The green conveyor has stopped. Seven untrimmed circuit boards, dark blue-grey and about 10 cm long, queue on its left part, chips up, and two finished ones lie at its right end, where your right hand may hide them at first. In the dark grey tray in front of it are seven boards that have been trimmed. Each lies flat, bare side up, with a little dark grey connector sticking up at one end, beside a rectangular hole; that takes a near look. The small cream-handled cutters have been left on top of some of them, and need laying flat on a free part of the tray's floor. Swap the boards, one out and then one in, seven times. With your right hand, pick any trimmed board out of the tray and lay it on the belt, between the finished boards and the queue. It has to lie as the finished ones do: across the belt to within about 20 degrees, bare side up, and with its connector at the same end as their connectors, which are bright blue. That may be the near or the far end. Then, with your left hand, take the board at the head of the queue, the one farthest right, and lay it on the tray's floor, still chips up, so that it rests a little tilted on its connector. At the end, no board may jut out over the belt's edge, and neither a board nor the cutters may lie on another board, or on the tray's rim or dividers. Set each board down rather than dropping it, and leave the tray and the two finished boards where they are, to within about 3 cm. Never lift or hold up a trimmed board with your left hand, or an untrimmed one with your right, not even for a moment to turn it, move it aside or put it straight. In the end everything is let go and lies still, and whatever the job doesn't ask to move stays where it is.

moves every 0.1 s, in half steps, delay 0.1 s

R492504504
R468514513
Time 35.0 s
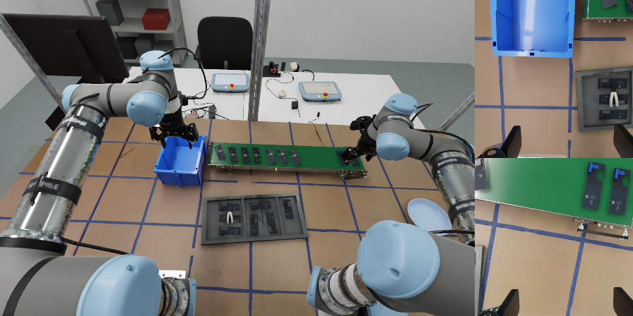C552 R626687388507599509598491515088 L453656380499600499600501498088

R431528526500502502500
R383548540498502504500
R332568550498504506500
R282588551496504508500
R315574540498504506500
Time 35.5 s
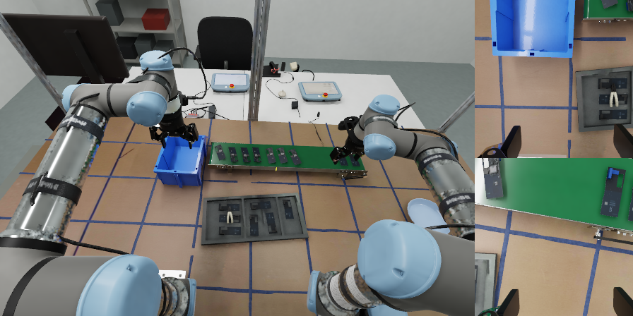C552 R614692392506599509599493514088 L453656380499600499600501498088

R281586531496504506500
R246600514496506506500
R292582507496504506500
R253598488496504506500
R225610463494506506500
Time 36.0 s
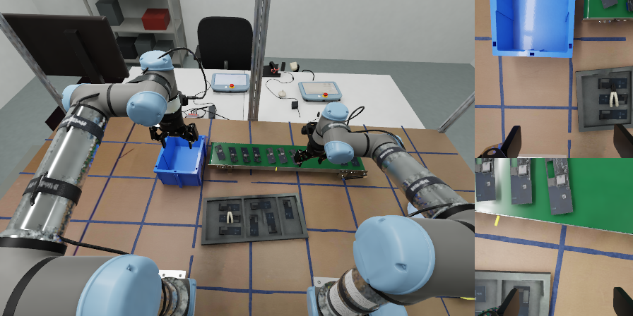C552 R581705397503600507599496512088 L453656380499600499600501498088

R275590463496504504500
R246604436494504504500
R314578446
R285592421494504502500
R268602396494504502500
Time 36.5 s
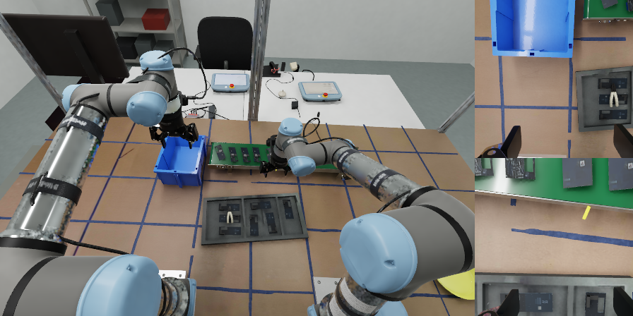C552 R545719391501600504599499510088 L453656380499600499600501498088

R311584410496504502500
R300590389496504500500
R308592376496504500500
R316592368494504500500
R340582373496504500500
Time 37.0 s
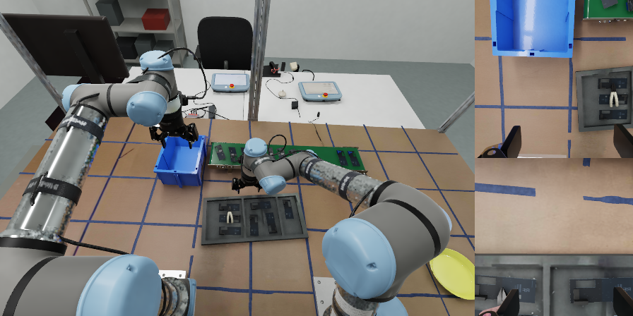C552 R515733376500600502600500508088 L453656380499600499600501498088

R379564398
R420542429
R455526457
R475514477
R488508488
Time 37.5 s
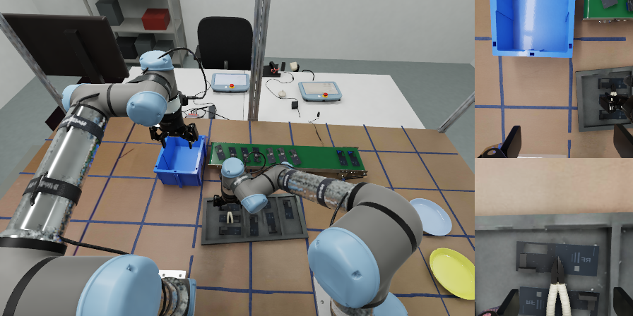C552 R498741363500600500600500507088 L453656380499600499600501498088

R494504494
R498504496
hold
hold
hold
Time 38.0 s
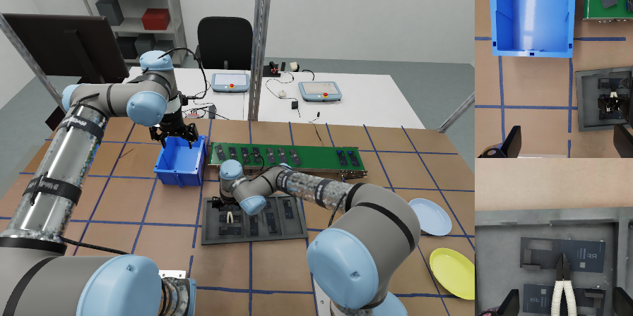C552 R497742361500600500600500507088 L453656380499600499600501498088

hold
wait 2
R498504498500498500460
R498508496500496500460
R496510494500494500460
R496512492
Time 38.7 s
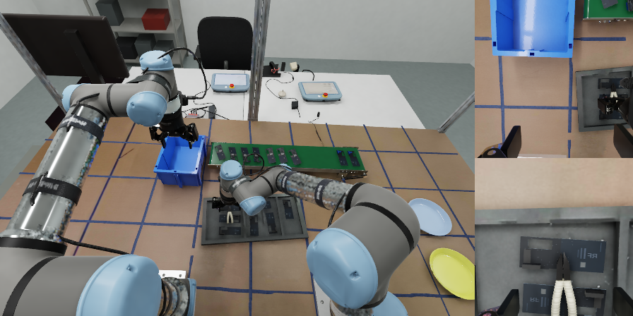C552 R497743361500600500600500507084 L453656380499600499600501498088

R496514492500496500460
R496514494500498500464
R498514496500498500478
R498514498500498500481
R500512500500498500485
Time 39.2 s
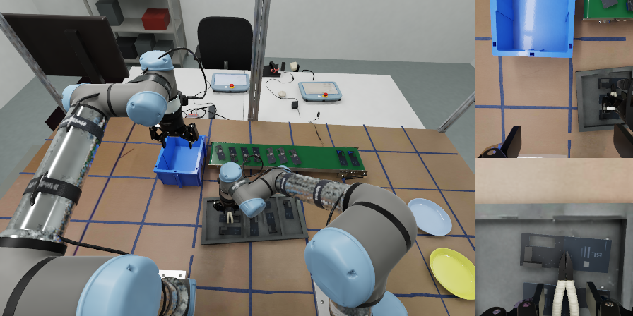C552 R496745360500600500600500509039 L453656380499600499600501498088

R500512500500500500494
R500510500
R500510500
R500510500
R500508500
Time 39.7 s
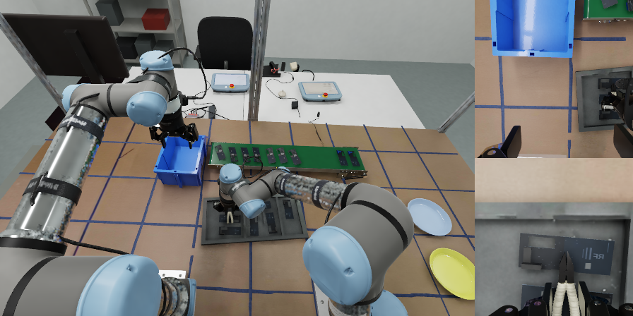C552 R496746360500600500600500509029 L453656380499600499600501498088

R500508500
R500508500
R500508500
R500508500
R500508500
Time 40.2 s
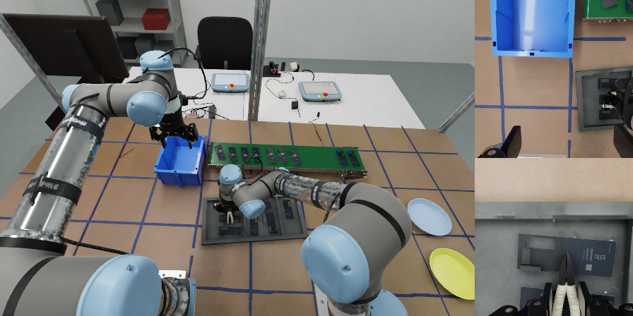C552 R496748360500600500600500509029 L453656380499600499600501498088

R500508500
R500508500
R500506500
hold
hold
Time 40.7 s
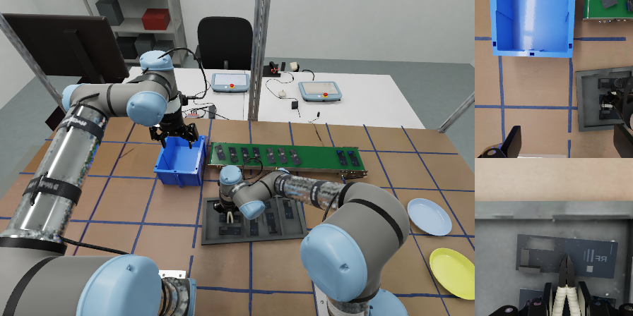C552 R496749360500600500600500509029 L453656380499600499600501498088

hold
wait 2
R500500500500500500472
R500500502500500500472
R500500500500500500472
hold
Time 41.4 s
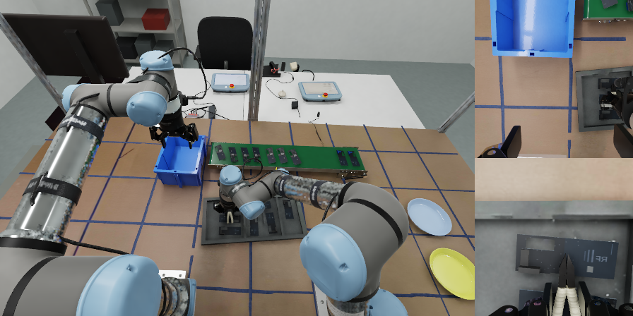C552 R496749360500600500600500509025 L453656380499600499600501498088

R500488500500500500479
R500476500500500500478
R500464500500500500478
R498456500
R498464502
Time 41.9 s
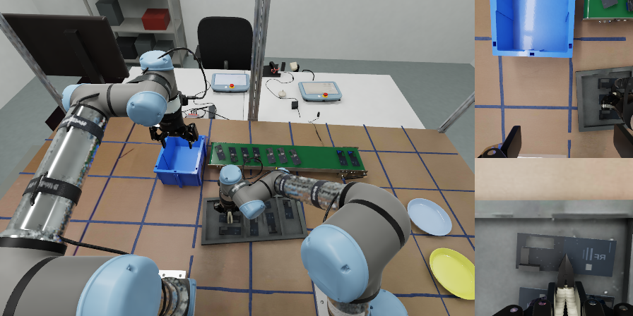C552 R497747360500600500600500509022 L453656380499600499600501498088

R498474502
R498484502
R498488502
R498492500
R498494500
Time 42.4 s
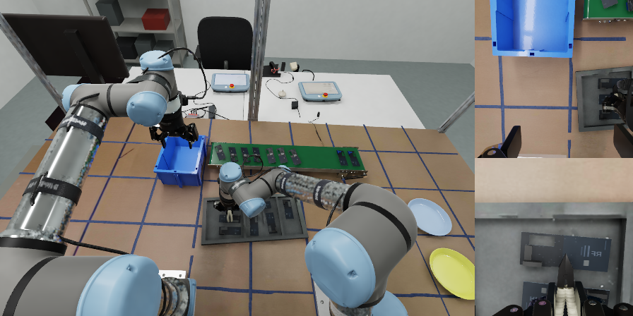C552 R497744360500600500600500509022 L453656380499600499600501498088

hold
hold
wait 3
R496502502496500500490
R484504503488500498490
R466506503474500497490
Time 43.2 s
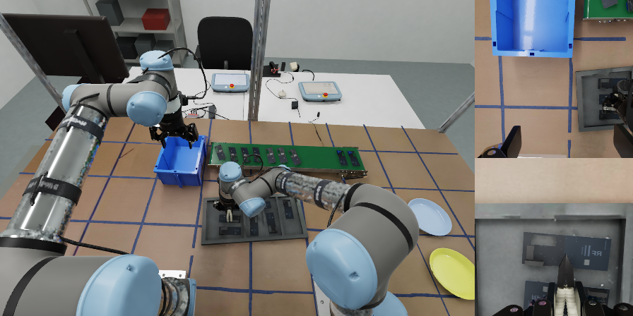C552 R496743360500600500600500509022 L453656380499600499600501498088

R448510504460500495490
R432506502448502496490
R422500499440504496490
R420492495438506496490
R426486490438508496490
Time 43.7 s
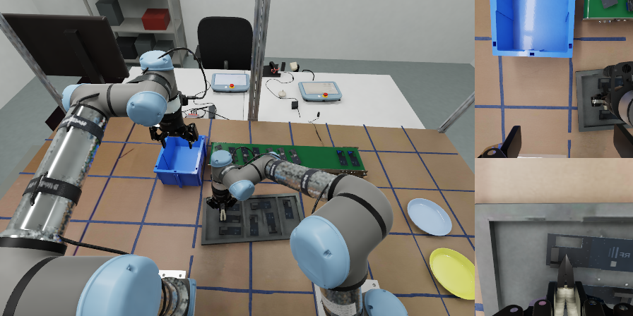C552 R488744361501598480600500508022 L453656380499600499600501498088

R436482490446508496490
R452484492458506495490
R468490493472504497490
R482494497482502499490
R492500498490502498490
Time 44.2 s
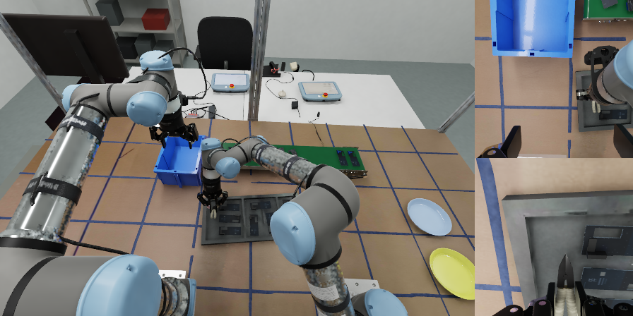C552 R479741359502590456600500505022 L453656380499600499600501498088

hold
hold
hold
hold
hold
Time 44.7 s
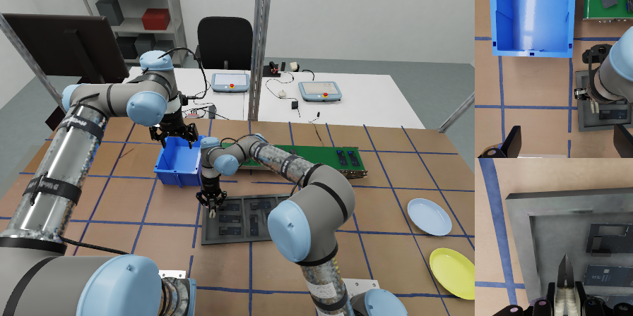C552 R478741359502588453600500505022 L453656380499600499600501498088

hold
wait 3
R500512498
R500540498
R500552496
R500548496
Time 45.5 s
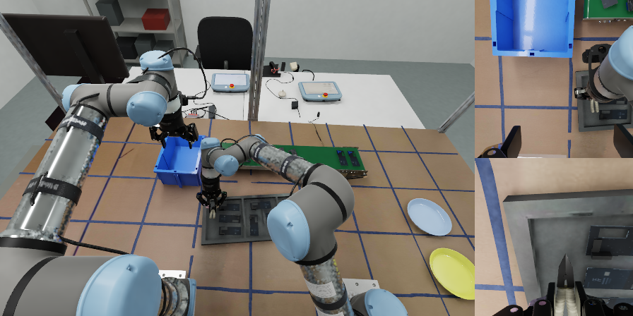C552 R478743359502588453600500504022 L453656380499600499600501498088

R500536498
R500520498
R500512498
R500506498
hold
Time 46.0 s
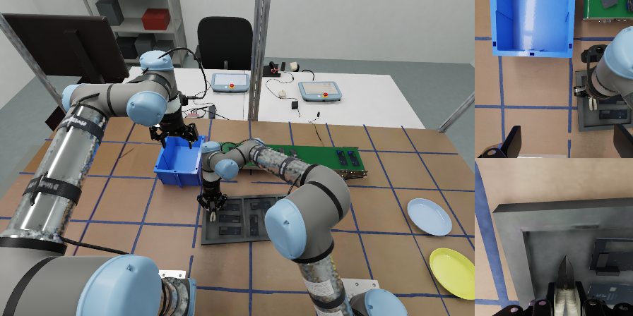C552 R478747359502588453600500504022 L453656380499600499600501498088

hold
hold
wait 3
R500498500500500500514
R500498502500500500507
R500486502500500500507
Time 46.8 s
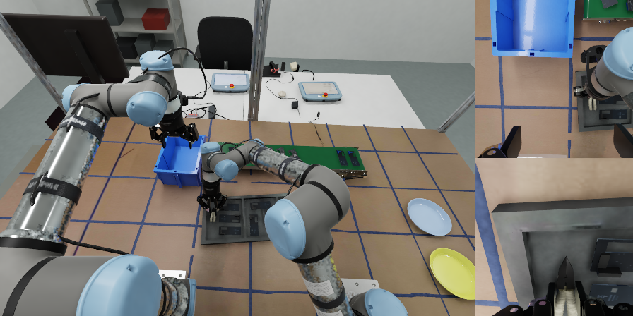C552 R478748359502588453600500504022 L453656380499600499600501498088

R500474502500500500507
R500464502500500500506
R500460502
R500466502
R500476502
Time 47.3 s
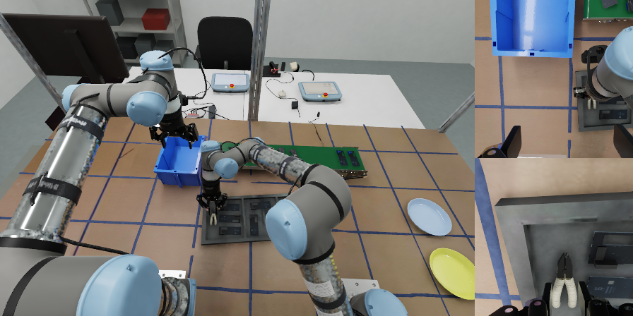C552 R478745359503588452600499504029 L453656380499600499600501498088

R500484502
R500488502
R500492504
R500496502
hold
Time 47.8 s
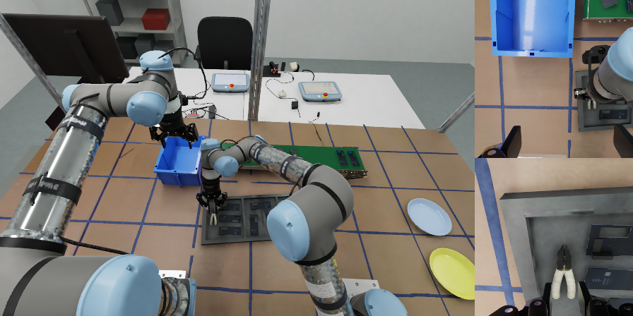C552 R478743359503588453600499504029 L453656380499600499600501498088

hold
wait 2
R508502506502500502500
R533502519506500504500
R571500538512502506500
R618498556518502509500
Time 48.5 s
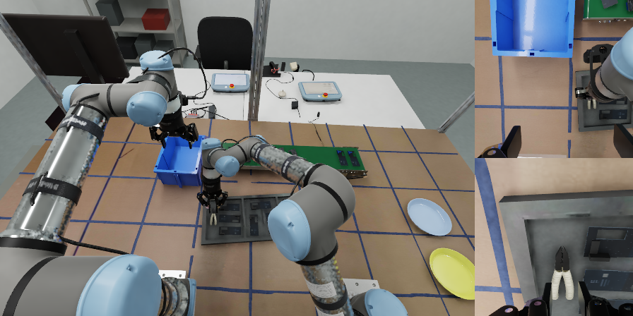C552 R480742360502589454600500504029 L453656380499600499600501498088

R664496571526502511500
R709496575532502511500
R744496568538502509500
R698498549530500507500
R715500533534502503500
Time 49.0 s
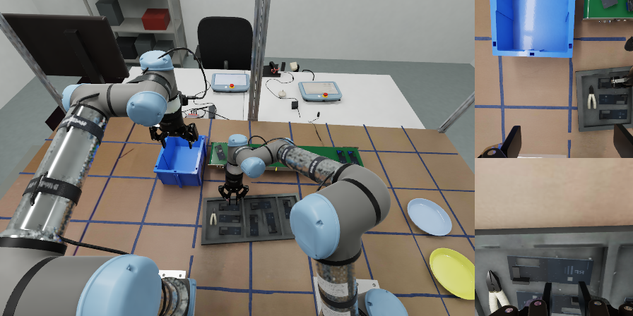C552 R504742370496594466600505504029 L453656380499600499600501498088

R727502517536502501500
R746504500538502499500
R754506482540502495500
R741506464538502493500
R714508451534502491500
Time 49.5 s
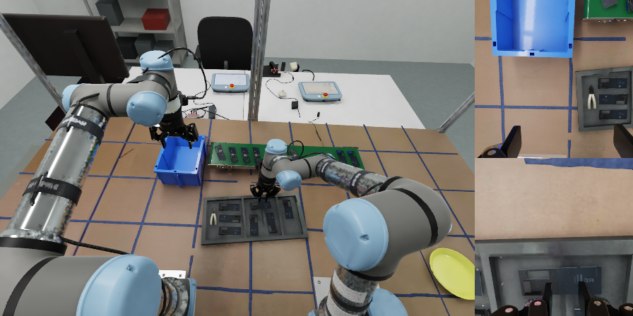C552 R539742373496599485600505504029 L453656380499600499600501498088

R674508448528502491500
R629508456522502491500
R581506467514502494500
R547504480508502496500
R524502489
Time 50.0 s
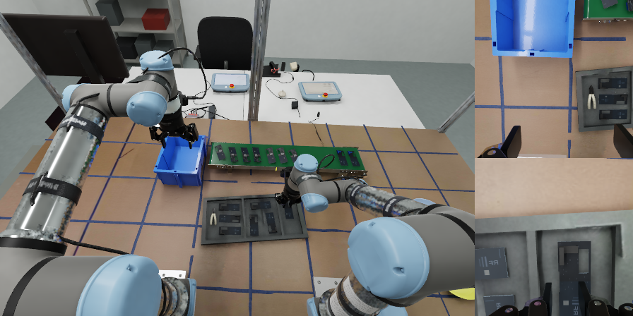C552 R563743367500600499600500503029 L453656380499600499600501498088

R512502494
R506500496
R502500498
hold
hold
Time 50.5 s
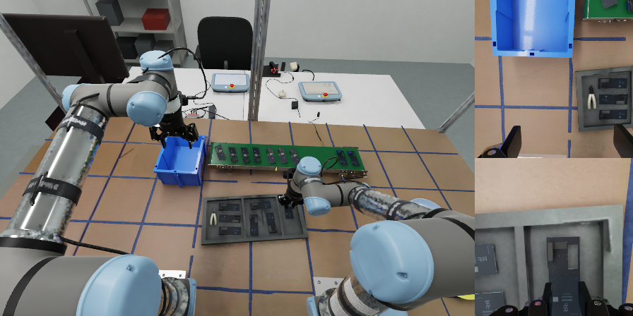C552 R566743366500600500600500503029 L453656380499600499600501498088

hold
R498508500500500500517
R498514500500500500517
R498518502500500500517
R498522502500500500517
R498522502500500500510
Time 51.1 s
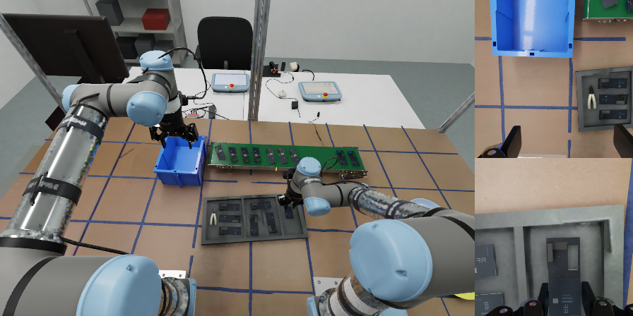C552 R566744366501600500600499503041 L453656380499600499600501498088

R500522502
R500518500
R500516500
R500514500
R500514500
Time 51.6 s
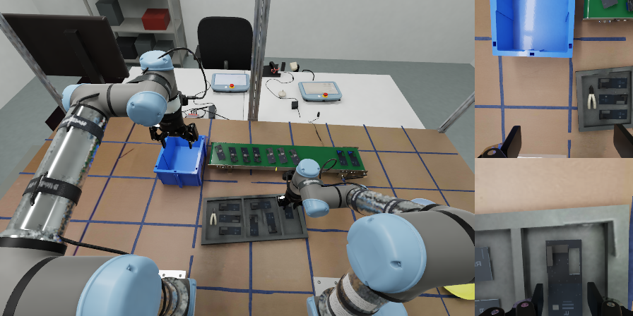C552 R566747366501600500600499503046 L453656380499600499600501498088

R500514500
R500514500
R500512500
R500512500
R500510500
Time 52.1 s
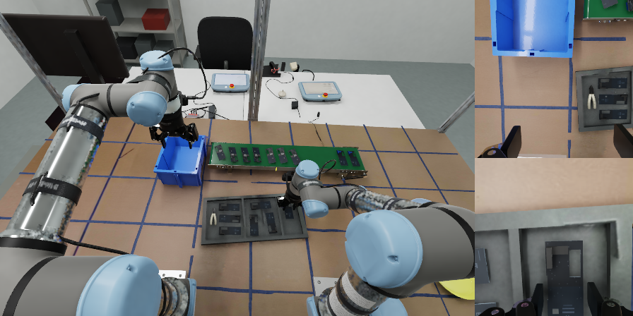C552 R566748366501600500600499503046 L453656380499600499600501498088

R500510500
R500510500
R500510500
R500510500
R500510500
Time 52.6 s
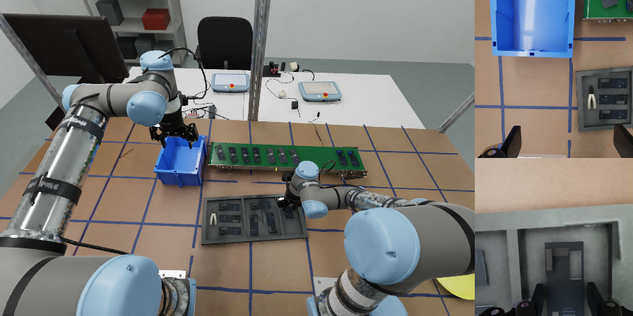C552 R566750366501600500600499503046 L453656380499600499600501498088

R500510500
R500510500
R500510500
R500508500
R500506500
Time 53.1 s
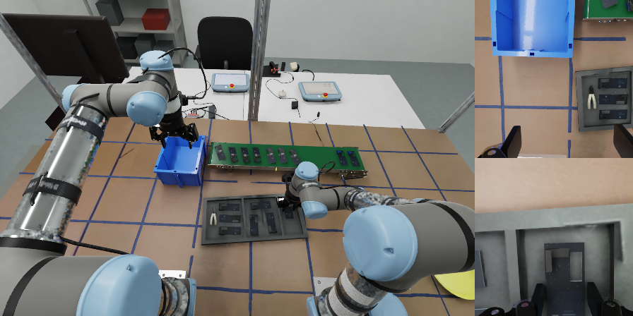C552 R566751366501600500600499503046 L453656380499600499600501498088

R500506498
R500506498
R500504498
R500504498
R500506498
R500506498
R500506498
R500506498
R500504498
R500504498
R500504498
R500500498
R500496498
R500496498
R500496498
R500496500
R498496502
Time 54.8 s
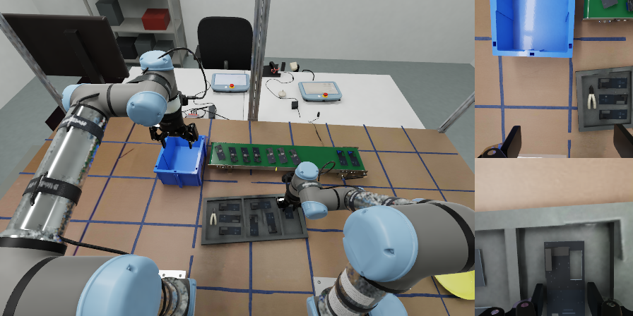C552 R566750366501600500600499503046 L453656380499600499600501498088

hold
hold
hold
hold
hold
R500500500500500500486
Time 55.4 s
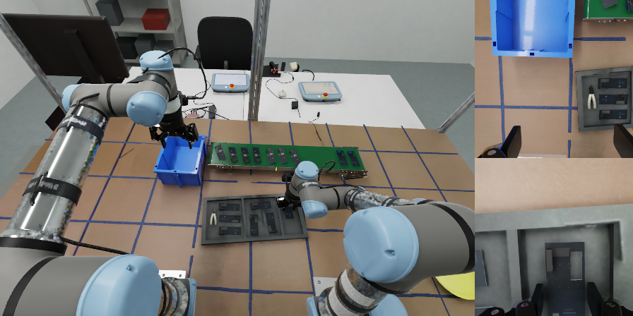C552 R565750366501600500600499503046 L453656380499600499600501498088

R500500500500500500486
R500500500500500500486
hold
R500488500500500500492
R500476500500500500495
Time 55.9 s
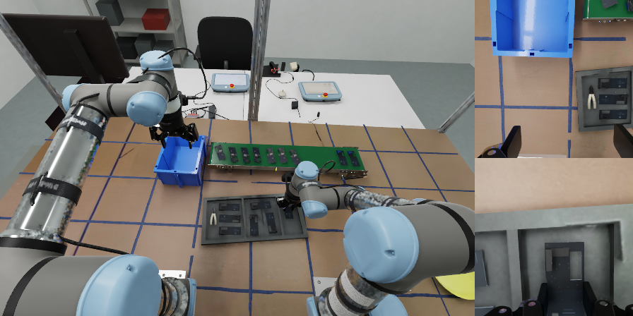C552 R565750366501600500600499503037 L453656380499600499600501498088

R500464500500500500495
R500456500500500500495
R502456500
R502466500
R502478500
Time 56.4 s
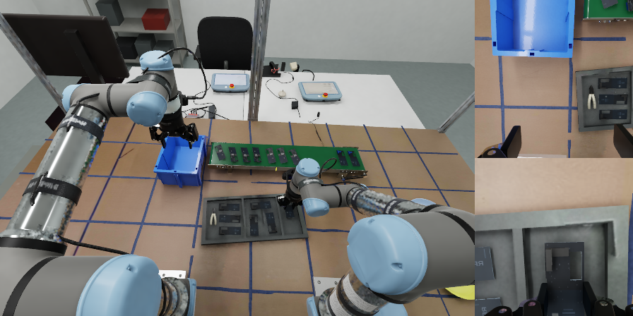C552 R565745366501600500600499503036 L453656380499600499600501498088

R500488500
R500494500
hold
hold
hold
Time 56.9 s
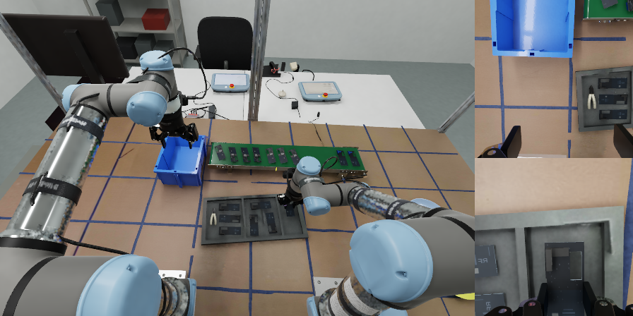C552 R565743366501600500600499503036 L453656380499600499600501498088

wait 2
R506496512
R520484545
R543466595500502500490
R575446648498504500490
R613424696498506500490
R598436665
R628422686
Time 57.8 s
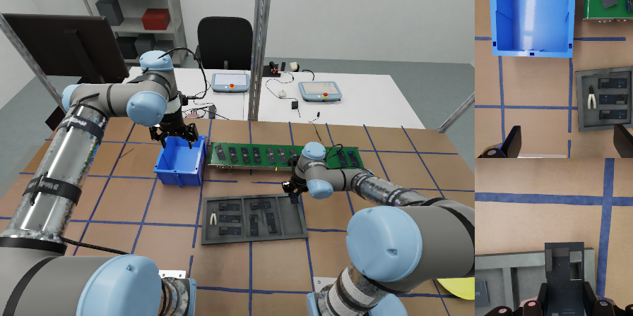C552 R573737382501600500600499501036 L453656380499600499600501498088

R659410697500506502490
R633428658
R664414667
R686408664500506500490
R652426627
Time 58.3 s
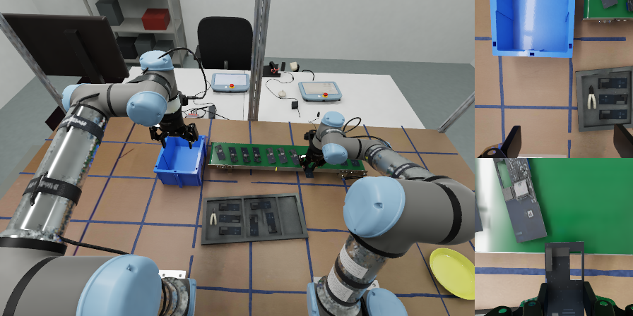C552 R594724409500600500600500499036 L453656380499600499600501498088

R668422625
R670424608498506500490
R663430595
R636442572
R596462547
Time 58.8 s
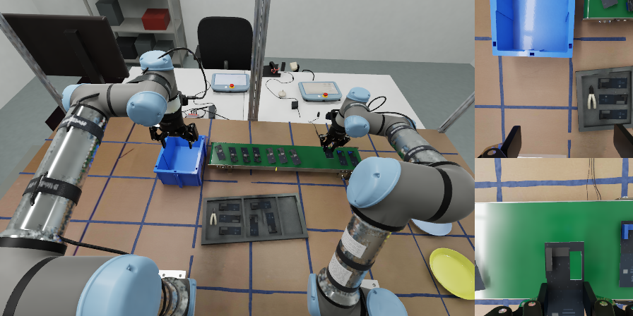C552 R618712427500600500600500496036 L453656380499600499600501498088

R557480526
R530492513
R514498506
R508502504
R504504502
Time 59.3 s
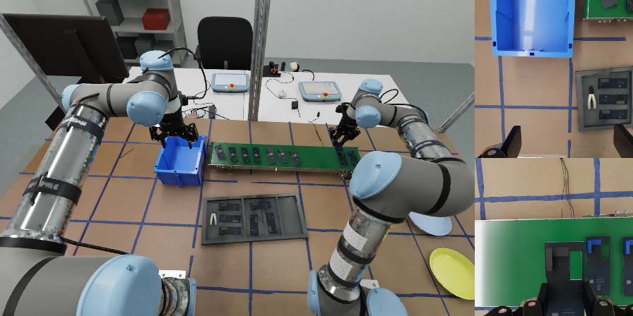C552 R627708432500600500600500495036 L453656380499600499600501498088

R502504500
hold
hold
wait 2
R500530500
R500592496
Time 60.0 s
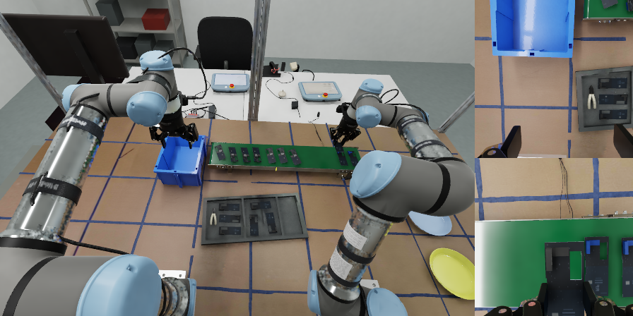C552 R628708432500600499600500495036 L453656380499600499600501498088

R500650492
R500664486
R500632488
R500586490
R500548494
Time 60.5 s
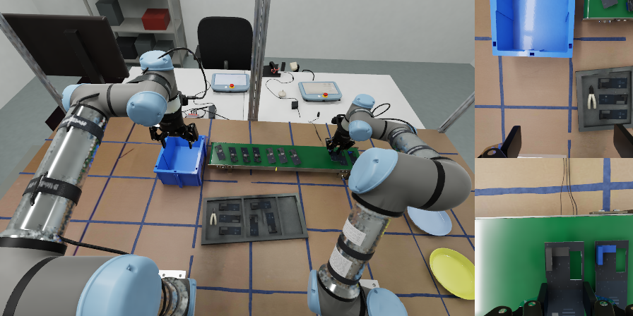C552 R628726431500600499600500495036 L453656380499600499600501498088

R500522496
R500510498
R500504500
hold
hold
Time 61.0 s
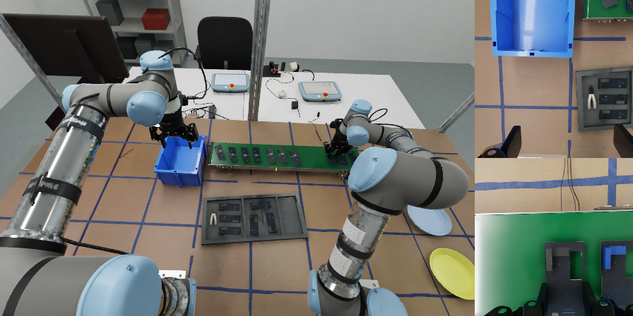C552 R628731430500600499600500495036 L453656380499600499600501498088

hold
hold
R500498500502500500514
R500498502502500500509
R500486500502500500509
R500474500500500500509
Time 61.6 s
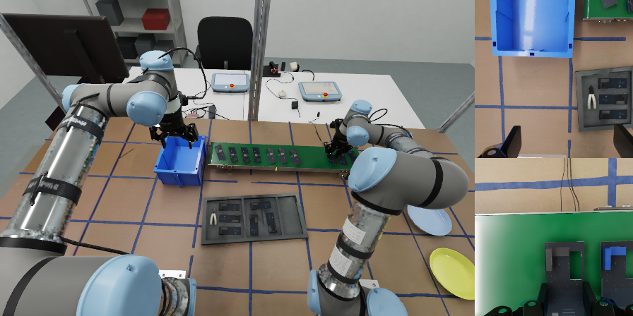C552 R628731430500600500600500495037 L453656380499600499600501498088

R500462500500500500508
R500454500
R500454500
R500464500
R500476500
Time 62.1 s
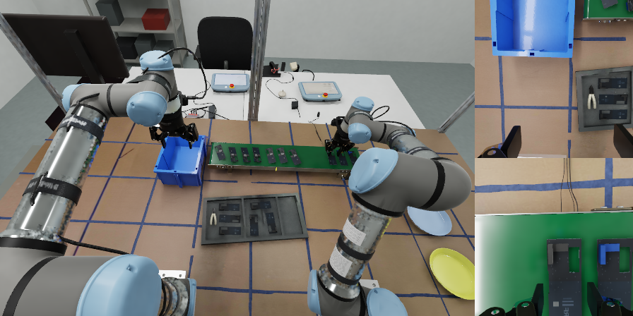C552 R628726430500600500600500495045 L453656380499600499600501498088

R500484500
R500490500
R500494500
R500494500
R500496500
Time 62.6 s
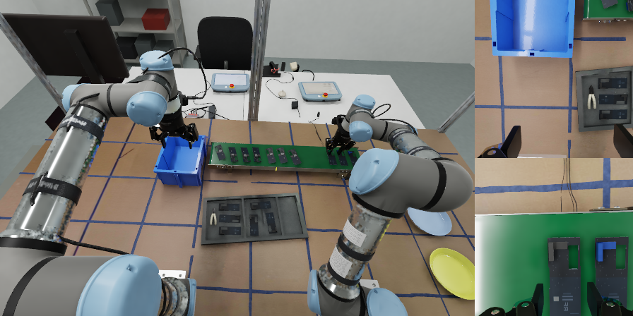C552 R628724430500600500600500495045 L453656380499600499600501498088

hold
hold
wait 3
L504500506
L515498526
L532496553500496500500
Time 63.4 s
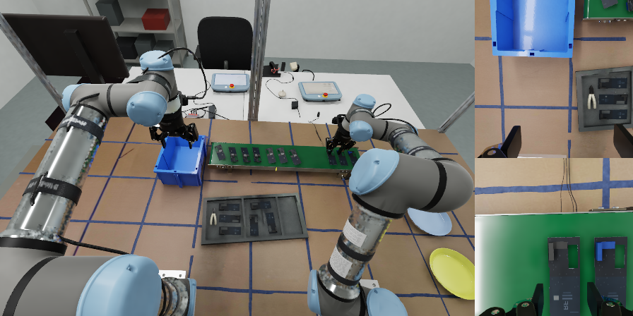C552 R628724430500600500600500495045 L453656380499600499600501498088

L557496588
L586500623502492500500
L619508654502490500500
L654524679502488500500
L691544696502488500500
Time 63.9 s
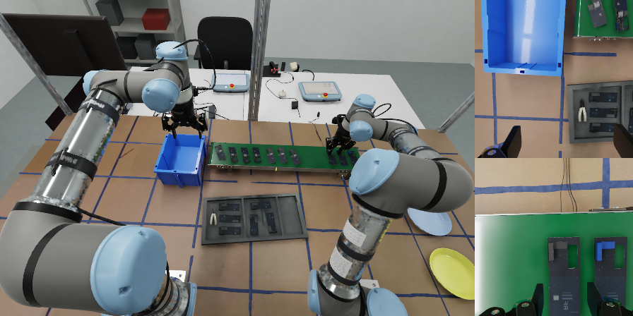C552 R628724430500600500600500495045 L462655394498600500600502501088

L657540653502490500500
L685562654502490500500
L713584649502488500500
L676574616502490500500
L712600617502488500500
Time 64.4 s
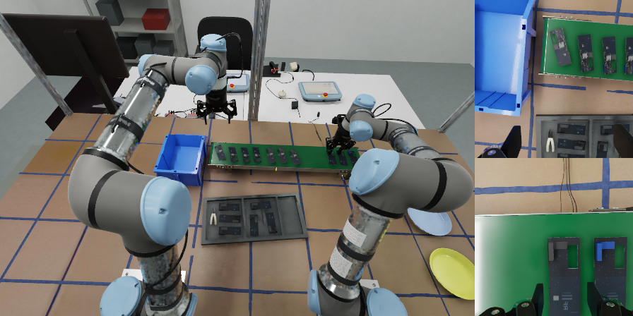C552 R628724430500600500600500495045 L489663419498600501600502507088

L742626606502488500500
L699606581502490500500
L730634570502490500500
L670602544502492500500
L701630535502490500500
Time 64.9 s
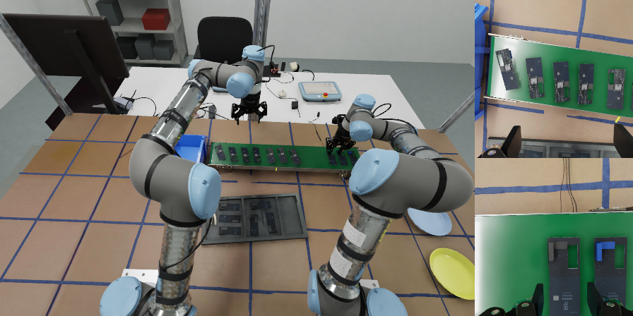C552 R628724430500600500600500495045 L520679434498600501599501513088

L725654521502490500500
L684628512502492500500
L700648497502490498500
L699656481502490498500
L657626481502492498500
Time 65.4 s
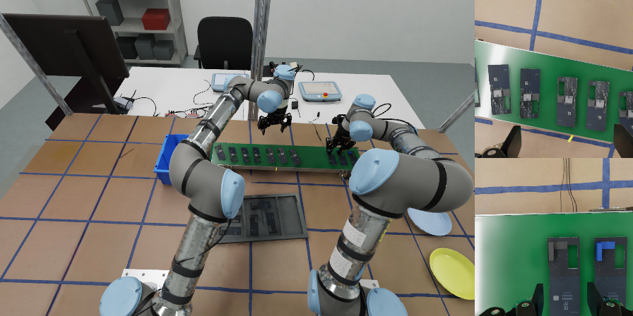C552 R628724430500600500600500495045 L550698437498600502598501517088

L657630469502492498500
L643624463502494500500
L629616460500494500500
L603594465
L569566474
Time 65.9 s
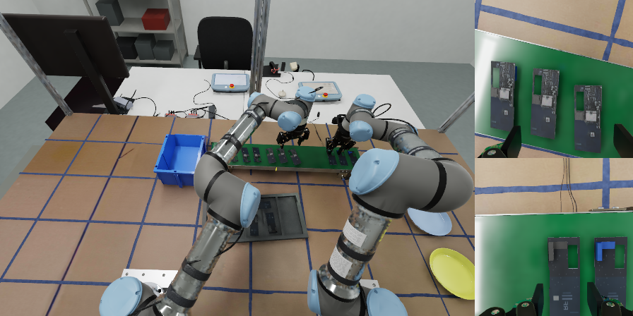C552 R628724430500600500600500495045 L573717433499600503598500521088

L541540483
L522522491
L510512496
L506506498
L502504498
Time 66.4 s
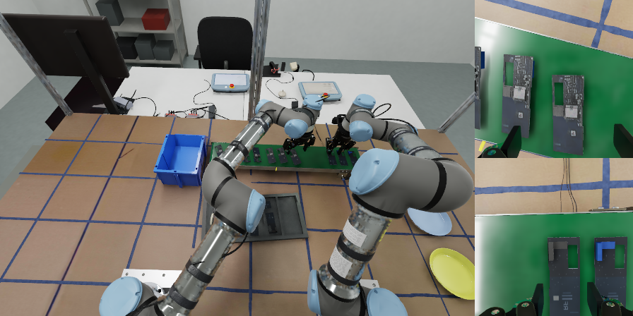C552 R628724430500600500600500495045 L579723431499600503597500522088

hold
hold
hold
hold
hold
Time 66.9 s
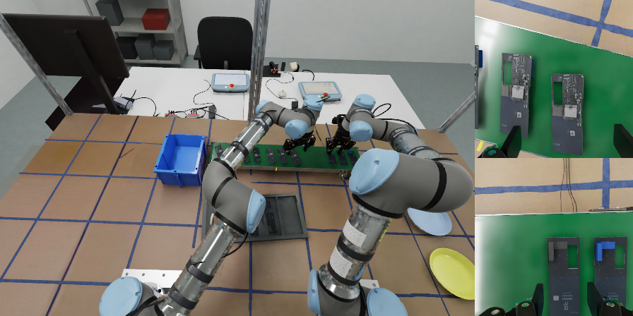C552 R628724430500600500600500495045 L580724430499600503597501522088

hold
hold
L500494502
L500494502
L500496502
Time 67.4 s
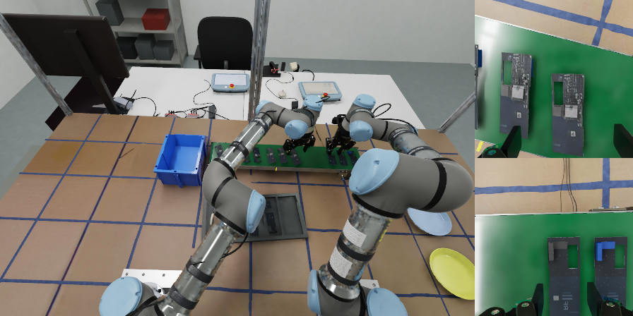C552 R628724430500600500600500495045 L580724430499600503597501522088

hold
hold
hold
hold
hold
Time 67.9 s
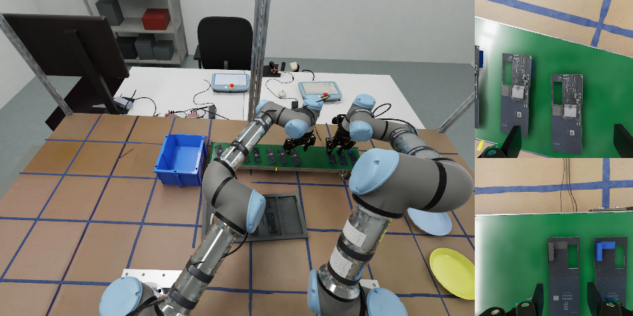C552 R628724430500600500600500495045 L580723430499600503597500522088

L500512500500500500460
L500518500500500500460
L500524500498500500460
L500524500
L502520502498500498472
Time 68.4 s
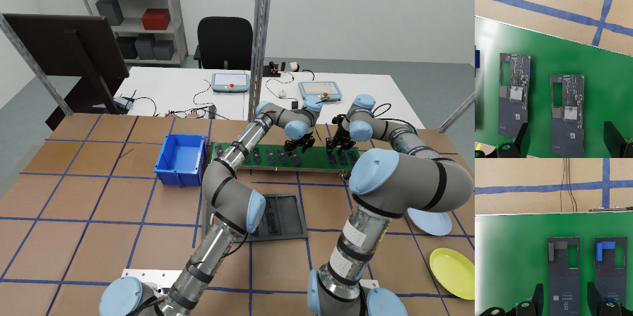C552 R628724430500600500600500495045 L580725430499600503597500522066

L502522500498500498486
L502524500
L500522500
L500520500
L500516500
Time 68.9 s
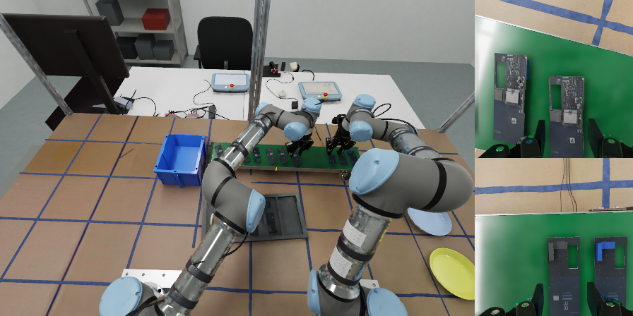C552 R628724430500600500600500495045 L580728430500600502597500522045

L500514500
L500512500
L500510500
L500508500
L500506500
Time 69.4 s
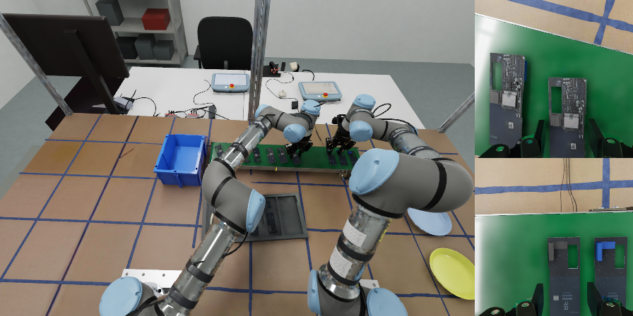C552 R628724430500600500600500495045 L580731430500600502598500522045

L500506500
L500506500
L500504500
L500504500
L500504502
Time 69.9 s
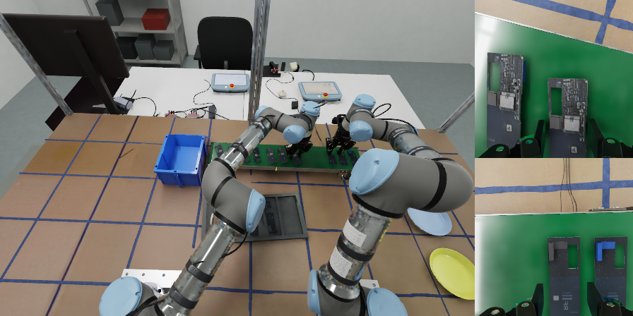C552 R628724430500600500600500495045 L580732430500600502598500522045

L500504502
L500504500
L500506500
L500508500
L500508500
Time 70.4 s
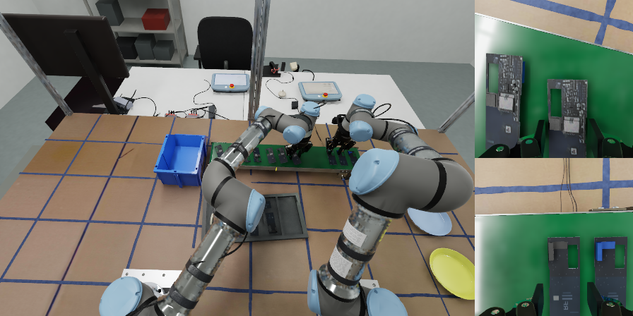C552 R628724430500600500600500495045 L580732431500600502597500522045

L498508500
L498508498
L498508498
L498508498
L498508498
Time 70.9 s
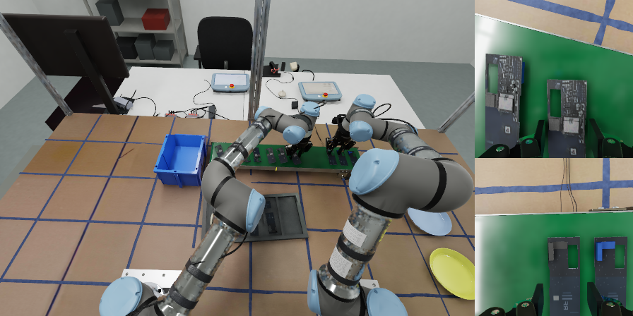C552 R628724430500600500600500495045 L580732431500600502598499522045

L498508498
L498508498
L498508498
L498508498
L498508498
L498508498
L498508498
L498502498
L498496498
L498496498
L498496498
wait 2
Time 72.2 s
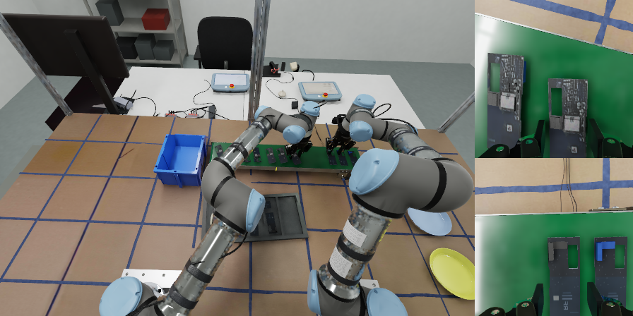C552 R628724430500600500600500495045 L580732430500600502597500522045

hold
hold
L500500500500502500486
L500500500500502500486
L500500500500500500486
hold
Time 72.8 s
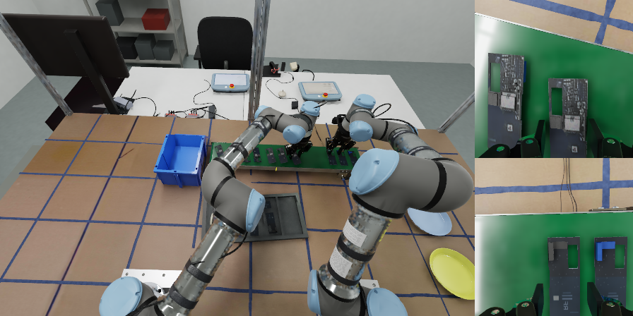C552 R628724430500600500600500495045 L580732430500600502598500522040

L502488496500500500495
L502476494500500500495
L504466490500500500495
L504456488
L506450488
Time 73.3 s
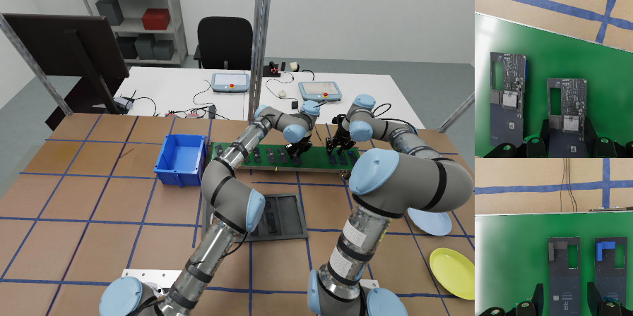C552 R628724430500600500600500495045 L580730430500600501598500522036

L506458490
L504470492
L504480494
L504486496
L504490498
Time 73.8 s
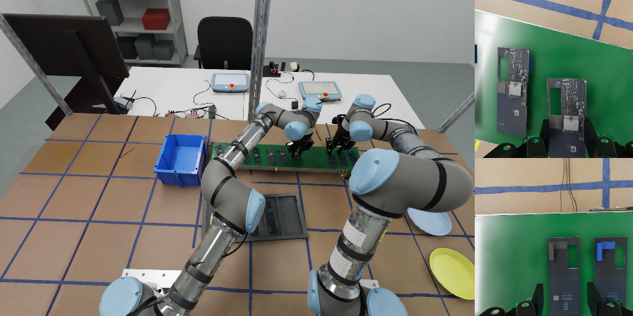C552 R628724430500600500600500495045 L580726429500600502598500522036

L502492498
L502492498
L502494500
hold
hold
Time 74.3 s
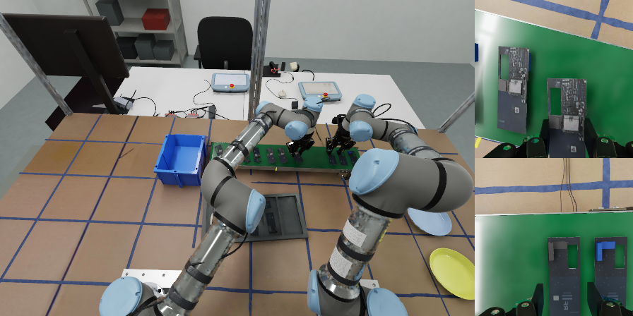C552 R628724430500600500600500495045 L580725429500600502598500522036

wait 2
L500506500
L500506500
L500506500
L500506496
L502504490
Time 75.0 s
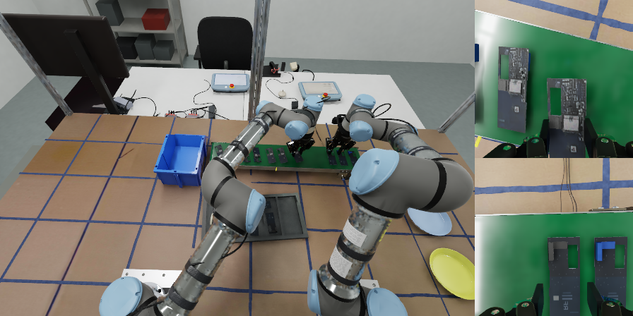C552 R628724430500600500600500495045 L580724429500600502598500522036

L505502478500502502490
L509498464500504500490
L510494448500506500490
L510496428500508500490
L505498410500510500490
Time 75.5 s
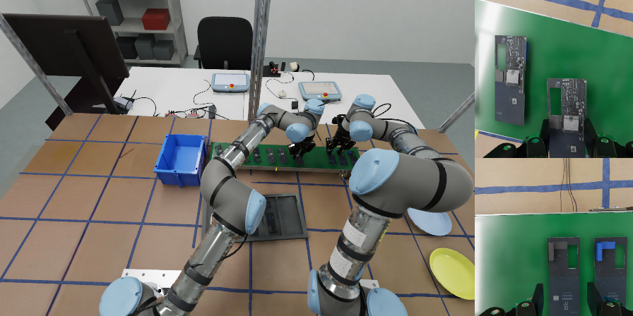C552 R628724430500600500600500495045 L581726425499600501598500521036

L500500390500510500490
L492504374500512500490
L481506359500512500490
L471510345500512500490
L459514335502512500490
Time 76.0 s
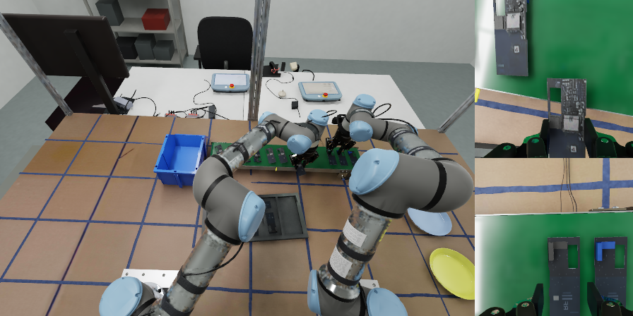C552 R628724430500600500600500495045 L581727408499600501599501515036

L448518330502512498490
L440520330502512498490
L435520336500512498490
L433520348500510500490
L437518364500508500490
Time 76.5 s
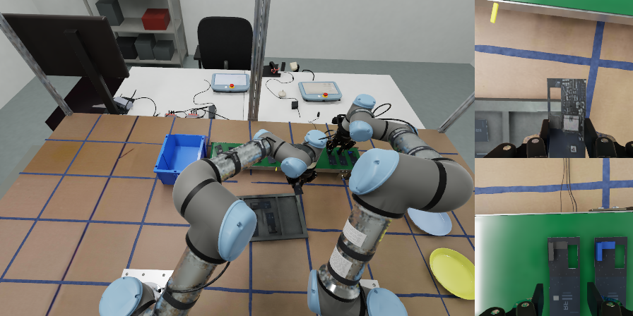C552 R628724430500600500600500495045 L574730384500600501600500509036

L444514388500506500490
L457510417
L472506447
L483502469
L491498484
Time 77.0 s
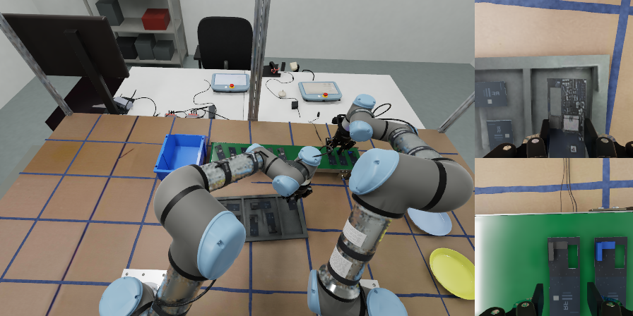C552 R628724430500600500600500495045 L566733369499600501600501506036

L496496492
L498496496
L498496498
L500496498
hold
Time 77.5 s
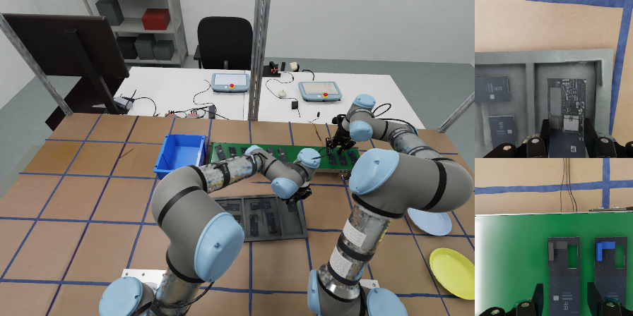C552 R628724430500600500600500495045 L566733367500600501600500506036

hold
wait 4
L502532502
L504590504
L504620504
L502610502
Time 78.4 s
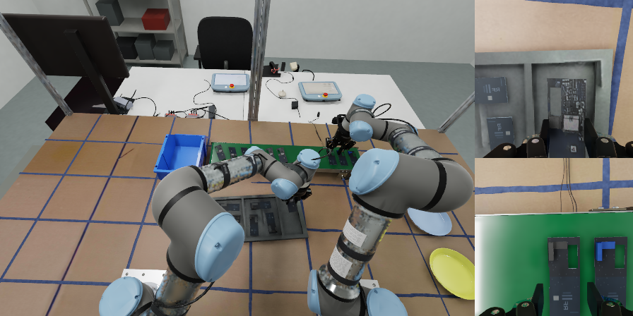C552 R628724430500600500600500495045 L566735367500600502600500506036

L500580500
L498548500
L498528500
L498514500
L498504502
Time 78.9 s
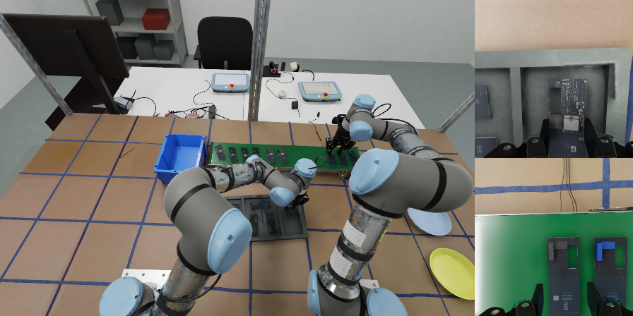C552 R628724430500600500600500495045 L566747367500600502600500506036

L498496502
L500492502
L500490500
L500490500
L502490502
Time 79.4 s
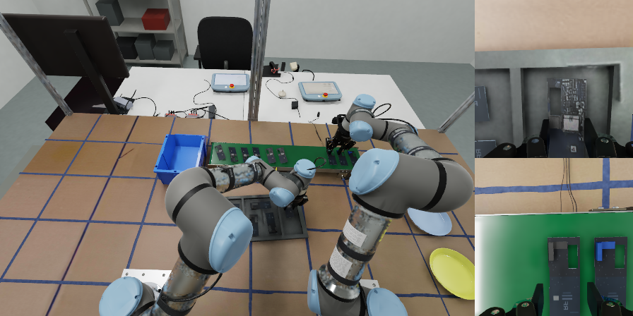C552 R628724430500600500600500495045 L566748367499600501600501506036

L502492502
L502494502
hold
hold
hold
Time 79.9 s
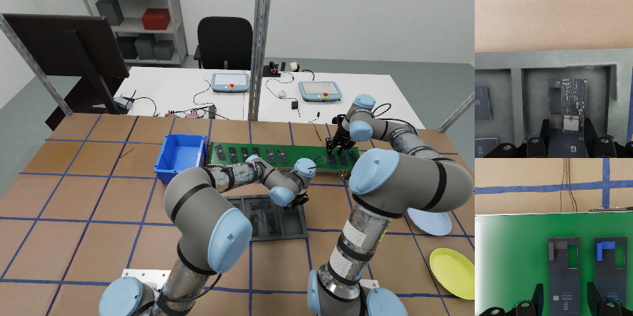C552 R628724430500600500600500495045 L566747367500600501600500506036

hold
hold
L500502500500500500514
L500500500500500500509
L500488500500500500509
L500476500500500500509
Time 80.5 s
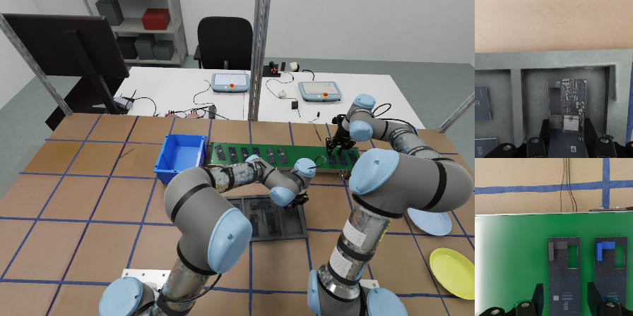C552 R628724430500600500600500495045 L566747368500600502600500506040

L500464498
L500454498
L500460498
L500470498
L500480498
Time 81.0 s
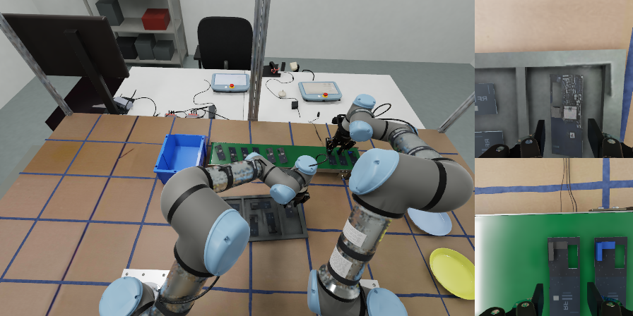C552 R628724430500600500600500495045 L566743367500600501600500506045

L500488500
L502492500
L502496500
hold
hold
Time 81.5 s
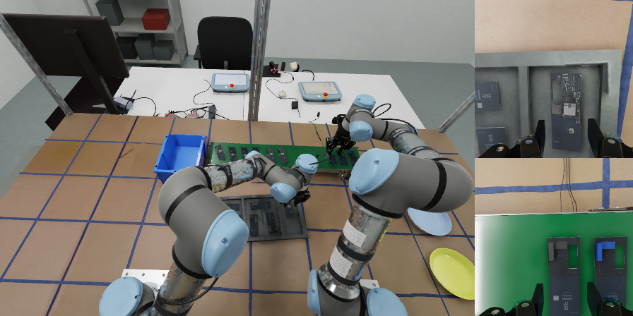C552 R628724430500600500600500495045 L566741367500600502600500506045

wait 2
L499496516
L494478562
L482450627
L463422697
L434394756
L441410714
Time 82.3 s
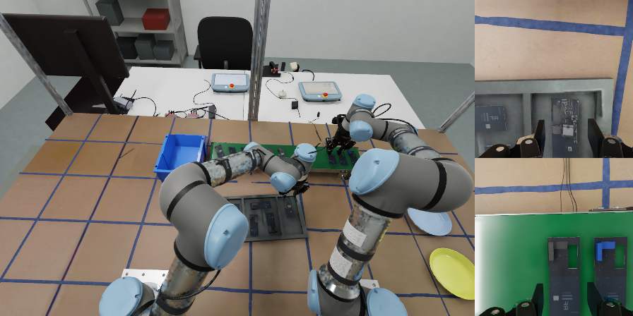C552 R628724430500600500600500495045 L565735380500600502600500506045

L414396733496500500500
L390388736
L406412685
L390406684
L389414660
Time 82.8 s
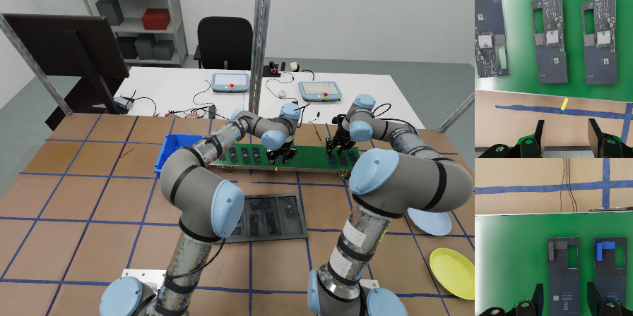C552 R628724430500600500600500495045 L553719414500600501600500506045

L402428631
L427450592
L454472556
L473488531
L486498514
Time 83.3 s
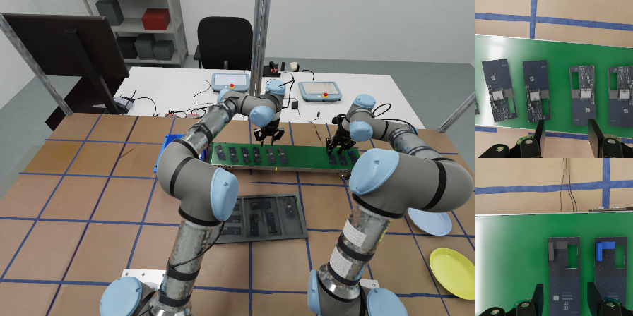C552 R628724430500600500600500495045 L541708432500600500600500506045

L492502508
L494504504
L496506502
L498506500
hold
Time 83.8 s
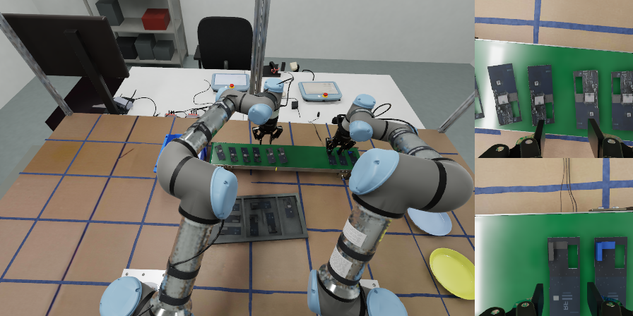C552 R628724430500600500600500495045 L540708433500600500600500506045

hold
hold
hold
hold
hold
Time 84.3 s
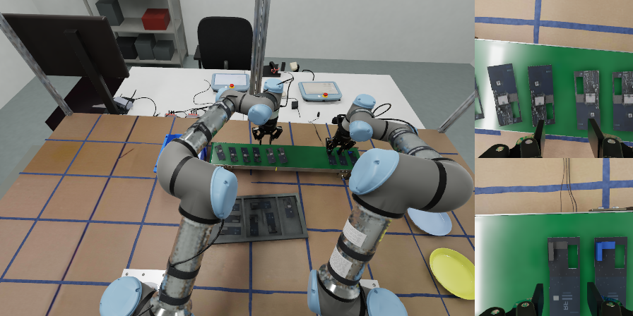C552 R628724430500600500600500495045 L539709433500600500600500506045

R484502497
R439508480
R372516452500496500500
R299524413500492500500
R233534365500490500500
R278528381500490500500
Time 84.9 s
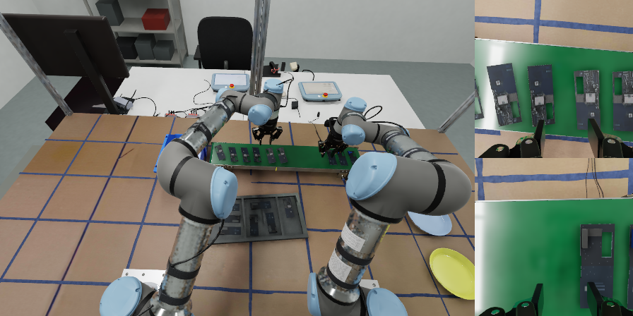C552 R615726425500600499600500497045 L539709433500600500600500506045

R253536338500490500500
R322526374502492500500
R294536327502490500500
R347528363502492500500
R322536314500490500500
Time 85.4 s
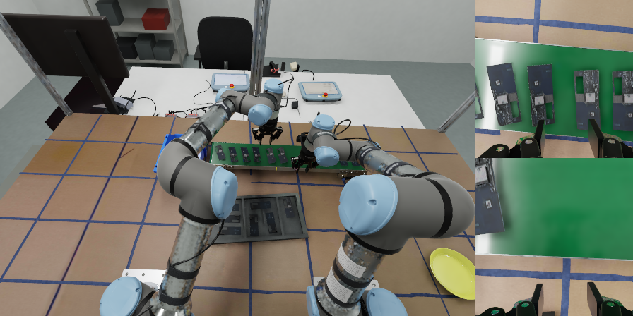C552 R581731404500600499600500502045 L540709433500600500600500506045

R367528352500492500500
R352536307500492500500
R352544275500490500500
R384536314500492500500
R393538301502492500500
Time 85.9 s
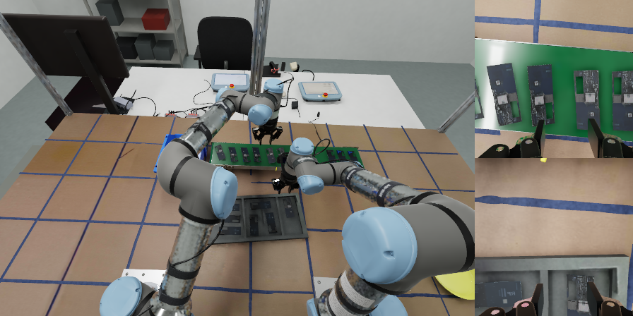C552 R558736377500600499600500507045 L540709433500600500600500506045

R416534319502492500500
R435528348502494500500
R458520391
R476512433
R489506464
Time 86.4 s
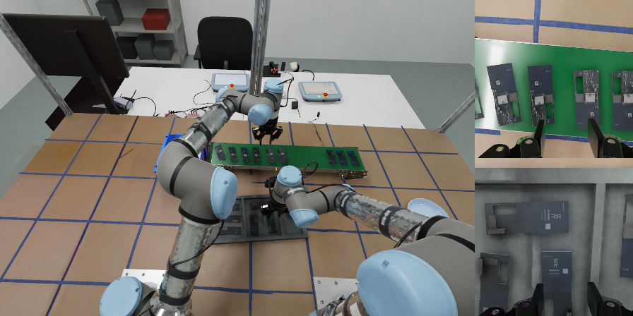C552 R545741353500600500599500510045 L540709433500600500600500506045

R495502484
R498500492
hold
hold
hold
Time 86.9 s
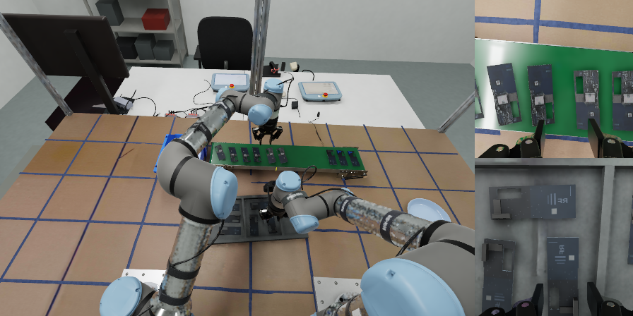C552 R544741349500600500599500511045 L540709433500600500600500506045

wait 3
R498518502
R498550502500502500500
R496568500
R498560498
R498544498
R500526498
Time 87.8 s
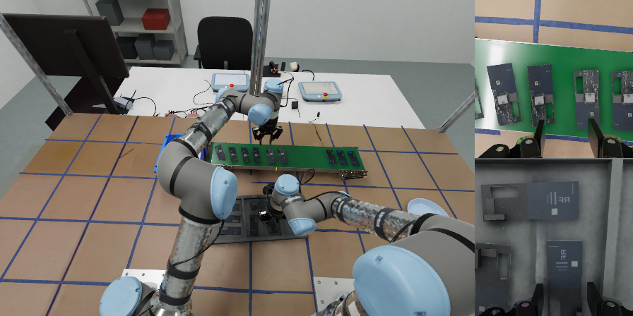C552 R544747349500600501600500510045 L540709433500600500600500506045

R500514498
R500508498
R500506498
R500504498
hold
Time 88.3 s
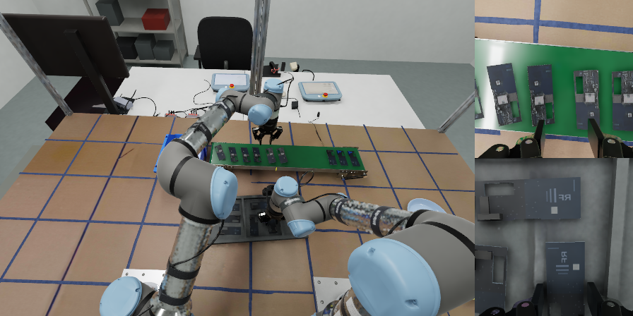C552 R544750349500600500600500510045 L540709433500600500600500506045

hold
hold
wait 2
R500500500500502500486
R500500500500502500486
R500500500500502500486
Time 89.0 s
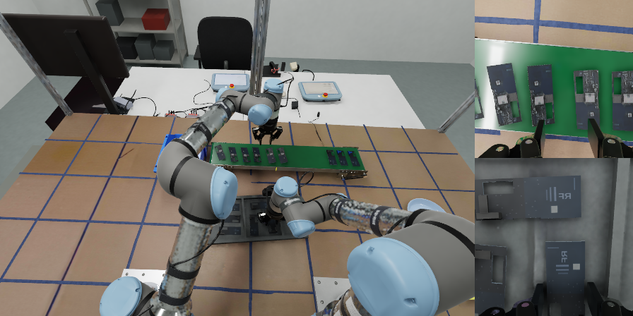C552 R544750349500600500600500509045 L540709433500600500600500506045

hold
R500488500500500500492
R500476500500500500495
R500464500500500500495
R500458502500500500495
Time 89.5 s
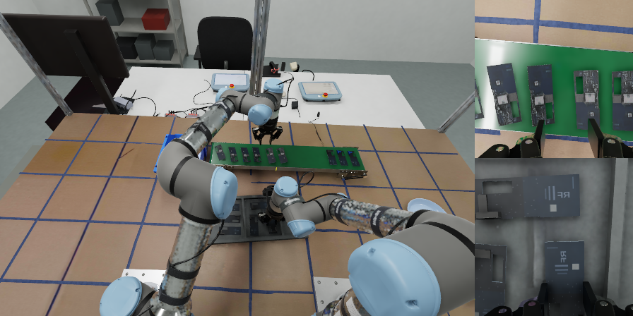C552 R544749349500600500600500509037 L540709433500600500600500506045

R500466502
R500476502
R500486502
R498492502
R498496502
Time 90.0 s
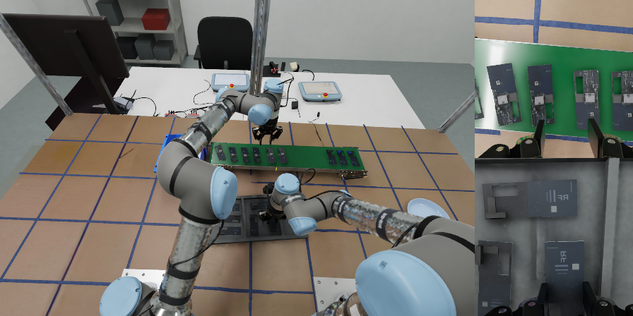C552 R544745349500600500600500509037 L540709433500600500600500506045

hold
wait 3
R500502502
R502502506500504500490
R504500512500510500490
R507496522500518500490
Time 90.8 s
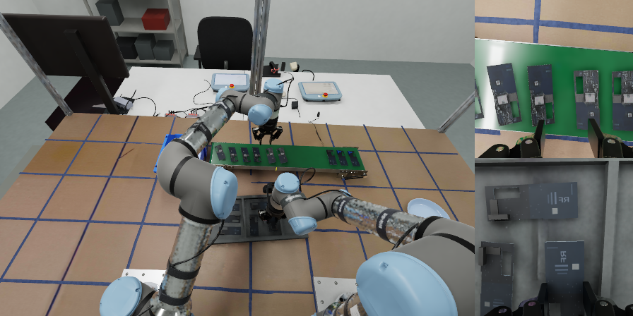C552 R544744349500600500600500508037 L540709433500600500600500506045

R511494532498528500490
R513490540498536500490
R516488548498544500490
R520486555498552498490
R522484563498560498490
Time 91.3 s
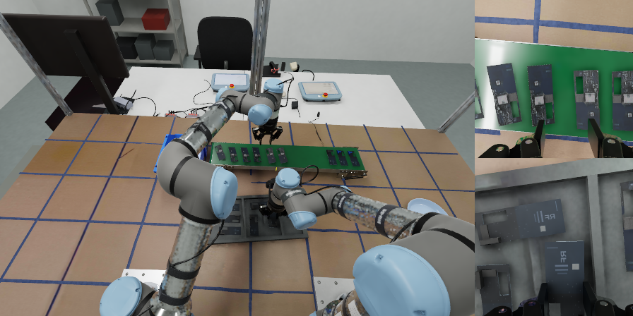C552 R545743354500600500600500494037 L540709433500600500600500506045

R528482571498566498490
R533480579498572500490
R537478585498578500490
R541478589498584500490
R545476593498590500490
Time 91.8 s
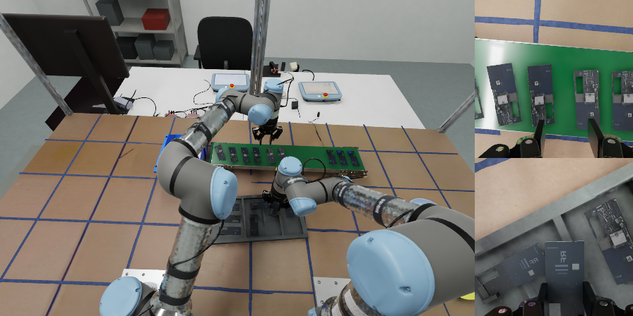C552 R549740365500600499592499460037 L540709433500600500600500506045

R549474596498594498490
R555474600498598498490
R561472602498602498490
R565472604498604498490
R571470604498608500490
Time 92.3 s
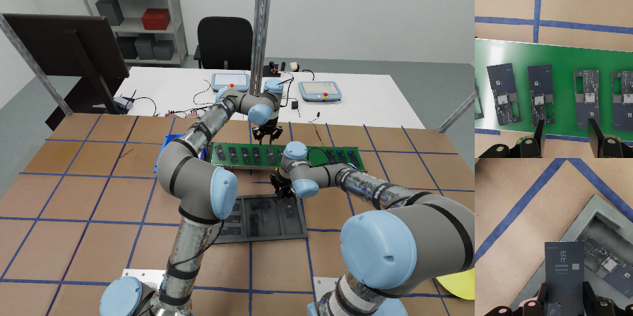C552 R556737380500600498562499421036 L540709433500600500600500506045

R575470604498610500490
R579468603498610500490
R583468601498612500490
R587468599498612498490
R591468597498612498490
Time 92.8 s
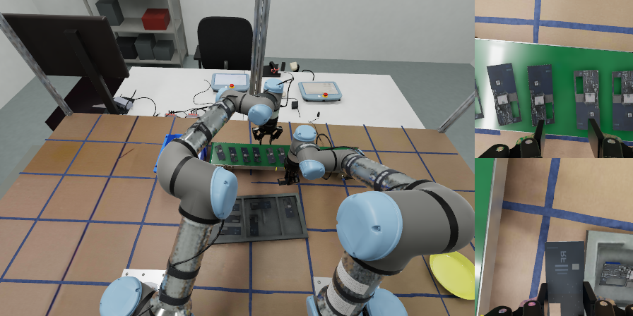C552 R567732396499600498510498401036 L540709433500600500600500506045

R593470593498610498490
R595470589500610498490
R597470585500608498490
R599470581500606498490
R599472577500604498490
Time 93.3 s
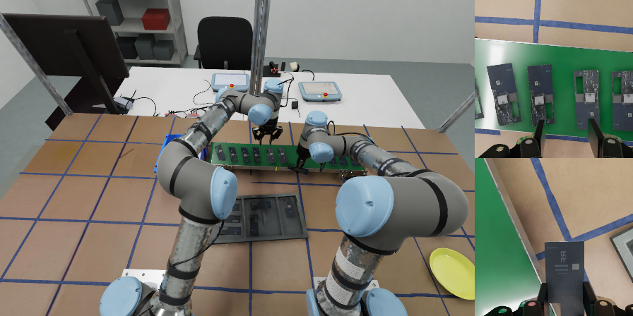C552 R581727410499600498454498411036 L540709433500600500600500506045

R598472573500600498490
R596474567500596498490
R594474561500592498490
R590476555500588498490
R588476551500584500490
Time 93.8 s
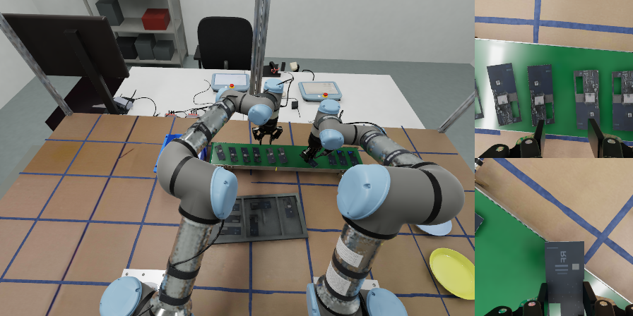C552 R595723421499600499416499445036 L540709433500600500600500506045

R582478545500578500490
R577480539500572500490
R571482536500564500490
R563486530500556498490
R555488524500548498490
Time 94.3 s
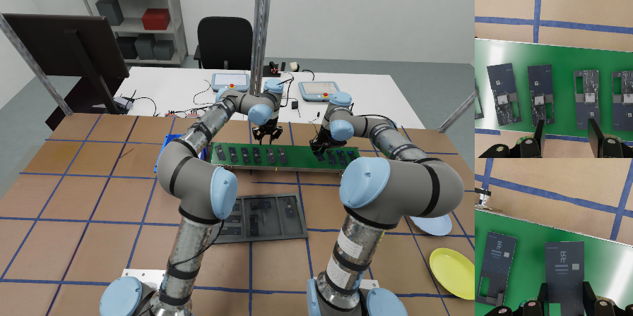C552 R607720428499600500402499482036 L540709433500600500600500506045

R547490518500540498490
R537492515500532500490
R526494509500524500490
R518496505500516500490
R510498504500510500490
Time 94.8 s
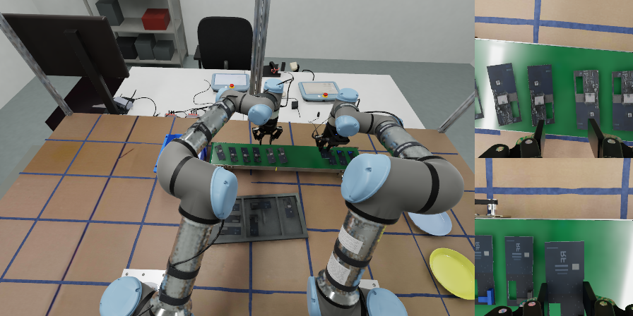C552 R614718431500600500400500502036 L540709433500600500600500506045

R506500502
hold
hold
hold
hold
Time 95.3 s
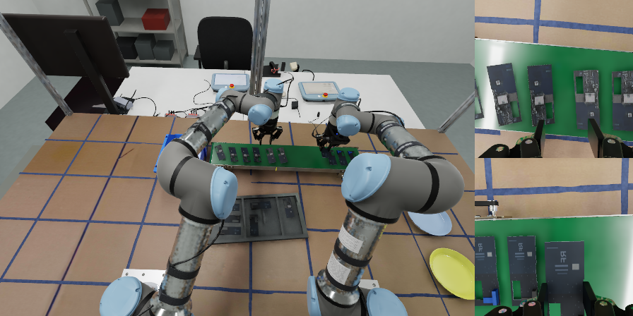C552 R614718431500600500400500505036 L540709433500600500600500506045

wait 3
R500526500
R502576500
R502600498
R502590498
R502566498
R500538498
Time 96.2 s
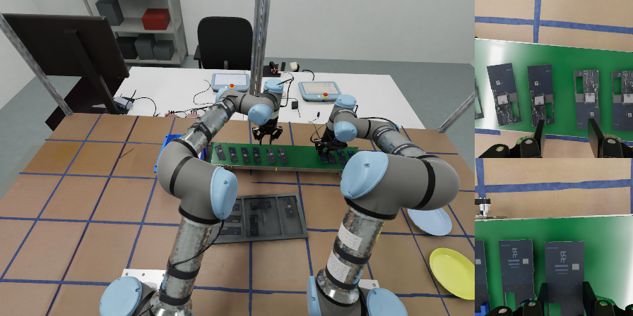C552 R615727431500600500400500506036 L540709433500600500600500506045

R500520498
R500510498
R500504498
hold
hold
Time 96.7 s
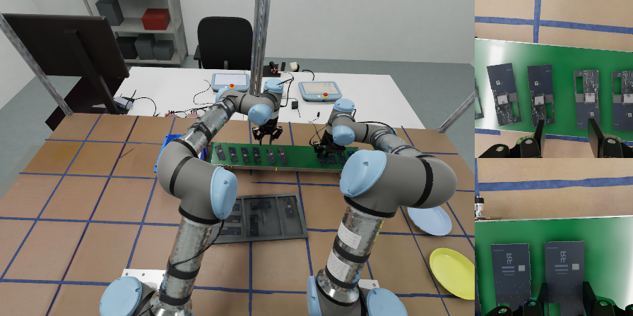C552 R615731431500600500400500505036 L540709433500600500600500506045

hold
hold
hold
hold
hold
R500496502
R500496502
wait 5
R500500500500498500514
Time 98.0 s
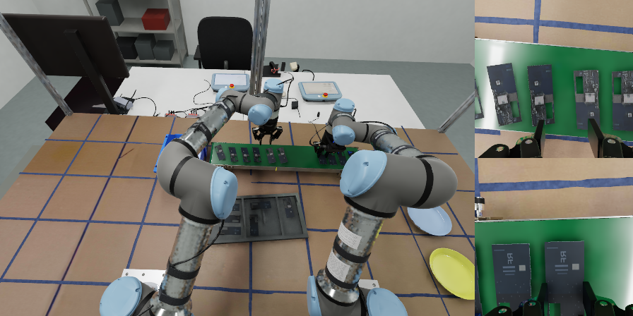C552 R615731431500600500400500505036 L540709433500600500600500506045

R500500498500498500509
R500500498500498500509
R500498498500500500509
R500488500500500500508
R500476500
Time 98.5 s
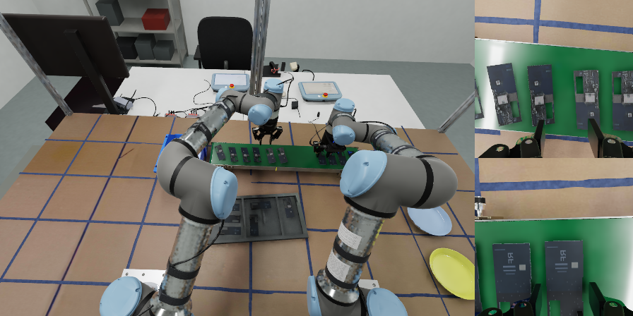C552 R615731431500600500400500505047 L540709433500600500600500506045

R500464500
R500456500
R500452502
R500450502
R500450502
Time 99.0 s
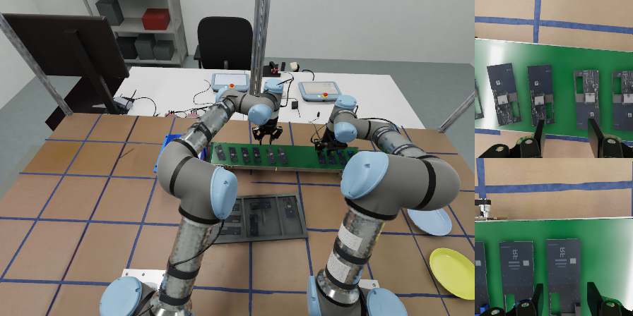C552 R615726431500600500400500505045 L540709433500600500600500506045

R500448502
R500458500
R500470500
R500480500
R500490500
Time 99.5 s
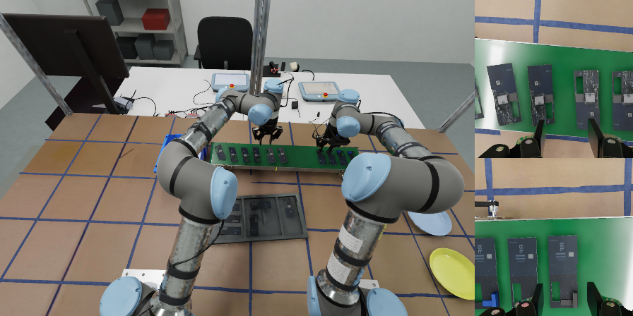C552 R615719431500600500400500505045 L540709433500600500600500506045

R500494500
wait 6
L530518505500498500500
L598560507500492500500
L664606503500488500500
L682622494500488500500
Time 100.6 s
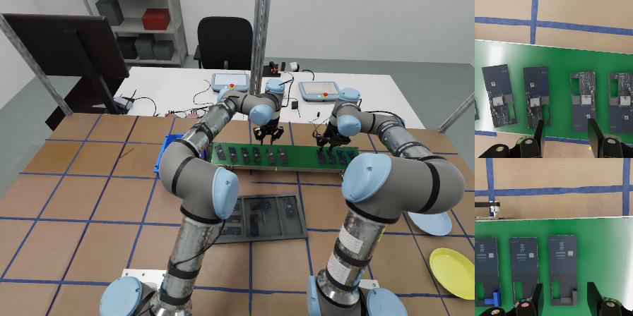C552 R615718431500600500400500505045 L543711434500600500600500507045

L646602491500490500500
L598570491500494500500
L554542492
L528522495
L514512496
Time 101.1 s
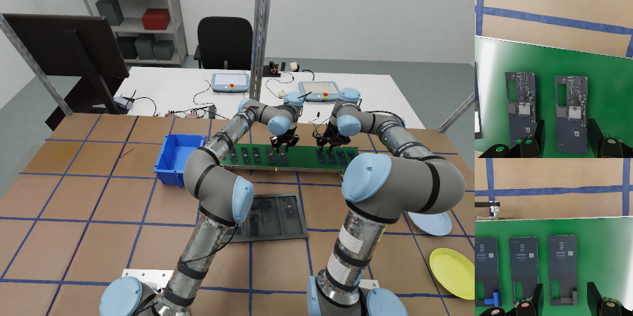C552 R615718431500600500400500505045 L562724433500600500599500512045

L508506498
L504504498
hold
hold
hold
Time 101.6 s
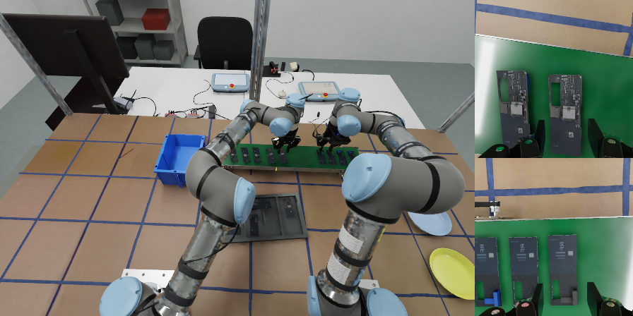C552 R615718431500600500400500505045 L564725433500600500599500512045

hold
L498512500
L498538502
L498552502
L498546502
L498536502
L498522502
L498512502
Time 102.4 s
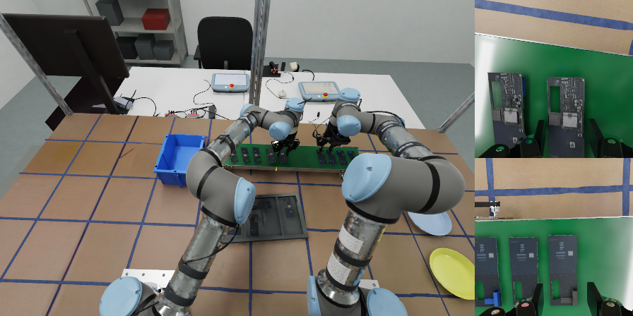C552 R615718431500600500400500505045 L564730433500600500599500512045

L498506502
L498504502
hold
hold
hold
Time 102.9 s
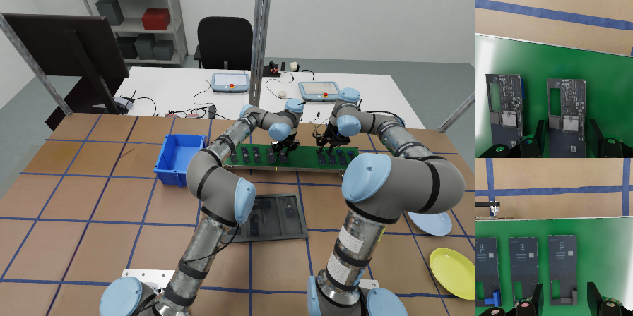C552 R615718431500600500400500505045 L564732433500600500599500512045

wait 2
L500500500500498500486
L500500500500498500486
L500500500500498500486
hold
L500488500500500500495
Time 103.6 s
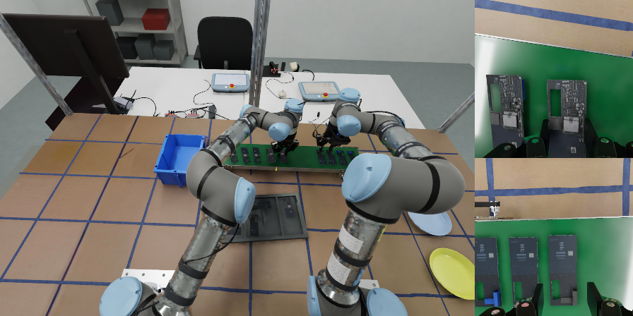C552 R615718431500600500400500505045 L564732433500600500599500513036

L500476498500500500495
L500464498500500500495
L500458500
L502462500
L502468502
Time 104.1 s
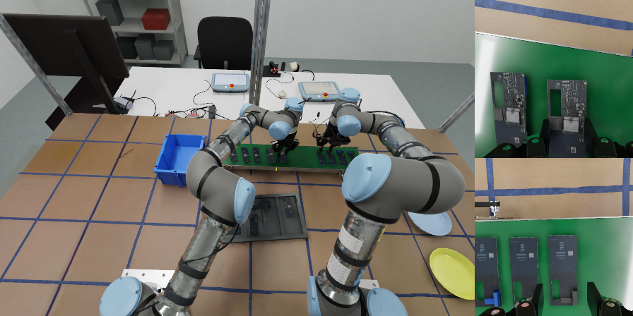C552 R615718431500600500400500505045 L564730433500600500599500513036

L502478500
L502484500
L502488500
L502490500
L502490500
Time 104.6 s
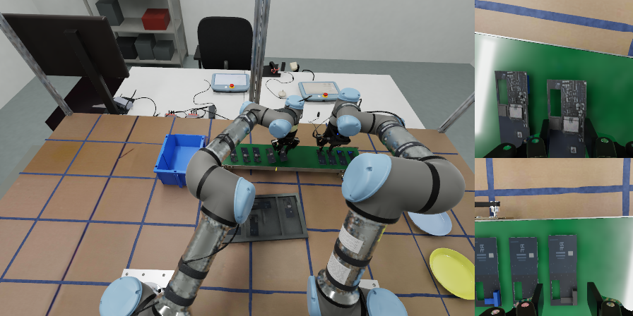C552 R615718431500600500400500505045 L564727433500600500599500513036

L502492500
L502496500
hold
hold
hold
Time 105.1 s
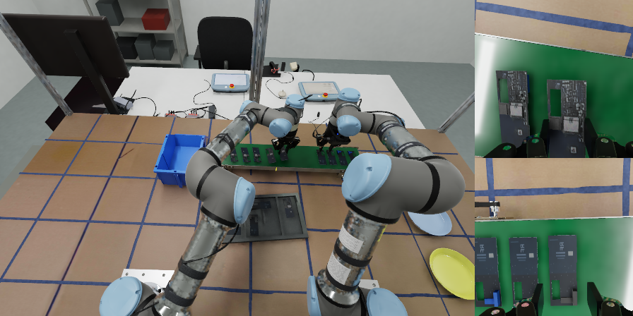C552 R615718431500600500400500505045 L564726433500600500599500513036

hold
L500502496
L502502486
L503502468498502500490
L504500444
L505500420
L502500394500504500490
L498502368
L491506346500504500490
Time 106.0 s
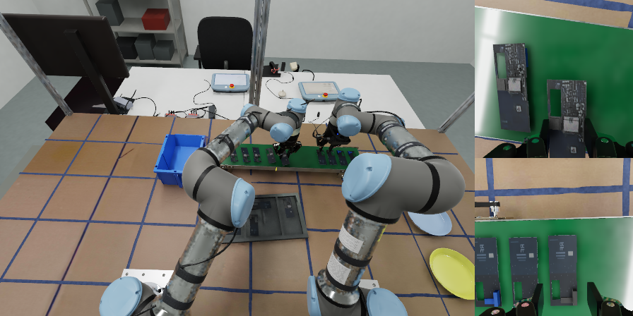C552 R615718431500600500400500505045 L565726424500600500599500511036

L480510325500506500490
L470514307
L457518293
L445522284500506500490
L433526280
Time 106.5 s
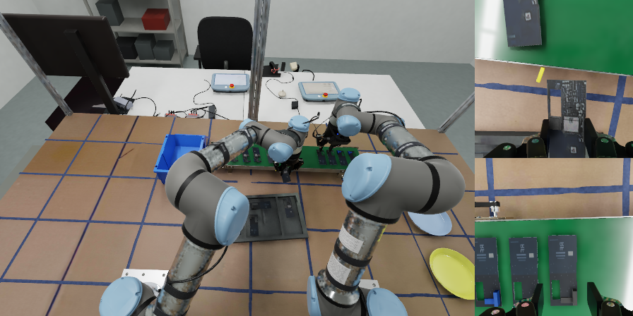C552 R615718431500600500400500505045 L562727398500600500600500509036

L425528284
L419530295500504500490
L420530311
L424530334500504500490
L433526362
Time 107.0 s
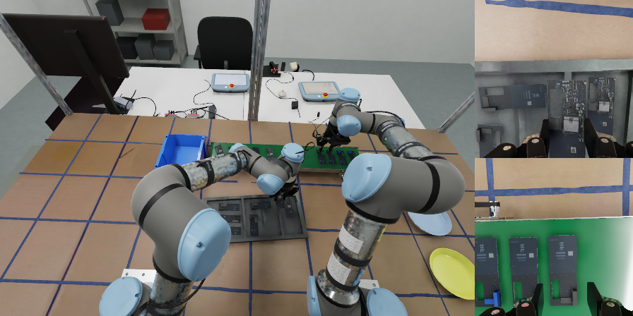C552 R615718431500600500400500505045 L551731367500600500600500506036

L449520400
L466514433
L479508461
L489506480
L494504490
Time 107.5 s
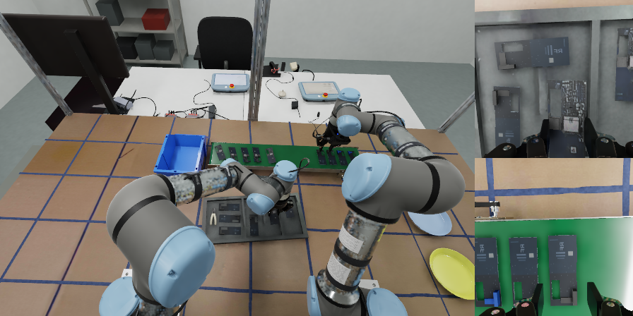C552 R615718431500600500400500505045 L544733353500600500600500505036

L498504494
L498502496
hold
hold
hold
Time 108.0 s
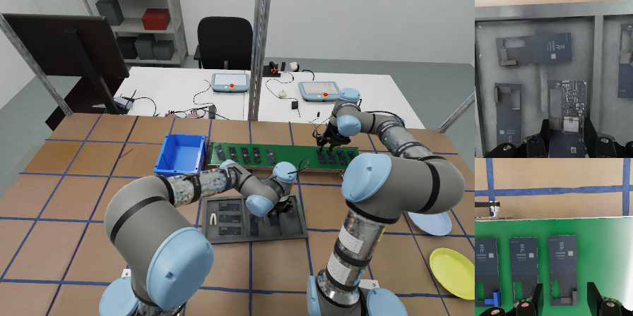C552 R615718431500600500400500505045 L544734352500600500600500505036

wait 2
L500530502
L498586502
L496616502
L496604500
L496576500
L496544500
L498524500
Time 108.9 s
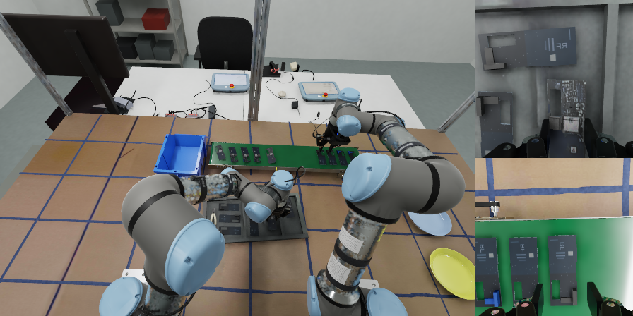C552 R615718431500600500400500505045 L544746352501600500600499505036

L498514502
L498508502
hold
hold
hold
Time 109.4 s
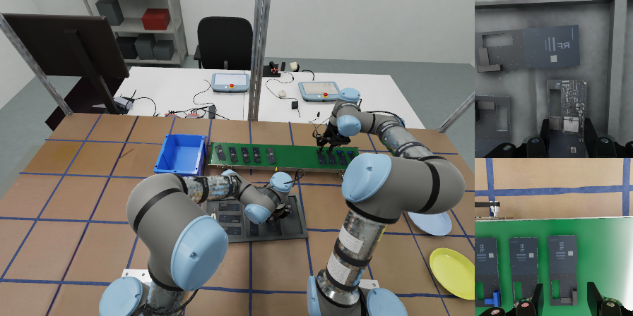C552 R615718431500600500400500505045 L543749352500600500600500505036

L500496500
L500496500
L500496500
L502496500
L502496500
L502496500
hold
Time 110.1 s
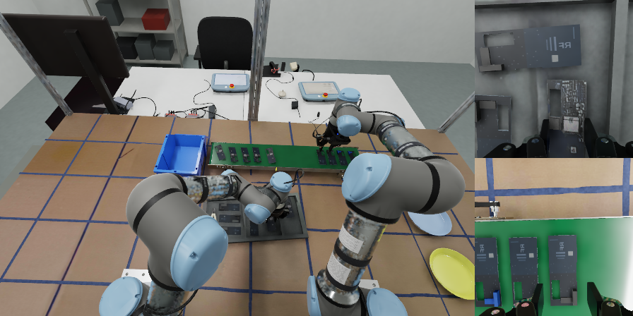C552 R615718431500600500400500505045 L543748352500600500600500505036

hold
hold
hold
hold
L500500500500502502514
L500500500500502502509
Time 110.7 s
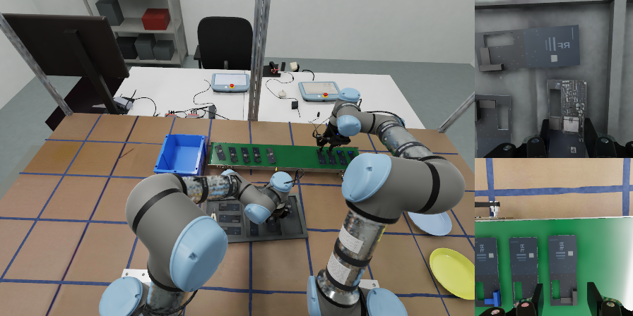C552 R615718431500600500400500505045 L543748352500600500600500505036

L500490502500502502509
L498482500500502500509
L498472500
L500462500
L500456500
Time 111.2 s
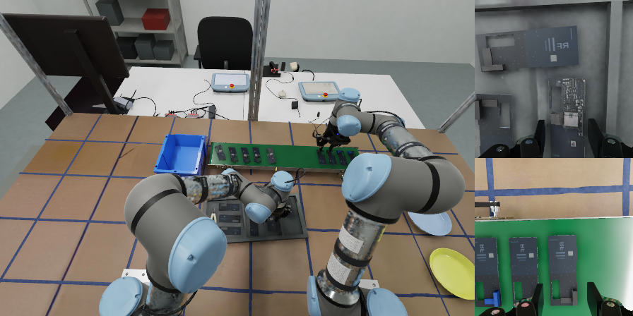C552 R615718431500600500400500505045 L543746352500600500600500504045

L500452500
L500450500
L500450500
L500450500
L500450500
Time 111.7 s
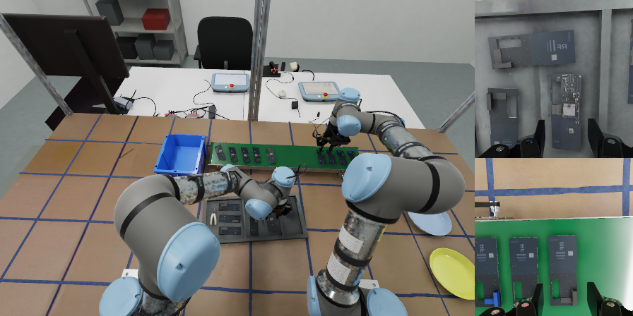C552 R615718431500600500400500505045 L543739352500600500600500504045

L500458500
L500470500
L500482500
L500490500
L500494500
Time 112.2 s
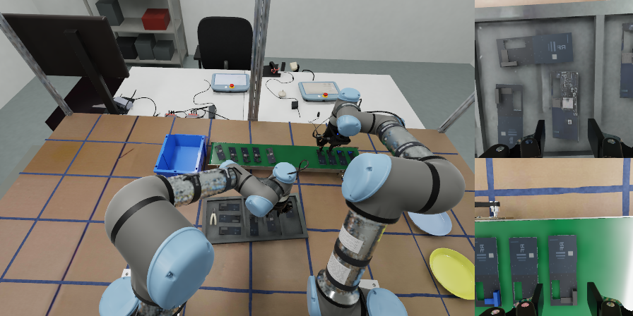C552 R615718431500600500400500505045 L543734352500600500600500504045

hold
hold
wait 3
L472502511
L405504535
L318508554
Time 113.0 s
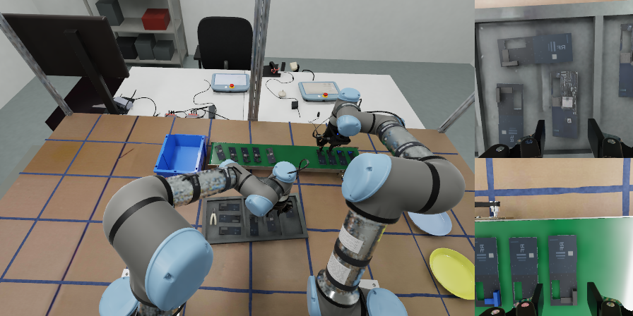C552 R615718431500600500400500505045 L543733352500600500600500504045

L244514558
L279512545
L273516530
L314516512
L366512504
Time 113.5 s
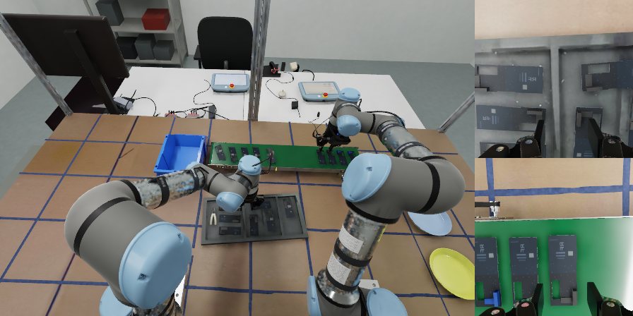C552 R615718431500600500400500505045 L513734360500600500600500504045

L414508501
L452506498
L476504499
L488502498
L494502498
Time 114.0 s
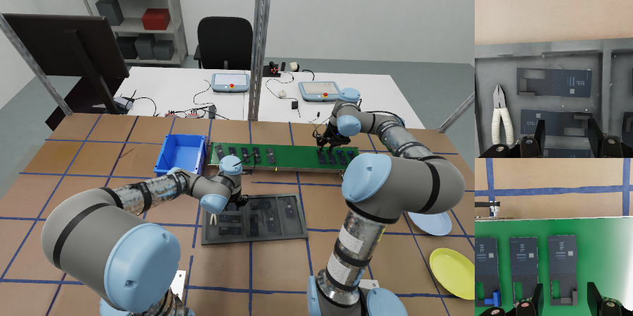C552 R615718431500600500400500505045 L499736360500600500600500504045

hold
hold
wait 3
R492502498500496500500
R472506493500486500500
R437514484500472500500
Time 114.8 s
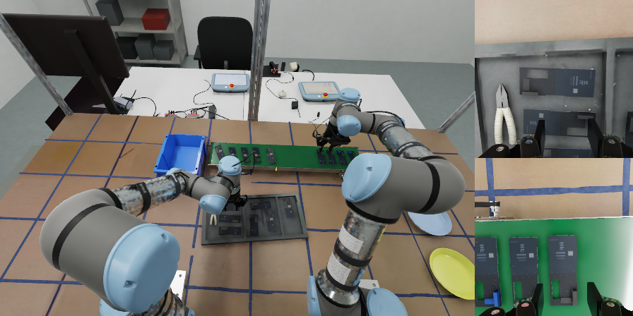C552 R615718431500600500400500505045 L499736360500600500600500504045

R397522469498452500500
R358530453500432500500
R324538432500414500500
R297544411500398502500
R278550389500386502500
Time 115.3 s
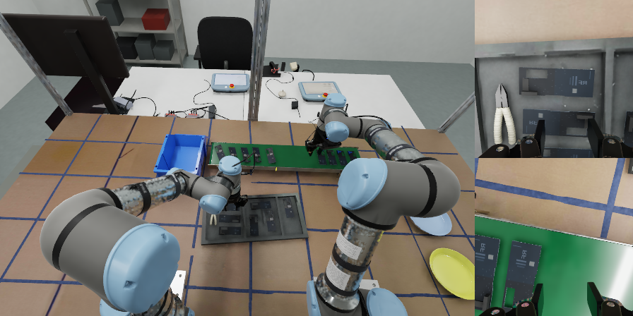C552 R599722426500600500402500478045 L499736360500600500600500504045

R325540408500410500500
R320542392500404500500
R318544376500398500500
R309548352500386500500
R306552332500378500500
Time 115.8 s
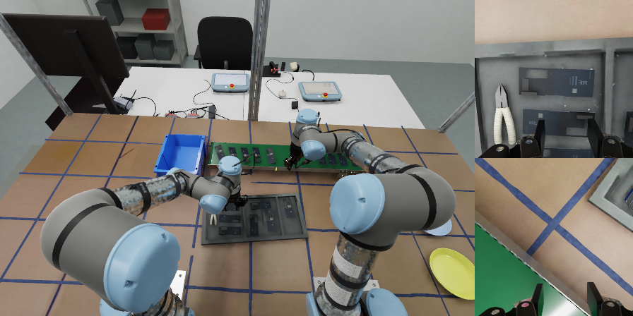C552 R570729410500600500427499432045 L499736360500600500600500504045

R353540365500404500500
R363540360500406500500
R377536360502410500500
R385536356502410500500
R395534359502414500500
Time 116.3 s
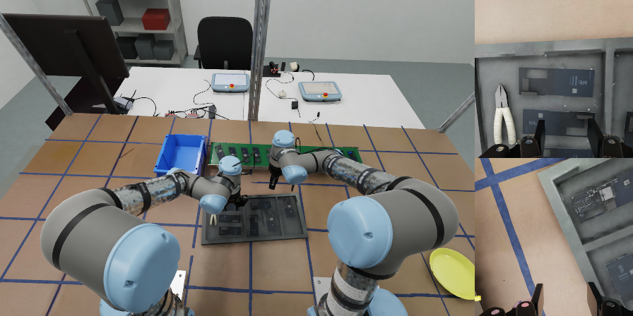C552 R546736389500600499472499404045 L499736360500600500600500504045

R416528377500426500500
R439522404500444500500
R462514437500464500500
R477508463500480500500
R487502480500490500500
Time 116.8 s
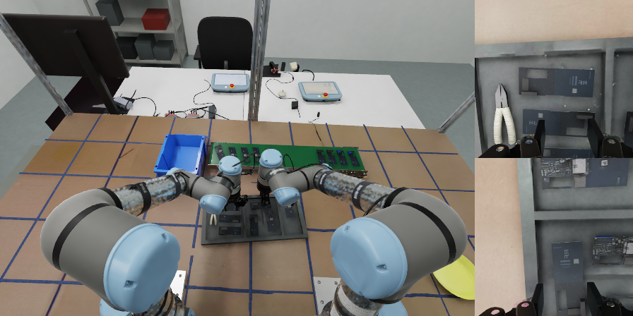C552 R535740372500600500506500400045 L499736360500600500600500504045

R494500490
R496498494
hold
hold
hold
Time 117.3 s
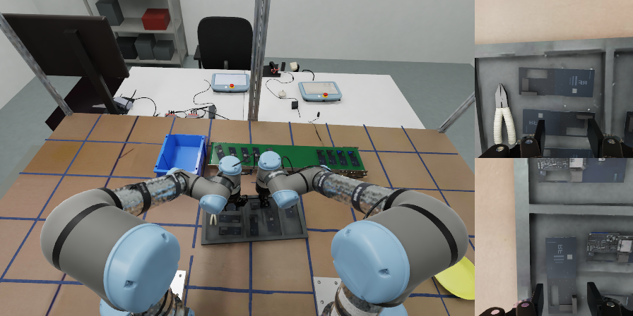C552 R533740370500600500509500400045 L499736360500600500600500504045

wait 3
R500522504
R500560506
R500580508
R500572506
R502552506
R502530504
R502516502
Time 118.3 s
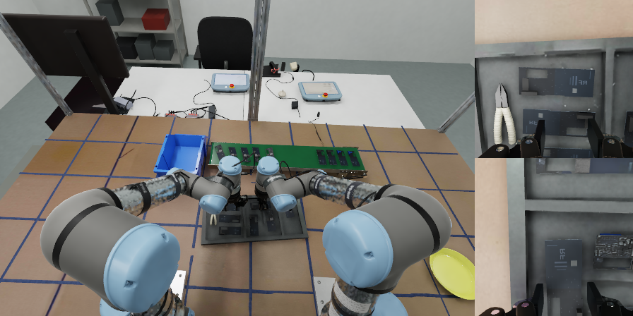C552 R533748371500600500509500400045 L499736360500600500600500504045

R502510502
R502506500
R500504500
hold
hold
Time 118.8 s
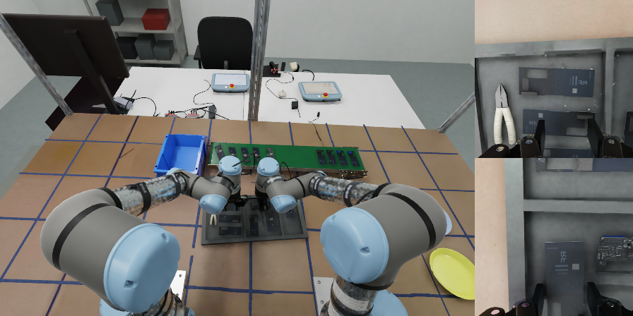C552 R533750371500600500509500400045 L499736360500600500600500504045

hold
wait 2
R500500500500500500486
R502500500500500500486
R500500500500500500486
hold
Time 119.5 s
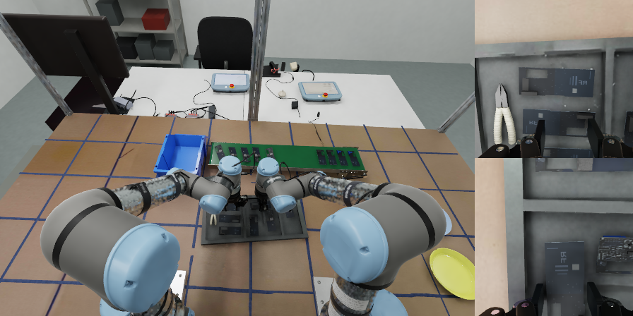C552 R533750371500600500509500400042 L499736360500600500600500504045

R500488500500500500492
R500476500500500500495
R500464500500500500495
R500454502502500500495
R500450502
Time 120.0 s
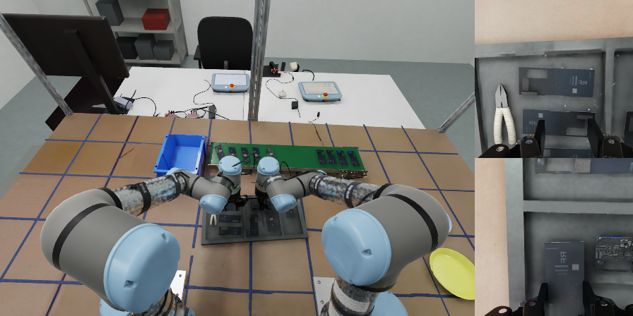C552 R533748371500600499509499400036 L499736360500600500600500504045

R500452502
R500464502
R500476502
R500486502
R500492502
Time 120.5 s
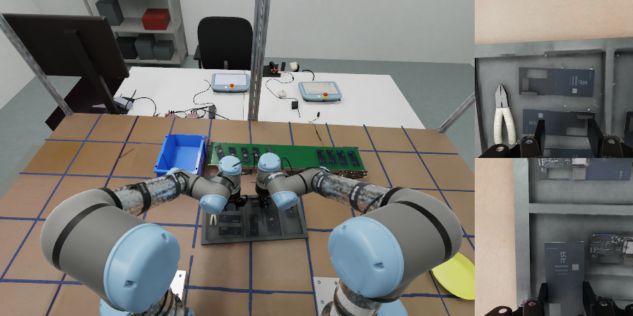C552 R533742371500600500509500400036 L499736360500600500600500504045

R500494502
hold
hold
hold
hold
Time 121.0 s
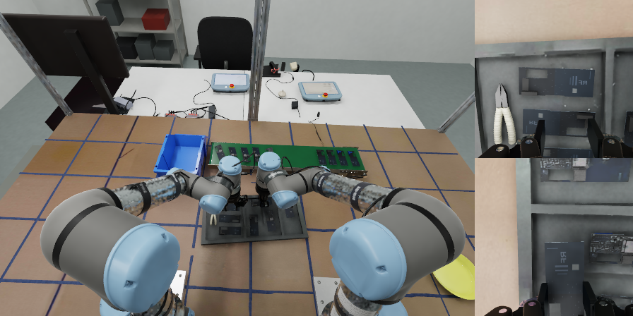C552 R533741371500600500509500400036 L499736360500600500600500504045

hold
R502502506498502500490
R509496520498512500490
R521488543498526502490
R538480571498542502490
R557470598498560502490
R576458624500578500490
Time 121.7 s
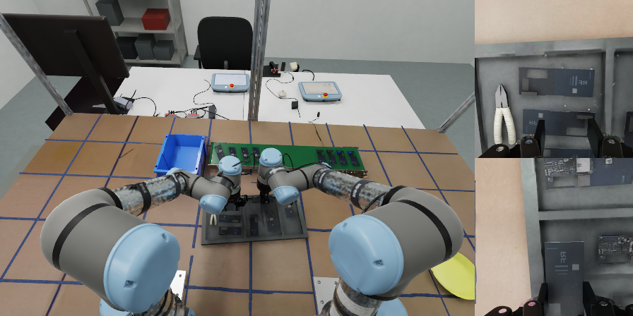C552 R536740376500600500500500400036 L499736360500600500600500504045

R597450643500592500490
R619440656500606500490
R639434663498614500490
R658428665498622500490
R673424662498624500490
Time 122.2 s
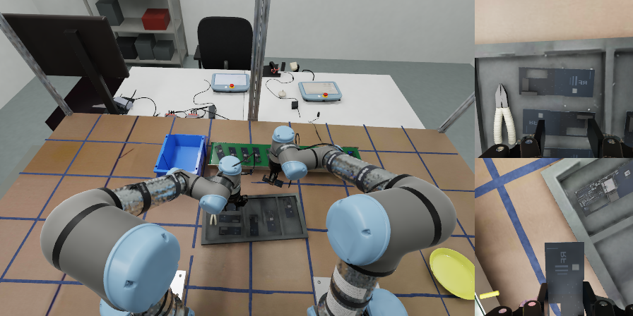C552 R550732397500600500454500411036 L499736360500600500600500504045

R685422654498626500490
R691422642500624500490
R692424626500620500490
R686430608500612500490
R673436588500602500490
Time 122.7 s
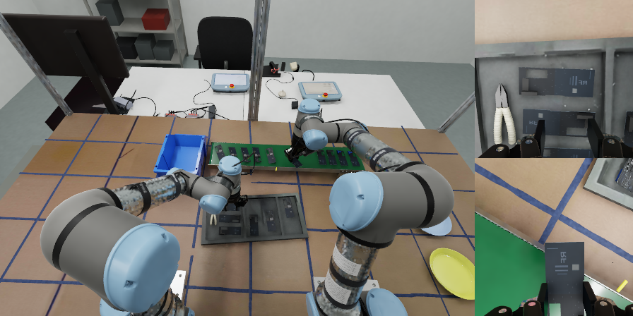C552 R577720420500600500410500457036 L499736360500600500600500504045

R652444571500588500490
R628454554498572500490
R593468537498552500490
R561480522498534500490
R536490513498518500490
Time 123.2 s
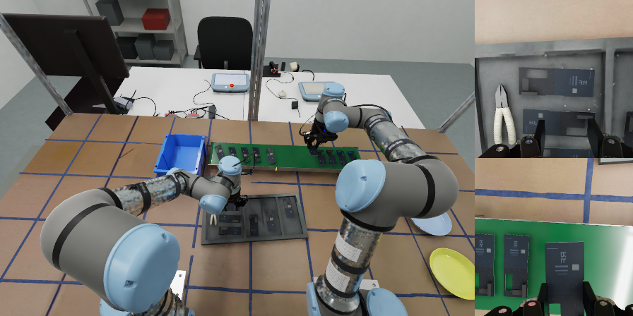C552 R598712430500600500400500499036 L499736360500600500600500504045

R518496505500510500490
R510500502
R506502500
hold
hold
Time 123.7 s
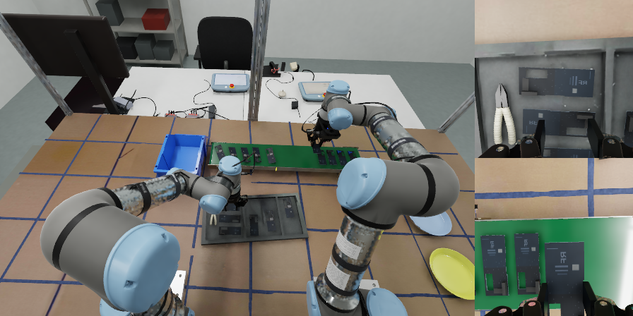C552 R602710431500600500400500505036 L499736360500600500600500504045

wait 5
R498542504
R498620504
R498660500
R498644498
R498604496
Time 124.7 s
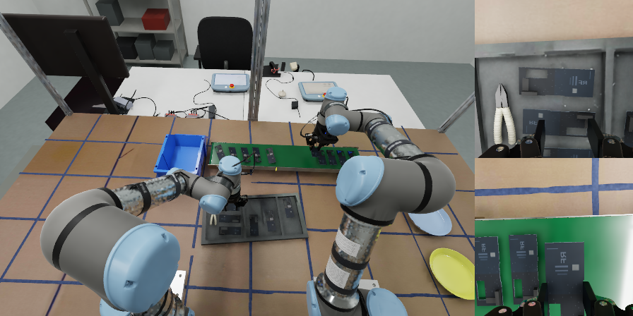C552 R602721432500600500400500505036 L499736360500600500600500504045

R498562496
R498532498
R500514500
hold
R500494500
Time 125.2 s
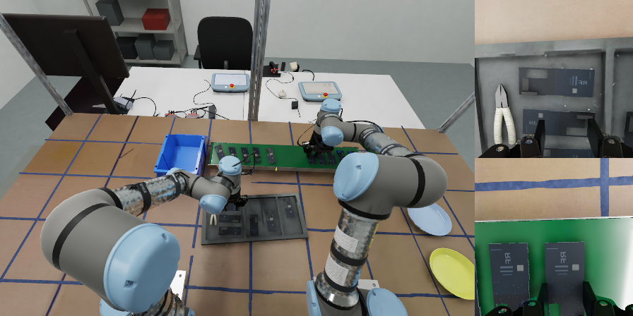C552 R602732431500600500400500505036 L499736360500600500600500504045

R500492500
R500492500
R500492500
R500492498
R500492498
R500492498
R500492500
R500492498
R500492498498500500514
R500492498498500500509
R500492498498500500509
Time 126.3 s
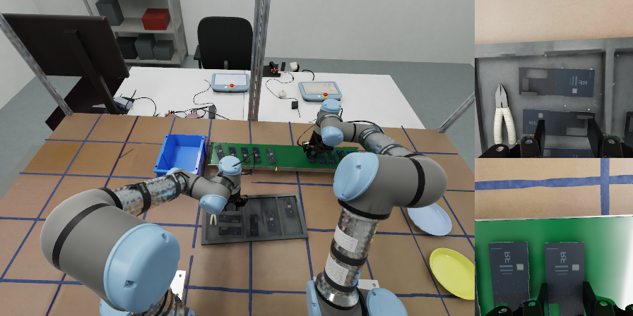C552 R602732432500600501400500505036 L499736360500600500600500504045

R500492498498500500509
R500492500498500500508
R500486502
R500488502
R500488502
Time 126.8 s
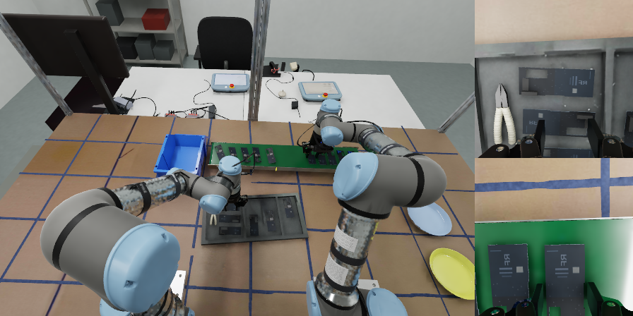C552 R602732431500600500400500505046 L499736360500600500600500504045

R500490502
R500492500
R500494500
R500494500
hold
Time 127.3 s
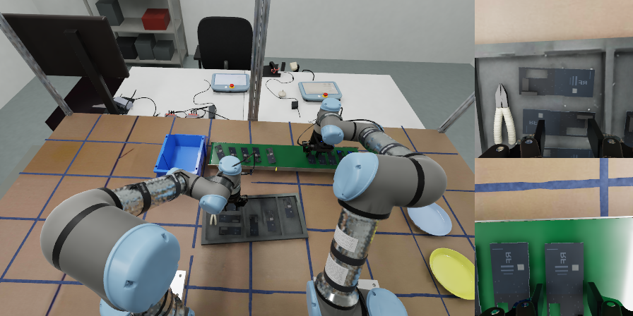C552 R602731431500600499400500505046 L499736360500600500600500504045

R500488500
R500478500
R500468500
R500460500
R500456500
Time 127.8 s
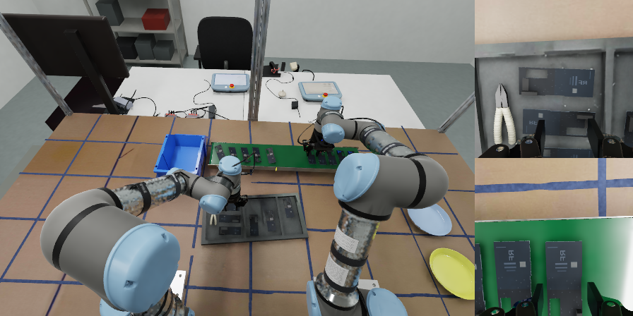C552 R602729431500600500400500505046 L499736360500600500600500504045

R500460500
R500470500
R500482500
R500492500
hold
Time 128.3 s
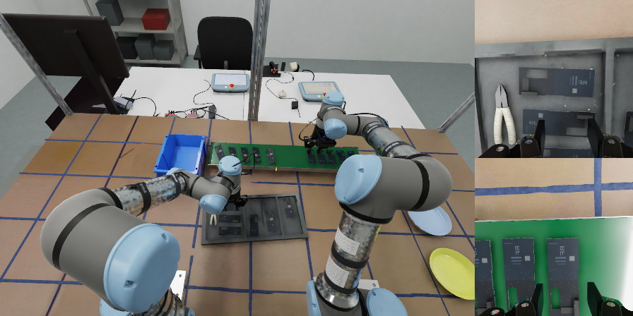C552 R602723431500600500400500505046 L499736360500600500600500504045

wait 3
L502498506
L511494522
L524488545
L540482573500498500500
L557476600
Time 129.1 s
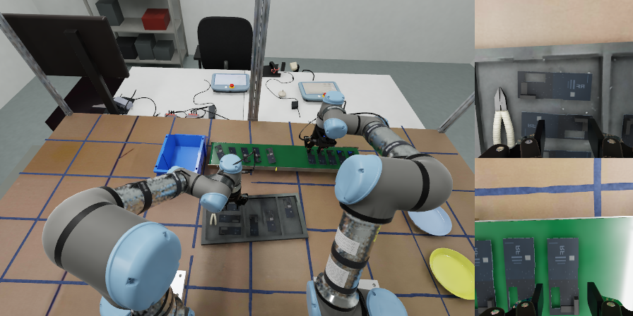C552 R602723431500600500400500505046 L500735362500600500600500504045

L574470626500496500500
L587466647
L599464663500496500500
L608464673498496500500
L616466678498494500500
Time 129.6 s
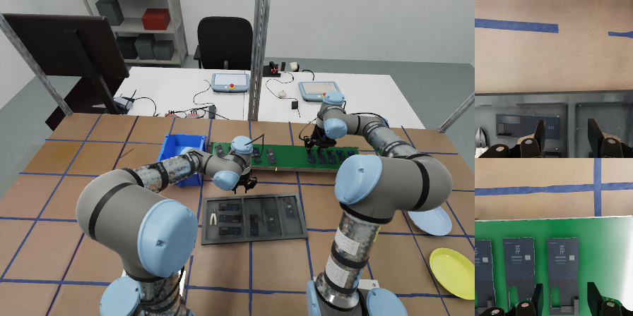C552 R602723431500600500400500505046 L511730382500600500600500506045

L620470678
L622474676500494500500
L620478666
L617484656500494500500
L611490640
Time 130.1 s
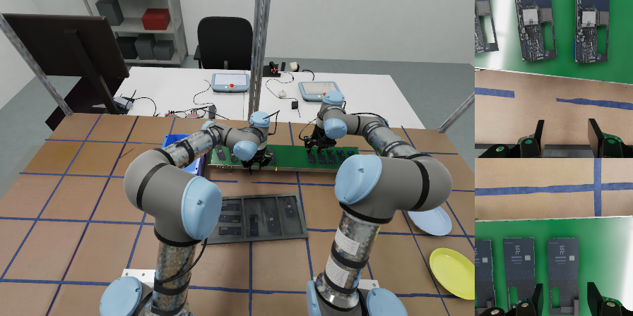C552 R602723431500600500400500505046 L528725408500600500600500509045

L602494625
L592498607500496500500
L581502589
L568504572
L556506556
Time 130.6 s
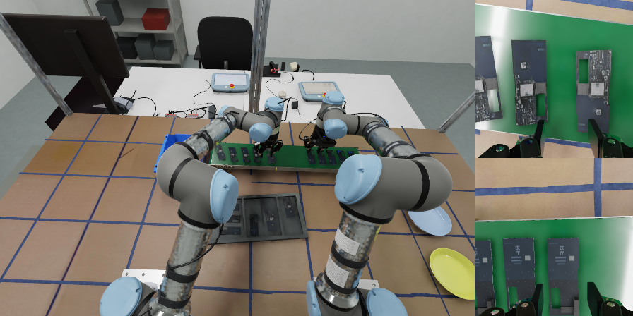C552 R602723431500600500400500505046 L543724427500600500599500511045

L539506539500498500500
L527506523
L516504513
L508504506
L506504502
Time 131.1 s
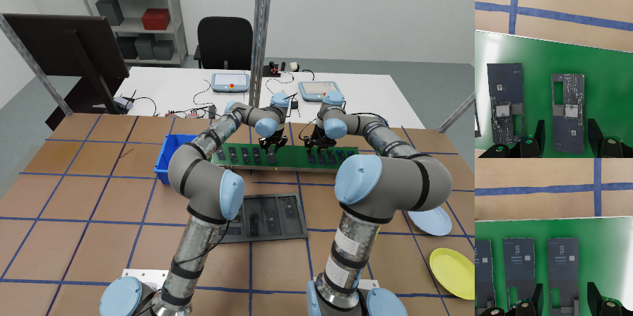C552 R602723431500600500400500505046 L548724433500600500599500512045

L504504500
L502504500
L502504500
hold
hold
hold
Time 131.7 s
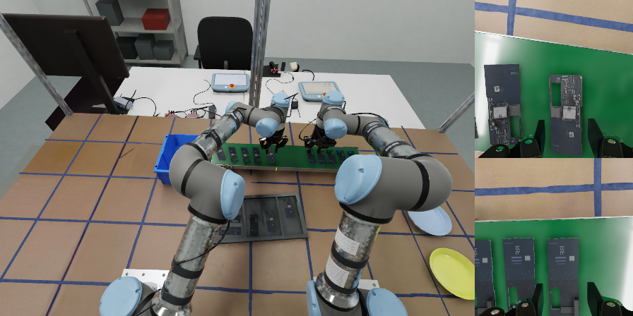C552 R602723431500600500400500505046 L549725433500600500599500512045

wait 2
L500512500
L500540500
L500554500
L498550500
L498536500
L498522500
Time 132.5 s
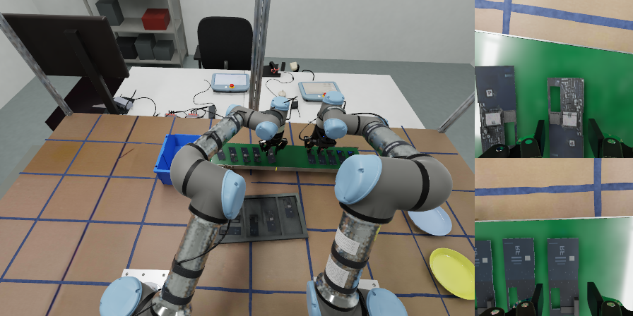C552 R602723431500600500400500505046 L549729433500600500599500512045

L498512500
L498506500
hold
hold
L498496500
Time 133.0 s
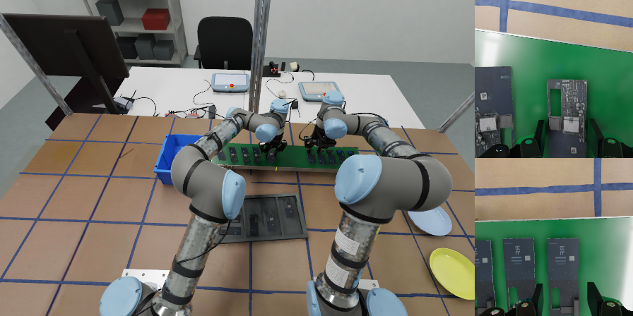C552 R602723431500600500400500505046 L549732433500600500599500512045

L500496500
L500496500
L500496500
L500496500
L502494500
L502494502
L502490502
L502486502
L500490500
L500494500
L500500500
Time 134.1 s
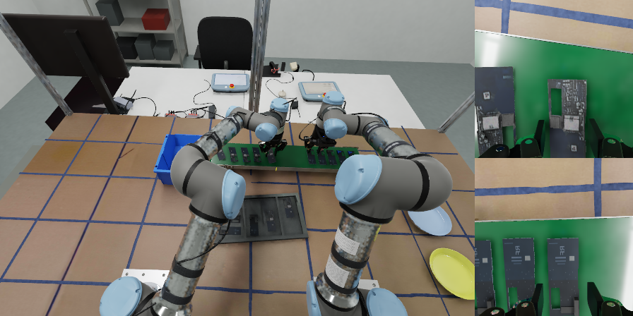C552 R602723431500600500400500505046 L549731433500600500599500512045

L500504500
L500506500
L500508500
L500510500
L500510498
L500510498
L500508498
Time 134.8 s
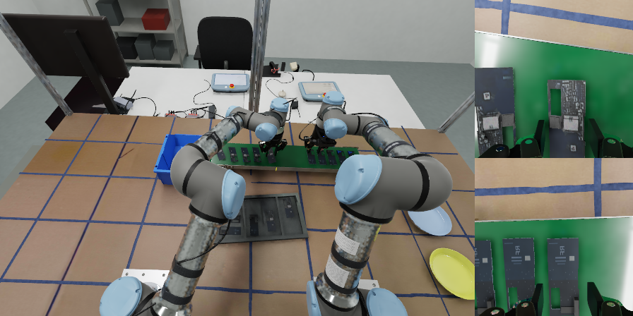C552 R602723431500600500400500505046 L549731433500600500599499512045

L500508498
L500508498
L500508498
L500506498
L500506498
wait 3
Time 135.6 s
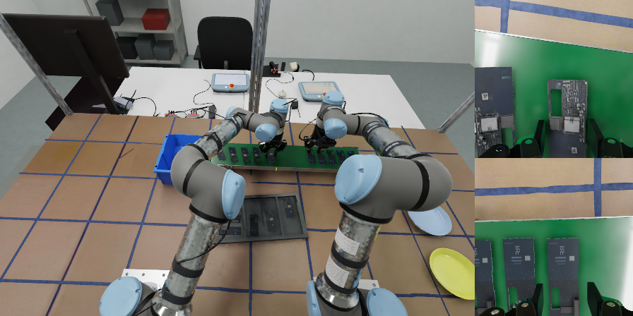C552 R602723431500600500400500505046 L549732433500600500599500512045

hold
hold
L500496500
L500496500
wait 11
L500500500500498500486
L500500500500498500486
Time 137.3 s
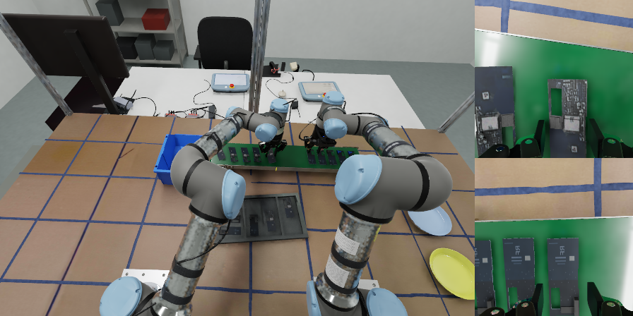C552 R602723431500600500400500505046 L549731433500600500599500512045

L500500500500498500486
hold
L500488500500500500495
L500476500500500502495
L500464500500500502495
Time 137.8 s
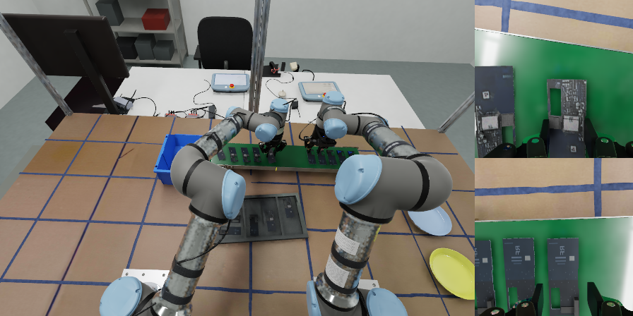C552 R602723431500600500400500505046 L549731433500600500599500513036

L500462500
L500470500
L500480500
L500488500
L500494500
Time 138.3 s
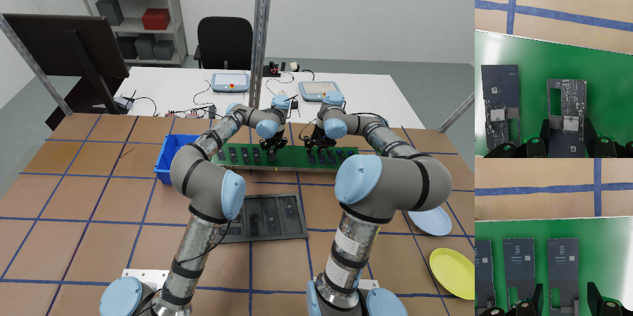C552 R602723431500600500400500505046 L549727433500600500599500513036

hold
hold
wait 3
L500502498
L500502492500494498490
L499502484500486500490
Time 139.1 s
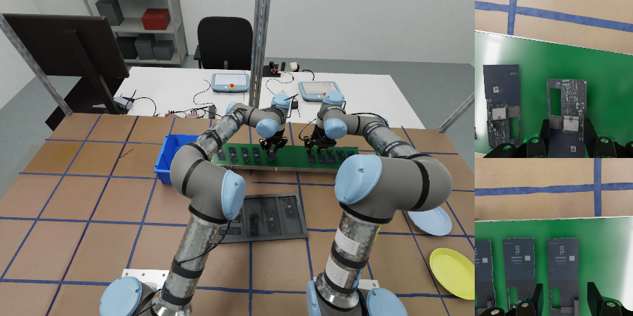C552 R602723431500600500400500505046 L549726433499600500599501513036

L499500472500476500490
L499500460500466500490
L498498448500458500490
L496500436500448500490
L494500426500440500490
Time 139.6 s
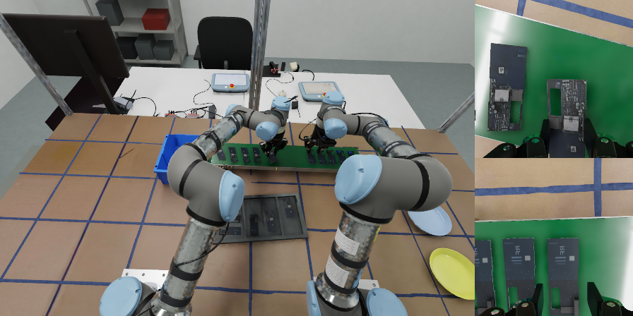C552 R602723431500600500400500505046 L549726429499600500597500525036

L491500414500434500490
L487502404500428500490
L483504397500424500490
L480506389500420500490
L476508383500416500490
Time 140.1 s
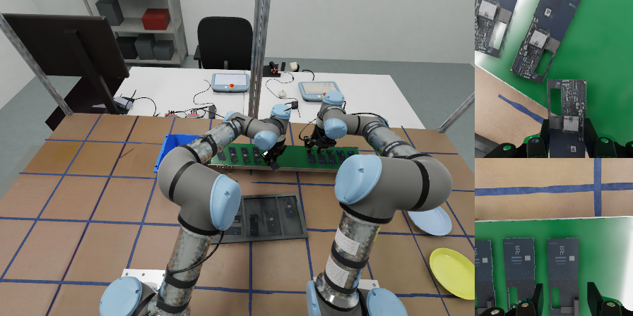C552 R602723431500600500400500505046 L547726416499600500583500556036

L472508377500414500490
L468510373500414498490
L464512371500416498490
L462514373500418498490
L460516375500420500490
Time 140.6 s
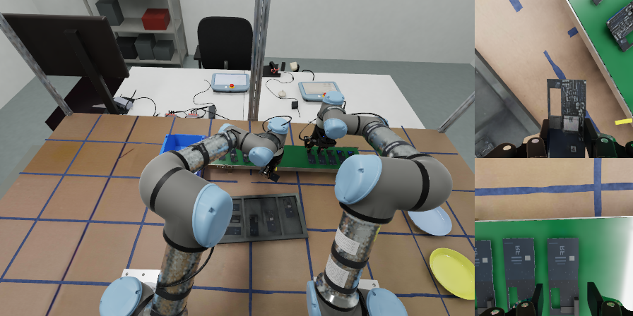C552 R602723431500600500400500505046 L543727398500600500551500586036

L460516379500424500490
L460516385500428500490
L461516395500436500490
L463516407500442500490
L467514421498452500490
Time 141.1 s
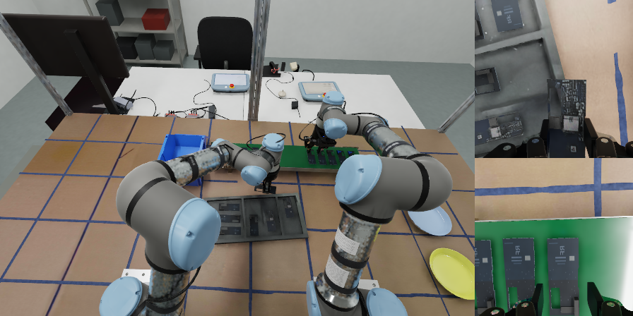C552 R602723431500600500400500505046 L537729380500600500515500599036

L474512435498460500490
L480508453498472500490
L489506468500482500490
L493504482500490500490
L496502490
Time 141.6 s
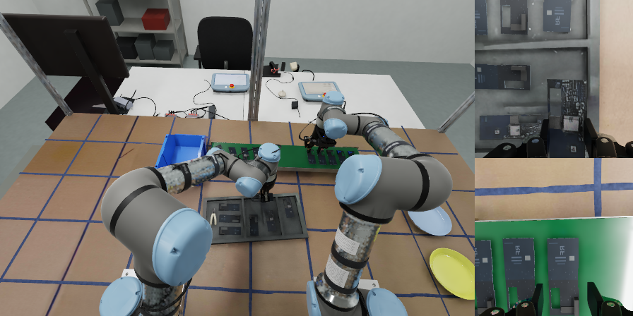C552 R602723431500600500400500505046 L534731371500600500496500600036

L498502496
hold
hold
hold
hold
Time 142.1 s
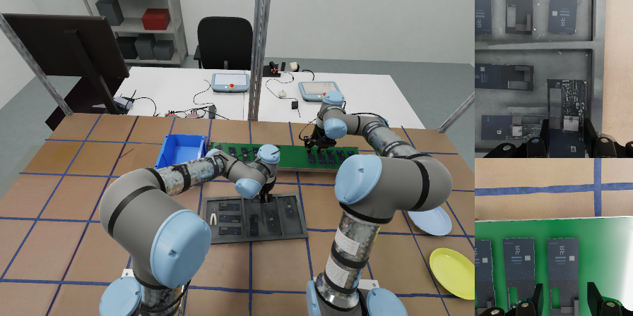C552 R602723431500600500400500505046 L533731371500600500494500600036

L502536502
L504604500
L502638498
L502624496
L500590496
L500552496
L500528498
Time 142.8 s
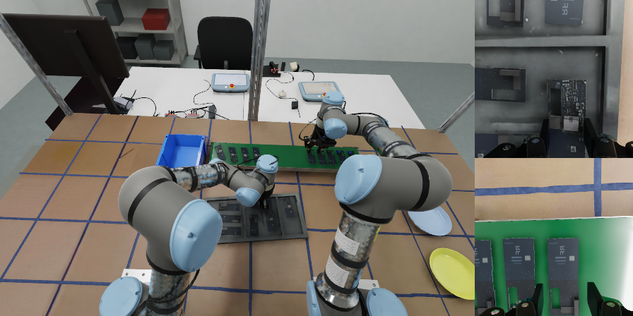C552 R602723431500600500400500505046 L534745371500600500494500600036

L500514498
L500508498
hold
hold
hold
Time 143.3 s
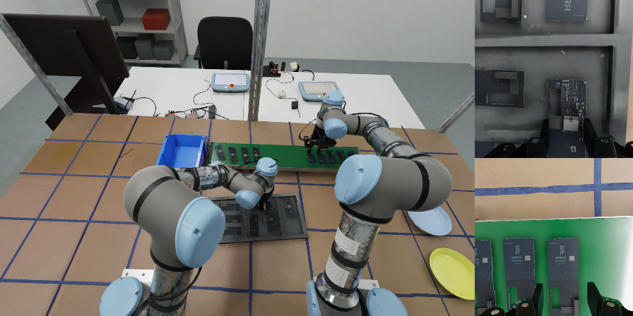C552 R602723431500600500400500505046 L534749370500600500494500600036

L500496502
L500496502
L500496502
L500496502
L500496502
L500496502
hold
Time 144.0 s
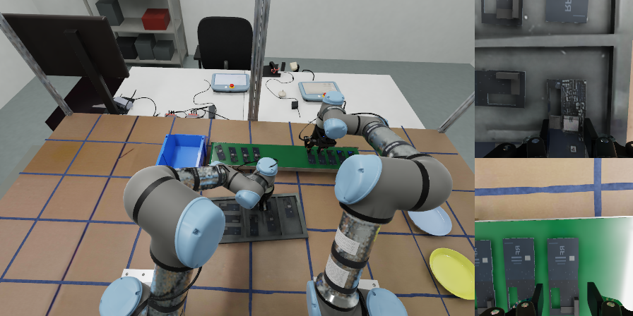C552 R602723431500600500400500505046 L534748370499600500494500600036

hold
hold
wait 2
L500500500500500500514
L500500500500500500509
L500488500500500500509
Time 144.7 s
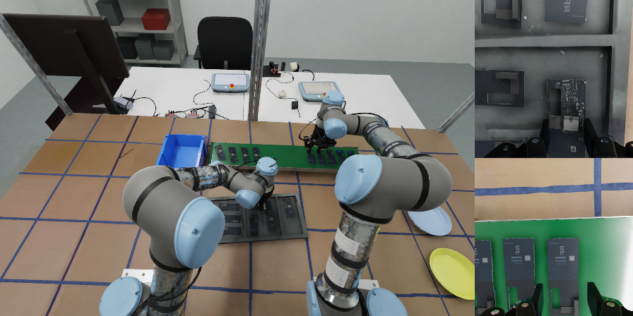C552 R602723431500600500400500505046 L534748370500600500494500600036

L500476500500500500509
L500464500
L500456500
L500452500
L500458500
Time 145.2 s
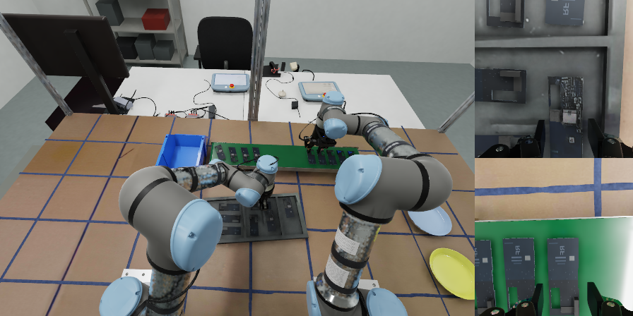C552 R602723431500600500400500505046 L534745370500600500494500600045

L500470498
L500480498
L500490498
L500494498
hold
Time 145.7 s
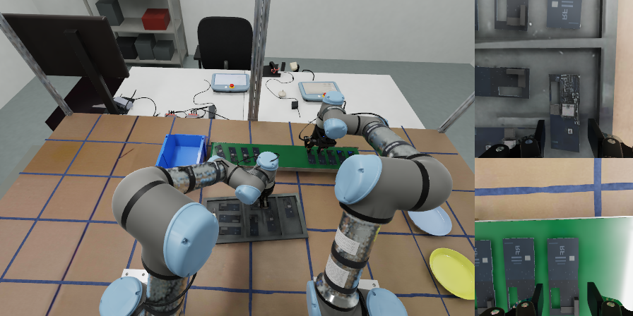C552 R602723431500600500400500505046 L533740370500600500494500600045

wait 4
L500498502
L492490510500508500500
L483478521500516500500
L469464533500526500500
L455448545500538500500
L444434554500546500500
L432424560500554500500
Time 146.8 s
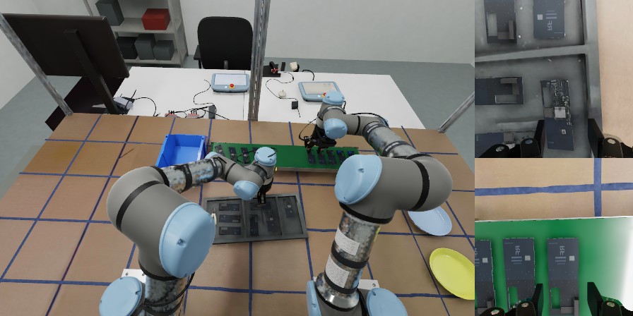C552 R602723431500600500400500505046 L531736373499600500504500600045

L424414563500560500500
L416408565500564500500
L412406561500566500500
L410406557500566500500
L410410551500562500500
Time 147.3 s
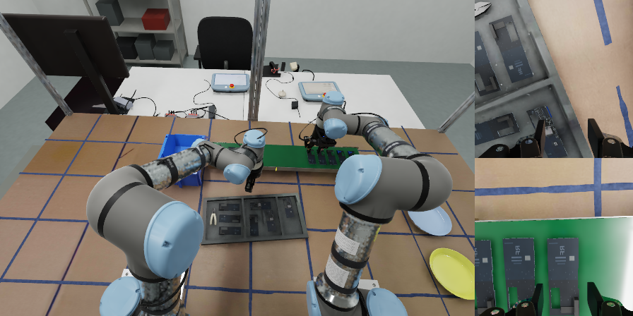C552 R602723431500600500400500505046 L520723382499600500534500594045

L415416545500558500500
L423426537500552500500
L435438530500542500500
L451454522500532500500
L468470513500520500500
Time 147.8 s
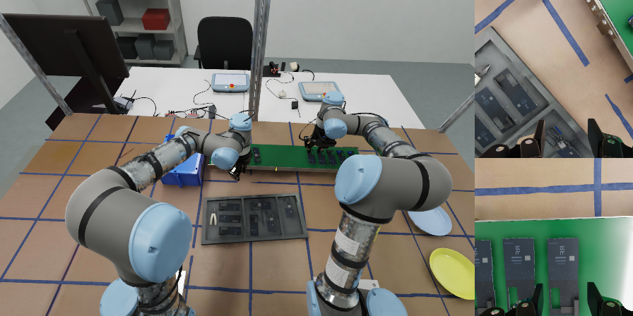C552 R602723431500600500400500505046 L508711389500600500559500580045

L480484509500512500500
L490492504500506500500
L494496504
L496498502
hold
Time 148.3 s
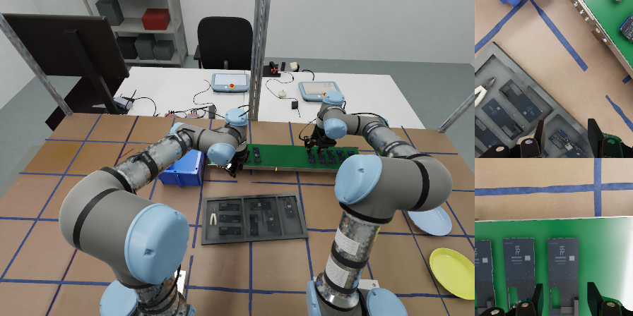C552 R602723431500600500400500505046 L505708390500600500565500576045

hold
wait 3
R474504489
R405516457
R311534402500498500500
R323532408
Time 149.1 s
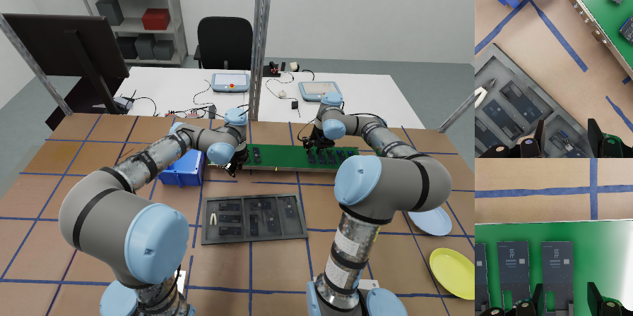C552 R598724430500600499400500505046 L505708390500600500565500576045

R251548344
R308538372
R253552300502496500500
R313542338
R276556263
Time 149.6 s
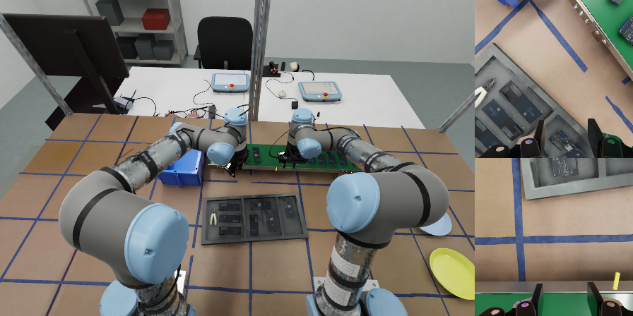C552 R565730410500600500400500504046 L505708390500600500565500576045

R332544311
R316554248
R367540302
R366548260500498500500
R406536317
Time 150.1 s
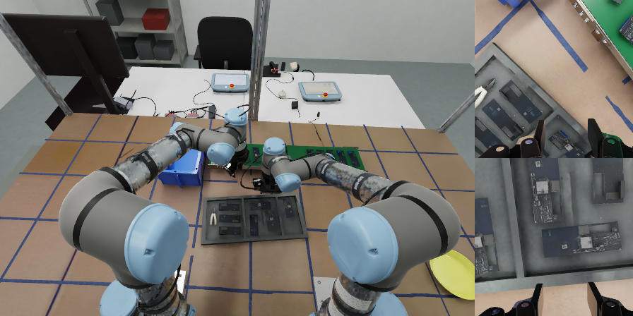C552 R538737378500600500400500503046 L505708390500600500565500576045

R415538303
R436532332
R456524375
R473516419
R486508454
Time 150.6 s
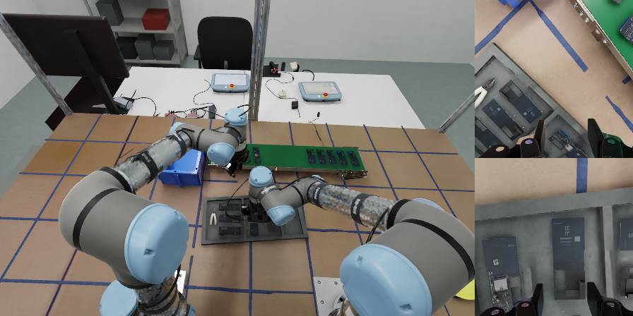C552 R526742351500600500400500502046 L505708390500600500565500576045

R493504478
R498502492
hold
R502498506
R502498508
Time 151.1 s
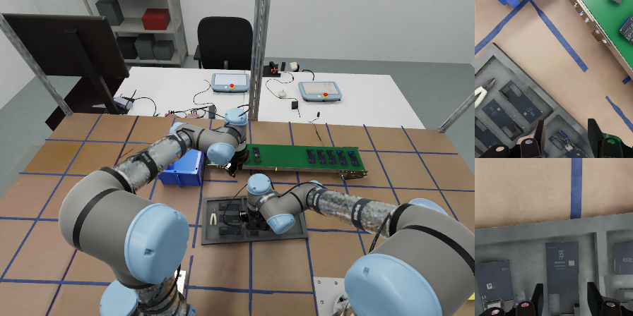C552 R524743346500600500400500502046 L505708390500600500565500576045

R502498508
R502498508
R500498506
hold
hold
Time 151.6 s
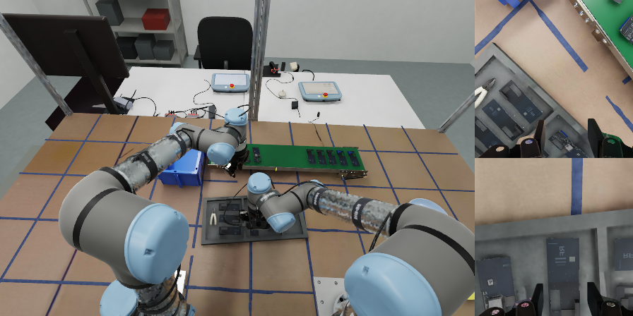C552 R524743347500600500400500502046 L505708390500600500565500576045

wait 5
R500516498
R502542500
R504554500
R504548500
R502534500
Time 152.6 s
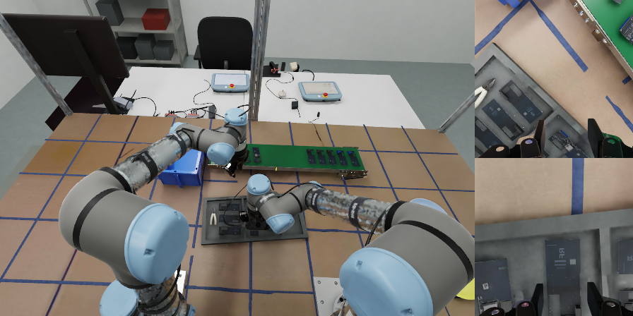C552 R524746347500600500400500502046 L505708390500600500565500576045

R502520500
R502510502
R502504502
hold
hold
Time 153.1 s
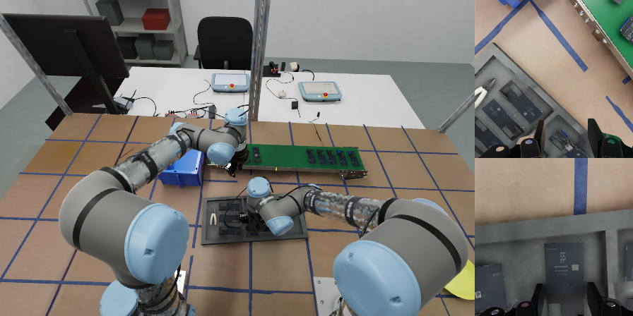C552 R524750347500600500400500502046 L505708390500600500565500576045

hold
hold
R500500500500498500486
R500500498500498500486
R500500498500498500486
hold
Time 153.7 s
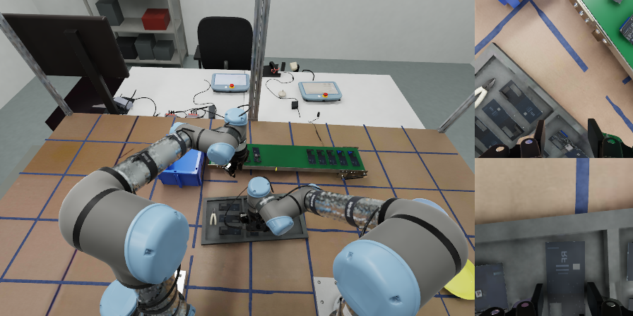C552 R525750347500600500400500501042 L505708390500600500565500576045

R500488500500500500492
R498476500500500500495
R500464500500500500495
R498458502500500500495
R498466502
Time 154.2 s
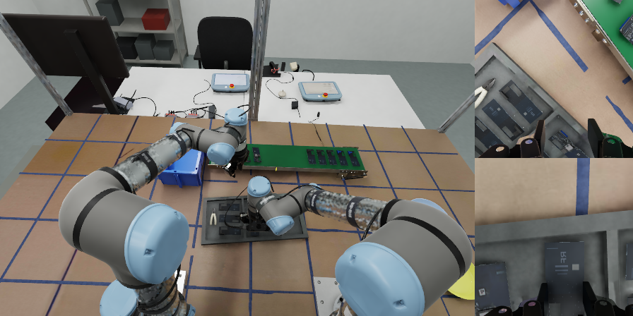C552 R525748347500600500400500501036 L505708390500600500565500576045

R498476502
R498486502
R498492502
R498496502
R500498500
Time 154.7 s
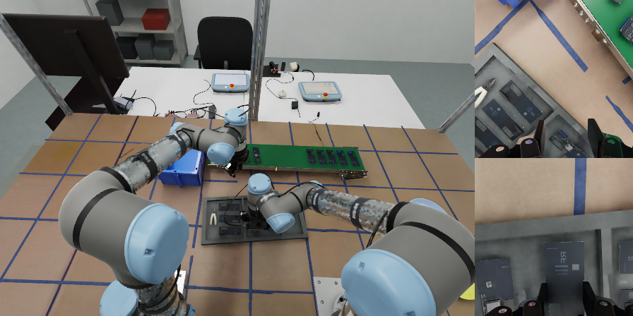C552 R525745347500600500400500501036 L505708390500600500565500576045

hold
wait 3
R503498516
R514486562
R532468629500502500490
R565448704
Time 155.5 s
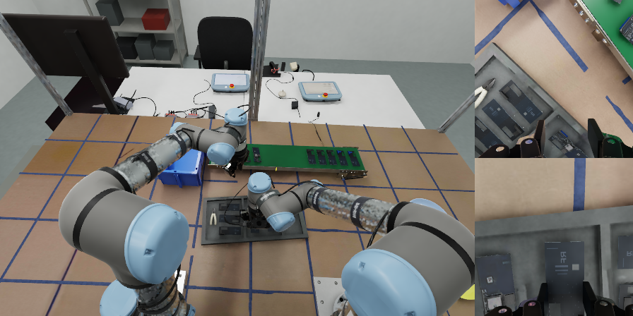C552 R525743350500600500400500501036 L505708390500600500565500576045

R607426771
R596438727
R637424756500504500490
R610444686
R655430717
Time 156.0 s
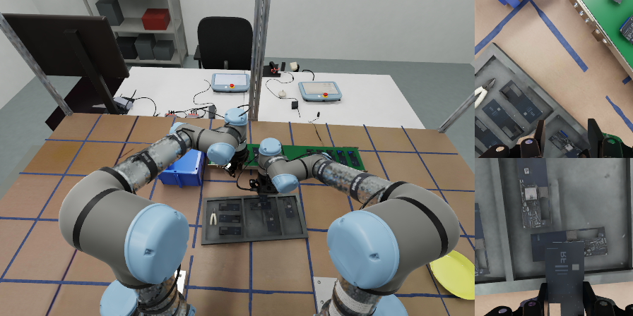C552 R537734383500600500400500502036 L505708390500600500565500576045

R623448662
R670432690
R637448642
R677436660498502500490
R699432659
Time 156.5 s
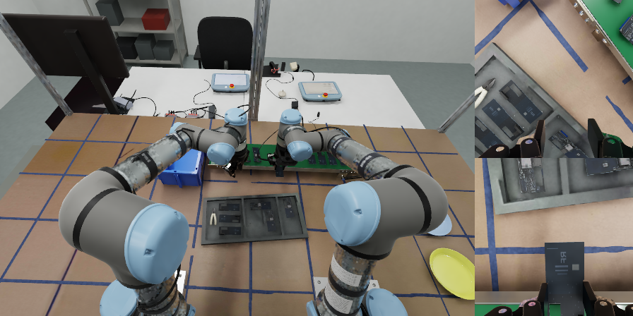C552 R558725410500600501400500504036 L505708390500600500565500576045

R664446625
R666448613
R633460582
R594472555
R561484534
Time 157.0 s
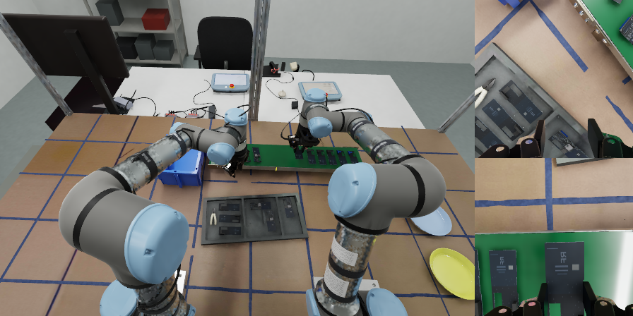C552 R583717429500600500400500504036 L505708390500600500565500576045

R533492517
R516498509
R506500504
hold
R496502498
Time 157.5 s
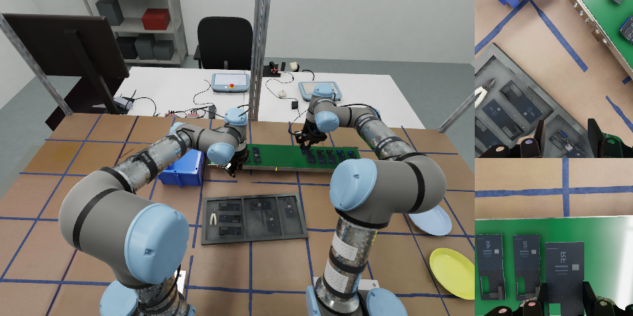C552 R589715432500600500400500504036 L505708390500600500565500576045

R494502496
R494502496
R494502496
R496500496
hold
hold
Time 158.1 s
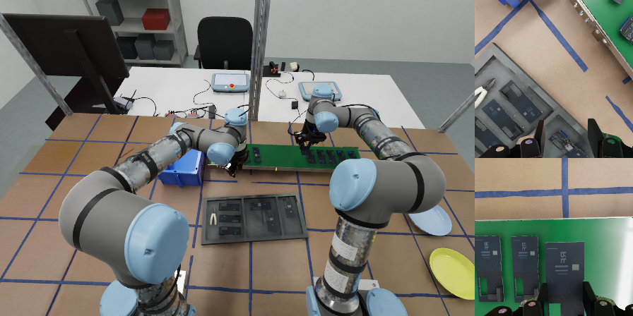C552 R589716432500600499400500504036 L505708390500600500565500576045

R500496502
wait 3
R502532504
R502592502
R502626500
R502618496
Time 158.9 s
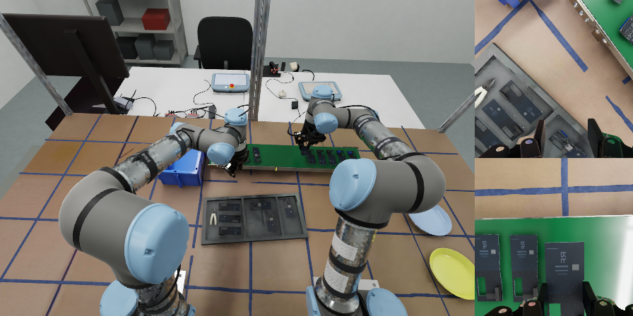C552 R588718433500600500400500504036 L505708390500600500565500576045

R502586496
R502552496
R500530496
R500518496
R500512498
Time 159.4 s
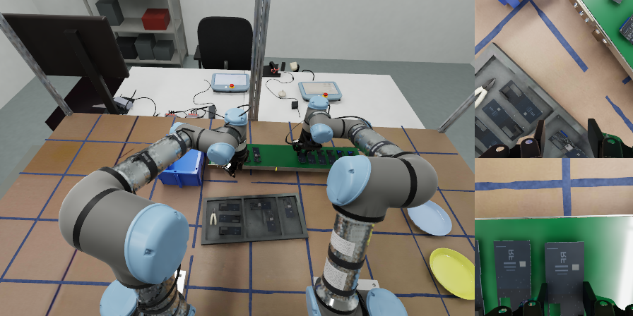C552 R589730432500600500400500504036 L505708390500600500565500576045

R500508498
R500506498
hold
hold
hold
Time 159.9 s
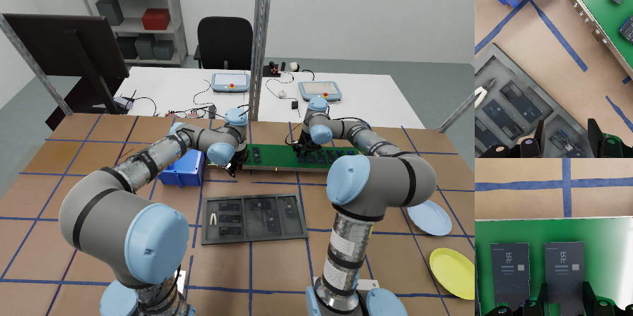C552 R589731432500600500400500504036 L505708390500600500565500576045

hold
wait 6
R500496500500502500514
R500498500500502500509
R500486500502502500509
R500474500502500500509
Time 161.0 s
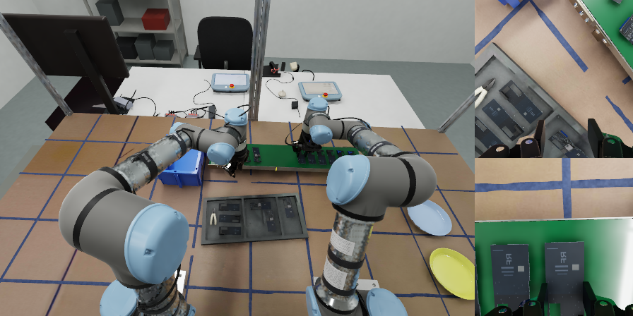C552 R588731432500600499400500505037 L505708390500600500565500576045

R500464500502500500508
R500456500
R500452502
R500450502
R500450502
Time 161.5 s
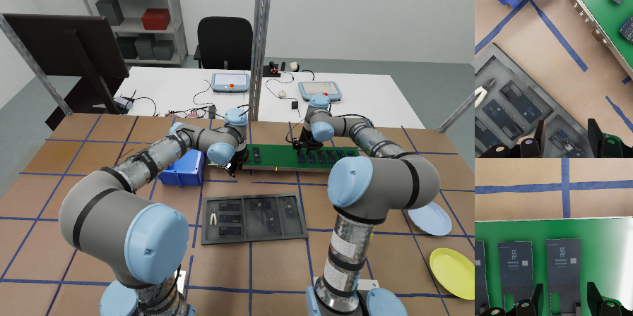C552 R589726432500600500400500505045 L505708390500600500565500576045

R500456500
R500468500
R500480500
R500490500
R500496500
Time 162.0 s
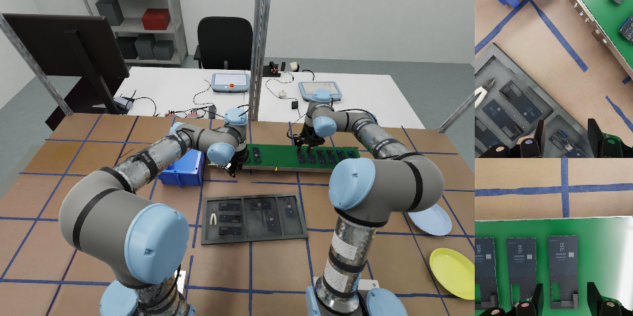C552 R589720432500600500400500505045 L505708390500600500565500576045

hold
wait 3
L504502508500504500500
L515502532500514500500
L534506565500528500500
L553512600500544500500
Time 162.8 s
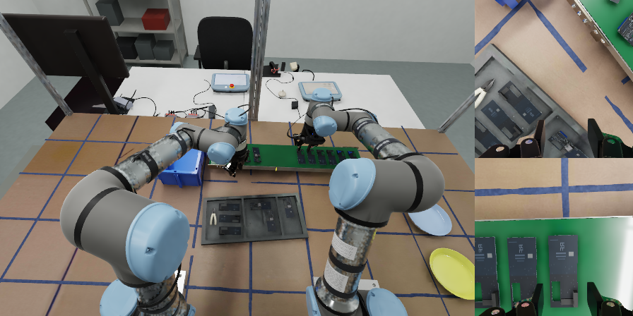C552 R589719432500600500400500505045 L505708391500600500566500575045

L574524634500560500500
L589536657500572500500
L600550669500580500500
L604564671500584500500
L601572661500584500500
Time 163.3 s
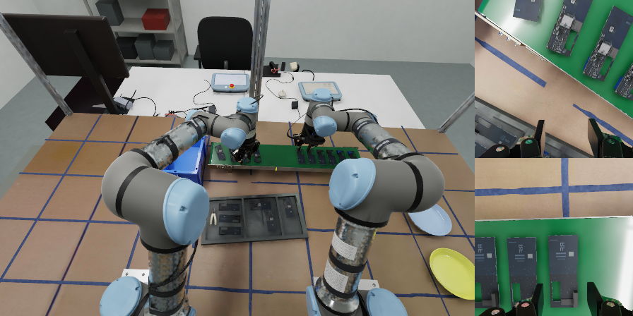C552 R589720432500600500400500505045 L516712411500600500586500551045

L595576643500578500500
L580572617500568500500
L561558586500552500500
L540540555500534500500
L523526531500520500500
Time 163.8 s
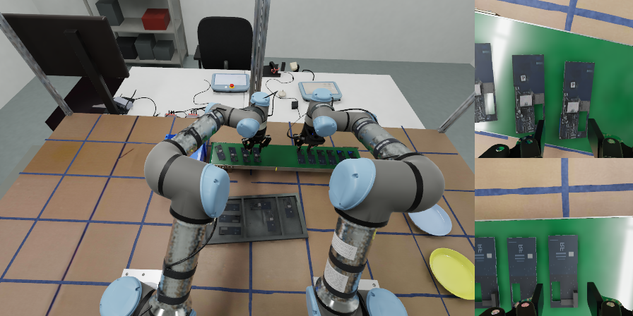C552 R589720432500600500400500505045 L529722431500600500599500516045

L513514516500510500500
L506508506
L504504502
hold
hold
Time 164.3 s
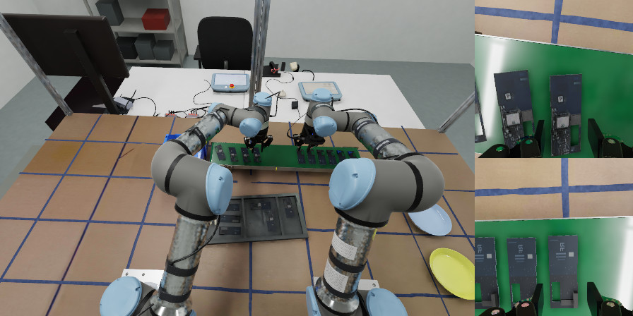C552 R589720432500600500400500505045 L531725434500600500600500510045

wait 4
L500514500
L500540500
L500554500
L498550500
L498536500
L498522500
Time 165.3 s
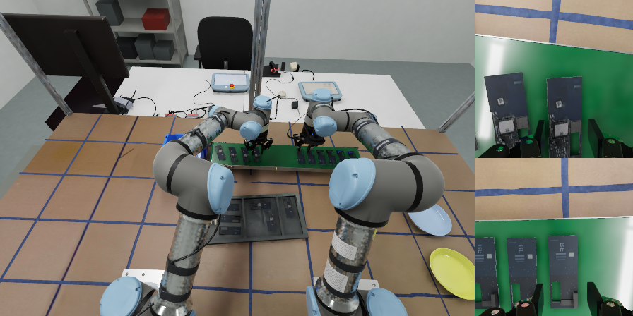C552 R589720432500600500400500505045 L531729434500600500600500510045

L498512500
L498506500
hold
hold
L498496500
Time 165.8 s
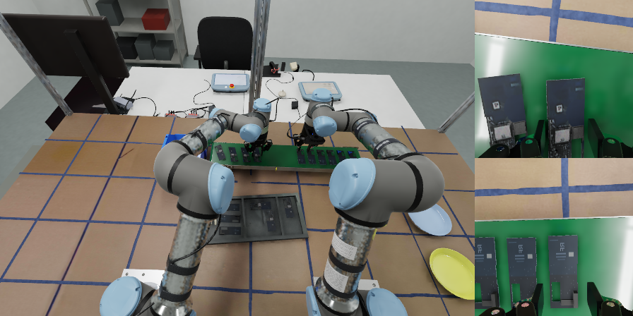C552 R589720432500600500400500505045 L531732434500600500600500510045

L500496500
L500496500
L500496500
L500496500
L502496502
L502496502
L502496502
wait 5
L500500500500500500486
L500500500500500500486
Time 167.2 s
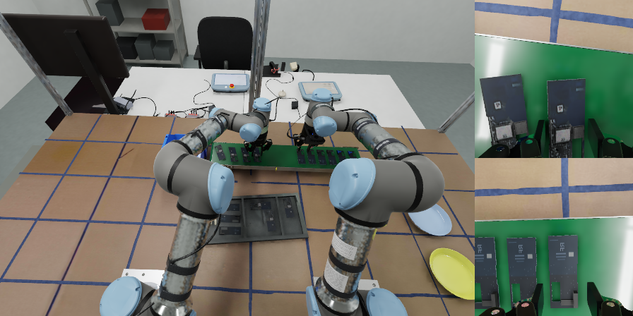C552 R589720432500600500400500505045 L531731434500600500600500510045

L500500500500500500486
hold
L500490498
L500480498
L500468498
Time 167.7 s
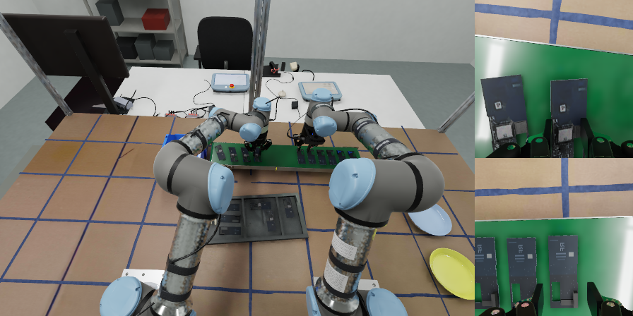C552 R589720432500600500400500505045 L531731434500600500600500510031

L500462500
L500466500
L500476500
L500486500
L500492500
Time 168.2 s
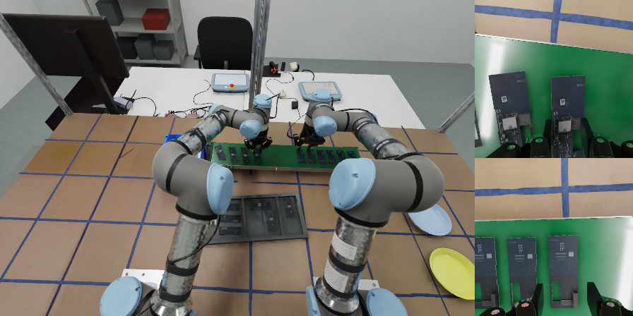C552 R589720432500600500400500505045 L531727434500600500600500510031

L500494500
hold
hold
hold
hold
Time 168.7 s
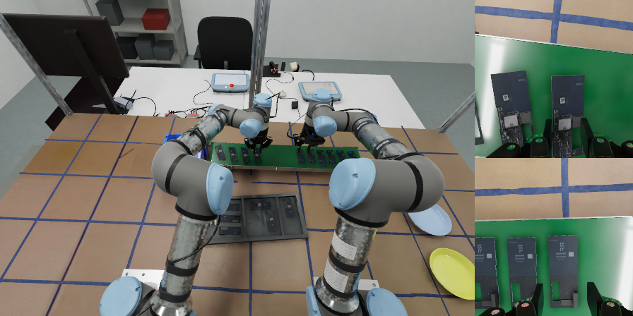C552 R589720432500600500400500505045 L531726434500600500600500510031

hold
hold
L500496500500500500514
L500490500500500500514
L500490500500500500514
L500492500500500500514
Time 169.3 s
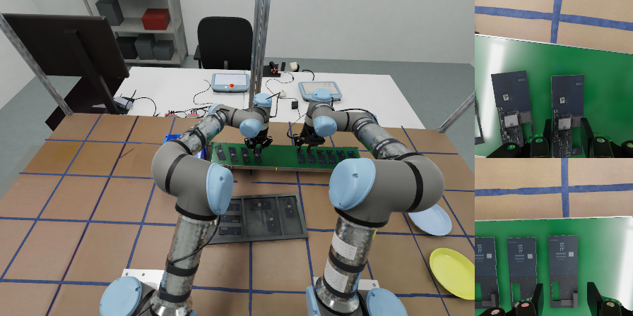C552 R589720432500600500400500505045 L531725434500600500600500510037

L500494500
hold
hold
hold
hold
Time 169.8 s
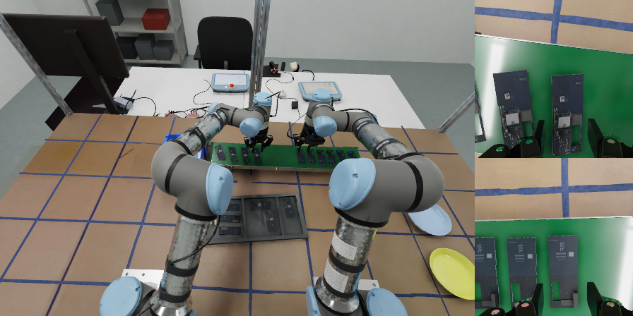C552 R589720432500600500400500505045 L531724434500600500600500510045

hold
L502508500
L502514500
L502520500500502500500
L504524500
L502528500
L502528498
L502524498
L502522498
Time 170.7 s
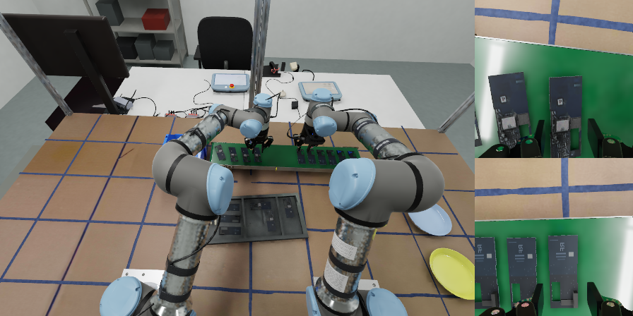C552 R589720432500600500400500505045 L532726434500600501600500509045

L500520498
L500520498
L500520498
L500520498
L500520498
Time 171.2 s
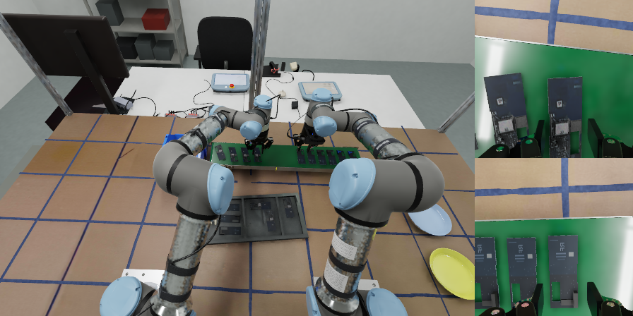C552 R589720432500600500400500505045 L532728434500600501600500509045

L500520498
L500518498
L498518498
L498516498
L498516498
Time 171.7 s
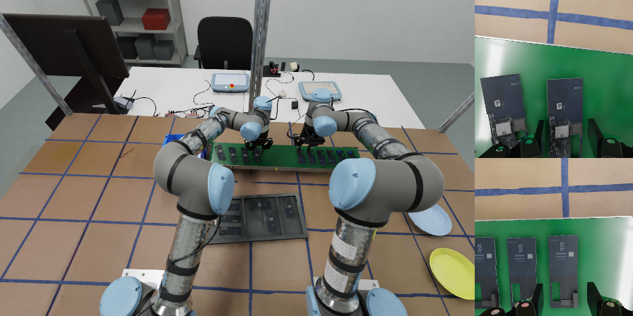C552 R589720432500600500400500505045 L532730434500600501600500509045

L498516498
L498516498
L498516500
L498516500
L498518500
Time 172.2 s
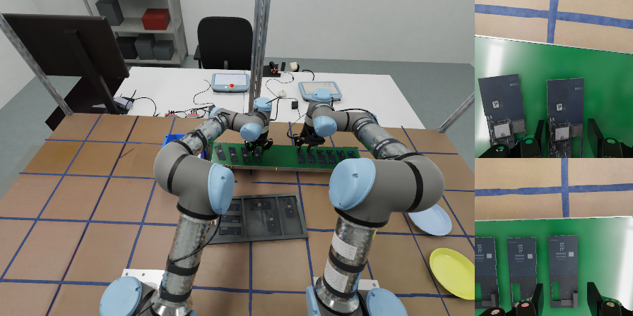C552 R589720432500600500400500505045 L532731434500600501600500509045

L498516498
L498514498
L498512498
L498510498
L498510500
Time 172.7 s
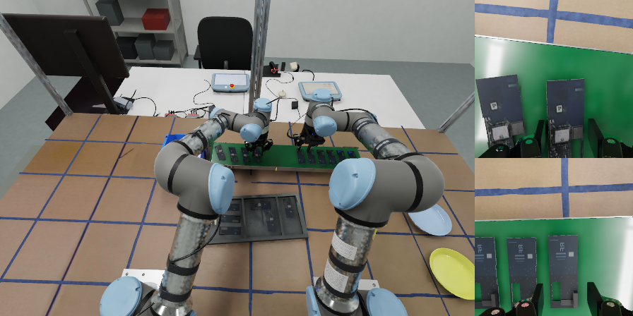C552 R589720432500600500400500505045 L532732434500600501600500509045

L498508500
L498506500
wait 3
L500504500
L500504500
L500504500
L500504500
L498504500
L498504500
L498504500
L498504500
L498504500
L498504500
L498504500
L498504500
L498504498
L498504498
L498504498
L498500498
L498496498
L498496498
L498496498
L498496498
L500496500
hold
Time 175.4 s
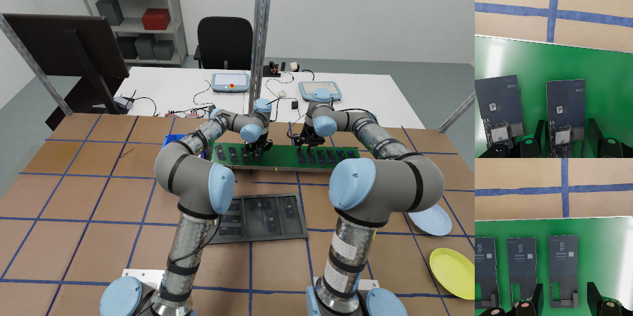C552 R589720432500600500400500505045 L532732434500600500600500509045

hold
L500496500
L500496500
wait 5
L500490500
L500486500
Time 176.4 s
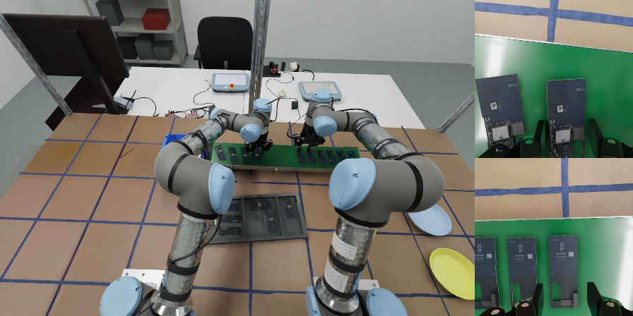C552 R589720432500600500400500505045 L532732434500600500600500509045

L500490500
L500494500
L500500502
L500504502
L500506502
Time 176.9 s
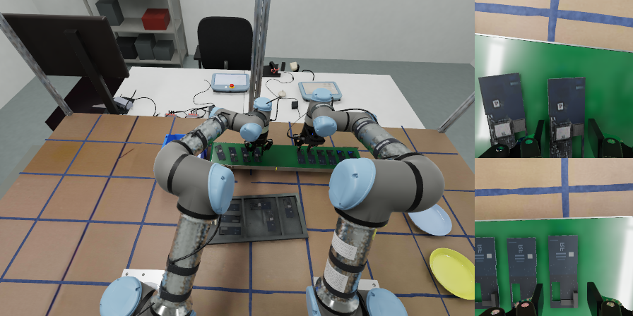C552 R589720432500600500400500505045 L532731434500600500600500509045

L500508502
L500508502
L500510500
L500510500
L500510500
L500508500
L500508500
L500508500
L500506500
hold
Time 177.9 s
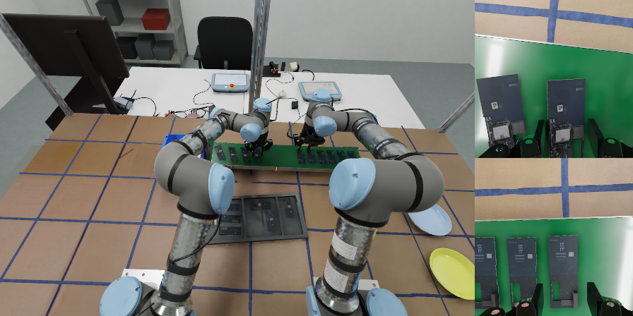C552 R589720432500600500400500505045 L532732434500600500600500509045

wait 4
L500490500
L500484500
L500488500
L500490500
L500494500
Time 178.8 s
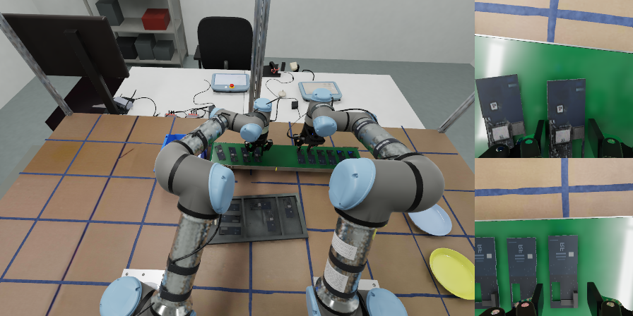C552 R589720432500600500400500505045 L532732434500600500600500509045

L500498500
L500500500
L500502500
hold
hold
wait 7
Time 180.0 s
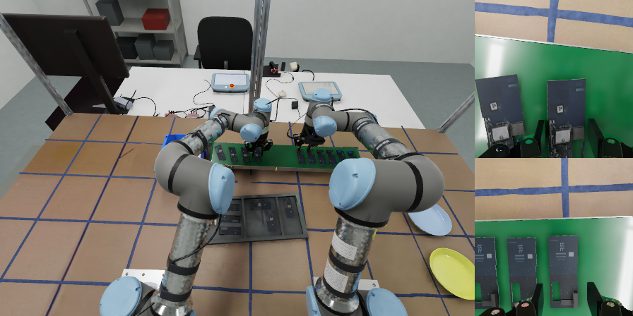C552 R589720432500600500400500505045 L532732434500600500600500509045

L500500500500500500486
L500500500500500500486
L500500500500500500486
hold
L500488500500500500495
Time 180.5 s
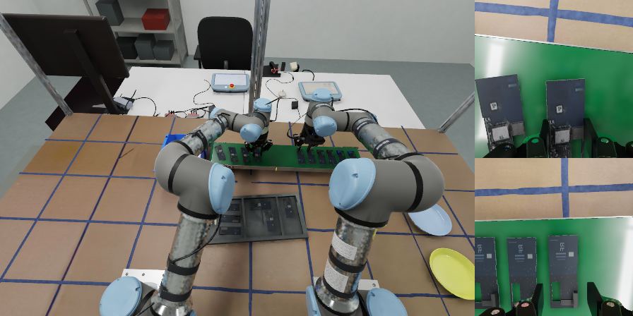C552 R589720432500600500400500505045 L532732434500600500600500509036

L500476500500500500495
L500464500500500500495
L500458502
L502466502
L502476502
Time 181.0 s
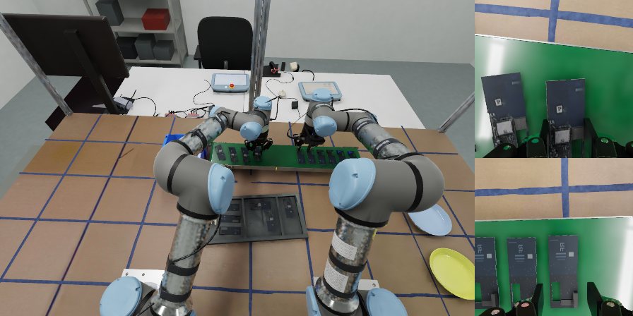C552 R589720432500600500400500505045 L532729434500600500600500509036

L502486500
L502492500
L502494500
L502496500
hold
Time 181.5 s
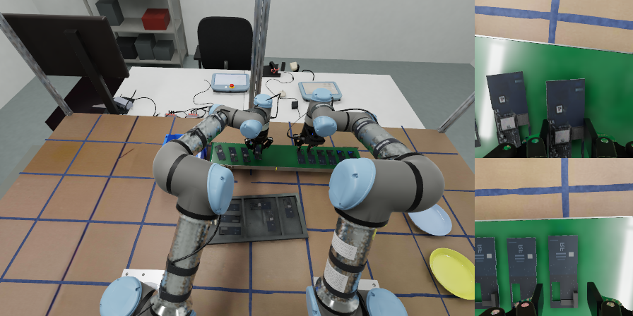C552 R589720432500600500400500505045 L532727434500600500600500509036

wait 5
L500500494
L505500472
L512500438
L519500395500502500490
L521502353
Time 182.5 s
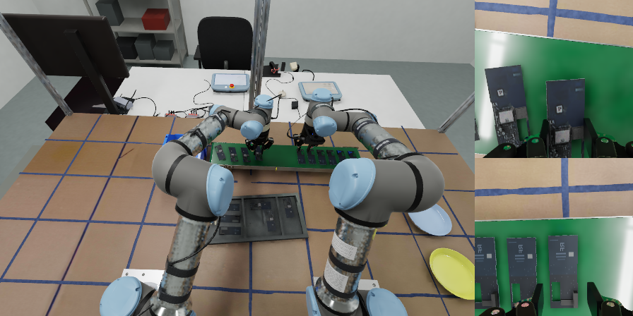C552 R589720432500600500400500505045 L532726431500600500600500509036

L520504313500504500490
L515508277
L504514250498504500490
L489520232
L487518288
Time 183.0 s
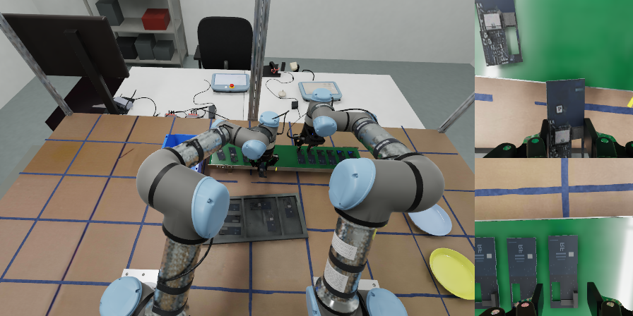C552 R589720432500600500400500505045 L535727403500600500600500507036

L475522287500504500490
L465526289
L457528283
L451530290
L450528316500502500490
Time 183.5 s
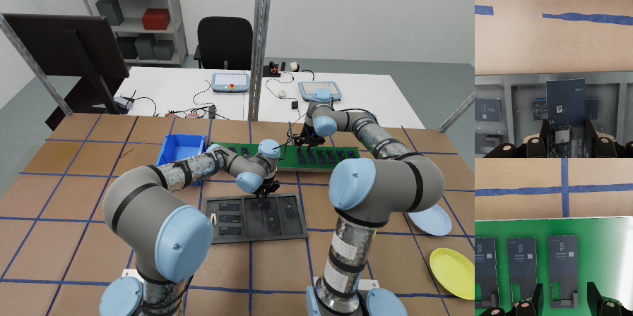C552 R589720432500600500400500505045 L532730370500600500600500506036

L459524359
L471518407
L482512447
L489508472
L494504486
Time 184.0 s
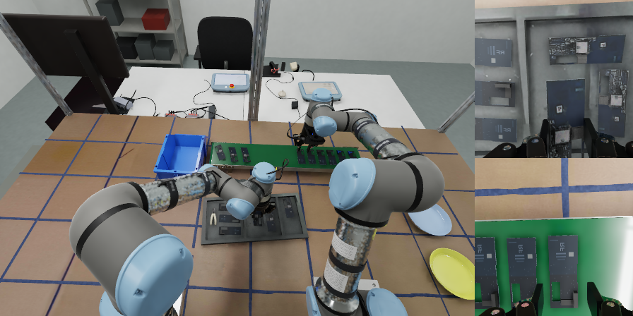C552 R589720432500600500400500505045 L527733351500600500600500505036

L496502492
L498502496
hold
hold
hold
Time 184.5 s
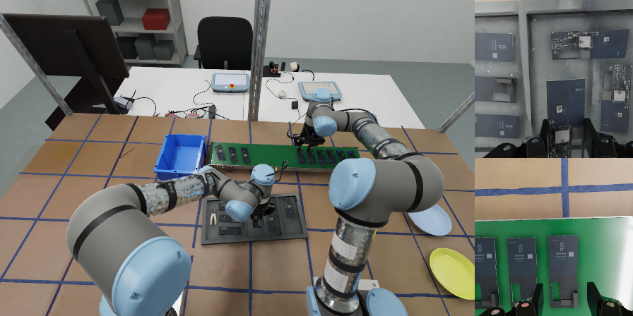C552 R589720432500600500400500505045 L526733349500600500600500505036

hold
L500534502
L500594502
L496626500
L496612500
L496580500
L496548500
L496524500
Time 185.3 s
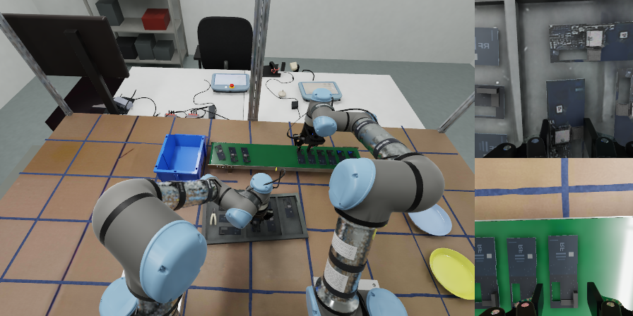C552 R589720432500600500400500505045 L526747349500600500600500505036

L498512500
L498506500
hold
hold
hold
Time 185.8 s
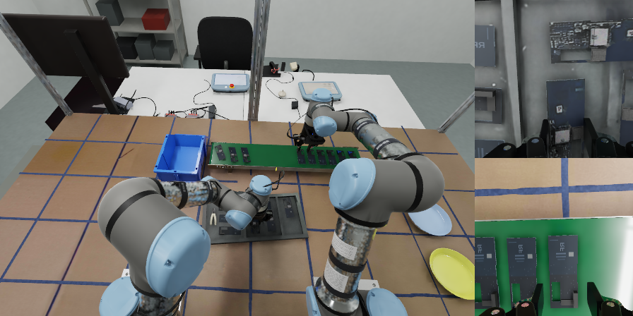C552 R589720432500600500400500505045 L526749349500600500600500505036

hold
hold
L500498500500500500514
L500498500500500500509
L500490500500500500509
L500480502500500500509
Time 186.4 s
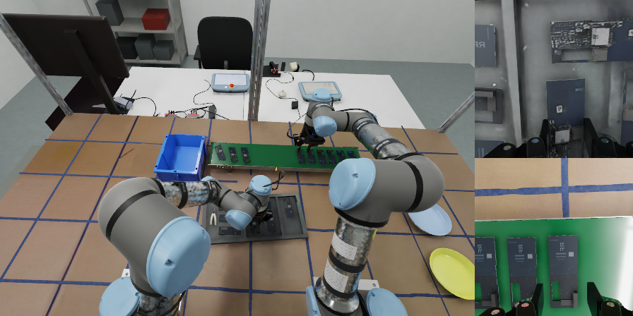C552 R589720432500600500400500505045 L525749349500600500600500505040

L502468502
L502458502
L502452502
L502450502
L502448502
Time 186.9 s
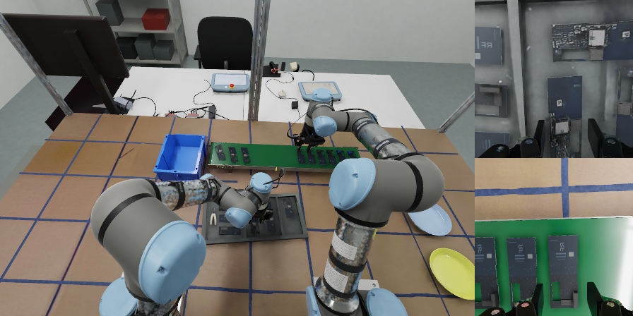C552 R589720432500600500400500505045 L525745349500600500600500505045

L502448502
L502448500
L502448500
L502456500
L502468500
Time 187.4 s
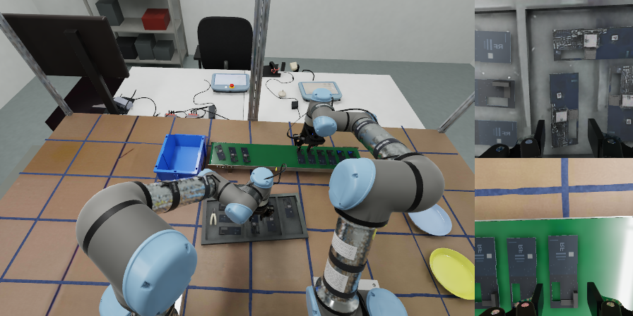C552 R589720432500600500400500505045 L525737349500600500600500505045

L502480500
L502488500
L502494500
L502496500
hold
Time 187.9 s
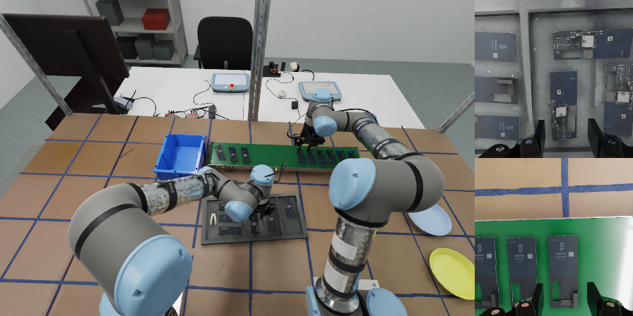C552 R589720432500600500400500505045 L525734349500600500600500505045

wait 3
L482500507
L437498520
L367494536
L293492543
L231494535
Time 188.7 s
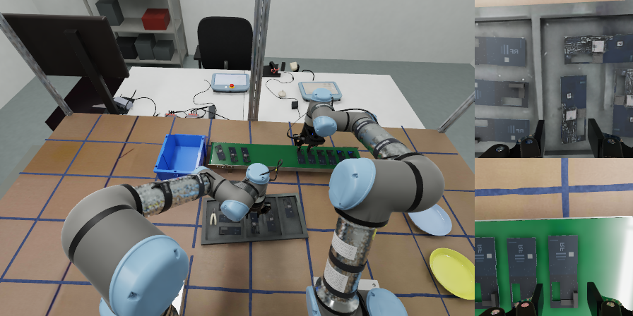C552 R589720432500600500400500505045 L519733351500600500600500505045

L275496521
L258502500
L257510476
L258518456
L280522443
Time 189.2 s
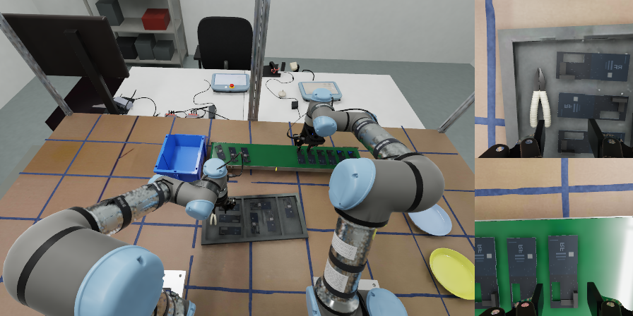C552 R589720432500600500400500505045 L483733355500600500600500505045

L330522446
L389518458
L437512472
L467508483
L484506491
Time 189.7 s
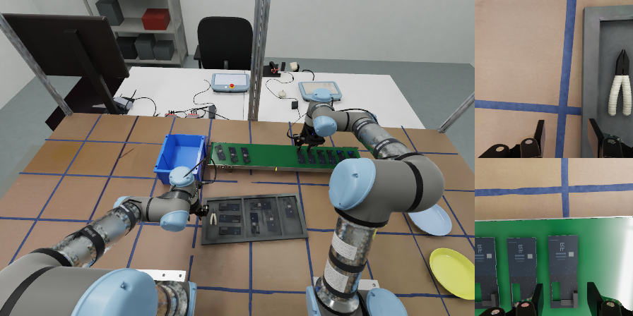C552 R589720432500600500400500505045 L459735348500600500600500505045

L492504494
L496502496
hold
hold
hold
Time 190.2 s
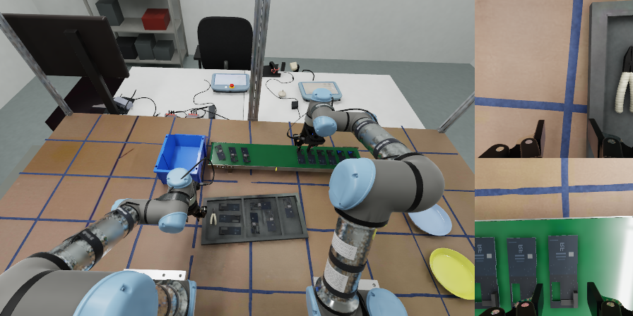C552 R589720432500600500400500505045 L458736347500600500600500505045

hold
R488502498500496500500
R456508489500482500500
R405516473500462500500
R348528453500438500500
R293538427500414500500
R246544396500392500500
R293536411500412500500
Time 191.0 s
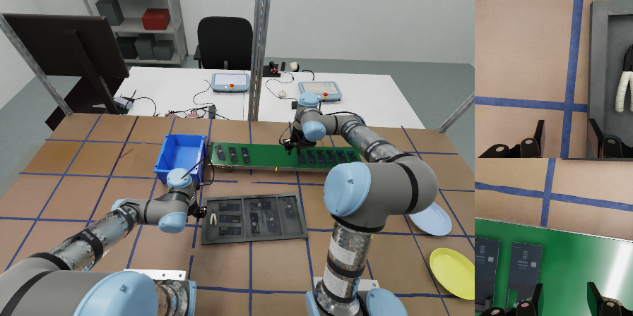C552 R572723427500600500402500482045 L458736347500600500600500505045

R274540385500400500500
R261544360500390500500
R310536382500410500500
R293540353500398500500
R290544331500390500500
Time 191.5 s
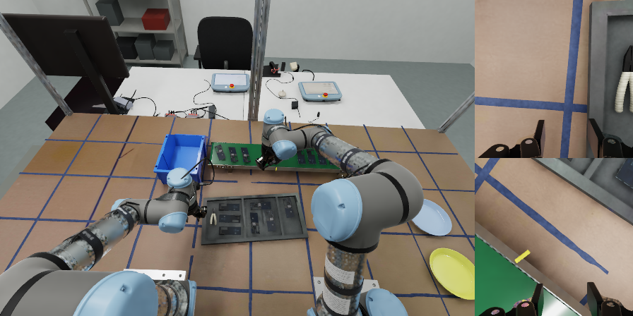C552 R538729410500600500424499435045 L458736347500600500600500505045

R335534361500412500500
R333536341500406500500
R342536333502406500500
R350536327502406500500
R369532338502414500500
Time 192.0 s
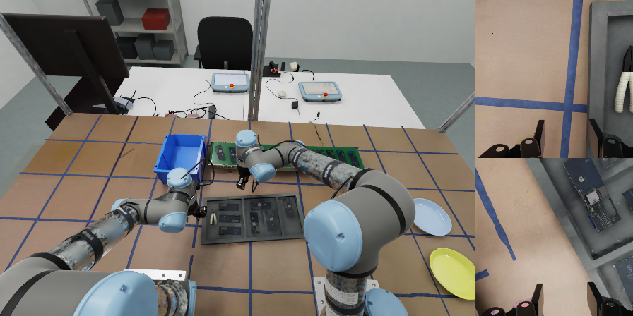C552 R511735387500600499464499407045 L458736347500600500600500505045

R402524371502432500500
R437516412500454500500
R464508447500474500500
R481504473500486500500
R492500486500494500500
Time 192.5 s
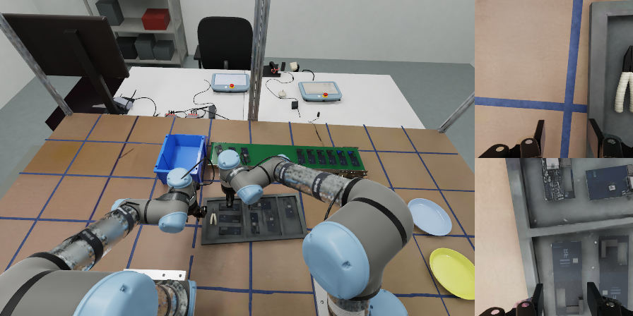C552 R498739370500600500496500400045 L458736347500600500600500505045

R496500494
R498498496
hold
hold
hold
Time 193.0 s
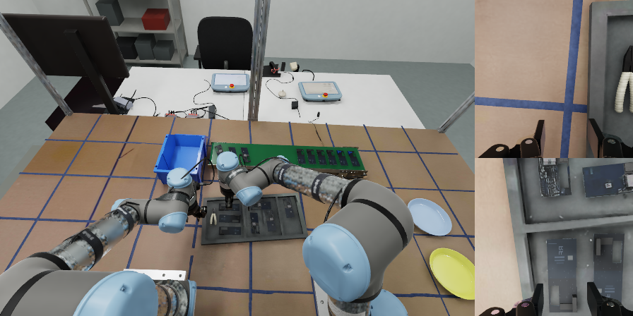C552 R497739368500600500498500400045 L458736347500600500600500505045

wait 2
R498524502
R494568504
R494592504
R496584502
R498562500
R500538500
R500520500
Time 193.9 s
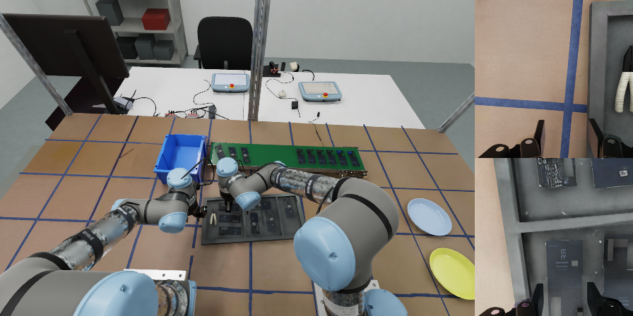C552 R496748369500600500498500400045 L458736347500600500600500505045

R500512500
R500506500
hold
hold
hold
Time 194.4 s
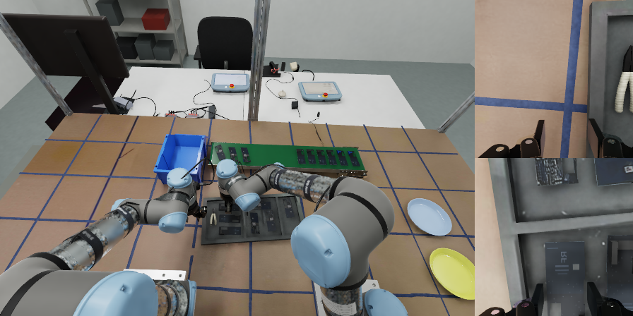C552 R496750369500600500498500400045 L458736347500600500600500505045

hold
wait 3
R500498500500500500486
R502500500500500500486
R500500500500500500486
hold
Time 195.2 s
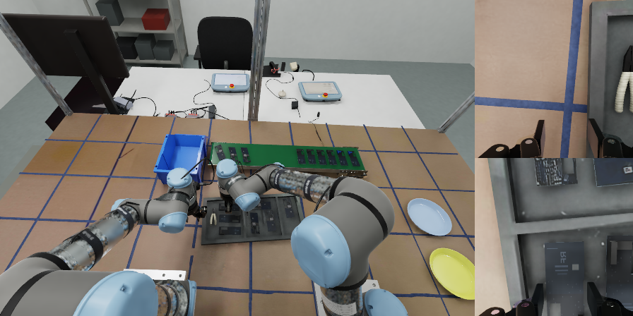C552 R496750369500600500498500400042 L458736347500600500600500505045

R500490500500500500492
R500478500500500500495
R500466500500500500495
R500458500500500500495
R500454500
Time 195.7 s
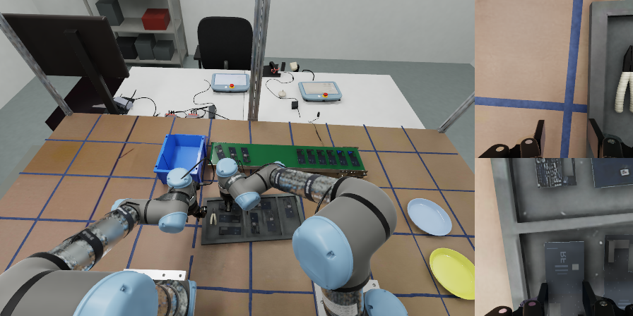C552 R496748369500600500498500400036 L458736347500600500600500505045

R500456500
R500468500
R500478500
R500488500
R500494500
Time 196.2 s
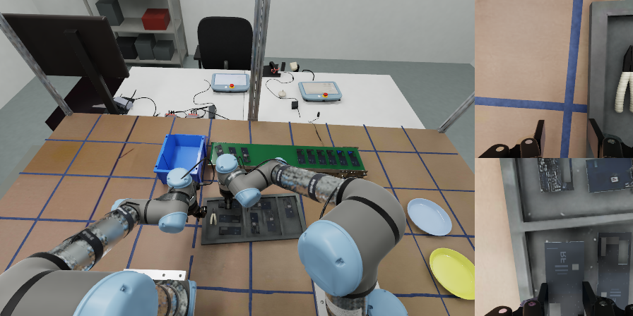C552 R496742369500600500498500400036 L458736347500600500600500505045

hold
hold
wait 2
R504498508500504500490
R517492529500516500490
R538482563500534500490
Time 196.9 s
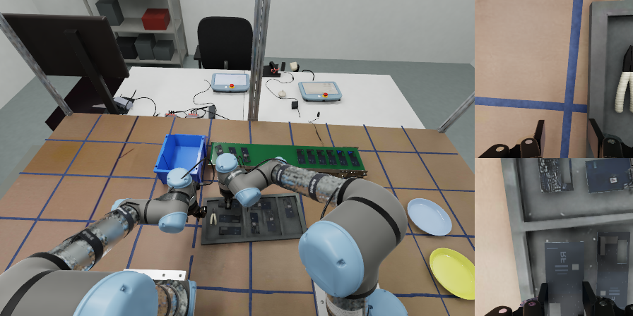C552 R496741369500600500497500400036 L458736347500600500600500505045

R567470602500554500490
R599460641500576500490
R632450672500596500490
R666440693500614500490
R637452654500592500490
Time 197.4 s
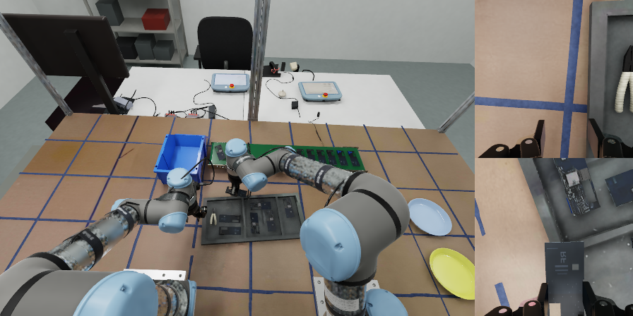C552 R507736385500600500468500405036 L458736347500600500600500505045

R661446657500600500490
R683440658498606500490
R650454623498586500490
R676446630498596500490
R692442628498600500490
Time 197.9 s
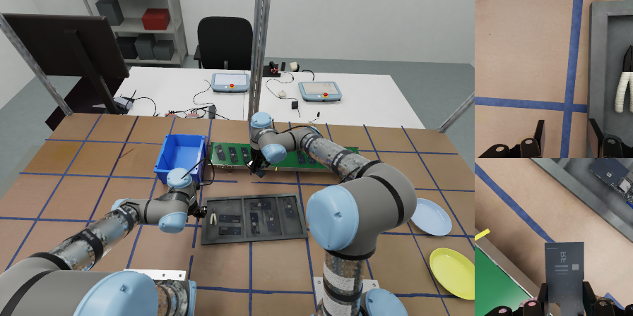C552 R531727409500600500425500434036 L458736347500600500600500505045

R714436627500608500490
R673450598500586500490
R675452586500584500490
R662456571498576500490
R648460561498570500490
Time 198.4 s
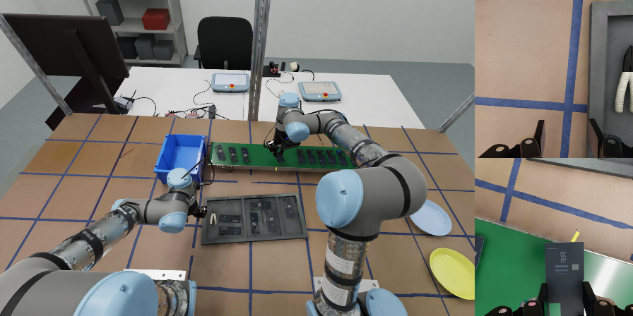C552 R558718426500600500403500477036 L458736347500600500600500505045

R622468546498556500490
R583480529498538500490
R551490516500522500490
R526498509500512500490
R512502504
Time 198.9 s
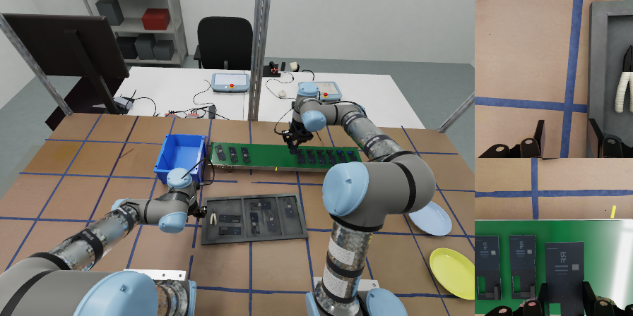C552 R574714432500600500400500503036 L458736347500600500600500505045

R506504502
R502504502
hold
hold
hold
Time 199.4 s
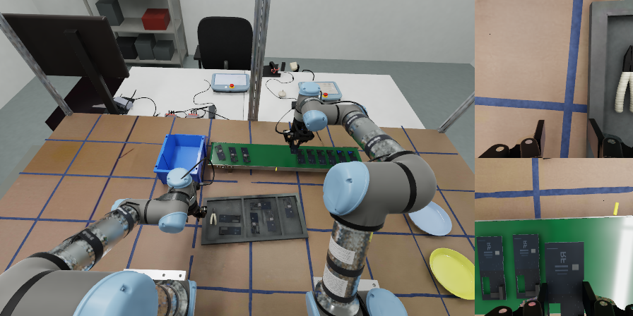C552 R575714433500600500400500505036 L458736347500600500600500505045

hold
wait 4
R500534500
R500602500
R500636498
R500622496
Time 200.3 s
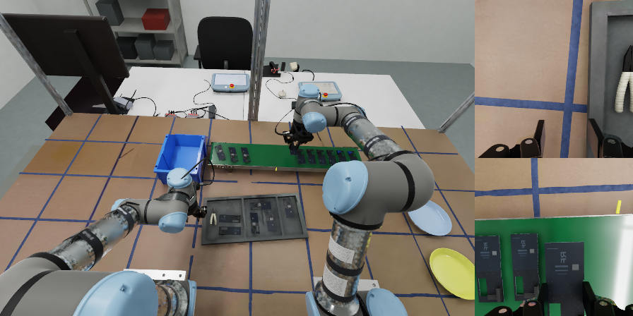C552 R575718433500600500400500505036 L458736347500600500600500505045

R500588496
R500552496
R500528496
R500514498
R500508498
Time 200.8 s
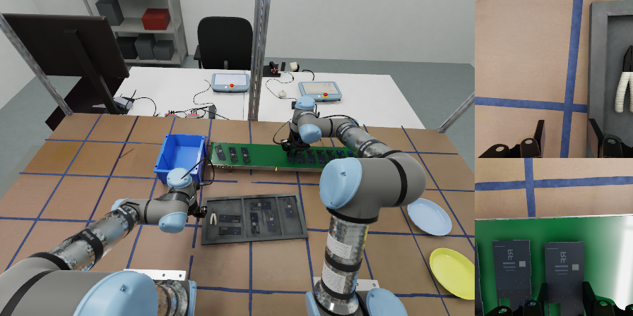C552 R575730433500600500400500505036 L458736347500600500600500505045

R500504498
hold
hold
hold
hold
R500498500500500500514
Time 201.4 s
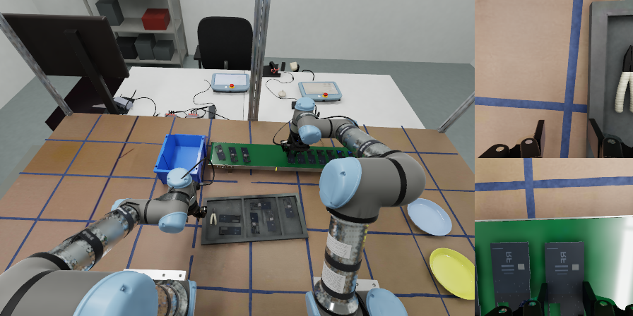C552 R575731433500600500400500505036 L458736347500600500600500505045

R500498498500500500509
R500486498500500500509
R500474500500500500509
R500462500500500500508
R500452502
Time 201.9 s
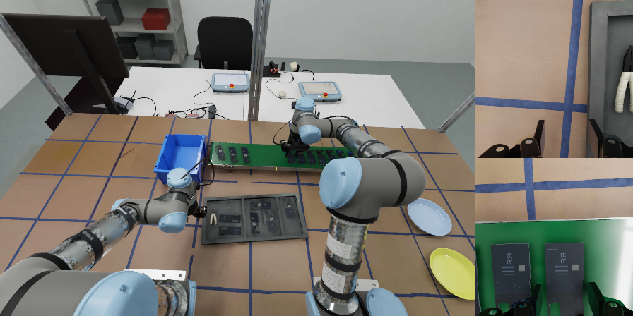C552 R575731432500600500400500505046 L458736347500600500600500505045

R500448504
R500446502
R500446504
R500450502
R500462502
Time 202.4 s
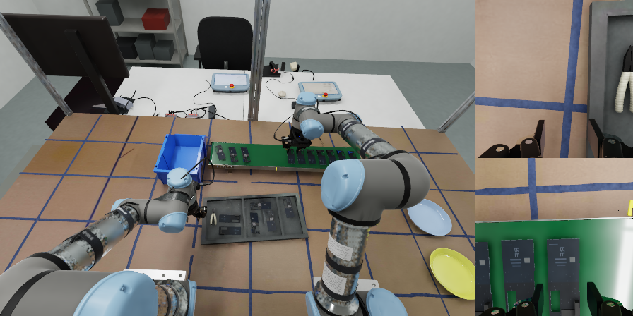C552 R575724432500600500400500505045 L458736347500600500600500505045

R500474502
R500484502
R500490502
R500494502
hold
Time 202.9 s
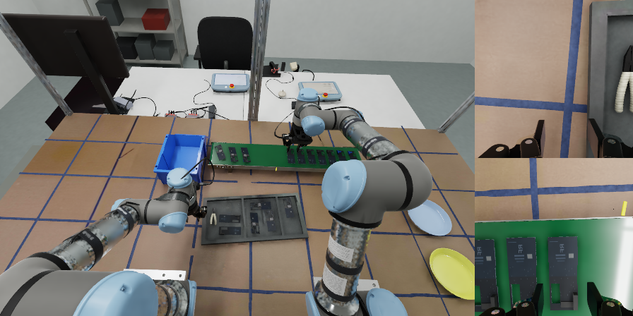C552 R575720432500600500400500505045 L458736347500600500600500505045

hold
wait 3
L502498508
L507490528
L516478560
L529466595500498500500
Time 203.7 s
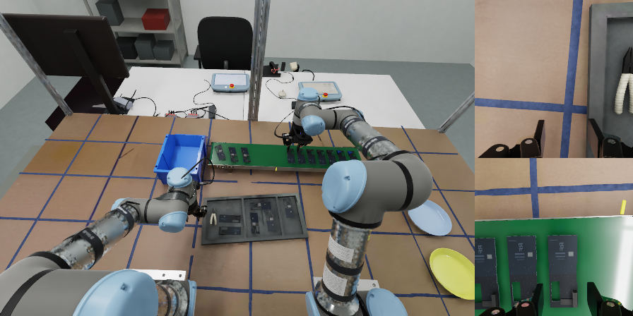C552 R575720433500600500400500505045 L458735348500600500600500505045

L544454635500496500500
L560446668
L579442698500494500500
L597442719500492500500
L616448732500492500500
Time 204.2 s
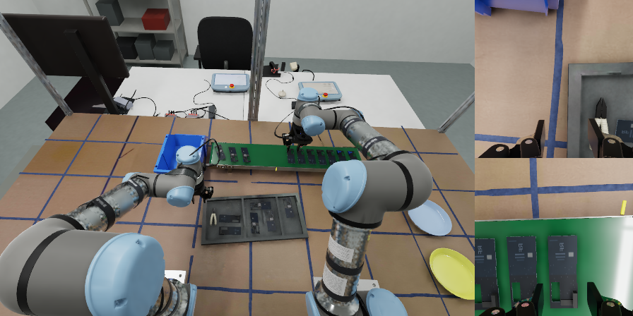C552 R575720433500600500400500505045 L465728369500600500600500507045

L596464679500492500500
L610472680500492500500
L622480678498492500500
L642486687498492500500
L656494689498492500500
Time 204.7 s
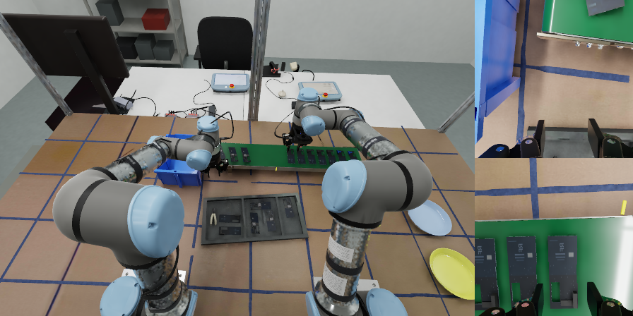C552 R575720433500600500400500505045 L481722399500600500599500511045

L664504679500492500500
L663512659500492500500
L655518635500494500500
L638522610500494500500
L615522582
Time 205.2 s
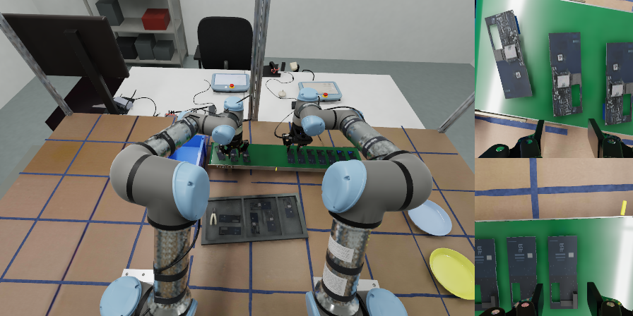C552 R575720433500600500400500505045 L504722425500600500599500515045

L584518557
L555514534
L533510519
L518506507
L510504504
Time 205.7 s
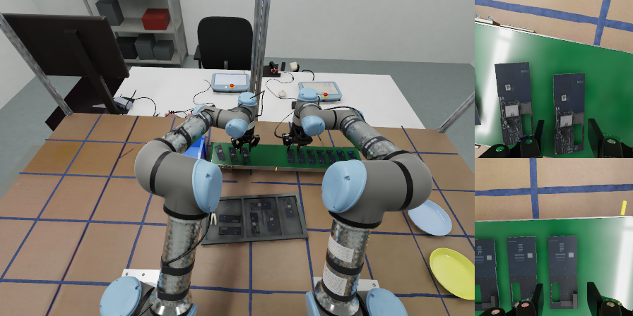C552 R575720433500600500400500505045 L516724434500600500599500516045

L504504500
hold
hold
hold
hold
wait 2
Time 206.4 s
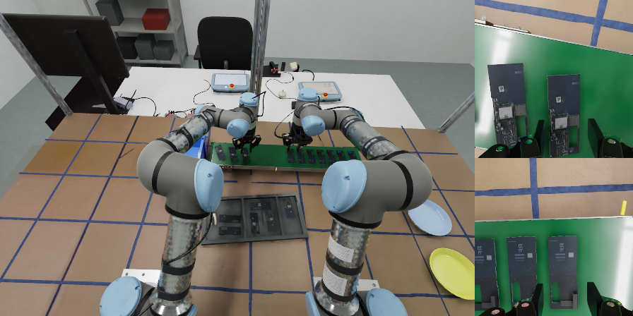C552 R575720433500600500400500505045 L517725434500600500599500516045

L498496500
L500494502
L500496502
hold
hold
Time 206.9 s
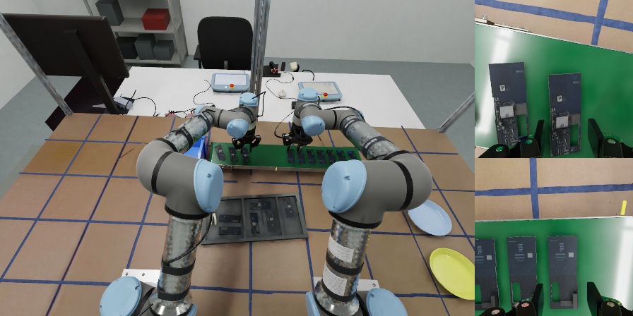C552 R575720433500600500400500505045 L517725434500600500599500516045

hold
L500514502
L500540502
L500554502
L498554500
L498542498
L498528498
L500518496
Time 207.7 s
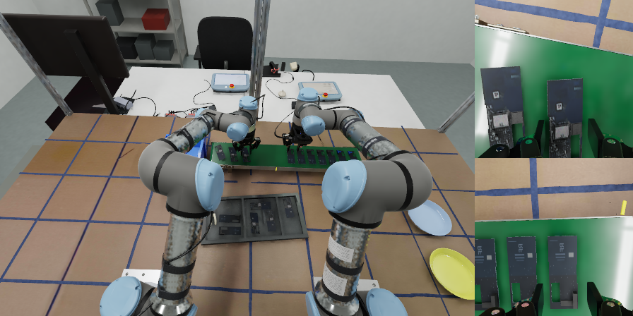C552 R575720433500600500400500505045 L517730434500600501599500517045

L500514496
L500510496
L500506498
hold
hold
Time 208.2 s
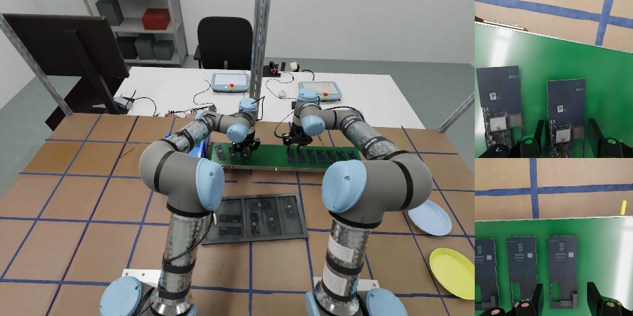C552 R575720433500600500400500505045 L516732434500600500599500517045

hold
hold
hold
L500498500500500500486
L500500500500500500486
L500500500500500500486
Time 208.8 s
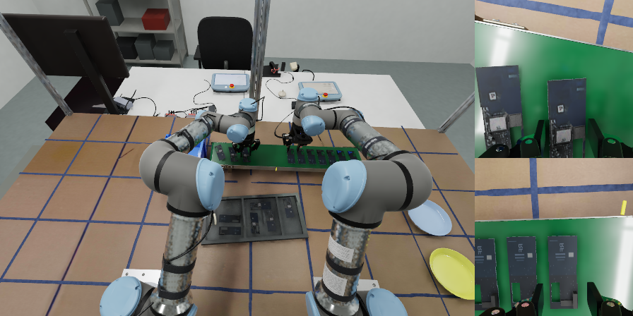C552 R575720433500600500400500505045 L516732434500600500599500516045

hold
L500488500500500500495
L500476500500500500495
L500464502500500500495
L500458502
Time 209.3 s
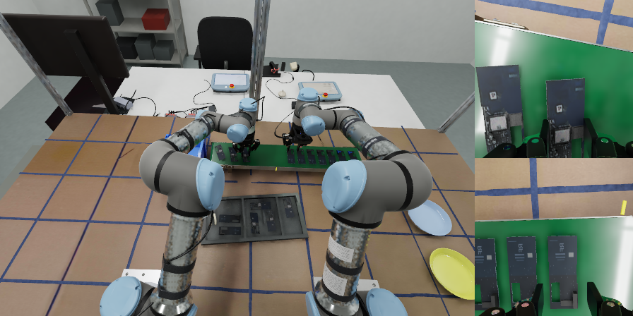C552 R575720433500600500400500505045 L516731434500600499599500516036

L502464502
L502474502
L502484500
L502490500
L500492500
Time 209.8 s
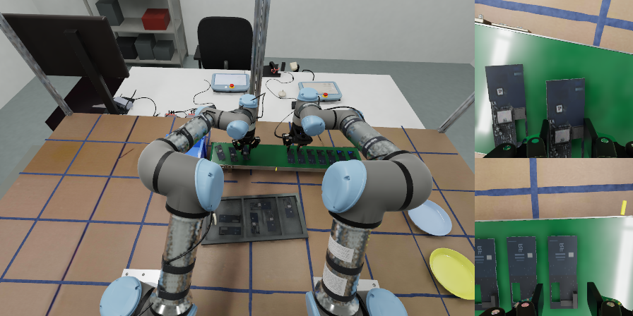C552 R575720433500600500400500505045 L516727434500600499599500516036

L500494500
L500494500
hold
hold
hold
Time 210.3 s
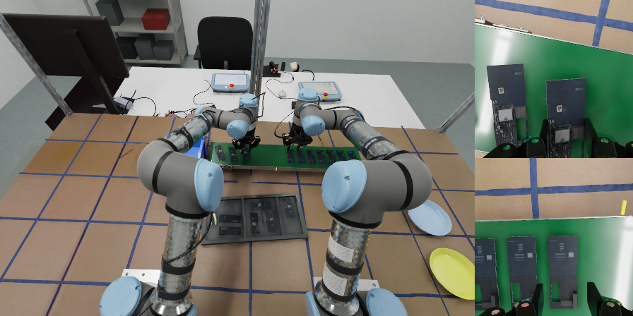C552 R575720433500600500400500505045 L516726434500600500599500516036

hold
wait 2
L500502498500498500490
L498502490500492500490
L493502478500484500490
L491500464500474500490
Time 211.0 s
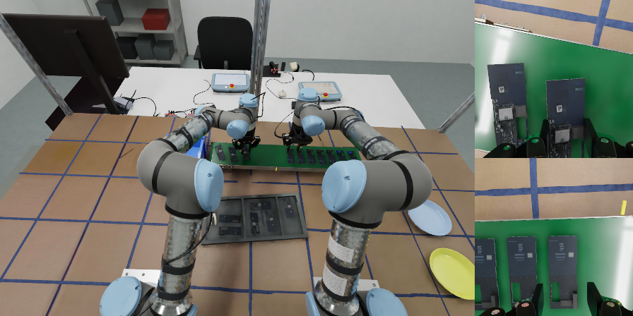C552 R575720433500600500400500505045 L516726434500600500598500518036

L486498448500462500490
L482498433500452500490
L475500417500442500490
L471502401500432500490
L466504387500426500490
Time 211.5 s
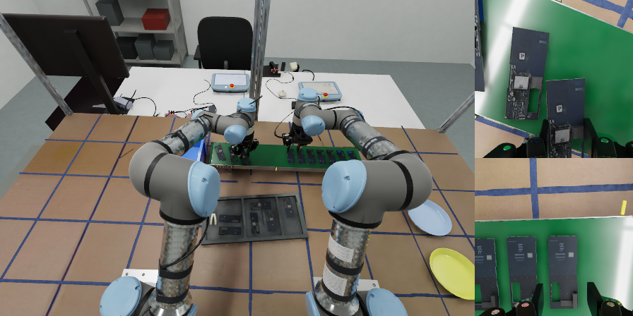C552 R575720433500600500400500505045 L514726425500600500593500537036

L464506375500420500490
L460508365502416500490
L457512359502414500490
L455514353500412500490
L453518349500412500490
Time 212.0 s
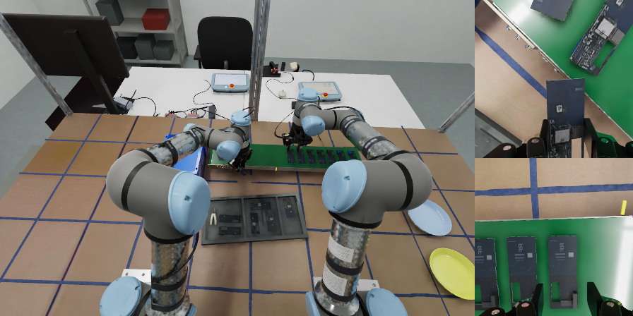C552 R575720433500600500400500505045 L509727407500600500570500572036

L451520350500414500490
L451522352500416500490
L453522359500422500490
L456524367500428500490
L460522381500436500490
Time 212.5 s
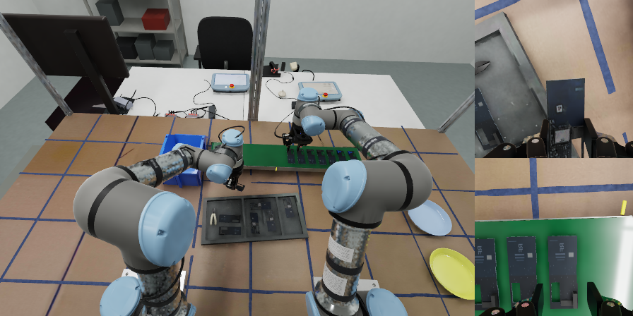C552 R575720433500600500400500505045 L501730385500600500532500595036

L467520397500444500490
L473518417500456500490
L480514439500468500490
L487508460500480500490
L493506476500488500490
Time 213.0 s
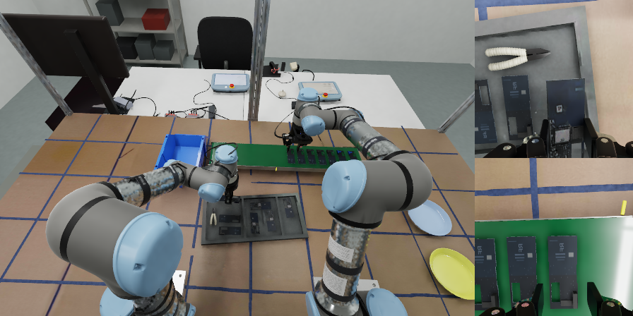C552 R575720433500600500400500505045 L497733370500600500506500600036

L496502488500494500490
L498502494
hold
hold
hold
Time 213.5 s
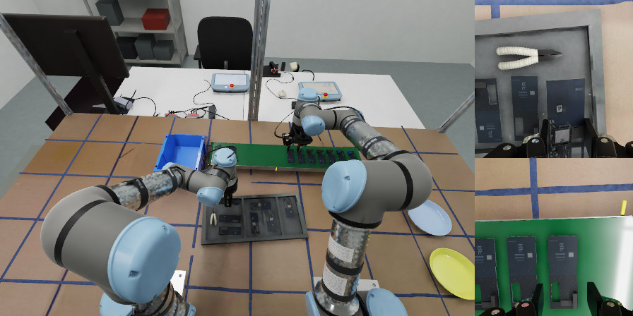C552 R575720433500600500400500505045 L496733368500600500502500600036

hold
L502534502
L502594502
L502626500
L500612498
L500580496
L498546498
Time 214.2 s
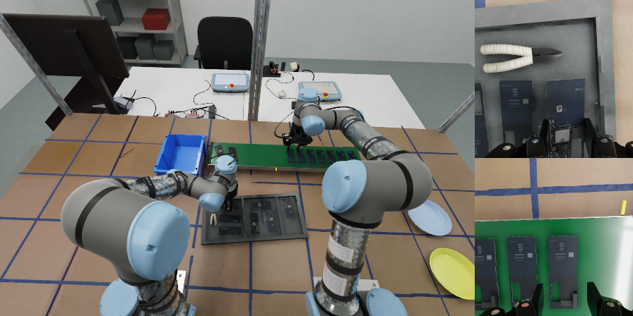C552 R575720433500600500400500505045 L496745368500600500502500600036

L498524498
L498512500
L498508500
L500504500
hold
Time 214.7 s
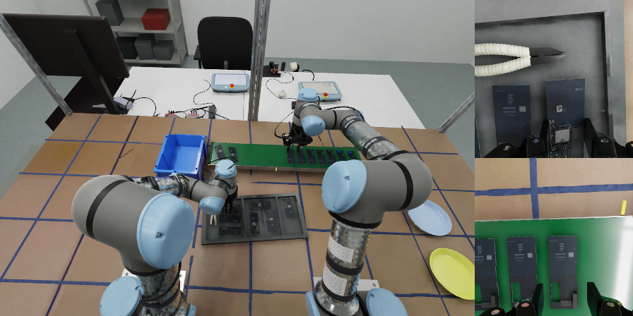C552 R575720433500600500400500505045 L496749368500600500502500600036

hold
hold
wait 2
L500498500500500500514
L500498500500500498509
L500488500500500498509
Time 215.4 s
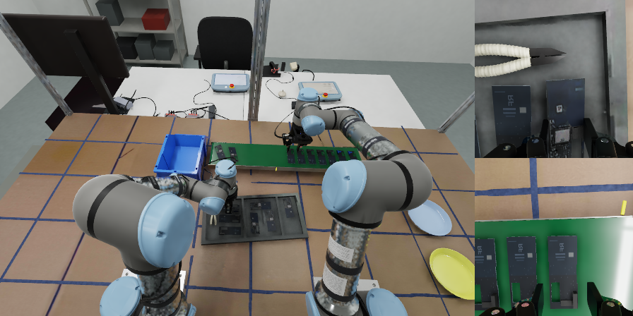C552 R575720433500600500400500505045 L496749368499600500502500600036

L500478500500500498509
L498468500
L498460500
L500456502
L500452502
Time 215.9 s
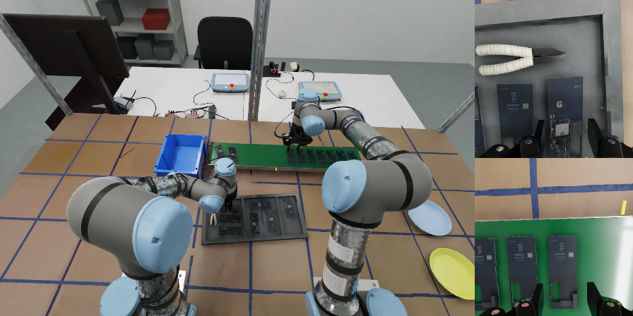C552 R575720433500600500400500505045 L496746368500600500502500600045

L500452502
L500450500
L500450500
L500450500
L500458500
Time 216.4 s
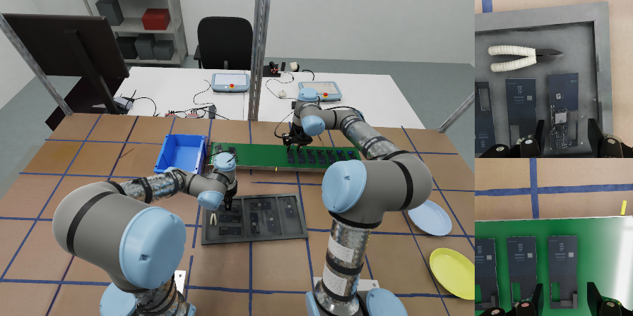C552 R575720433500600500400500505045 L496739368500600500502500600045

L500470500
L502482500
L502492500
L502496500
hold
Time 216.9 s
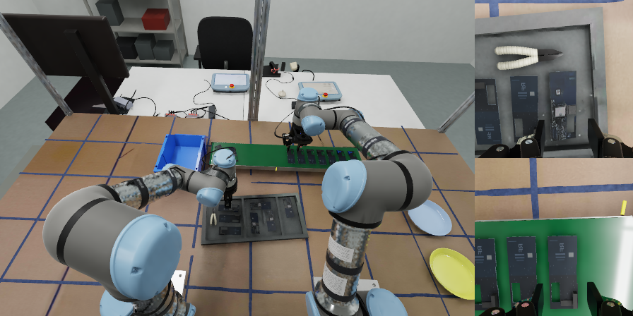C552 R575720433500600500400500505045 L496734368500600500502500600045

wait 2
L472482513
L413446541
L352410561
L336402563
L366420548
L409446529
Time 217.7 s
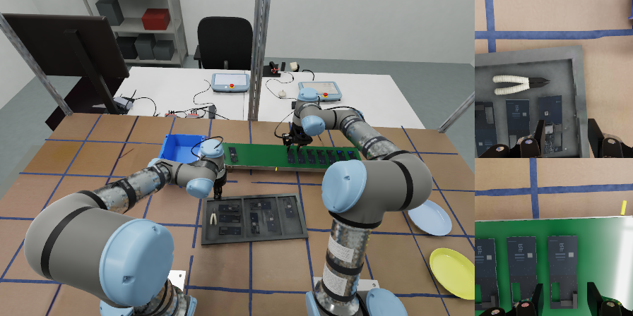C552 R575720433500600500400500505045 L483726374500600500502500600045

L448470514
L474486507
L486494502
L494498502
hold
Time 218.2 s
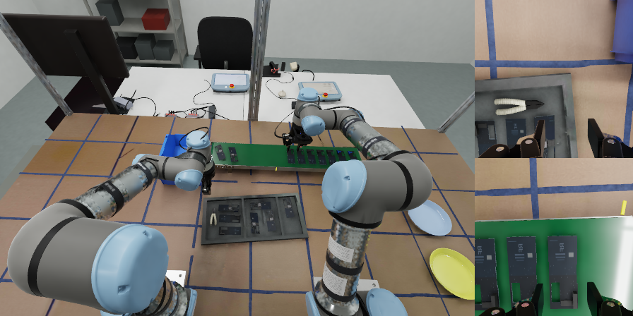C552 R575720433500600500400500505045 L474721377500600500502500600045

hold
L504502500
L504504500
L504504500
L504504498
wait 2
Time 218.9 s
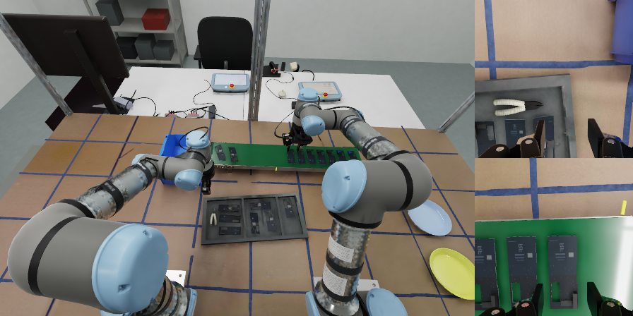C552 R575720433500600500400500505045 L474721377500600500502500600045

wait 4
R490502496500494500500
R457510481500482500500
R411520459500462500500
R356532429500438500500
R306542394500414500500
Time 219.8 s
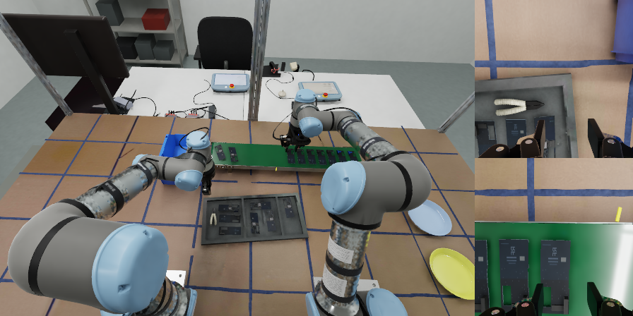C552 R571721431500600500400500498045 L474721376500600500502500600045

R267552356500394500500
R310544378500412500500
R297548349500400500500
R290552321502390500500
R335542351502410500500
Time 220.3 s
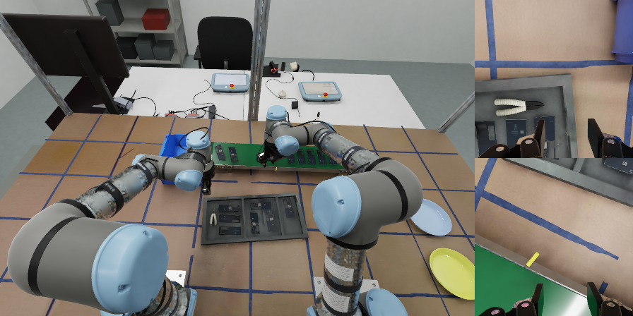C552 R541728413500600499412499453045 L474721376500600500502500600045

R324548320502398500500
R327550296500392500500
R366540332500414500500
R368542314500406500500
R380542308500406500500
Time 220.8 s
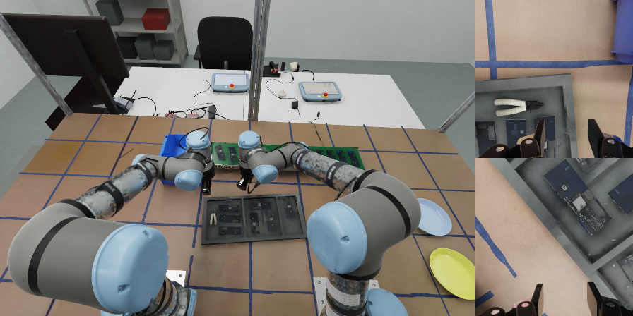C552 R515735386500600500447499415045 L474721376500600500502500600045

R389540304500406500500
R406536319502414500500
R431528356502434500500
R457518403502456500500
R476510443500474500500
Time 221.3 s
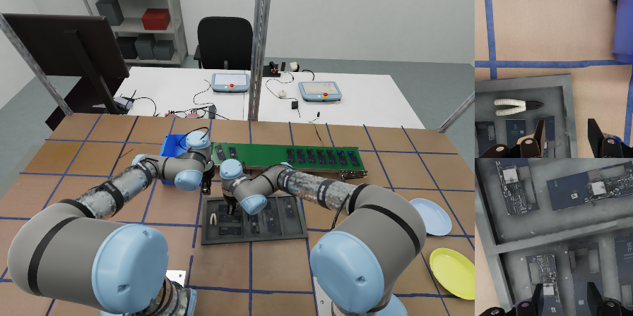C552 R499741360500600500488500401045 L474721376500600500502500600045

R487504470500486500500
R494502486500494500500
R498500494
hold
hold
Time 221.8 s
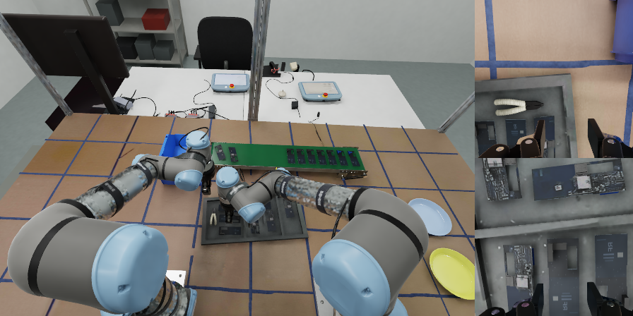C552 R497742354500600500497500400045 L474721377500600500502500600045

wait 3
R498518502
R498550502
R498568500
R500562500
R500546498
R500528498
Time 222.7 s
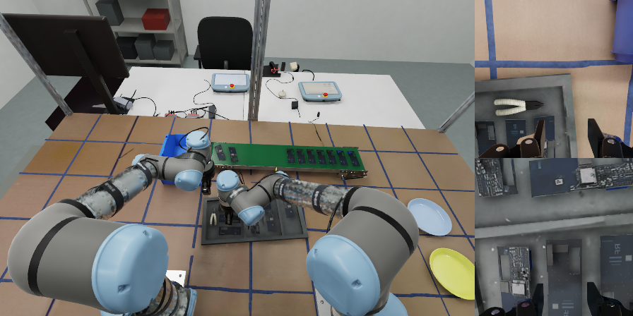C552 R497747354500600500497500400045 L474721377500600500502500600045

R500516498
R500510498
R500506500
hold
hold
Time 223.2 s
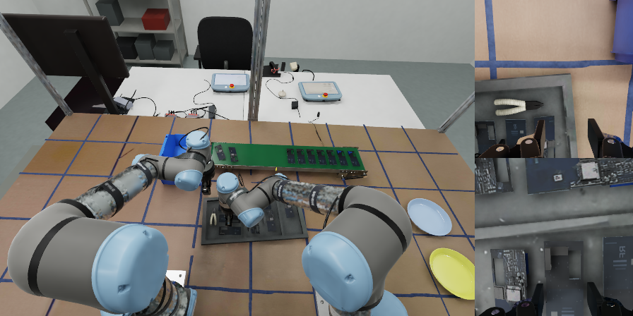C552 R497750354500600500497500400045 L474721377500600500502500600045

hold
hold
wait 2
R500498500500500500486
R502500500500500500486
R500500500500500500486
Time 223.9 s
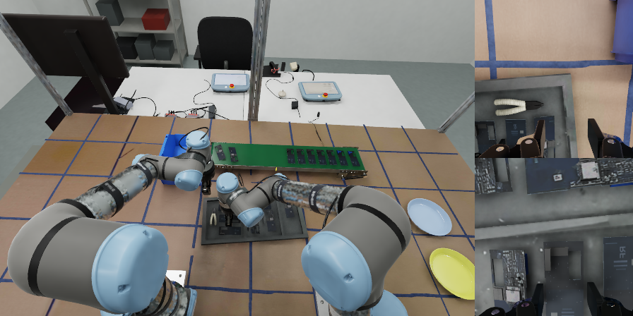C552 R497750354500600500497500400045 L474721377500600500502500600045

hold
R500488500500500500492
R500476500500500500495
R500464500500500500495
R500460500500500500495
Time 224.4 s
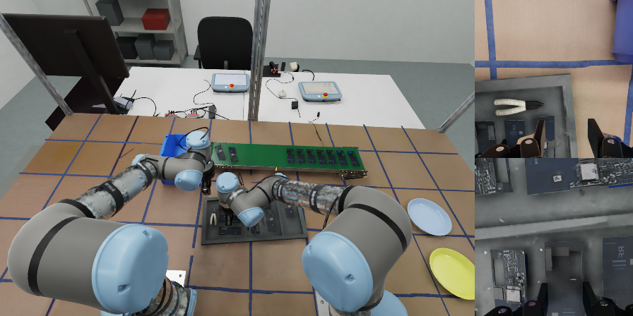C552 R497749354500600500497500400037 L474721377500600500502500600045

R500468500
R500478500
R500488500
R500494500
hold
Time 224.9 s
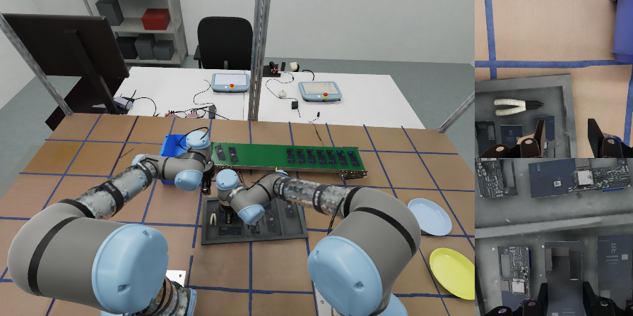C552 R497745354500600499497499400037 L474721377500600500502500600045

hold
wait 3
R500502502
R502500508500496500490
R505498518500492500490
R509494530500486500490
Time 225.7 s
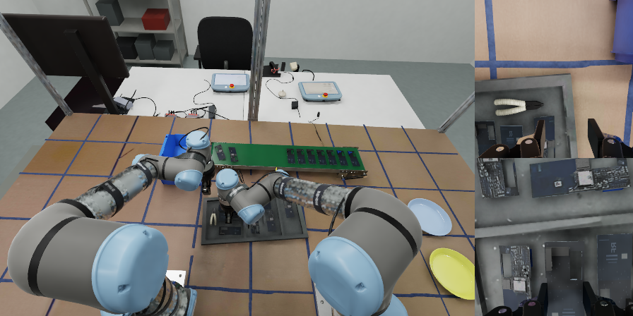C552 R497744354500600500497500400037 L474721377500600500502500600045

R513490544500480500490
R520488555498474500490
R526484567498468500490
R531480579498462500490
R537476589498458500490
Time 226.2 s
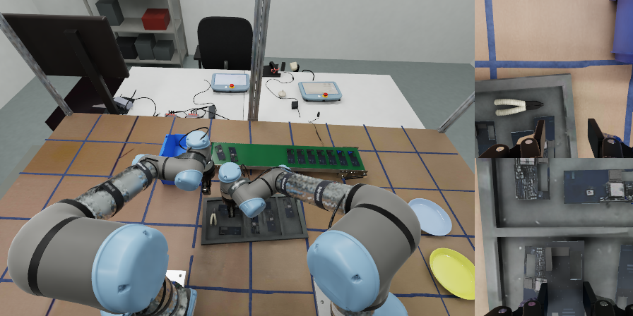C552 R499743361500600500508500400037 L474721377500600500502500600045

R543474599498452500490
R552470606498448500490
R558468612498444500490
R566466618498442500490
R572464622498438500490
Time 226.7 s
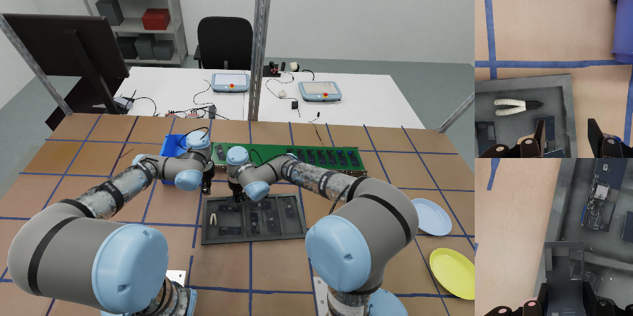C552 R506738376500600499532499405037 L474721377500600500502500600045

R578462623498436500490
R586460625498434500490
R592460625498434500490
R598458623500434500490
R602458621500434500490
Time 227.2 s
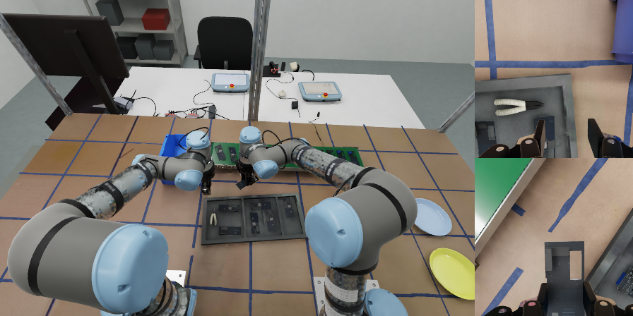C552 R517732395500600499561499421037 L474721377500600500502500600045

R606458617500434500490
R610458612500434500490
R612458606500434500490
R613458600500436500490
R611460592500438500490
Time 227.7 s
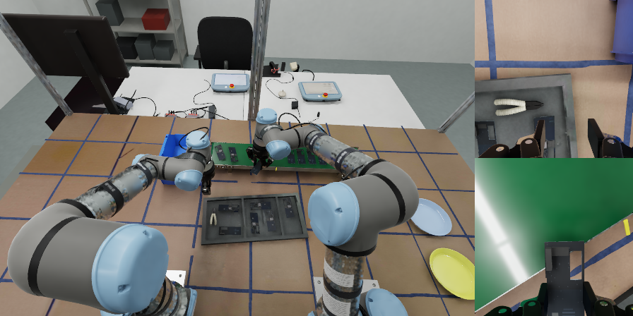C552 R533726412501600499584499446037 L474721377500600500502500600045

R609462584500442500490
R605464579500446502490
R600466571500450502490
R594468563500454502490
R586472553500458500490
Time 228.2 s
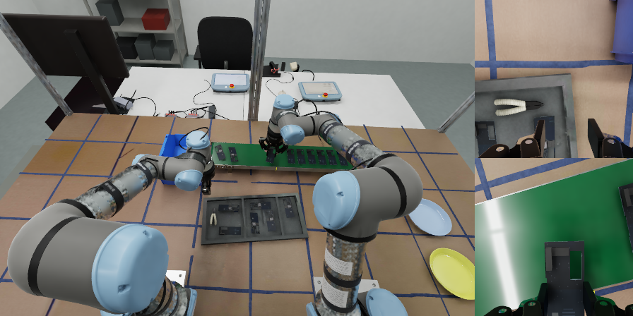C552 R549720425500600500596500474037 L474721377500600500502500600045

R576476546500464500490
R563480536500470500490
R551486528500476500490
R537490519500482500490
R522494511500488500490
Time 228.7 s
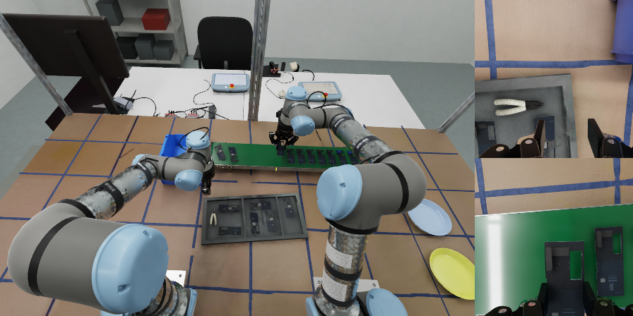C552 R560716432500600500600500491037 L474721377500600500502500600045

R512498508498494500490
R506500504
hold
hold
hold
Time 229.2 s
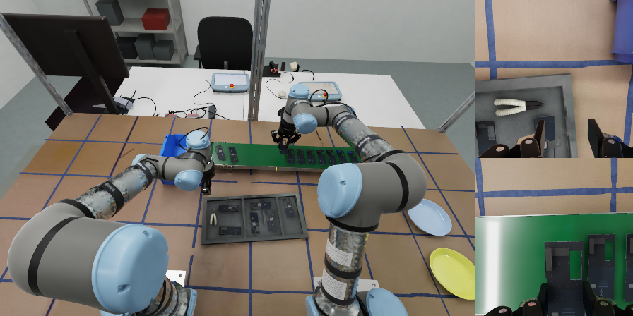C552 R562715433500600500600500495037 L474721377500600500502500600045

hold
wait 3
R498532500
R498594500
R498624498
R498610498
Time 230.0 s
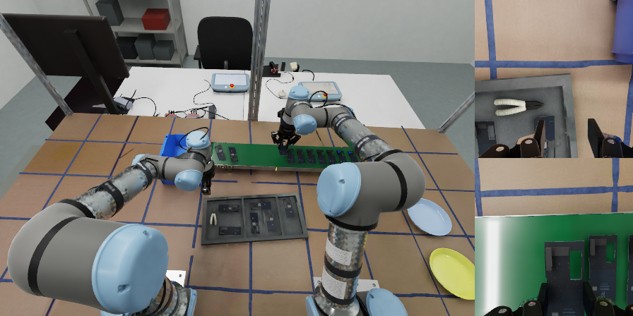C552 R562719433500600499600500495037 L474721377500600500502500600045

R498580498
R498546498
R498524498
R498512498
R500506500
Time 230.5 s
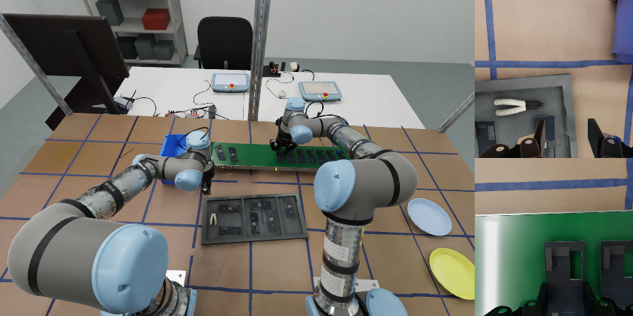C552 R562731433500600499600500495037 L474721377500600500502500600045

hold
hold
hold
hold
hold
R500498500500500500514
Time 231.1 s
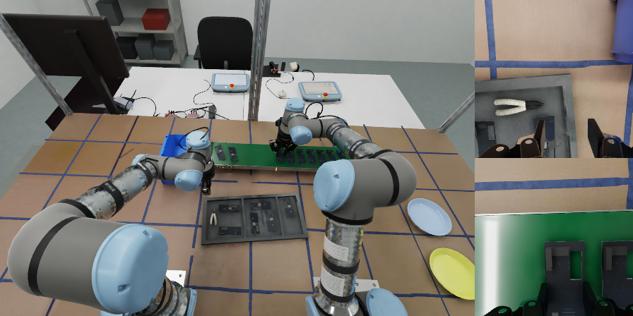C552 R562731433500600499600500495037 L474721377500600500502500600045

R500498502500500500509
R500486500500500500509
R500474500500500500509
R500464500502500500508
R500454500
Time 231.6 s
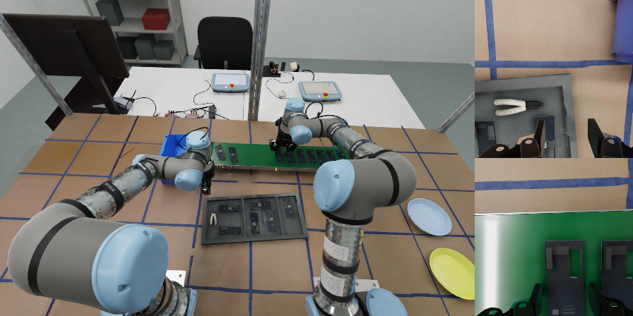C552 R562731433500600499600500495047 L474721377500600500502500600045

R500448500
R500452500
R500464500
R500474500
R500484502
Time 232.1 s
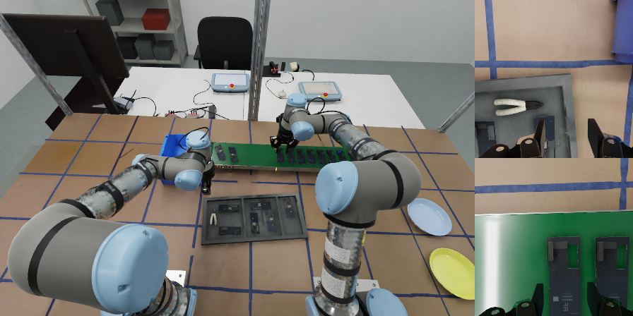C552 R562725433500600500600500495045 L474721377500600500502500600045

R500490502
R500492502
R500494502
R500494500
hold
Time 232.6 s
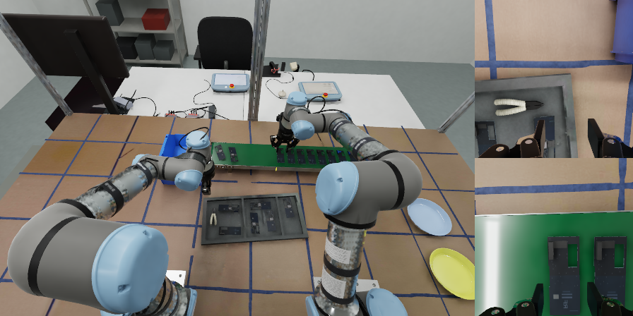C552 R562723433500600500600500495045 L474721377500600500502500600045

hold
hold
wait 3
L500498506500504500500
L505496518500510502500
L511492536500522502500
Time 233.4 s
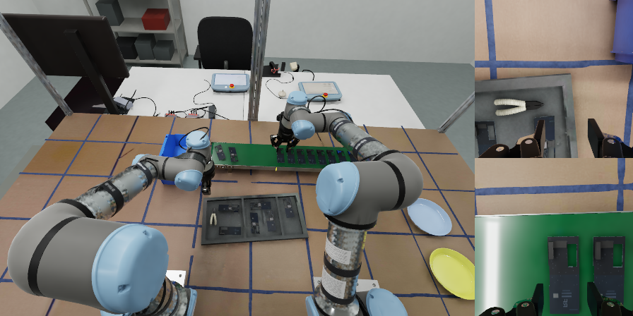C552 R562723433500600500600500495045 L474721377500600500502500600045

L520490559500534502500
L529488581500548500500
L537486603500562500500
L544488621500574500500
L553490636500584500500
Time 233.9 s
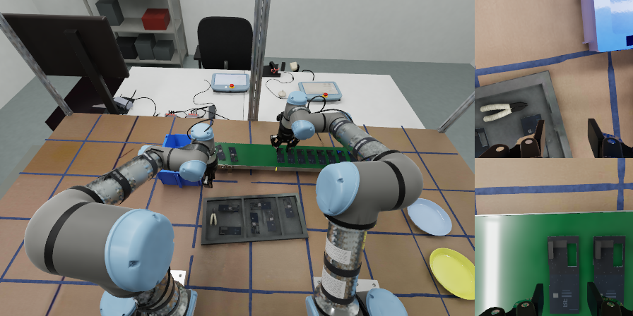C552 R562723433500600500600500495045 L477719386500600500521500598045

L559496646500592500500
L563500652500596500500
L567506652500600500500
L569514650500600500500
L571520642500598500500
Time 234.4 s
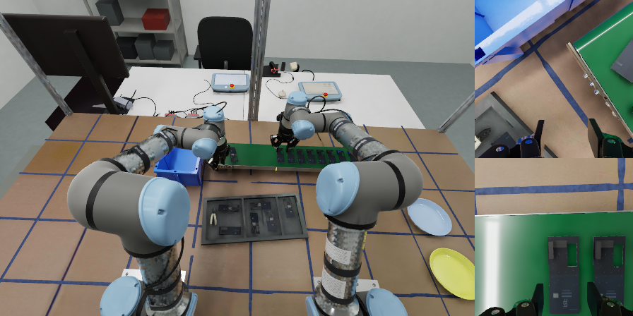C552 R562723433500600500600500495045 L486719407500600500563500577045

L568524634500594500500
L566526620500588500500
L562528606500580500500
L553528590500570500500
L544524571500556500500
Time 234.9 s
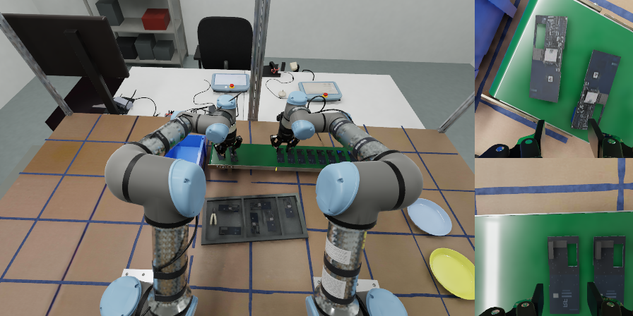C552 R562723433500600500600500495045 L496722427500600500592500540045

L532518551500542500500
L521512533500526500500
L513508520500516500500
L506504510500508500500
L502502504
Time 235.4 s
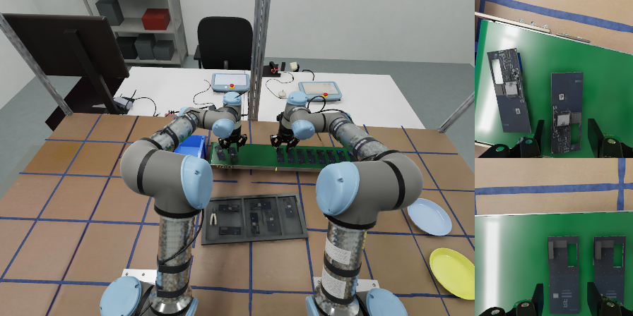C552 R562723433500600500600500495045 L500725434500600500598500520045

hold
hold
hold
L500516502
L500542502
L500554502
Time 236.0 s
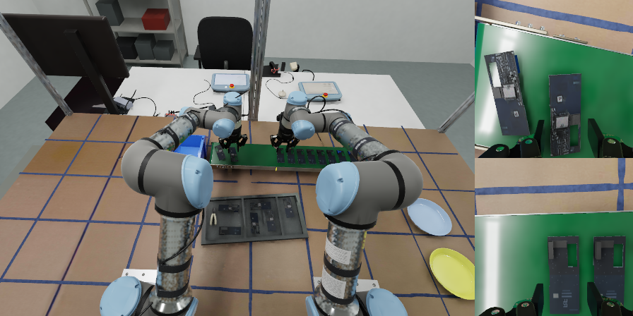C552 R562723433500600500600500495045 L501725435500600500598500519045

L500550500
L498536498
L498522498
L498512498
L498506500
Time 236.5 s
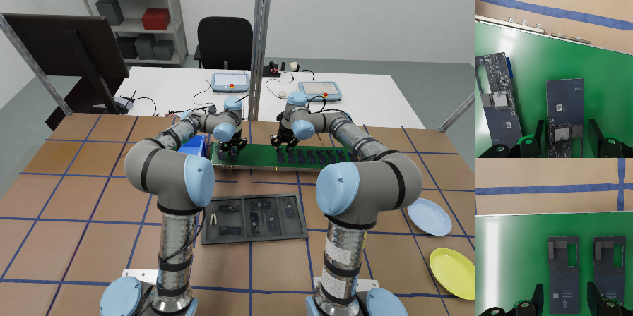C552 R562723433500600500600500495045 L501731435500600500598500518045

hold
hold
hold
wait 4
L500500500500500500486
L500500500500502500486
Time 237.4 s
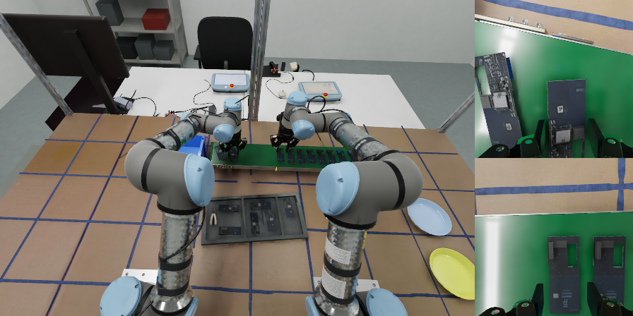C552 R562723433500600500600500495045 L501732435500600500598500519045

L500500500500502500486
hold
L500488500500500500495
L500476498500500500495
L500464498500500500495
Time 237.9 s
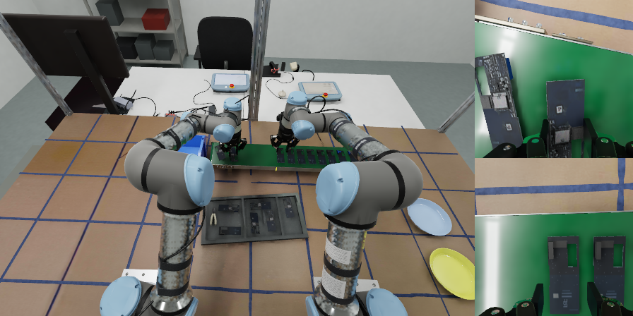C552 R562723433500600500600500495045 L500732435500600500598500518036

L502458500
L502462502
L502472502
L502482502
L502488502
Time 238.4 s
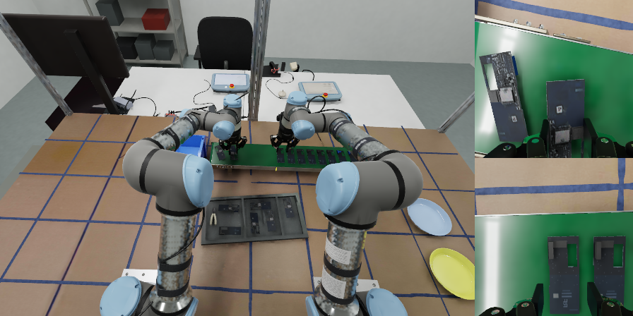C552 R562723433500600500600500495045 L500728434500600500598500518036

L502490502
L502492502
L502494500
hold
hold
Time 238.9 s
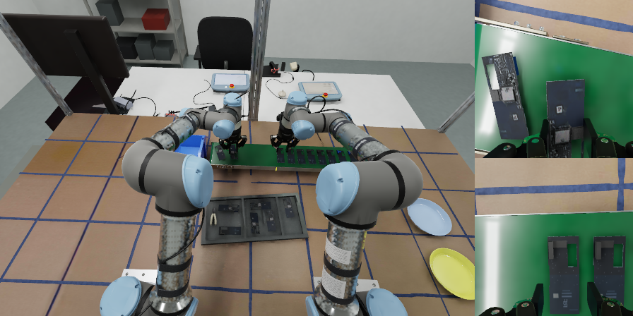C552 R562723433500600500600500495045 L500726435500600500598500518036

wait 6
L500502498
L502502490500494500490
L503502476500486500490
L507500460500476500490
L510500442500468500490
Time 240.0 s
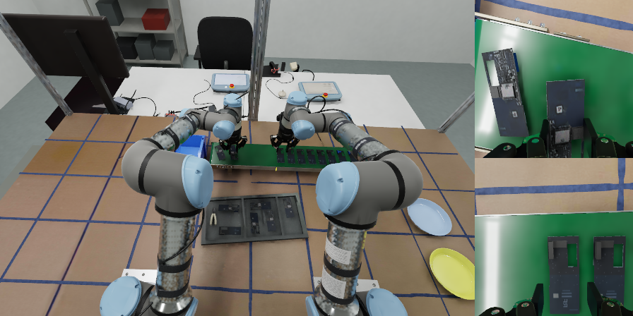C552 R562723433500600500600500495045 L501727433500600500598500520036

L511500424500458500490
L513502408500450500490
L512502392500442500490
L512504378500436500490
L509506364502430500490
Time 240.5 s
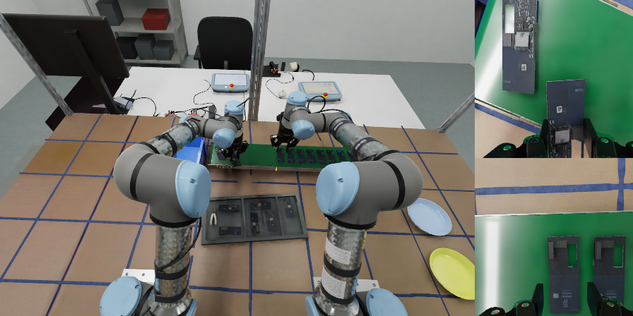C552 R562723433500600500600500495045 L502727422500600500591500542036

L507510352502426500490
L503512344502424500490
L499516336500422500490
L494518332500420500490
L490522330500420500490
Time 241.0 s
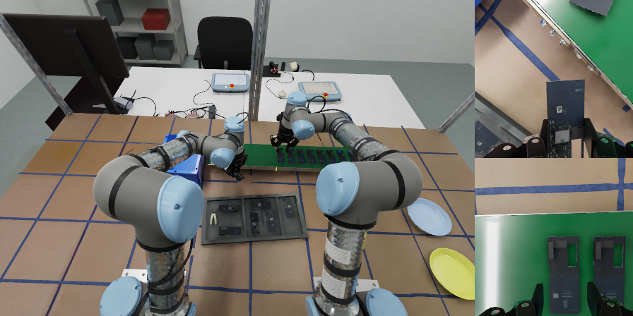C552 R562723433500600500600500495045 L503729400499600500569500572036

L488524332500422500490
L485524334500424500490
L483526340500428498490
L479526351500432498490
L479524363500438498490
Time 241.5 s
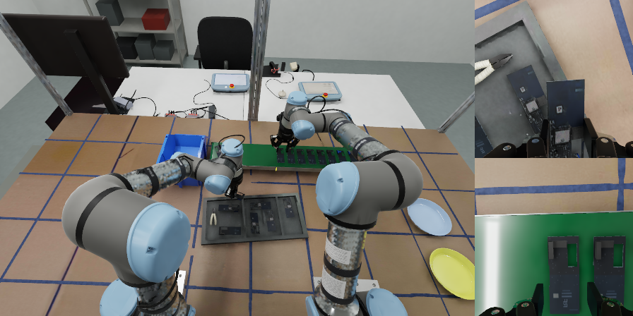C552 R562723433500600500600500495045 L501732375499600500535500594036

L480522379500444500490
L481520397500452500490
L483516417500462500490
L488512438500472500490
L493508460500482500490
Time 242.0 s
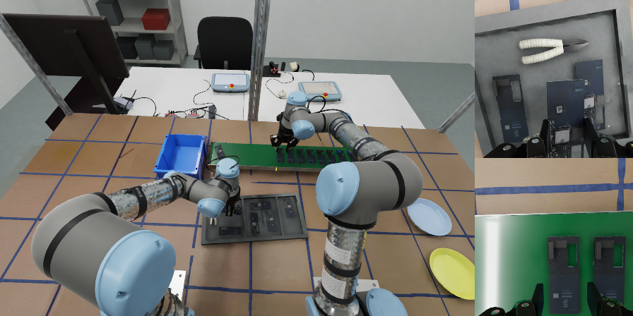C552 R562723433500600500600500495045 L498735357500600500508500600036

L495504478500490500490
L498502490
L500500496
hold
hold
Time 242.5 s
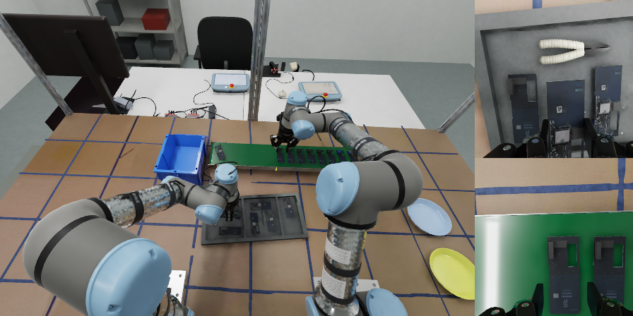C552 R562723433500600500600500495045 L497736354500600500502500600036

hold
L500526502
L500576502
L498600502
L498590500
L496566500
L496538500
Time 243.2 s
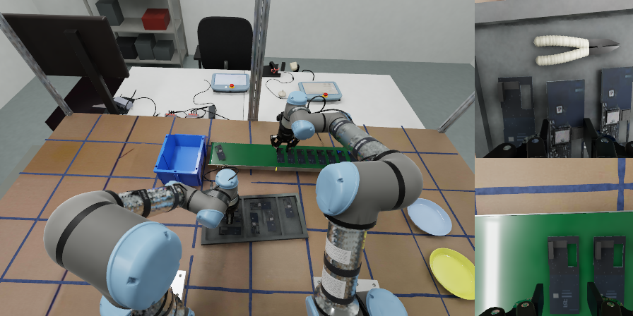C552 R562723433500600500600500495045 L498745354500600500502500600036

L498520500
L498510500
L498506500
L498504500
hold
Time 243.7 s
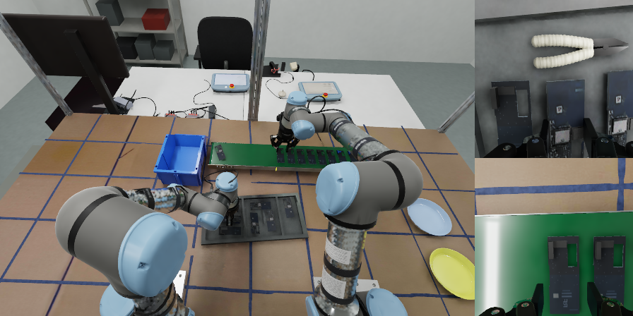C552 R562723433500600500600500495045 L497749354500600500502500600036

hold
hold
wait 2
L500498500500500500514
L500498500500500500509
L500488500500500500509
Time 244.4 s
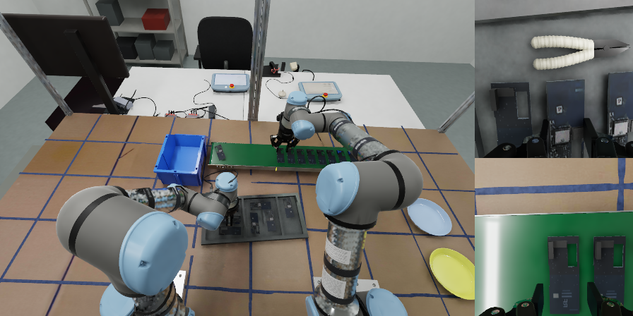C552 R562723433500600500600500495045 L497749354500600500502500600036

L500480502500500500509
L500468502
L500460502
L502454502
L502452502
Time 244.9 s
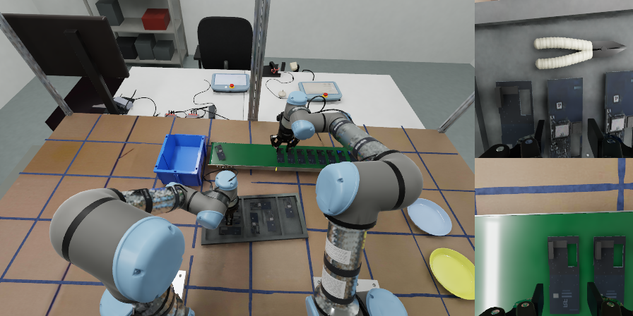C552 R562723433500600500600500495045 L497746354500600499502501600044

L502450502
L502448502
L502448500
L502448500
L502458500
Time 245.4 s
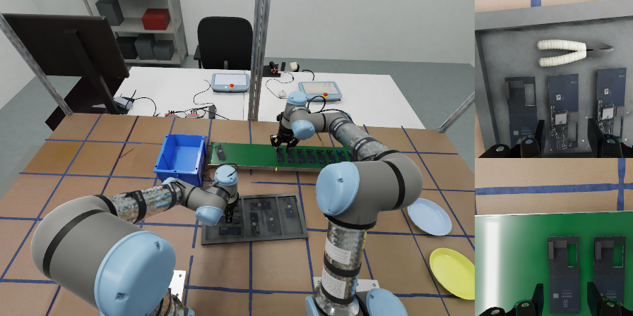C552 R562723433500600500600500495045 L497739354500600499502501600044

L502470500
L502482500
L502490500
L502494502
hold
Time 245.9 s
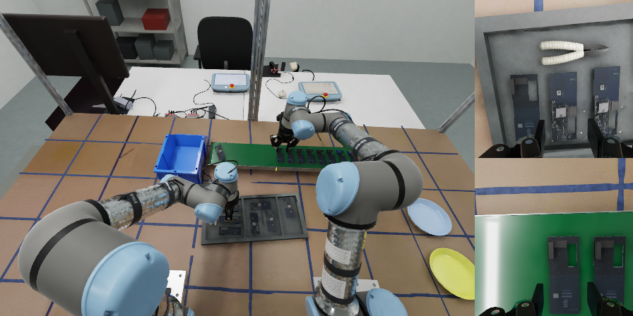C552 R562723433500600500600500495045 L497734354500600499502501600044

hold
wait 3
L480502509
L427504528
L358506549
L288508557
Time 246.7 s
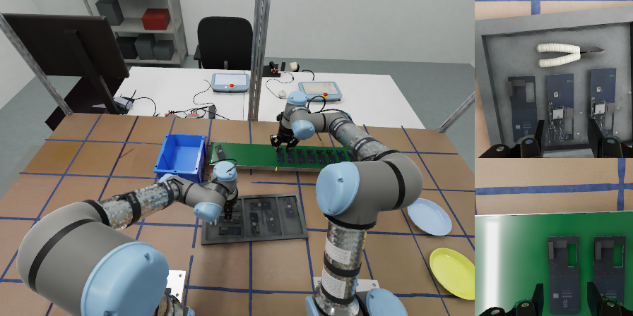C552 R562723433500600500600500495045 L495734355500600500502500600044

L246510554
L293508537
L305510520
L348508507
L392506502
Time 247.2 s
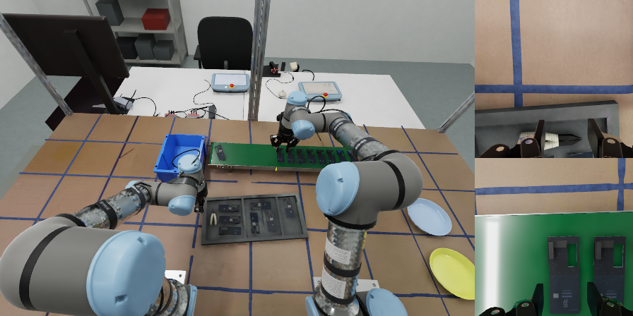C552 R562723433500600500600500495045 L464735363500600500502500600044

L432504498
L462504497
L482502499
L492502498
hold
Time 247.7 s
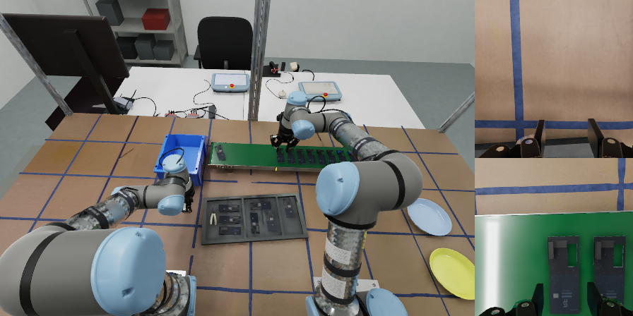C552 R562723433500600500600500495045 L453736363500600500502500600044

hold
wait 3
R490502494500496500500
R459508475500482500500
R416518443500462500500
R367528402500438500500
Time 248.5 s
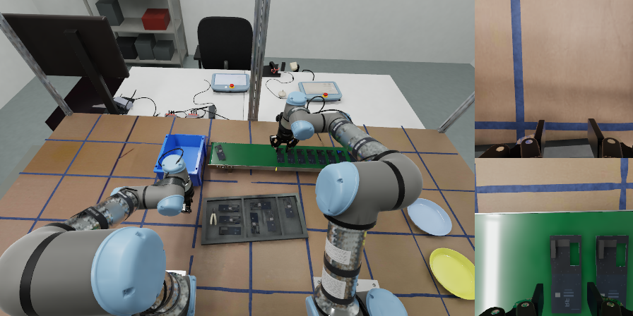C552 R560723432500600500600500497045 L453736363500600500502500600044

R321538358500414500500
R288548313500392500500
R329538342500410500500
R320544310500398500500
R321548280500388500500
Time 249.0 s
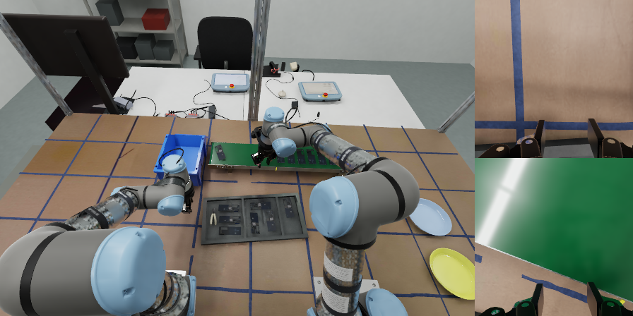C552 R535729412500600500592500539045 L453736363500600500502500600044

R358538319500410500500
R355544287500398500500
R364546264500390500500
R396536307500412500500
R403538287500404500500
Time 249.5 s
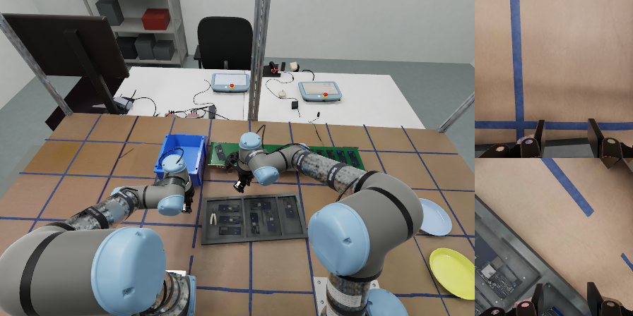C552 R512736382500600500560500580045 L453736363500600500502500600044

R417538285500404500500
R429538282500404500500
R443534300500414500500
R461526343500432500500
R477518395500454500500
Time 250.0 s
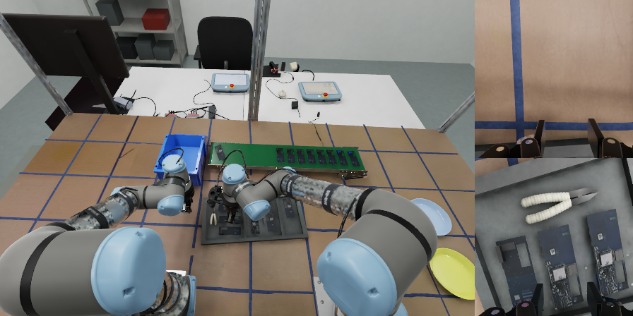C552 R500741351500600500516500599045 L453736363500600500502500600044

R488510438500474500500
R495504468500486500500
R497502484500494500500
R500500494
hold
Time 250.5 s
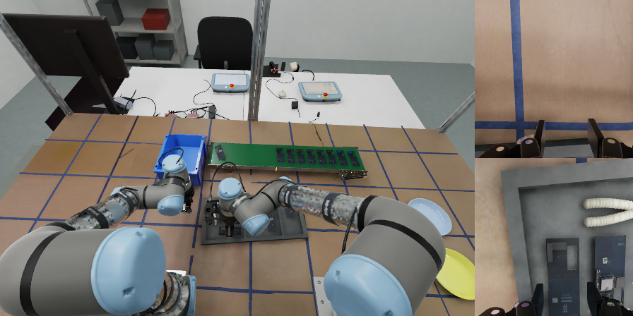C552 R498743340500600500501500600045 L453736363500600500502500600044

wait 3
R500514500
R500540500
R500554498
R502552498
R502538498
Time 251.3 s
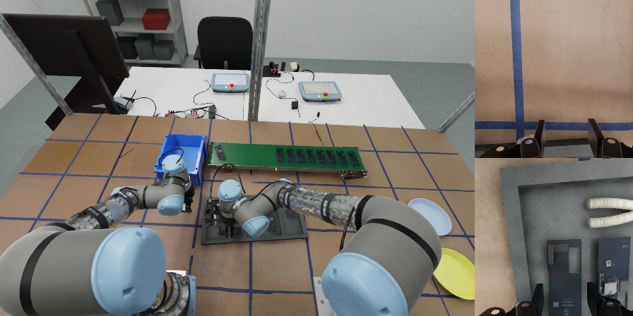C552 R498746340500600500501500600045 L453736363500600500502500600044

R502524498
R500514498
R500508498
R500506500
hold
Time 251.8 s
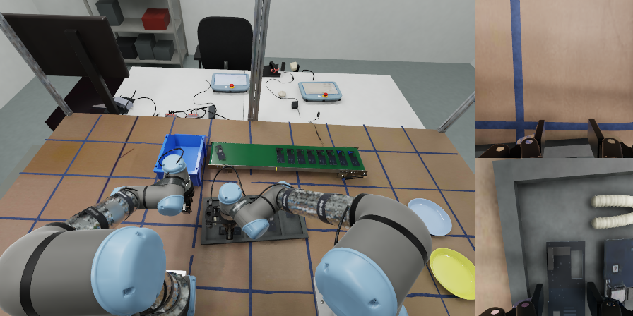C552 R498749340500600500501500600045 L453736363500600500502500600044

hold
hold
hold
hold
hold
R500498500500502500486
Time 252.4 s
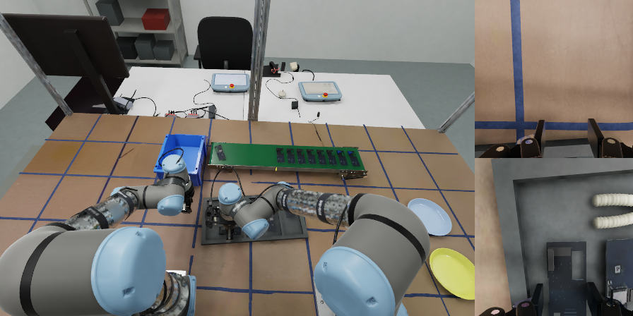C552 R498750340500600500501500600045 L453736363500600500502500600044

R500500500500502500486
R500500500500500500486
hold
R500488500500500500492
R500476500500500500495
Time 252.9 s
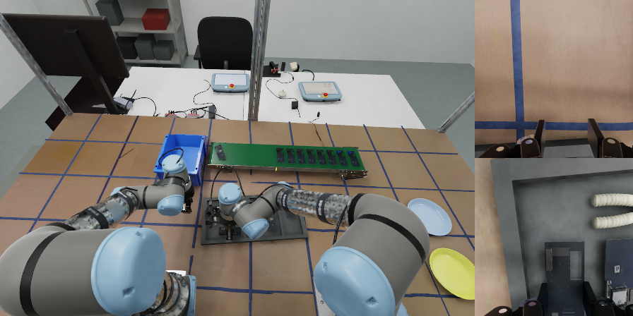C552 R498750340500600500501500600036 L453736363500600500502500600044

R500464500500500500495
R500460500500500500495
R500468500
R500478500
R500486500
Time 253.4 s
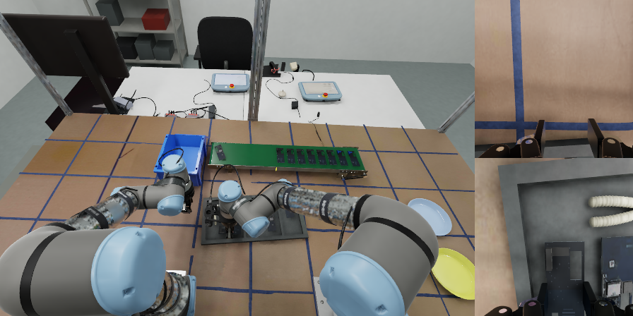C552 R498746340501600500501500600036 L453736363500600500502500600044

R500492500
R500496500
hold
hold
hold
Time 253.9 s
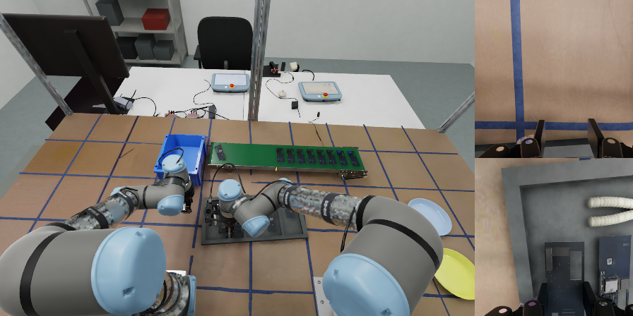C552 R498744340500600500501500600036 L453736363500600500502500600044

hold
R500500510500504500490
R503494536500516500490
R509486578500534500490
R516476626500556500490
R532464675500578500490
R549454718500596500490
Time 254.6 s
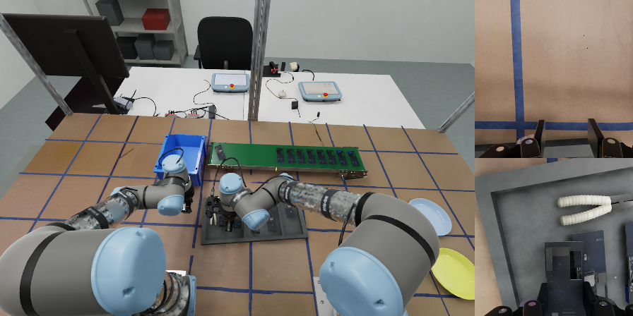C552 R499743348500600500514500599036 L453736363500600500502500600044

R574444754500614500490
R565456704500592500490
R587450717500600500490
R610446727500606500490
R592456679500586500490
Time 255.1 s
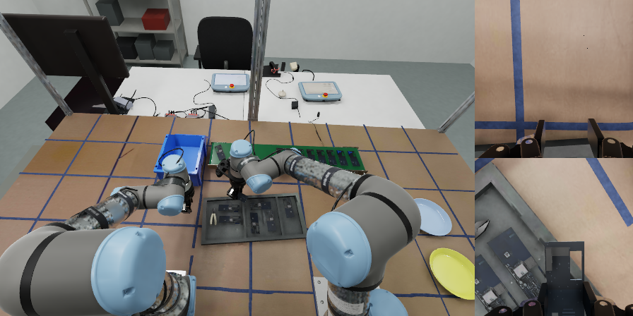C552 R507735381500600501560499580036 L453736363500600500502500600044

R617450696498596500490
R639446700498600500490
R661442709498608500490
R633454662498586500490
R637456652500584500490
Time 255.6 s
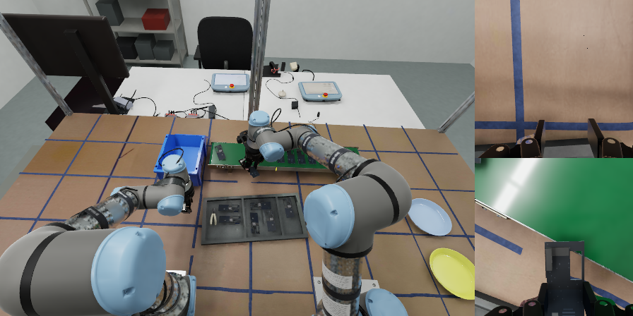C552 R526727411500600500592500540036 L453736363500600500502500600044

R632460632500576500490
R624464616500570500490
R603472591500556500490
R570482560498538500490
R543492535498522500490
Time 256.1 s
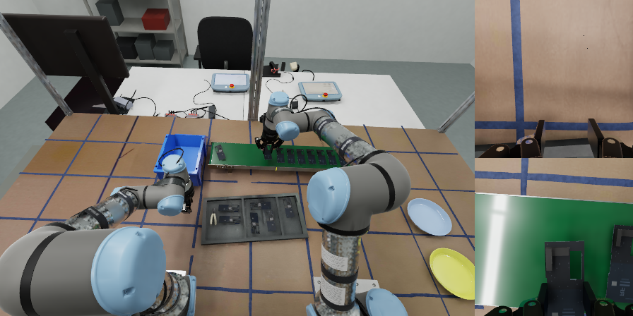C552 R544721431500600500600500502036 L453736363500600500502500600044

R523498517498512500490
R510500508
R504502502
hold
hold
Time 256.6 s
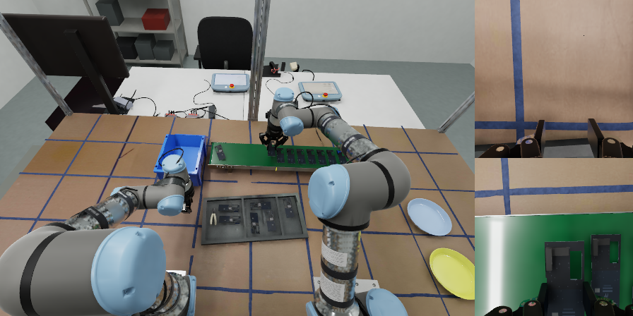C552 R548720434500600500600500495036 L453736363500600500502500600044

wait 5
R500524502
R500566500
R500588500
R500580500
R500558500
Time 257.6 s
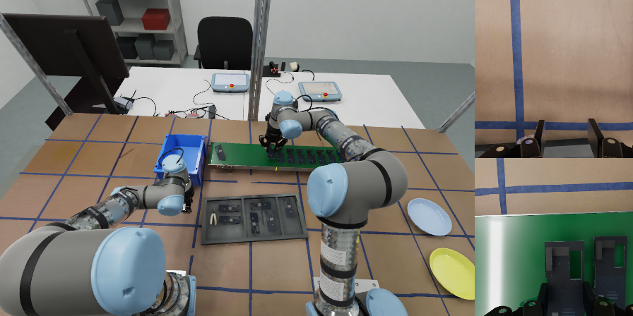C552 R548725434500600500600500495036 L453736363500600500502500600044

R500534500
R500518500
R500508498
hold
hold
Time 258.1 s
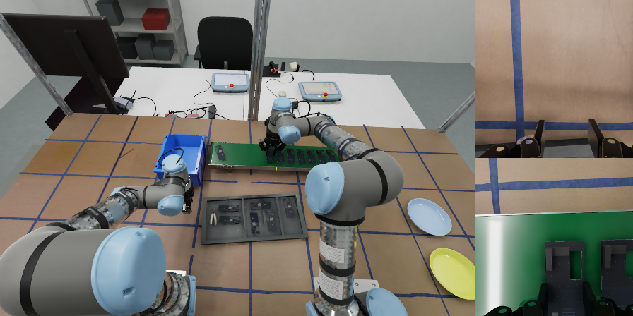C552 R548731434500600500600500495036 L453736363500600500502500600044

hold
hold
hold
hold
hold
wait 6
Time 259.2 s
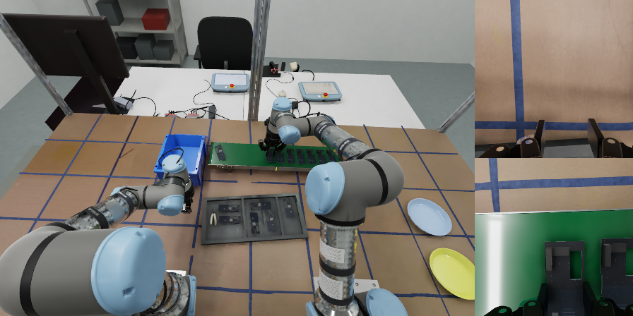C552 R548731434500600499600500495036 L453736363500600500502500600044

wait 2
R500500502500500500514
R500500502500500500509
R500488500500500500509
R500478500500500500509
R500466498500500500508
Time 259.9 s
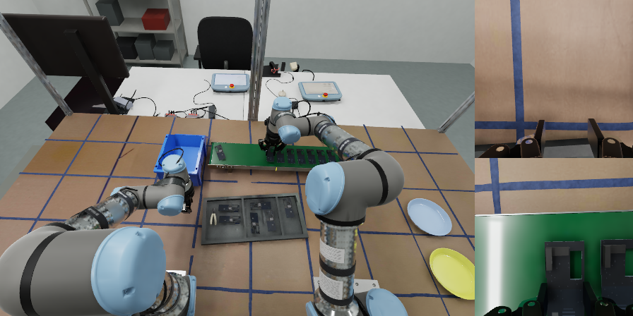C552 R548731434500600500600500495043 L453736363500600500502500600044

R500456500
R500456500
R500454500500500500540
R500452500500500500540
R500452500500500500540
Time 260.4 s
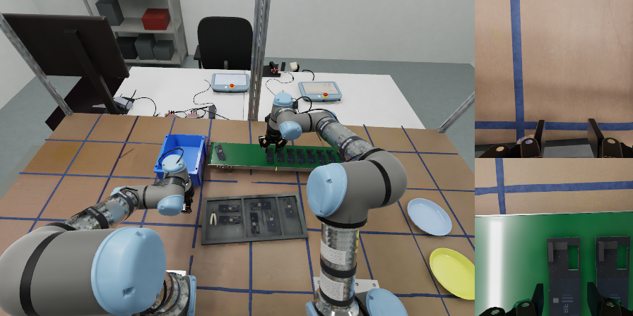C552 R548725434500600500600500495045 L453736363500600500502500600044

R500450500500500500540
R500450498500500500535
R500448498500500500520
R500448498500500500505
R500454500
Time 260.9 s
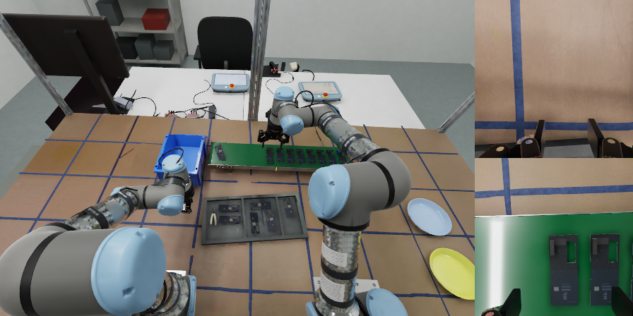C552 R548718434500600500600500495086 L453736363500600500502500600044

R500466500
R500478500
R500488500
R502494498
R502498498
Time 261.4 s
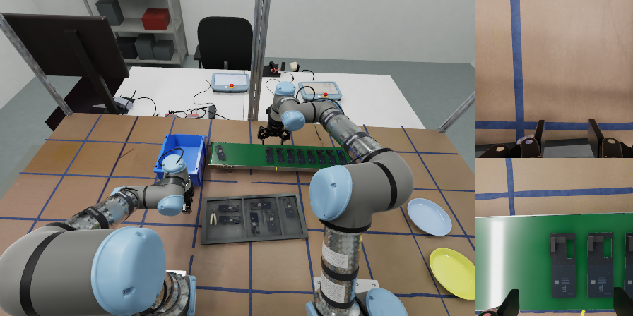C552 R548713434500600500600500495088 L453736363500600500502500600044

R500500500
hold
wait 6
L500476502
L500422506
L500366502
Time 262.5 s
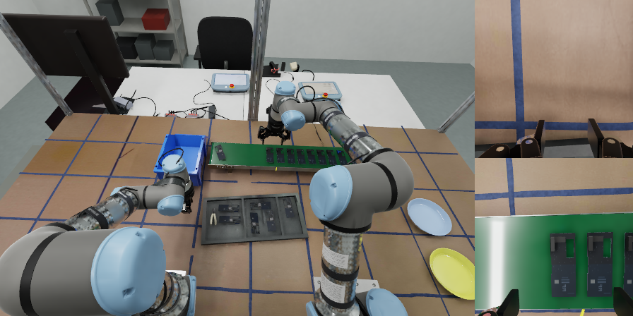C552 R548713434500600500600500495088 L453735363500600499502501600044

L500350500
L500378496
L500418496
L500454496
L500476498
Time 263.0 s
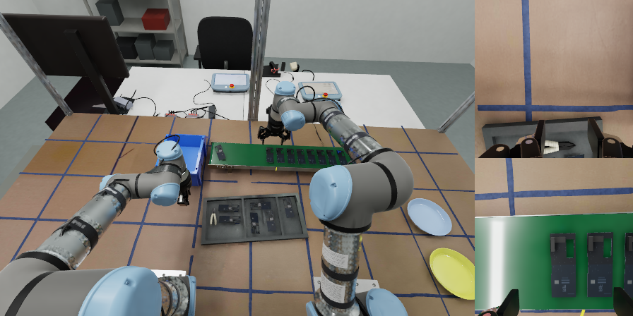C552 R548713434500600500600500495088 L453718363500600500502500600044

L500488498
L500494500
hold
hold
hold
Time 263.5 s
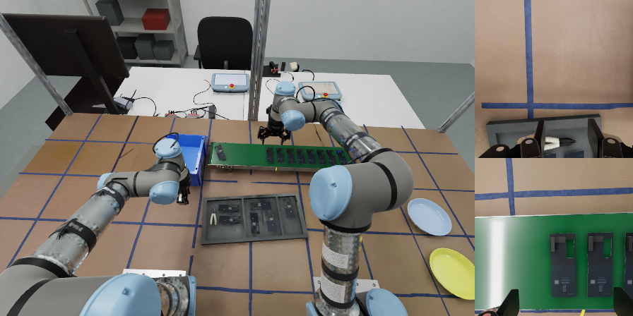C552 R548713434500600500600500495088 L453716363500600500502500600044

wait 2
L500500508500502500500
L505494528500512500500
L512484560500526500500
L519476597500542500500
L531470637500560500500
L542472671500574500500
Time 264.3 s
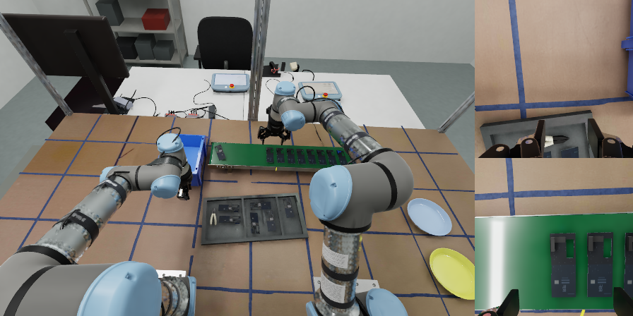C552 R548713434500600500600500495088 L454714369500600500511500599044

L555478700500588500500
L569488718500598500500
L582502729500604500500
L592518731500606500500
L599534723500606500500
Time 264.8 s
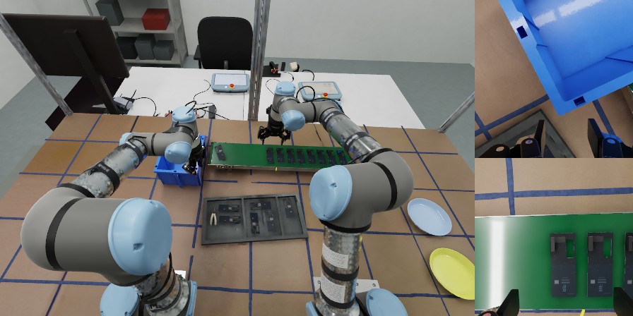C552 R548713434500600500600500495088 L462711398500600500553500585045

L603548707500602500500
L602558685500594500500
L595562657498584500500
L580558625498568500500
L561546590498552500500
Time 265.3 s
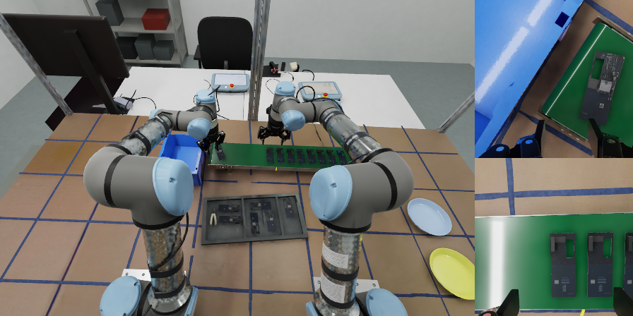C552 R548713434500600500600500495088 L477717429500600500588500548045

L540532557500534500500
L523520531500520500500
L513512516500510500500
L504506508
L502504504
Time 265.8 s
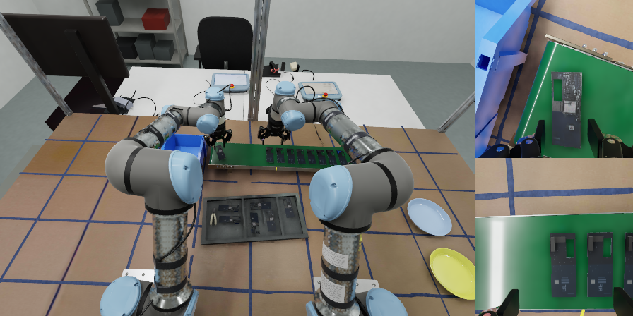C552 R548713434500600500600500495088 L483721437500600500595500532045

hold
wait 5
L500520500
L500558500
L500576500
L500570498
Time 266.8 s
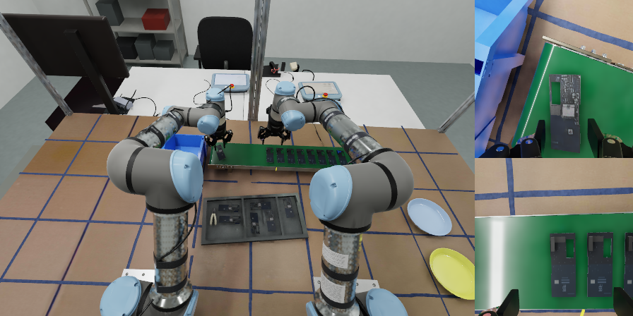C552 R548713434500600500600500495088 L483724438500600500595500531045

L498550498
L498530498
L498516498
L498508500
L498504500
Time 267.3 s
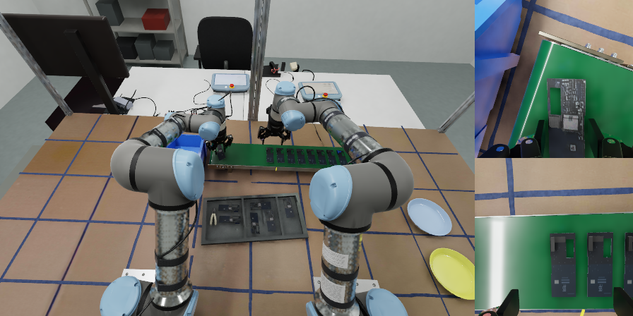C552 R548713434500600500600500495088 L483731438500600500595500531045

hold
hold
hold
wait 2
L500498500500500500486
L500500500500500500486
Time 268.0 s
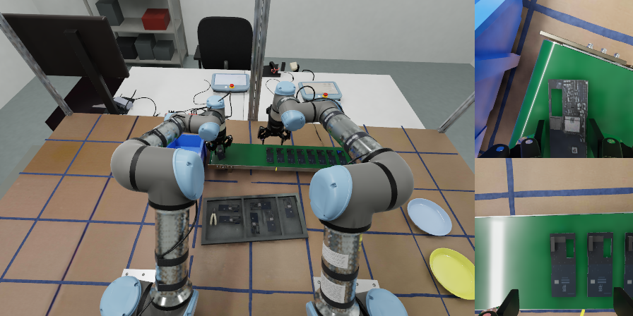C552 R548713434500600500600500495088 L483732438500600500595500531045

L500500500500500500486
hold
L500488500500500500495
L500476500500500500495
L500464502500500500495
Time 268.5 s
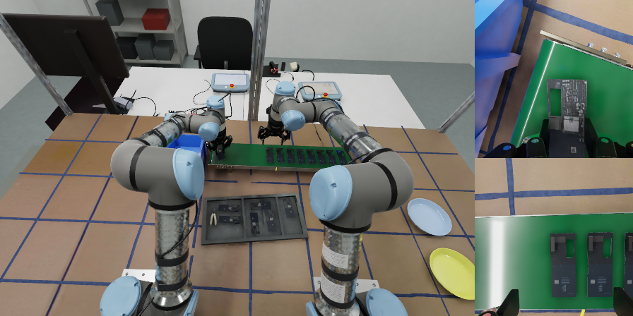C552 R548713434500600500600500495088 L483732438500600500595500531036

L500458502
L502466502
L502476500
L502486500
L502492500
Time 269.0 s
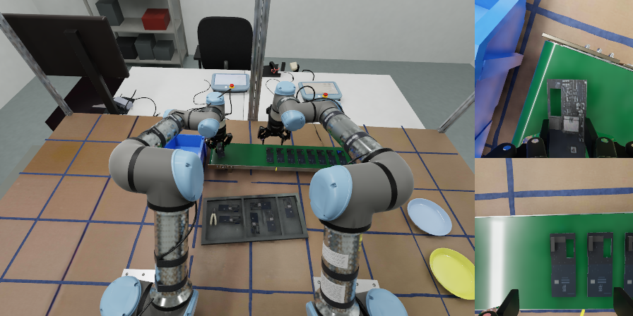C552 R548713434500600500600500495088 L483727438500600499595500531036

L502494500
L502496500
L502496500
hold
hold
hold
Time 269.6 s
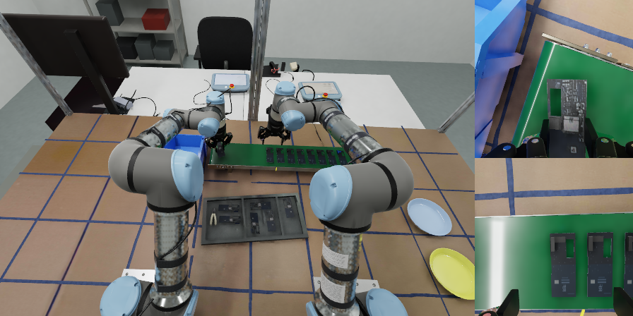C552 R548713434500600500600500495088 L483726438500600500595500531036

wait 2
L500500496
L504500486500494500490
L509500466500486500490
L516500441500476500490
L523500417500466500490
L528500391500456500490
L532502367500446500490
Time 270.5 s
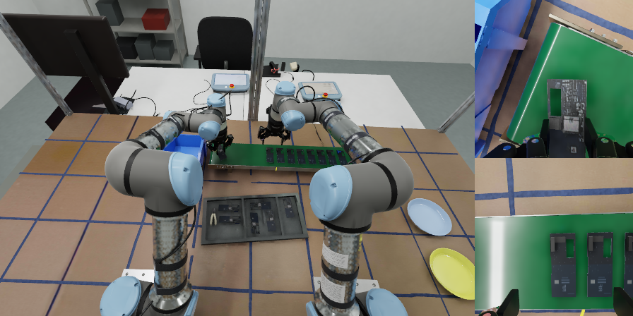C552 R548713434500600500600500495088 L485726432500600500592500539036

L533504345500438500490
L532508325500432500490
L530512307500428500490
L525516293500424500490
L519522283500422500490
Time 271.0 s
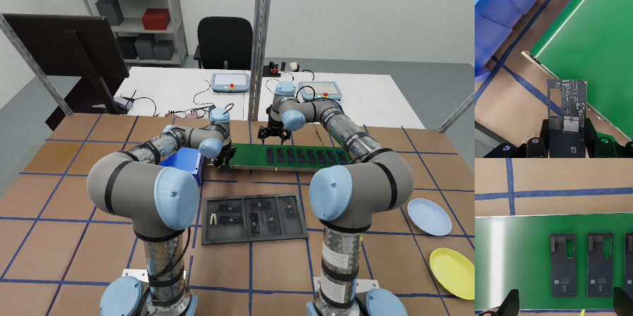C552 R548713434500600500600500495088 L490726409500600500575500566036

L511526278500422500490
L505532274500422500490
L497536276500422500490
L491540282500426500490
L485542294500430500490
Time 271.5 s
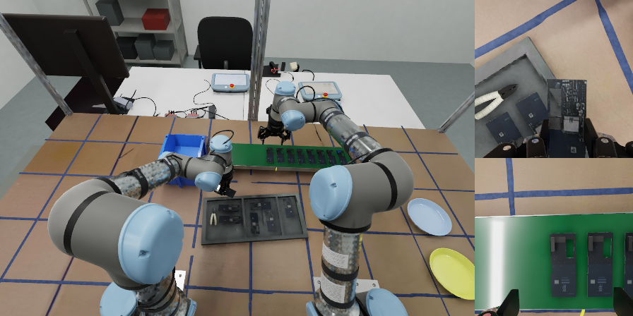C552 R548713434500600500600500495088 L492730376500600500543500590036

L482542309500434500490
L478540329498442500490
L479536353498450500490
L482530381498460500490
L485524412500470500490
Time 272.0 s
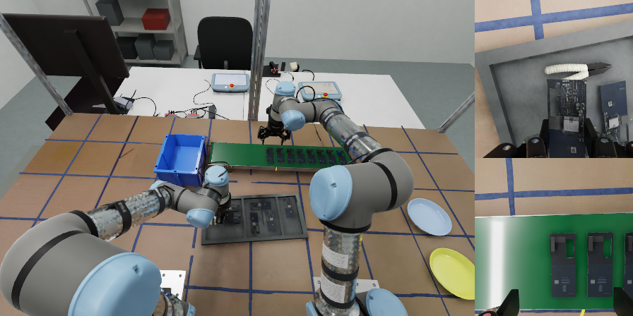C552 R548713434500600500600500495088 L489735349500600500511500599036

L490516444500482500490
L493510466500490500490
L495506482
L498504490
L500502494
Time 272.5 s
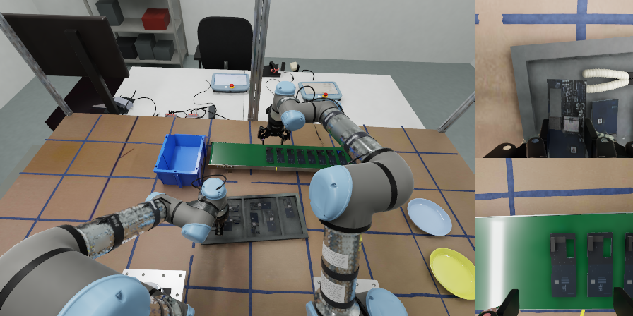C552 R548713434500600500600500495088 L488737340500600500501500600036

L500502496
hold
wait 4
L500524502
L500568500
L500588498
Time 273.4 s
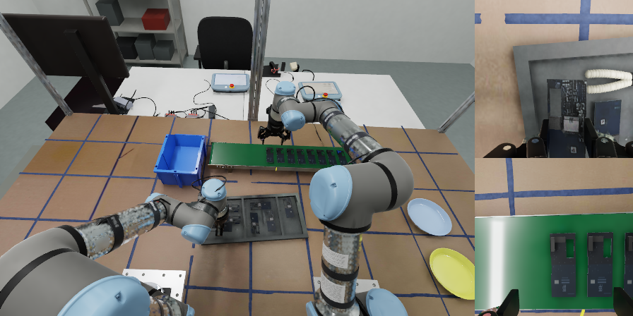C552 R548713434500600500600500495088 L488738340500600500501500600036

L498578498
L498556496
L498532498
L498516498
L498508500
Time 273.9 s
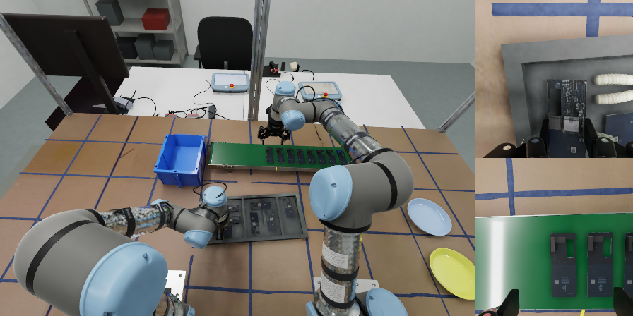C552 R548713434500600500600500495088 L488748339500600500501500600036

L498504500
hold
hold
hold
hold
L500498500500500500514
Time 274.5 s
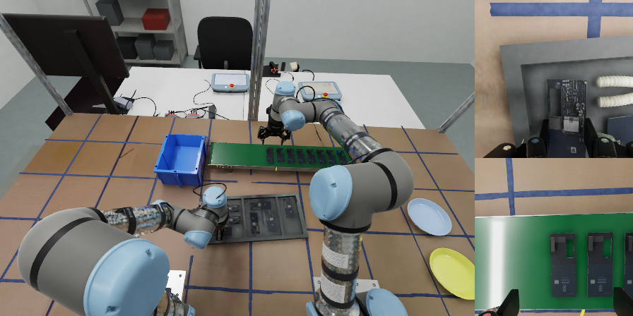C552 R548713434500600500600500495088 L488749339500600500501500600036

L500498500500500500509
L500488500500500500509
L500474500500500500509
L502464502
L502456502
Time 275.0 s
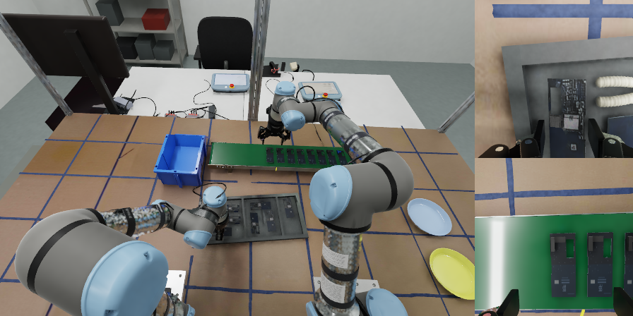C552 R548713434500600500600500495088 L487748339499600500501500600045

L502454502
L502452502500500498540
L502450502500500498540
L502450502500500498540
L502448502500500500540
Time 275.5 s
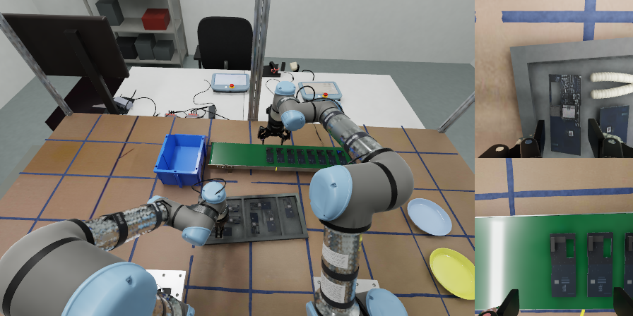C552 R548713434500600500600500495088 L488741339500600499501501600052

L502448502500500500528
L502448502502500500513
L502448500
L502454500
L502466500
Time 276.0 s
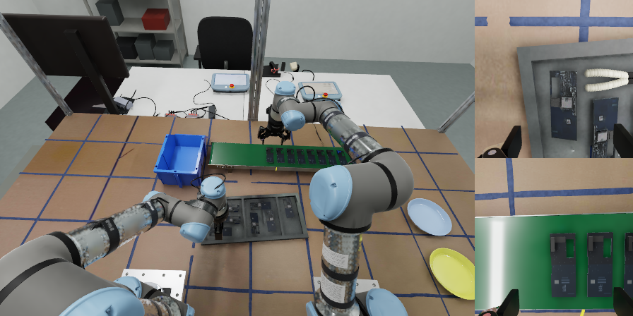C552 R548713434500600500600500495088 L488734339500600500501500600087

L502478500
L502488500
L500494502
hold
hold
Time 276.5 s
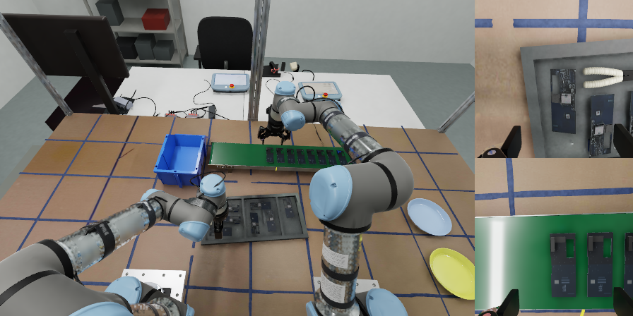C552 R548713434500600500600500495088 L488730339500600500501500600088

hold
hold
hold
hold
hold
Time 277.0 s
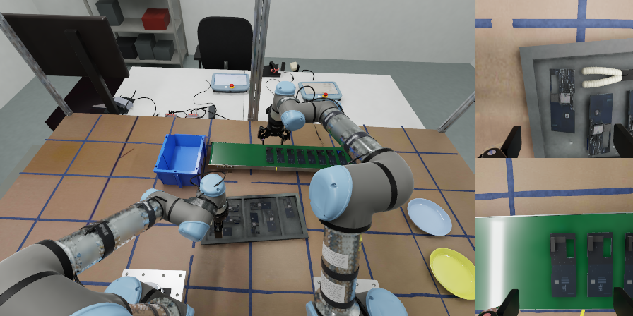C552 R548713434500600500600500495088 L488730340500600500501500600088

hold
hold
hold
hold
hold
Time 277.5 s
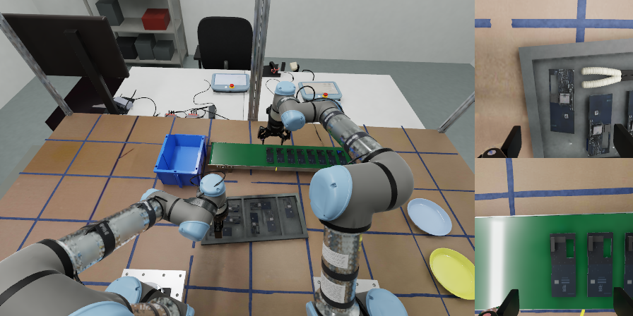C552 R548713434500600500600500495088 L488730340500600500501500600088

hold
hold
hold
hold
hold
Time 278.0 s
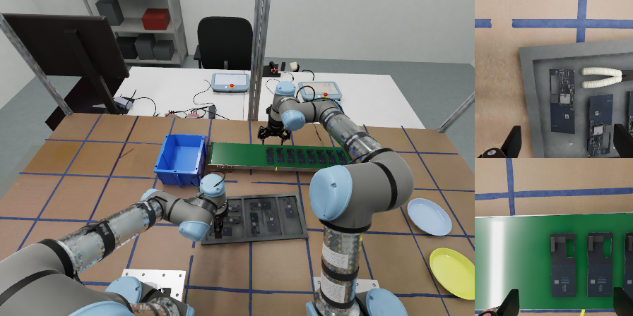C552 R548713434500600500600500495088 L488730340500600500501500600088

done
